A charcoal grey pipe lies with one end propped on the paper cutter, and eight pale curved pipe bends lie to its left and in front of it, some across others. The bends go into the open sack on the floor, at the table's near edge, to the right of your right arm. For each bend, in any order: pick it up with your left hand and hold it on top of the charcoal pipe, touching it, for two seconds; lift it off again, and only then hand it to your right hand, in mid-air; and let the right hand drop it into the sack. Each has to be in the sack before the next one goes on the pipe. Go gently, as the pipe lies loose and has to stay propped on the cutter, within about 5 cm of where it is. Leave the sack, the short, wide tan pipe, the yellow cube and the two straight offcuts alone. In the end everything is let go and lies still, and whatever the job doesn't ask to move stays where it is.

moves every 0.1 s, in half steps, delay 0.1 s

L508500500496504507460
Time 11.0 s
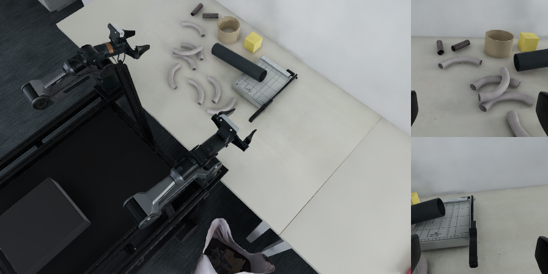C565 R535740379569522569568512428100 L434746479574529560564496423099

L516500499492508514460
L528496503486514523460
L538490507483516528479
L548492511486516534492
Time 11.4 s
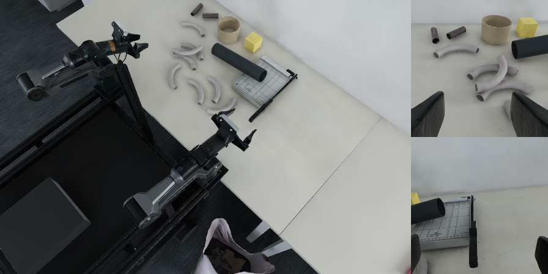C565 R535740379569522569568512428100 L436747479573541555561497421051

L537494511493512524500
L521494507499508510500
L511494503
L507492501
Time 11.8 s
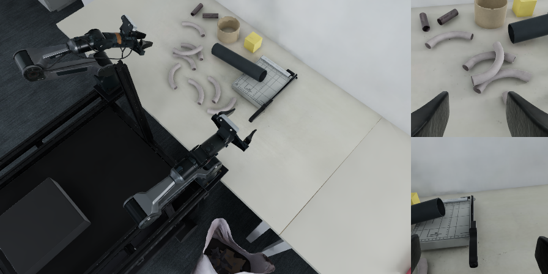C565 R535740379569522569568512428100 L441747480569553548556502417046

L504492501
L504494501
L504494501
L503496503
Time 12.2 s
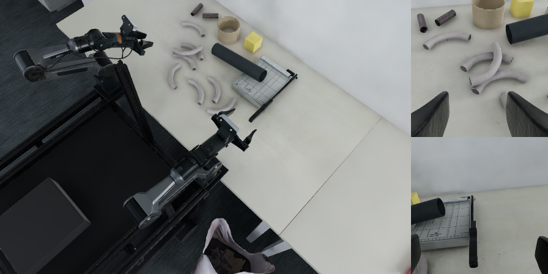C565 R535740379569522569568512428100 L441747479570553548556501417046

L501496501
hold
hold
hold
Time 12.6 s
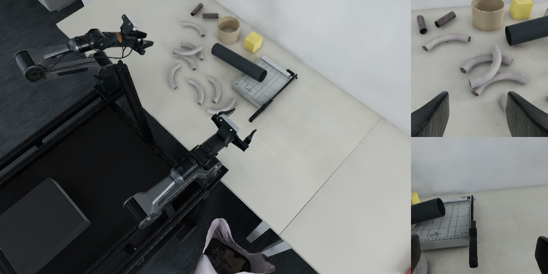C565 R535740379569522569568512428100 L442746480570552548556501417046

hold
L513500504497504506500
L527498510494510508500
L544504515492518520500
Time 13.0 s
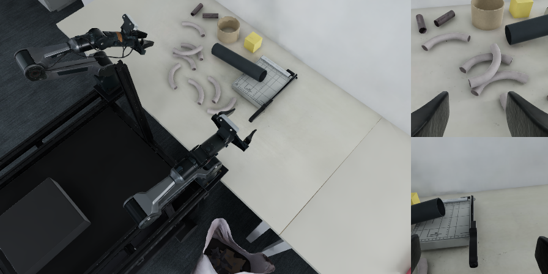C565 R535740379569522569568512428100 L443747480570554547555501416046

L555510521492524528500
L558524524490530535500
L557536523489532537500
L552546521490536538500
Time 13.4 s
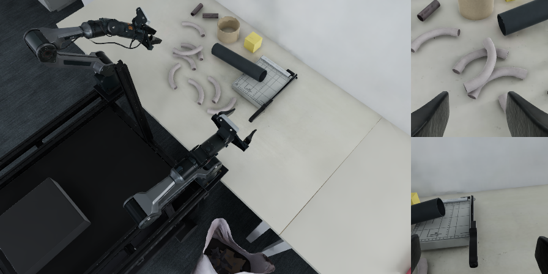C565 R535740379569522569568512428100 L451748484565567536544505410046

L548552523490538535500
L544556521490542533500
L540560520489544528500
L535564518487548524500
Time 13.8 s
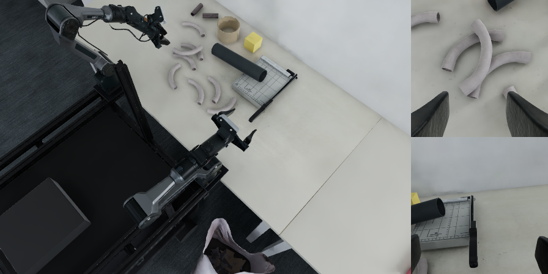C565 R535740379569522569568512428100 L460757490556581519524507403046

L531560514487546518500
L520544506489536511500
L516538499490530507500
L513534496490524504500
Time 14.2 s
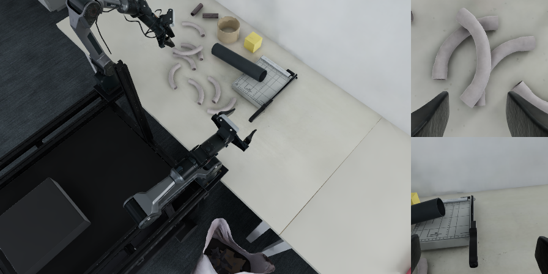C565 R535740379569522569568512428100 L465766494550587504502504400046

L513534496492522503500
L510528496492520503500
L507522493493516501500
L506516492493512501500
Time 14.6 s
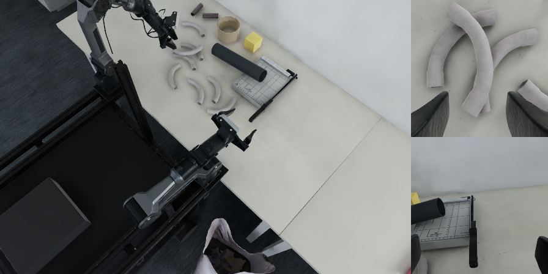C565 R535740379569522569568512428100 L467771496548588497491502400046

L504516487493510501500
L506516489494508500500
L504516487494508500500
L506514489494506500500
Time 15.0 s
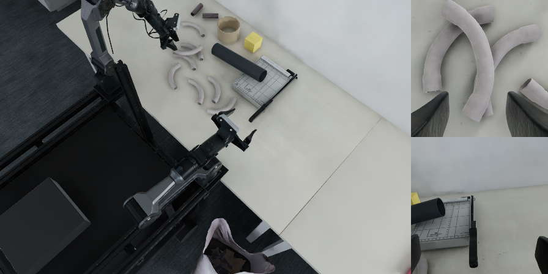C565 R535740379569522569568512428100 L468774496547588494487500401046

L504508490496504501500
L503504489
L501500490
L499500490
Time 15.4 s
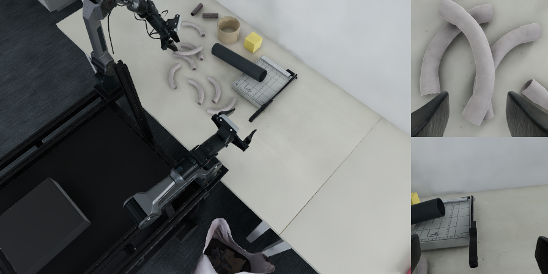C565 R535740379569522569568512428100 L468775496547588493486500401046

L499500490
L499502490
L499502490
L499500490
L499500490
L499502493
L499502496
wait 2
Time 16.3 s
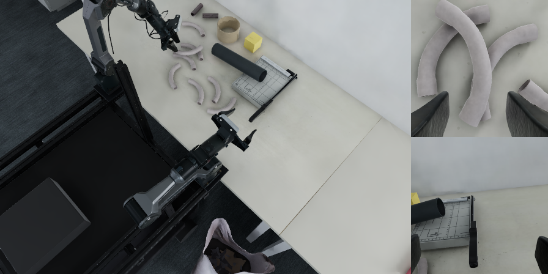C565 R535740379569522569568512428100 L468775495547588492485499401046

R500500500500500500460 L513514493500500506500
R500500500500500500460 L527528487501500510500
R500500500500500500470 L534538489503500511500
R500500500500500500490 L537540500504498507500
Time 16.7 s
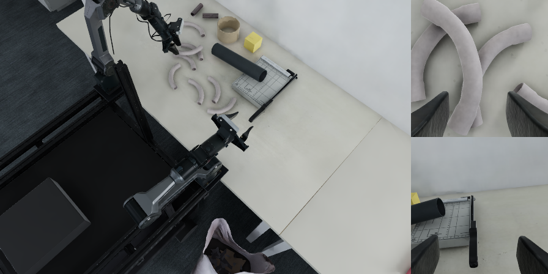C565 R535740379569522569568512428063 L470778492544589489483496401046

L528532508506498503500
L523526511
L518514513
L516508513
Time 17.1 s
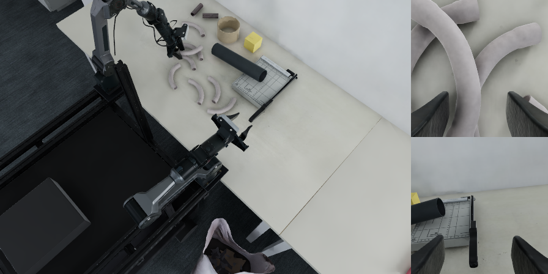C565 R535740379569522569568512428057 L473784491540591490484496401046

L511502511503498497489
L510498513503498497488
L509498511504498499493
L507498510
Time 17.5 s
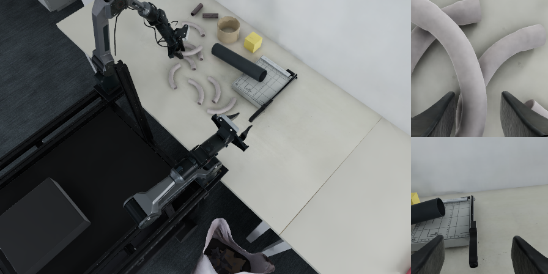C565 R535740379569522569568512428057 L474785491540591490484496401036

L507498510
L506498508
L504498507
L503500503501498499464
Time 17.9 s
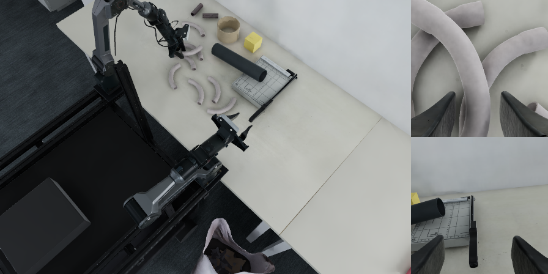C565 R535740379569522569568512428057 L475785492541591491484498401035

L501500501500500500464
L500500500500500500477
L499500499500500500477
L500500500500500500477
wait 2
L500494500
L500486500
L500466500
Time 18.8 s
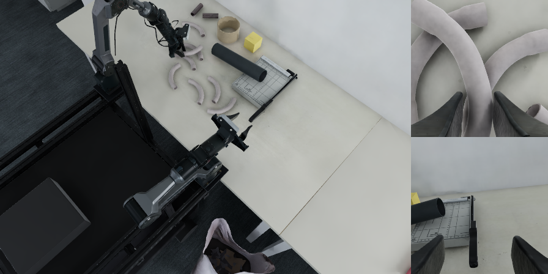C565 R535740379569522569568512428057 L475785492541591492484498401024

L500446500
L508428497
L517424494501498499490
R500500500500500503500 L533426490503494500490
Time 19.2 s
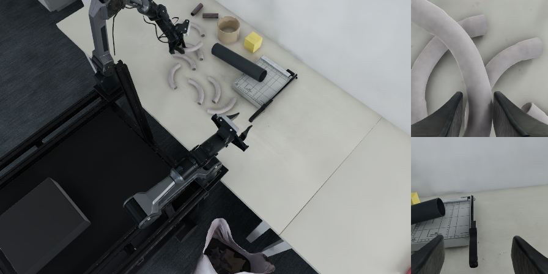C565 R535740379569522569568512428057 L476778493541591492485498401024

R500498500500500506500 L542430486503490503490
R500498503499500510500 L555436484504486501490
R500496503497500511500 L559444483507482501490
R500494503497502514500 L565450480507480499490
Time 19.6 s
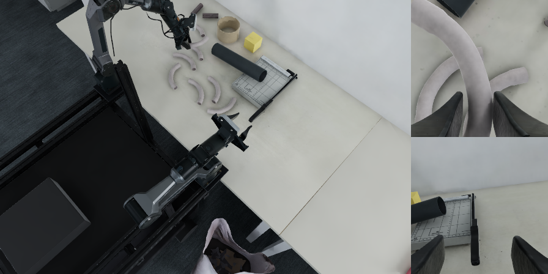C565 R535741379569524569567515428057 L484768490540592496490500401024

R500494506496502516500 L569454481508478497490
R500494506496502518500 L569462481508478497490
R500494508497502520500 L571472480508480497490
R500494508497502523500 L571480480508480497490
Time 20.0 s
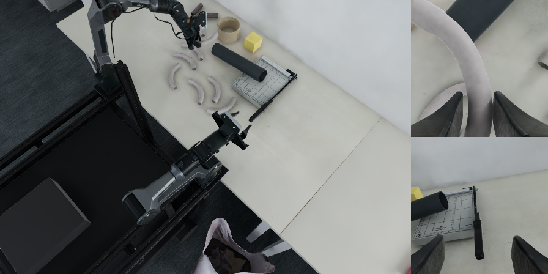C565 R534740380566531568566519427057 L496762487541591505501505400024

R500496508497500523500 L573482480508480494490
R500496508497500523500 L573486480510480493490
R500496508499502524500 L575488479511480491490
R500496508497500523500 L576492480513480490490
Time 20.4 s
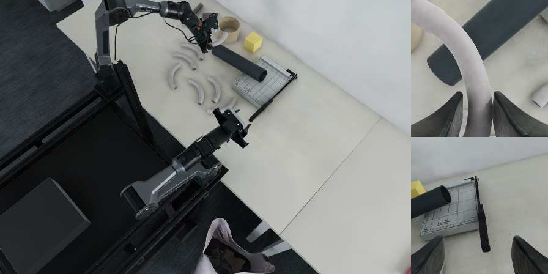C565 R534740381563540567562527426057 L508760482542590513511509401024

R500496511497500523500 L578494479511480489490
R500498511497500520500 L575498479511482486490
R500498508497500517500 L566500479510484487490
R500498506499498513500 L552500484508488489490
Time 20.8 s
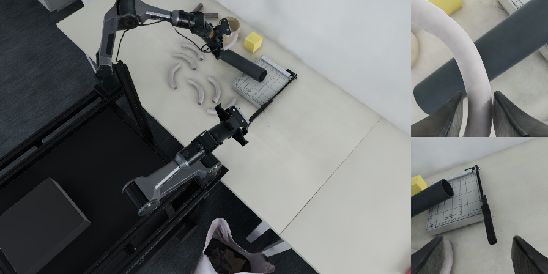C565 R534739383558548566558533425057 L520761478545587523521514403023

R500498506500498511500 L544500487508492489490
R500496506500498511500 L537502491507494490490
R501496507499498510500 L534502491506496489490
R503496503499498507500 L530498493504496490490
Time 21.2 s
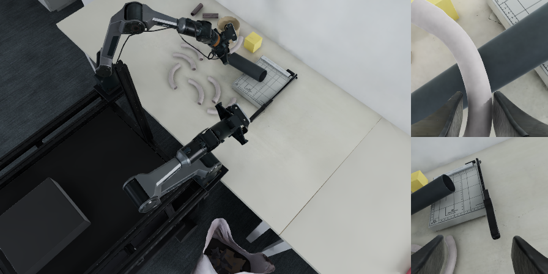C565 R533739384555552566556536425057 L526763475546584528527517405023

R503496503 L525496494503498492490
R503498503501498504500 L523496497504498493490
R501496504500498506500 L518500499504498493490
R501496504 L517502497504500493490
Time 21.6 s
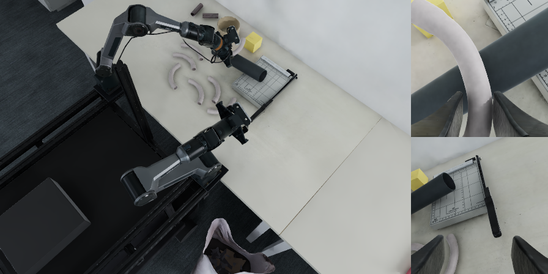C565 R534739384553554566555537425057 L529765474548583530529518406023

R501496504500498506500 L517504497503500494490
L513500499
L510494499
L508490500
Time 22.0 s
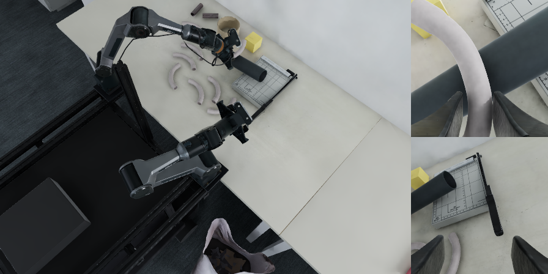C565 R534739384552555566554538425057 L530767473548582531530518406023

L510486501503502494490
L508488503
L507488501
L504490501
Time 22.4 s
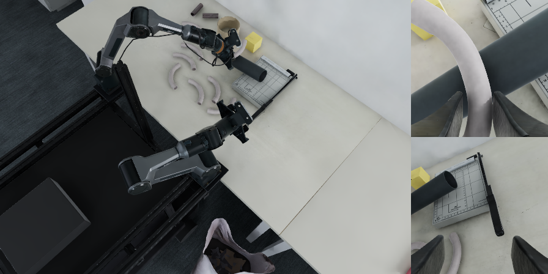C565 R534739385551555566555538426057 L531767473549581532530519406023

L503492500
L501494501
L500494500
L500496500
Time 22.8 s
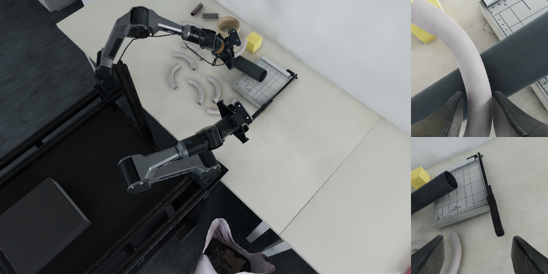C565 R534739385551555566555538426057 L531767473550581532529519406023

L500496500
hold
hold
hold
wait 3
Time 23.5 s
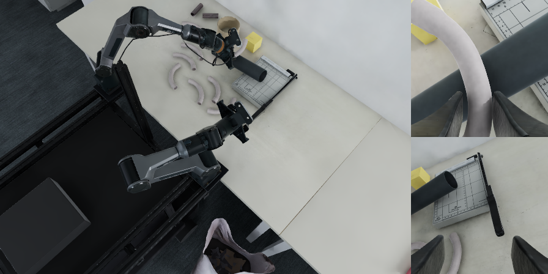C565 R534739385551555566555538426057 L531766473550581532529519406023

hold
L497500500494500506490
L496500499492502511490
L494508497490502516490
L492520497489502517490
L492528503493500516490
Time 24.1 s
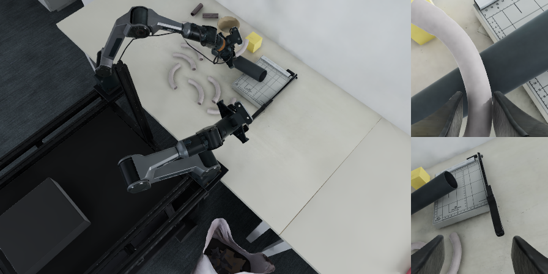C565 R534739385551555566555538426057 L532764472548583528527516405023

L490534504494500514490
L493534504496500510490
L493532504497500508490
L494530506497500506490
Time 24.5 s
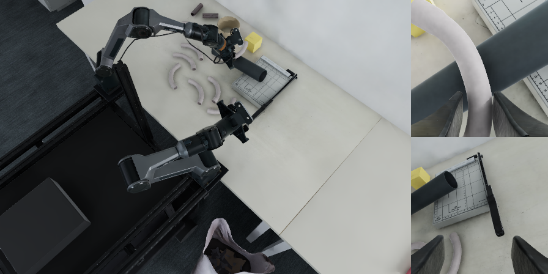C565 R534739385551555566555538426057 L531767472545586526526515405023

L496528504
L496528504
L494528503
L494528503499498507490
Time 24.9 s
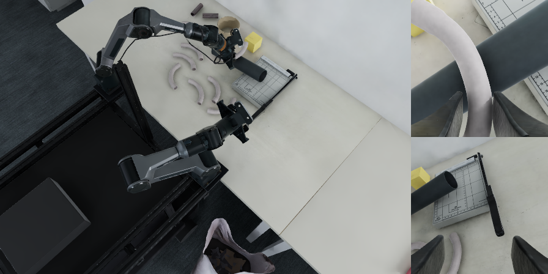C565 R534739385551555566555538426057 L531768472545586525526515405023

L493526504499498507490
L494524503497500506490
L494520503
L494518503
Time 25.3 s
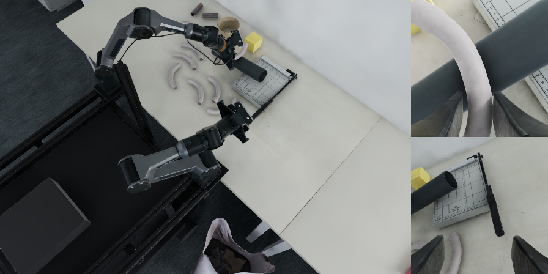C565 R534739385551555566555538426057 L531769472544586525526515405023

L494516503
L496512501
L496508501
L496508501
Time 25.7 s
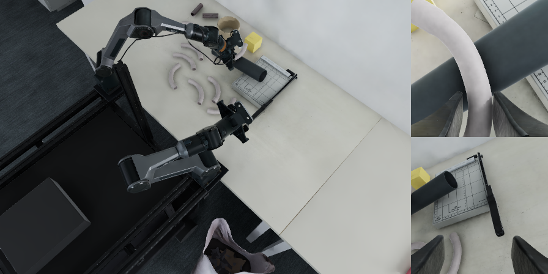C565 R534739385551555566555538426057 L531770472544587525526514404023

L497508500
L497506500
L497506500
L497506500
L497506500
L497506500
L499506501
L499506501
L499504501
L499504501
L499504501
L499504501
L499504501
L499504501
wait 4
R500500503500498503500 L500490500501498499490
R500498508500498506500 L501476501501498496490
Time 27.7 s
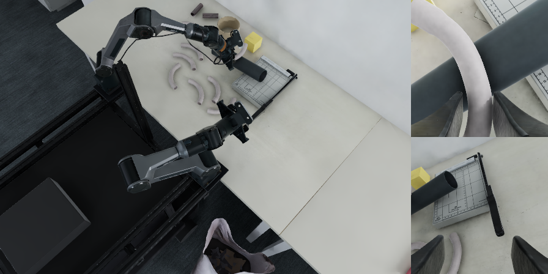C565 R534739385551555566555539426057 L531770472544587524526514404023

R500496514500496511500 L503456500503500492490
R500494517500496514500 L506436500501500487490
R500496520499494516500 L506420500501500484490
R499498521499492518500 L508404500503500480490
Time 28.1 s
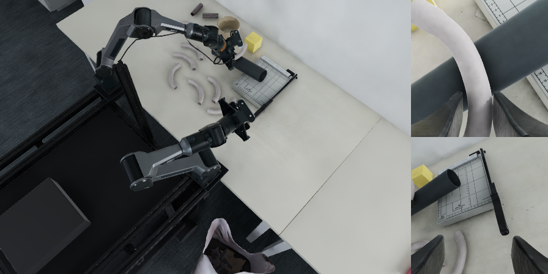C565 R534738387547558567553542426057 L530769472543587525526514404023

R499498524499490521500 L508410486499510482490
R496498527500488523500 L504424473494518486490
R496496527500490523500 L500446455490530490490
R497498525500490523500 L497458441487538490490
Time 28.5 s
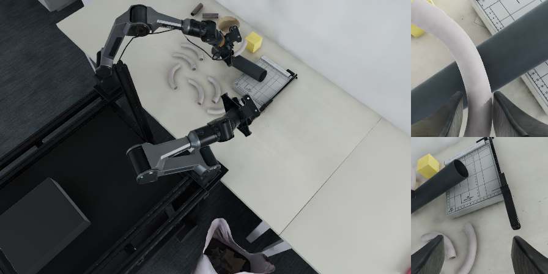C565 R534737391536564568552547429057 L530764471545587521523511403023

R497498525500490525500 L498458431487544487490
R497498525500490525500 L503452424486546483490
R496498524501490524500 L505446421489548477490
R497498523501490524500 L507444419489548475490
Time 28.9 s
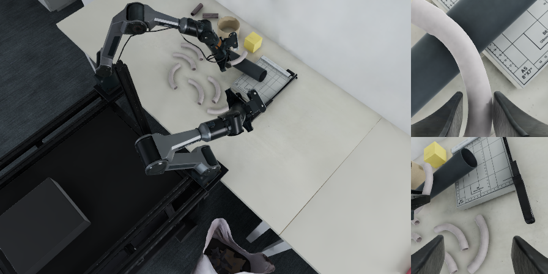C565 R534737395523568570549554431057 L526766461546589501501501400023

R497498523501488524500 L507442419491546469490
R497498523503488525500 L508438418491544466490
R497498523504488524500 L508436415494544463490
R497498523504488524500 L508434415496542462490
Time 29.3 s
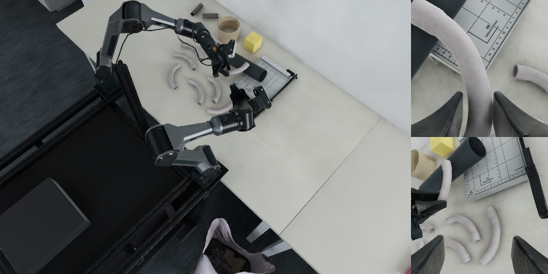C565 R534737398510570571545561434057 L525766449550584482476494403023

R496498521504488524500 L504434411500542460490
R496498521504490524500 L503436409501540459490
R496500521504490521500 L498438411506538458490
R497502520504490521500 L497440418506534460490
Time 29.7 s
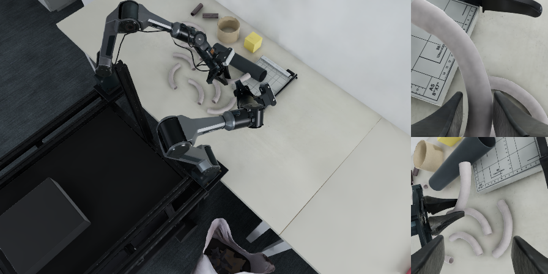C565 R535737402497569572539567437057 L524764436556576467454495411023

R496500516503492514500 L498442439506524466490
R494502514503494511500 L500446449506518472490
R493504513503494508500 L498448456506514475490
R492504511503494508500 L499450459507514476490
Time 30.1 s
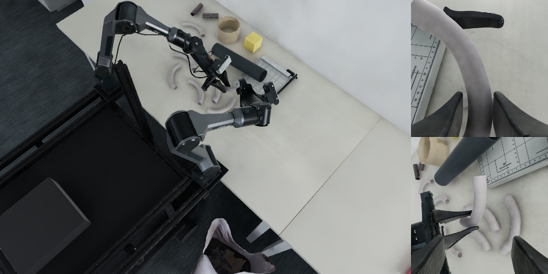C565 R536738404490568573535571439057 L522763426559570460441503419023

R492504511503494506500 L497452463506512477490
R492502509501496504500 L500452472504508482490
R492502509 L500452475503506483490
R492502509 L499452476503506483490
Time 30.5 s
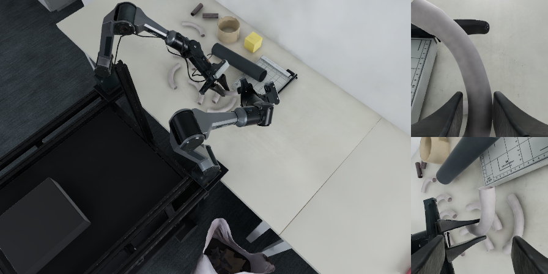C565 R536739405487567573534573440057 L521762422560568458437508423023

R492504509 L497454475503508483490
R494504508 L497454475503508483490
R496506507500500503500 L500454477503506483490
R494506506 L501454482503504486490
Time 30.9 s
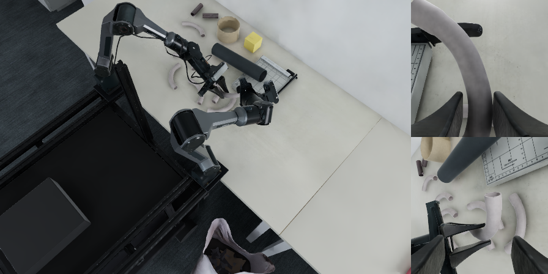C565 R535739406486567573534573441057 L520762420561566456435510425023

R496504504 L503454486501502487490
R494502503 L504452490501502487490
R496502501 L503452492501500487490
R496502501 L503454492500500489490
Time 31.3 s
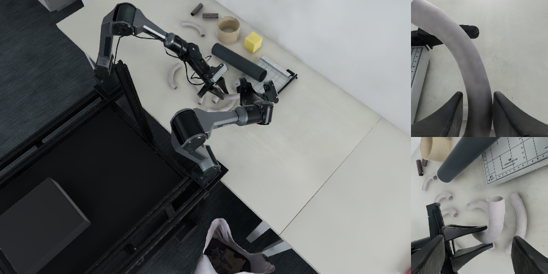C565 R535739407485567573534573441057 L520762419561566456434512426023

L503454492500500489490
L504462493500502492490
L504476496
L504488499
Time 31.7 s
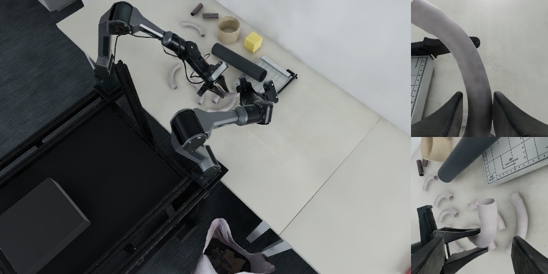C565 R535739407485566573534573441057 L520758418564564456434514426023

L503492500
L501494499
L501496499
hold
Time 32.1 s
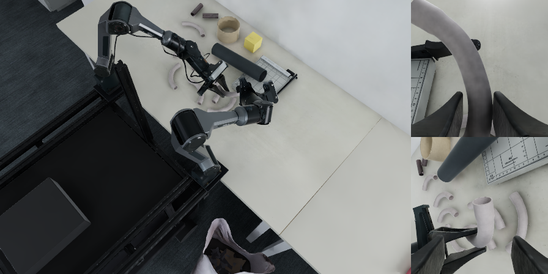C565 R535739407485567573533573440057 L521757418564563456434515426023

hold
hold
hold
R501516513501498499500
R504530524
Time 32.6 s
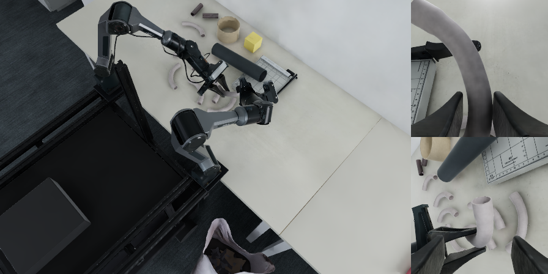C565 R535739407485566573533573440057 L521757418564563456434515426023

R507534527501496496500
R506532525
R503526523
R500522520
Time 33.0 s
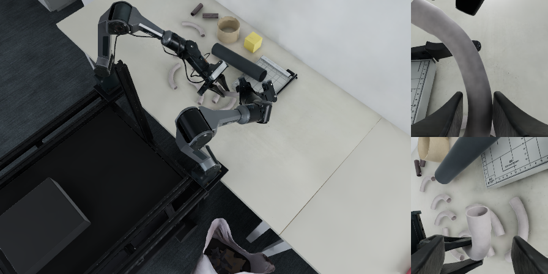C565 R535744411485566574535573441057 L521757418564563456434515426023

R500518517
R500516514
R499516513
R499516513
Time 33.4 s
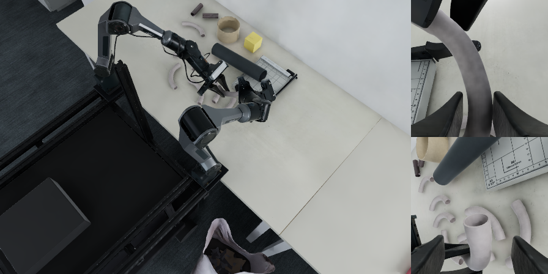C565 R535747414485566574535573441057 L521757418564563456434515426023

R499514513
R500510508500498500460
R501506504500498500460
R500506500500498500460
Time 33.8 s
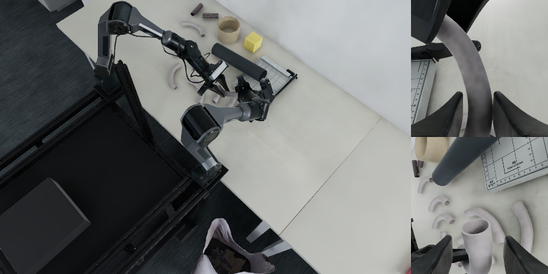C565 R535748416485566574535573441033 L521757418564563456434515426023

R500504500499498499477
R500504500500498500479
R500504500500500500479
R500504500500500500479
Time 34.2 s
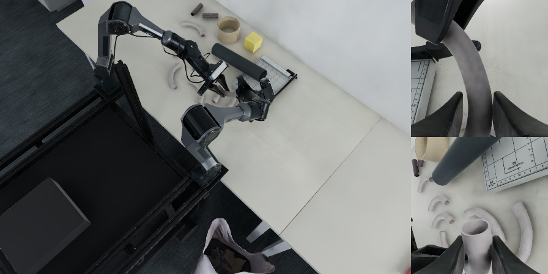C565 R535748416485566574536573442022 L521757418564563456434515426023

hold
hold
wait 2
L500500500500500500514
L500500500500500500513
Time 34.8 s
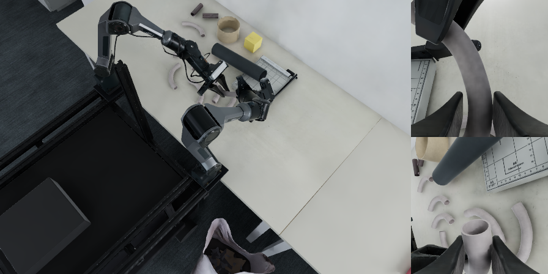C565 R535749416485566574536573442022 L521757418564563456434515426024

L500500500500500500511
R501494501500500500481
R500492503501498499481
R500492503501498499481
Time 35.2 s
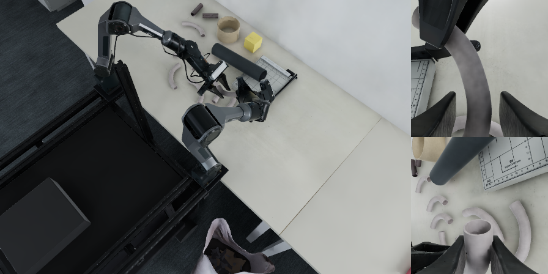C565 R534750415485566573534573441020 L521757418564563456434515426035

R500494503 L492486506500498500519
R501494501 L483472511500500500519
R511482480501498496490 L472456517500500500510
R521470459501500493490 L460452523
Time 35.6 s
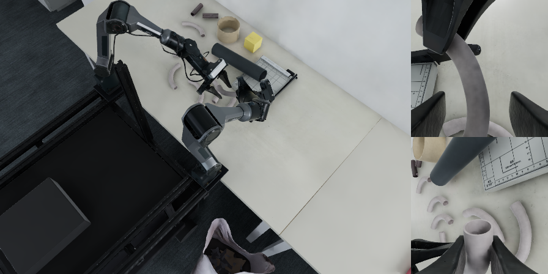C565 R535749416485566573534573441020 L520753417565562455434516427053

R531466438499502487490 L463470520500496506493
R535468425496504482490 L470488516499494510493
R535474425494504480490 L477502511497494511495
R534482421491506477490 L480514509497494514500
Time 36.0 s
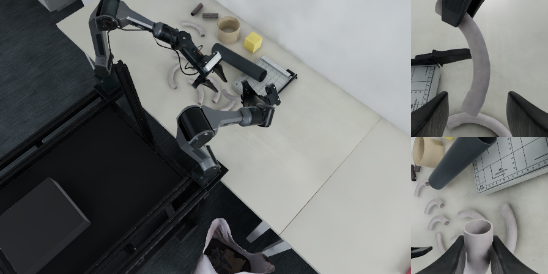C565 R540745407490567573537571440020 L516746419564562455434515426047

R534486418487508476490 L483518506499492516500
R531490418486508475490 L484522507500490517500
R528494415484510476490 L486522506499490518500
R528496412482510476490 L487522501499490516500
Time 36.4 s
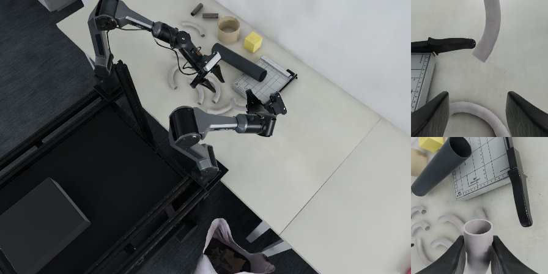C565 R546743394502572569542562434020 L513748420561567457436510424046

R527498414480512477490 L490520499499490516500
R522502412479512479490 L490522499499490516500
R521502411479514479490 L492524500499488516500
R518504411477514480490 L493526501499488516500
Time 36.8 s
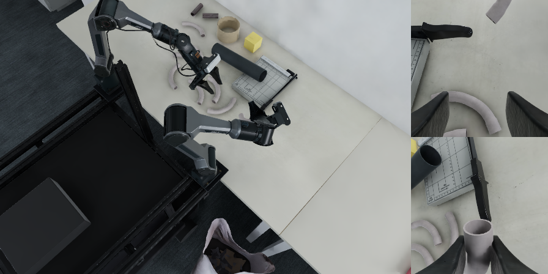C565 R550743380516578561543550425020 L511750419557571459439504421046

R514506409475514483490 L494528500499488516500
R510510408475514486490 L494530500501488516500
R508510409476514487490 L494530500501488516500
R504510408475514489490 L496532501501488516500
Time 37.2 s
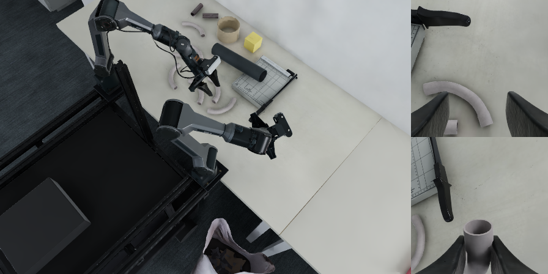C565 R554743366528582549540536416020 L509753419554575462443499418046

R501510408473516490490 L496532501501486516500
R497510409473516493490 L496530501501486516500
R496510408475516494490 L496530501503486514500
R494510407473516496490 L496530501503486514500
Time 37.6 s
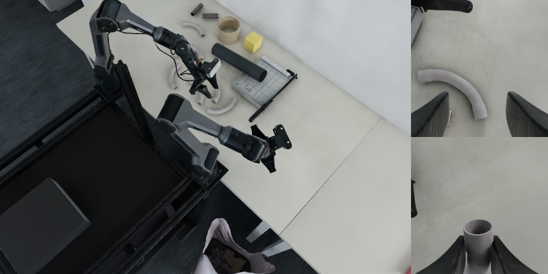C565 R554745352535587536534524409020 L508756418550579465449495414046

R494508407473516496490 L497530503501486513500
R493508405475516497490 L497530503501486513500
R493508402476516499490 L497528503503484511500
R491508404477516500490 L496528501503484511500
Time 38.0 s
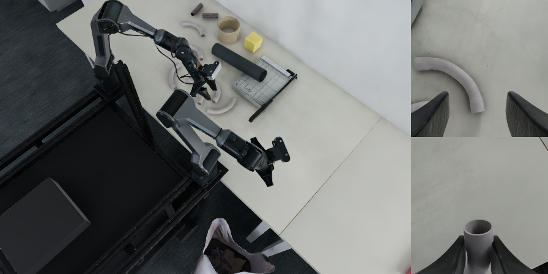C565 R552746338538590522526512404020 L507759418547583469455493411046

R490510402479516501490 L496528501503484511500
R487514402482516504490 L499528501504484510500
R486514404483514506490 L499526501504484510500
R484518405484514507490 L499526501504484510500
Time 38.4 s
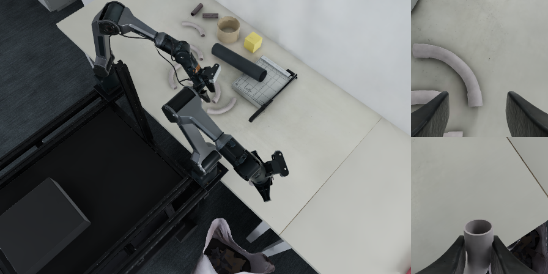C565 R551748324538592510518503402020 L506762418544586475463492408046

R481520405487514507490 L499526501503484508500
R480520407487514507490 L499524501504484507500
R479524408490512507490 L499524501504482507500
R476528408492512506490 L499524501504482507500
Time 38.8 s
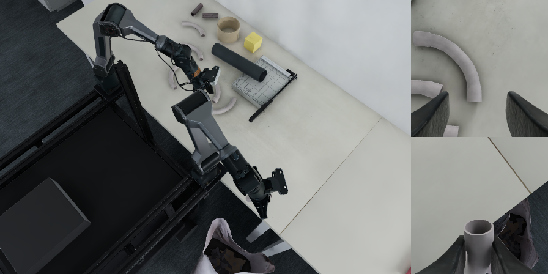C565 R548751311535594503510499401020 L505765418542588480471492405046

R474532412493512507490 L500524503506482506500
R472536415494512506490 L500522503504484504500
R470540417496510507490 L500522503506482503500
R470542419497510506490 L501520501506484503500
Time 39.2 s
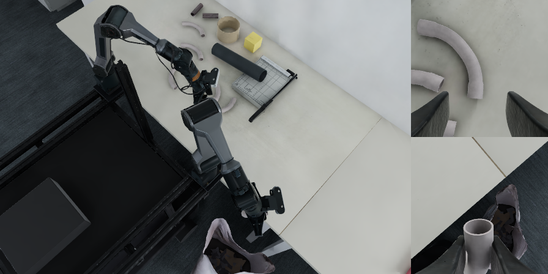C565 R544756298531595500504499400020 L504767418541590486480494402046

R470546422497510506490 L500520500506482503500
R469552424499510504490 L501520501504482501500
R470552428499508504490 L501520501504482501500
R470558434500508503490 L504520501504484499500
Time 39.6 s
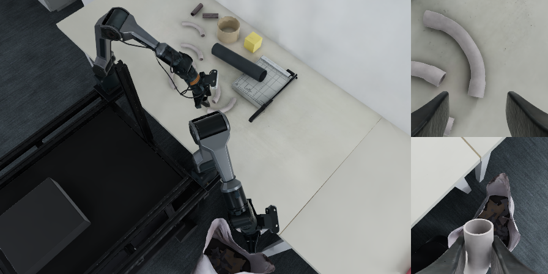C565 R540764287528596499499500400020 L504769417541591492490496401046

R472562438500508500490 L504520499504484499500
R472564441500510500490 L504520499504484499500
R472568446500510500490 L506520497503482497500
R473570451500508500490 L507520499504482496500
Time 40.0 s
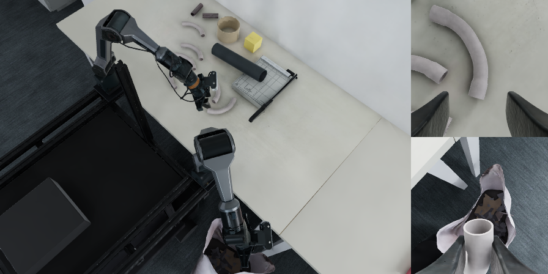C565 R536774278527596500495502400020 L504771417542591498499498400046

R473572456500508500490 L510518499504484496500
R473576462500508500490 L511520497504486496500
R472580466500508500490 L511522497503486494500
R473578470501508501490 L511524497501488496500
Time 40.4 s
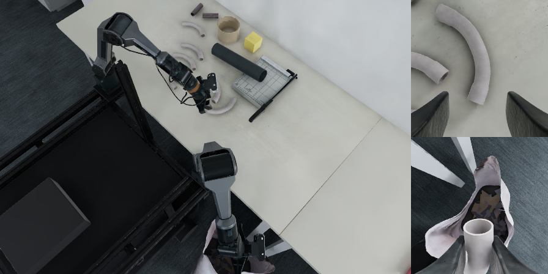C565 R532787272527596501492504400020 L505773417545589504508501400046

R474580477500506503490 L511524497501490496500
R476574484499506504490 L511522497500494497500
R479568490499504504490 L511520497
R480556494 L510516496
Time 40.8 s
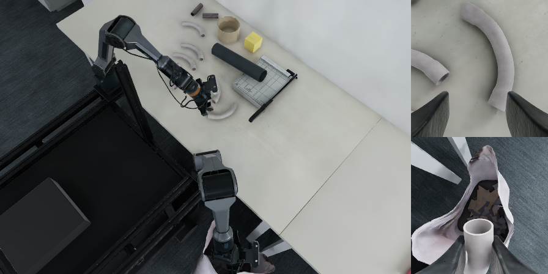C565 R529799269526597501489504401020 L506775417545589508514502401046

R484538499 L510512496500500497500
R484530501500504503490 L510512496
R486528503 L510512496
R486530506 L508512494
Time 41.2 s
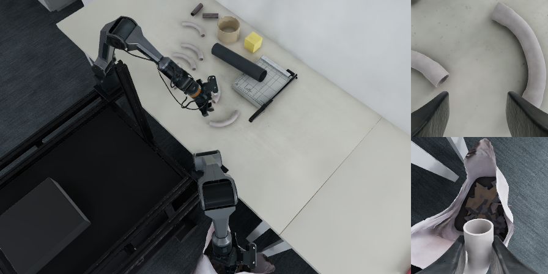C565 R527805268525597501488504401020 L506776417546589509515502401046

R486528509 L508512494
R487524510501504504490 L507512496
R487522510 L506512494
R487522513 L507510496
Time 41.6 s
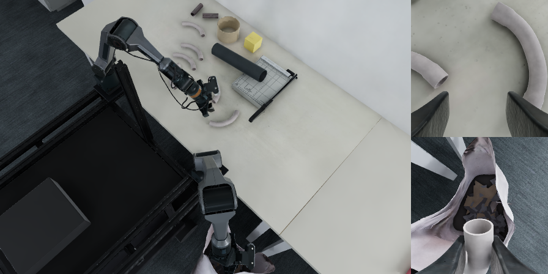C565 R526809268524597500488503401020 L507777417546588509515502401046

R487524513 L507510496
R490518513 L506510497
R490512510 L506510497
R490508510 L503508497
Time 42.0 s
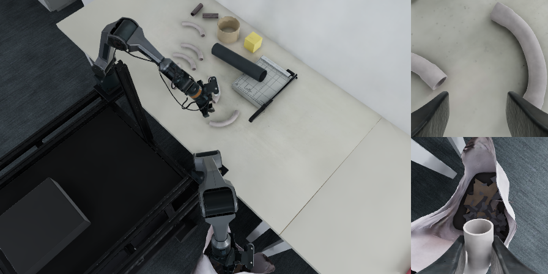C565 R526811268524597500487503401020 L507778417546588508514502401046

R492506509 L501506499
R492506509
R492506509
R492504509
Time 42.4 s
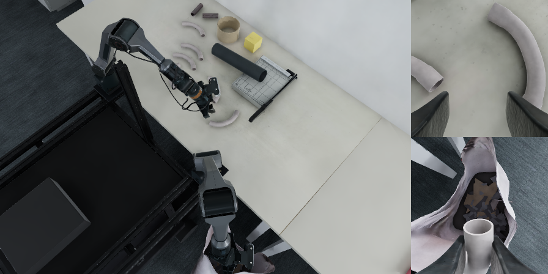C565 R526812269524597500487503401020 L508778416547588508514501401046

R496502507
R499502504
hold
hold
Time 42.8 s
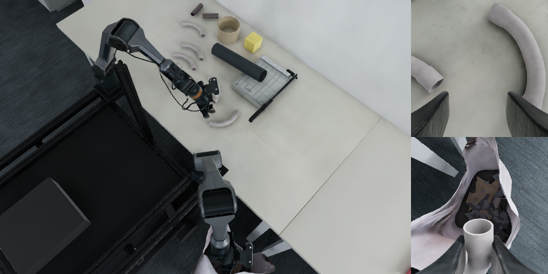C565 R525812270523597501486504401020 L508778416547588508514501401046

hold
R500500500501500501537 L501498487
R500500500500500500537 L504498473503500503500
R500500500500500500530 L506490452
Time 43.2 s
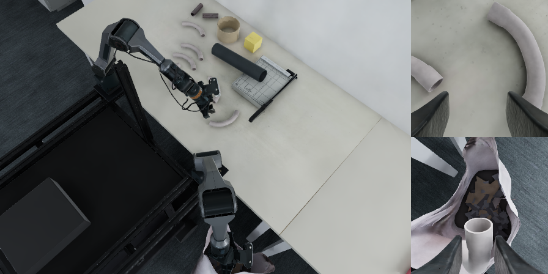C565 R525812270523597500486504401037 L508779415547588508514502401046

R501500499500498500510 L501482442501502501500
L498482451
L500488458499502501500
L501494465499502501500
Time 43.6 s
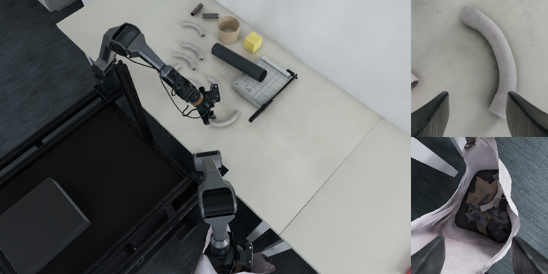C565 R525812270523597501486504401056 L509777407547588508511503401046

L501496467
L499496470499502501500
L500494475
L501500482499502499500
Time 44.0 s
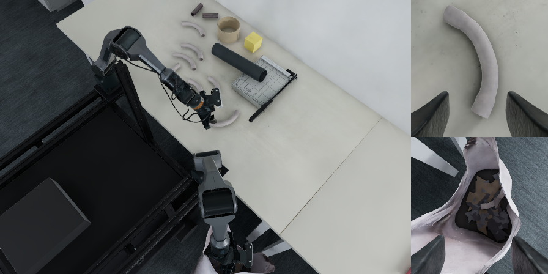C565 R525812270523597501486504401056 L509777403547588507510502401046

L504506487
L506510489
L508510489
L508504489
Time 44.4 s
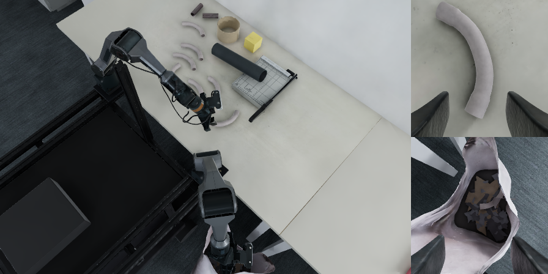C565 R525812269523597500486504401056 L509779401547588507510502401046

L507496490
L506492492
L506492492
L506492492
L504492493
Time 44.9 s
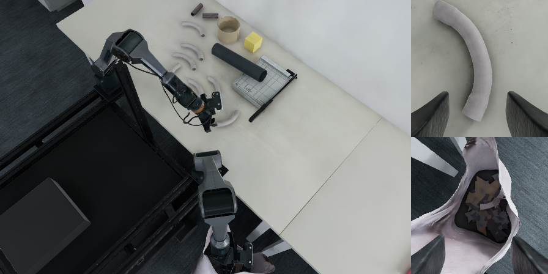C565 R525812269523597501487504401056 L510779401547588507510502400046

L503494494
L501496496
L501498499
hold
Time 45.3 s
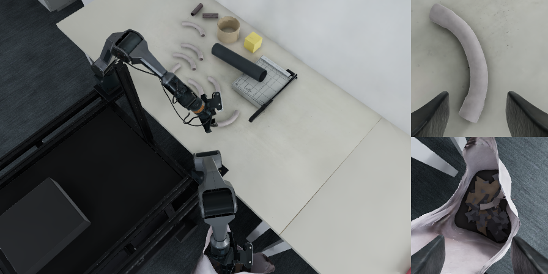C565 R525812269523597501487504401056 L510779400547588506509502400046

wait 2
R501488499 L510518501
R506476497 L521536501
R510456496500500497500 L530550501
R511438491 L533554504
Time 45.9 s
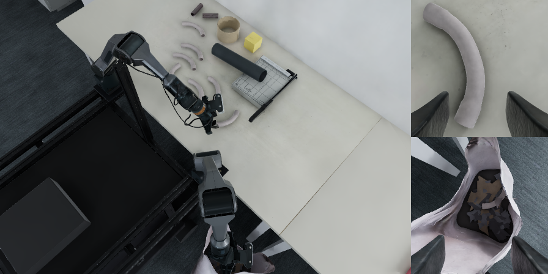C565 R525811270523597502486505401056 L512782399547588506508502400046

R516426496496500496500 L528542508
R516422501 L523532508
R516422510 L517518506
R516424521 L513510504
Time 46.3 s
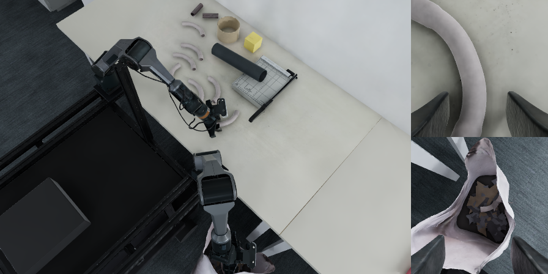C565 R527800269525597500486504401056 L515789399547588506508502400046

R516430532 L507504504499500499489
R516432541 L504502504500500500489
R517436545 L503502506500500500460
R517440548501502501500 L503502506500500500463
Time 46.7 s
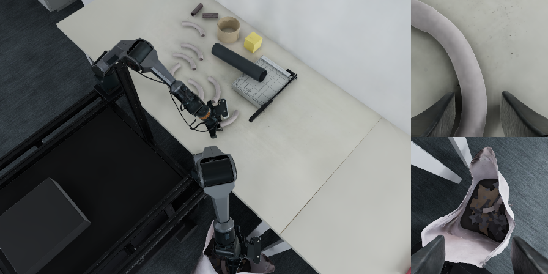C565 R530789273525597500487503401056 L516790399548588505508502400030

R520444554 L503502506500500500476
R520448557 L503502506500500500477
R521452561503502500500 L504496504500500500477
R523456562 L503488503499498499490
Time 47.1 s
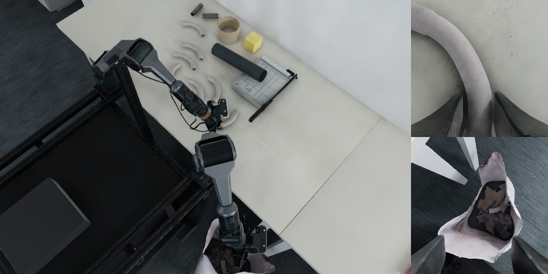C565 R533780280524597500486504401056 L517790399548588505508501400024

R524460564 L507468499497500494490
R524464566503502500500 L510448493494500492490
R524468566 L511428503494500492490
R526470568504502499500 L513418516499498493490
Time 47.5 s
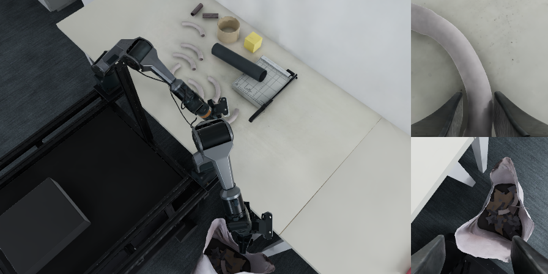C565 R537773290524597501486505401056 L518787400549587504508500400024

R526474568506500497500 L511420537501496499490
R526476571506500497500 L510428552504496501490
R526478571507500496500 L510436564506496503490
R527478572507500496500 L510440569506496503490
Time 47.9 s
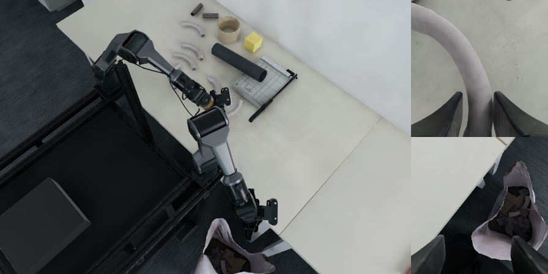C565 R541769300525597504487507401056 L520777406550586506509501400024

R527480572508500494500 L509446571506496503490
R528480573510500493500 L507448572506496503490
R528482573511500491500 L506452574
R527482575513500493500 L506454574503498503490
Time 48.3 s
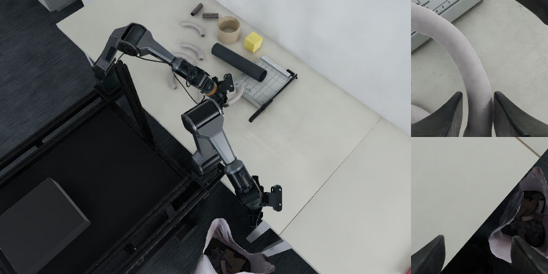C565 R546766311526596509489512401056 L522771418548587510512505401024

R526482573513498493500 L504456575503498503490
R524480575514498494500 L504460575503498503490
R523480576514496494500 L504462575500498503490
R523480576514496494500 L506462574500498503490
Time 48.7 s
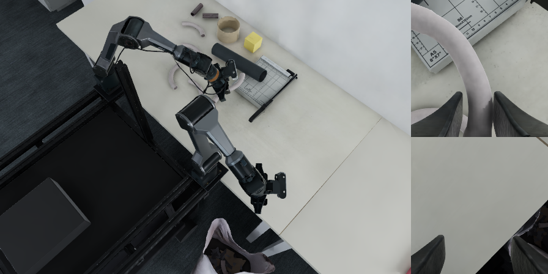C565 R550763322528595515492518402056 L524766431546588513513508401024

R520480576516496496500 L507464575
R517480576518496496500 L509466574500498500490
R514480576518494496500 L510470575
R514478576518494496500 L511470574
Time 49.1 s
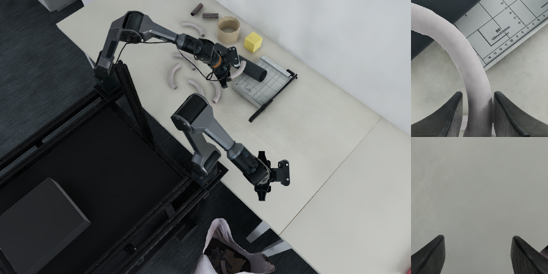C565 R553760334528593524496526404056 L525763445544589514514509401024

R511476576517492497500 L514472574497498497490
R510474578518492499500 L514476574
R507472575518492499500 L516484572496500496490
R509472568517494497500 L513492564
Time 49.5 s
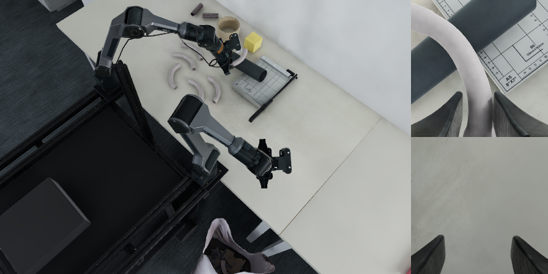C565 R554757346526590534501535406056 L528760458545588514516508402024

R509476551513496496500 L510498547
R506478542510496496500 L511502534497500497490
R506480537510496496500 L511502528
R506482534508498497500 L511502523497500494490
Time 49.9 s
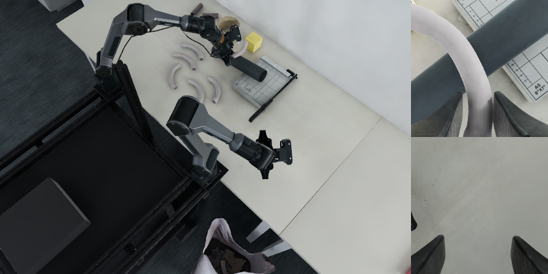C565 R554755354524588541504542409056 L529761468545588514516507402024

R506482528507498496500 L511500520497500494490
R506484523506498497500 L511498514
R504484521504498496500 L509502508
R504486521504498496500 L508504506
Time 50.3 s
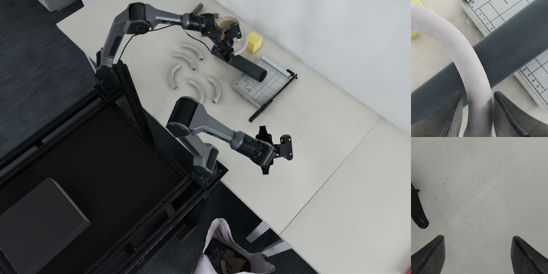C565 R554753358522587544506544411056 L530762472546588514517507402024

R504486521507500496500 L508504503
R504486521507500496500 L507506504
R504486518506500497500 L507502501
R504488513 L507500499
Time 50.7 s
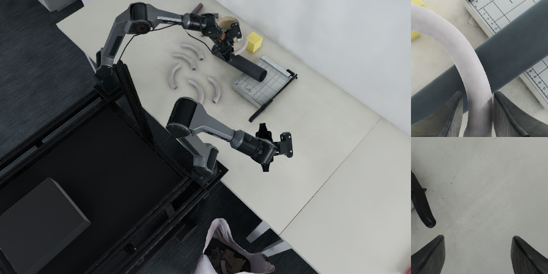C565 R554753360521586547506547412056 L530763474546588514517507402024

R504490507 L504498496
R504490504 L504496493
R504490504 L504494493
R504492504 L504494493
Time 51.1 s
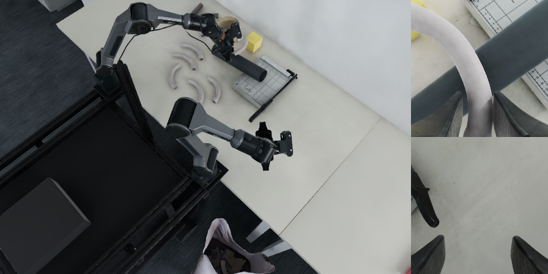C565 R554752361521585547507547412056 L531764474546588514517507402024

R503494503 L503496494
L504496496
L503496497
L500496497
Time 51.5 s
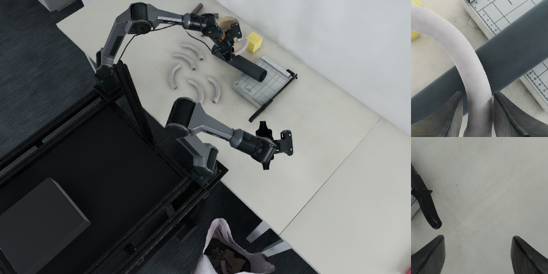C565 R554751362523585548507548412056 L531764473547587513517506402024

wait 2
L500508500501498499490
L500516500
L499516499
L496522499
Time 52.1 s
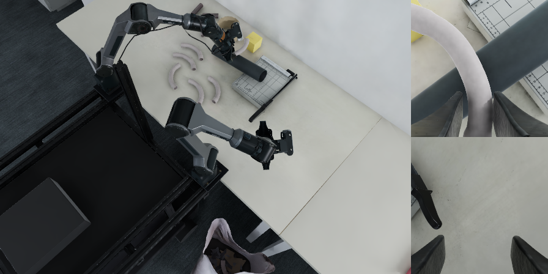C565 R554751362523585548507548412056 L532764474548587513517505402024

L494526500
L493528499
L493530499
L493532499
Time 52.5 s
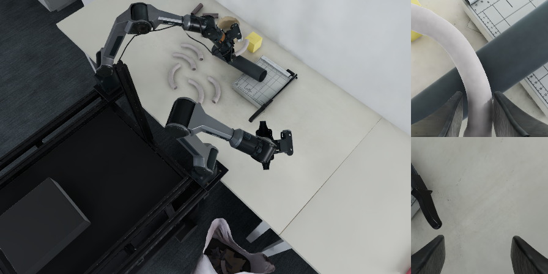C565 R554751362523585548507548412056 L532765474549586513517505402024

L493530499
L493530499
L494524497
L496520499
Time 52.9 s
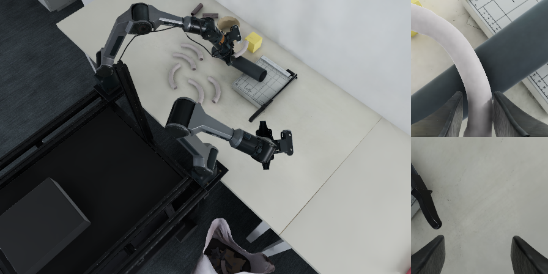C565 R554751362523585548507548412056 L532768474549586513518505402024

L494516497
L493514499
L494514500
L494514500
L496512499
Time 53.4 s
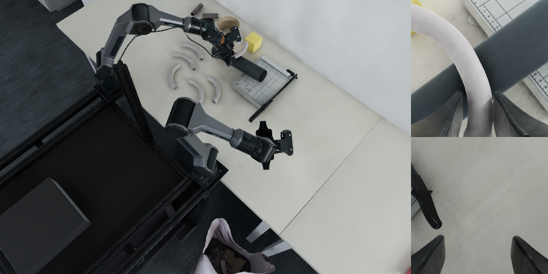C565 R554751362523585548507548412056 L531769474548586513518505402024

L496510499
L497504497
L499504499
L497504500
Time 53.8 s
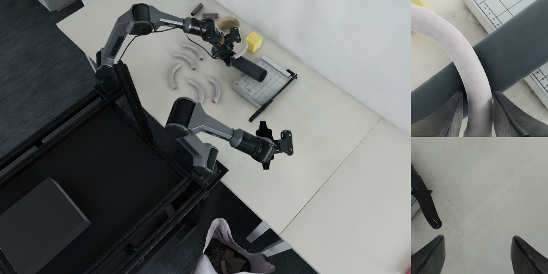C565 R554751362523585548507548412056 L531770474548587514518506402024

L499504499
L499504499
hold
L499504499
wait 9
R497500508501498499500 L500488500503500497490
R496502516503494500500 L500474500503500494490
R492500528504492501500 L503454500501500490490
R487502535506490503500 L506434500501500487490
R485502544507488504500 L508418503503498483490
R480500548510488504500 L510408504503498480490
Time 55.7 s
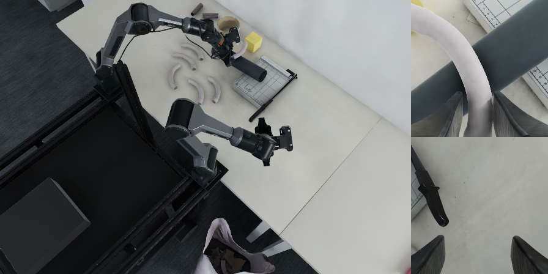C565 R554750366520584550511549414056 L531768473549586514517506402024

R479498552511488506500 L507422487499508484490
R475498554513486507500 L503442472496518490490
R473498555513486510500 L497462446494532494490
R470496555513486510500 L494472429493540496490
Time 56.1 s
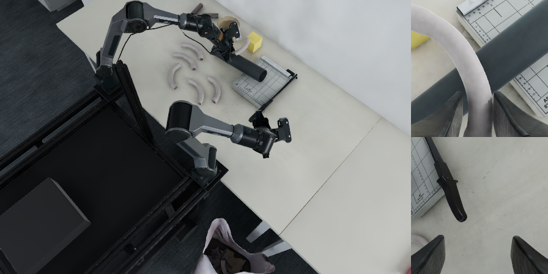C565 R551749374516581556517554417056 L531761470554584511512505401024

R470496555514486511500 L493476417493546493490
R470496552513486513500 L493474411493548490490
R470494552513486513500 L493472411491548486490
R470494552513486513500 L497468412493548482490
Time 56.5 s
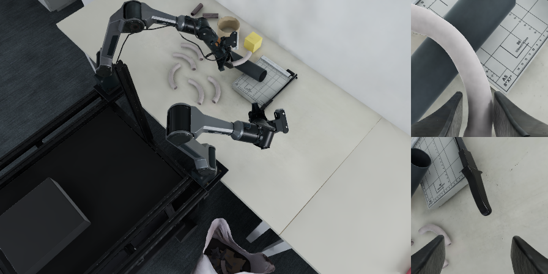C565 R547747383508578562522560423056 L528763457553585492487499401024

R473492552513486513500 L498464414494548477490
R476490552513486513500 L498464414496548476490
R476490552513488513500 L496464414497546475490
R475490551513488513500 L494464415497546472490
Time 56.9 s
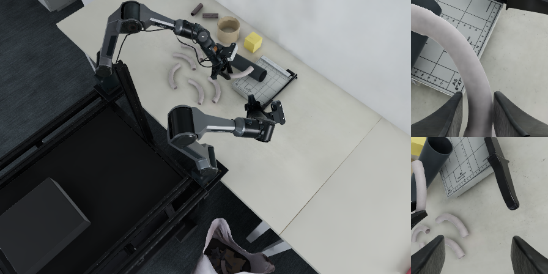C565 R543745391499574568525566429056 L526763442553581474461496408024

R475492551513488513500 L491464415499544470490
R476494547511490511500 L491462424499540470490
R483498534507492510500 L498462445500530475490
R489502525504496507500 L500464455500524477490
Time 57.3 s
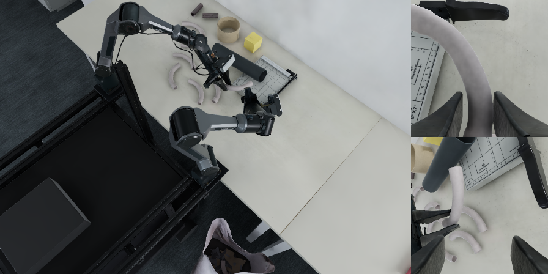C565 R539743399491569572527571435056 L523763428553574459439500421024

R493506521503496506500 L499464462501520479490
R494506520503498506500 L497466463500518480490
R497508517 L500466469499516482490
R499508513 L503466477499512484490
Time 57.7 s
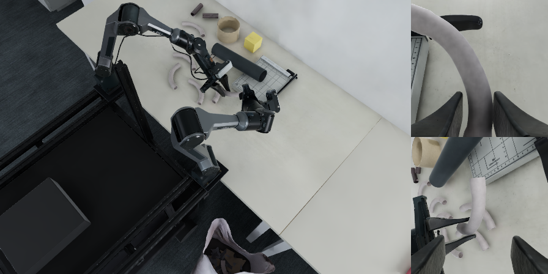C565 R537743402488567573527573438056 L522763422553571453430505429024

R501510510 L503466483499508484490
R500512508500500506500 L503468483499508487490
R500514508 L503468483500508486490
R500514508 L503466483499508487490
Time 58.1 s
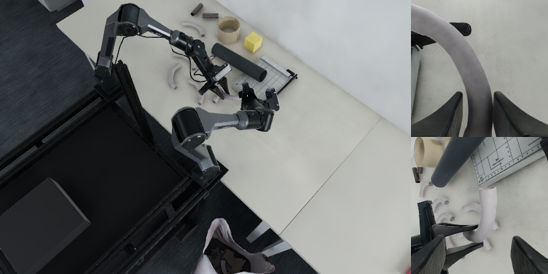C565 R537743404487566574527574438056 L521763418553569451427508433024

R500514508 L503468483499508487490
R500512506 L503468489499506487490
R500512503 L504466493497504489490
R501512501 L507466499497502492490
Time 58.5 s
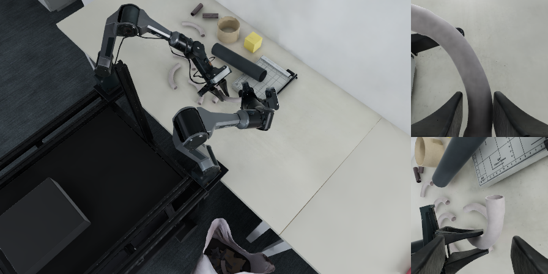C565 R537743405487566574526574438056 L520763416553568449424511436024

R500512500 L508466500497500492490
R500512500 L508466500497500492490
R500512500 L508466500497500492490
R500510500 L507470499497500494490
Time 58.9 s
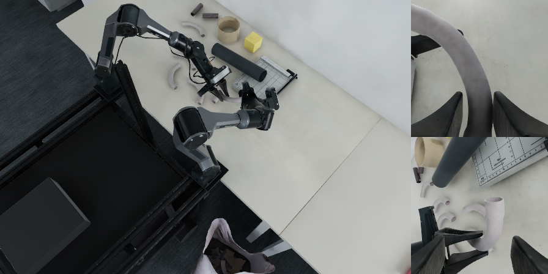C565 R537744405487566574526574438056 L520762416553567449424512436024

R499508499 L506478500
R497504500 L504486499
L503492500
hold
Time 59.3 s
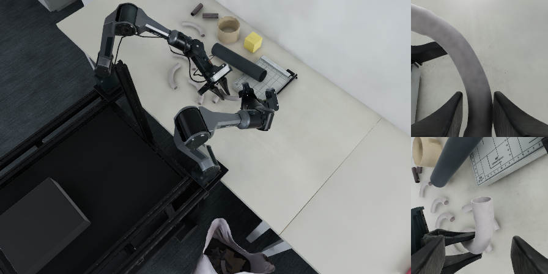C565 R537745405486566574525574438056 L521759416555566448424513436024

hold
hold
hold
hold
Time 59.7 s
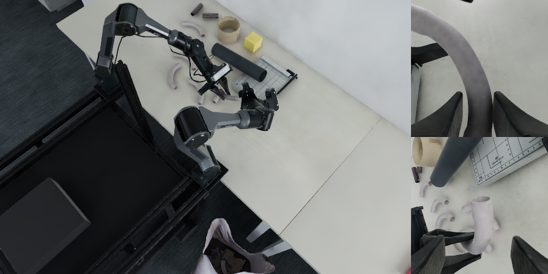C565 R537745405486566574525574438056 L521759415555565448424513436024

R499516513
R496530521
R497534523
R499530524
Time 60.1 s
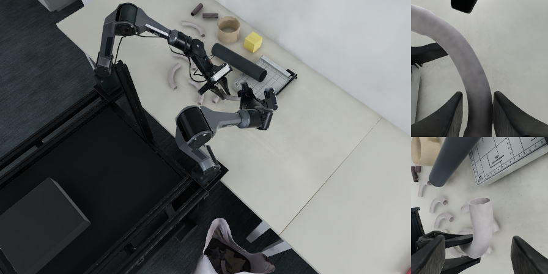C565 R536748407486566573525574438056 L521759415555566448424513436024

R500522523
R500518520
R499516516
R499514513
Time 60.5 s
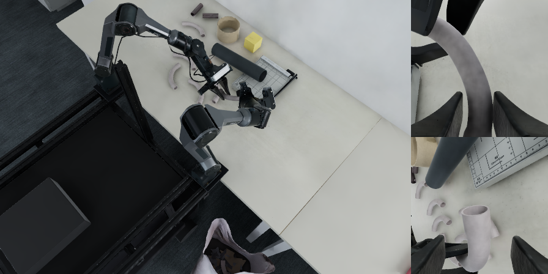C565 R536751410486566574525574438056 L521759415555566448424513436024

R499512513
R499512513
R499512513
R500508508500500500460
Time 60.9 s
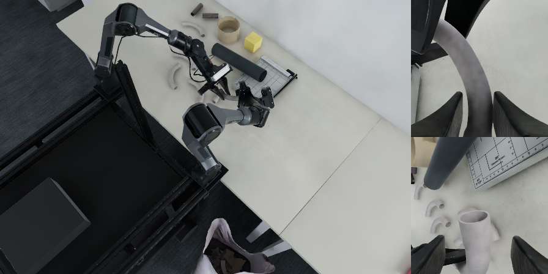C565 R535754413486566574525574438056 L521759415555566448424513436024

R501504504500500500460
R500502500500500500460
R500500500500500500477
R500500500500500500480
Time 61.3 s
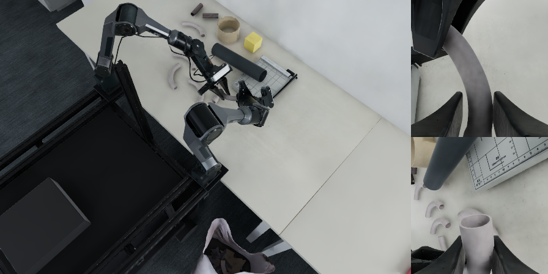C565 R535754413486566574525574438021 L521759415554566448424513437024

R500502500500500500480
R500502500500500500480
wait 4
L500500500500500500514
L500500500500500500513
L500500500500500500511
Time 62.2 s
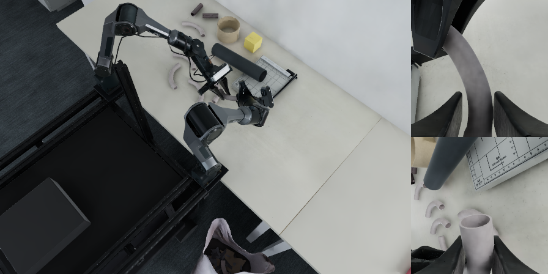C565 R535754413486566574525574438021 L521759416554566448424513437029

hold
R500496500
hold
R500496500 L493488504500500500518
R499496501 L486472511500500500519
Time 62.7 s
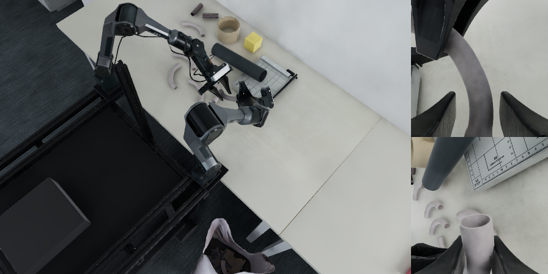C565 R535755413486566574525574438021 L521758416555565448424513437039

R510484479500500497490 L477454517500500500510
R521474456500498494490 L469448523
R532472433496498487490 L470466521501500504493
R538474425491498480490 L473488518501500507493
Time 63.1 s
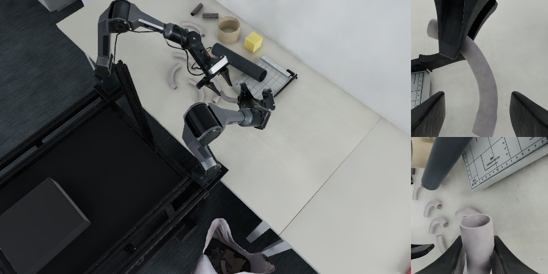C565 R537754409487567573525574437021 L519749418556564448424515436052

R538480422489496477490 L476506516503500508495
R537488418486498477490 L475518517504502510500
R537494415483498477490 L475522517504502510500
R535496414480498477490 L475524520504502510500
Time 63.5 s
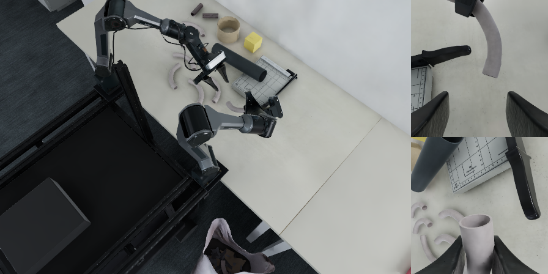C565 R543752397493572569532567433021 L517748421555566448424514437046

R534498412479498479490 L475528520503502511500
R532500411477500480490 L475530520503500511500
R530502411477500480490 L475530520504500510500
R525502409476500482490 L475530520506500511500
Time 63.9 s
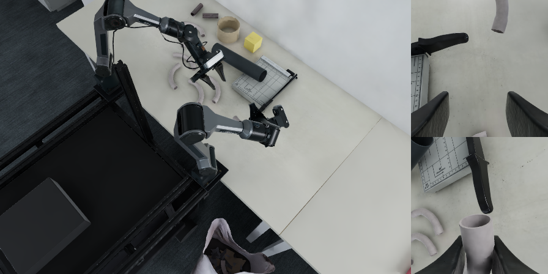C565 R548753383501580560538556426021 L514750424552568449423512437046

R522502407475500483490 L476530518506502511500
R521500408475500483490 L476530518506502511500
R517500407473502484490 L475532520504502510500
R515500405472502486490 L475532520503502511500
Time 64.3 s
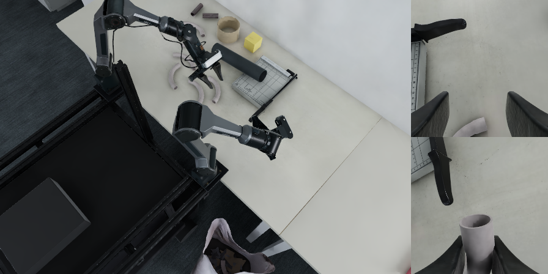C565 R551754369507586550541543419021 L511753427549572451423510438046

R513500405473502487490 L475532520503502511500
R508500404473502490490 L475530520504502510500
R507498402475504492490 L475534520506502511500
R504498402475504492490 L475534520506502511500
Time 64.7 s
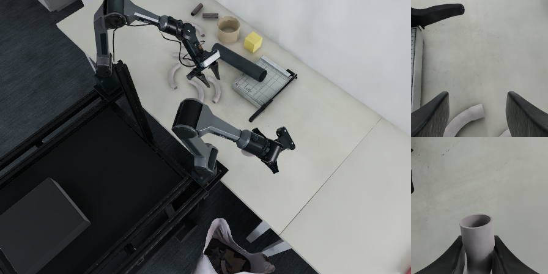C565 R553755354512592538541530414021 L509756430547574452422508437046

R498498402475504494490 L475532520504502510500
R496500402473504496490 L472532520504502510500
R496500402475504497490 L472532520504502510500
R494500401476504499490 L472530520504502510500
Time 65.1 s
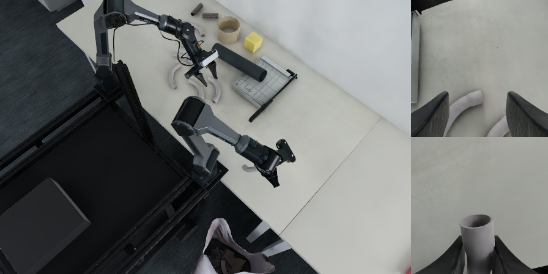C565 R552756340515595526540518410021 L506759434544577453422506437046

R490502400476506499490 L472528520504504510500
R488502401477506500490 L472528520504504510500
R486504401479508501490 L472528520504504510500
R484506400482508501490 L472528520504502510500
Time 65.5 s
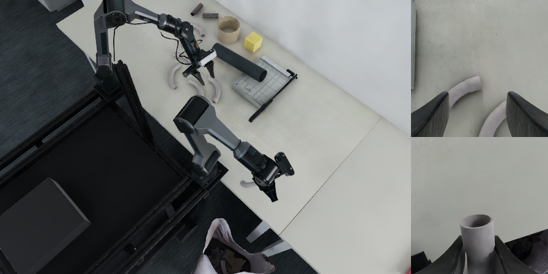C565 R550756326514598515537509408021 L503761437541579454422504438046

R483506401482508501490 L472528520504502510500
R480510401484508501490 L472528523504502510500
R477512401486510503490 L472526523504502510500
R476514402487512501490 L470526521506502508500
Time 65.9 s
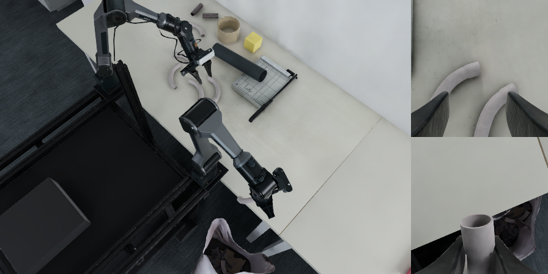C565 R546758312513599508532504405021 L500764441538581456422503437046

R476520405490512501490 L470526521506502508500
R474524407492512500490 L470524521504504510500
R473528408494512500490 L472522523504502510500
R473534411496512499490 L470522521504502510500
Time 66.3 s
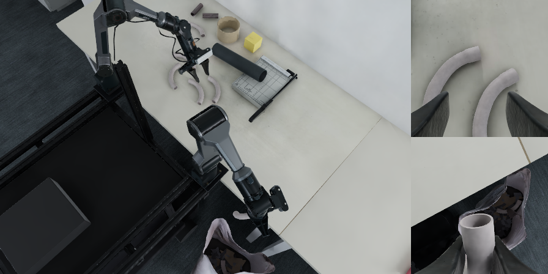C565 R542762299512599505525502403021 L497766444536583458422502437046

R472540412496512496490 L470524521504502510500
R473542417496514496490 L470524521503502508500
R476548422497514494490 L470522521503502508500
R477552427499516493490 L470522521503502508500
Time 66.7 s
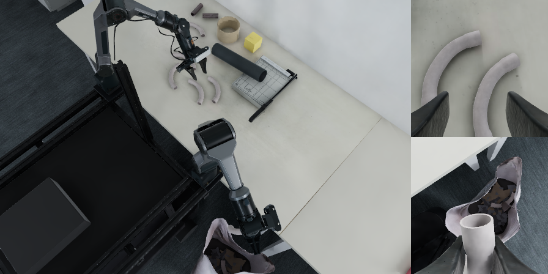C565 R537769287513599505519503402021 L495768448534585459423500437046

R477556429499516493490 L470522521504502507500
R479562434497516492490 L470524521504502507500
R479566436497514492490 L469524520504502507500
R479568442497514492490 L472524520504502507500
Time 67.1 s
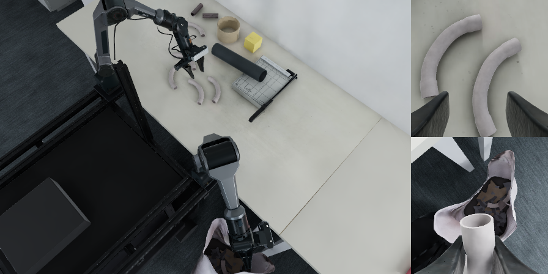C565 R534780278517598506511504401021 L492770452532586461423499436046

R479572448499514493490 L476526518504502507500
R480576455497514494490 L477528517504502507500
R480576460497514494490 L479530516504500507500
R479578468497512497490 L482534510504500507500
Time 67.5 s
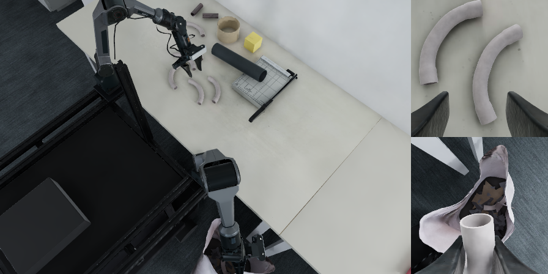C565 R531793272521598506505505400021 L489772455530588462423499436046

R480574475496510499490 L484534507503500506500
R482566479496508501490 L487534504501502507500
R484556482496508501490 L486534503501502507500
R487534487497506500490 L487528501500502506500
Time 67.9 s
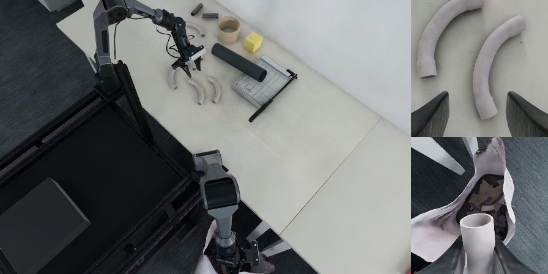C565 R528805269522597505500505400021 L488774456529588463423499436046

R489526489496504501490 L490526501
R489524492 L490526499
R489526494 L490526499
R489524497499504501490 L492524497
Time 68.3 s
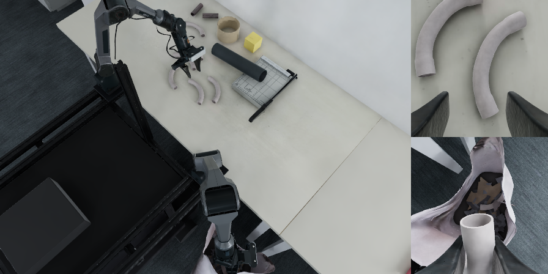C565 R527810269521598504499504400021 L488775456529589464423499437046

R489522500 L492522497
R490520501 L492522497
R490520501500504503490 L490522496
R489520503 L490524496
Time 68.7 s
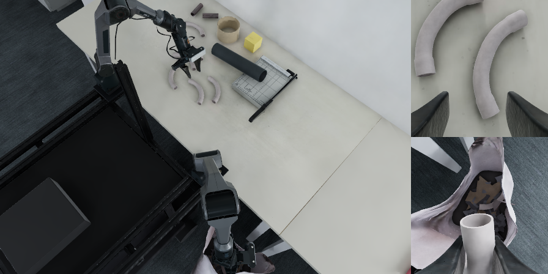C565 R527813269521598504499504400021 L488776456529589464423499437046

R490514501 L493518496
R493508501 L497510497
R493504501 L499506499
R493504501 L499506499
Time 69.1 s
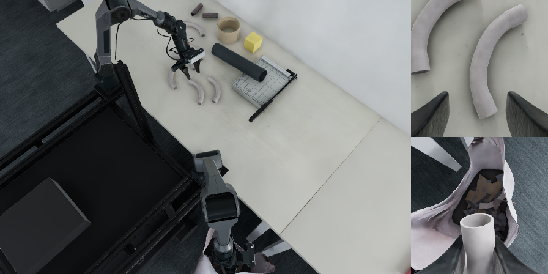C565 R526815269520598504498504400021 L487778456528589464423498436046

R493504501 L499504499
R493502501
R493502501
R496502501
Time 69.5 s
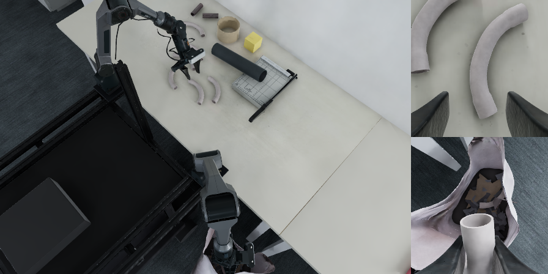C565 R526815269520598504498504400021 L487778456528589464423498436046

hold
hold
hold
R500500500500500500537 L507518490
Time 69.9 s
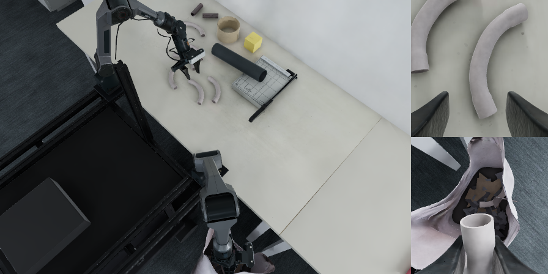C565 R525815269520598503497504400021 L487778456527589464423498436046

R500500500500500500537 L514536480501500501500
R500500500500500500530 L518550473
R500500500500500500509 L520552472
L517544477
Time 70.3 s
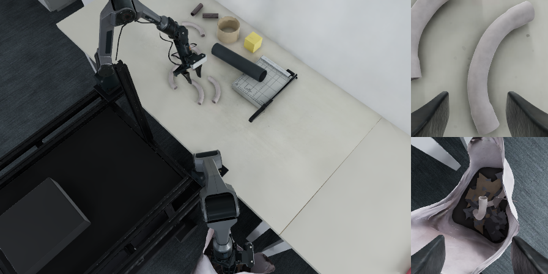C565 R525815269520598503497504400056 L489784453526589464423497436046

L513534484
R504484496 L510520490
R507470493500500497500 L507512493
R516446493 L504504496501500499489
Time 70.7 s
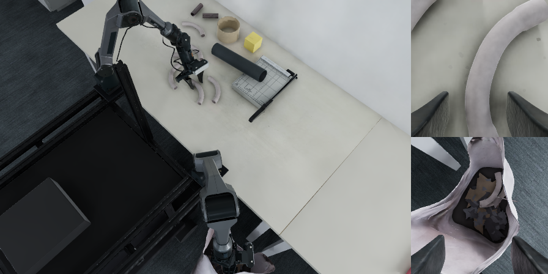C565 R525815269520598504497504400056 L491790451527590464423497436046

R523424489500498494500 L503500497501500499489
R527412493 L503500497501500499460
R528408497500500494500 L501498499500500500463
R531408508503500497500 L501498499500500500475
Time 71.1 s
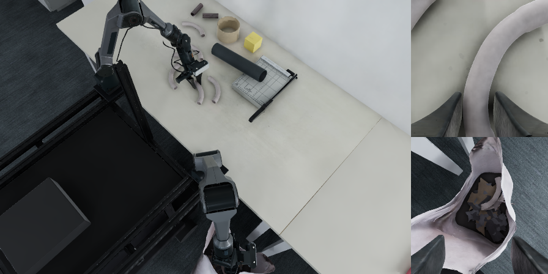C565 R527805269522597504496506400056 L491790451527590465423498436025

R533410515504502499500 L501498499500500500475
R534412525504504501500 L501492499500502500475
R535416532504504501500 L500484497
R535422541506506503500 L501464499
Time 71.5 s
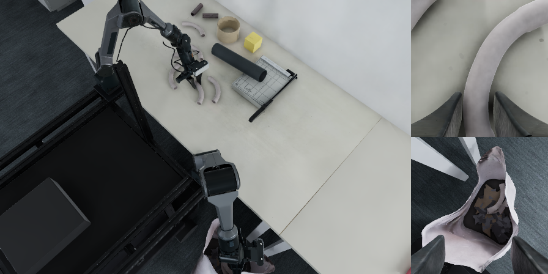C565 R532792272523597506494508401056 L491790451527590465424498436025

R534428551508508503500 L501444499
R534436562510510504500 L511428503500496497490
R531442568510510507500 L520420508500488497490
R531448571510510507500 L533422518501476499490
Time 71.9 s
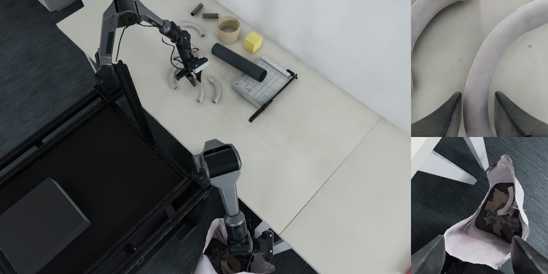C565 R538781279523597509489512401056 L491784450527590465424497435025

R531452573510512507500 L540426525501466501490
R530456575510514507500 L545434531503458503490
R530458578510514507500 L547440535503454500490
R527462581510514507500 L547444535503454500490
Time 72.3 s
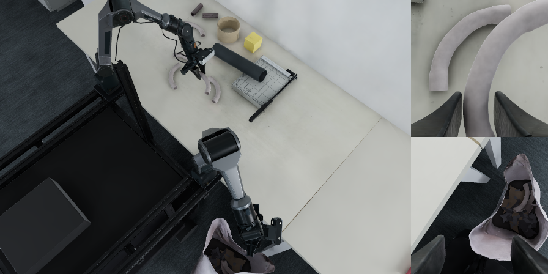C565 R543774291520597513481517403056 L497775454531591471437497422025

R526466582510516507500 L548446537503454497490
R524470583509516508500 L550446535501454496490
R523472582510516510500 L550448535501452496490
R521474583510518510500 L551452534501452496490
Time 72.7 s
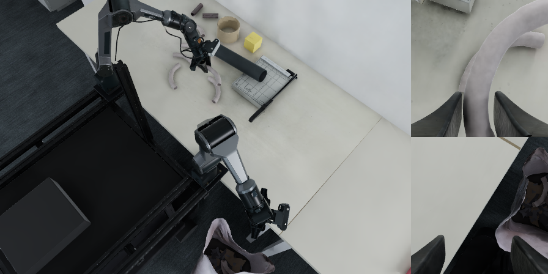C565 R548770304518597517472521406056 L504769459536591480459497409025

R519476583511518508500 L551454534500452494490
R517478585511518508500 L551462534500452494490
R516480586511518508500 L550466535500452494490
R517478588511520508500 L552470535501452493490
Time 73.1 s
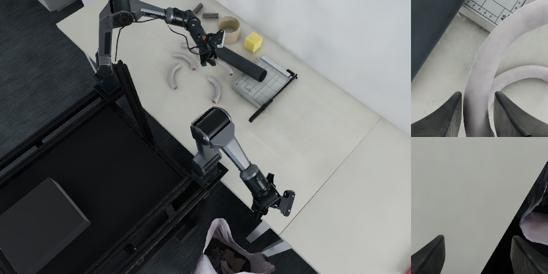C565 R551767317514597521463525411056 L512763463541591491484497401025

R517478588511522508500 L555472535501452493490
R514478588513522510500 L555474535503452492490
R514478588513522510500 L555478535504452493490
R513476589513522510500 L554482534506454492490
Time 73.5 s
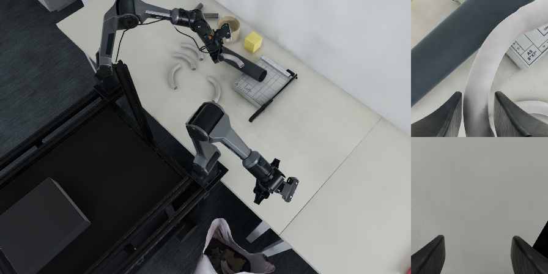C565 R554764330511596525452528417056 L520761468544590503510498401025

R511476582513520510500 L551486531507456490490
R507482561510514507500 L540486525506468492490
R506482551508512506500 L534490523506474492490
R507482544507510504500 L530492521506478492490
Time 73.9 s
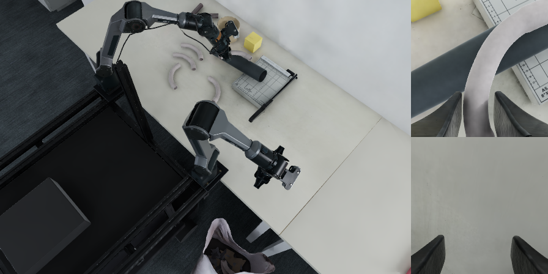C565 R555762342509595530443530424056 L526761471544588515531500405025

R507480541506510503500 L527494518506480492490
R507480535506508503500 L525492517506482492490
R507482527 L520490514506488492490
R507482521503504500500 L517490511504490493490
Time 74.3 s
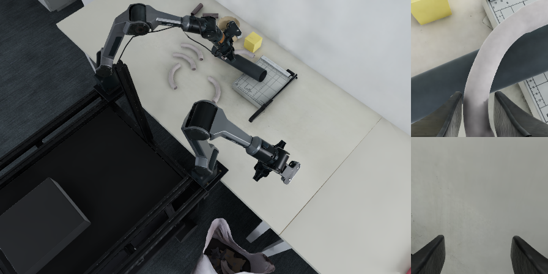C565 R556761348507594533438530428056 L529762473544587521540501408025

R509482520 L516492510504494493490
R509482520501504499500 L517494508504494493490
R509482520 L517494508504496493490
R507482521503504500500 L518494510503496492490
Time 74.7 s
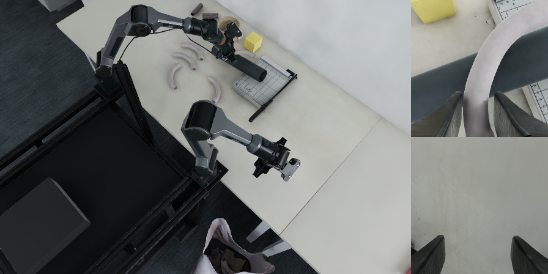C565 R556761351506594534436530429056 L530764473543587523544502410025

R509482517 L517490508503496492490
R507484510 L517484508503498492490
R506486506 L516482507503498492490
R506488503 L516482507503500492490
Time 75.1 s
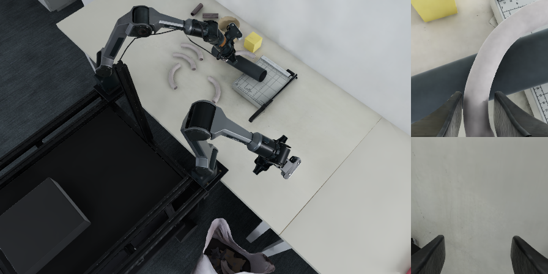C565 R556760353506594535434530431056 L530766474543587524545502411025

R506488503 L514482506503500492490
R506488503 L514482506504500493490
R504490504 L511484506503500494490
R503492503 L507488504
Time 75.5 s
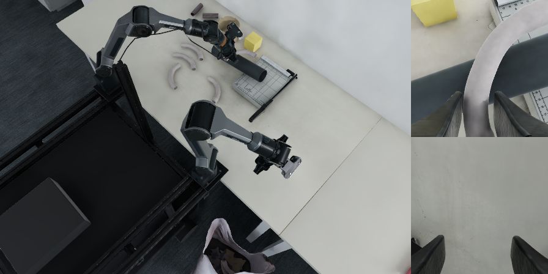C565 R557759353506594535434530431056 L531764474545586525545502411025

R501496501 L503494503
hold
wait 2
L496510499496498499490
L493520496492496500490
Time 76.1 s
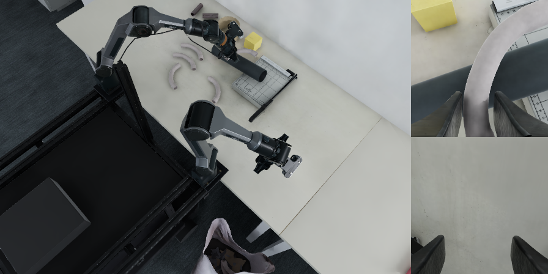C565 R557758353507594535435530431056 L532764474546585525545502411025

L492520494492496500490
L492524494493496501490
L492526497493496501490
L492526497494496503490
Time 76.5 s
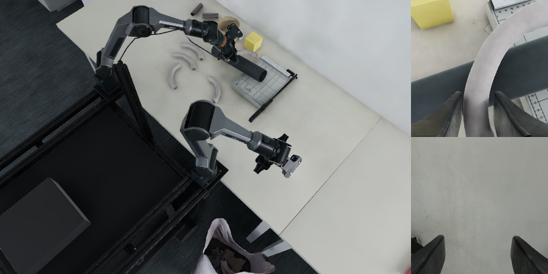C565 R557758353507594535435530431056 L532765474547585524545500411025

L492528497494496503490
L492532500496496504490
L492528500496496504490
L492526500
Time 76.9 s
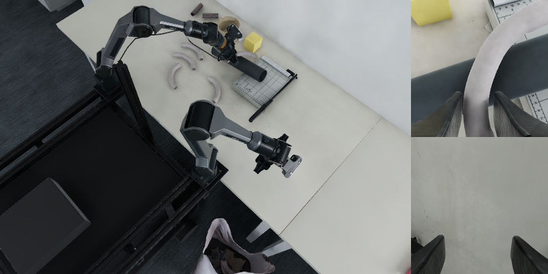C565 R557758353507594535435530431056 L532767473547585523546499411025

L492526500
L492522500
L492520500
L490516501
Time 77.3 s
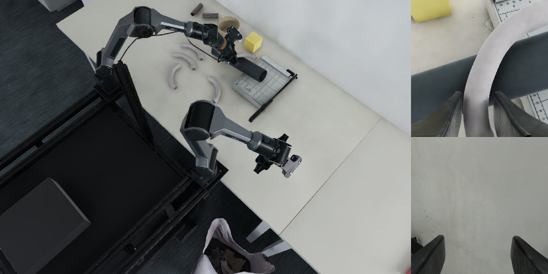C565 R557758353507594535435530431056 L532769473547585523547498412025

L492514500
L492514500
L493512501
L496508501
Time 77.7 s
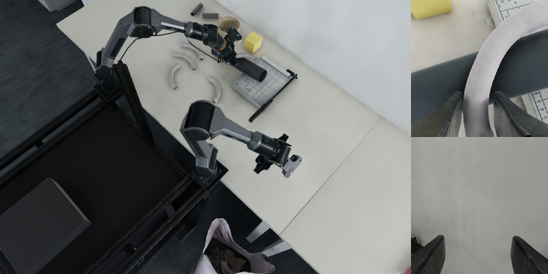C565 R557758353507594535435530431056 L532770473546586523547498412025

L496506501
L496506501
L496506501
L496506501
L496506501
L496506501
L497504500
L497504500
L497504500
L497504500
L497504500
L497504500
L497502500
L497502500
L497502500
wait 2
R497500514501500504500 L500488500500500497490
R497500528504502507500 L503476500500500494490
R493500550507506513500 L503454500501500490490
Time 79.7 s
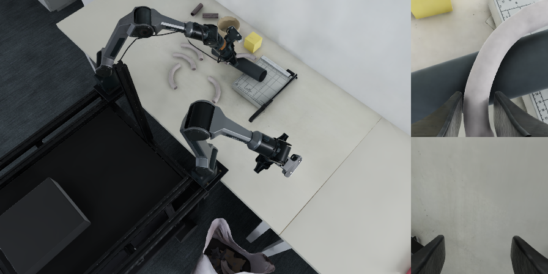C565 R557758354506593535435530430056 L532770473546586523547498412025

R490500564510508518500 L506434500501500487490
R486498574511510523500 L508418500501500482490
R486498579511510525500 L517404500503502477490
R485496581511512525500 L518416487501508482490
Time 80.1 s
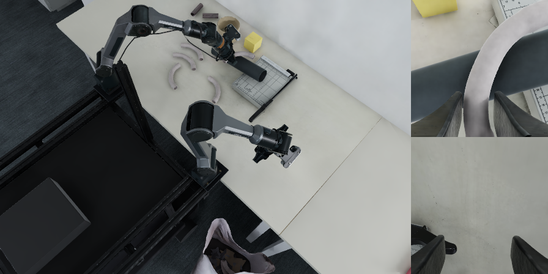C565 R556757365501592539431529433056 L530766474546586523548498412025

R485496581509512525500 L517432475501514487490
R485494581509514525500 L515450456501524493490
R485492581507514524500 L517458443501532496490
R485490581507514524500 L518460431501540496490
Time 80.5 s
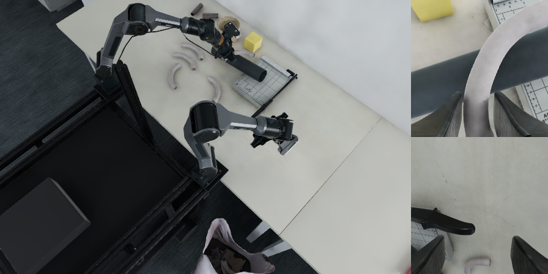C565 R554755378494590544425525439056 L529763471546586520544497410025

R485488581507514524500 L518460422499542496490
R483488579506514523500 L518462419499544496490
R483488579506512523500 L517462421499544493490
R482488578504512521500 L515464419499544493490
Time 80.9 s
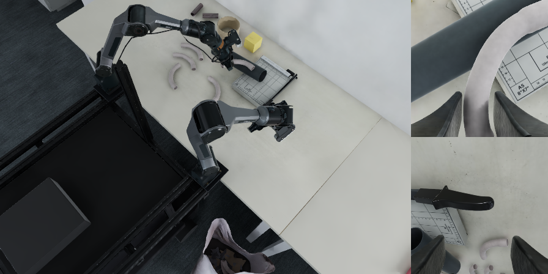C565 R552752391488587548419520444056 L528765461544589508525496403025

R482488578504514521500 L514466421497544492490
R480490576504514521500 L511468421497542492490
R483492571504514518500 L513466428499540490490
R490498552503512514500 L514466443500530489490
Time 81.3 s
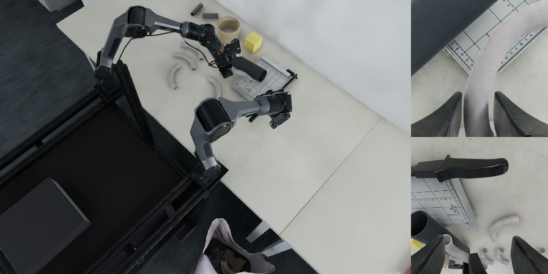C565 R549749404482584552415513449056 L527765449542591495503493400025

R493502544501510510500 L514466452499526487490
R493504538501508510500 L515466459499520487490
R496506535500508508500 L514466463499520487490
R497506531500508508500 L514468466500518489490
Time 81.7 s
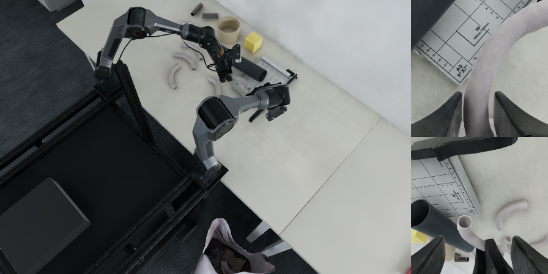C565 R547748411480582554413510453056 L527765443541590489491492401025

R499506524500506506500 L514468472500514489490
R499510518500506506500 L516468476500512489490
R497514517500504506500 L516468476499512487490
R497516517499504504500 L517468475499512487490
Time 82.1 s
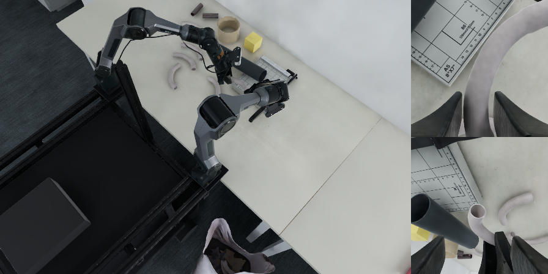C565 R546748415480581555411509454056 L526765440540590485485491402025

R497518517499504504500 L517468475500512489490
R500516514499504504500 L516470476500510489490
R500514508499504504500 L516470482500508489490
R501512504499504504500 L520470486501506487490
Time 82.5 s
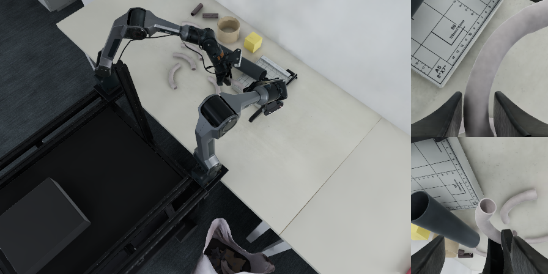C565 R545749418480581556411509455056 L526765438540590483481490402025

R501512501 L520470489501504487490
R503512500 L518470490501504487490
R501512499 L518470490501504487490
R501512499 L518470490501502487490
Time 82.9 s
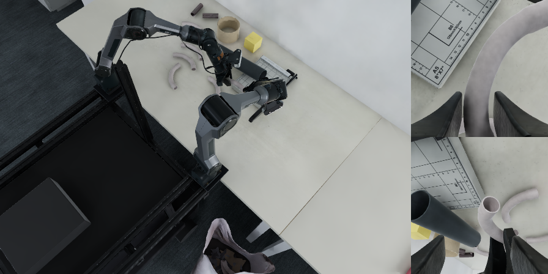C565 R545749418480580556411509455056 L526765437539590482480490403025

R500510500 L518472493500502489490
R499508499 L516474496500500489490
R499506499 L511478500500500492490
R499504499 L506486500
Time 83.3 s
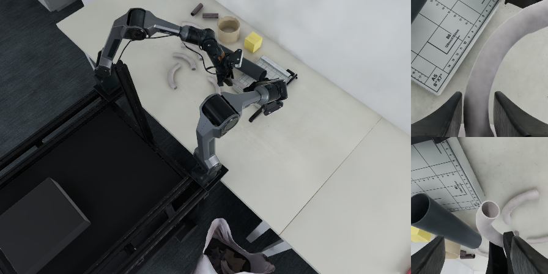C565 R546750418480581556410508456056 L528763436543589482478491403025

L501492499
hold
hold
hold
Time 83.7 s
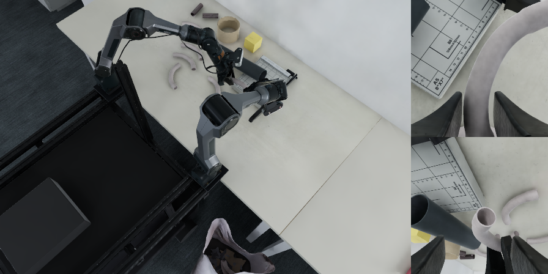C565 R545750418479581555410507456056 L528762436544588482478491403025

hold
R494518514
R489532525
R487536530
R490534527
R494528523
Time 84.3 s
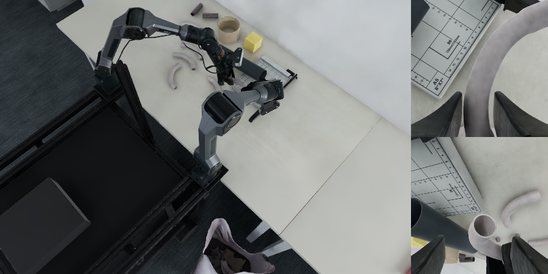C565 R544755422479581555410506457056 L528762436544588482478491403025

R494524520499498499500
R494520517
R496516513
R497510508
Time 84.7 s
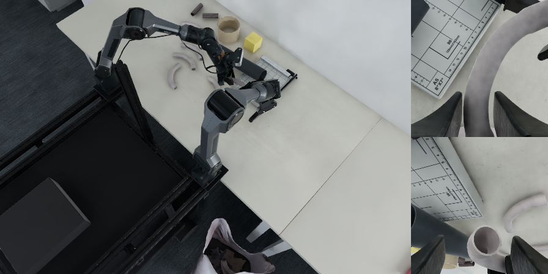C565 R542759425479581554410506457056 L528762436544588482478491403025

R499510507
R497510508
R497512511
R497512508
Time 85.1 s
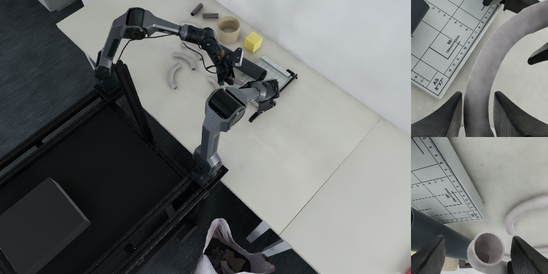C565 R542761426479581554410506457056 L528762436544588482478491403025

R497506506501498499460
R499502501501498499460
R499500501501498499460
R501500501501498499477
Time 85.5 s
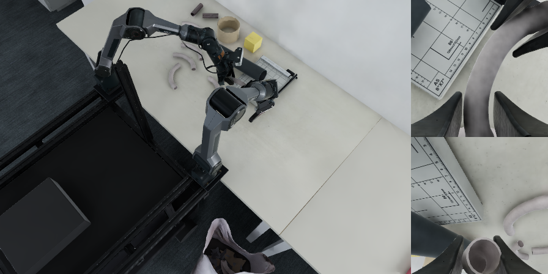C565 R541762427478581554410505457023 L529762436545588482479491403025

R501498501501498499478
R501498501500498497478
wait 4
L499500499501502501514
L499500499501502501512
L499500499501502501510
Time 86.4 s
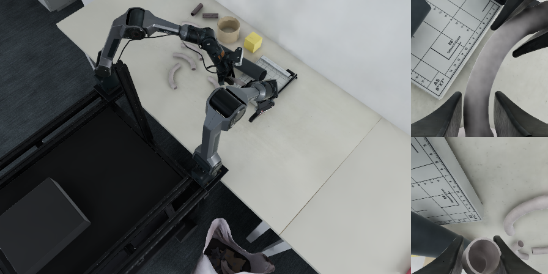C565 R541762427479581554410506457023 L528762436544588482478491403030

hold
L501502507
L501502507
L497486508500498500519
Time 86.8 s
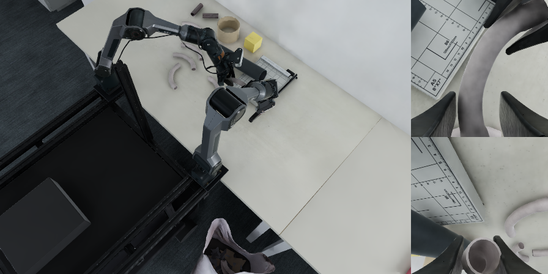C565 R542763427479581554410507456023 L528761435544588482477491403035

L494470508500498500519
R513492479 L490448510500498500510
R527486456501498499490 L487432513
R535484433500496494490 L487446513500500500493
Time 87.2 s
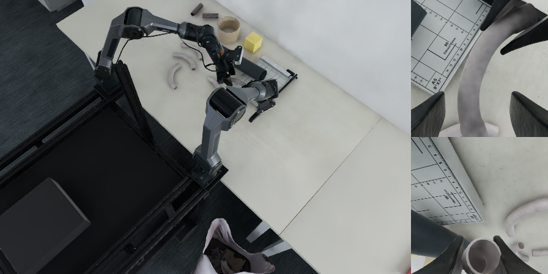C565 R542762426479581554410506456023 L527756435544588481476491403053

R539480421500492489490 L489468514500502503493
R532484419499490487490 L492486514501502504495
R525490415497488486490 L492500514501506504500
R522494412496488484490 L490508513501508504500
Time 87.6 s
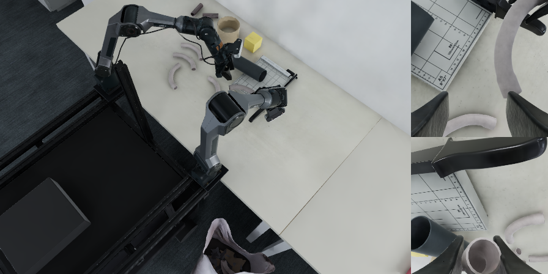C565 R550759415482582554412511454023 L526750437543588481475491403047

R520494412494488486490 L490512513500510503500
R515496411493488484490 L490516513499512504500
R513498408493486484490 L487522513500512506500
R510500411493486484490 L484526513499512507500
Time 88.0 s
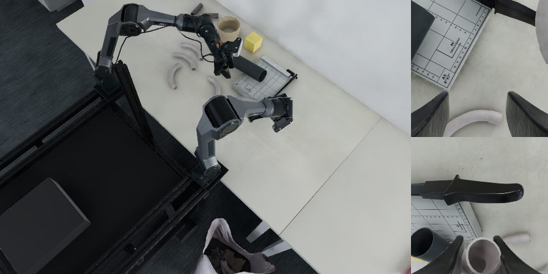C565 R555758401487585551416518449023 L525750439542589479469492405046

R508502409493486484490 L484532513499512507500
R504502408491486483490 L484536513499514507500
R503502409490486484490 L484538513499514507500
R497504409490484484490 L483540511500514508500
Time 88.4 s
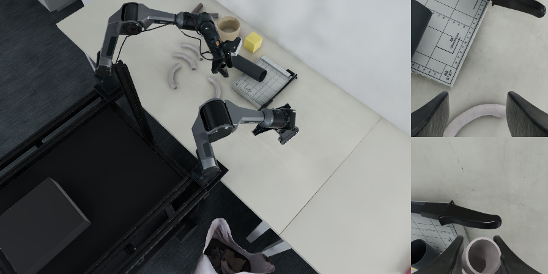C565 R558758387492588547421523443023 L524752441539589477462492408046

R494506407489484486490 L483542511499514510500
R491506410490484487490 L483542511497512508500
R488506410490484487490 L483542511497512508500
R486506410489484486490 L482542513499512507500
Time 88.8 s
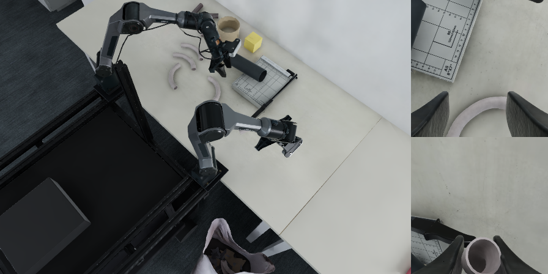C565 R558758373497591541428527436023 L522755443536589474455492411046

R483508412487484487490 L484540513499512507500
R480508412487484487490 L483540514499514507500
R479508411487484490490 L483540514497514506500
R479508414487484490490 L482540513496514507500
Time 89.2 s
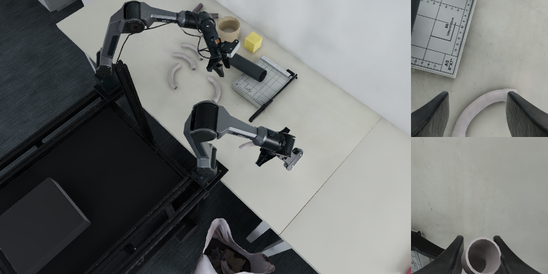C565 R558759358502594535435528429023 L521757445534590472448493415046

R476508414487484490490 L482538513496512507500
R473508414487484490490 L480538514497512506500
R473510417489486492490 L480536514497512506500
R470510417489486492490 L480536514497514506500
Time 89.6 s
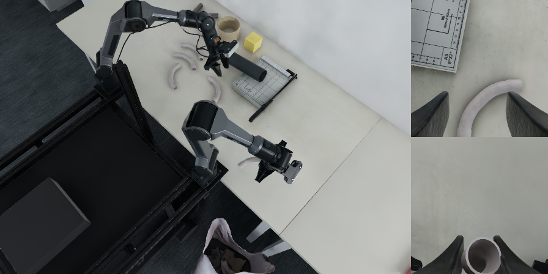C565 R556760344505596529442527423023 L519760448532590469442492419046

R472510415489486492490 L480536514497514506500
R473510417489486492490 L479536513497514506500
R474510415487488490490 L477536514497512506500
R476512414487488490490 L477536514496512504500
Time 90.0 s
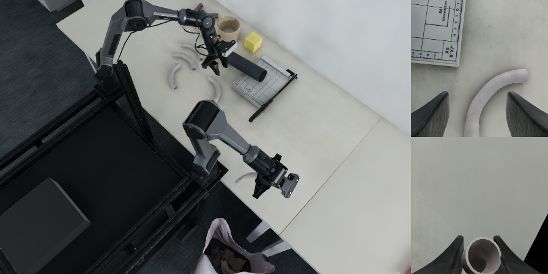C565 R552761330508597524448525418023 L518763450530589467436494424046

R479514417490490490490 L477534514496512504500
R481520414490490490490 L479534516496514504500
R484522411490490487490 L477534514496514504500
R486520412490490487490 L479534513496514504500
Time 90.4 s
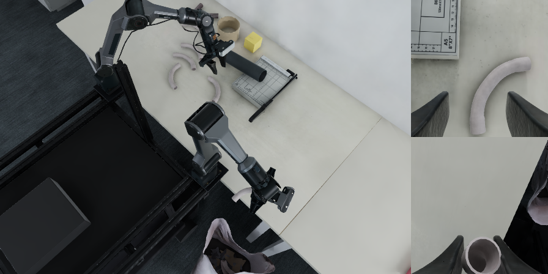C565 R548763317512597520453523415023 L516765453529589465430494429046

R489524412489492486490 L477534511497512503500
R491528415490492484490 L476534513497512503500
R494532418491494483490 L477532511497512503500
R494538418490496482490 L480532514496512501500
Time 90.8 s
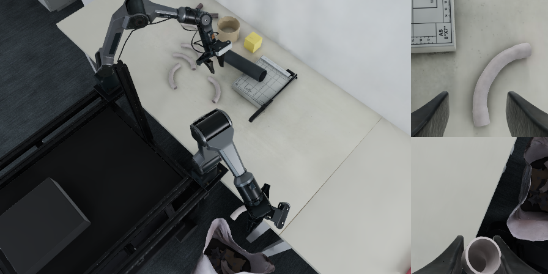C565 R546767304518597516458522412023 L513767456527589463425496435046

R494542418490496482490 L479532513496512501500
R496544422489498483490 L477534511494512503500
R494552426489498483490 L477536509494512503500
R491558429487500484490 L479536507494512503500
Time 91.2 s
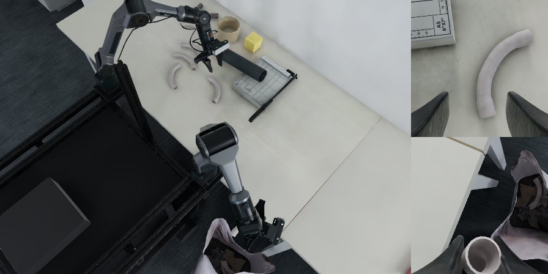C565 R544774292526596513462522410023 L512769459527588461420498440046

R491558432489500486490 L480536506494512503500
R489564441489502489490 L482536501496510504500
R487570445489504492490 L483536500496508504500
R484572451490504493490 L483536497496506504500
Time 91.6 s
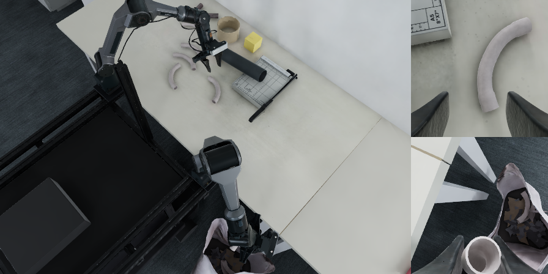C565 R543784282533594508464520409023 L510772460526588459416499446046

R479578462492506497490 L486536497496502504500
R473582470492506500490 L490534496496500504500
R472580477492506503490 L493532496
R466582492496506507490 L493530496
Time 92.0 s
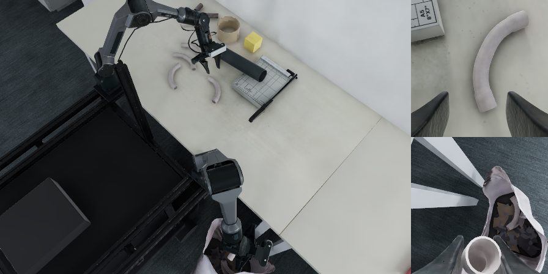C565 R541796275535594502462516409023 L509775460525587458414499448046

R465576501499506510490 L493528496496498504500
R465568507500506511490 L493526496496498504500
R467558510500506508490 L493524493496498504500
R470548513500504508490 L492522494496498504500
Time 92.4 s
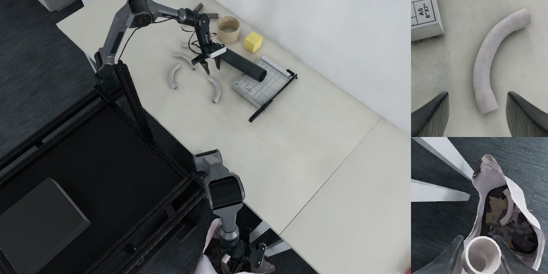C565 R537807274531595500459513410023 L510776460525587458414500449046

R475538514503502508490 L493522496496498504500
R479532516503502508490 L493520496497498506500
R480526517503502506490 L493520496497498506500
R482522516503502506490 L493516496497498506500
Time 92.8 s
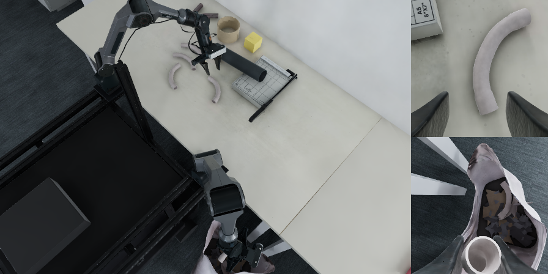C565 R534813275527596499458511410023 L509777460525587457414499449046

R483522517503502506490 L494510497
R482522516503502506490 L497504500
R483522517503502506490
R484516516
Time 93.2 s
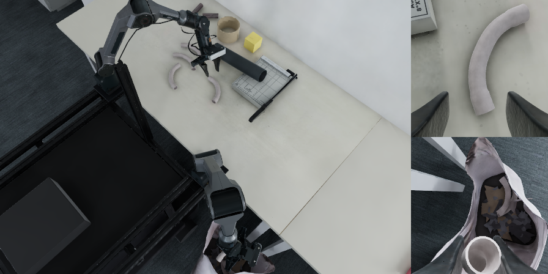C565 R533816275525597499458510410023 L509779459523587457414497448046

R487510516
R490506513
R490506513
R490506513
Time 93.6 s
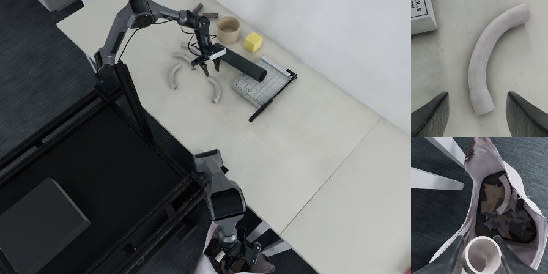C565 R532816276525597499457510410023 L509779459523587457414497448046

R490506513
R493506510
R496504507
R497502503
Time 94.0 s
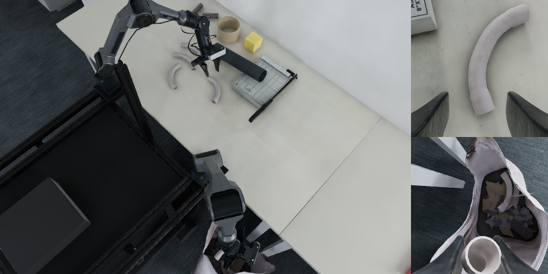C565 R531817277524597500457510410023 L509779459523587457414497448046

hold
hold
hold
hold
R500500500500500500534 L507518490
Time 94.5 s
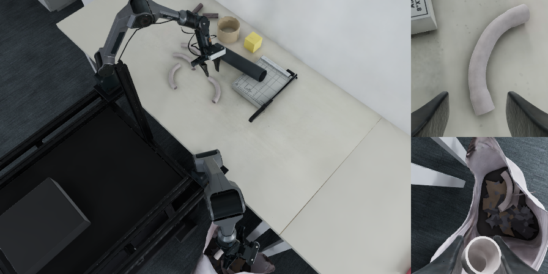C565 R531817277524597500457511411023 L509779459523587457414497448046

R500500500500500500534 L513536479
R500500500500500500528 L518548473
R500500500500500500508 L520552469501502496500
L517542475
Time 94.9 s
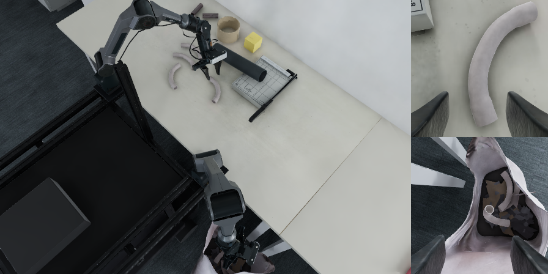C565 R531817277524597500457511411056 L510784457523587457415496447046

L514534480
R506486497500500497500 L510522487
R513470493500500494500 L506514492
R520446491500502492500 L503508494501502499489
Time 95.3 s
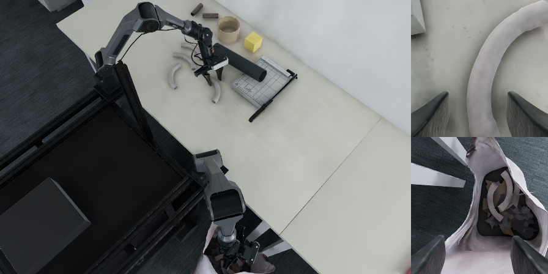C565 R531817277524597500457511411056 L512789454523587456415496447046

R527424487499502487500 L503504497501502499489
R525412491500504489500 L503502497501502499460
R523406497503506489500 L503500497501502499463
R514404506507514493500 L503500497503502497475
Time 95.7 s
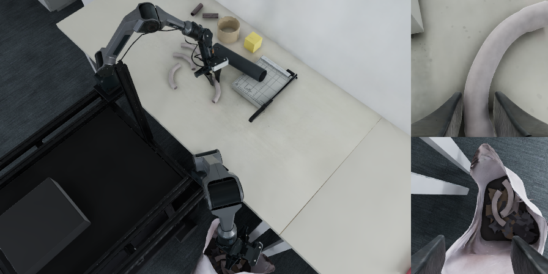C565 R534807276529596500455513412056 L512790454523587456415496447025

R510404513508518497500 L503500497503502497476
R504406521511526500500 L504492499501502496476
R500408528511530503500 L507486499503502494490
R503414540514536503500 L511466500504502490490
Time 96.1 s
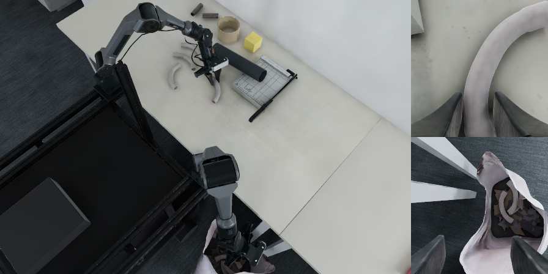C565 R534792278531595500445518418056 L512790454524587456415497447025

R504420549517540506500 L517446503506500486490
R511428557518544504500 L518424507506494489490
R516434558520546506500 L518414510506488494490
R527442561520546503500 L520414517506472500490
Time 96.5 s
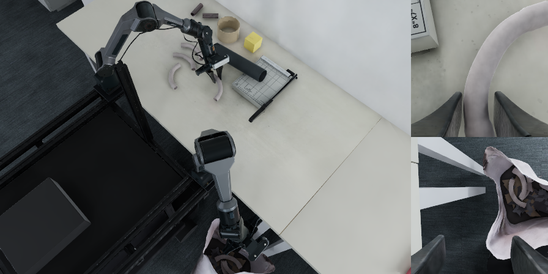C565 R535780285529596502428523435056 L514784454528587459415502447025

R535446564521544501500 L521414521507462504490
R541452566521540501500 L524422524507454504490
R545454568520536500500 L527428527508450503490
R548460568520530500500 L526436528507448501490
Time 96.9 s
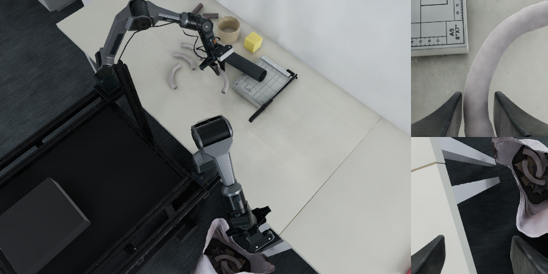C565 R541772295529596506414528457056 L518773457533589468428502431025

R551462568520526500500 L527440530507448499490
R552464569520522500500 L528444531506448497490
R552464569518518499500 L530444532504446493490
R554462568516516499500 L530446532503446492490
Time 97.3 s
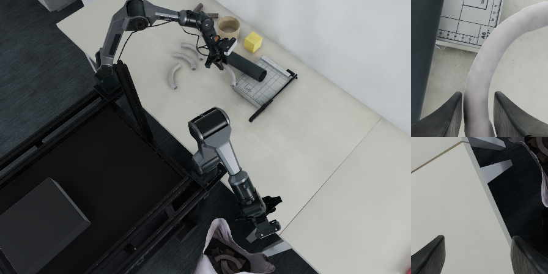C565 R549767306528595513409531473056 L521767460537591480449502414025

R555460566514512497500 L530448532503446489490
R554460568514510497500 L530452532501446487490
R551460571516508499500 L528454534501446487490
R547460575516506499500 L528456534500448486490
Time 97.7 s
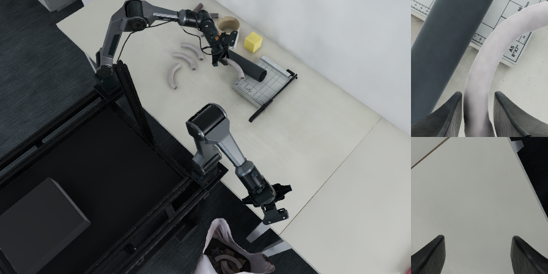C565 R556763317529594520407532482056 L524763464542591493476503403025

R544460578516504499500 L526458534499448484490
R540462579516502499500 L526464534499448484490
R537462582516500501500 L526466534497448483490
R533462583516498501500 L527472532497448480490
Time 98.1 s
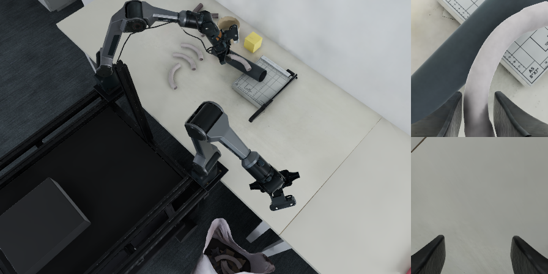C565 R562759330528592528406532486056 L527761468545589505505503400025

R527462578514498503500 L526480531497452480490
R519468558510500501500 L521484524499464484490
R514472548508500500500 L516494521499472487490
R511474545507498499500 L514500520499476490490
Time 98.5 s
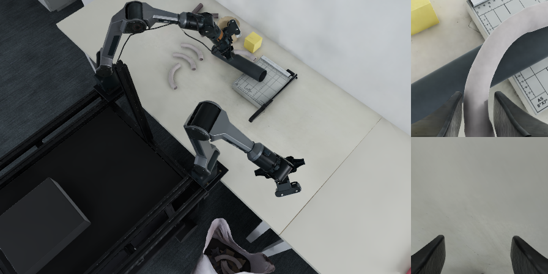C565 R566756341524591535406530487056 L529759471548586515529500404025

R511474542507498499500 L514500517499478490490
R510476538506498500500 L513502516500480492490
R510478527 L511498511500486492490
R509480523 L510498510501492493490
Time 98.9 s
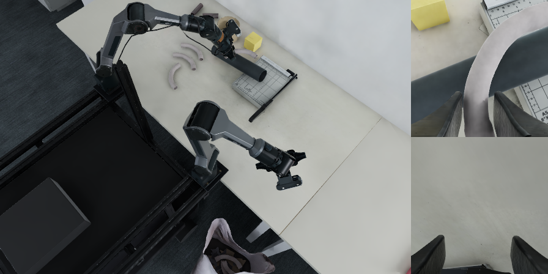C565 R567755347523590538405530488056 L530761473548585519541498409025

R507480521503498497500 L509500508501494493490
R506480523 L509504508503494494490
R506480523503498497500 L507508507503494494490
R506480523 L506510508501496496490
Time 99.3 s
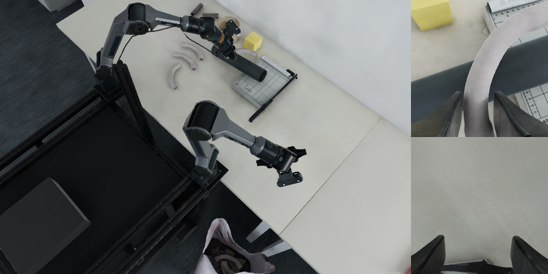C565 R567754350522589539405529487056 L531762474549584521545496411025

R507480518503498497500 L504506507
R507482513 L504500507
R506484508 L504496507
R504486507 L504494507
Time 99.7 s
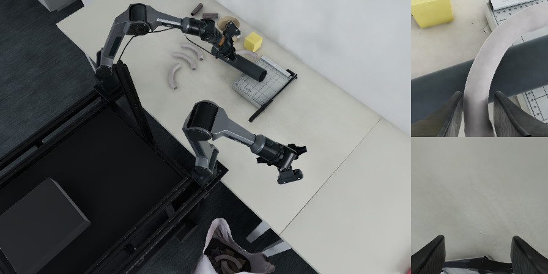C565 R567753352522589540405529487056 L531764474549584521545496411025

R504486507 L504494507
R504486504 L504494507
R504488504 L503496506
R503492503 L501496504
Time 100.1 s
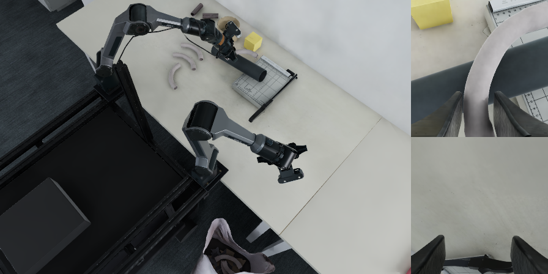C565 R568752352522589540405530487056 L532764474550584522545496411025

R501496501 L500498503
hold
hold
hold
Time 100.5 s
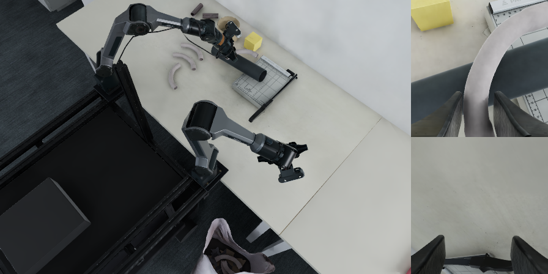C565 R568752352523589541406530487056 L532764474550584522545496411025

L500506500500496500490
L501516499500494500490
L500516500
L500522497
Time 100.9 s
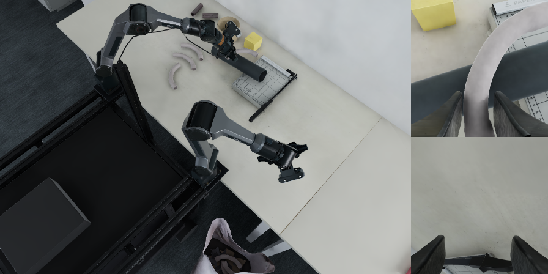C565 R568752352523589541406530487056 L532764475550583523547496412025

L500524494
L500522494
L500522494
L500522497
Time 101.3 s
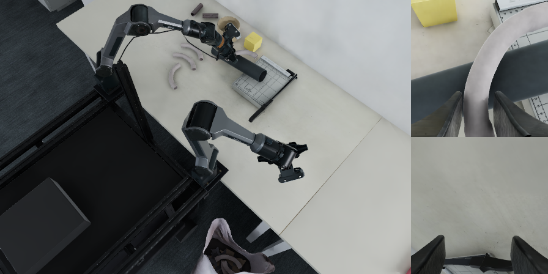C565 R568752352523589541406530487056 L531767475550583524548496413025

L501520496
L500520497
L500514497
L500510497
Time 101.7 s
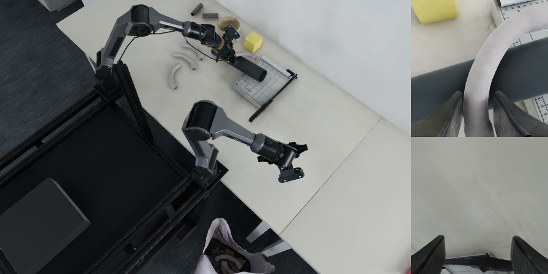C565 R568752352523589541406530487056 L531769475550583524548496412025

L500506497
L500506497
L500506497
L500506497
L500504497
L500504497
L500504497
L500502497
L500502497
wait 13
R494500514503498503500 L501488499499498499490
R492500528506496506500 L501476499500498494490
R485500550507492510500 L503454500500498492490
R480500565510492513500 L506436503501498487490
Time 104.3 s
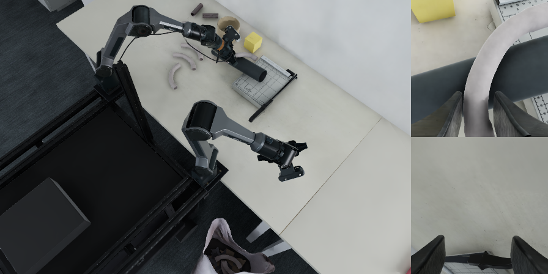C565 R567751355521588542406530485056 L532769474550583524548496412025

R475500574513490516500 L504420507501498484490
R472500579513490516500 L504410513501498482490
R470498581511490517500 L503424503503504486490
R468498581511490520500 L499442490503510492490
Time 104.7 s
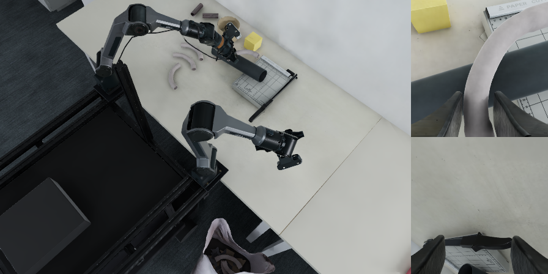C565 R564751367513587548405525480056 L533762472554581524547494412025

R466498579511492520500 L497462469504522496490
R469496579510492518500 L496474453506528497490
R469496579510492518500 L494480443507534499490
R469496579510492518500 L494482441507536496490
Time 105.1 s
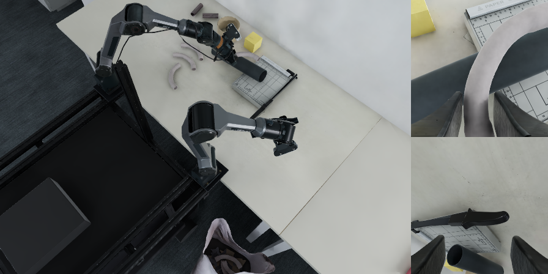C565 R559749380503585553405519475056 L532760466556581518536496407025

R468496578510492518500 L496480439507538493490
R465496578509492517500 L496478439507538493490
R463494576509494517500 L494478441508538491490
R465494575507494516500 L494476441508538489490
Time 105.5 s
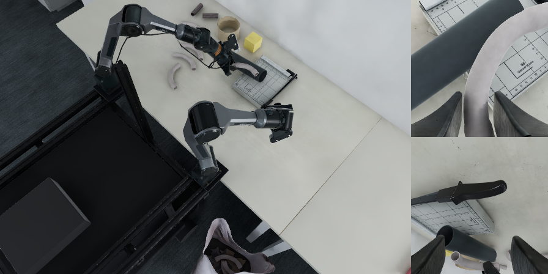C565 R554747392494582557406514470056 L531762454558581508514500401025

R466496574507496516500 L494476441507536487490
R470500569506496514500 L494472446507532487490
R480502551503500511500 L497472463506524489490
R486506542503500508500 L497470472506518489490
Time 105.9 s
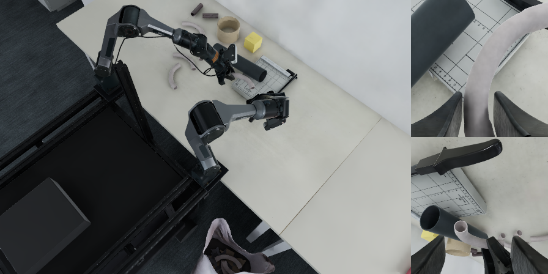C565 R547746404485579560407509466056 L529763443560580498493503400025

R489508537501502507500 L497470480504514487490
R490508535501502507500 L499470484504512487490
R492508531501502507500 L500470489503512489490
R494508523500502506500 L501470493503508489490
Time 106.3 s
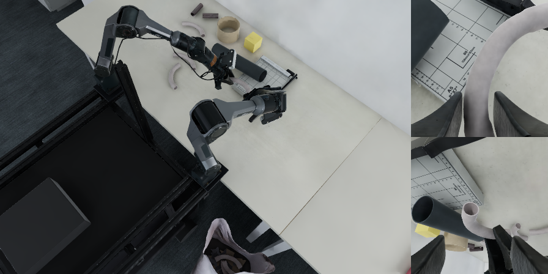C565 R545745410483577561407507465056 L528763438562579494483506402025

R497512520 L501470496501506490490
R497514517 L500470497500504489490
R499516518500502503500 L501470499501504490490
R497516517 L501468499501504490490
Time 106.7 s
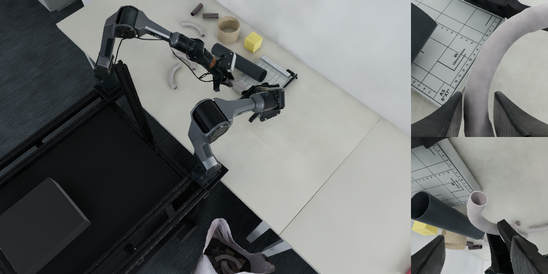C565 R543746413482577561407507464056 L528763435562578492477508403025

R497518514 L501468499501504490490
R499516507499504504500 L503470503500502492490
R500516503497504506500 L504470507499500490490
R500516500497504506500 L503472511497498492490
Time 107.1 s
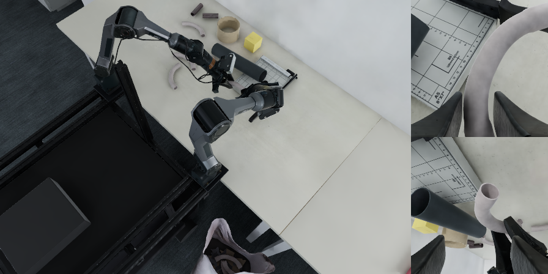C565 R543746415482576562407507464056 L528762433563577490474509404025

R500516500497502506500 L504472513499498493490
R499514499497502506500 L504472513499496493490
R499514499497502506500 L504470516499496493490
R499512499 L504476513499496493490
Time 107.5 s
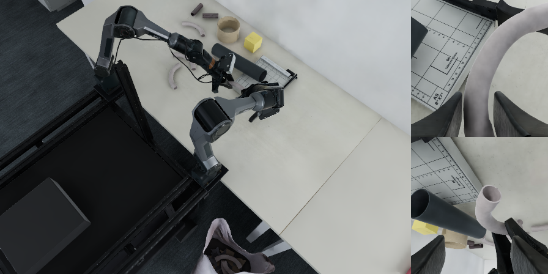C565 R543747415481576562407506464056 L528761433564576490474509404025

R499508499 L503484508
R500504500 L501494507
R500502500 L500500506
hold
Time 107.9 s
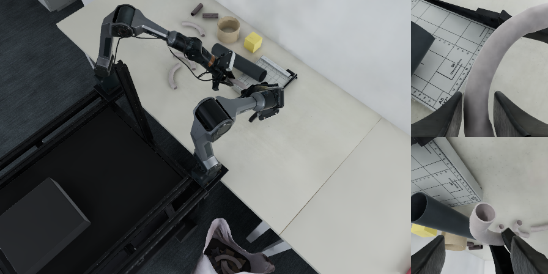C565 R543748415480576561406504465056 L528759433566575490475509404025

hold
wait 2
R496518513
R494532523
R493534524
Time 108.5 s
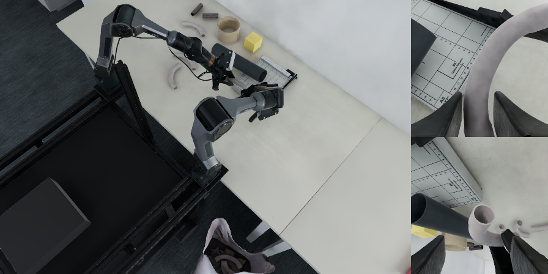C565 R543749416480576561406503465056 L528759434566575490475509404025

R494530523
R494524520
R496522518
R497518514
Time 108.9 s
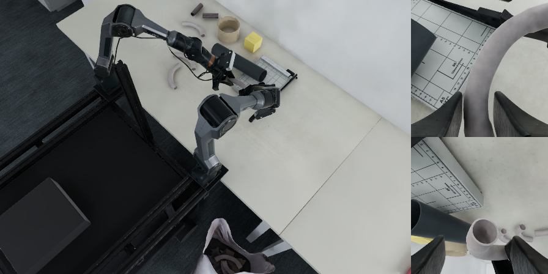C565 R542755419480577561406503466056 L528759434566575490475509404024

R499514513
R497512511
R497512511
R496514513
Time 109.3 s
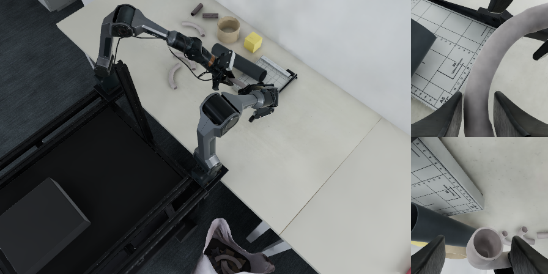C565 R541757421481577561406503466056 L528759434566575490475509404024

R497510508
R499504504500498497460
R499500501500498497460
R500500500501498499460
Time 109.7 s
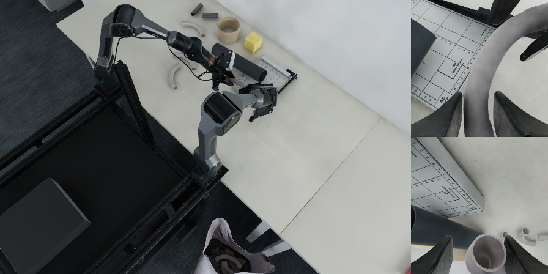C565 R541759423480577561406503466033 L528759434566575490475509404024

R501500499503500497477
R500498500501498496478
R501498499500498497478
hold
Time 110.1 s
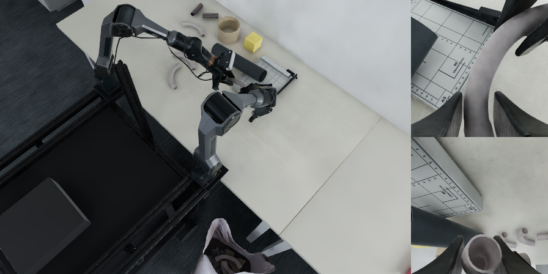C565 R540759423480576562406503466023 L528759434566575490475509404024

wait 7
L500500500501502501514
L500500500501502501512
L499500499501500501510
R500496503
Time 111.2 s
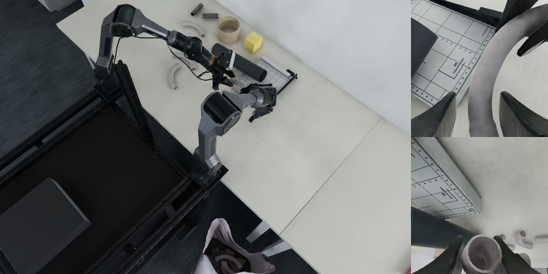C565 R540759422480577560407505464023 L528759434566575490475509404035

R500496506
R500496506
R499498504 L493486499500500500519
L484470499500500500519
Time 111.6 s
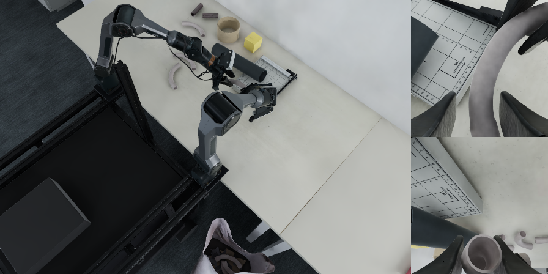C565 R541759422481577561407505464023 L528759434565575491476509403039

R514490483501500499490 L475450500500500500510
R528482463501498496490 L467440499
R538478439499496490490 L467460507500502503493
R538480425497490486490 L469484514503502506493
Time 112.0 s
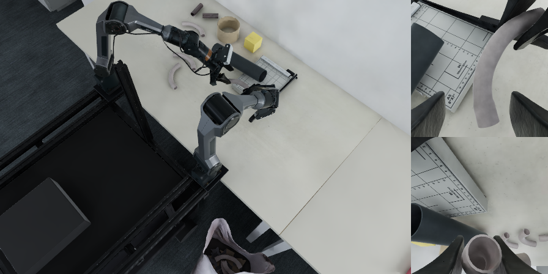C565 R544757420482576562406506466023 L525750435566574491476510403052

R532484422494488483490 L473504518504502510495
R528488418494486480490 L470520527504500513500
R525490415493486479490 L469526534504500513500
R522494415491486477490 L470528535504500513500
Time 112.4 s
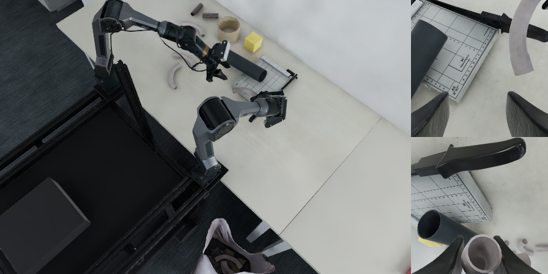C565 R551753408488579561408515463023 L522748437564576491474511404046

R515500411487484479490 L472530534504500513500
R511504407486484480490 L472530534504500513500
R508506409484484482490 L472530534504502513500
R504508408484484482490 L469530534503502514500
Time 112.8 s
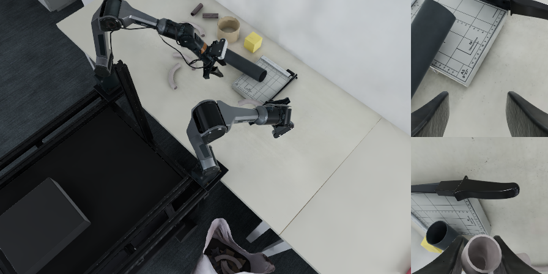C565 R556751395496582557414526457023 L518751443560580494473512404046

R500510407483484483490 L469530534503502514500
R497510409483486483490 L469530531501500513500
R494512407482486484490 L469530531501502513500
R493512405480484483490 L469530531501502513500
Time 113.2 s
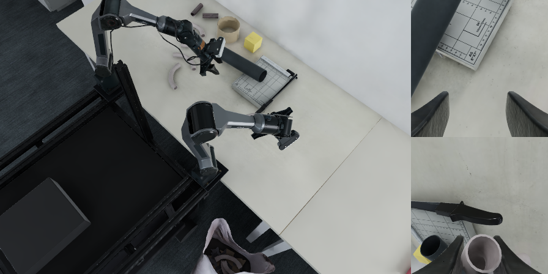C565 R558751381503586550420532450023 L514754448555584495472512405046

R490514408480484486490 L469528531501502513500
R487514408479484487490 L468528530501502513500
R484514408479484487490 L465528530501502513500
R481514411477484489490 L466528528500502511500
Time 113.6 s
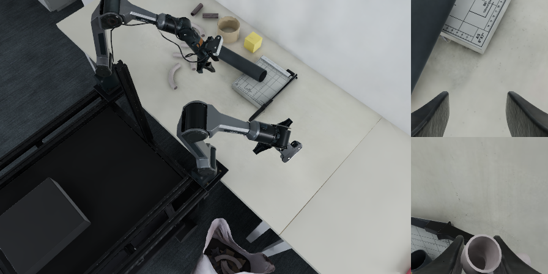C565 R559751366510590542426535442023 L510758453550586495470512405046

R477516410477484489490 L465528530499502513500
R476516408477484492490 L465528530499502513500
R474516412479484493490 L465528527499502513500
R472516412477484494490 L463528528499502513500
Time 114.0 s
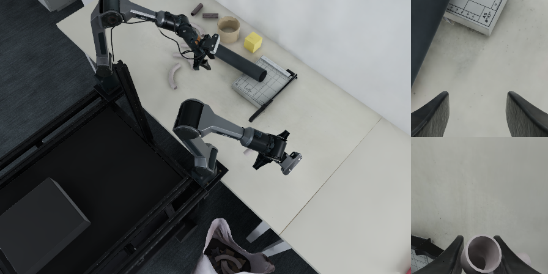C565 R557752352516593532433534434023 L506760458545589495468511406046

R470518411477484497490 L462528527499502513500
R470518414477486497490 L462526527497502511500
R470518414480486497490 L462524527497502511500
R469520412480486497490 L460524526497502511500
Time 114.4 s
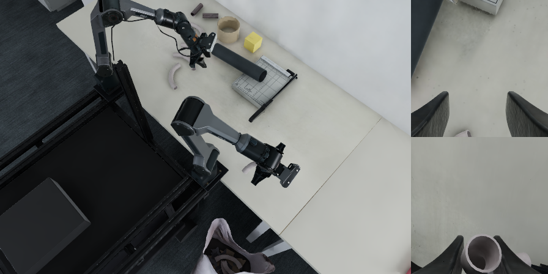C565 R554753338518596523438529427023 L501763463541591495467509406046

R470520417482488499490 L462524524496502510500
R472522415483488500490 L460524526496502510500
R472526412483488500490 L460522526496502510500
R473528414486488500490 L460522523496502510500
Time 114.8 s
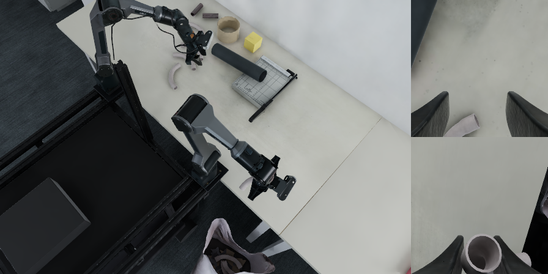C565 R551755325521597515443525422023 L497766468537593494466507406046

R476532414487490499490 L459522524494504508500
R476536414490490499490 L459522524494504508500
R479536417490490499490 L459520524494502508500
R483538418492490494490 L459518521493502507500
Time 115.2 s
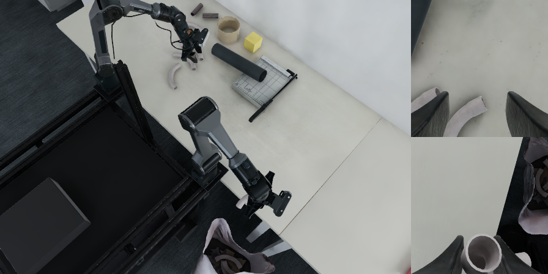C565 R547759311522597510446520418023 L492768473534594492464505407046

R486540418491492492490 L458518523493502507500
R489542421493494490490 L459516521493502507500
R489548424493496490490 L459516521492502506500
R489552424493496490490 L459516521493502504500
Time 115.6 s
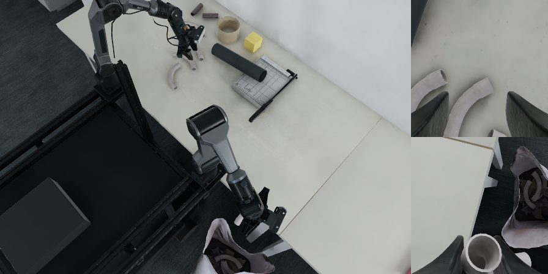C565 R545765299526596507450520416023 L487769478532594490463502407046

R490554428493496490490 L460516520493502504500
R489560429493496490490 L459514521492502503500
R487566434493498490490 L459514521492502503500
R486566438493500490490 L460514520493502501500
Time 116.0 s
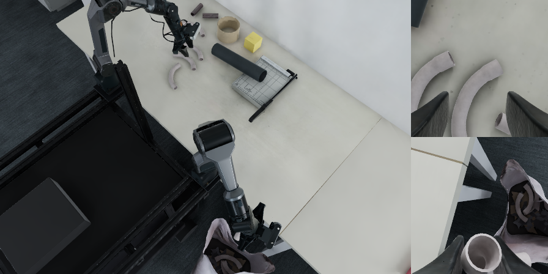C565 R543773288532595504451520415023 L482770484532594488463501407046

R484572445493502493490 L460514520492502500500
R482576451493502496490 L460514520492502500500
R480576455493502496490 L462512518492502500500
R476582465494504500490 L462514518493502499500
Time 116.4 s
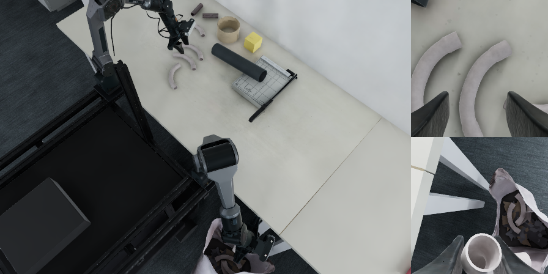C565 R541784279537593500451519415023 L477771489533593486462499407046

R472586472496504501490 L462518518493500496500
R470586482497504506490 L463518517493500496500
R466588494500504508490 L470522513494500497500
R465584507501504510490 L477522511494500497500
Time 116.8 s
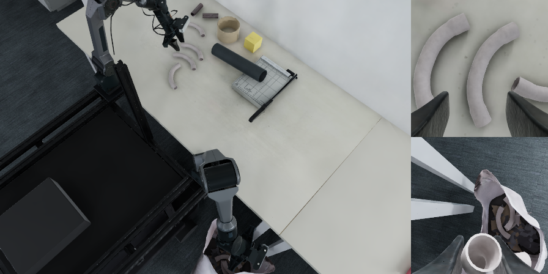C565 R538796273537593495448516416023 L472772494536592485462499407046

R466576514503502511490 L482524507494500497500
R469564517504500510490 L484526504494498500500
R479544516504500507490 L487526499494498500500
R480538520504500507490 L492526494494498503500
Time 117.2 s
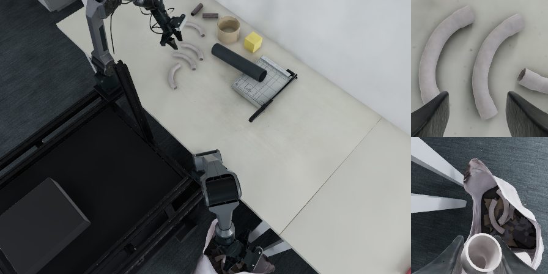C565 R534806272532594493445513417023 L470773496538591484462500408046

R482534524507500507490 L493526493494498503500
R480534525507498507490 L493526493494498503500
R482532524507498507490 L494524492494500503500
R482530524506498506490 L493522490494500503500
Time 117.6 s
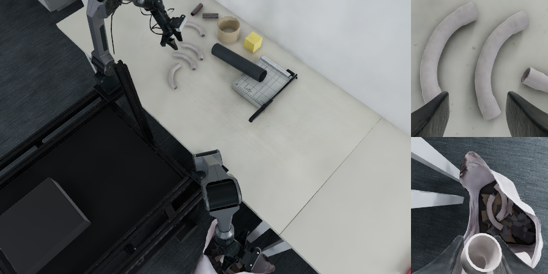C565 R532809273530595493444512418023 L470774497538591485462501407046

R484530524506498506490 L493522490494498503500
R484530524506498506490 L493522490494498503500
R484528524507500507490 L493524490494498503500
R487522524507498504490 L493522490494498503500
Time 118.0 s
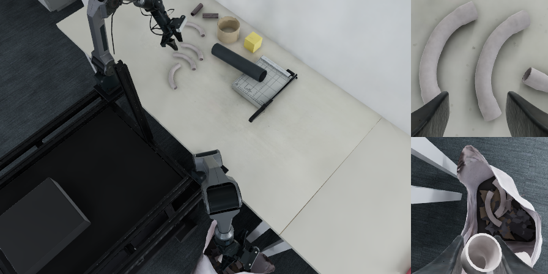C565 R531812273528596493444510418023 L470775497538591485462501407046

R489516523506498503490 L493520490494498503500
R493514521507498501490 L493518490494500503500
R493514521507498501490 L493518490494500503500
R493512521507498501490 L493518490494500503500
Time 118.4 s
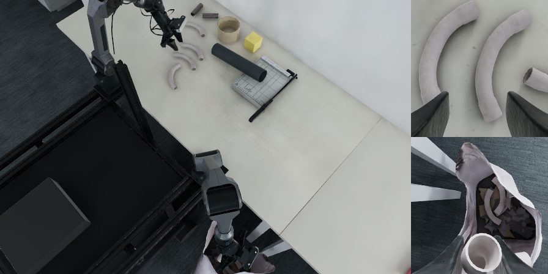C565 R530813274527596493444510418023 L470776497538591485462501407046

R494512520506498503490 L493514493494498503500
R494510517 L496508496
R496506513 L499504499
R499504507
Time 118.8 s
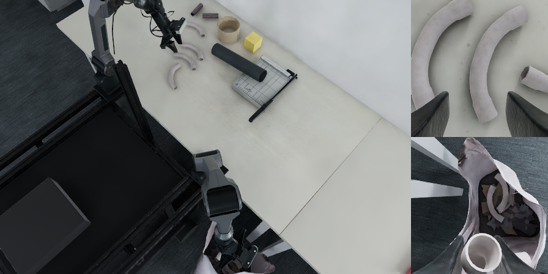C565 R530814275526596496444512418023 L469778495537591483462498407046

hold
hold
hold
hold
R500500500500500500534 L506520497
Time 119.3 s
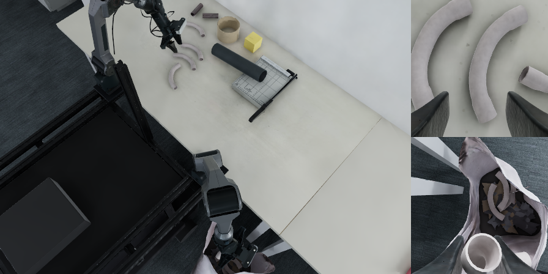C565 R529815276526597496444512418023 L469778495537591483463498407046

R500500500500500500534 L513540493
R500500500500500500528 L520552491
R500500500500500500508 L524554490503500500500
L523544491
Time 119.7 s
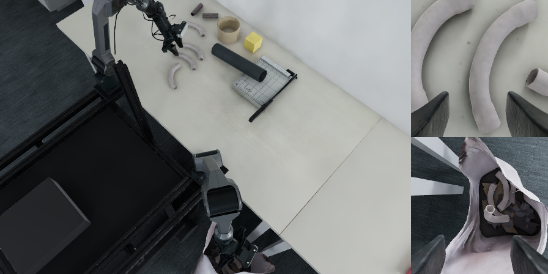C565 R529815276526597496444512418056 L470784495537591483464497407046

L518534490
R508486494499500496500 L513520493
R516472490499500493500 L508512494
R525448486499498487500 L506504494501502499489
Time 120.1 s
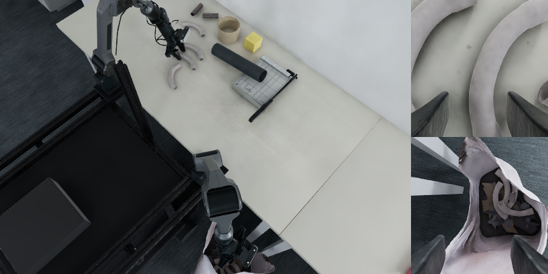C565 R529814276526597496444512418056 L473790494537591484465498406046

R535428482496498484500 L504502496501504499489
R538414482497498483500 L504500496501504499460
R538408484499498484500 L503500494500504500463
R534406497501498487500 L501500496500502500476
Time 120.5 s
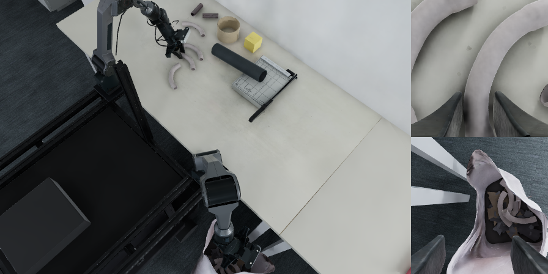C565 R533805275532595496444516418056 L473790494538591484465498406024

R530406507504498490500 L501500496500502500476
R525408520507502496500 L501492496500502500476
R521410527510504499500 L501486496
R516414538513506504500 L501466496
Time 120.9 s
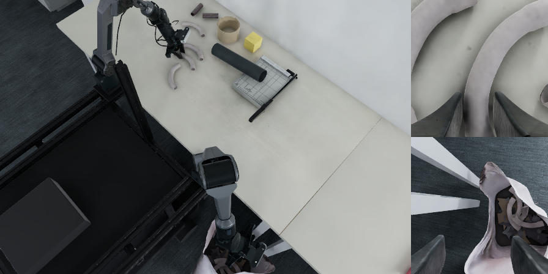C565 R537791277536593499444521420056 L473790494538591484465499406024

R513418547513510507500 L503446497
R511426554514514511500 L511428497
R511432559516516513500 L523422500500498497490
R513442569517520514500 L537424497500494500490
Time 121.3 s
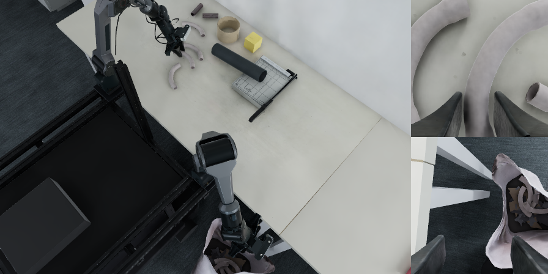C565 R539780285532595505439524425056 L474784493537591483464497407024

R514448574517522514500 L547428496500490503490
R519456578517522514500 L557434491500484503490
R521460581518522513500 L561438490501482504490
R527466581518522513500 L564442487503480503490
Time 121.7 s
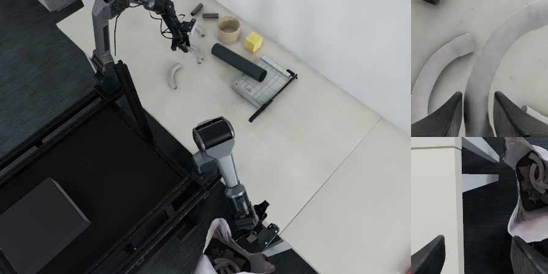C565 R542772297525596511429526435056 L481775491536592484469496405024

R530468581517522511500 L565446486503478503490
R533472578516520510500 L565450486504476501490
R533474578516518510500 L566456484503474500490
R536474578514516508500 L566462484503472500490
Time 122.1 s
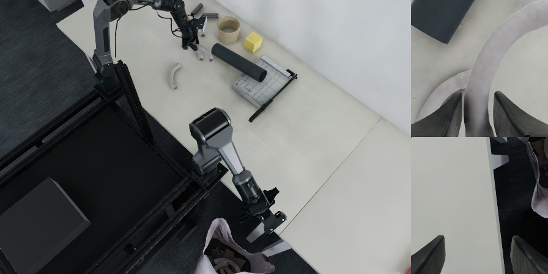C565 R548768310520596517420527446056 L492768488536593490479497402024

R537474579514514508500 L568466483503470500490
R538472578513512507500 L569468484503468500490
R540470576511510506500 L572468484504466499490
R541468575511510503500 L572470484504464496490
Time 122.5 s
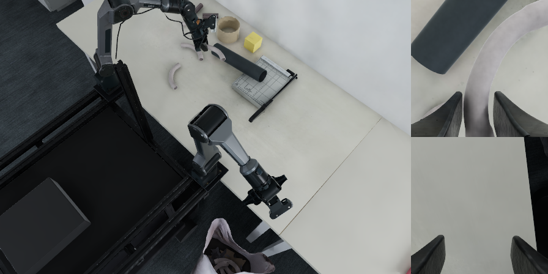C565 R552766323515596524415525454056 L503764483535593496494498400024

R543466576511510503500 L572472484504462493490
R540466579513508501500 L574474486506460492490
R538464581513506501500 L576474489506460489490
R534464582513504501500 L576478489504458487490
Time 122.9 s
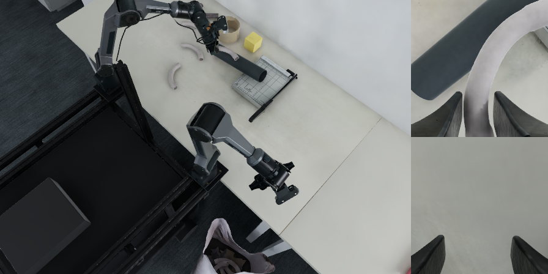C565 R558762335512595529412524459056 L515762479537593505513500401024

R531464576511504503500 L572482490504460484490
R521472555508504500500 L552484496504470487490
R517474548507502501500 L542488500504474487490
R514476542506502500500 L540488503504478487490
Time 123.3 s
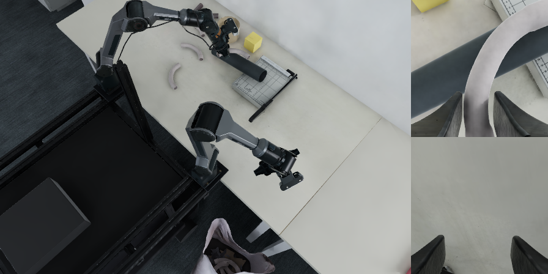C565 R562759346510594534411523461056 L524762475539591513532500405024

R514476540506500500500 L538488504504480487490
R513478535507500499500 L537486503504484487490
R510482527 L530484504503488489490
R510484524 L525484506503492489490
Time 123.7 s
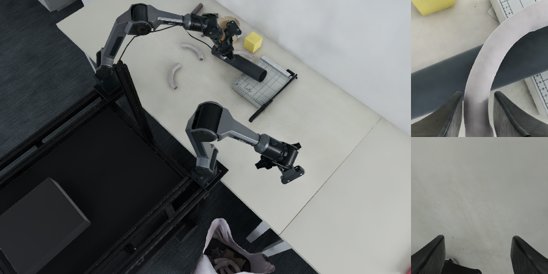C565 R563758352509593536410523462056 L528764474539590518541501409024

R510484521504500499500 L521486507503494489490
R510482521 L520488508503494489490
R510482521 L521488507504494490490
R509484523503500500500 L518492507503496492490
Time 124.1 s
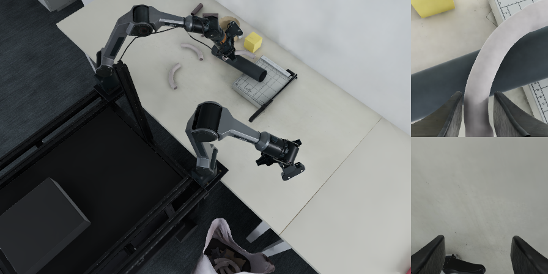C565 R563757355508592537410523462056 L530765474541589520544500410024

R507484518 L517490506503496492490
R507486513 L516484507503498492490
R506488506 L514480508503498492490
R506488506 L514480508503500492490
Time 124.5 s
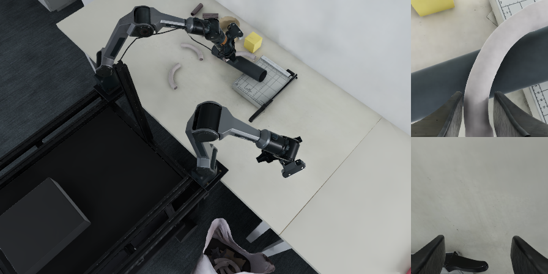C565 R563756357508592538410522463056 L530766473541589520545500411024

R507488504 L514480508503498492490
R507488504 L513480510503498492490
R504492504 L511482508503498494490
R501496501 L507486507
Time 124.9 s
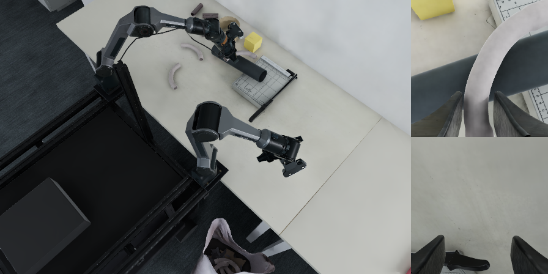C565 R564755357508592538410523463056 L531765474542588521545500411024

L504490504
hold
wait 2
L496500499499500504490
L494500497496498507490
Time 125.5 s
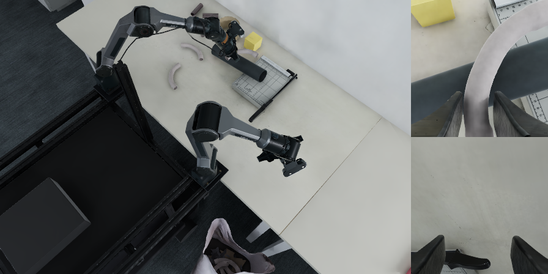C565 R564755357508592538410523463056 L532764474543587522545500411024

L493512496494498508490
L492526494493498510490
L493528493493500510490
L494528494496500507490
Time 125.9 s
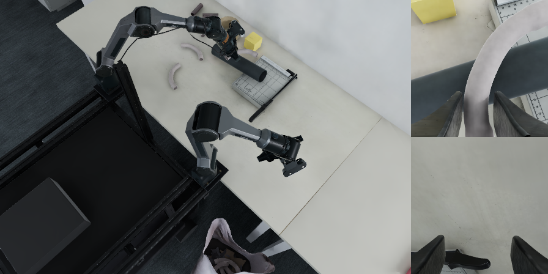C565 R564755357508592538410523463056 L532764474541589521547499412024

L496524496497500506490
L497522497
L497524497
L497524497
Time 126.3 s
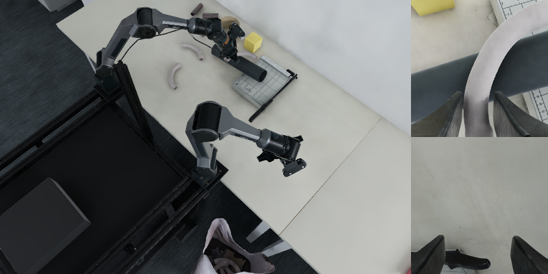C565 R564755357508592538410523463056 L531767474539590520547500412024

L499524496
L497526497
L497522497
L497518497
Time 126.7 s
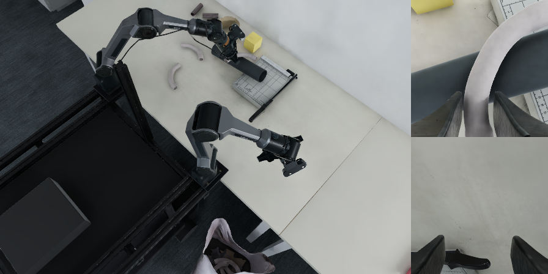C565 R564755357508592538410523463056 L532768474539590520546500411024

L496514499
L496514499
L496514499
L496512499
L496512499
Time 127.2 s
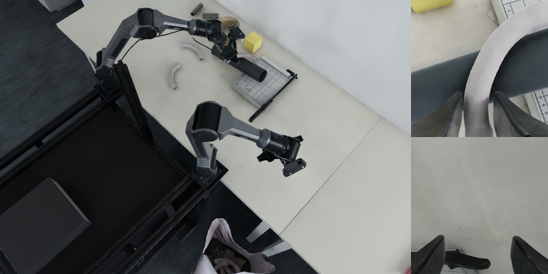C565 R564755357508592538410523463056 L532769474539590520546499411024

L494510497
L494510497
L494510497
L493508499
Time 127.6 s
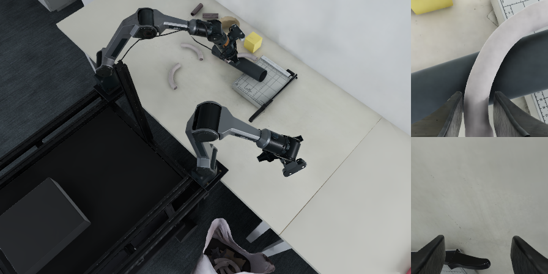C565 R564755357508592538410523463056 L532769474540590520546499411024

L493508499
L494508500
L494508500
L494506500
L496506499
L496506499
L496506499
L497504500
L497504500
L497504500
L499504499
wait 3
R496500516503500503500 L500490500499500499490
R493500530506500506500 L501476501499500496490
R486500551507500510500 L503456500500500492490
R479500567510502516500 L507436499501500487490
R472498576510502518500 L511420500503500483490
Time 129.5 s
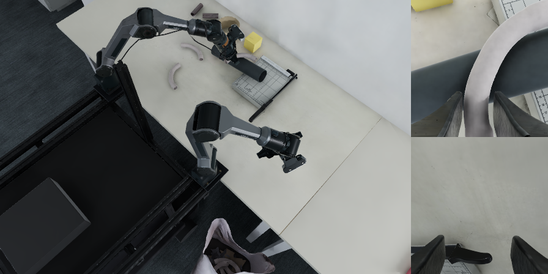C565 R563755362506591540410523462056 L531769473539590519547499412024

R468498581511504520500 L516404501503500477490
R466494582511504520500 L523408489504510476490
R466492582510504518500 L524418473506518480490
R465488581510504518500 L523434449507532482490
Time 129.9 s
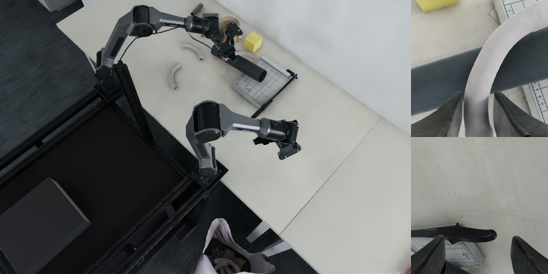C565 R559754375499589545409518463056 L529764473539590519546499411024

R465486581509504517500 L522446429510540482490
R465482578509504517500 L521450417511546480490
R465478578510504516500 L524450414511548477490
R466476576510504516500 L522448412510548476490
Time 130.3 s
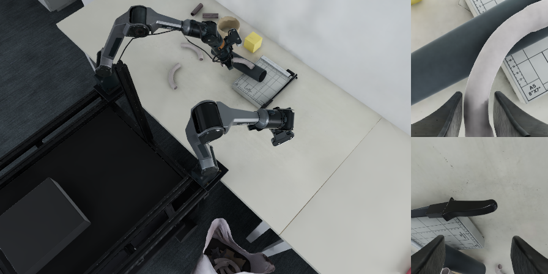C565 R554751388492586550407512464056 L527765463541590514527502404024

R463474576510504516500 L521446414510548476490
R463474574509504514500 L520444415510546473490
R465478569509504514500 L520442421510544473490
R475484551507504510500 L523440441507532473490
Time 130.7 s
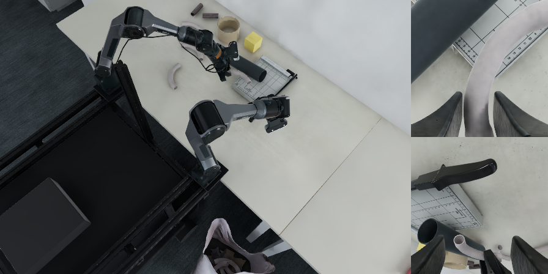C565 R548748401486583554407507465056 L526766450545589506502506400024

R480490542506504508500 L523440449504528473490
R485494538504504507500 L524440456504524473490
R487494535504506504500 L524438459504522473490
R490496530503506506500 L527438462503518475490
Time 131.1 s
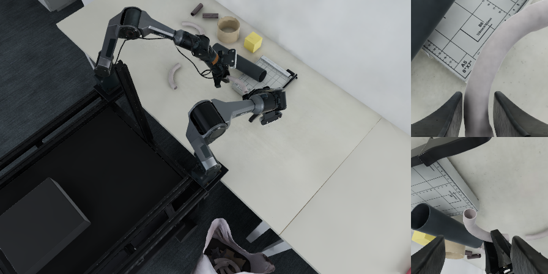C565 R544745408482581557407504465056 L524766442548588502487509401024

R494498523501504504500 L525438469500514475490
R496502518 L527438473500512475490
R499506518 L525438474500512475490
R497510520500504503500 L527438473501512476490
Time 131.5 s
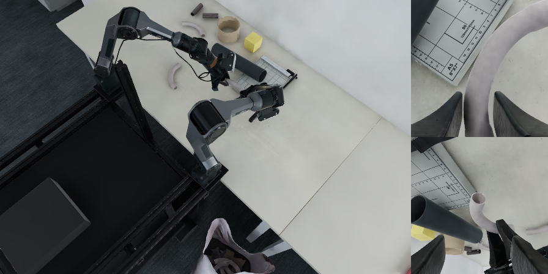C565 R542745411481580558407504465056 L524766439550587499480511403024

R497512520501506504500 L527438473500512477490
R497514517501506504500 L527438476500510477490
R499514510499504504500 L527438482499508476490
R499516504497504506500 L528438486497504477490
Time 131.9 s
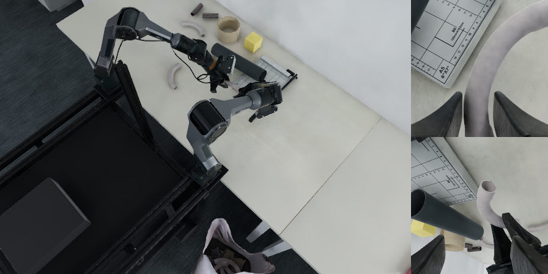C565 R541744414482579559406505465056 L523766436551586498475512404024

R500516500497504506500 L530438490497504477490
R500516500497504506500 L530438490499502479490
R500516500497504506500 L530438490499502479490
R499516499497504506500 L530438490499502479490
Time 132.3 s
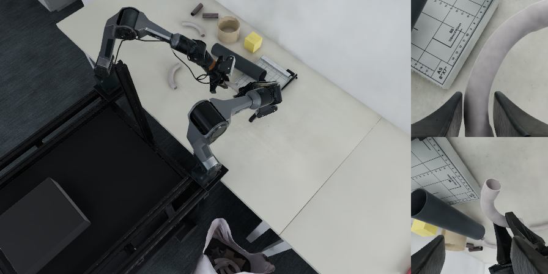C565 R541744414482579559406505466056 L523765435552586497474512404024

R499512499497502506500 L527446493497502480490
R499506499 L521462496497502486490
L513480499499500493490
L504494501
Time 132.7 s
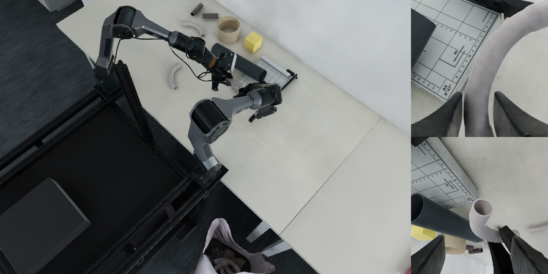C565 R541746414481579559406502466056 L526759434559581496475513404024

hold
hold
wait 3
R499518513
R497534523
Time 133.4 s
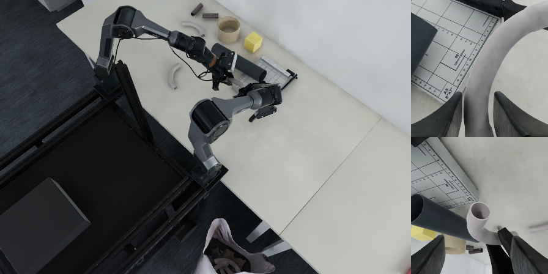C565 R541746414481579558406502467056 L527758434559580496475513404024

R497538525499502499500
R499536524
R497530520
R496526518
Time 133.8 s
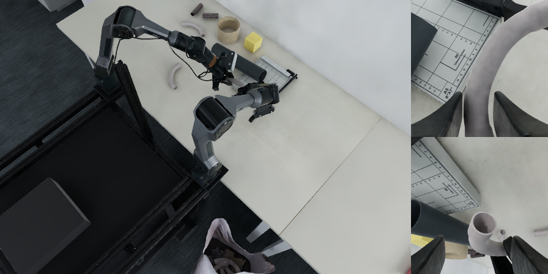C565 R541752418482579558405502468056 L527758434559580496475513404024

R496522516
R497518511
R497512506
R497512506
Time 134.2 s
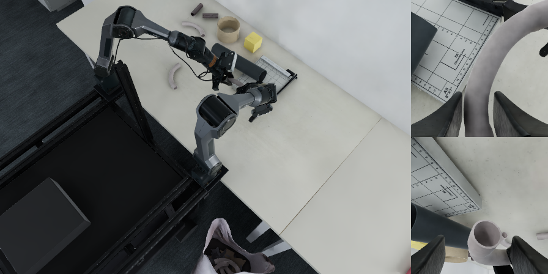C565 R540755421482579558405502468056 L527758434559581496475513404024

R496514507
R497516508
R497514506
R499508504501498499460
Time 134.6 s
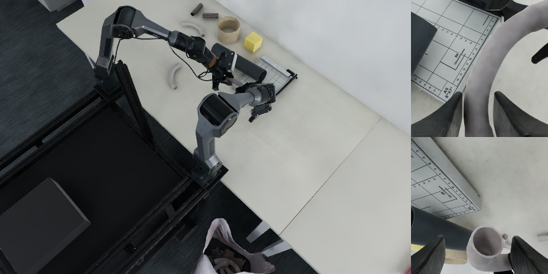C565 R540757422482579558405502468056 L527758434559581496475513404024

R499504501500498497460
R499502499500498497460
R501502499500498497477
R501502499500498497478
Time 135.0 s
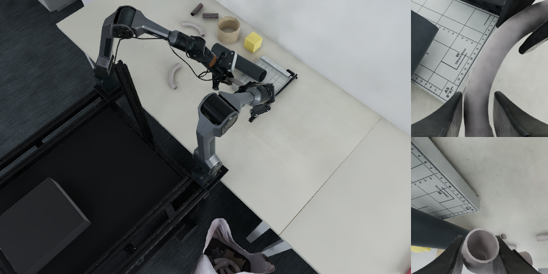C565 R539758423481579558405501468023 L527758434559581496475513404024

R501502499500498497478
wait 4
L501500499500500500514
L501500499500500500512
L501500499500500500510
hold
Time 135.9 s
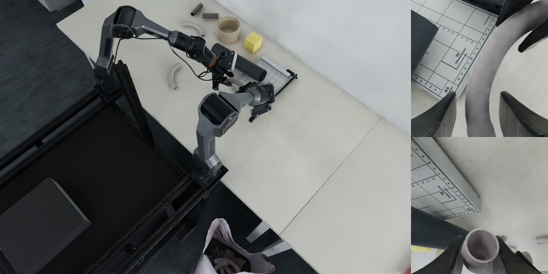C565 R539758423483579558406504466023 L527758434559581496475513404034

R494498500
R494498500
R496498499 L493484499500500500519
R497498500 L486470500500500500519
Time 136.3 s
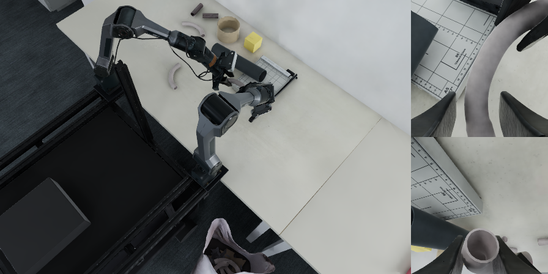C565 R540758423483579558406504467023 L527758434559581496475513404039

R511490480500500500490 L476450499500500500511
R528482463500498497490 L470434499
R542478441499494490490 L470452510501500501492
R549474431500492483490 L475474520503500506492
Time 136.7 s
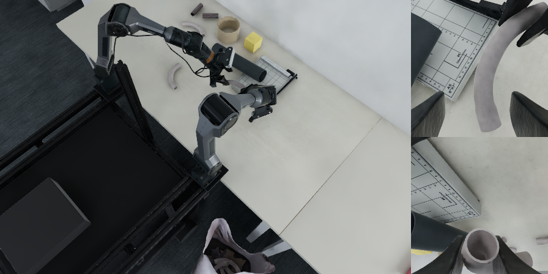C565 R541758419482580557406502467023 L524751434559581496475513404052

R548472432500490480490 L479492527504500507495
R545474429499488476490 L479506535504500510500
R542478424497488475490 L479512544503500511500
R539480424496488476490 L479516547503500511500
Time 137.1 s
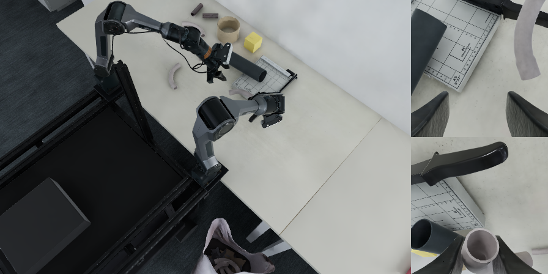C565 R548755407486582555407509463023 L521749437557582497473515405046

R535484419494488475490 L476522547503500511500
R531488415491486475490 L475526545501500513500
R527488417490486476490 L473526544501500513500
R521492414489486477490 L473526544501500513500
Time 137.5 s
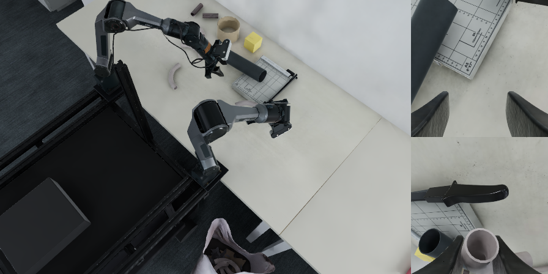C565 R554753394493585552411518458023 L519751444552585498472514405046

R515496411489486477490 L473526544501500513500
R513498414487486479490 L475526542501500513500
R511498412486486477490 L473526544501500513500
R508498409484486479490 L472528542500500514500
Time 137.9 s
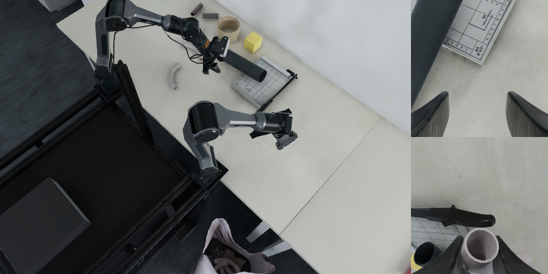C565 R556753381499589546417525451023 L516754450548588498471514405046

R505498412484486479490 L470530541500500514500
R501500411483484480490 L470532541499500513500
R497502409482484482490 L468536541497502514500
R497502412483486483490 L469534540497502514500
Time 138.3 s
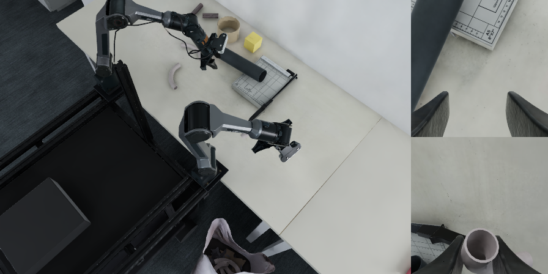C565 R557753367505592539423528443023 L513757457544590498470513406046

R493502411482486484490 L469534540497502514500
R491502410480484486490 L466536540497502514500
R489502412480484486490 L466538537497500514500
R486504412482484487490 L465538538494500514500
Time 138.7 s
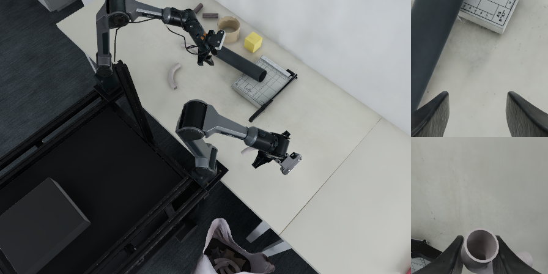C565 R556754353509595531429528436023 L509759463540592497468511406046

R483504410480486489490 L465538538494500514500
R483504412482486490490 L463536537494502514500
R481506414482486490490 L463536537493502513500
R480508412482486490490 L462536535493502513500
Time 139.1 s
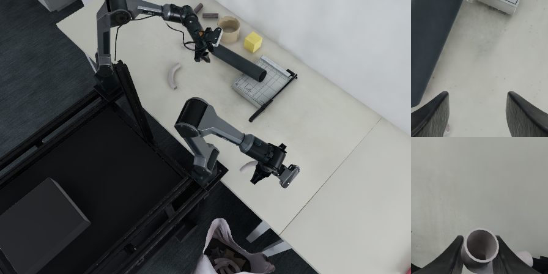C565 R554755339512597523434525429023 L505762470536593496467508406046

R481508414482486490490 L462534535493502510500
R481508411482486490490 L462534535493502510500
R484512408483488489490 L462532535493502510500
R484514411484488490490 L462532533492502511500
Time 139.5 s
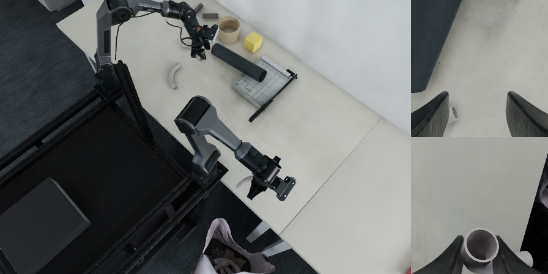C565 R549757326514598517439522424023 L501765476533594493465505406046

R486522412486490492490 L460530534490502510500
R486524410489490492490 L459530533490502507500
R486526412489490492490 L460528531490502507500
R489530412489492489490 L460528531490502507500
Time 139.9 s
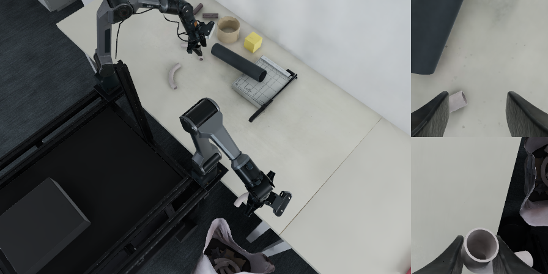C565 R546760313517598513444520420023 L497767482532594490464502407046

R494530410487492484490 L459526533489502506500
R498530411489494483490 L460526531490500504500
R500534412487496482490 L459526530490500504500
R500540412487496482490 L460524531489500503500
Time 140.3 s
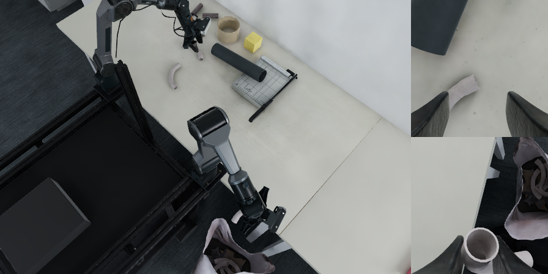C565 R543766301522597511448521417023 L493769489532594488464500407046

R500540415487498482490 L460524528489502503500
R498546417486500483490 L460524528490502501500
R497550418486502483490 L460522528490502499500
R494552421486502486490 L462522527490500499500
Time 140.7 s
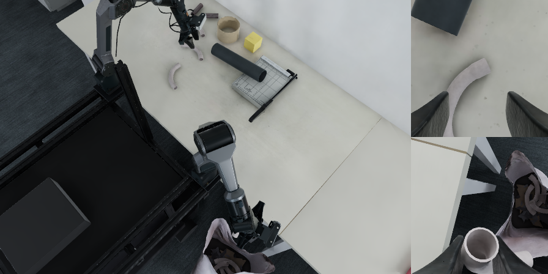C565 R543774291530595508450523416023 L488770495533593485463498407046

R491558426486504489490 L460520528490500499500
R489564429484504490490 L460520528490500499500
R486562435484506493490 L462520527489500497500
R480568443486506497490 L462522527490500496500
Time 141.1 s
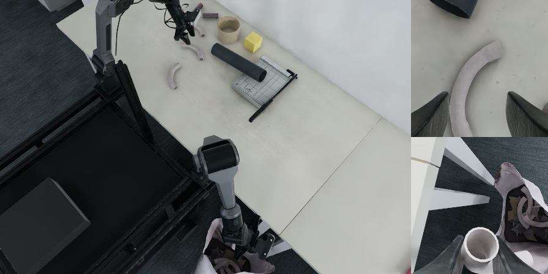C565 R541785281536593504450522416023 L484771502537592483463498407046

R476574453489508500490 L463522528492500494500
R473574462490508501490 L466522526492500494500
R469576475492508506490 L469524523493500493500
R466572486493506510490 L473526516492500494500
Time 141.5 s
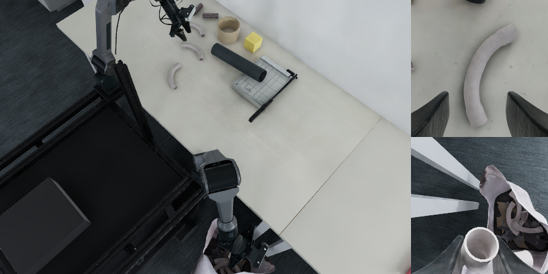C565 R538797275537593498448519417023 L479772508541590483463499407046

R467564493496504510490 L477526511493500496500
R470554496496504510490 L482524507494498497500
R477532494497504506490 L486520500493498499500
R479526499499502507490 L490520499494498500500
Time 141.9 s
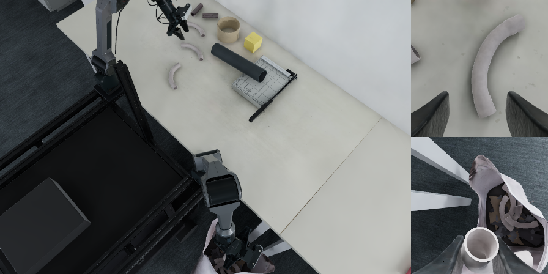C565 R535807275533594496445515418023 L477774511544588482463499407046

R480524500499502507490 L493522496494498500500
R480526503499502507490 L493522496
R480524503499502507490 L493520496494498500500
R483520503500502506490 L493520496496496501500
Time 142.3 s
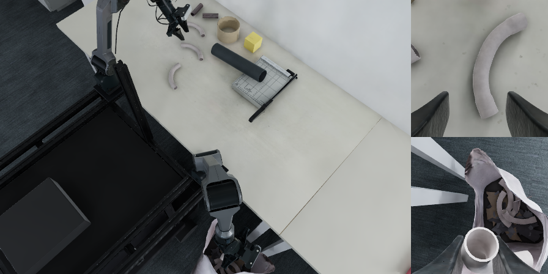C565 R533810275530595496444514418023 L477775512545587482462500407046

R482520501500502506490 L492520494496496501500
R483518503500502506490 L492520494494498503500
R483518503500502506490 L493520493494498503500
R486514503 L493518493493498501500
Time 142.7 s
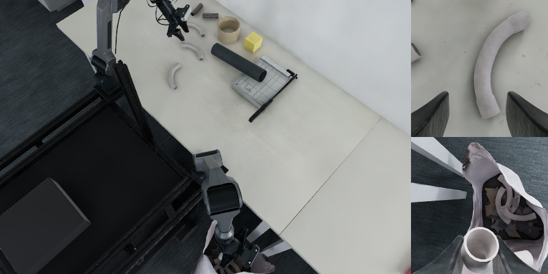C565 R531813276528596496444513419023 L477776512545587482463500407046

R489508500 L494514494
R490506499 L493512496
R490504499 L492512494
R490504499 L492512494
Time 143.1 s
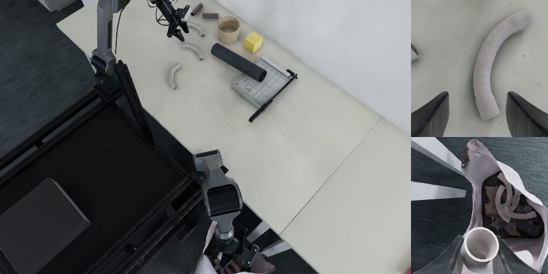C565 R531814276528596496443513419023 L477777512545587482463499407046

R490504499 L494510494
R493502499 L494508494
R494502500 L496504496
L497502497
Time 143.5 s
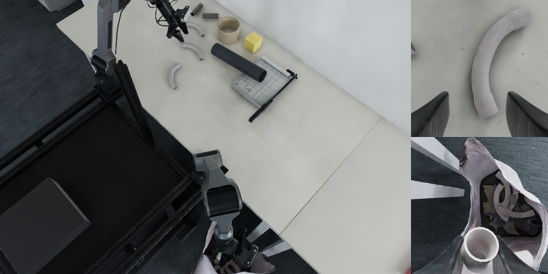C565 R530814276527596495443512419023 L476778512545587481464498407046

hold
hold
hold
hold
R501500501500500500534 L511518491
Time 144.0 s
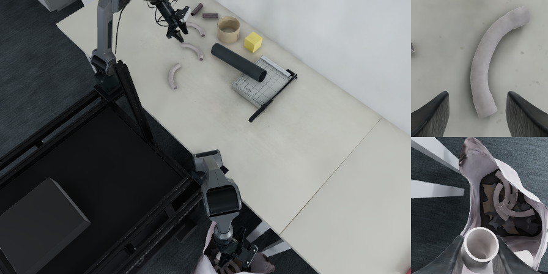C565 R530814276527596496443512419023 L476778511545587480464497407046

R503500500500500500534 L521536487501502501500
R501500499500500500528 L528550486
R501500499500500500508 L533554487
L528544491
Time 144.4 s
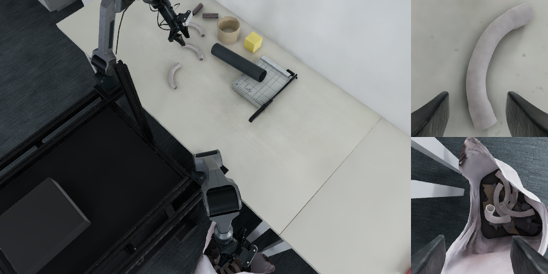C565 R530814276527596496443512419056 L478784509544587479464496407046

L524534496
R508486494500498497500 L517522500
R517472489499498493500 L513514501
R528448483497498489500 L508506503504500499489
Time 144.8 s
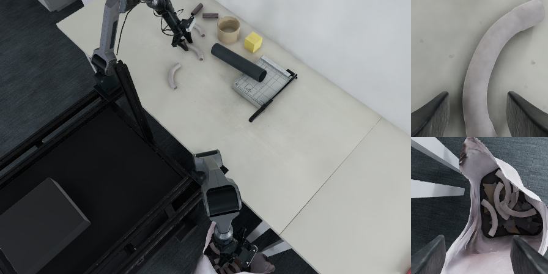C565 R529814276527596496442513419056 L481790508544587479464496407046

R538426476494496483500 L508502503504500499489
R541412479494498483500 L506500503504500499460
R540408486496496484500 L504500501504500499463
R537406497500496489500 L504500501503500500475
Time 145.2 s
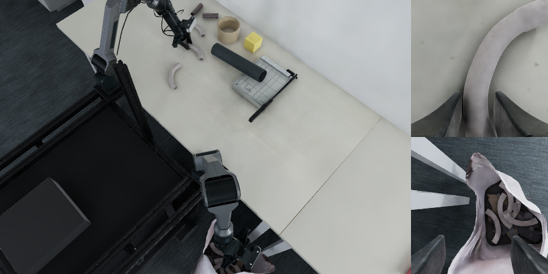C565 R534804274533594495443516419056 L482790508545587480464497407025

R535406507503496492500 L504500501503500500475
R528408520506498494500 L504492501503500500475
R524410530508500497500 L504486501
R520414537510504501500 L503466503
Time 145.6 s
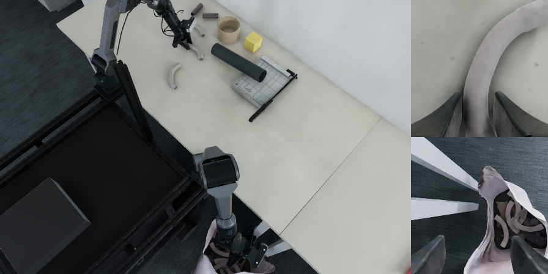C565 R538791276537593497444520420056 L482790508545587480464497407025

R517416545510506504500 L501446501
R516422552510510507500 L508426500
R514428559511512508500 L517414497500498500490
R514438568513514510500 L531412489501492504490
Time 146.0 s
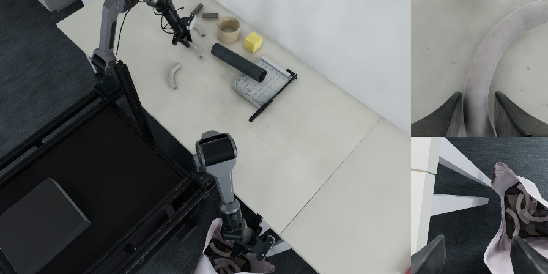C565 R541778283535594501440523423056 L482784508544588480464497407025

R514446576514516511500 L540414480501486507490
R514454582514518511500 L549420473503480511490
R516458583514518511500 L554426472503476511490
R519464583514518508500 L558434470506470508490
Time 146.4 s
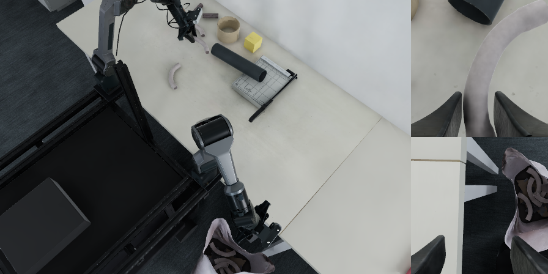C565 R544770295529595505432525431056 L489773504541590484471496404025

R521468583516518507500 L559438469507466507490
R524472583516518507500 L564444467507464504490
R526474585516518507500 L566446467508462500490
R527476583516518504500 L569448470510460496490
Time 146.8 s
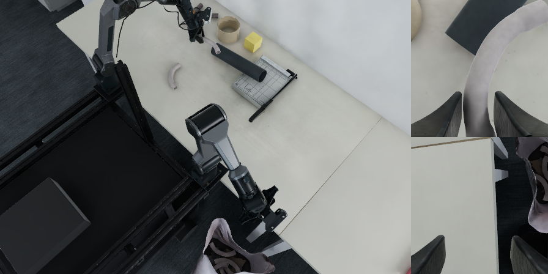C565 R548765308526596511425527440056 L498767497537593492487496401025

R526478585516516504500 L572450470510458493490
R526478585516514504500 L576452472511458489490
R526478585518512504500 L578460470511456486490
R526476585518512504500 L578470467508458483490
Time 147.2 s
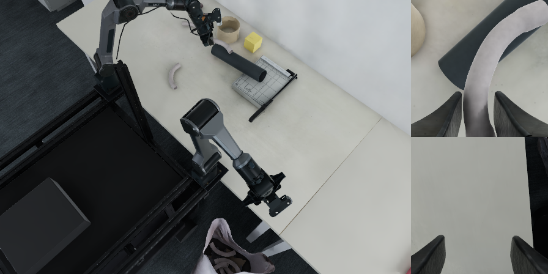C565 R553762321524596516419529449056 L509761489538593504508501400025

R527474586518512504500 L576478466507458482490
R527470586518510504500 L578482464504462479490
R526468579517508503500 L573482466504464476490
R520472557511506500500 L558484479504474479490
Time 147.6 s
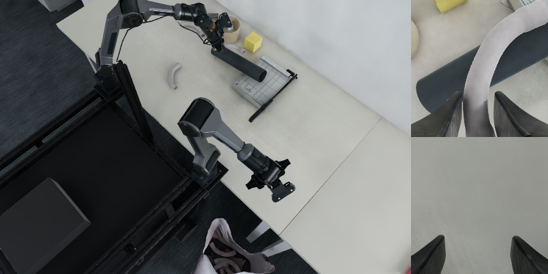C565 R556760335521595525415530457056 L520761482541590515530503405025

R517474548510504499500 L548486483504480482490
R514476542508504500500 L542488486503484483490
R513476541508502500500 L540488489503486483490
R511478537507502499500 L535488490501488484490
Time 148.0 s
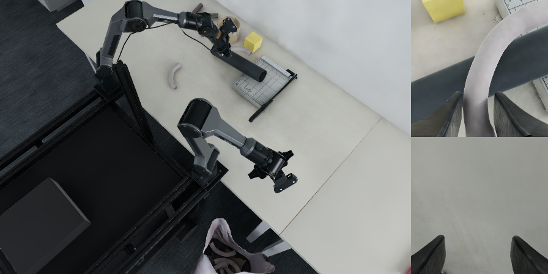C565 R558758343519594530413531460056 L526762477545587521540501409025

R510480527 L531486494503492486490
R510482521504502499500 L525486497503496489490
R507482518 L523488500503496489490
R507482521504500499500 L521490501501498490490
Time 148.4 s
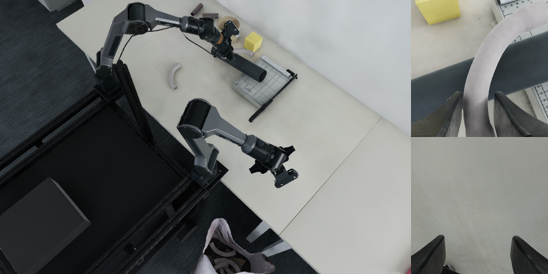C565 R559757347519593532413530462056 L529764475547585523544500410025

R507482521 L521490501501498490490
R507482521504500499500 L520492500503498492490
R507484516 L517490500503498492490
R506486511 L516486501503498492490
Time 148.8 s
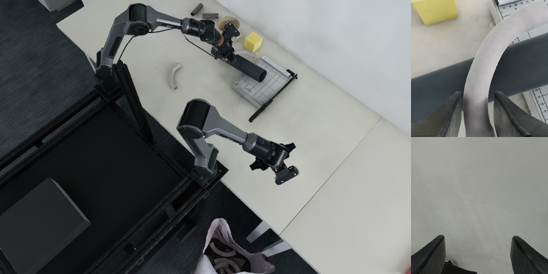C565 R560756350518593533412530463056 L530765474547585523546499411025

R504486507 L514484506503500492490
R504488504 L511484506503500494490
R504488504 L510486507503500494490
R506488503 L510486507503500494490
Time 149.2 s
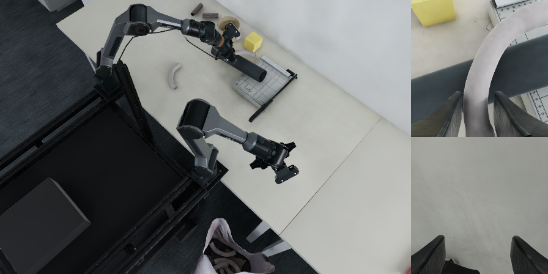C565 R560756350517592534412530464056 L530765474548584524546499411025

R503490503 L508486506
R501492501 L507488504
R501496501 L506490503
L504492501
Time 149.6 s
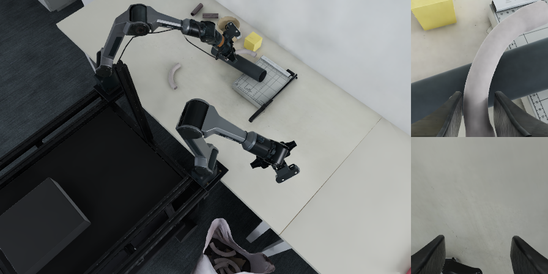C565 R560754351519592534412531463056 L531764474550583524546499411025

L501494501
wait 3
L499508499500500503490
L497516497499500507490
L497516497499500507490
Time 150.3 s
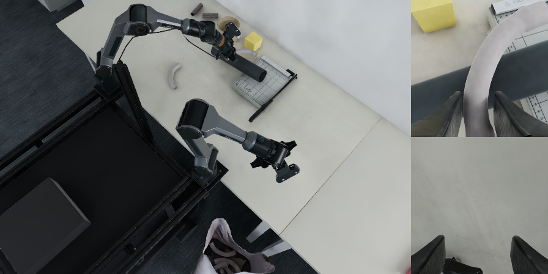C565 R560754351519592534412531463056 L532764474550583525546499411025

L496524499499500507490
L493530499499498507490
L494530497499498507490
L494530497499500507490
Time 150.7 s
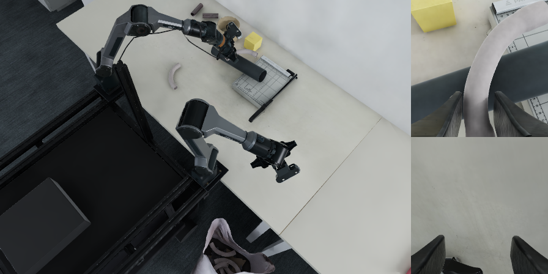C565 R560754351519592534412531463056 L532765474549583525546499411025

L494530497
L494528497
L496526496
L494524497
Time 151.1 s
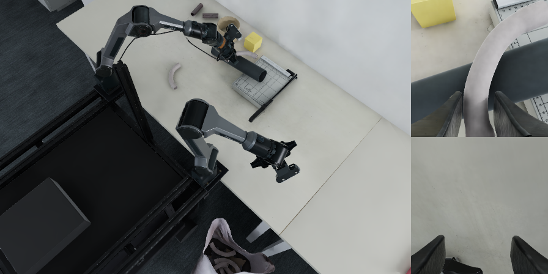C565 R560754351519592534412531463056 L532767474548584524546499411025

L492522497
L492520497
L492520497
L492520497
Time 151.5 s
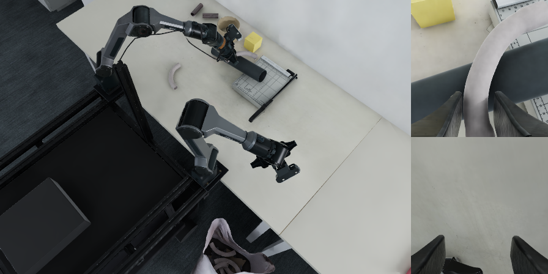C565 R560754351519592534412531463056 L532768474549584524546499411025

L493516499
L496510499
L497504497
L499504499
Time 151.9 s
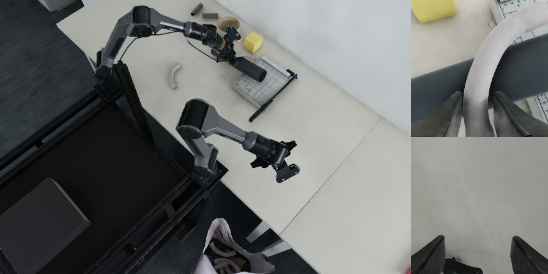C565 R560754351519592534412531463056 L531769474547585524546500411025

L499504499
L499504499
L499504499
L499504499
L499504499
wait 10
R497500514503500503500 L501488499500500497490
R494502528507498507500 L501474499500500494490
R489502548511496511500 L504454499501500490490
R485502564513496516500 L506434500500500486490
R482502575516496518500 L508418500501498482490
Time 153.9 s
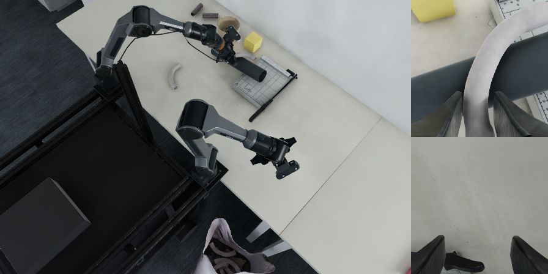C565 R560754356516591537412531463056 L531769474548585524546500411025

R480500579516498521500 L511406506501498479490
R479498581516498521500 L510420493501506484490
R478496582514498523500 L507438482503514489490
R478492582514498523500 L504456462504524493490
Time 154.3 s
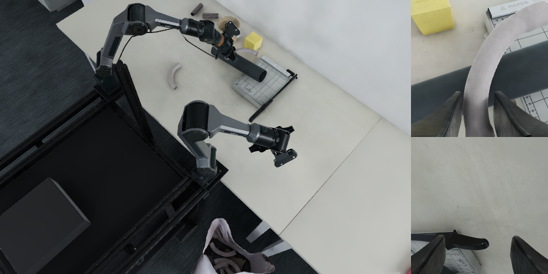C565 R557753368507589544411525463056 L532761473552582524545498411025

R476490581513498521500 L504466445506530494490
R476488581513498521500 L503470435506536494490
R475488579511498520500 L504470431507538493490
R473486578511498520500 L504470431507540490490
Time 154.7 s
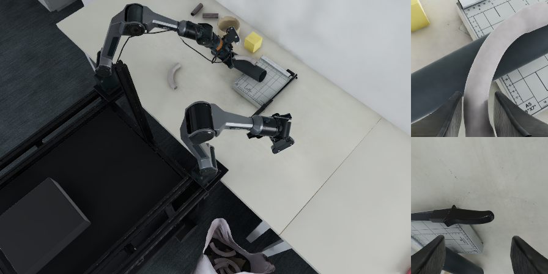C565 R554751382498586550409520463056 L531762464554583517529501404025

R473484578510498518500 L503468432507540487490
R470484578510498518500 L501468431507540487490
R469484576510498518500 L501466431508540486490
R469486574510500518500 L500464432507538484490
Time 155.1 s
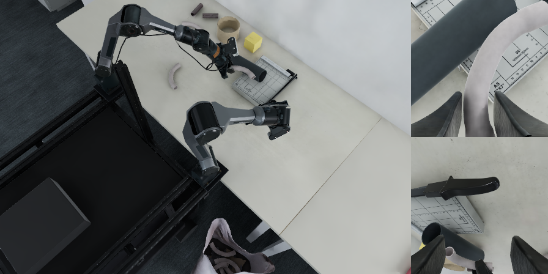C565 R550748395490583555409515462056 L529763452557582507506504400025

R472488568509500517500 L500462438508534483490
R480492551504500513500 L504462456504526484490
R486496542504502510500 L507460465504520484490
R489498537504502507500 L506460472504516484490
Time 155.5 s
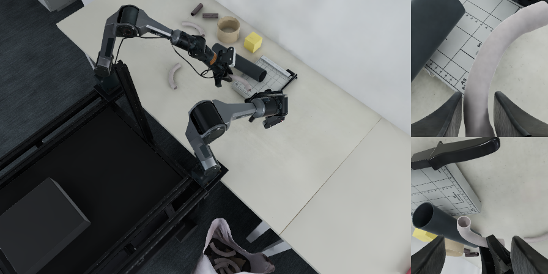C565 R546746405483579558408509461056 L527764442559581499487508401025

R489500534504502507500 L506460475503514486490
R490500530503502506500 L506460477501512484490
R494502523 L508458483501510487490
R496506518 L510458487501508487490
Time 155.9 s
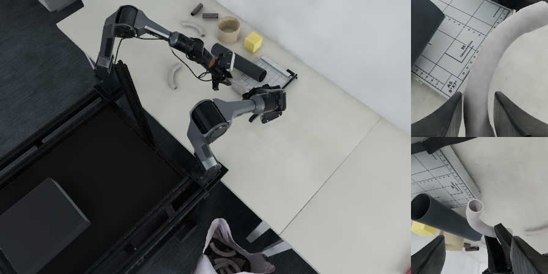C565 R544745410481578560408508462056 L526764437561579495479510403025

R497508517 L508458489501508487490
R497510517500502503500 L508458489500508486490
R496512516 L507460487500508486490
R496512513 L508460489500506486490
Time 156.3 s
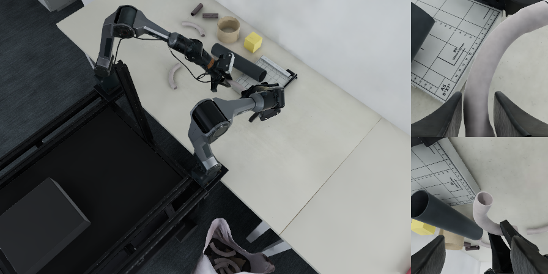C565 R543746413481577561408508462056 L526763435562578493474512404025

R497510508 L511460494499502487490
R499508504 L511460500499500490490
R499508501 L511460503499500490490
R500508500 L511460503499498490490
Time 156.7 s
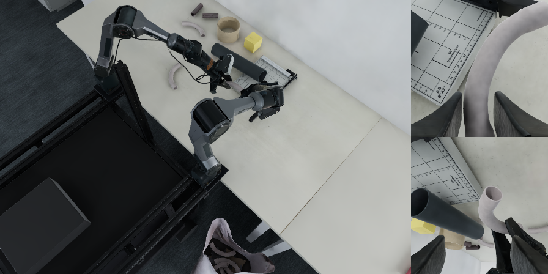C565 R543746414482577561408508462056 L526763434562578492472513405025

R499508499 L511460503499498490490
R500508500 L511466503497498492490
R500506500 L510476501499498493490
R499506499 L507486504
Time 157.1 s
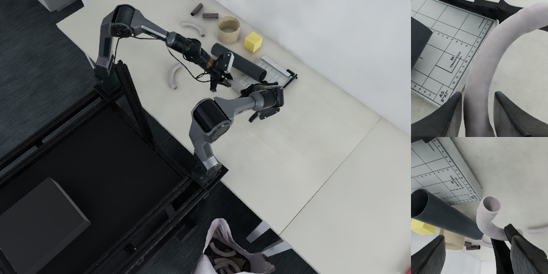C565 R543746414481577561408507462056 L526760433564576491472513405025

R499504499 L506494503
L503496503
hold
hold
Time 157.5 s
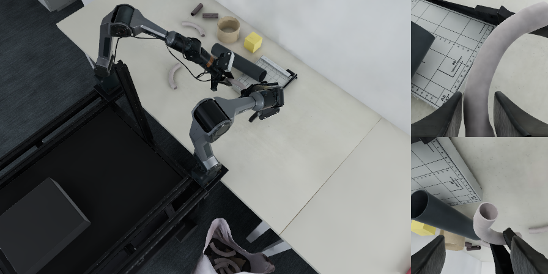C565 R543747414481577561407507463056 L527758433565575491473513405025

hold
hold
hold
R494518511500500503500
R490532521
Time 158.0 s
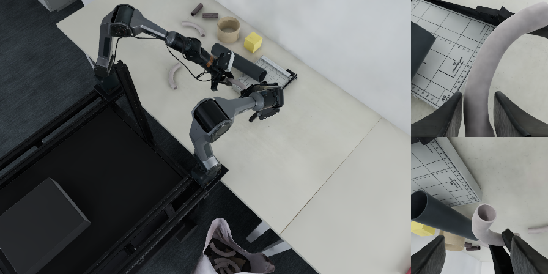C565 R543747414481577561407506463056 L527758433566575492473513405025

R490534524501502504500
R492530523
R494524520
R496520518
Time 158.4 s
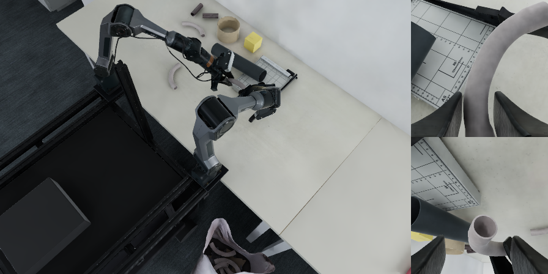C565 R541753418480577561407504464056 L527758433566575492473513405025

R496518516
R496514513
R497508508
R497508508
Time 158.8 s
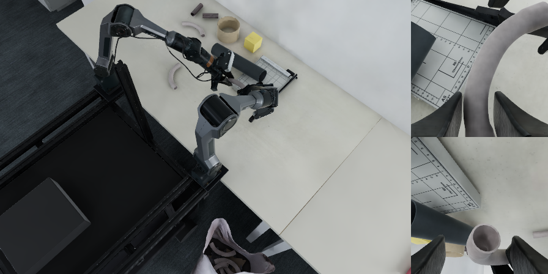C565 R540756420480577561407504465056 L527758433566575492473513405025

R497510508
R496512510
R497510508
R497504506499498499460
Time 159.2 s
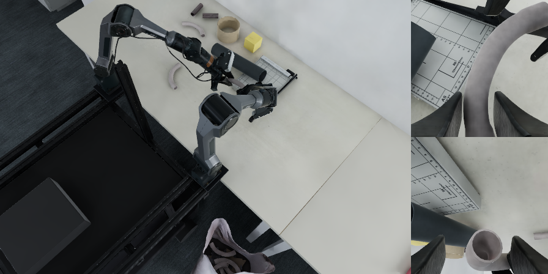C565 R540757421480577561407504465056 L527758433566575492473513405025

R499500501499498499460
R500498500500498500460
R503498500501498499477
R501498501500498497477
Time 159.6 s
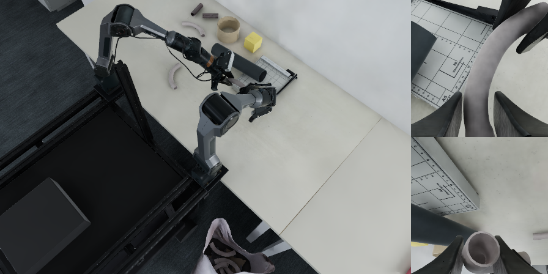C565 R539758422479577561407503464024 L527758434566575492473513404025

R501498501500498497477
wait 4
L500502500500502500514
L500502500500502500512
L500502500500502500510
hold
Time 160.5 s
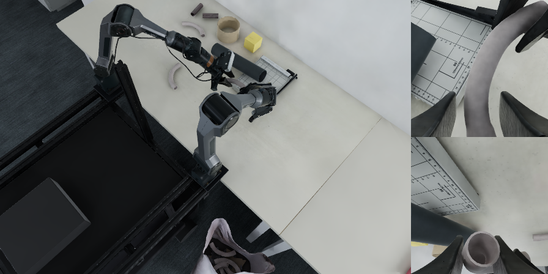C565 R539758422480577561407504463024 L527758434566575491472514405035

hold
hold
L492486500499500501519
L483472500500500500519
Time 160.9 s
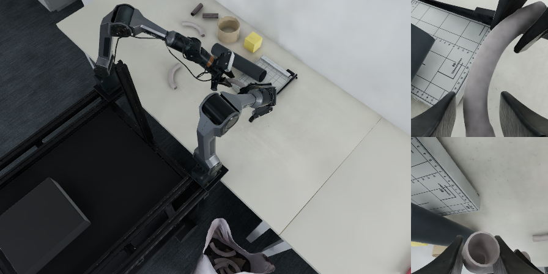C565 R540758422480577560407505463024 L527758433566574491472513405039

R516492479501500499490 L472454500501500501510
R531482458500498494490 L463444500
R539480435499494487490 L468464516503498508492
R538478422496490482490 L473486530504496510492
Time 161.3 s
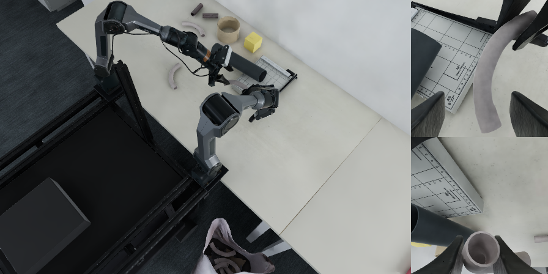C565 R543757419481577561407506464024 L524749434567573491473513405052

R535478419496488479490 L479504538504496513495
R530484416494488477490 L483512551507496513500
R527486414493486476490 L483516557509496514500
R524490411490486476490 L485516558507496516500
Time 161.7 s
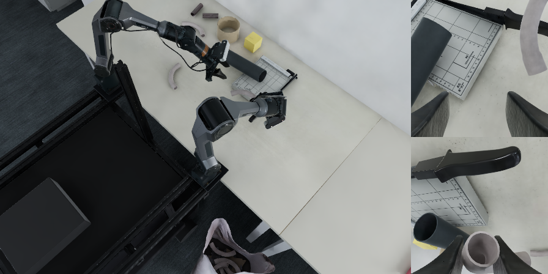C565 R550754406488580558410516459024 L521749439563577494474514404046

R515496408487486479490 L486518557506496514500
R510500405486486480490 L486518557504496516500
R507502405486486480490 L487518555503496514500
R505504404484486479490 L486522554504498516500
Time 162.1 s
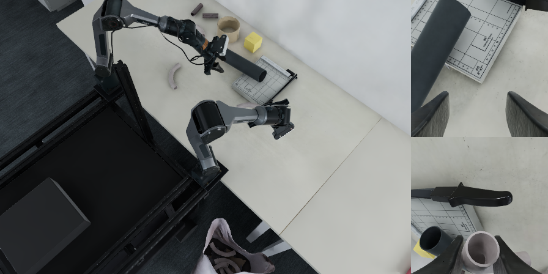C565 R555753392496585553415525453024 L519751449558581498475515404046

R503504404483486480490 L486526554503498517500
R500506407483486480490 L486530554503498517500
R496506405482486482490 L483530554501498516500
R493506405480486483490 L483530554501498516500
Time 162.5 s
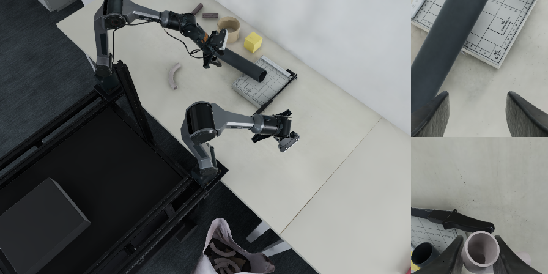C565 R558753378504589546422531446024 L517753457553585500476516404046

R490508405479486484490 L482530552500498517500
R486508407477486486490 L482530552500498517500
R481510405476486487490 L482530552499498516500
R480510407477486489490 L480528551499498516500
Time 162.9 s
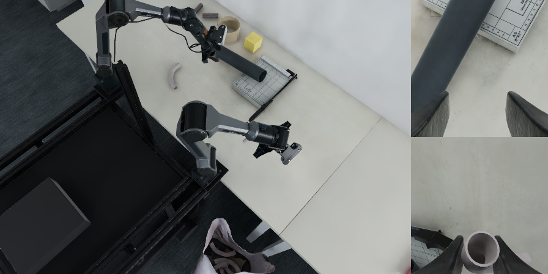C565 R558754363511593536429532438024 L514756466548588502476515404046

R477510407479486490490 L480528551499498516500
R476510408477486492490 L477528551496500516500
R474510410479486493490 L477528551496500516500
R472512410477486494490 L476528550494500514500
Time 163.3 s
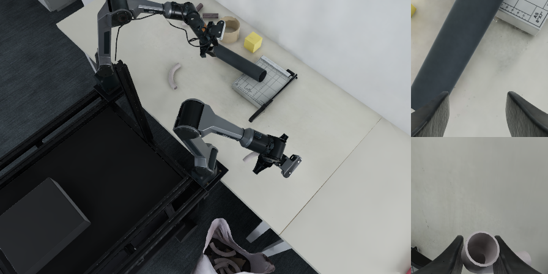C565 R557755348515595526435530430024 L511758475543590502476513404046

R469512410479486496490 L476526550494500514500
R469512412479486496490 L476526550494500514500
R469514412480488497490 L476526550494500514500
R469516412483488497490 L475526548493500513500
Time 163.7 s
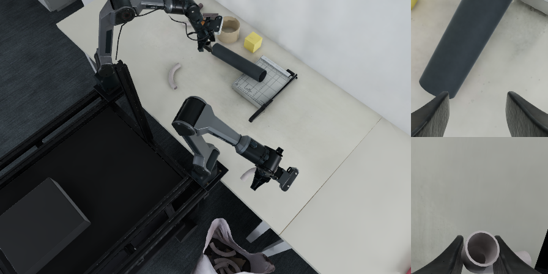C565 R553756334517597517440524423024 L508761484538593500477510403046

R472516412483488497490 L475524548493500513500
R472522412484490499490 L473524550493500510500
R473528414487490499490 L472522548493502510500
R473530414490490499490 L473522547492502509500
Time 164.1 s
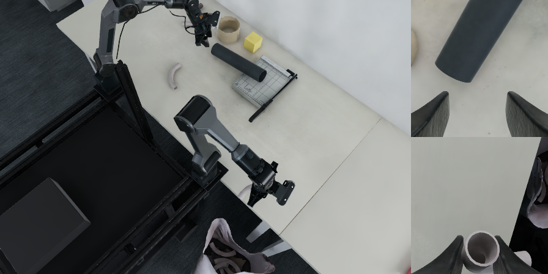C565 R550758320519598510445519419024 L504763492534594498477507403046

R476534417492490497490 L473522547492502509500
R479536417492492494490 L473522547490502507500
R483536418494494492490 L473522547490502507500
R487540419494496489490 L473520547490502507500
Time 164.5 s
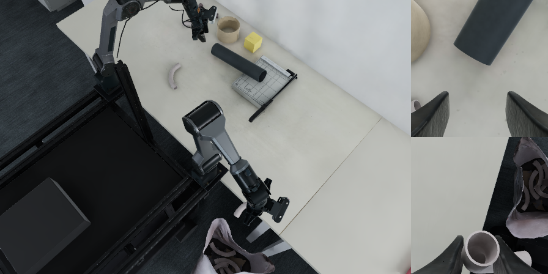C565 R545764306520598507449516416024 L500765501532595496477503403046

R489544421496496487490 L473520547490502504500
R490546422494498486490 L473518544490502504500
R489550424494498486490 L472518545489502503500
R489554426493500487490 L472518545490502501500
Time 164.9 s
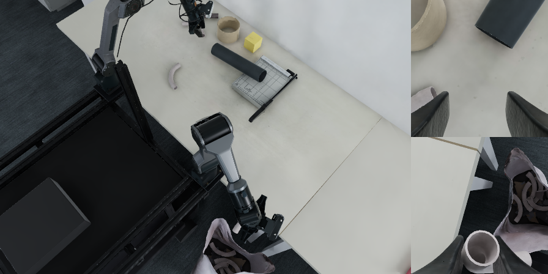C565 R543771294526596506451519415024 L497766510532594493477501403046

R489558429493502487490 L472518545490502501500
R487562436491504489490 L473518544490504501500
R484566442491504489490 L472518542490504501500
R483568446491506492490 L472518542490504499500
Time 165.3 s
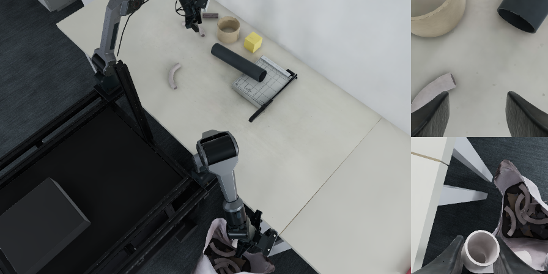C565 R542781284533594503452520415024 L493768518533594490476498403046

R477574455494506494490 L470518544490502499500
R474578463494506497490 L470516544492502497500
R473578468494506500490 L470516541492502497500
R470580479496506504490 L470516541493504496500
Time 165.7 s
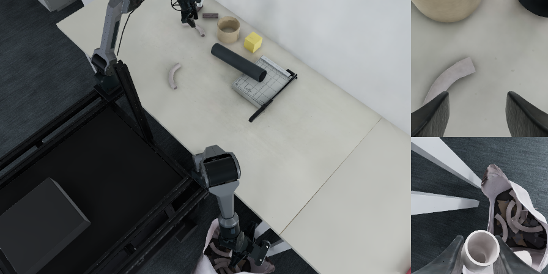C565 R539793276536593499449518416024 L488769527536593488476497403046

R466582489497508508490 L470518541493504496500
R463582497499508510490 L470518541492504494500
R459580510501506513490 L466520545493504493500
R460572520504504513490 L466520545493504493500
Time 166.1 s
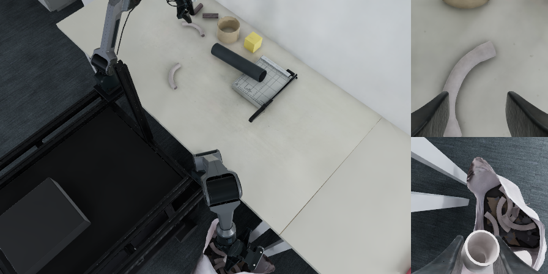C565 R534806273532595495446514417024 L484771535539591487476497403046

R468558521506502511490 L470520538494504494500
R479534518504502507490 L475520531494504494500
R486516514 L480522523494504494500
R492506511 L482522518494502494500
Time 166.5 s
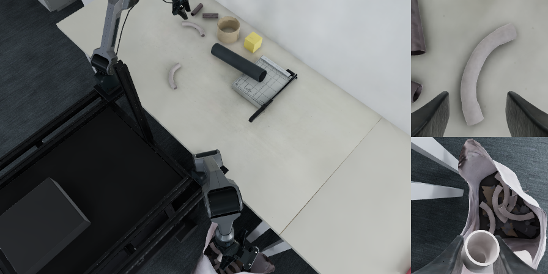C565 R531815274527596496444512418024 L479773543543589487475498403046

R493504513 L486520514493502496500
R494504514 L489516511494502497500
R494504514 L493512504494502497500
R494502511 L496516499494502500500
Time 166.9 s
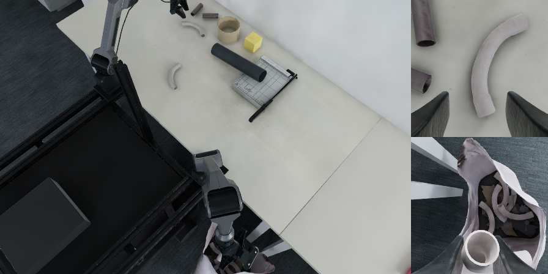C565 R530815275526596496444512418024 L477775546546588487475499403046

R496502507 L499520499494502500500
L499524501494502500500
L499526501496502499500
L499520501
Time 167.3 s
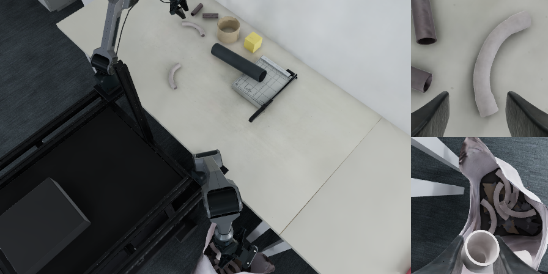C565 R530815276526596497444512418024 L477776547546588487474499403046

L499516499
L497512497
L497512497
L497512494494500500500
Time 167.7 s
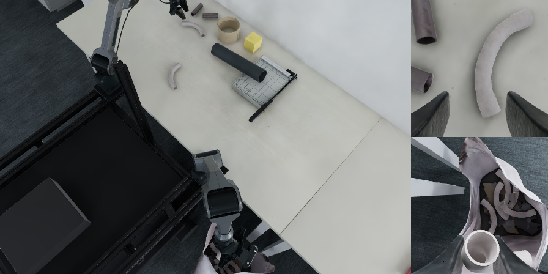C565 R529815276526596497444512418024 L477777547546588487474499403046

L499512496494500500500
L499510496
L499506496
hold
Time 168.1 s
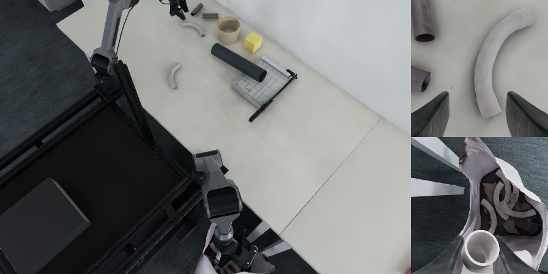C565 R529815276526596497444512418024 L477779547547587486475498403046

hold
hold
R500500500500500500534 L510518490497504500500
R500500500500500500534 L521536484
R500500500500500500528 L528550483
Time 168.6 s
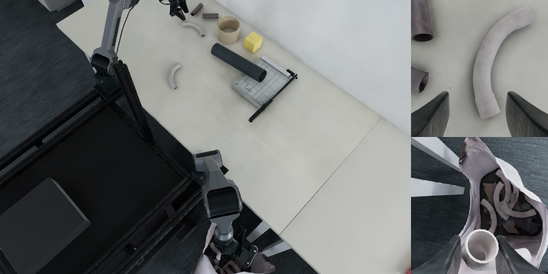C565 R529815276526596497444512418038 L477780547547587484474497403046

R500500500500500500508 L532554484500504500500
L530548484
L523540489
R508486494499500496500 L516526493
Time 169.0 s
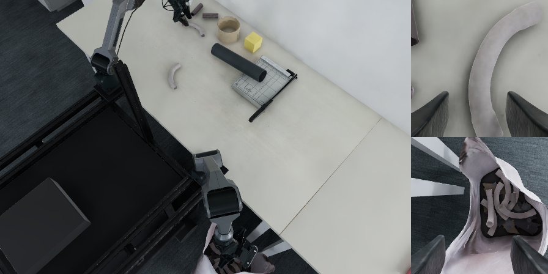C565 R529815276526596497444512418056 L481787545546587483472496404046

R516472490499498493500 L511518494
R525450486497498489500 L507510496503500500489
R534430480496498484500 L506506497503500500489
R535416482496498484500 L506506497501500501460
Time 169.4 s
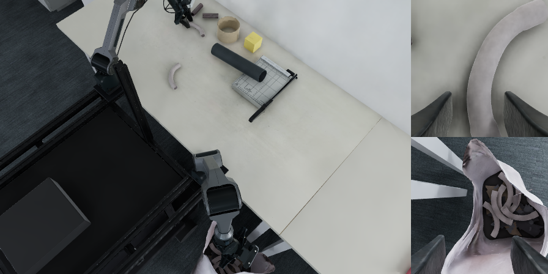C565 R531812276529596497444514418056 L482790544546587483472496404039

R535410484497498486500 L506504497501500501464
R531406494501500490500 L506502497500500500475
R528406503503500492500 L504502499500500500475
R521408516506502497500 L503496500503500500475
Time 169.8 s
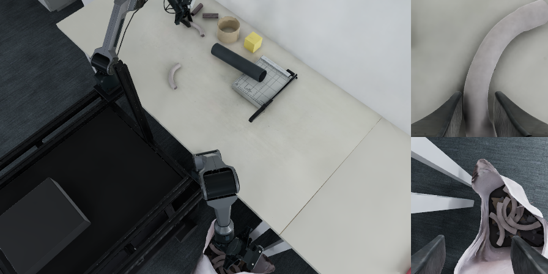C565 R535799275535594497444518419056 L482790544546587483472496404025

R518408524507504501500 L504488501
R514412534510508504500 L506468506507500496490
R510416541510510507500 L507448510511500494490
R509424548510514510500 L511426506508500497490
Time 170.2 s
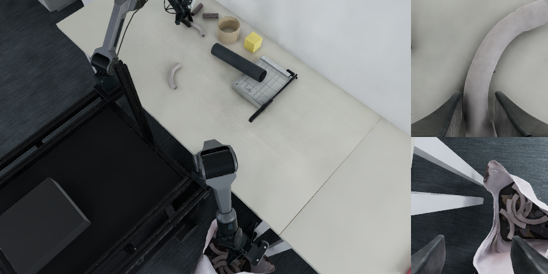C565 R537786279535594501441522422056 L483789544547587484472498404025

R507430555513518513500 L516414499
R509438565514522514500 L524414479500494503490
R509444574514526514500 L530418462497492508490
R516452578516526513500 L537430449496488513490
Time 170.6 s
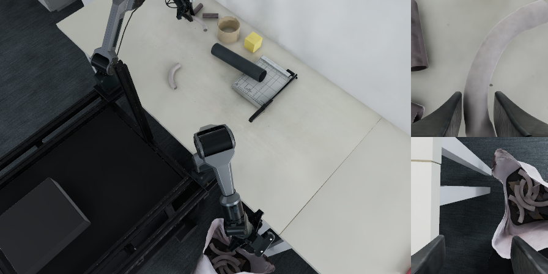C565 R539775288529596504432523430056 L486779543547587487473500404025

R519458578514528511500 L539438441496488516490
R526464576513526510500 L541446436496484516490
R528468576514526508500 L539452435499482516490
R531470576513524507500 L538458436500478514490
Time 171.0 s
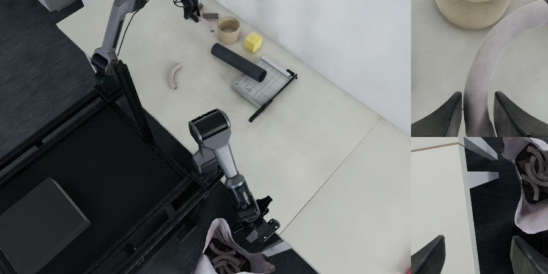C565 R543769301524597508421524443056 L493771533541590487480495402025

R534472576514522506500 L538464433500478514490
R536474575513518504500 L535470433503474514490
R536474575514516503500 L535472433504474513490
R536474575514514503500 L537474435507470510490
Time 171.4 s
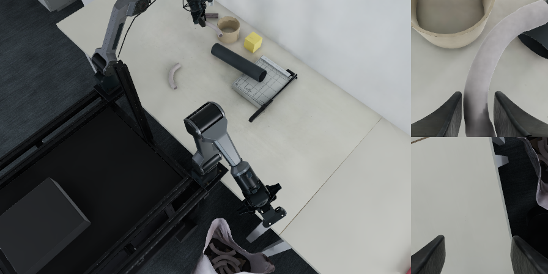C565 R549765313522597513415526454056 L500767520533594490491492401025

R536472578514514503500 L538474436510470507490
R537470579516512501500 L541476436511468503490
R538468578516512501500 L544476439513466499490
R537466576514510500500 L545476441514466494490
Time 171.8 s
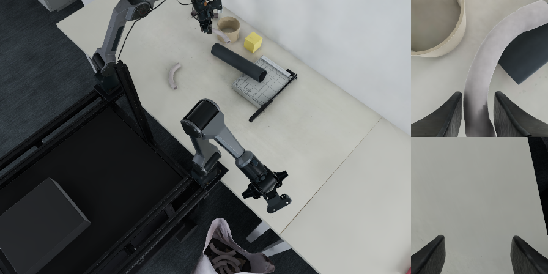C565 R553762326520596521411526462056 L507765508529596498506496400025

R537464576514508500500 L548476443514466491490
R533462578514506500500 L549476445514466486490
R530462581514506500500 L552474445514468483490
R526462582516504501500 L552474445513470479490
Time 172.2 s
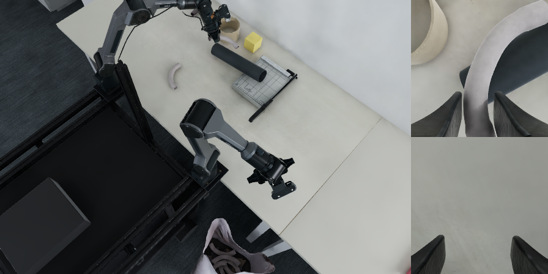C565 R558759338518594528409527468056 L515764496530595509523502403025

R521462583514504503500 L554472443513472476490
R519462583514502503500 L554474443510474473490
R514464579514502503500 L551476449508478472490
R510470558510502501500 L540476466506484477490
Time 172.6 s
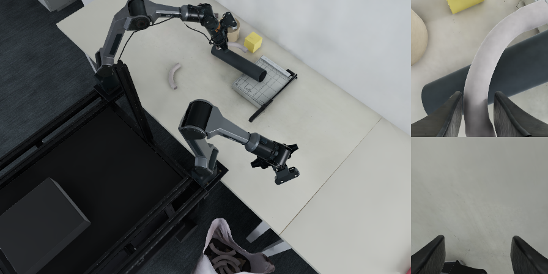C565 R561755352516592535408527471056 L523763485537591519537505407025

R507472549510500501500 L532480473504490479490
R504474544507500501500 L528482477503492480490
R504476541507500501500 L525486480501492482490
R503478537506500500500 L523484483501494484490
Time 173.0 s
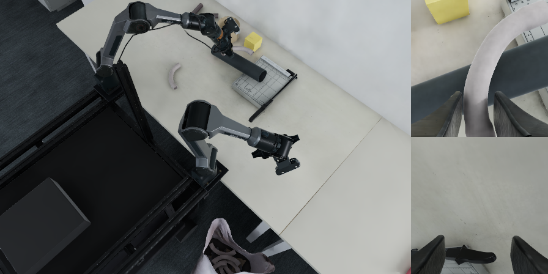C565 R561753359513591540408526472056 L528763479543587523543502410025

R504480527 L518484487501496487490
R504482524504500499500 L513488493503498489490
R504482521 L511492497503498492490
R504482521504498499500 L511494497503498492490
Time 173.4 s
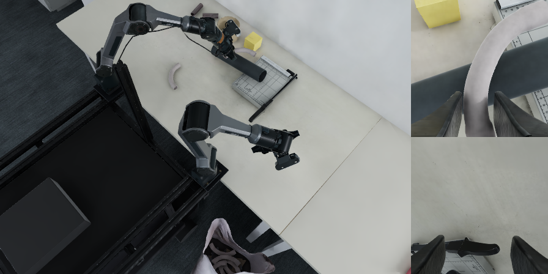C565 R561752363512590542407525473056 L530763476547585523545500411025

R503482523 L511494497503498492490
R503480523504498499500 L510498496503498492490
R503484517 L510498499503500494490
R503484511 L507496501
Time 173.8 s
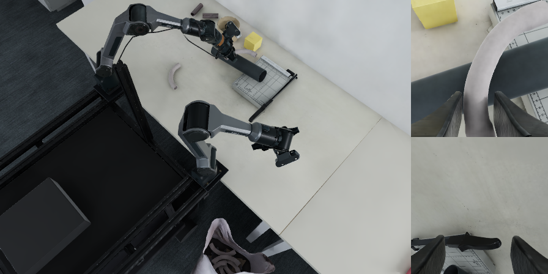C565 R561751366511589543407525472056 L531764474549584524546499411025

R504486507 L507494504
R506488506 L506492506
R506488506 L506492506
R504488504 L506492506
R503490503 L506494506
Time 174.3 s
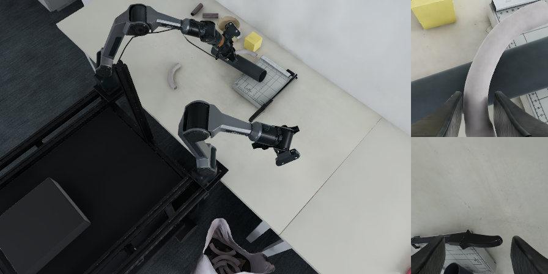C565 R561750367511589544407525472056 L531764474549584524546499411025

R501492501 L504494504
R500496503 L503496503
L503496503
L501496501
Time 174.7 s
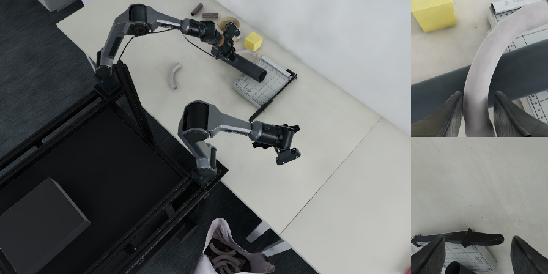C565 R561749367511589544407526472056 L531764474550583525545499411025

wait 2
L500508500499498499490
L499518499499496499490
L497518497
L494526497
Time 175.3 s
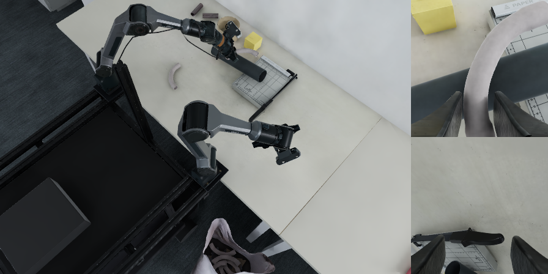C565 R561749367512589544408526472056 L532764474551582525547498412025

L493530496
L494528494500498503490
L494528494
L494528494
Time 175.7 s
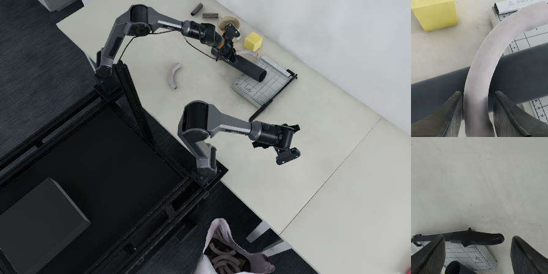C565 R561749367512589544408526472056 L532766475551582526548498412025

L494526494
L494526494
L494520494
L494516494
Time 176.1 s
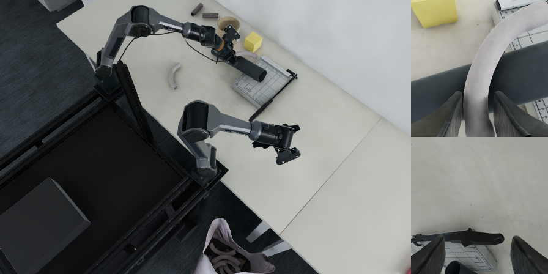C565 R561749367512589544408526472056 L532769475551582526549498413025

L492512494
L492512494
L493512496
L496508496
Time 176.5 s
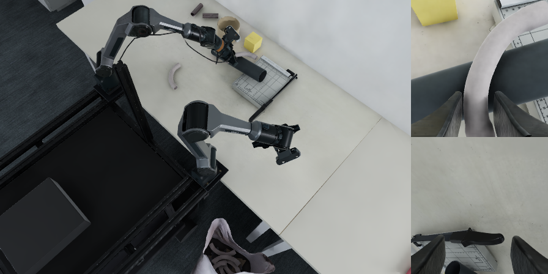C565 R561749367512589544408526472056 L532769475551582526549498413025

L494508494
L496508496
L496506496
L496506496
L496506496
L496506496
L496506496
L497504497
L497504497
L497504497
L497504497
L499504499
L497504500
L499504499
L499504499
L497504500
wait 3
R496500510501500501500 L500488500
R493500521503498506500 L501476499500500497490
R489500537506496508500 L504454499500500492490
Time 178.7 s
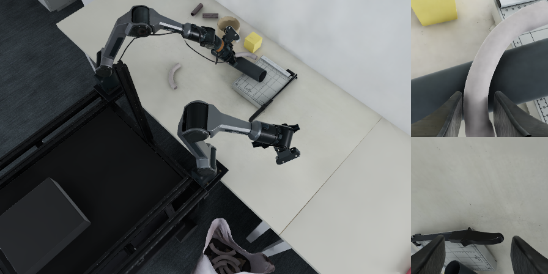C565 R561749368511589544407526472056 L531769474551582526548498412025

R485500547507496510500 L508434500500500486490
R482500555509494511500 L511422506501500482490
R480500562510494513500 L516408513503500477490
R478498565510494516500 L518412501503508480490
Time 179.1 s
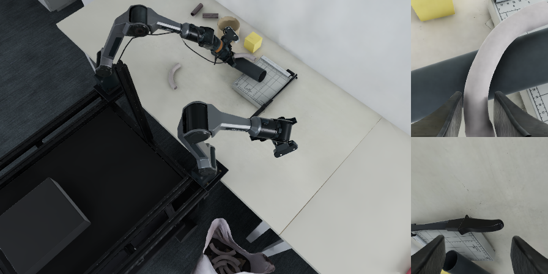C565 R558748376507588548407523470056 L530767472550582526548498412025

R476498567510494516500 L518424487503516483490
R478494565510496516500 L515444465504528487490
R479492567510496516500 L514456446506536489490
R480490568510496516500 L515460436507542487490
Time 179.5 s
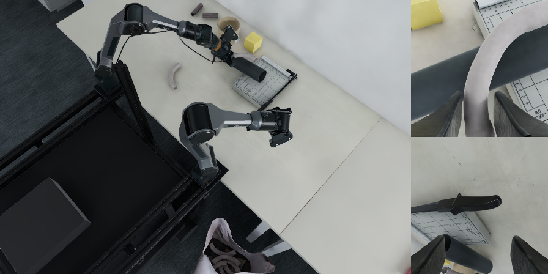C565 R554748387499585553407518468056 L529763467553582521538499408025

R479488567510494516500 L517458432507544484490
R479488567510494516500 L517454432508544483490
R478488565510494516500 L517454432508544480490
R476490567509494517500 L515452433508542477490
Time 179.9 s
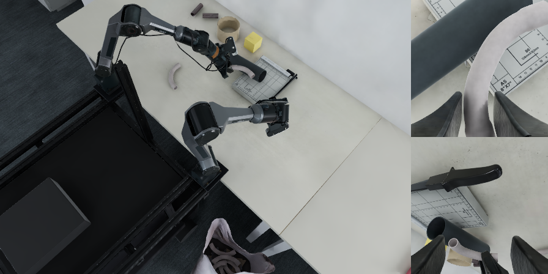C565 R550746397491582557407513466056 L528765454555583509513502401025

R477490559507496516500 L515450439508538477490
R483494545506498511500 L520448460506528477490
R489498537504498510500 L521444470506522477490
R493500533504498507500 L520444477504518476490
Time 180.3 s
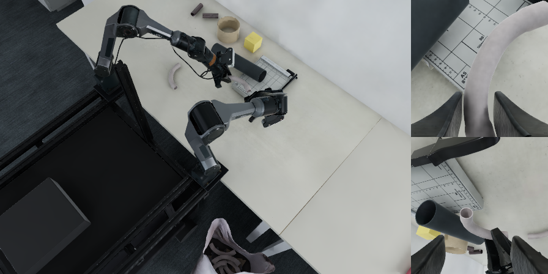C565 R545745406484578560407508464056 L526766442558582500491506401025

R496502530503500506500 L521444479503516477490
R499502527 L523446483503514477490
R503502520 L524446493501510479490
R503504517501500501500 L524446496501508479490
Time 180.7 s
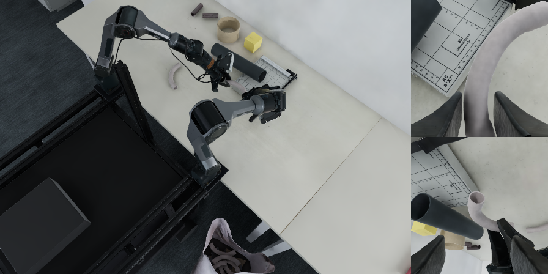C565 R543745410481577561407506463056 L525765437559580495481508402025

R504506516 L524444499501506479490
R504508516 L525444497501506479490
R504510516 L525444497501506479490
R503510514500500503500 L524444499500504477490
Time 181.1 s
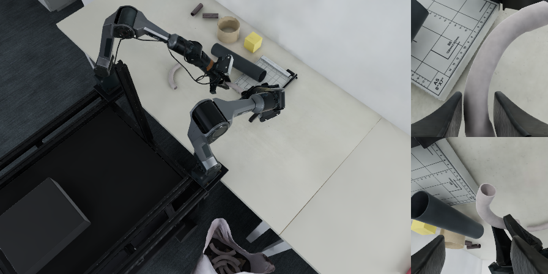C565 R543745412481577561407506463056 L524765434560580492475510404025

R503508508 L527444504499502479490
R503506506 L527446510497498480490
R504504504 L528446514499498482490
R506504503 L528446514499496482490
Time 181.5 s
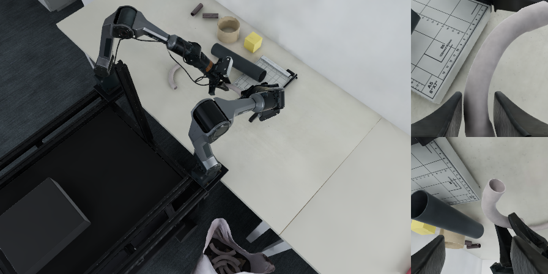C565 R543746413480576561407506463056 L524765432561579491472511405025

R506504503 L528446514499496482490
R506504503 L528446514497496483490
R504502504 L525452514499496484490
R503500503 L520464511499498487490
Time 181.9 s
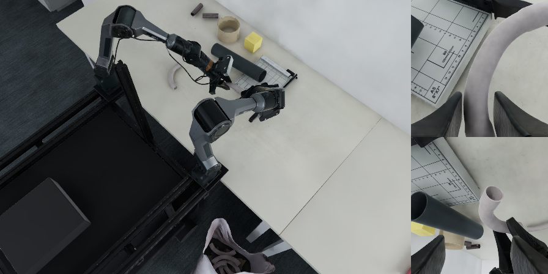C565 R543747413480577561407505463056 L526762432563577491472511405025

L513480510499498493490
L506492506
hold
hold
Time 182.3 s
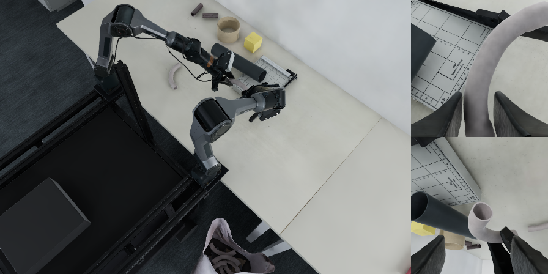C565 R543747413480576561407505463056 L528758433567574491474512404025

hold
hold
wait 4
R497518514
R496532524
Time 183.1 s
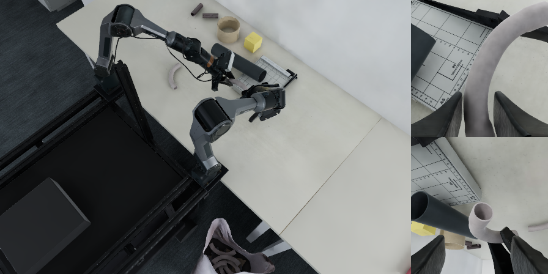C565 R543747414480576561407505463056 L528758433567574491474512404025

R494538525
R493538521
R490534516
R489530514
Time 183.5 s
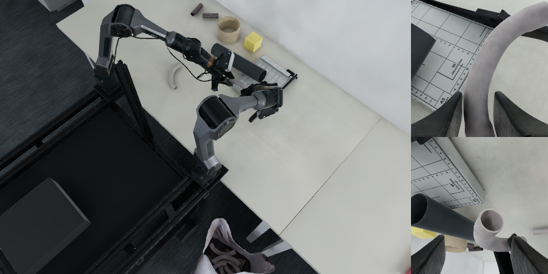C565 R543751418480576562407505464056 L528758433567574491474512404025

R490526510
R492522509
R492516503
R492516503
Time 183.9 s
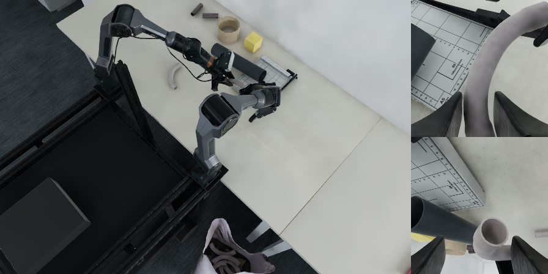C565 R542754421481576562407505464056 L528758433567574491474512404025

R490518504
R492520506
R492518503
R493514499499500501460
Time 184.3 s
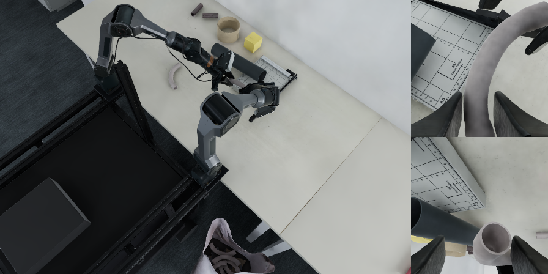C565 R542756422481576562407505464056 L528758433567574491474512404025

R493510496499500501460
R494508494499500501460
R500506494497500500476
R500506494497500500477
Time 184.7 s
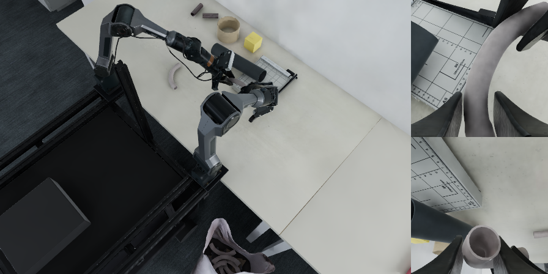C565 R540757423479576562407504463025 L528758434567574491474512404025

R500506494497500500477
R500506494
R500506494
R500504494
R501504496
R500502497
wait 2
L500500500501500499514
L500500500501500499512
L500500500501500499510
R500496503
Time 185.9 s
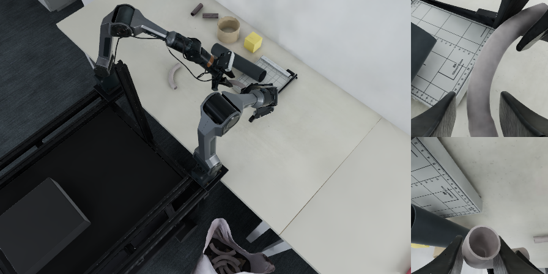C565 R541758421480578560407505463024 L528758433567574491474512404035

R497494506
R497494506
R497494506 L490488501499498501519
R496494504 L483472503499500501519
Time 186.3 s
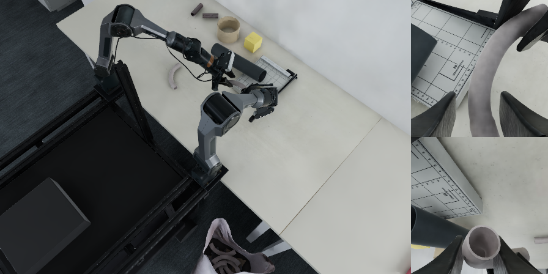C565 R541758421480578560407505464024 L528758434567573491474512404039

R511488483503498497490 L473452501499500501510
R527482459501494493490 L465442501
R537482435499490484490 L462460507496494507492
R538480422494484477490 L462482513494488511492
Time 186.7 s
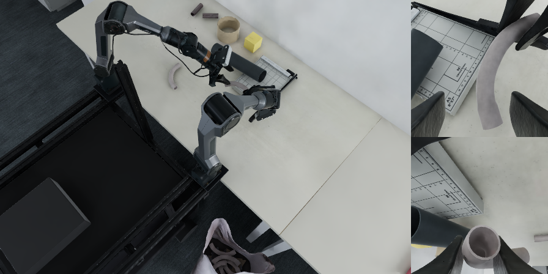C565 R543758418480577560407504464024 L525750434568572491475512404052

R535482422493482473490 L465500516492484514495
R531486418490480473490 L465512521492480517500
R530490416489480472490 L465518524490476518500
R528492415489480472490 L466520526489476517500
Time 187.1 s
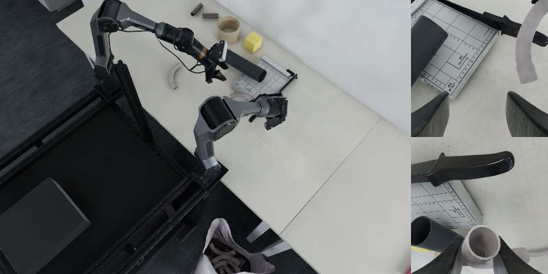C565 R549756405484581556411513456024 L520748435565576493483506402046

R524494414487480470490 L465524527489474517500
R520498409486478472490 L465524527489472517500
R514500409483478475490 L466524528489472517500
R510504408483478477490 L466524528489472517500
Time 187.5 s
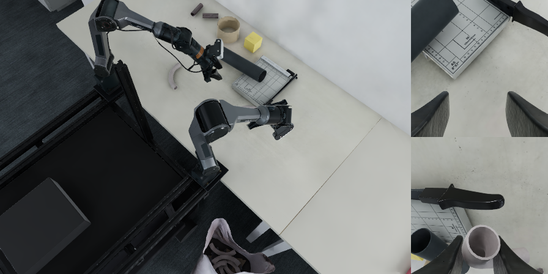C565 R554755392491586550418522447024 L515750438560580497496499400046

R508504407482480479490 L466524528489472517500
R507504408482480479490 L466522528490472516500
R503504407480480480490 L465524527490470516500
R501504405477478480490 L465524527490470516500
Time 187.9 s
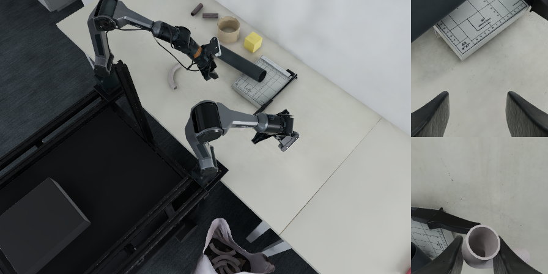C565 R556756378496591542426525438024 L510753442554584500511493401046

R498504408479478482490 L465522527490470516500
R496504405477480483490 L465522527490470516500
R493506405479480484490 L463522526492470514500
R491506407477480486490 L465522524492470514500
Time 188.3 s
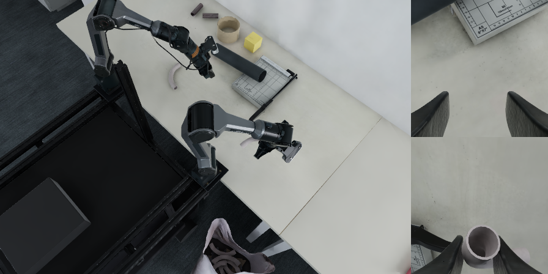C565 R556756363500595533434525429024 L506756445548588504528489405046

R488506407477478489490 L463522523492470514500
R486506407479478490490 L462522524493468516500
R484504408479480490490 L462520524493470516500
R480506410480480492490 L460520523494468514500
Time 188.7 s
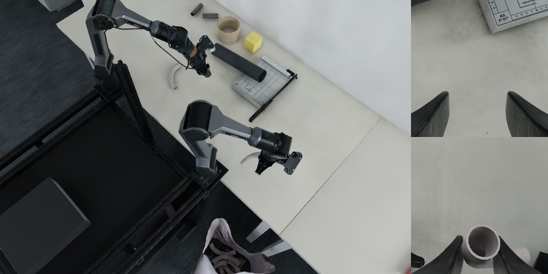C565 R555758349503597523442521421024 L501759447542590507543486411046

R479506408479482493490 L460520523493468513500
R480508410480482494490 L462518521493468513500
R479510408482482493490 L460518520494470514500
R479512408483484492490 L459518518494468514500
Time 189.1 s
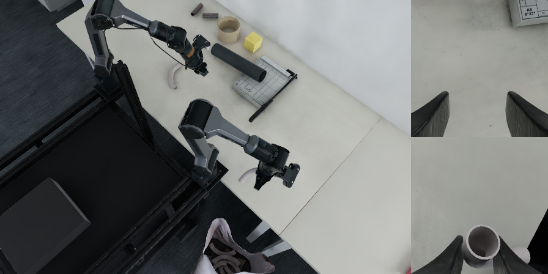C565 R552759335503599516449516415024 L496761449536593509558485420046

R480514410484484493490 L459518518494470514500
R483518410486486492490 L459518518494468514500
R483522410489488492490 L459518518494468514500
R483526412490488493490 L459518516494468514500
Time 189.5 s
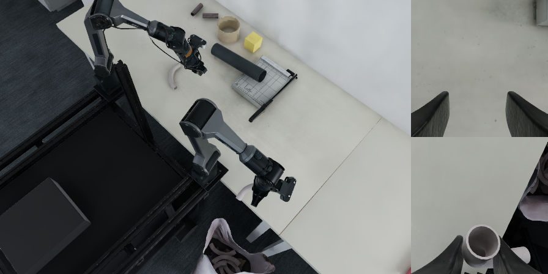C565 R548761322507599511454513412024 L491763451529595511571486431046

R484532414493490490490 L459516516496468513500
R486536415494492489490 L456516516496468513500
R489536415494494486490 L458516514497468514500
R491540418494498483490 L455516514497468514500
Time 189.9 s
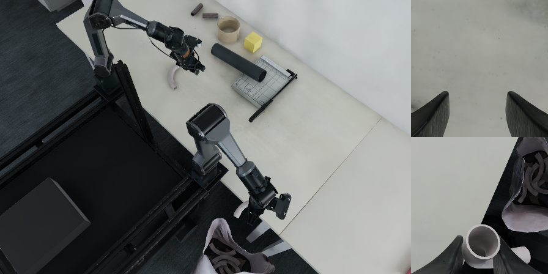C565 R545766308510599510458514410024 L486765452523596513583488445046

R494544418494500480490 L455516514497468514500
R496544419494502480490 L456516513497468514500
R494548424493504482490 L456514513497468514500
R493552422490504482490 L455514511497466514500
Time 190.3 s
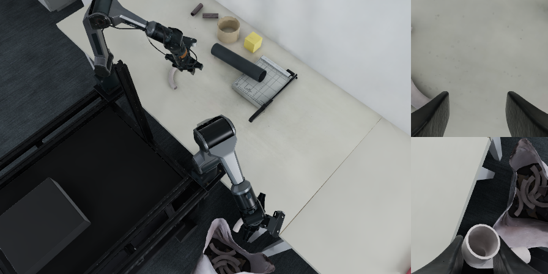C565 R543774297520597511458518411024 L481767453517598514591490460046

R494550424489506483490 L455516511497466514500
R491556426487508484490 L453516510500466514500
R487560431487510487490 L452516509500466514500
R484560431487510487490 L452516509500468514500
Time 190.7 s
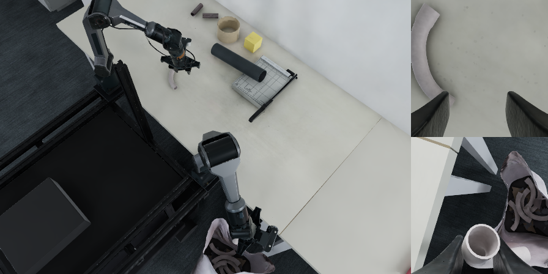C565 R542783287529595508456521413024 L476769454510598515597494477046

R479566439487510493490 L453516510500468514500
R474570446487510496490 L452518509500468514500
R473570453487508499490 L453518507500468514500
R469572466489508503490 L453520507500468514500
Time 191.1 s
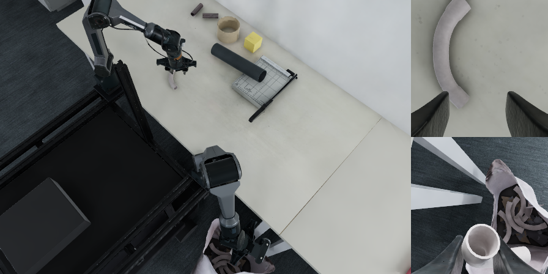C565 R539794278535594501451519415024 L471771455503599516600498493046

R467570479493506507490 L456520507500470514500
R469564489494506508490 L459520507500474514500
R472554494497504508490 L463518506501478513500
R480534497496502507490 L470516504500486511500
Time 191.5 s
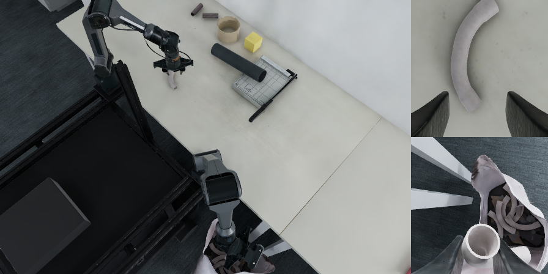C565 R535805275533594497447516417024 L466773456498599516600501507046

R483526500499500507490 L473516504500490511500
R483524503499500507490 L477518503500492511500
R483526506500500508490 L479518504499492510500
R483522506499500507490 L480520503499494510500
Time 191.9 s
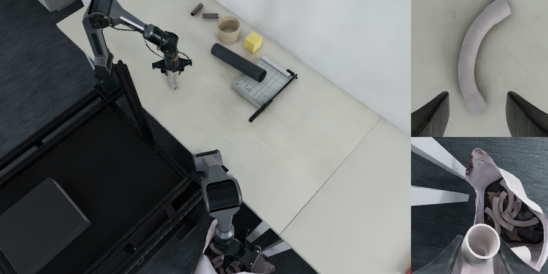C565 R533810275531595497445515418024 L465774456496599516599502512046

R483520506499498507490 L480520503500494508500
R484518507500498506490 L483518503500496508500
R484520507500498506490 L483518503500494508500
R484518507500500506490 L483518503500496508500
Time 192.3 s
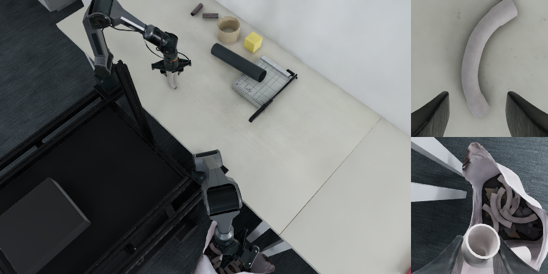C565 R531813275529596496445514418024 L464775456495599516599503514046

R489514506 L483516503500496508500
R490508504 L486514503500496508500
R493504504 L486512503500498508500
R493502504 L486512503500498508500
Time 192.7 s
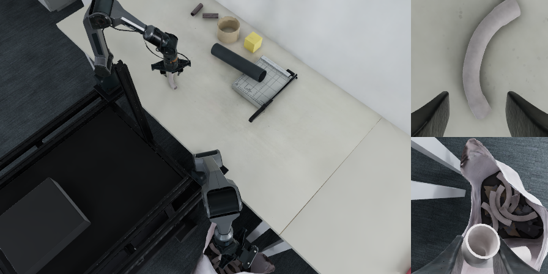C565 R530815275528596496444513418024 L463776456495599516599503515046

R493502504 L486512503500498508500
R493502504 L489510503499498507500
R496502504 L490506501
R497500503 L494502500
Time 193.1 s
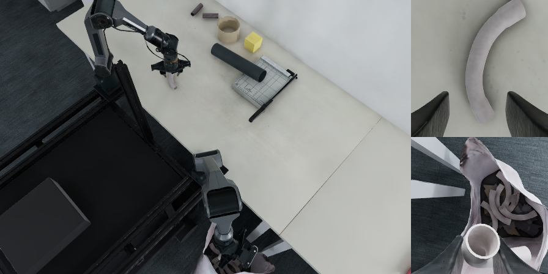C565 R530815276527596496444513418024 L463777457493598516599505515046

L496500499
hold
hold
hold
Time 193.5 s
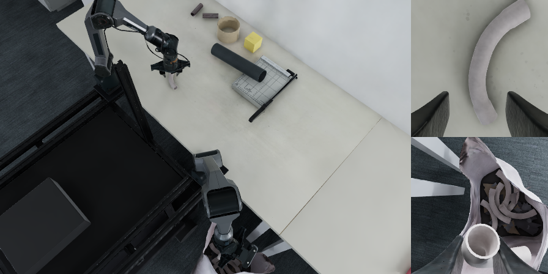C565 R530815276526596496444512418024 L462777457491598516599506516046

hold
hold
R500500500500498500533 L500520503
R500500500500500500533 L497542506501502499500
R500500500500500500527 L497556508
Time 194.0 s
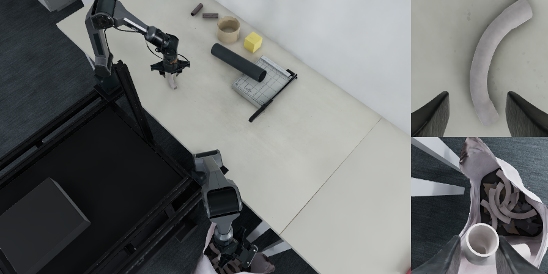C565 R529815276526596497444512418039 L461778457490598516598507516046

R501500499500500500508 L500560508
L504548510
L504538510
R508486494500500497500 L504524507
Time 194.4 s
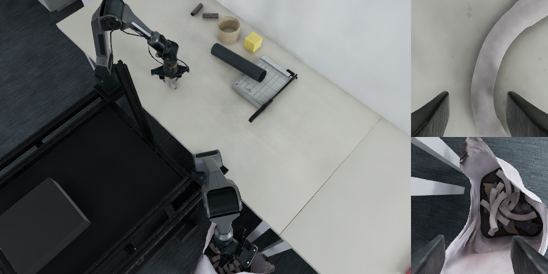C565 R529815276526596497445512418056 L460787457490598515599508515046

R514472489497500494500 L506516506
R524450484497500489500 L504508504501502499489
R532432482497498486500 L504506504501502499489
R537420489499498484500 L504502504501502499460
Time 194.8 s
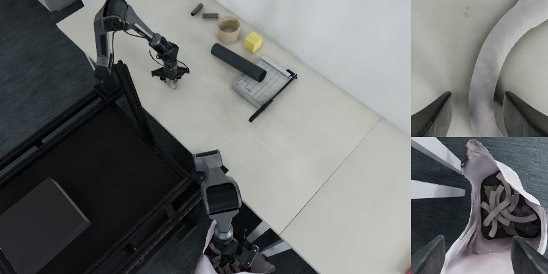C565 R531811275528596496444513418056 L460790458490598516599508515039

R535414493500498486500 L506500503501502496464
R531412503503500489500 L506500503501502496477
R528412511506500492500 L506500503501502496477
R521414524510504496500 L504494501501500499477
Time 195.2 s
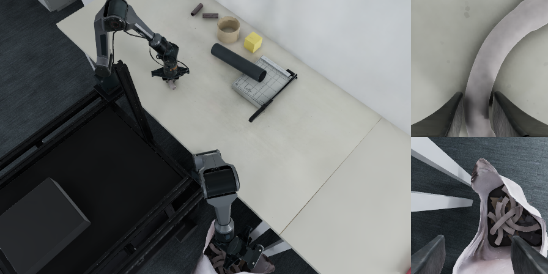C565 R535798275535594496445517418056 L460790458490598516599508515023

R518416532511504500500 L504486501
R514422542513508504500 L501466501
R511426548516510507500 L503446500
R510432555516514510500 L516432501500504497490
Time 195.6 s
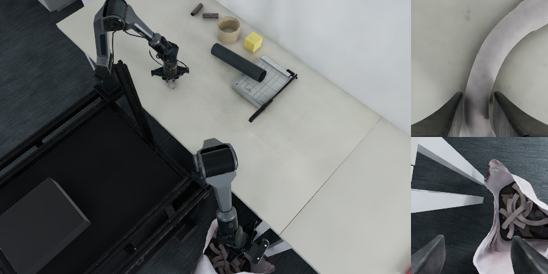C565 R538785280534594501443522421056 L460788458490598517599508514023

R510436561517518511500 L525428500499510496490
R513444566517520511500 L542434500496518496490
R514450574518522513500 L555440501496524496490
R520458579518522513500 L566448501496530496490
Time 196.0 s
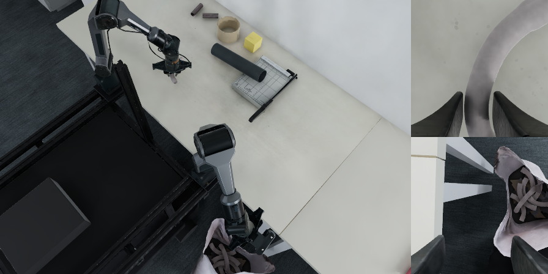C565 R539775290529596506434524429056 L464779459492598517599506508023

R523462579518522513500 L569452501496534496490
R528466579518522510500 L571462503497536497490
R531470579518520510500 L569466504496536499490
R534472579517518508500 L571470506497536497490
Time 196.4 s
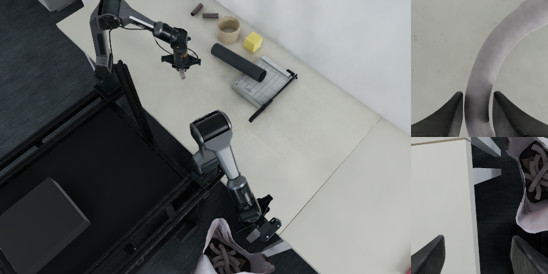C565 R544769302523597511424525440056 L476772460498599517599504489023

R536474578517516508500 L572472507497536497490
R537476576516514507500 L574472506497538497490
R538476575514512506500 L575472507499538496490
R541474572514510503500 L574474508499538496490
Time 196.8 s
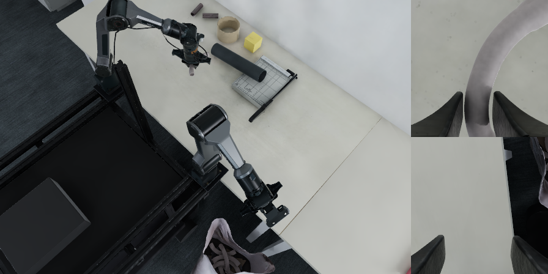C565 R550765314520596518419527448056 L488769462503599516595502468023

R544472572514508503500 L575474510499538493490
R545468573513508501500 L575474510499538493490
R547466575513506501500 L576474511499538493490
R543466576514506500500 L575474513501540493490
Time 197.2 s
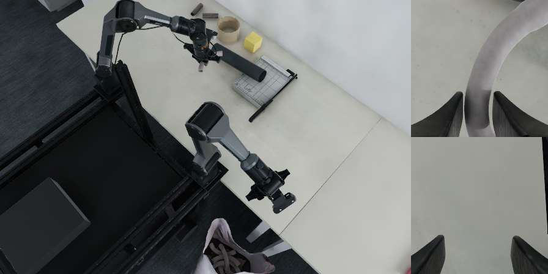C565 R555763326517596524416527453056 L500766465510598515586499449023

R541468578516504501500 L574474514501540493490
R537468579516504501500 L574474517503540492490
R534468582514502503500 L575474518504540490490
R530468583514502503500 L575474518504540490490
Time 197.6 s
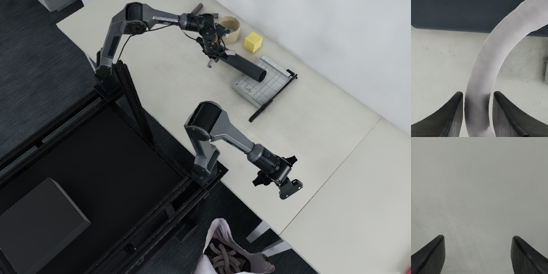C565 R561759338516594530415528456056 L512764468516598514573498432023

R526470579514502503500 L569478518504538490490
R520476559511502503500 L551480511503530492490
R516480549510500501500 L541486510503524492490
R513482544507500501500 L537488508501520493490
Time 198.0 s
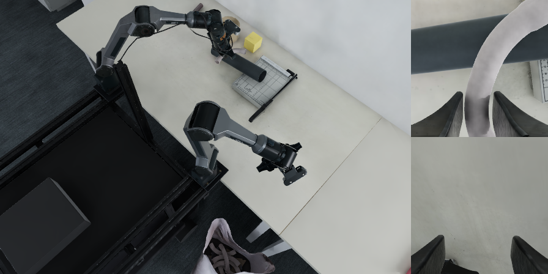C565 R564755350514592535414529458056 L521763472522597513558498419023

R511484542507500501500 L535488507500518492490
R510484538507500501500 L531488506500516492490
R509488528507500501500 L524488501501512493490
R509488523507498501500 L521488499501508493490
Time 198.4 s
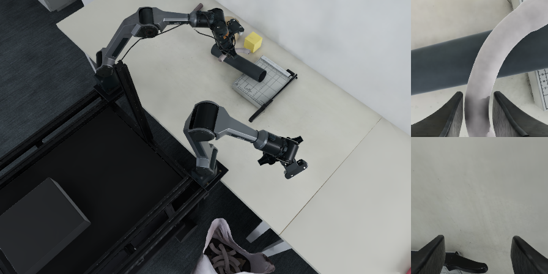C565 R565754355513592538414529459056 L525764474524596512551498414023

R509490523 L520490497499506493490
R507490524 L518492499499506493490
R507492524506500503500 L518494499500506492490
R507490524506500503500 L520494500500506492490
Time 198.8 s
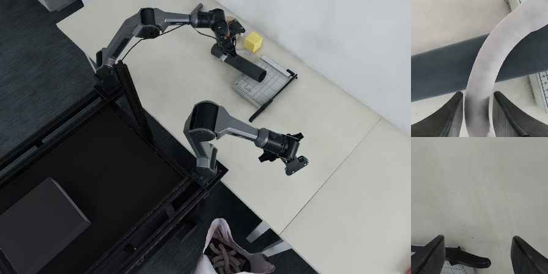C565 R565753358512591539414529458056 L526765474525596512548499412023

R507492518 L518492499500504492490
R506494514 L514490497499504493490
R506496508 L511488497497502494490
R506496508 L510486496497502494490
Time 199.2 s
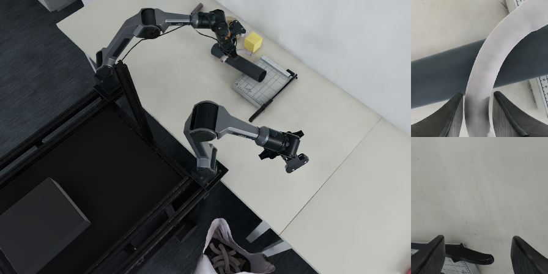C565 R566752360512591540414529459056 L528766475526596512546499411023

R506496506 L510486496497502494490
R506496506 L511486494499500493490
R504496504 L510486496
R503498503 L508488497
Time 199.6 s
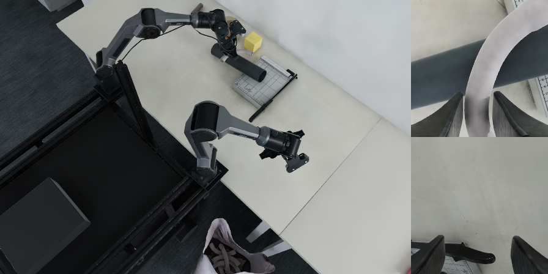C565 R566752360511591541414529459056 L528765475527596511546498411023

L506490497
L503492497
L501492499
L500494500
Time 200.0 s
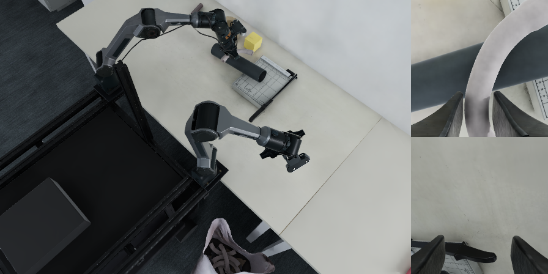C565 R566752361511590541414529459056 L529765475528595511546497411023

L500494500
hold
hold
hold
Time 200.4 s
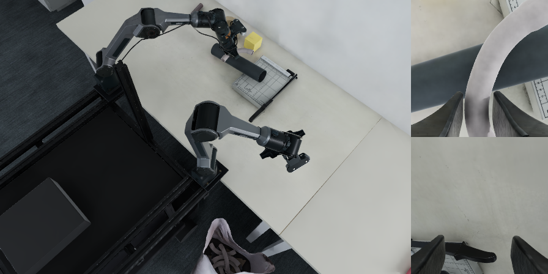C565 R566752361511590541414529459056 L529764475528595511546497411023

hold
L494512500501500504490
L490520499503500506490
L492520500503500506490
L492526500501498507490
L493528499503498506490
L493530499503500506490
L494534500503500506490
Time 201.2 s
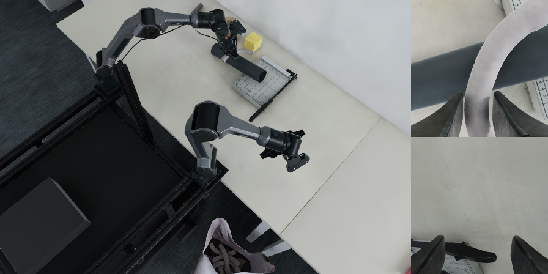C565 R566752361511590541414529459056 L528765474528595512547497412023

L494536500
L494536500
L494538500501500507490
L494534500501500507490
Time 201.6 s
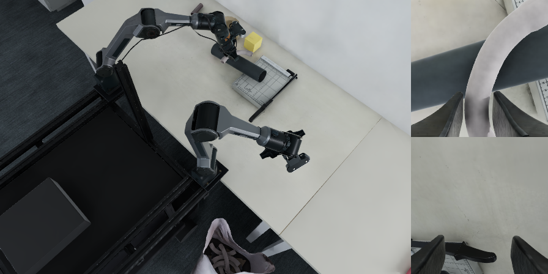C565 R566752361511590541414529459056 L528767474528595512547498412023

L493528501503500506490
L494524500
L494522500
L494520500
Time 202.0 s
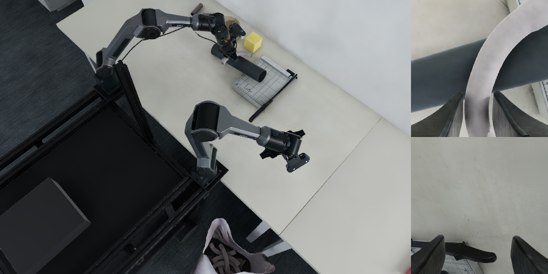C565 R566752361511590541414529459056 L528769474527595513547498412023

L494520500
L494518500
L497514500
L497508500
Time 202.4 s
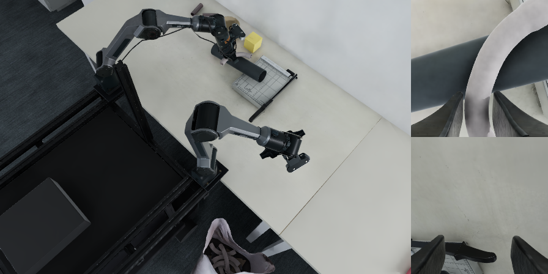C565 R566752361511590541414529459056 L528770474526596513547499412023

L499504501
L500504500
L500504500
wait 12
L499504499
L499506499
L499508499
L499508499
L499508499
L500508500
L499508499
L499508499
L500508500
L499506499
L497506500
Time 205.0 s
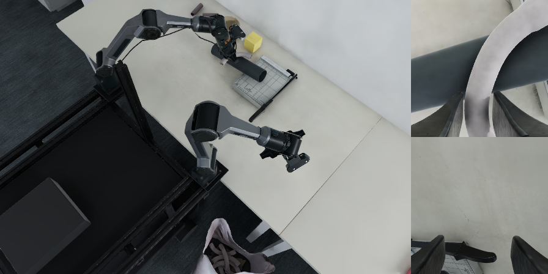C565 R566752361511590541414529459056 L528770475526595514547500412023

L497506500
L497506500
L497506500
L497506500
L497506500
L497506500
L496506499
L497506500
L497506500
L497506500
L497506500
L497506500
L497506500
L497506500
L496506499
L497506500
L497506500
L497506500
L497506500
L497506500
L497506500
L497506500
L497506500
L497506500
L497506500
L497506500
L497506500
L497504500
R496500516501498501500 L499492499499502499490
R492500528504496504500 L500480500499502496490
R486500548506496508500 L503458500500500492490
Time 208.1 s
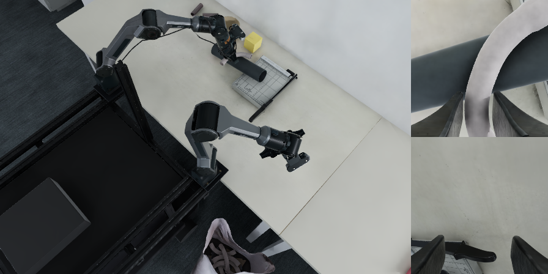C565 R566752362511590541414529458056 L528771475527595514547500412023

R480500562509494511500 L504438501501500487490
R476500572509494514500 L504422501501500484490
R473498578509494514500 L507406501501500482490
R472494579509494514500 L508408491501506484490
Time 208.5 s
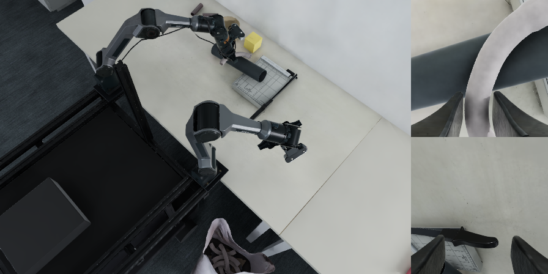C565 R563752372504589545415526455056 L527769475528595514547499412023

R472492579509494514500 L507420482500510489490
R473490578510494513500 L504436465499518493490
R473488578510496513500 L504444450500526494490
R472486579510496513500 L504448439499532493490
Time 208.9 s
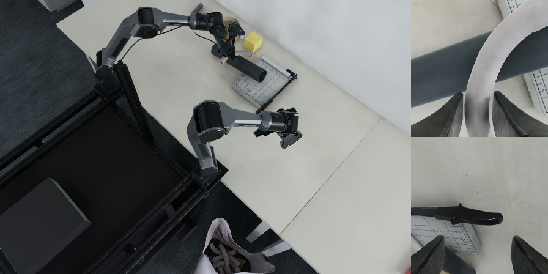C565 R559751384496587549415523452056 L528765472529595512542499409023

R470484578509496511500 L501452434497534494490
R470484578509496511500 L498456434497534494490
R469484576509496511500 L498456434497534494490
R469484576509498511500 L498454434499536493490
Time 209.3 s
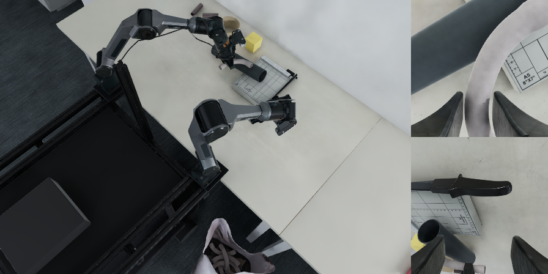C565 R554748397489584552416520450056 L527766462529596505525497403023

R470484575509498511500 L500452432499536493490
R472484574509498508500 L498452434499536490490
R475486568507500507500 L498450439497532489490
R482488552506502506500 L500450455497524489490
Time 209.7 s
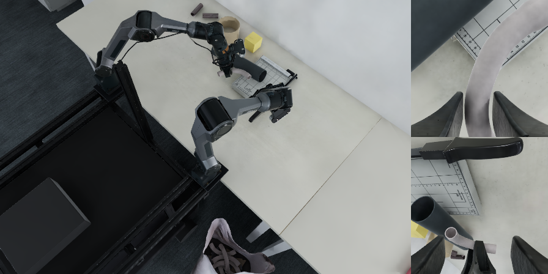C565 R548746409481581555416516448056 L526766451528596498506497400023

R486492542504502504500 L504448462499520487490
R487496538506502503500 L506446469499516487490
R490498535506502503500 L506446472499516487490
R492498531 L506446475497512489490
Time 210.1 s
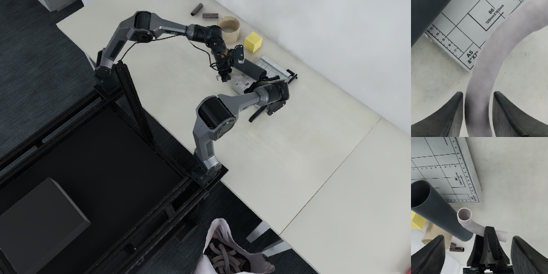C565 R545745416479579557416515447056 L525766446528596495495496400023

R496498524 L506448480497510489490
R497500520 L506448483497508489490
R499502518 L506448483499508487490
R499504518501502501500 L506446483499508487490
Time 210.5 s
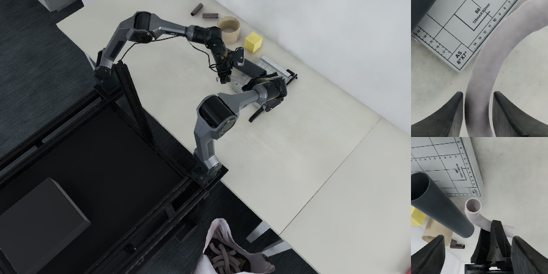C565 R543745420478579558416515447056 L525766443528596493490495401023

R499506518 L506446483499510487490
R499506516 L507446484497508489490
R501502510 L506448489497506489490
R503500506 L507448493497504489490
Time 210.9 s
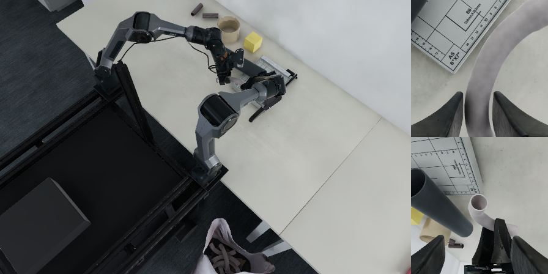C565 R542746422477578557416514447056 L525766441528596492486495401023

R503500503 L507448493497502489490
R503500503 L507448496497502489490
R503500503 L507450496497502489490
L507456496499502490490
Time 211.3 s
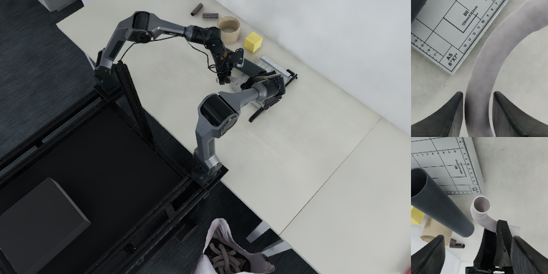C565 R542746422477578558416515447056 L525764441530595491485495401023

L504472499500500494490
L503486500
L503494500
hold
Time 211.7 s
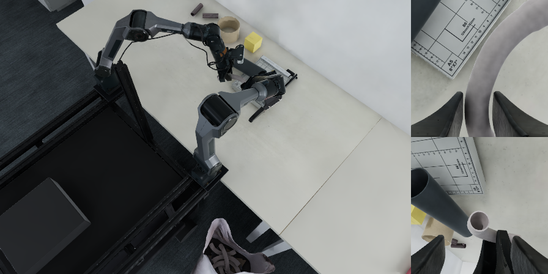C565 R542746423478578558416515448056 L526760440533594490485495401023

hold
hold
L497504500
hold
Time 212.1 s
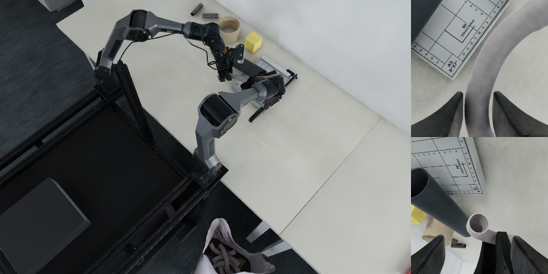C565 R542746423478578558416515448056 L526759440533594490485495401023

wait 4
R497516514503500500500
R496528524
R496532527
R497532525
R496526521
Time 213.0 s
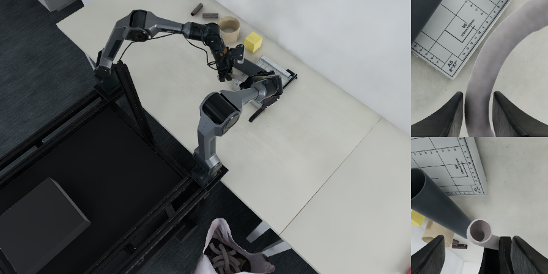C565 R542750426478578559415515449056 L526759440533594490485495401023

R496522518
R496520516
R499518513
R497516511
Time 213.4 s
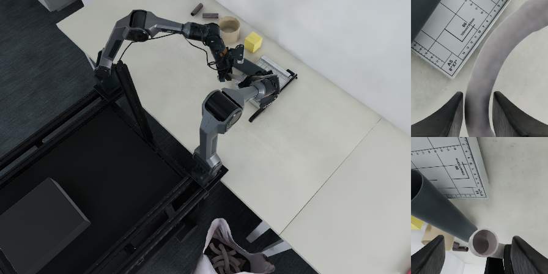C565 R541753429479577559415515449056 L526759440533594490485495401023

R497516511
R497516511
R499512507500500500460
R500506503500500500460
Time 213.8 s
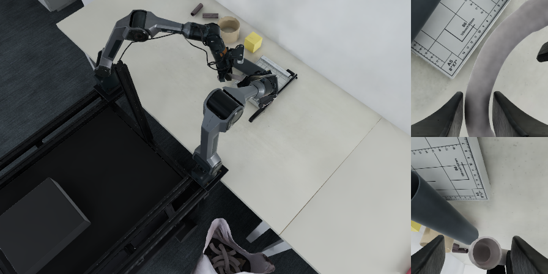C565 R541756431479577559415515450050 L526759440533594490485495401023

R500502500500498500460
R503500500500498497477
R501500501500498497478
R504502501500500497478
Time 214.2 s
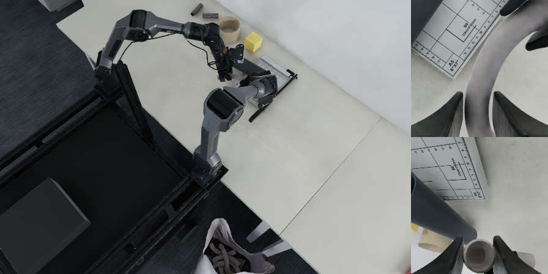C565 R540756431478577559415514449024 L526759441533594491485495401023

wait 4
L500500500500500500514
L501500499500500500513
L500500500500500500511
hold
R496498499
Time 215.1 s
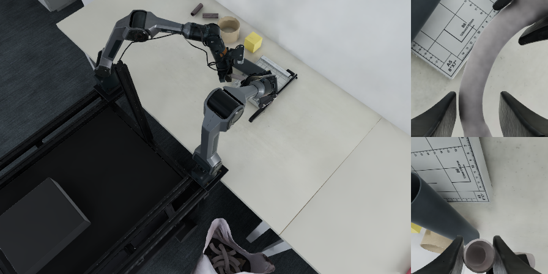C565 R541756431480578560415516450024 L526759440533594490485495401034

R496498499
R496498499 L496484504500500500519
R496498499 L492468506500500500519
R513490479 L484446507500500500511
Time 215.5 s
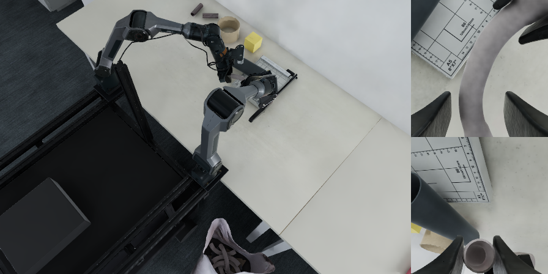C565 R541757431480578559415516450024 L525759440532594490485495401047

R528482458501498499490 L484424507
R542478438500498494490 L483432511500498497493
R551474429501498487490 L480448517499496499492
R549474428500498486490 L482466521500494500495
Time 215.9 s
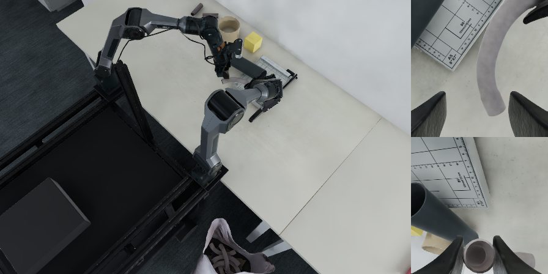C565 R545755425479578559415516449024 L523750440532594490484495401049

R545478424499498484490 L476478527499492501500
R539482418499498484490 L469484531500492503500
R537484418497498483490 L466488534500490503500
R531488415496498484490 L466488534500490503500
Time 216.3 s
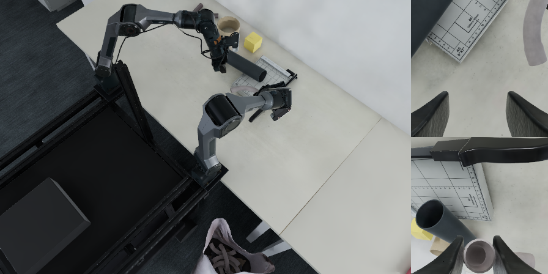C565 R553752413485580558417522449024 L519746444532594491487495401046

R530490414494498483490 L466490534499488501500
R527492414494498483490 L468492535499488501500
R522494412493498482490 L468492535499486501500
R520496409491498480490 L470492535499486499500
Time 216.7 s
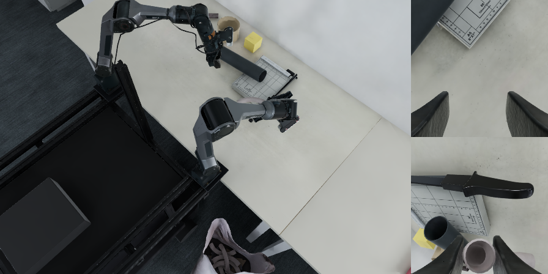C565 R559751399492583556419527448024 L513745449530595492492494401046

R517496409490496482490 L470490535499486499500
R511498409490496482490 L470490535499486499500
R508500409487496482490 L470492535499486499500
R505500409487498482490 L472492534500486497500
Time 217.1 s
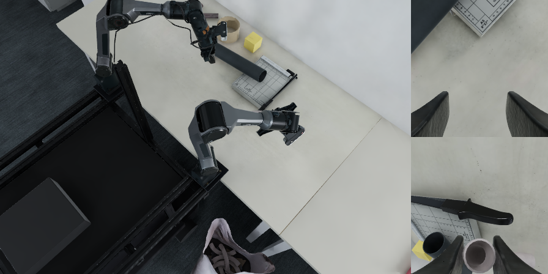C565 R562751385500586551422532446024 L507744454530595494498494400046

R501502408486496483490 L472494534499486496500
R498504408486496483490 L472494534499486496500
R496504408486496483490 L472494534501486496500
R491506410484496484490 L470494533500486494500
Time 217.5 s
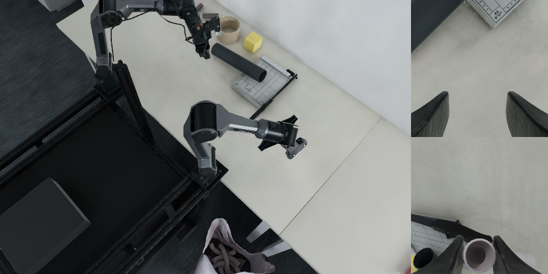C565 R563752370507589545426535443024 L502743459530595495504494400046

R487506408482496484490 L470494533500486494500
R484506411480496486490 L470494535501486496500
R479508411480494486490 L472494534501484496500
R476510411480494489490 L470494533500484494500
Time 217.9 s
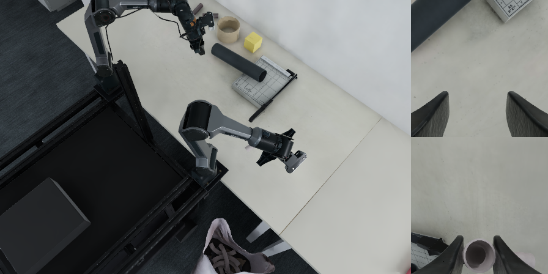C565 R561753356514592537429535439024 L496743463532595497510494401046

R476510411480494489490 L469494534500484494500
R473512414480494489490 L469494537503484494500
R470512414479492490490 L469494534503484494500
R469512415479492490490 L469496534503486494500
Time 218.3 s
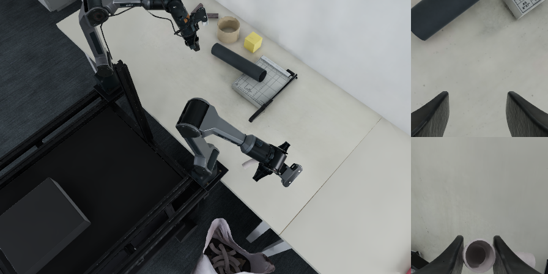C565 R557755342517594529432532434024 L491742468533594500517494402046

R466514415477492492490 L468496535501486493500
R464516414477492492490 L468496535503484492500
R464516417476490493490 L468496535504484493500
R464518417476490493490 L470494533504484493500
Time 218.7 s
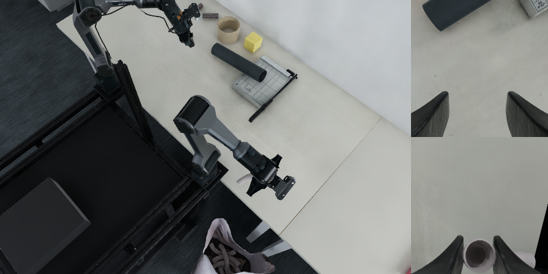C565 R551757329518596520435527429024 L485742473536593503524494403046

R464522417477488494490 L469494534504484493500
R464522417479488496490 L468496535506484492500
R466528418482486496490 L466496534506484492500
R467534417483486497490 L466496534506484492500
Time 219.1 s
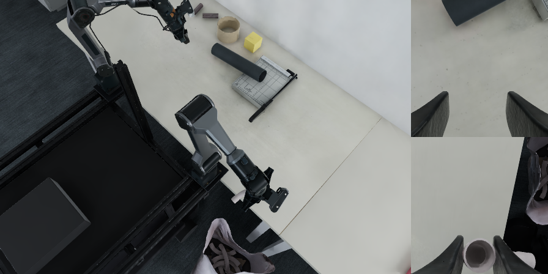C565 R545760316521597511440521423024 L479741477538592507531495405046

R469538418484486496490 L466494534506484492500
R473544419487488496490 L466494534506484489500
R479548422489488494490 L466494534506484489500
R484550425490488493490 L468494533507484490500
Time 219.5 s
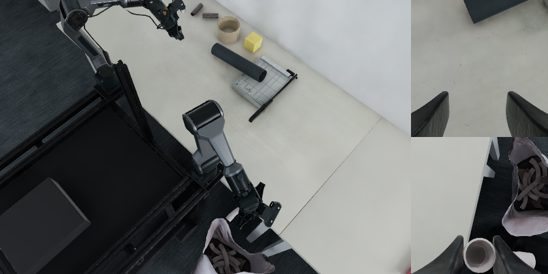C565 R540767304521598506446517417024 L473740481541590513538495408046

R489554426490490490490 L468492533507484490500
R493558425490492490490 L468492533508482489500
R496558425491494489490 L466492534508482489500
R498560428490494490490 L466492534508482489500
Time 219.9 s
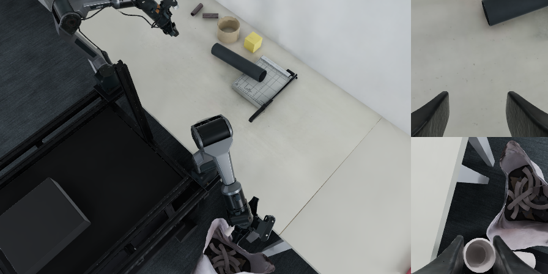C565 R538776294525597506452517414024 L468740486544588519545496411046

R498564431490496490490 L466490534508482489500
R498566434489498492490 L465490533508484489500
R494570441490500493490 L465490533511484489500
R493574445490502496490 L466488531511484489500
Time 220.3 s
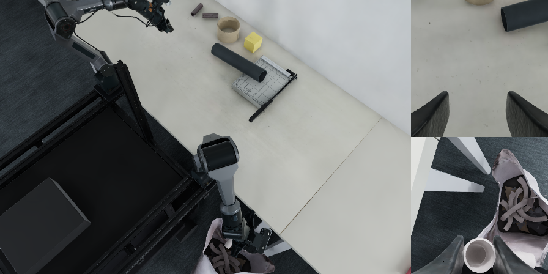C565 R537787285529596504456517412024 L462738490547584526553497415046

R489576449492502497490 L468488530513484487500
R486578458492502500490 L469488528511484489500
R483574466493504501490 L473488527510486490500
R483566475493504504490 L479488524508488491500
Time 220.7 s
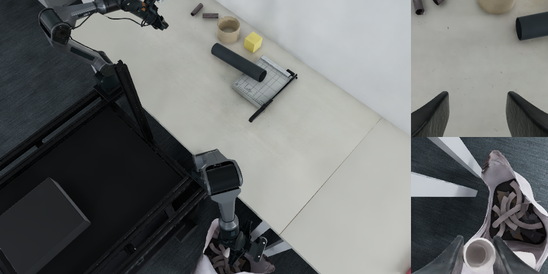C565 R536800279530595502456516412024 L456737494549580534560498420046

R484556479493504504490 L482490521510490493500
R487534482494504503490 L489494514507494496500
R487526484496502504490 L490494513507494496500
R486524489 L492494511504496496500
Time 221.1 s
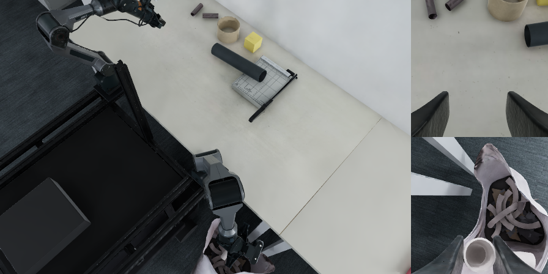C565 R534809278529596500454514412024 L454736496550578539563498423046

R486524492 L492494511504494496500
R487522493499502504490 L494494511504496496500
R487520493 L497494508504496496500
R489518494499504504490 L496494510504496496500
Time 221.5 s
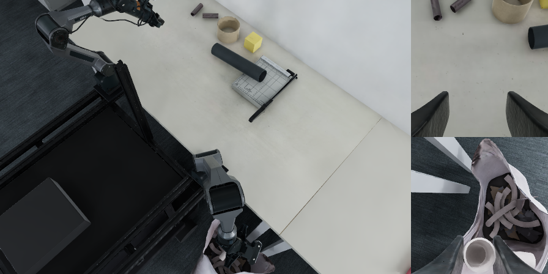C565 R533813278527596500454513412024 L452736497550577541565499424046

R490518493 L496496507504496496500
R489518492 L494496508504496496500
R490512493 L497496508
R493508493 L499496507
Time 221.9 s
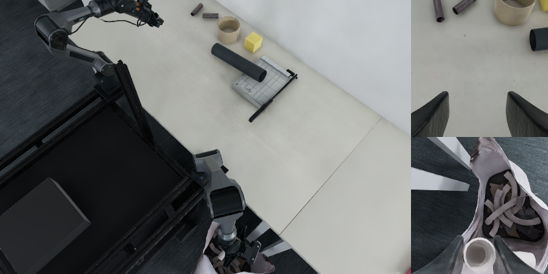C565 R532815278526596501454513412024 L452735497550576542566499425046

R493504493 L500496506
R493502493 L500496506
R494502494 L500496506
R494502494 L501496504
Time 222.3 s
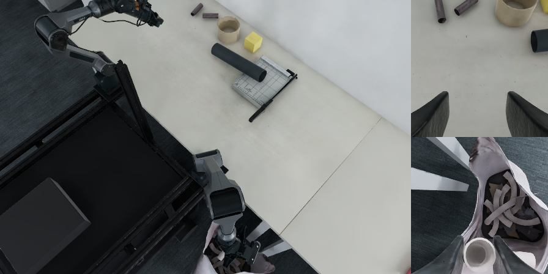C565 R532816278526596500454513412024 L451735498550575543566499425046

R494500494
R496500496
hold
hold
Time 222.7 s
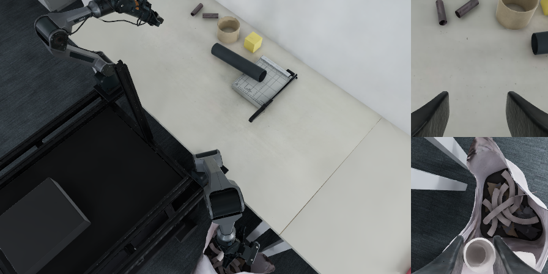C565 R531816278526597499453512413024 L451735498551574544566499425046

hold
hold
R500500500500500503534
R500500500500500503534
R501500501500500500528
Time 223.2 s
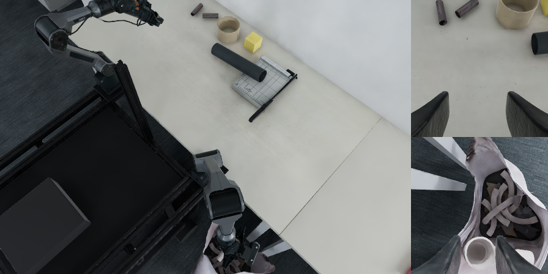C565 R531816277525597499453512413039 L451735498551574544566499425046

R503500500500498500508
hold
hold
hold
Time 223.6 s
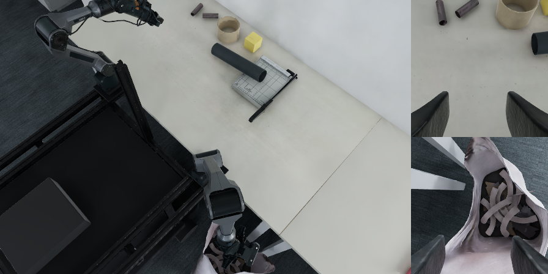C565 R531816277525597499453511413056 L451735498551574544566499425046

hold
hold
hold
hold
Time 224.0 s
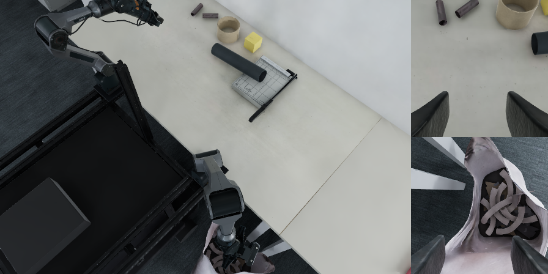C565 R531816277525597499453511413056 L451735498551574544566499425046

R501488501
R500476503
R501450501
R503430500
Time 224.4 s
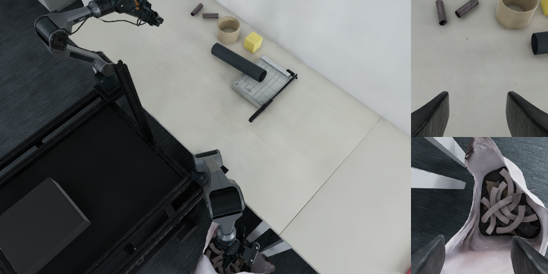C565 R531815277524597499453511413056 L451735498551574544566499425046

R501418504
R500416508
R499424510
R497434508
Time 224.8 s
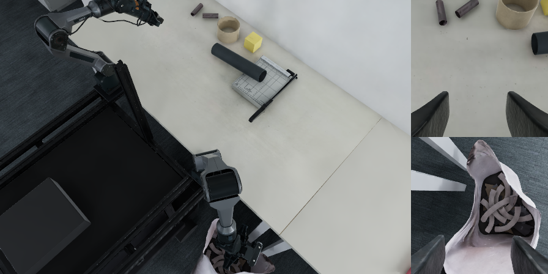C565 R531802276525597499453511413056 L451735498551574544566499425046

R499450504
R500462503
R501476499
R501486499
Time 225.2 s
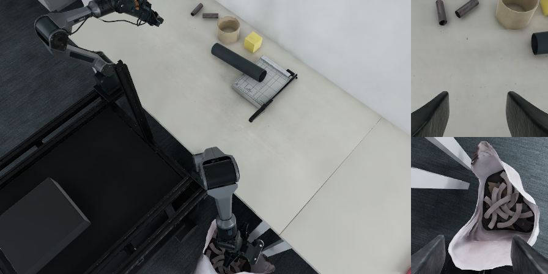C565 R531795277525597500453512413056 L451735498551574544566499425046

R501490496
R501490496
R501490496
R501492496
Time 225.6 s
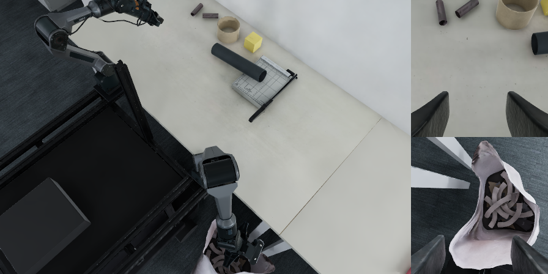C565 R531795277525597500453512413056 L451735498551574544566499425046

R500494497
R501496499
hold
hold
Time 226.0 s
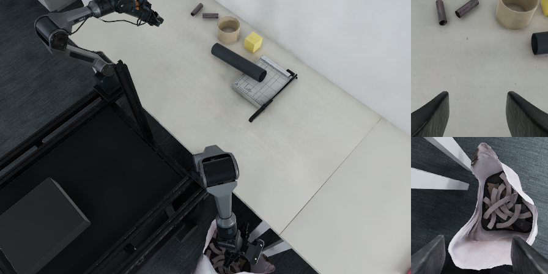C565 R531794277525597499453512413056 L451735498551574544566499425046

hold
hold
hold
hold
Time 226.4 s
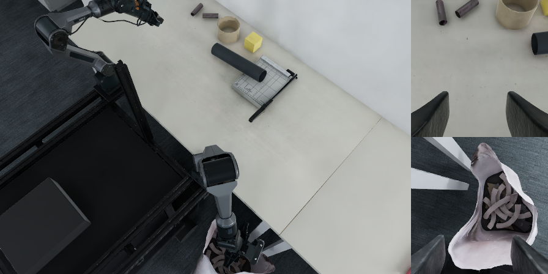C565 R531794277525597499453512413056 L451735498551574544566499425046

hold
hold
hold
hold
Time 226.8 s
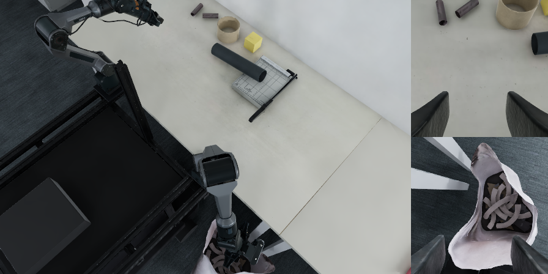C565 R531794277525597499453512412056 L451735498551574544566499425046

hold
hold
hold
hold
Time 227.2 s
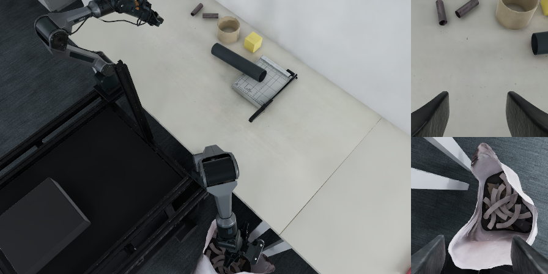C565 R531794277525597499453512412056 L451735498551574544566499425046

done
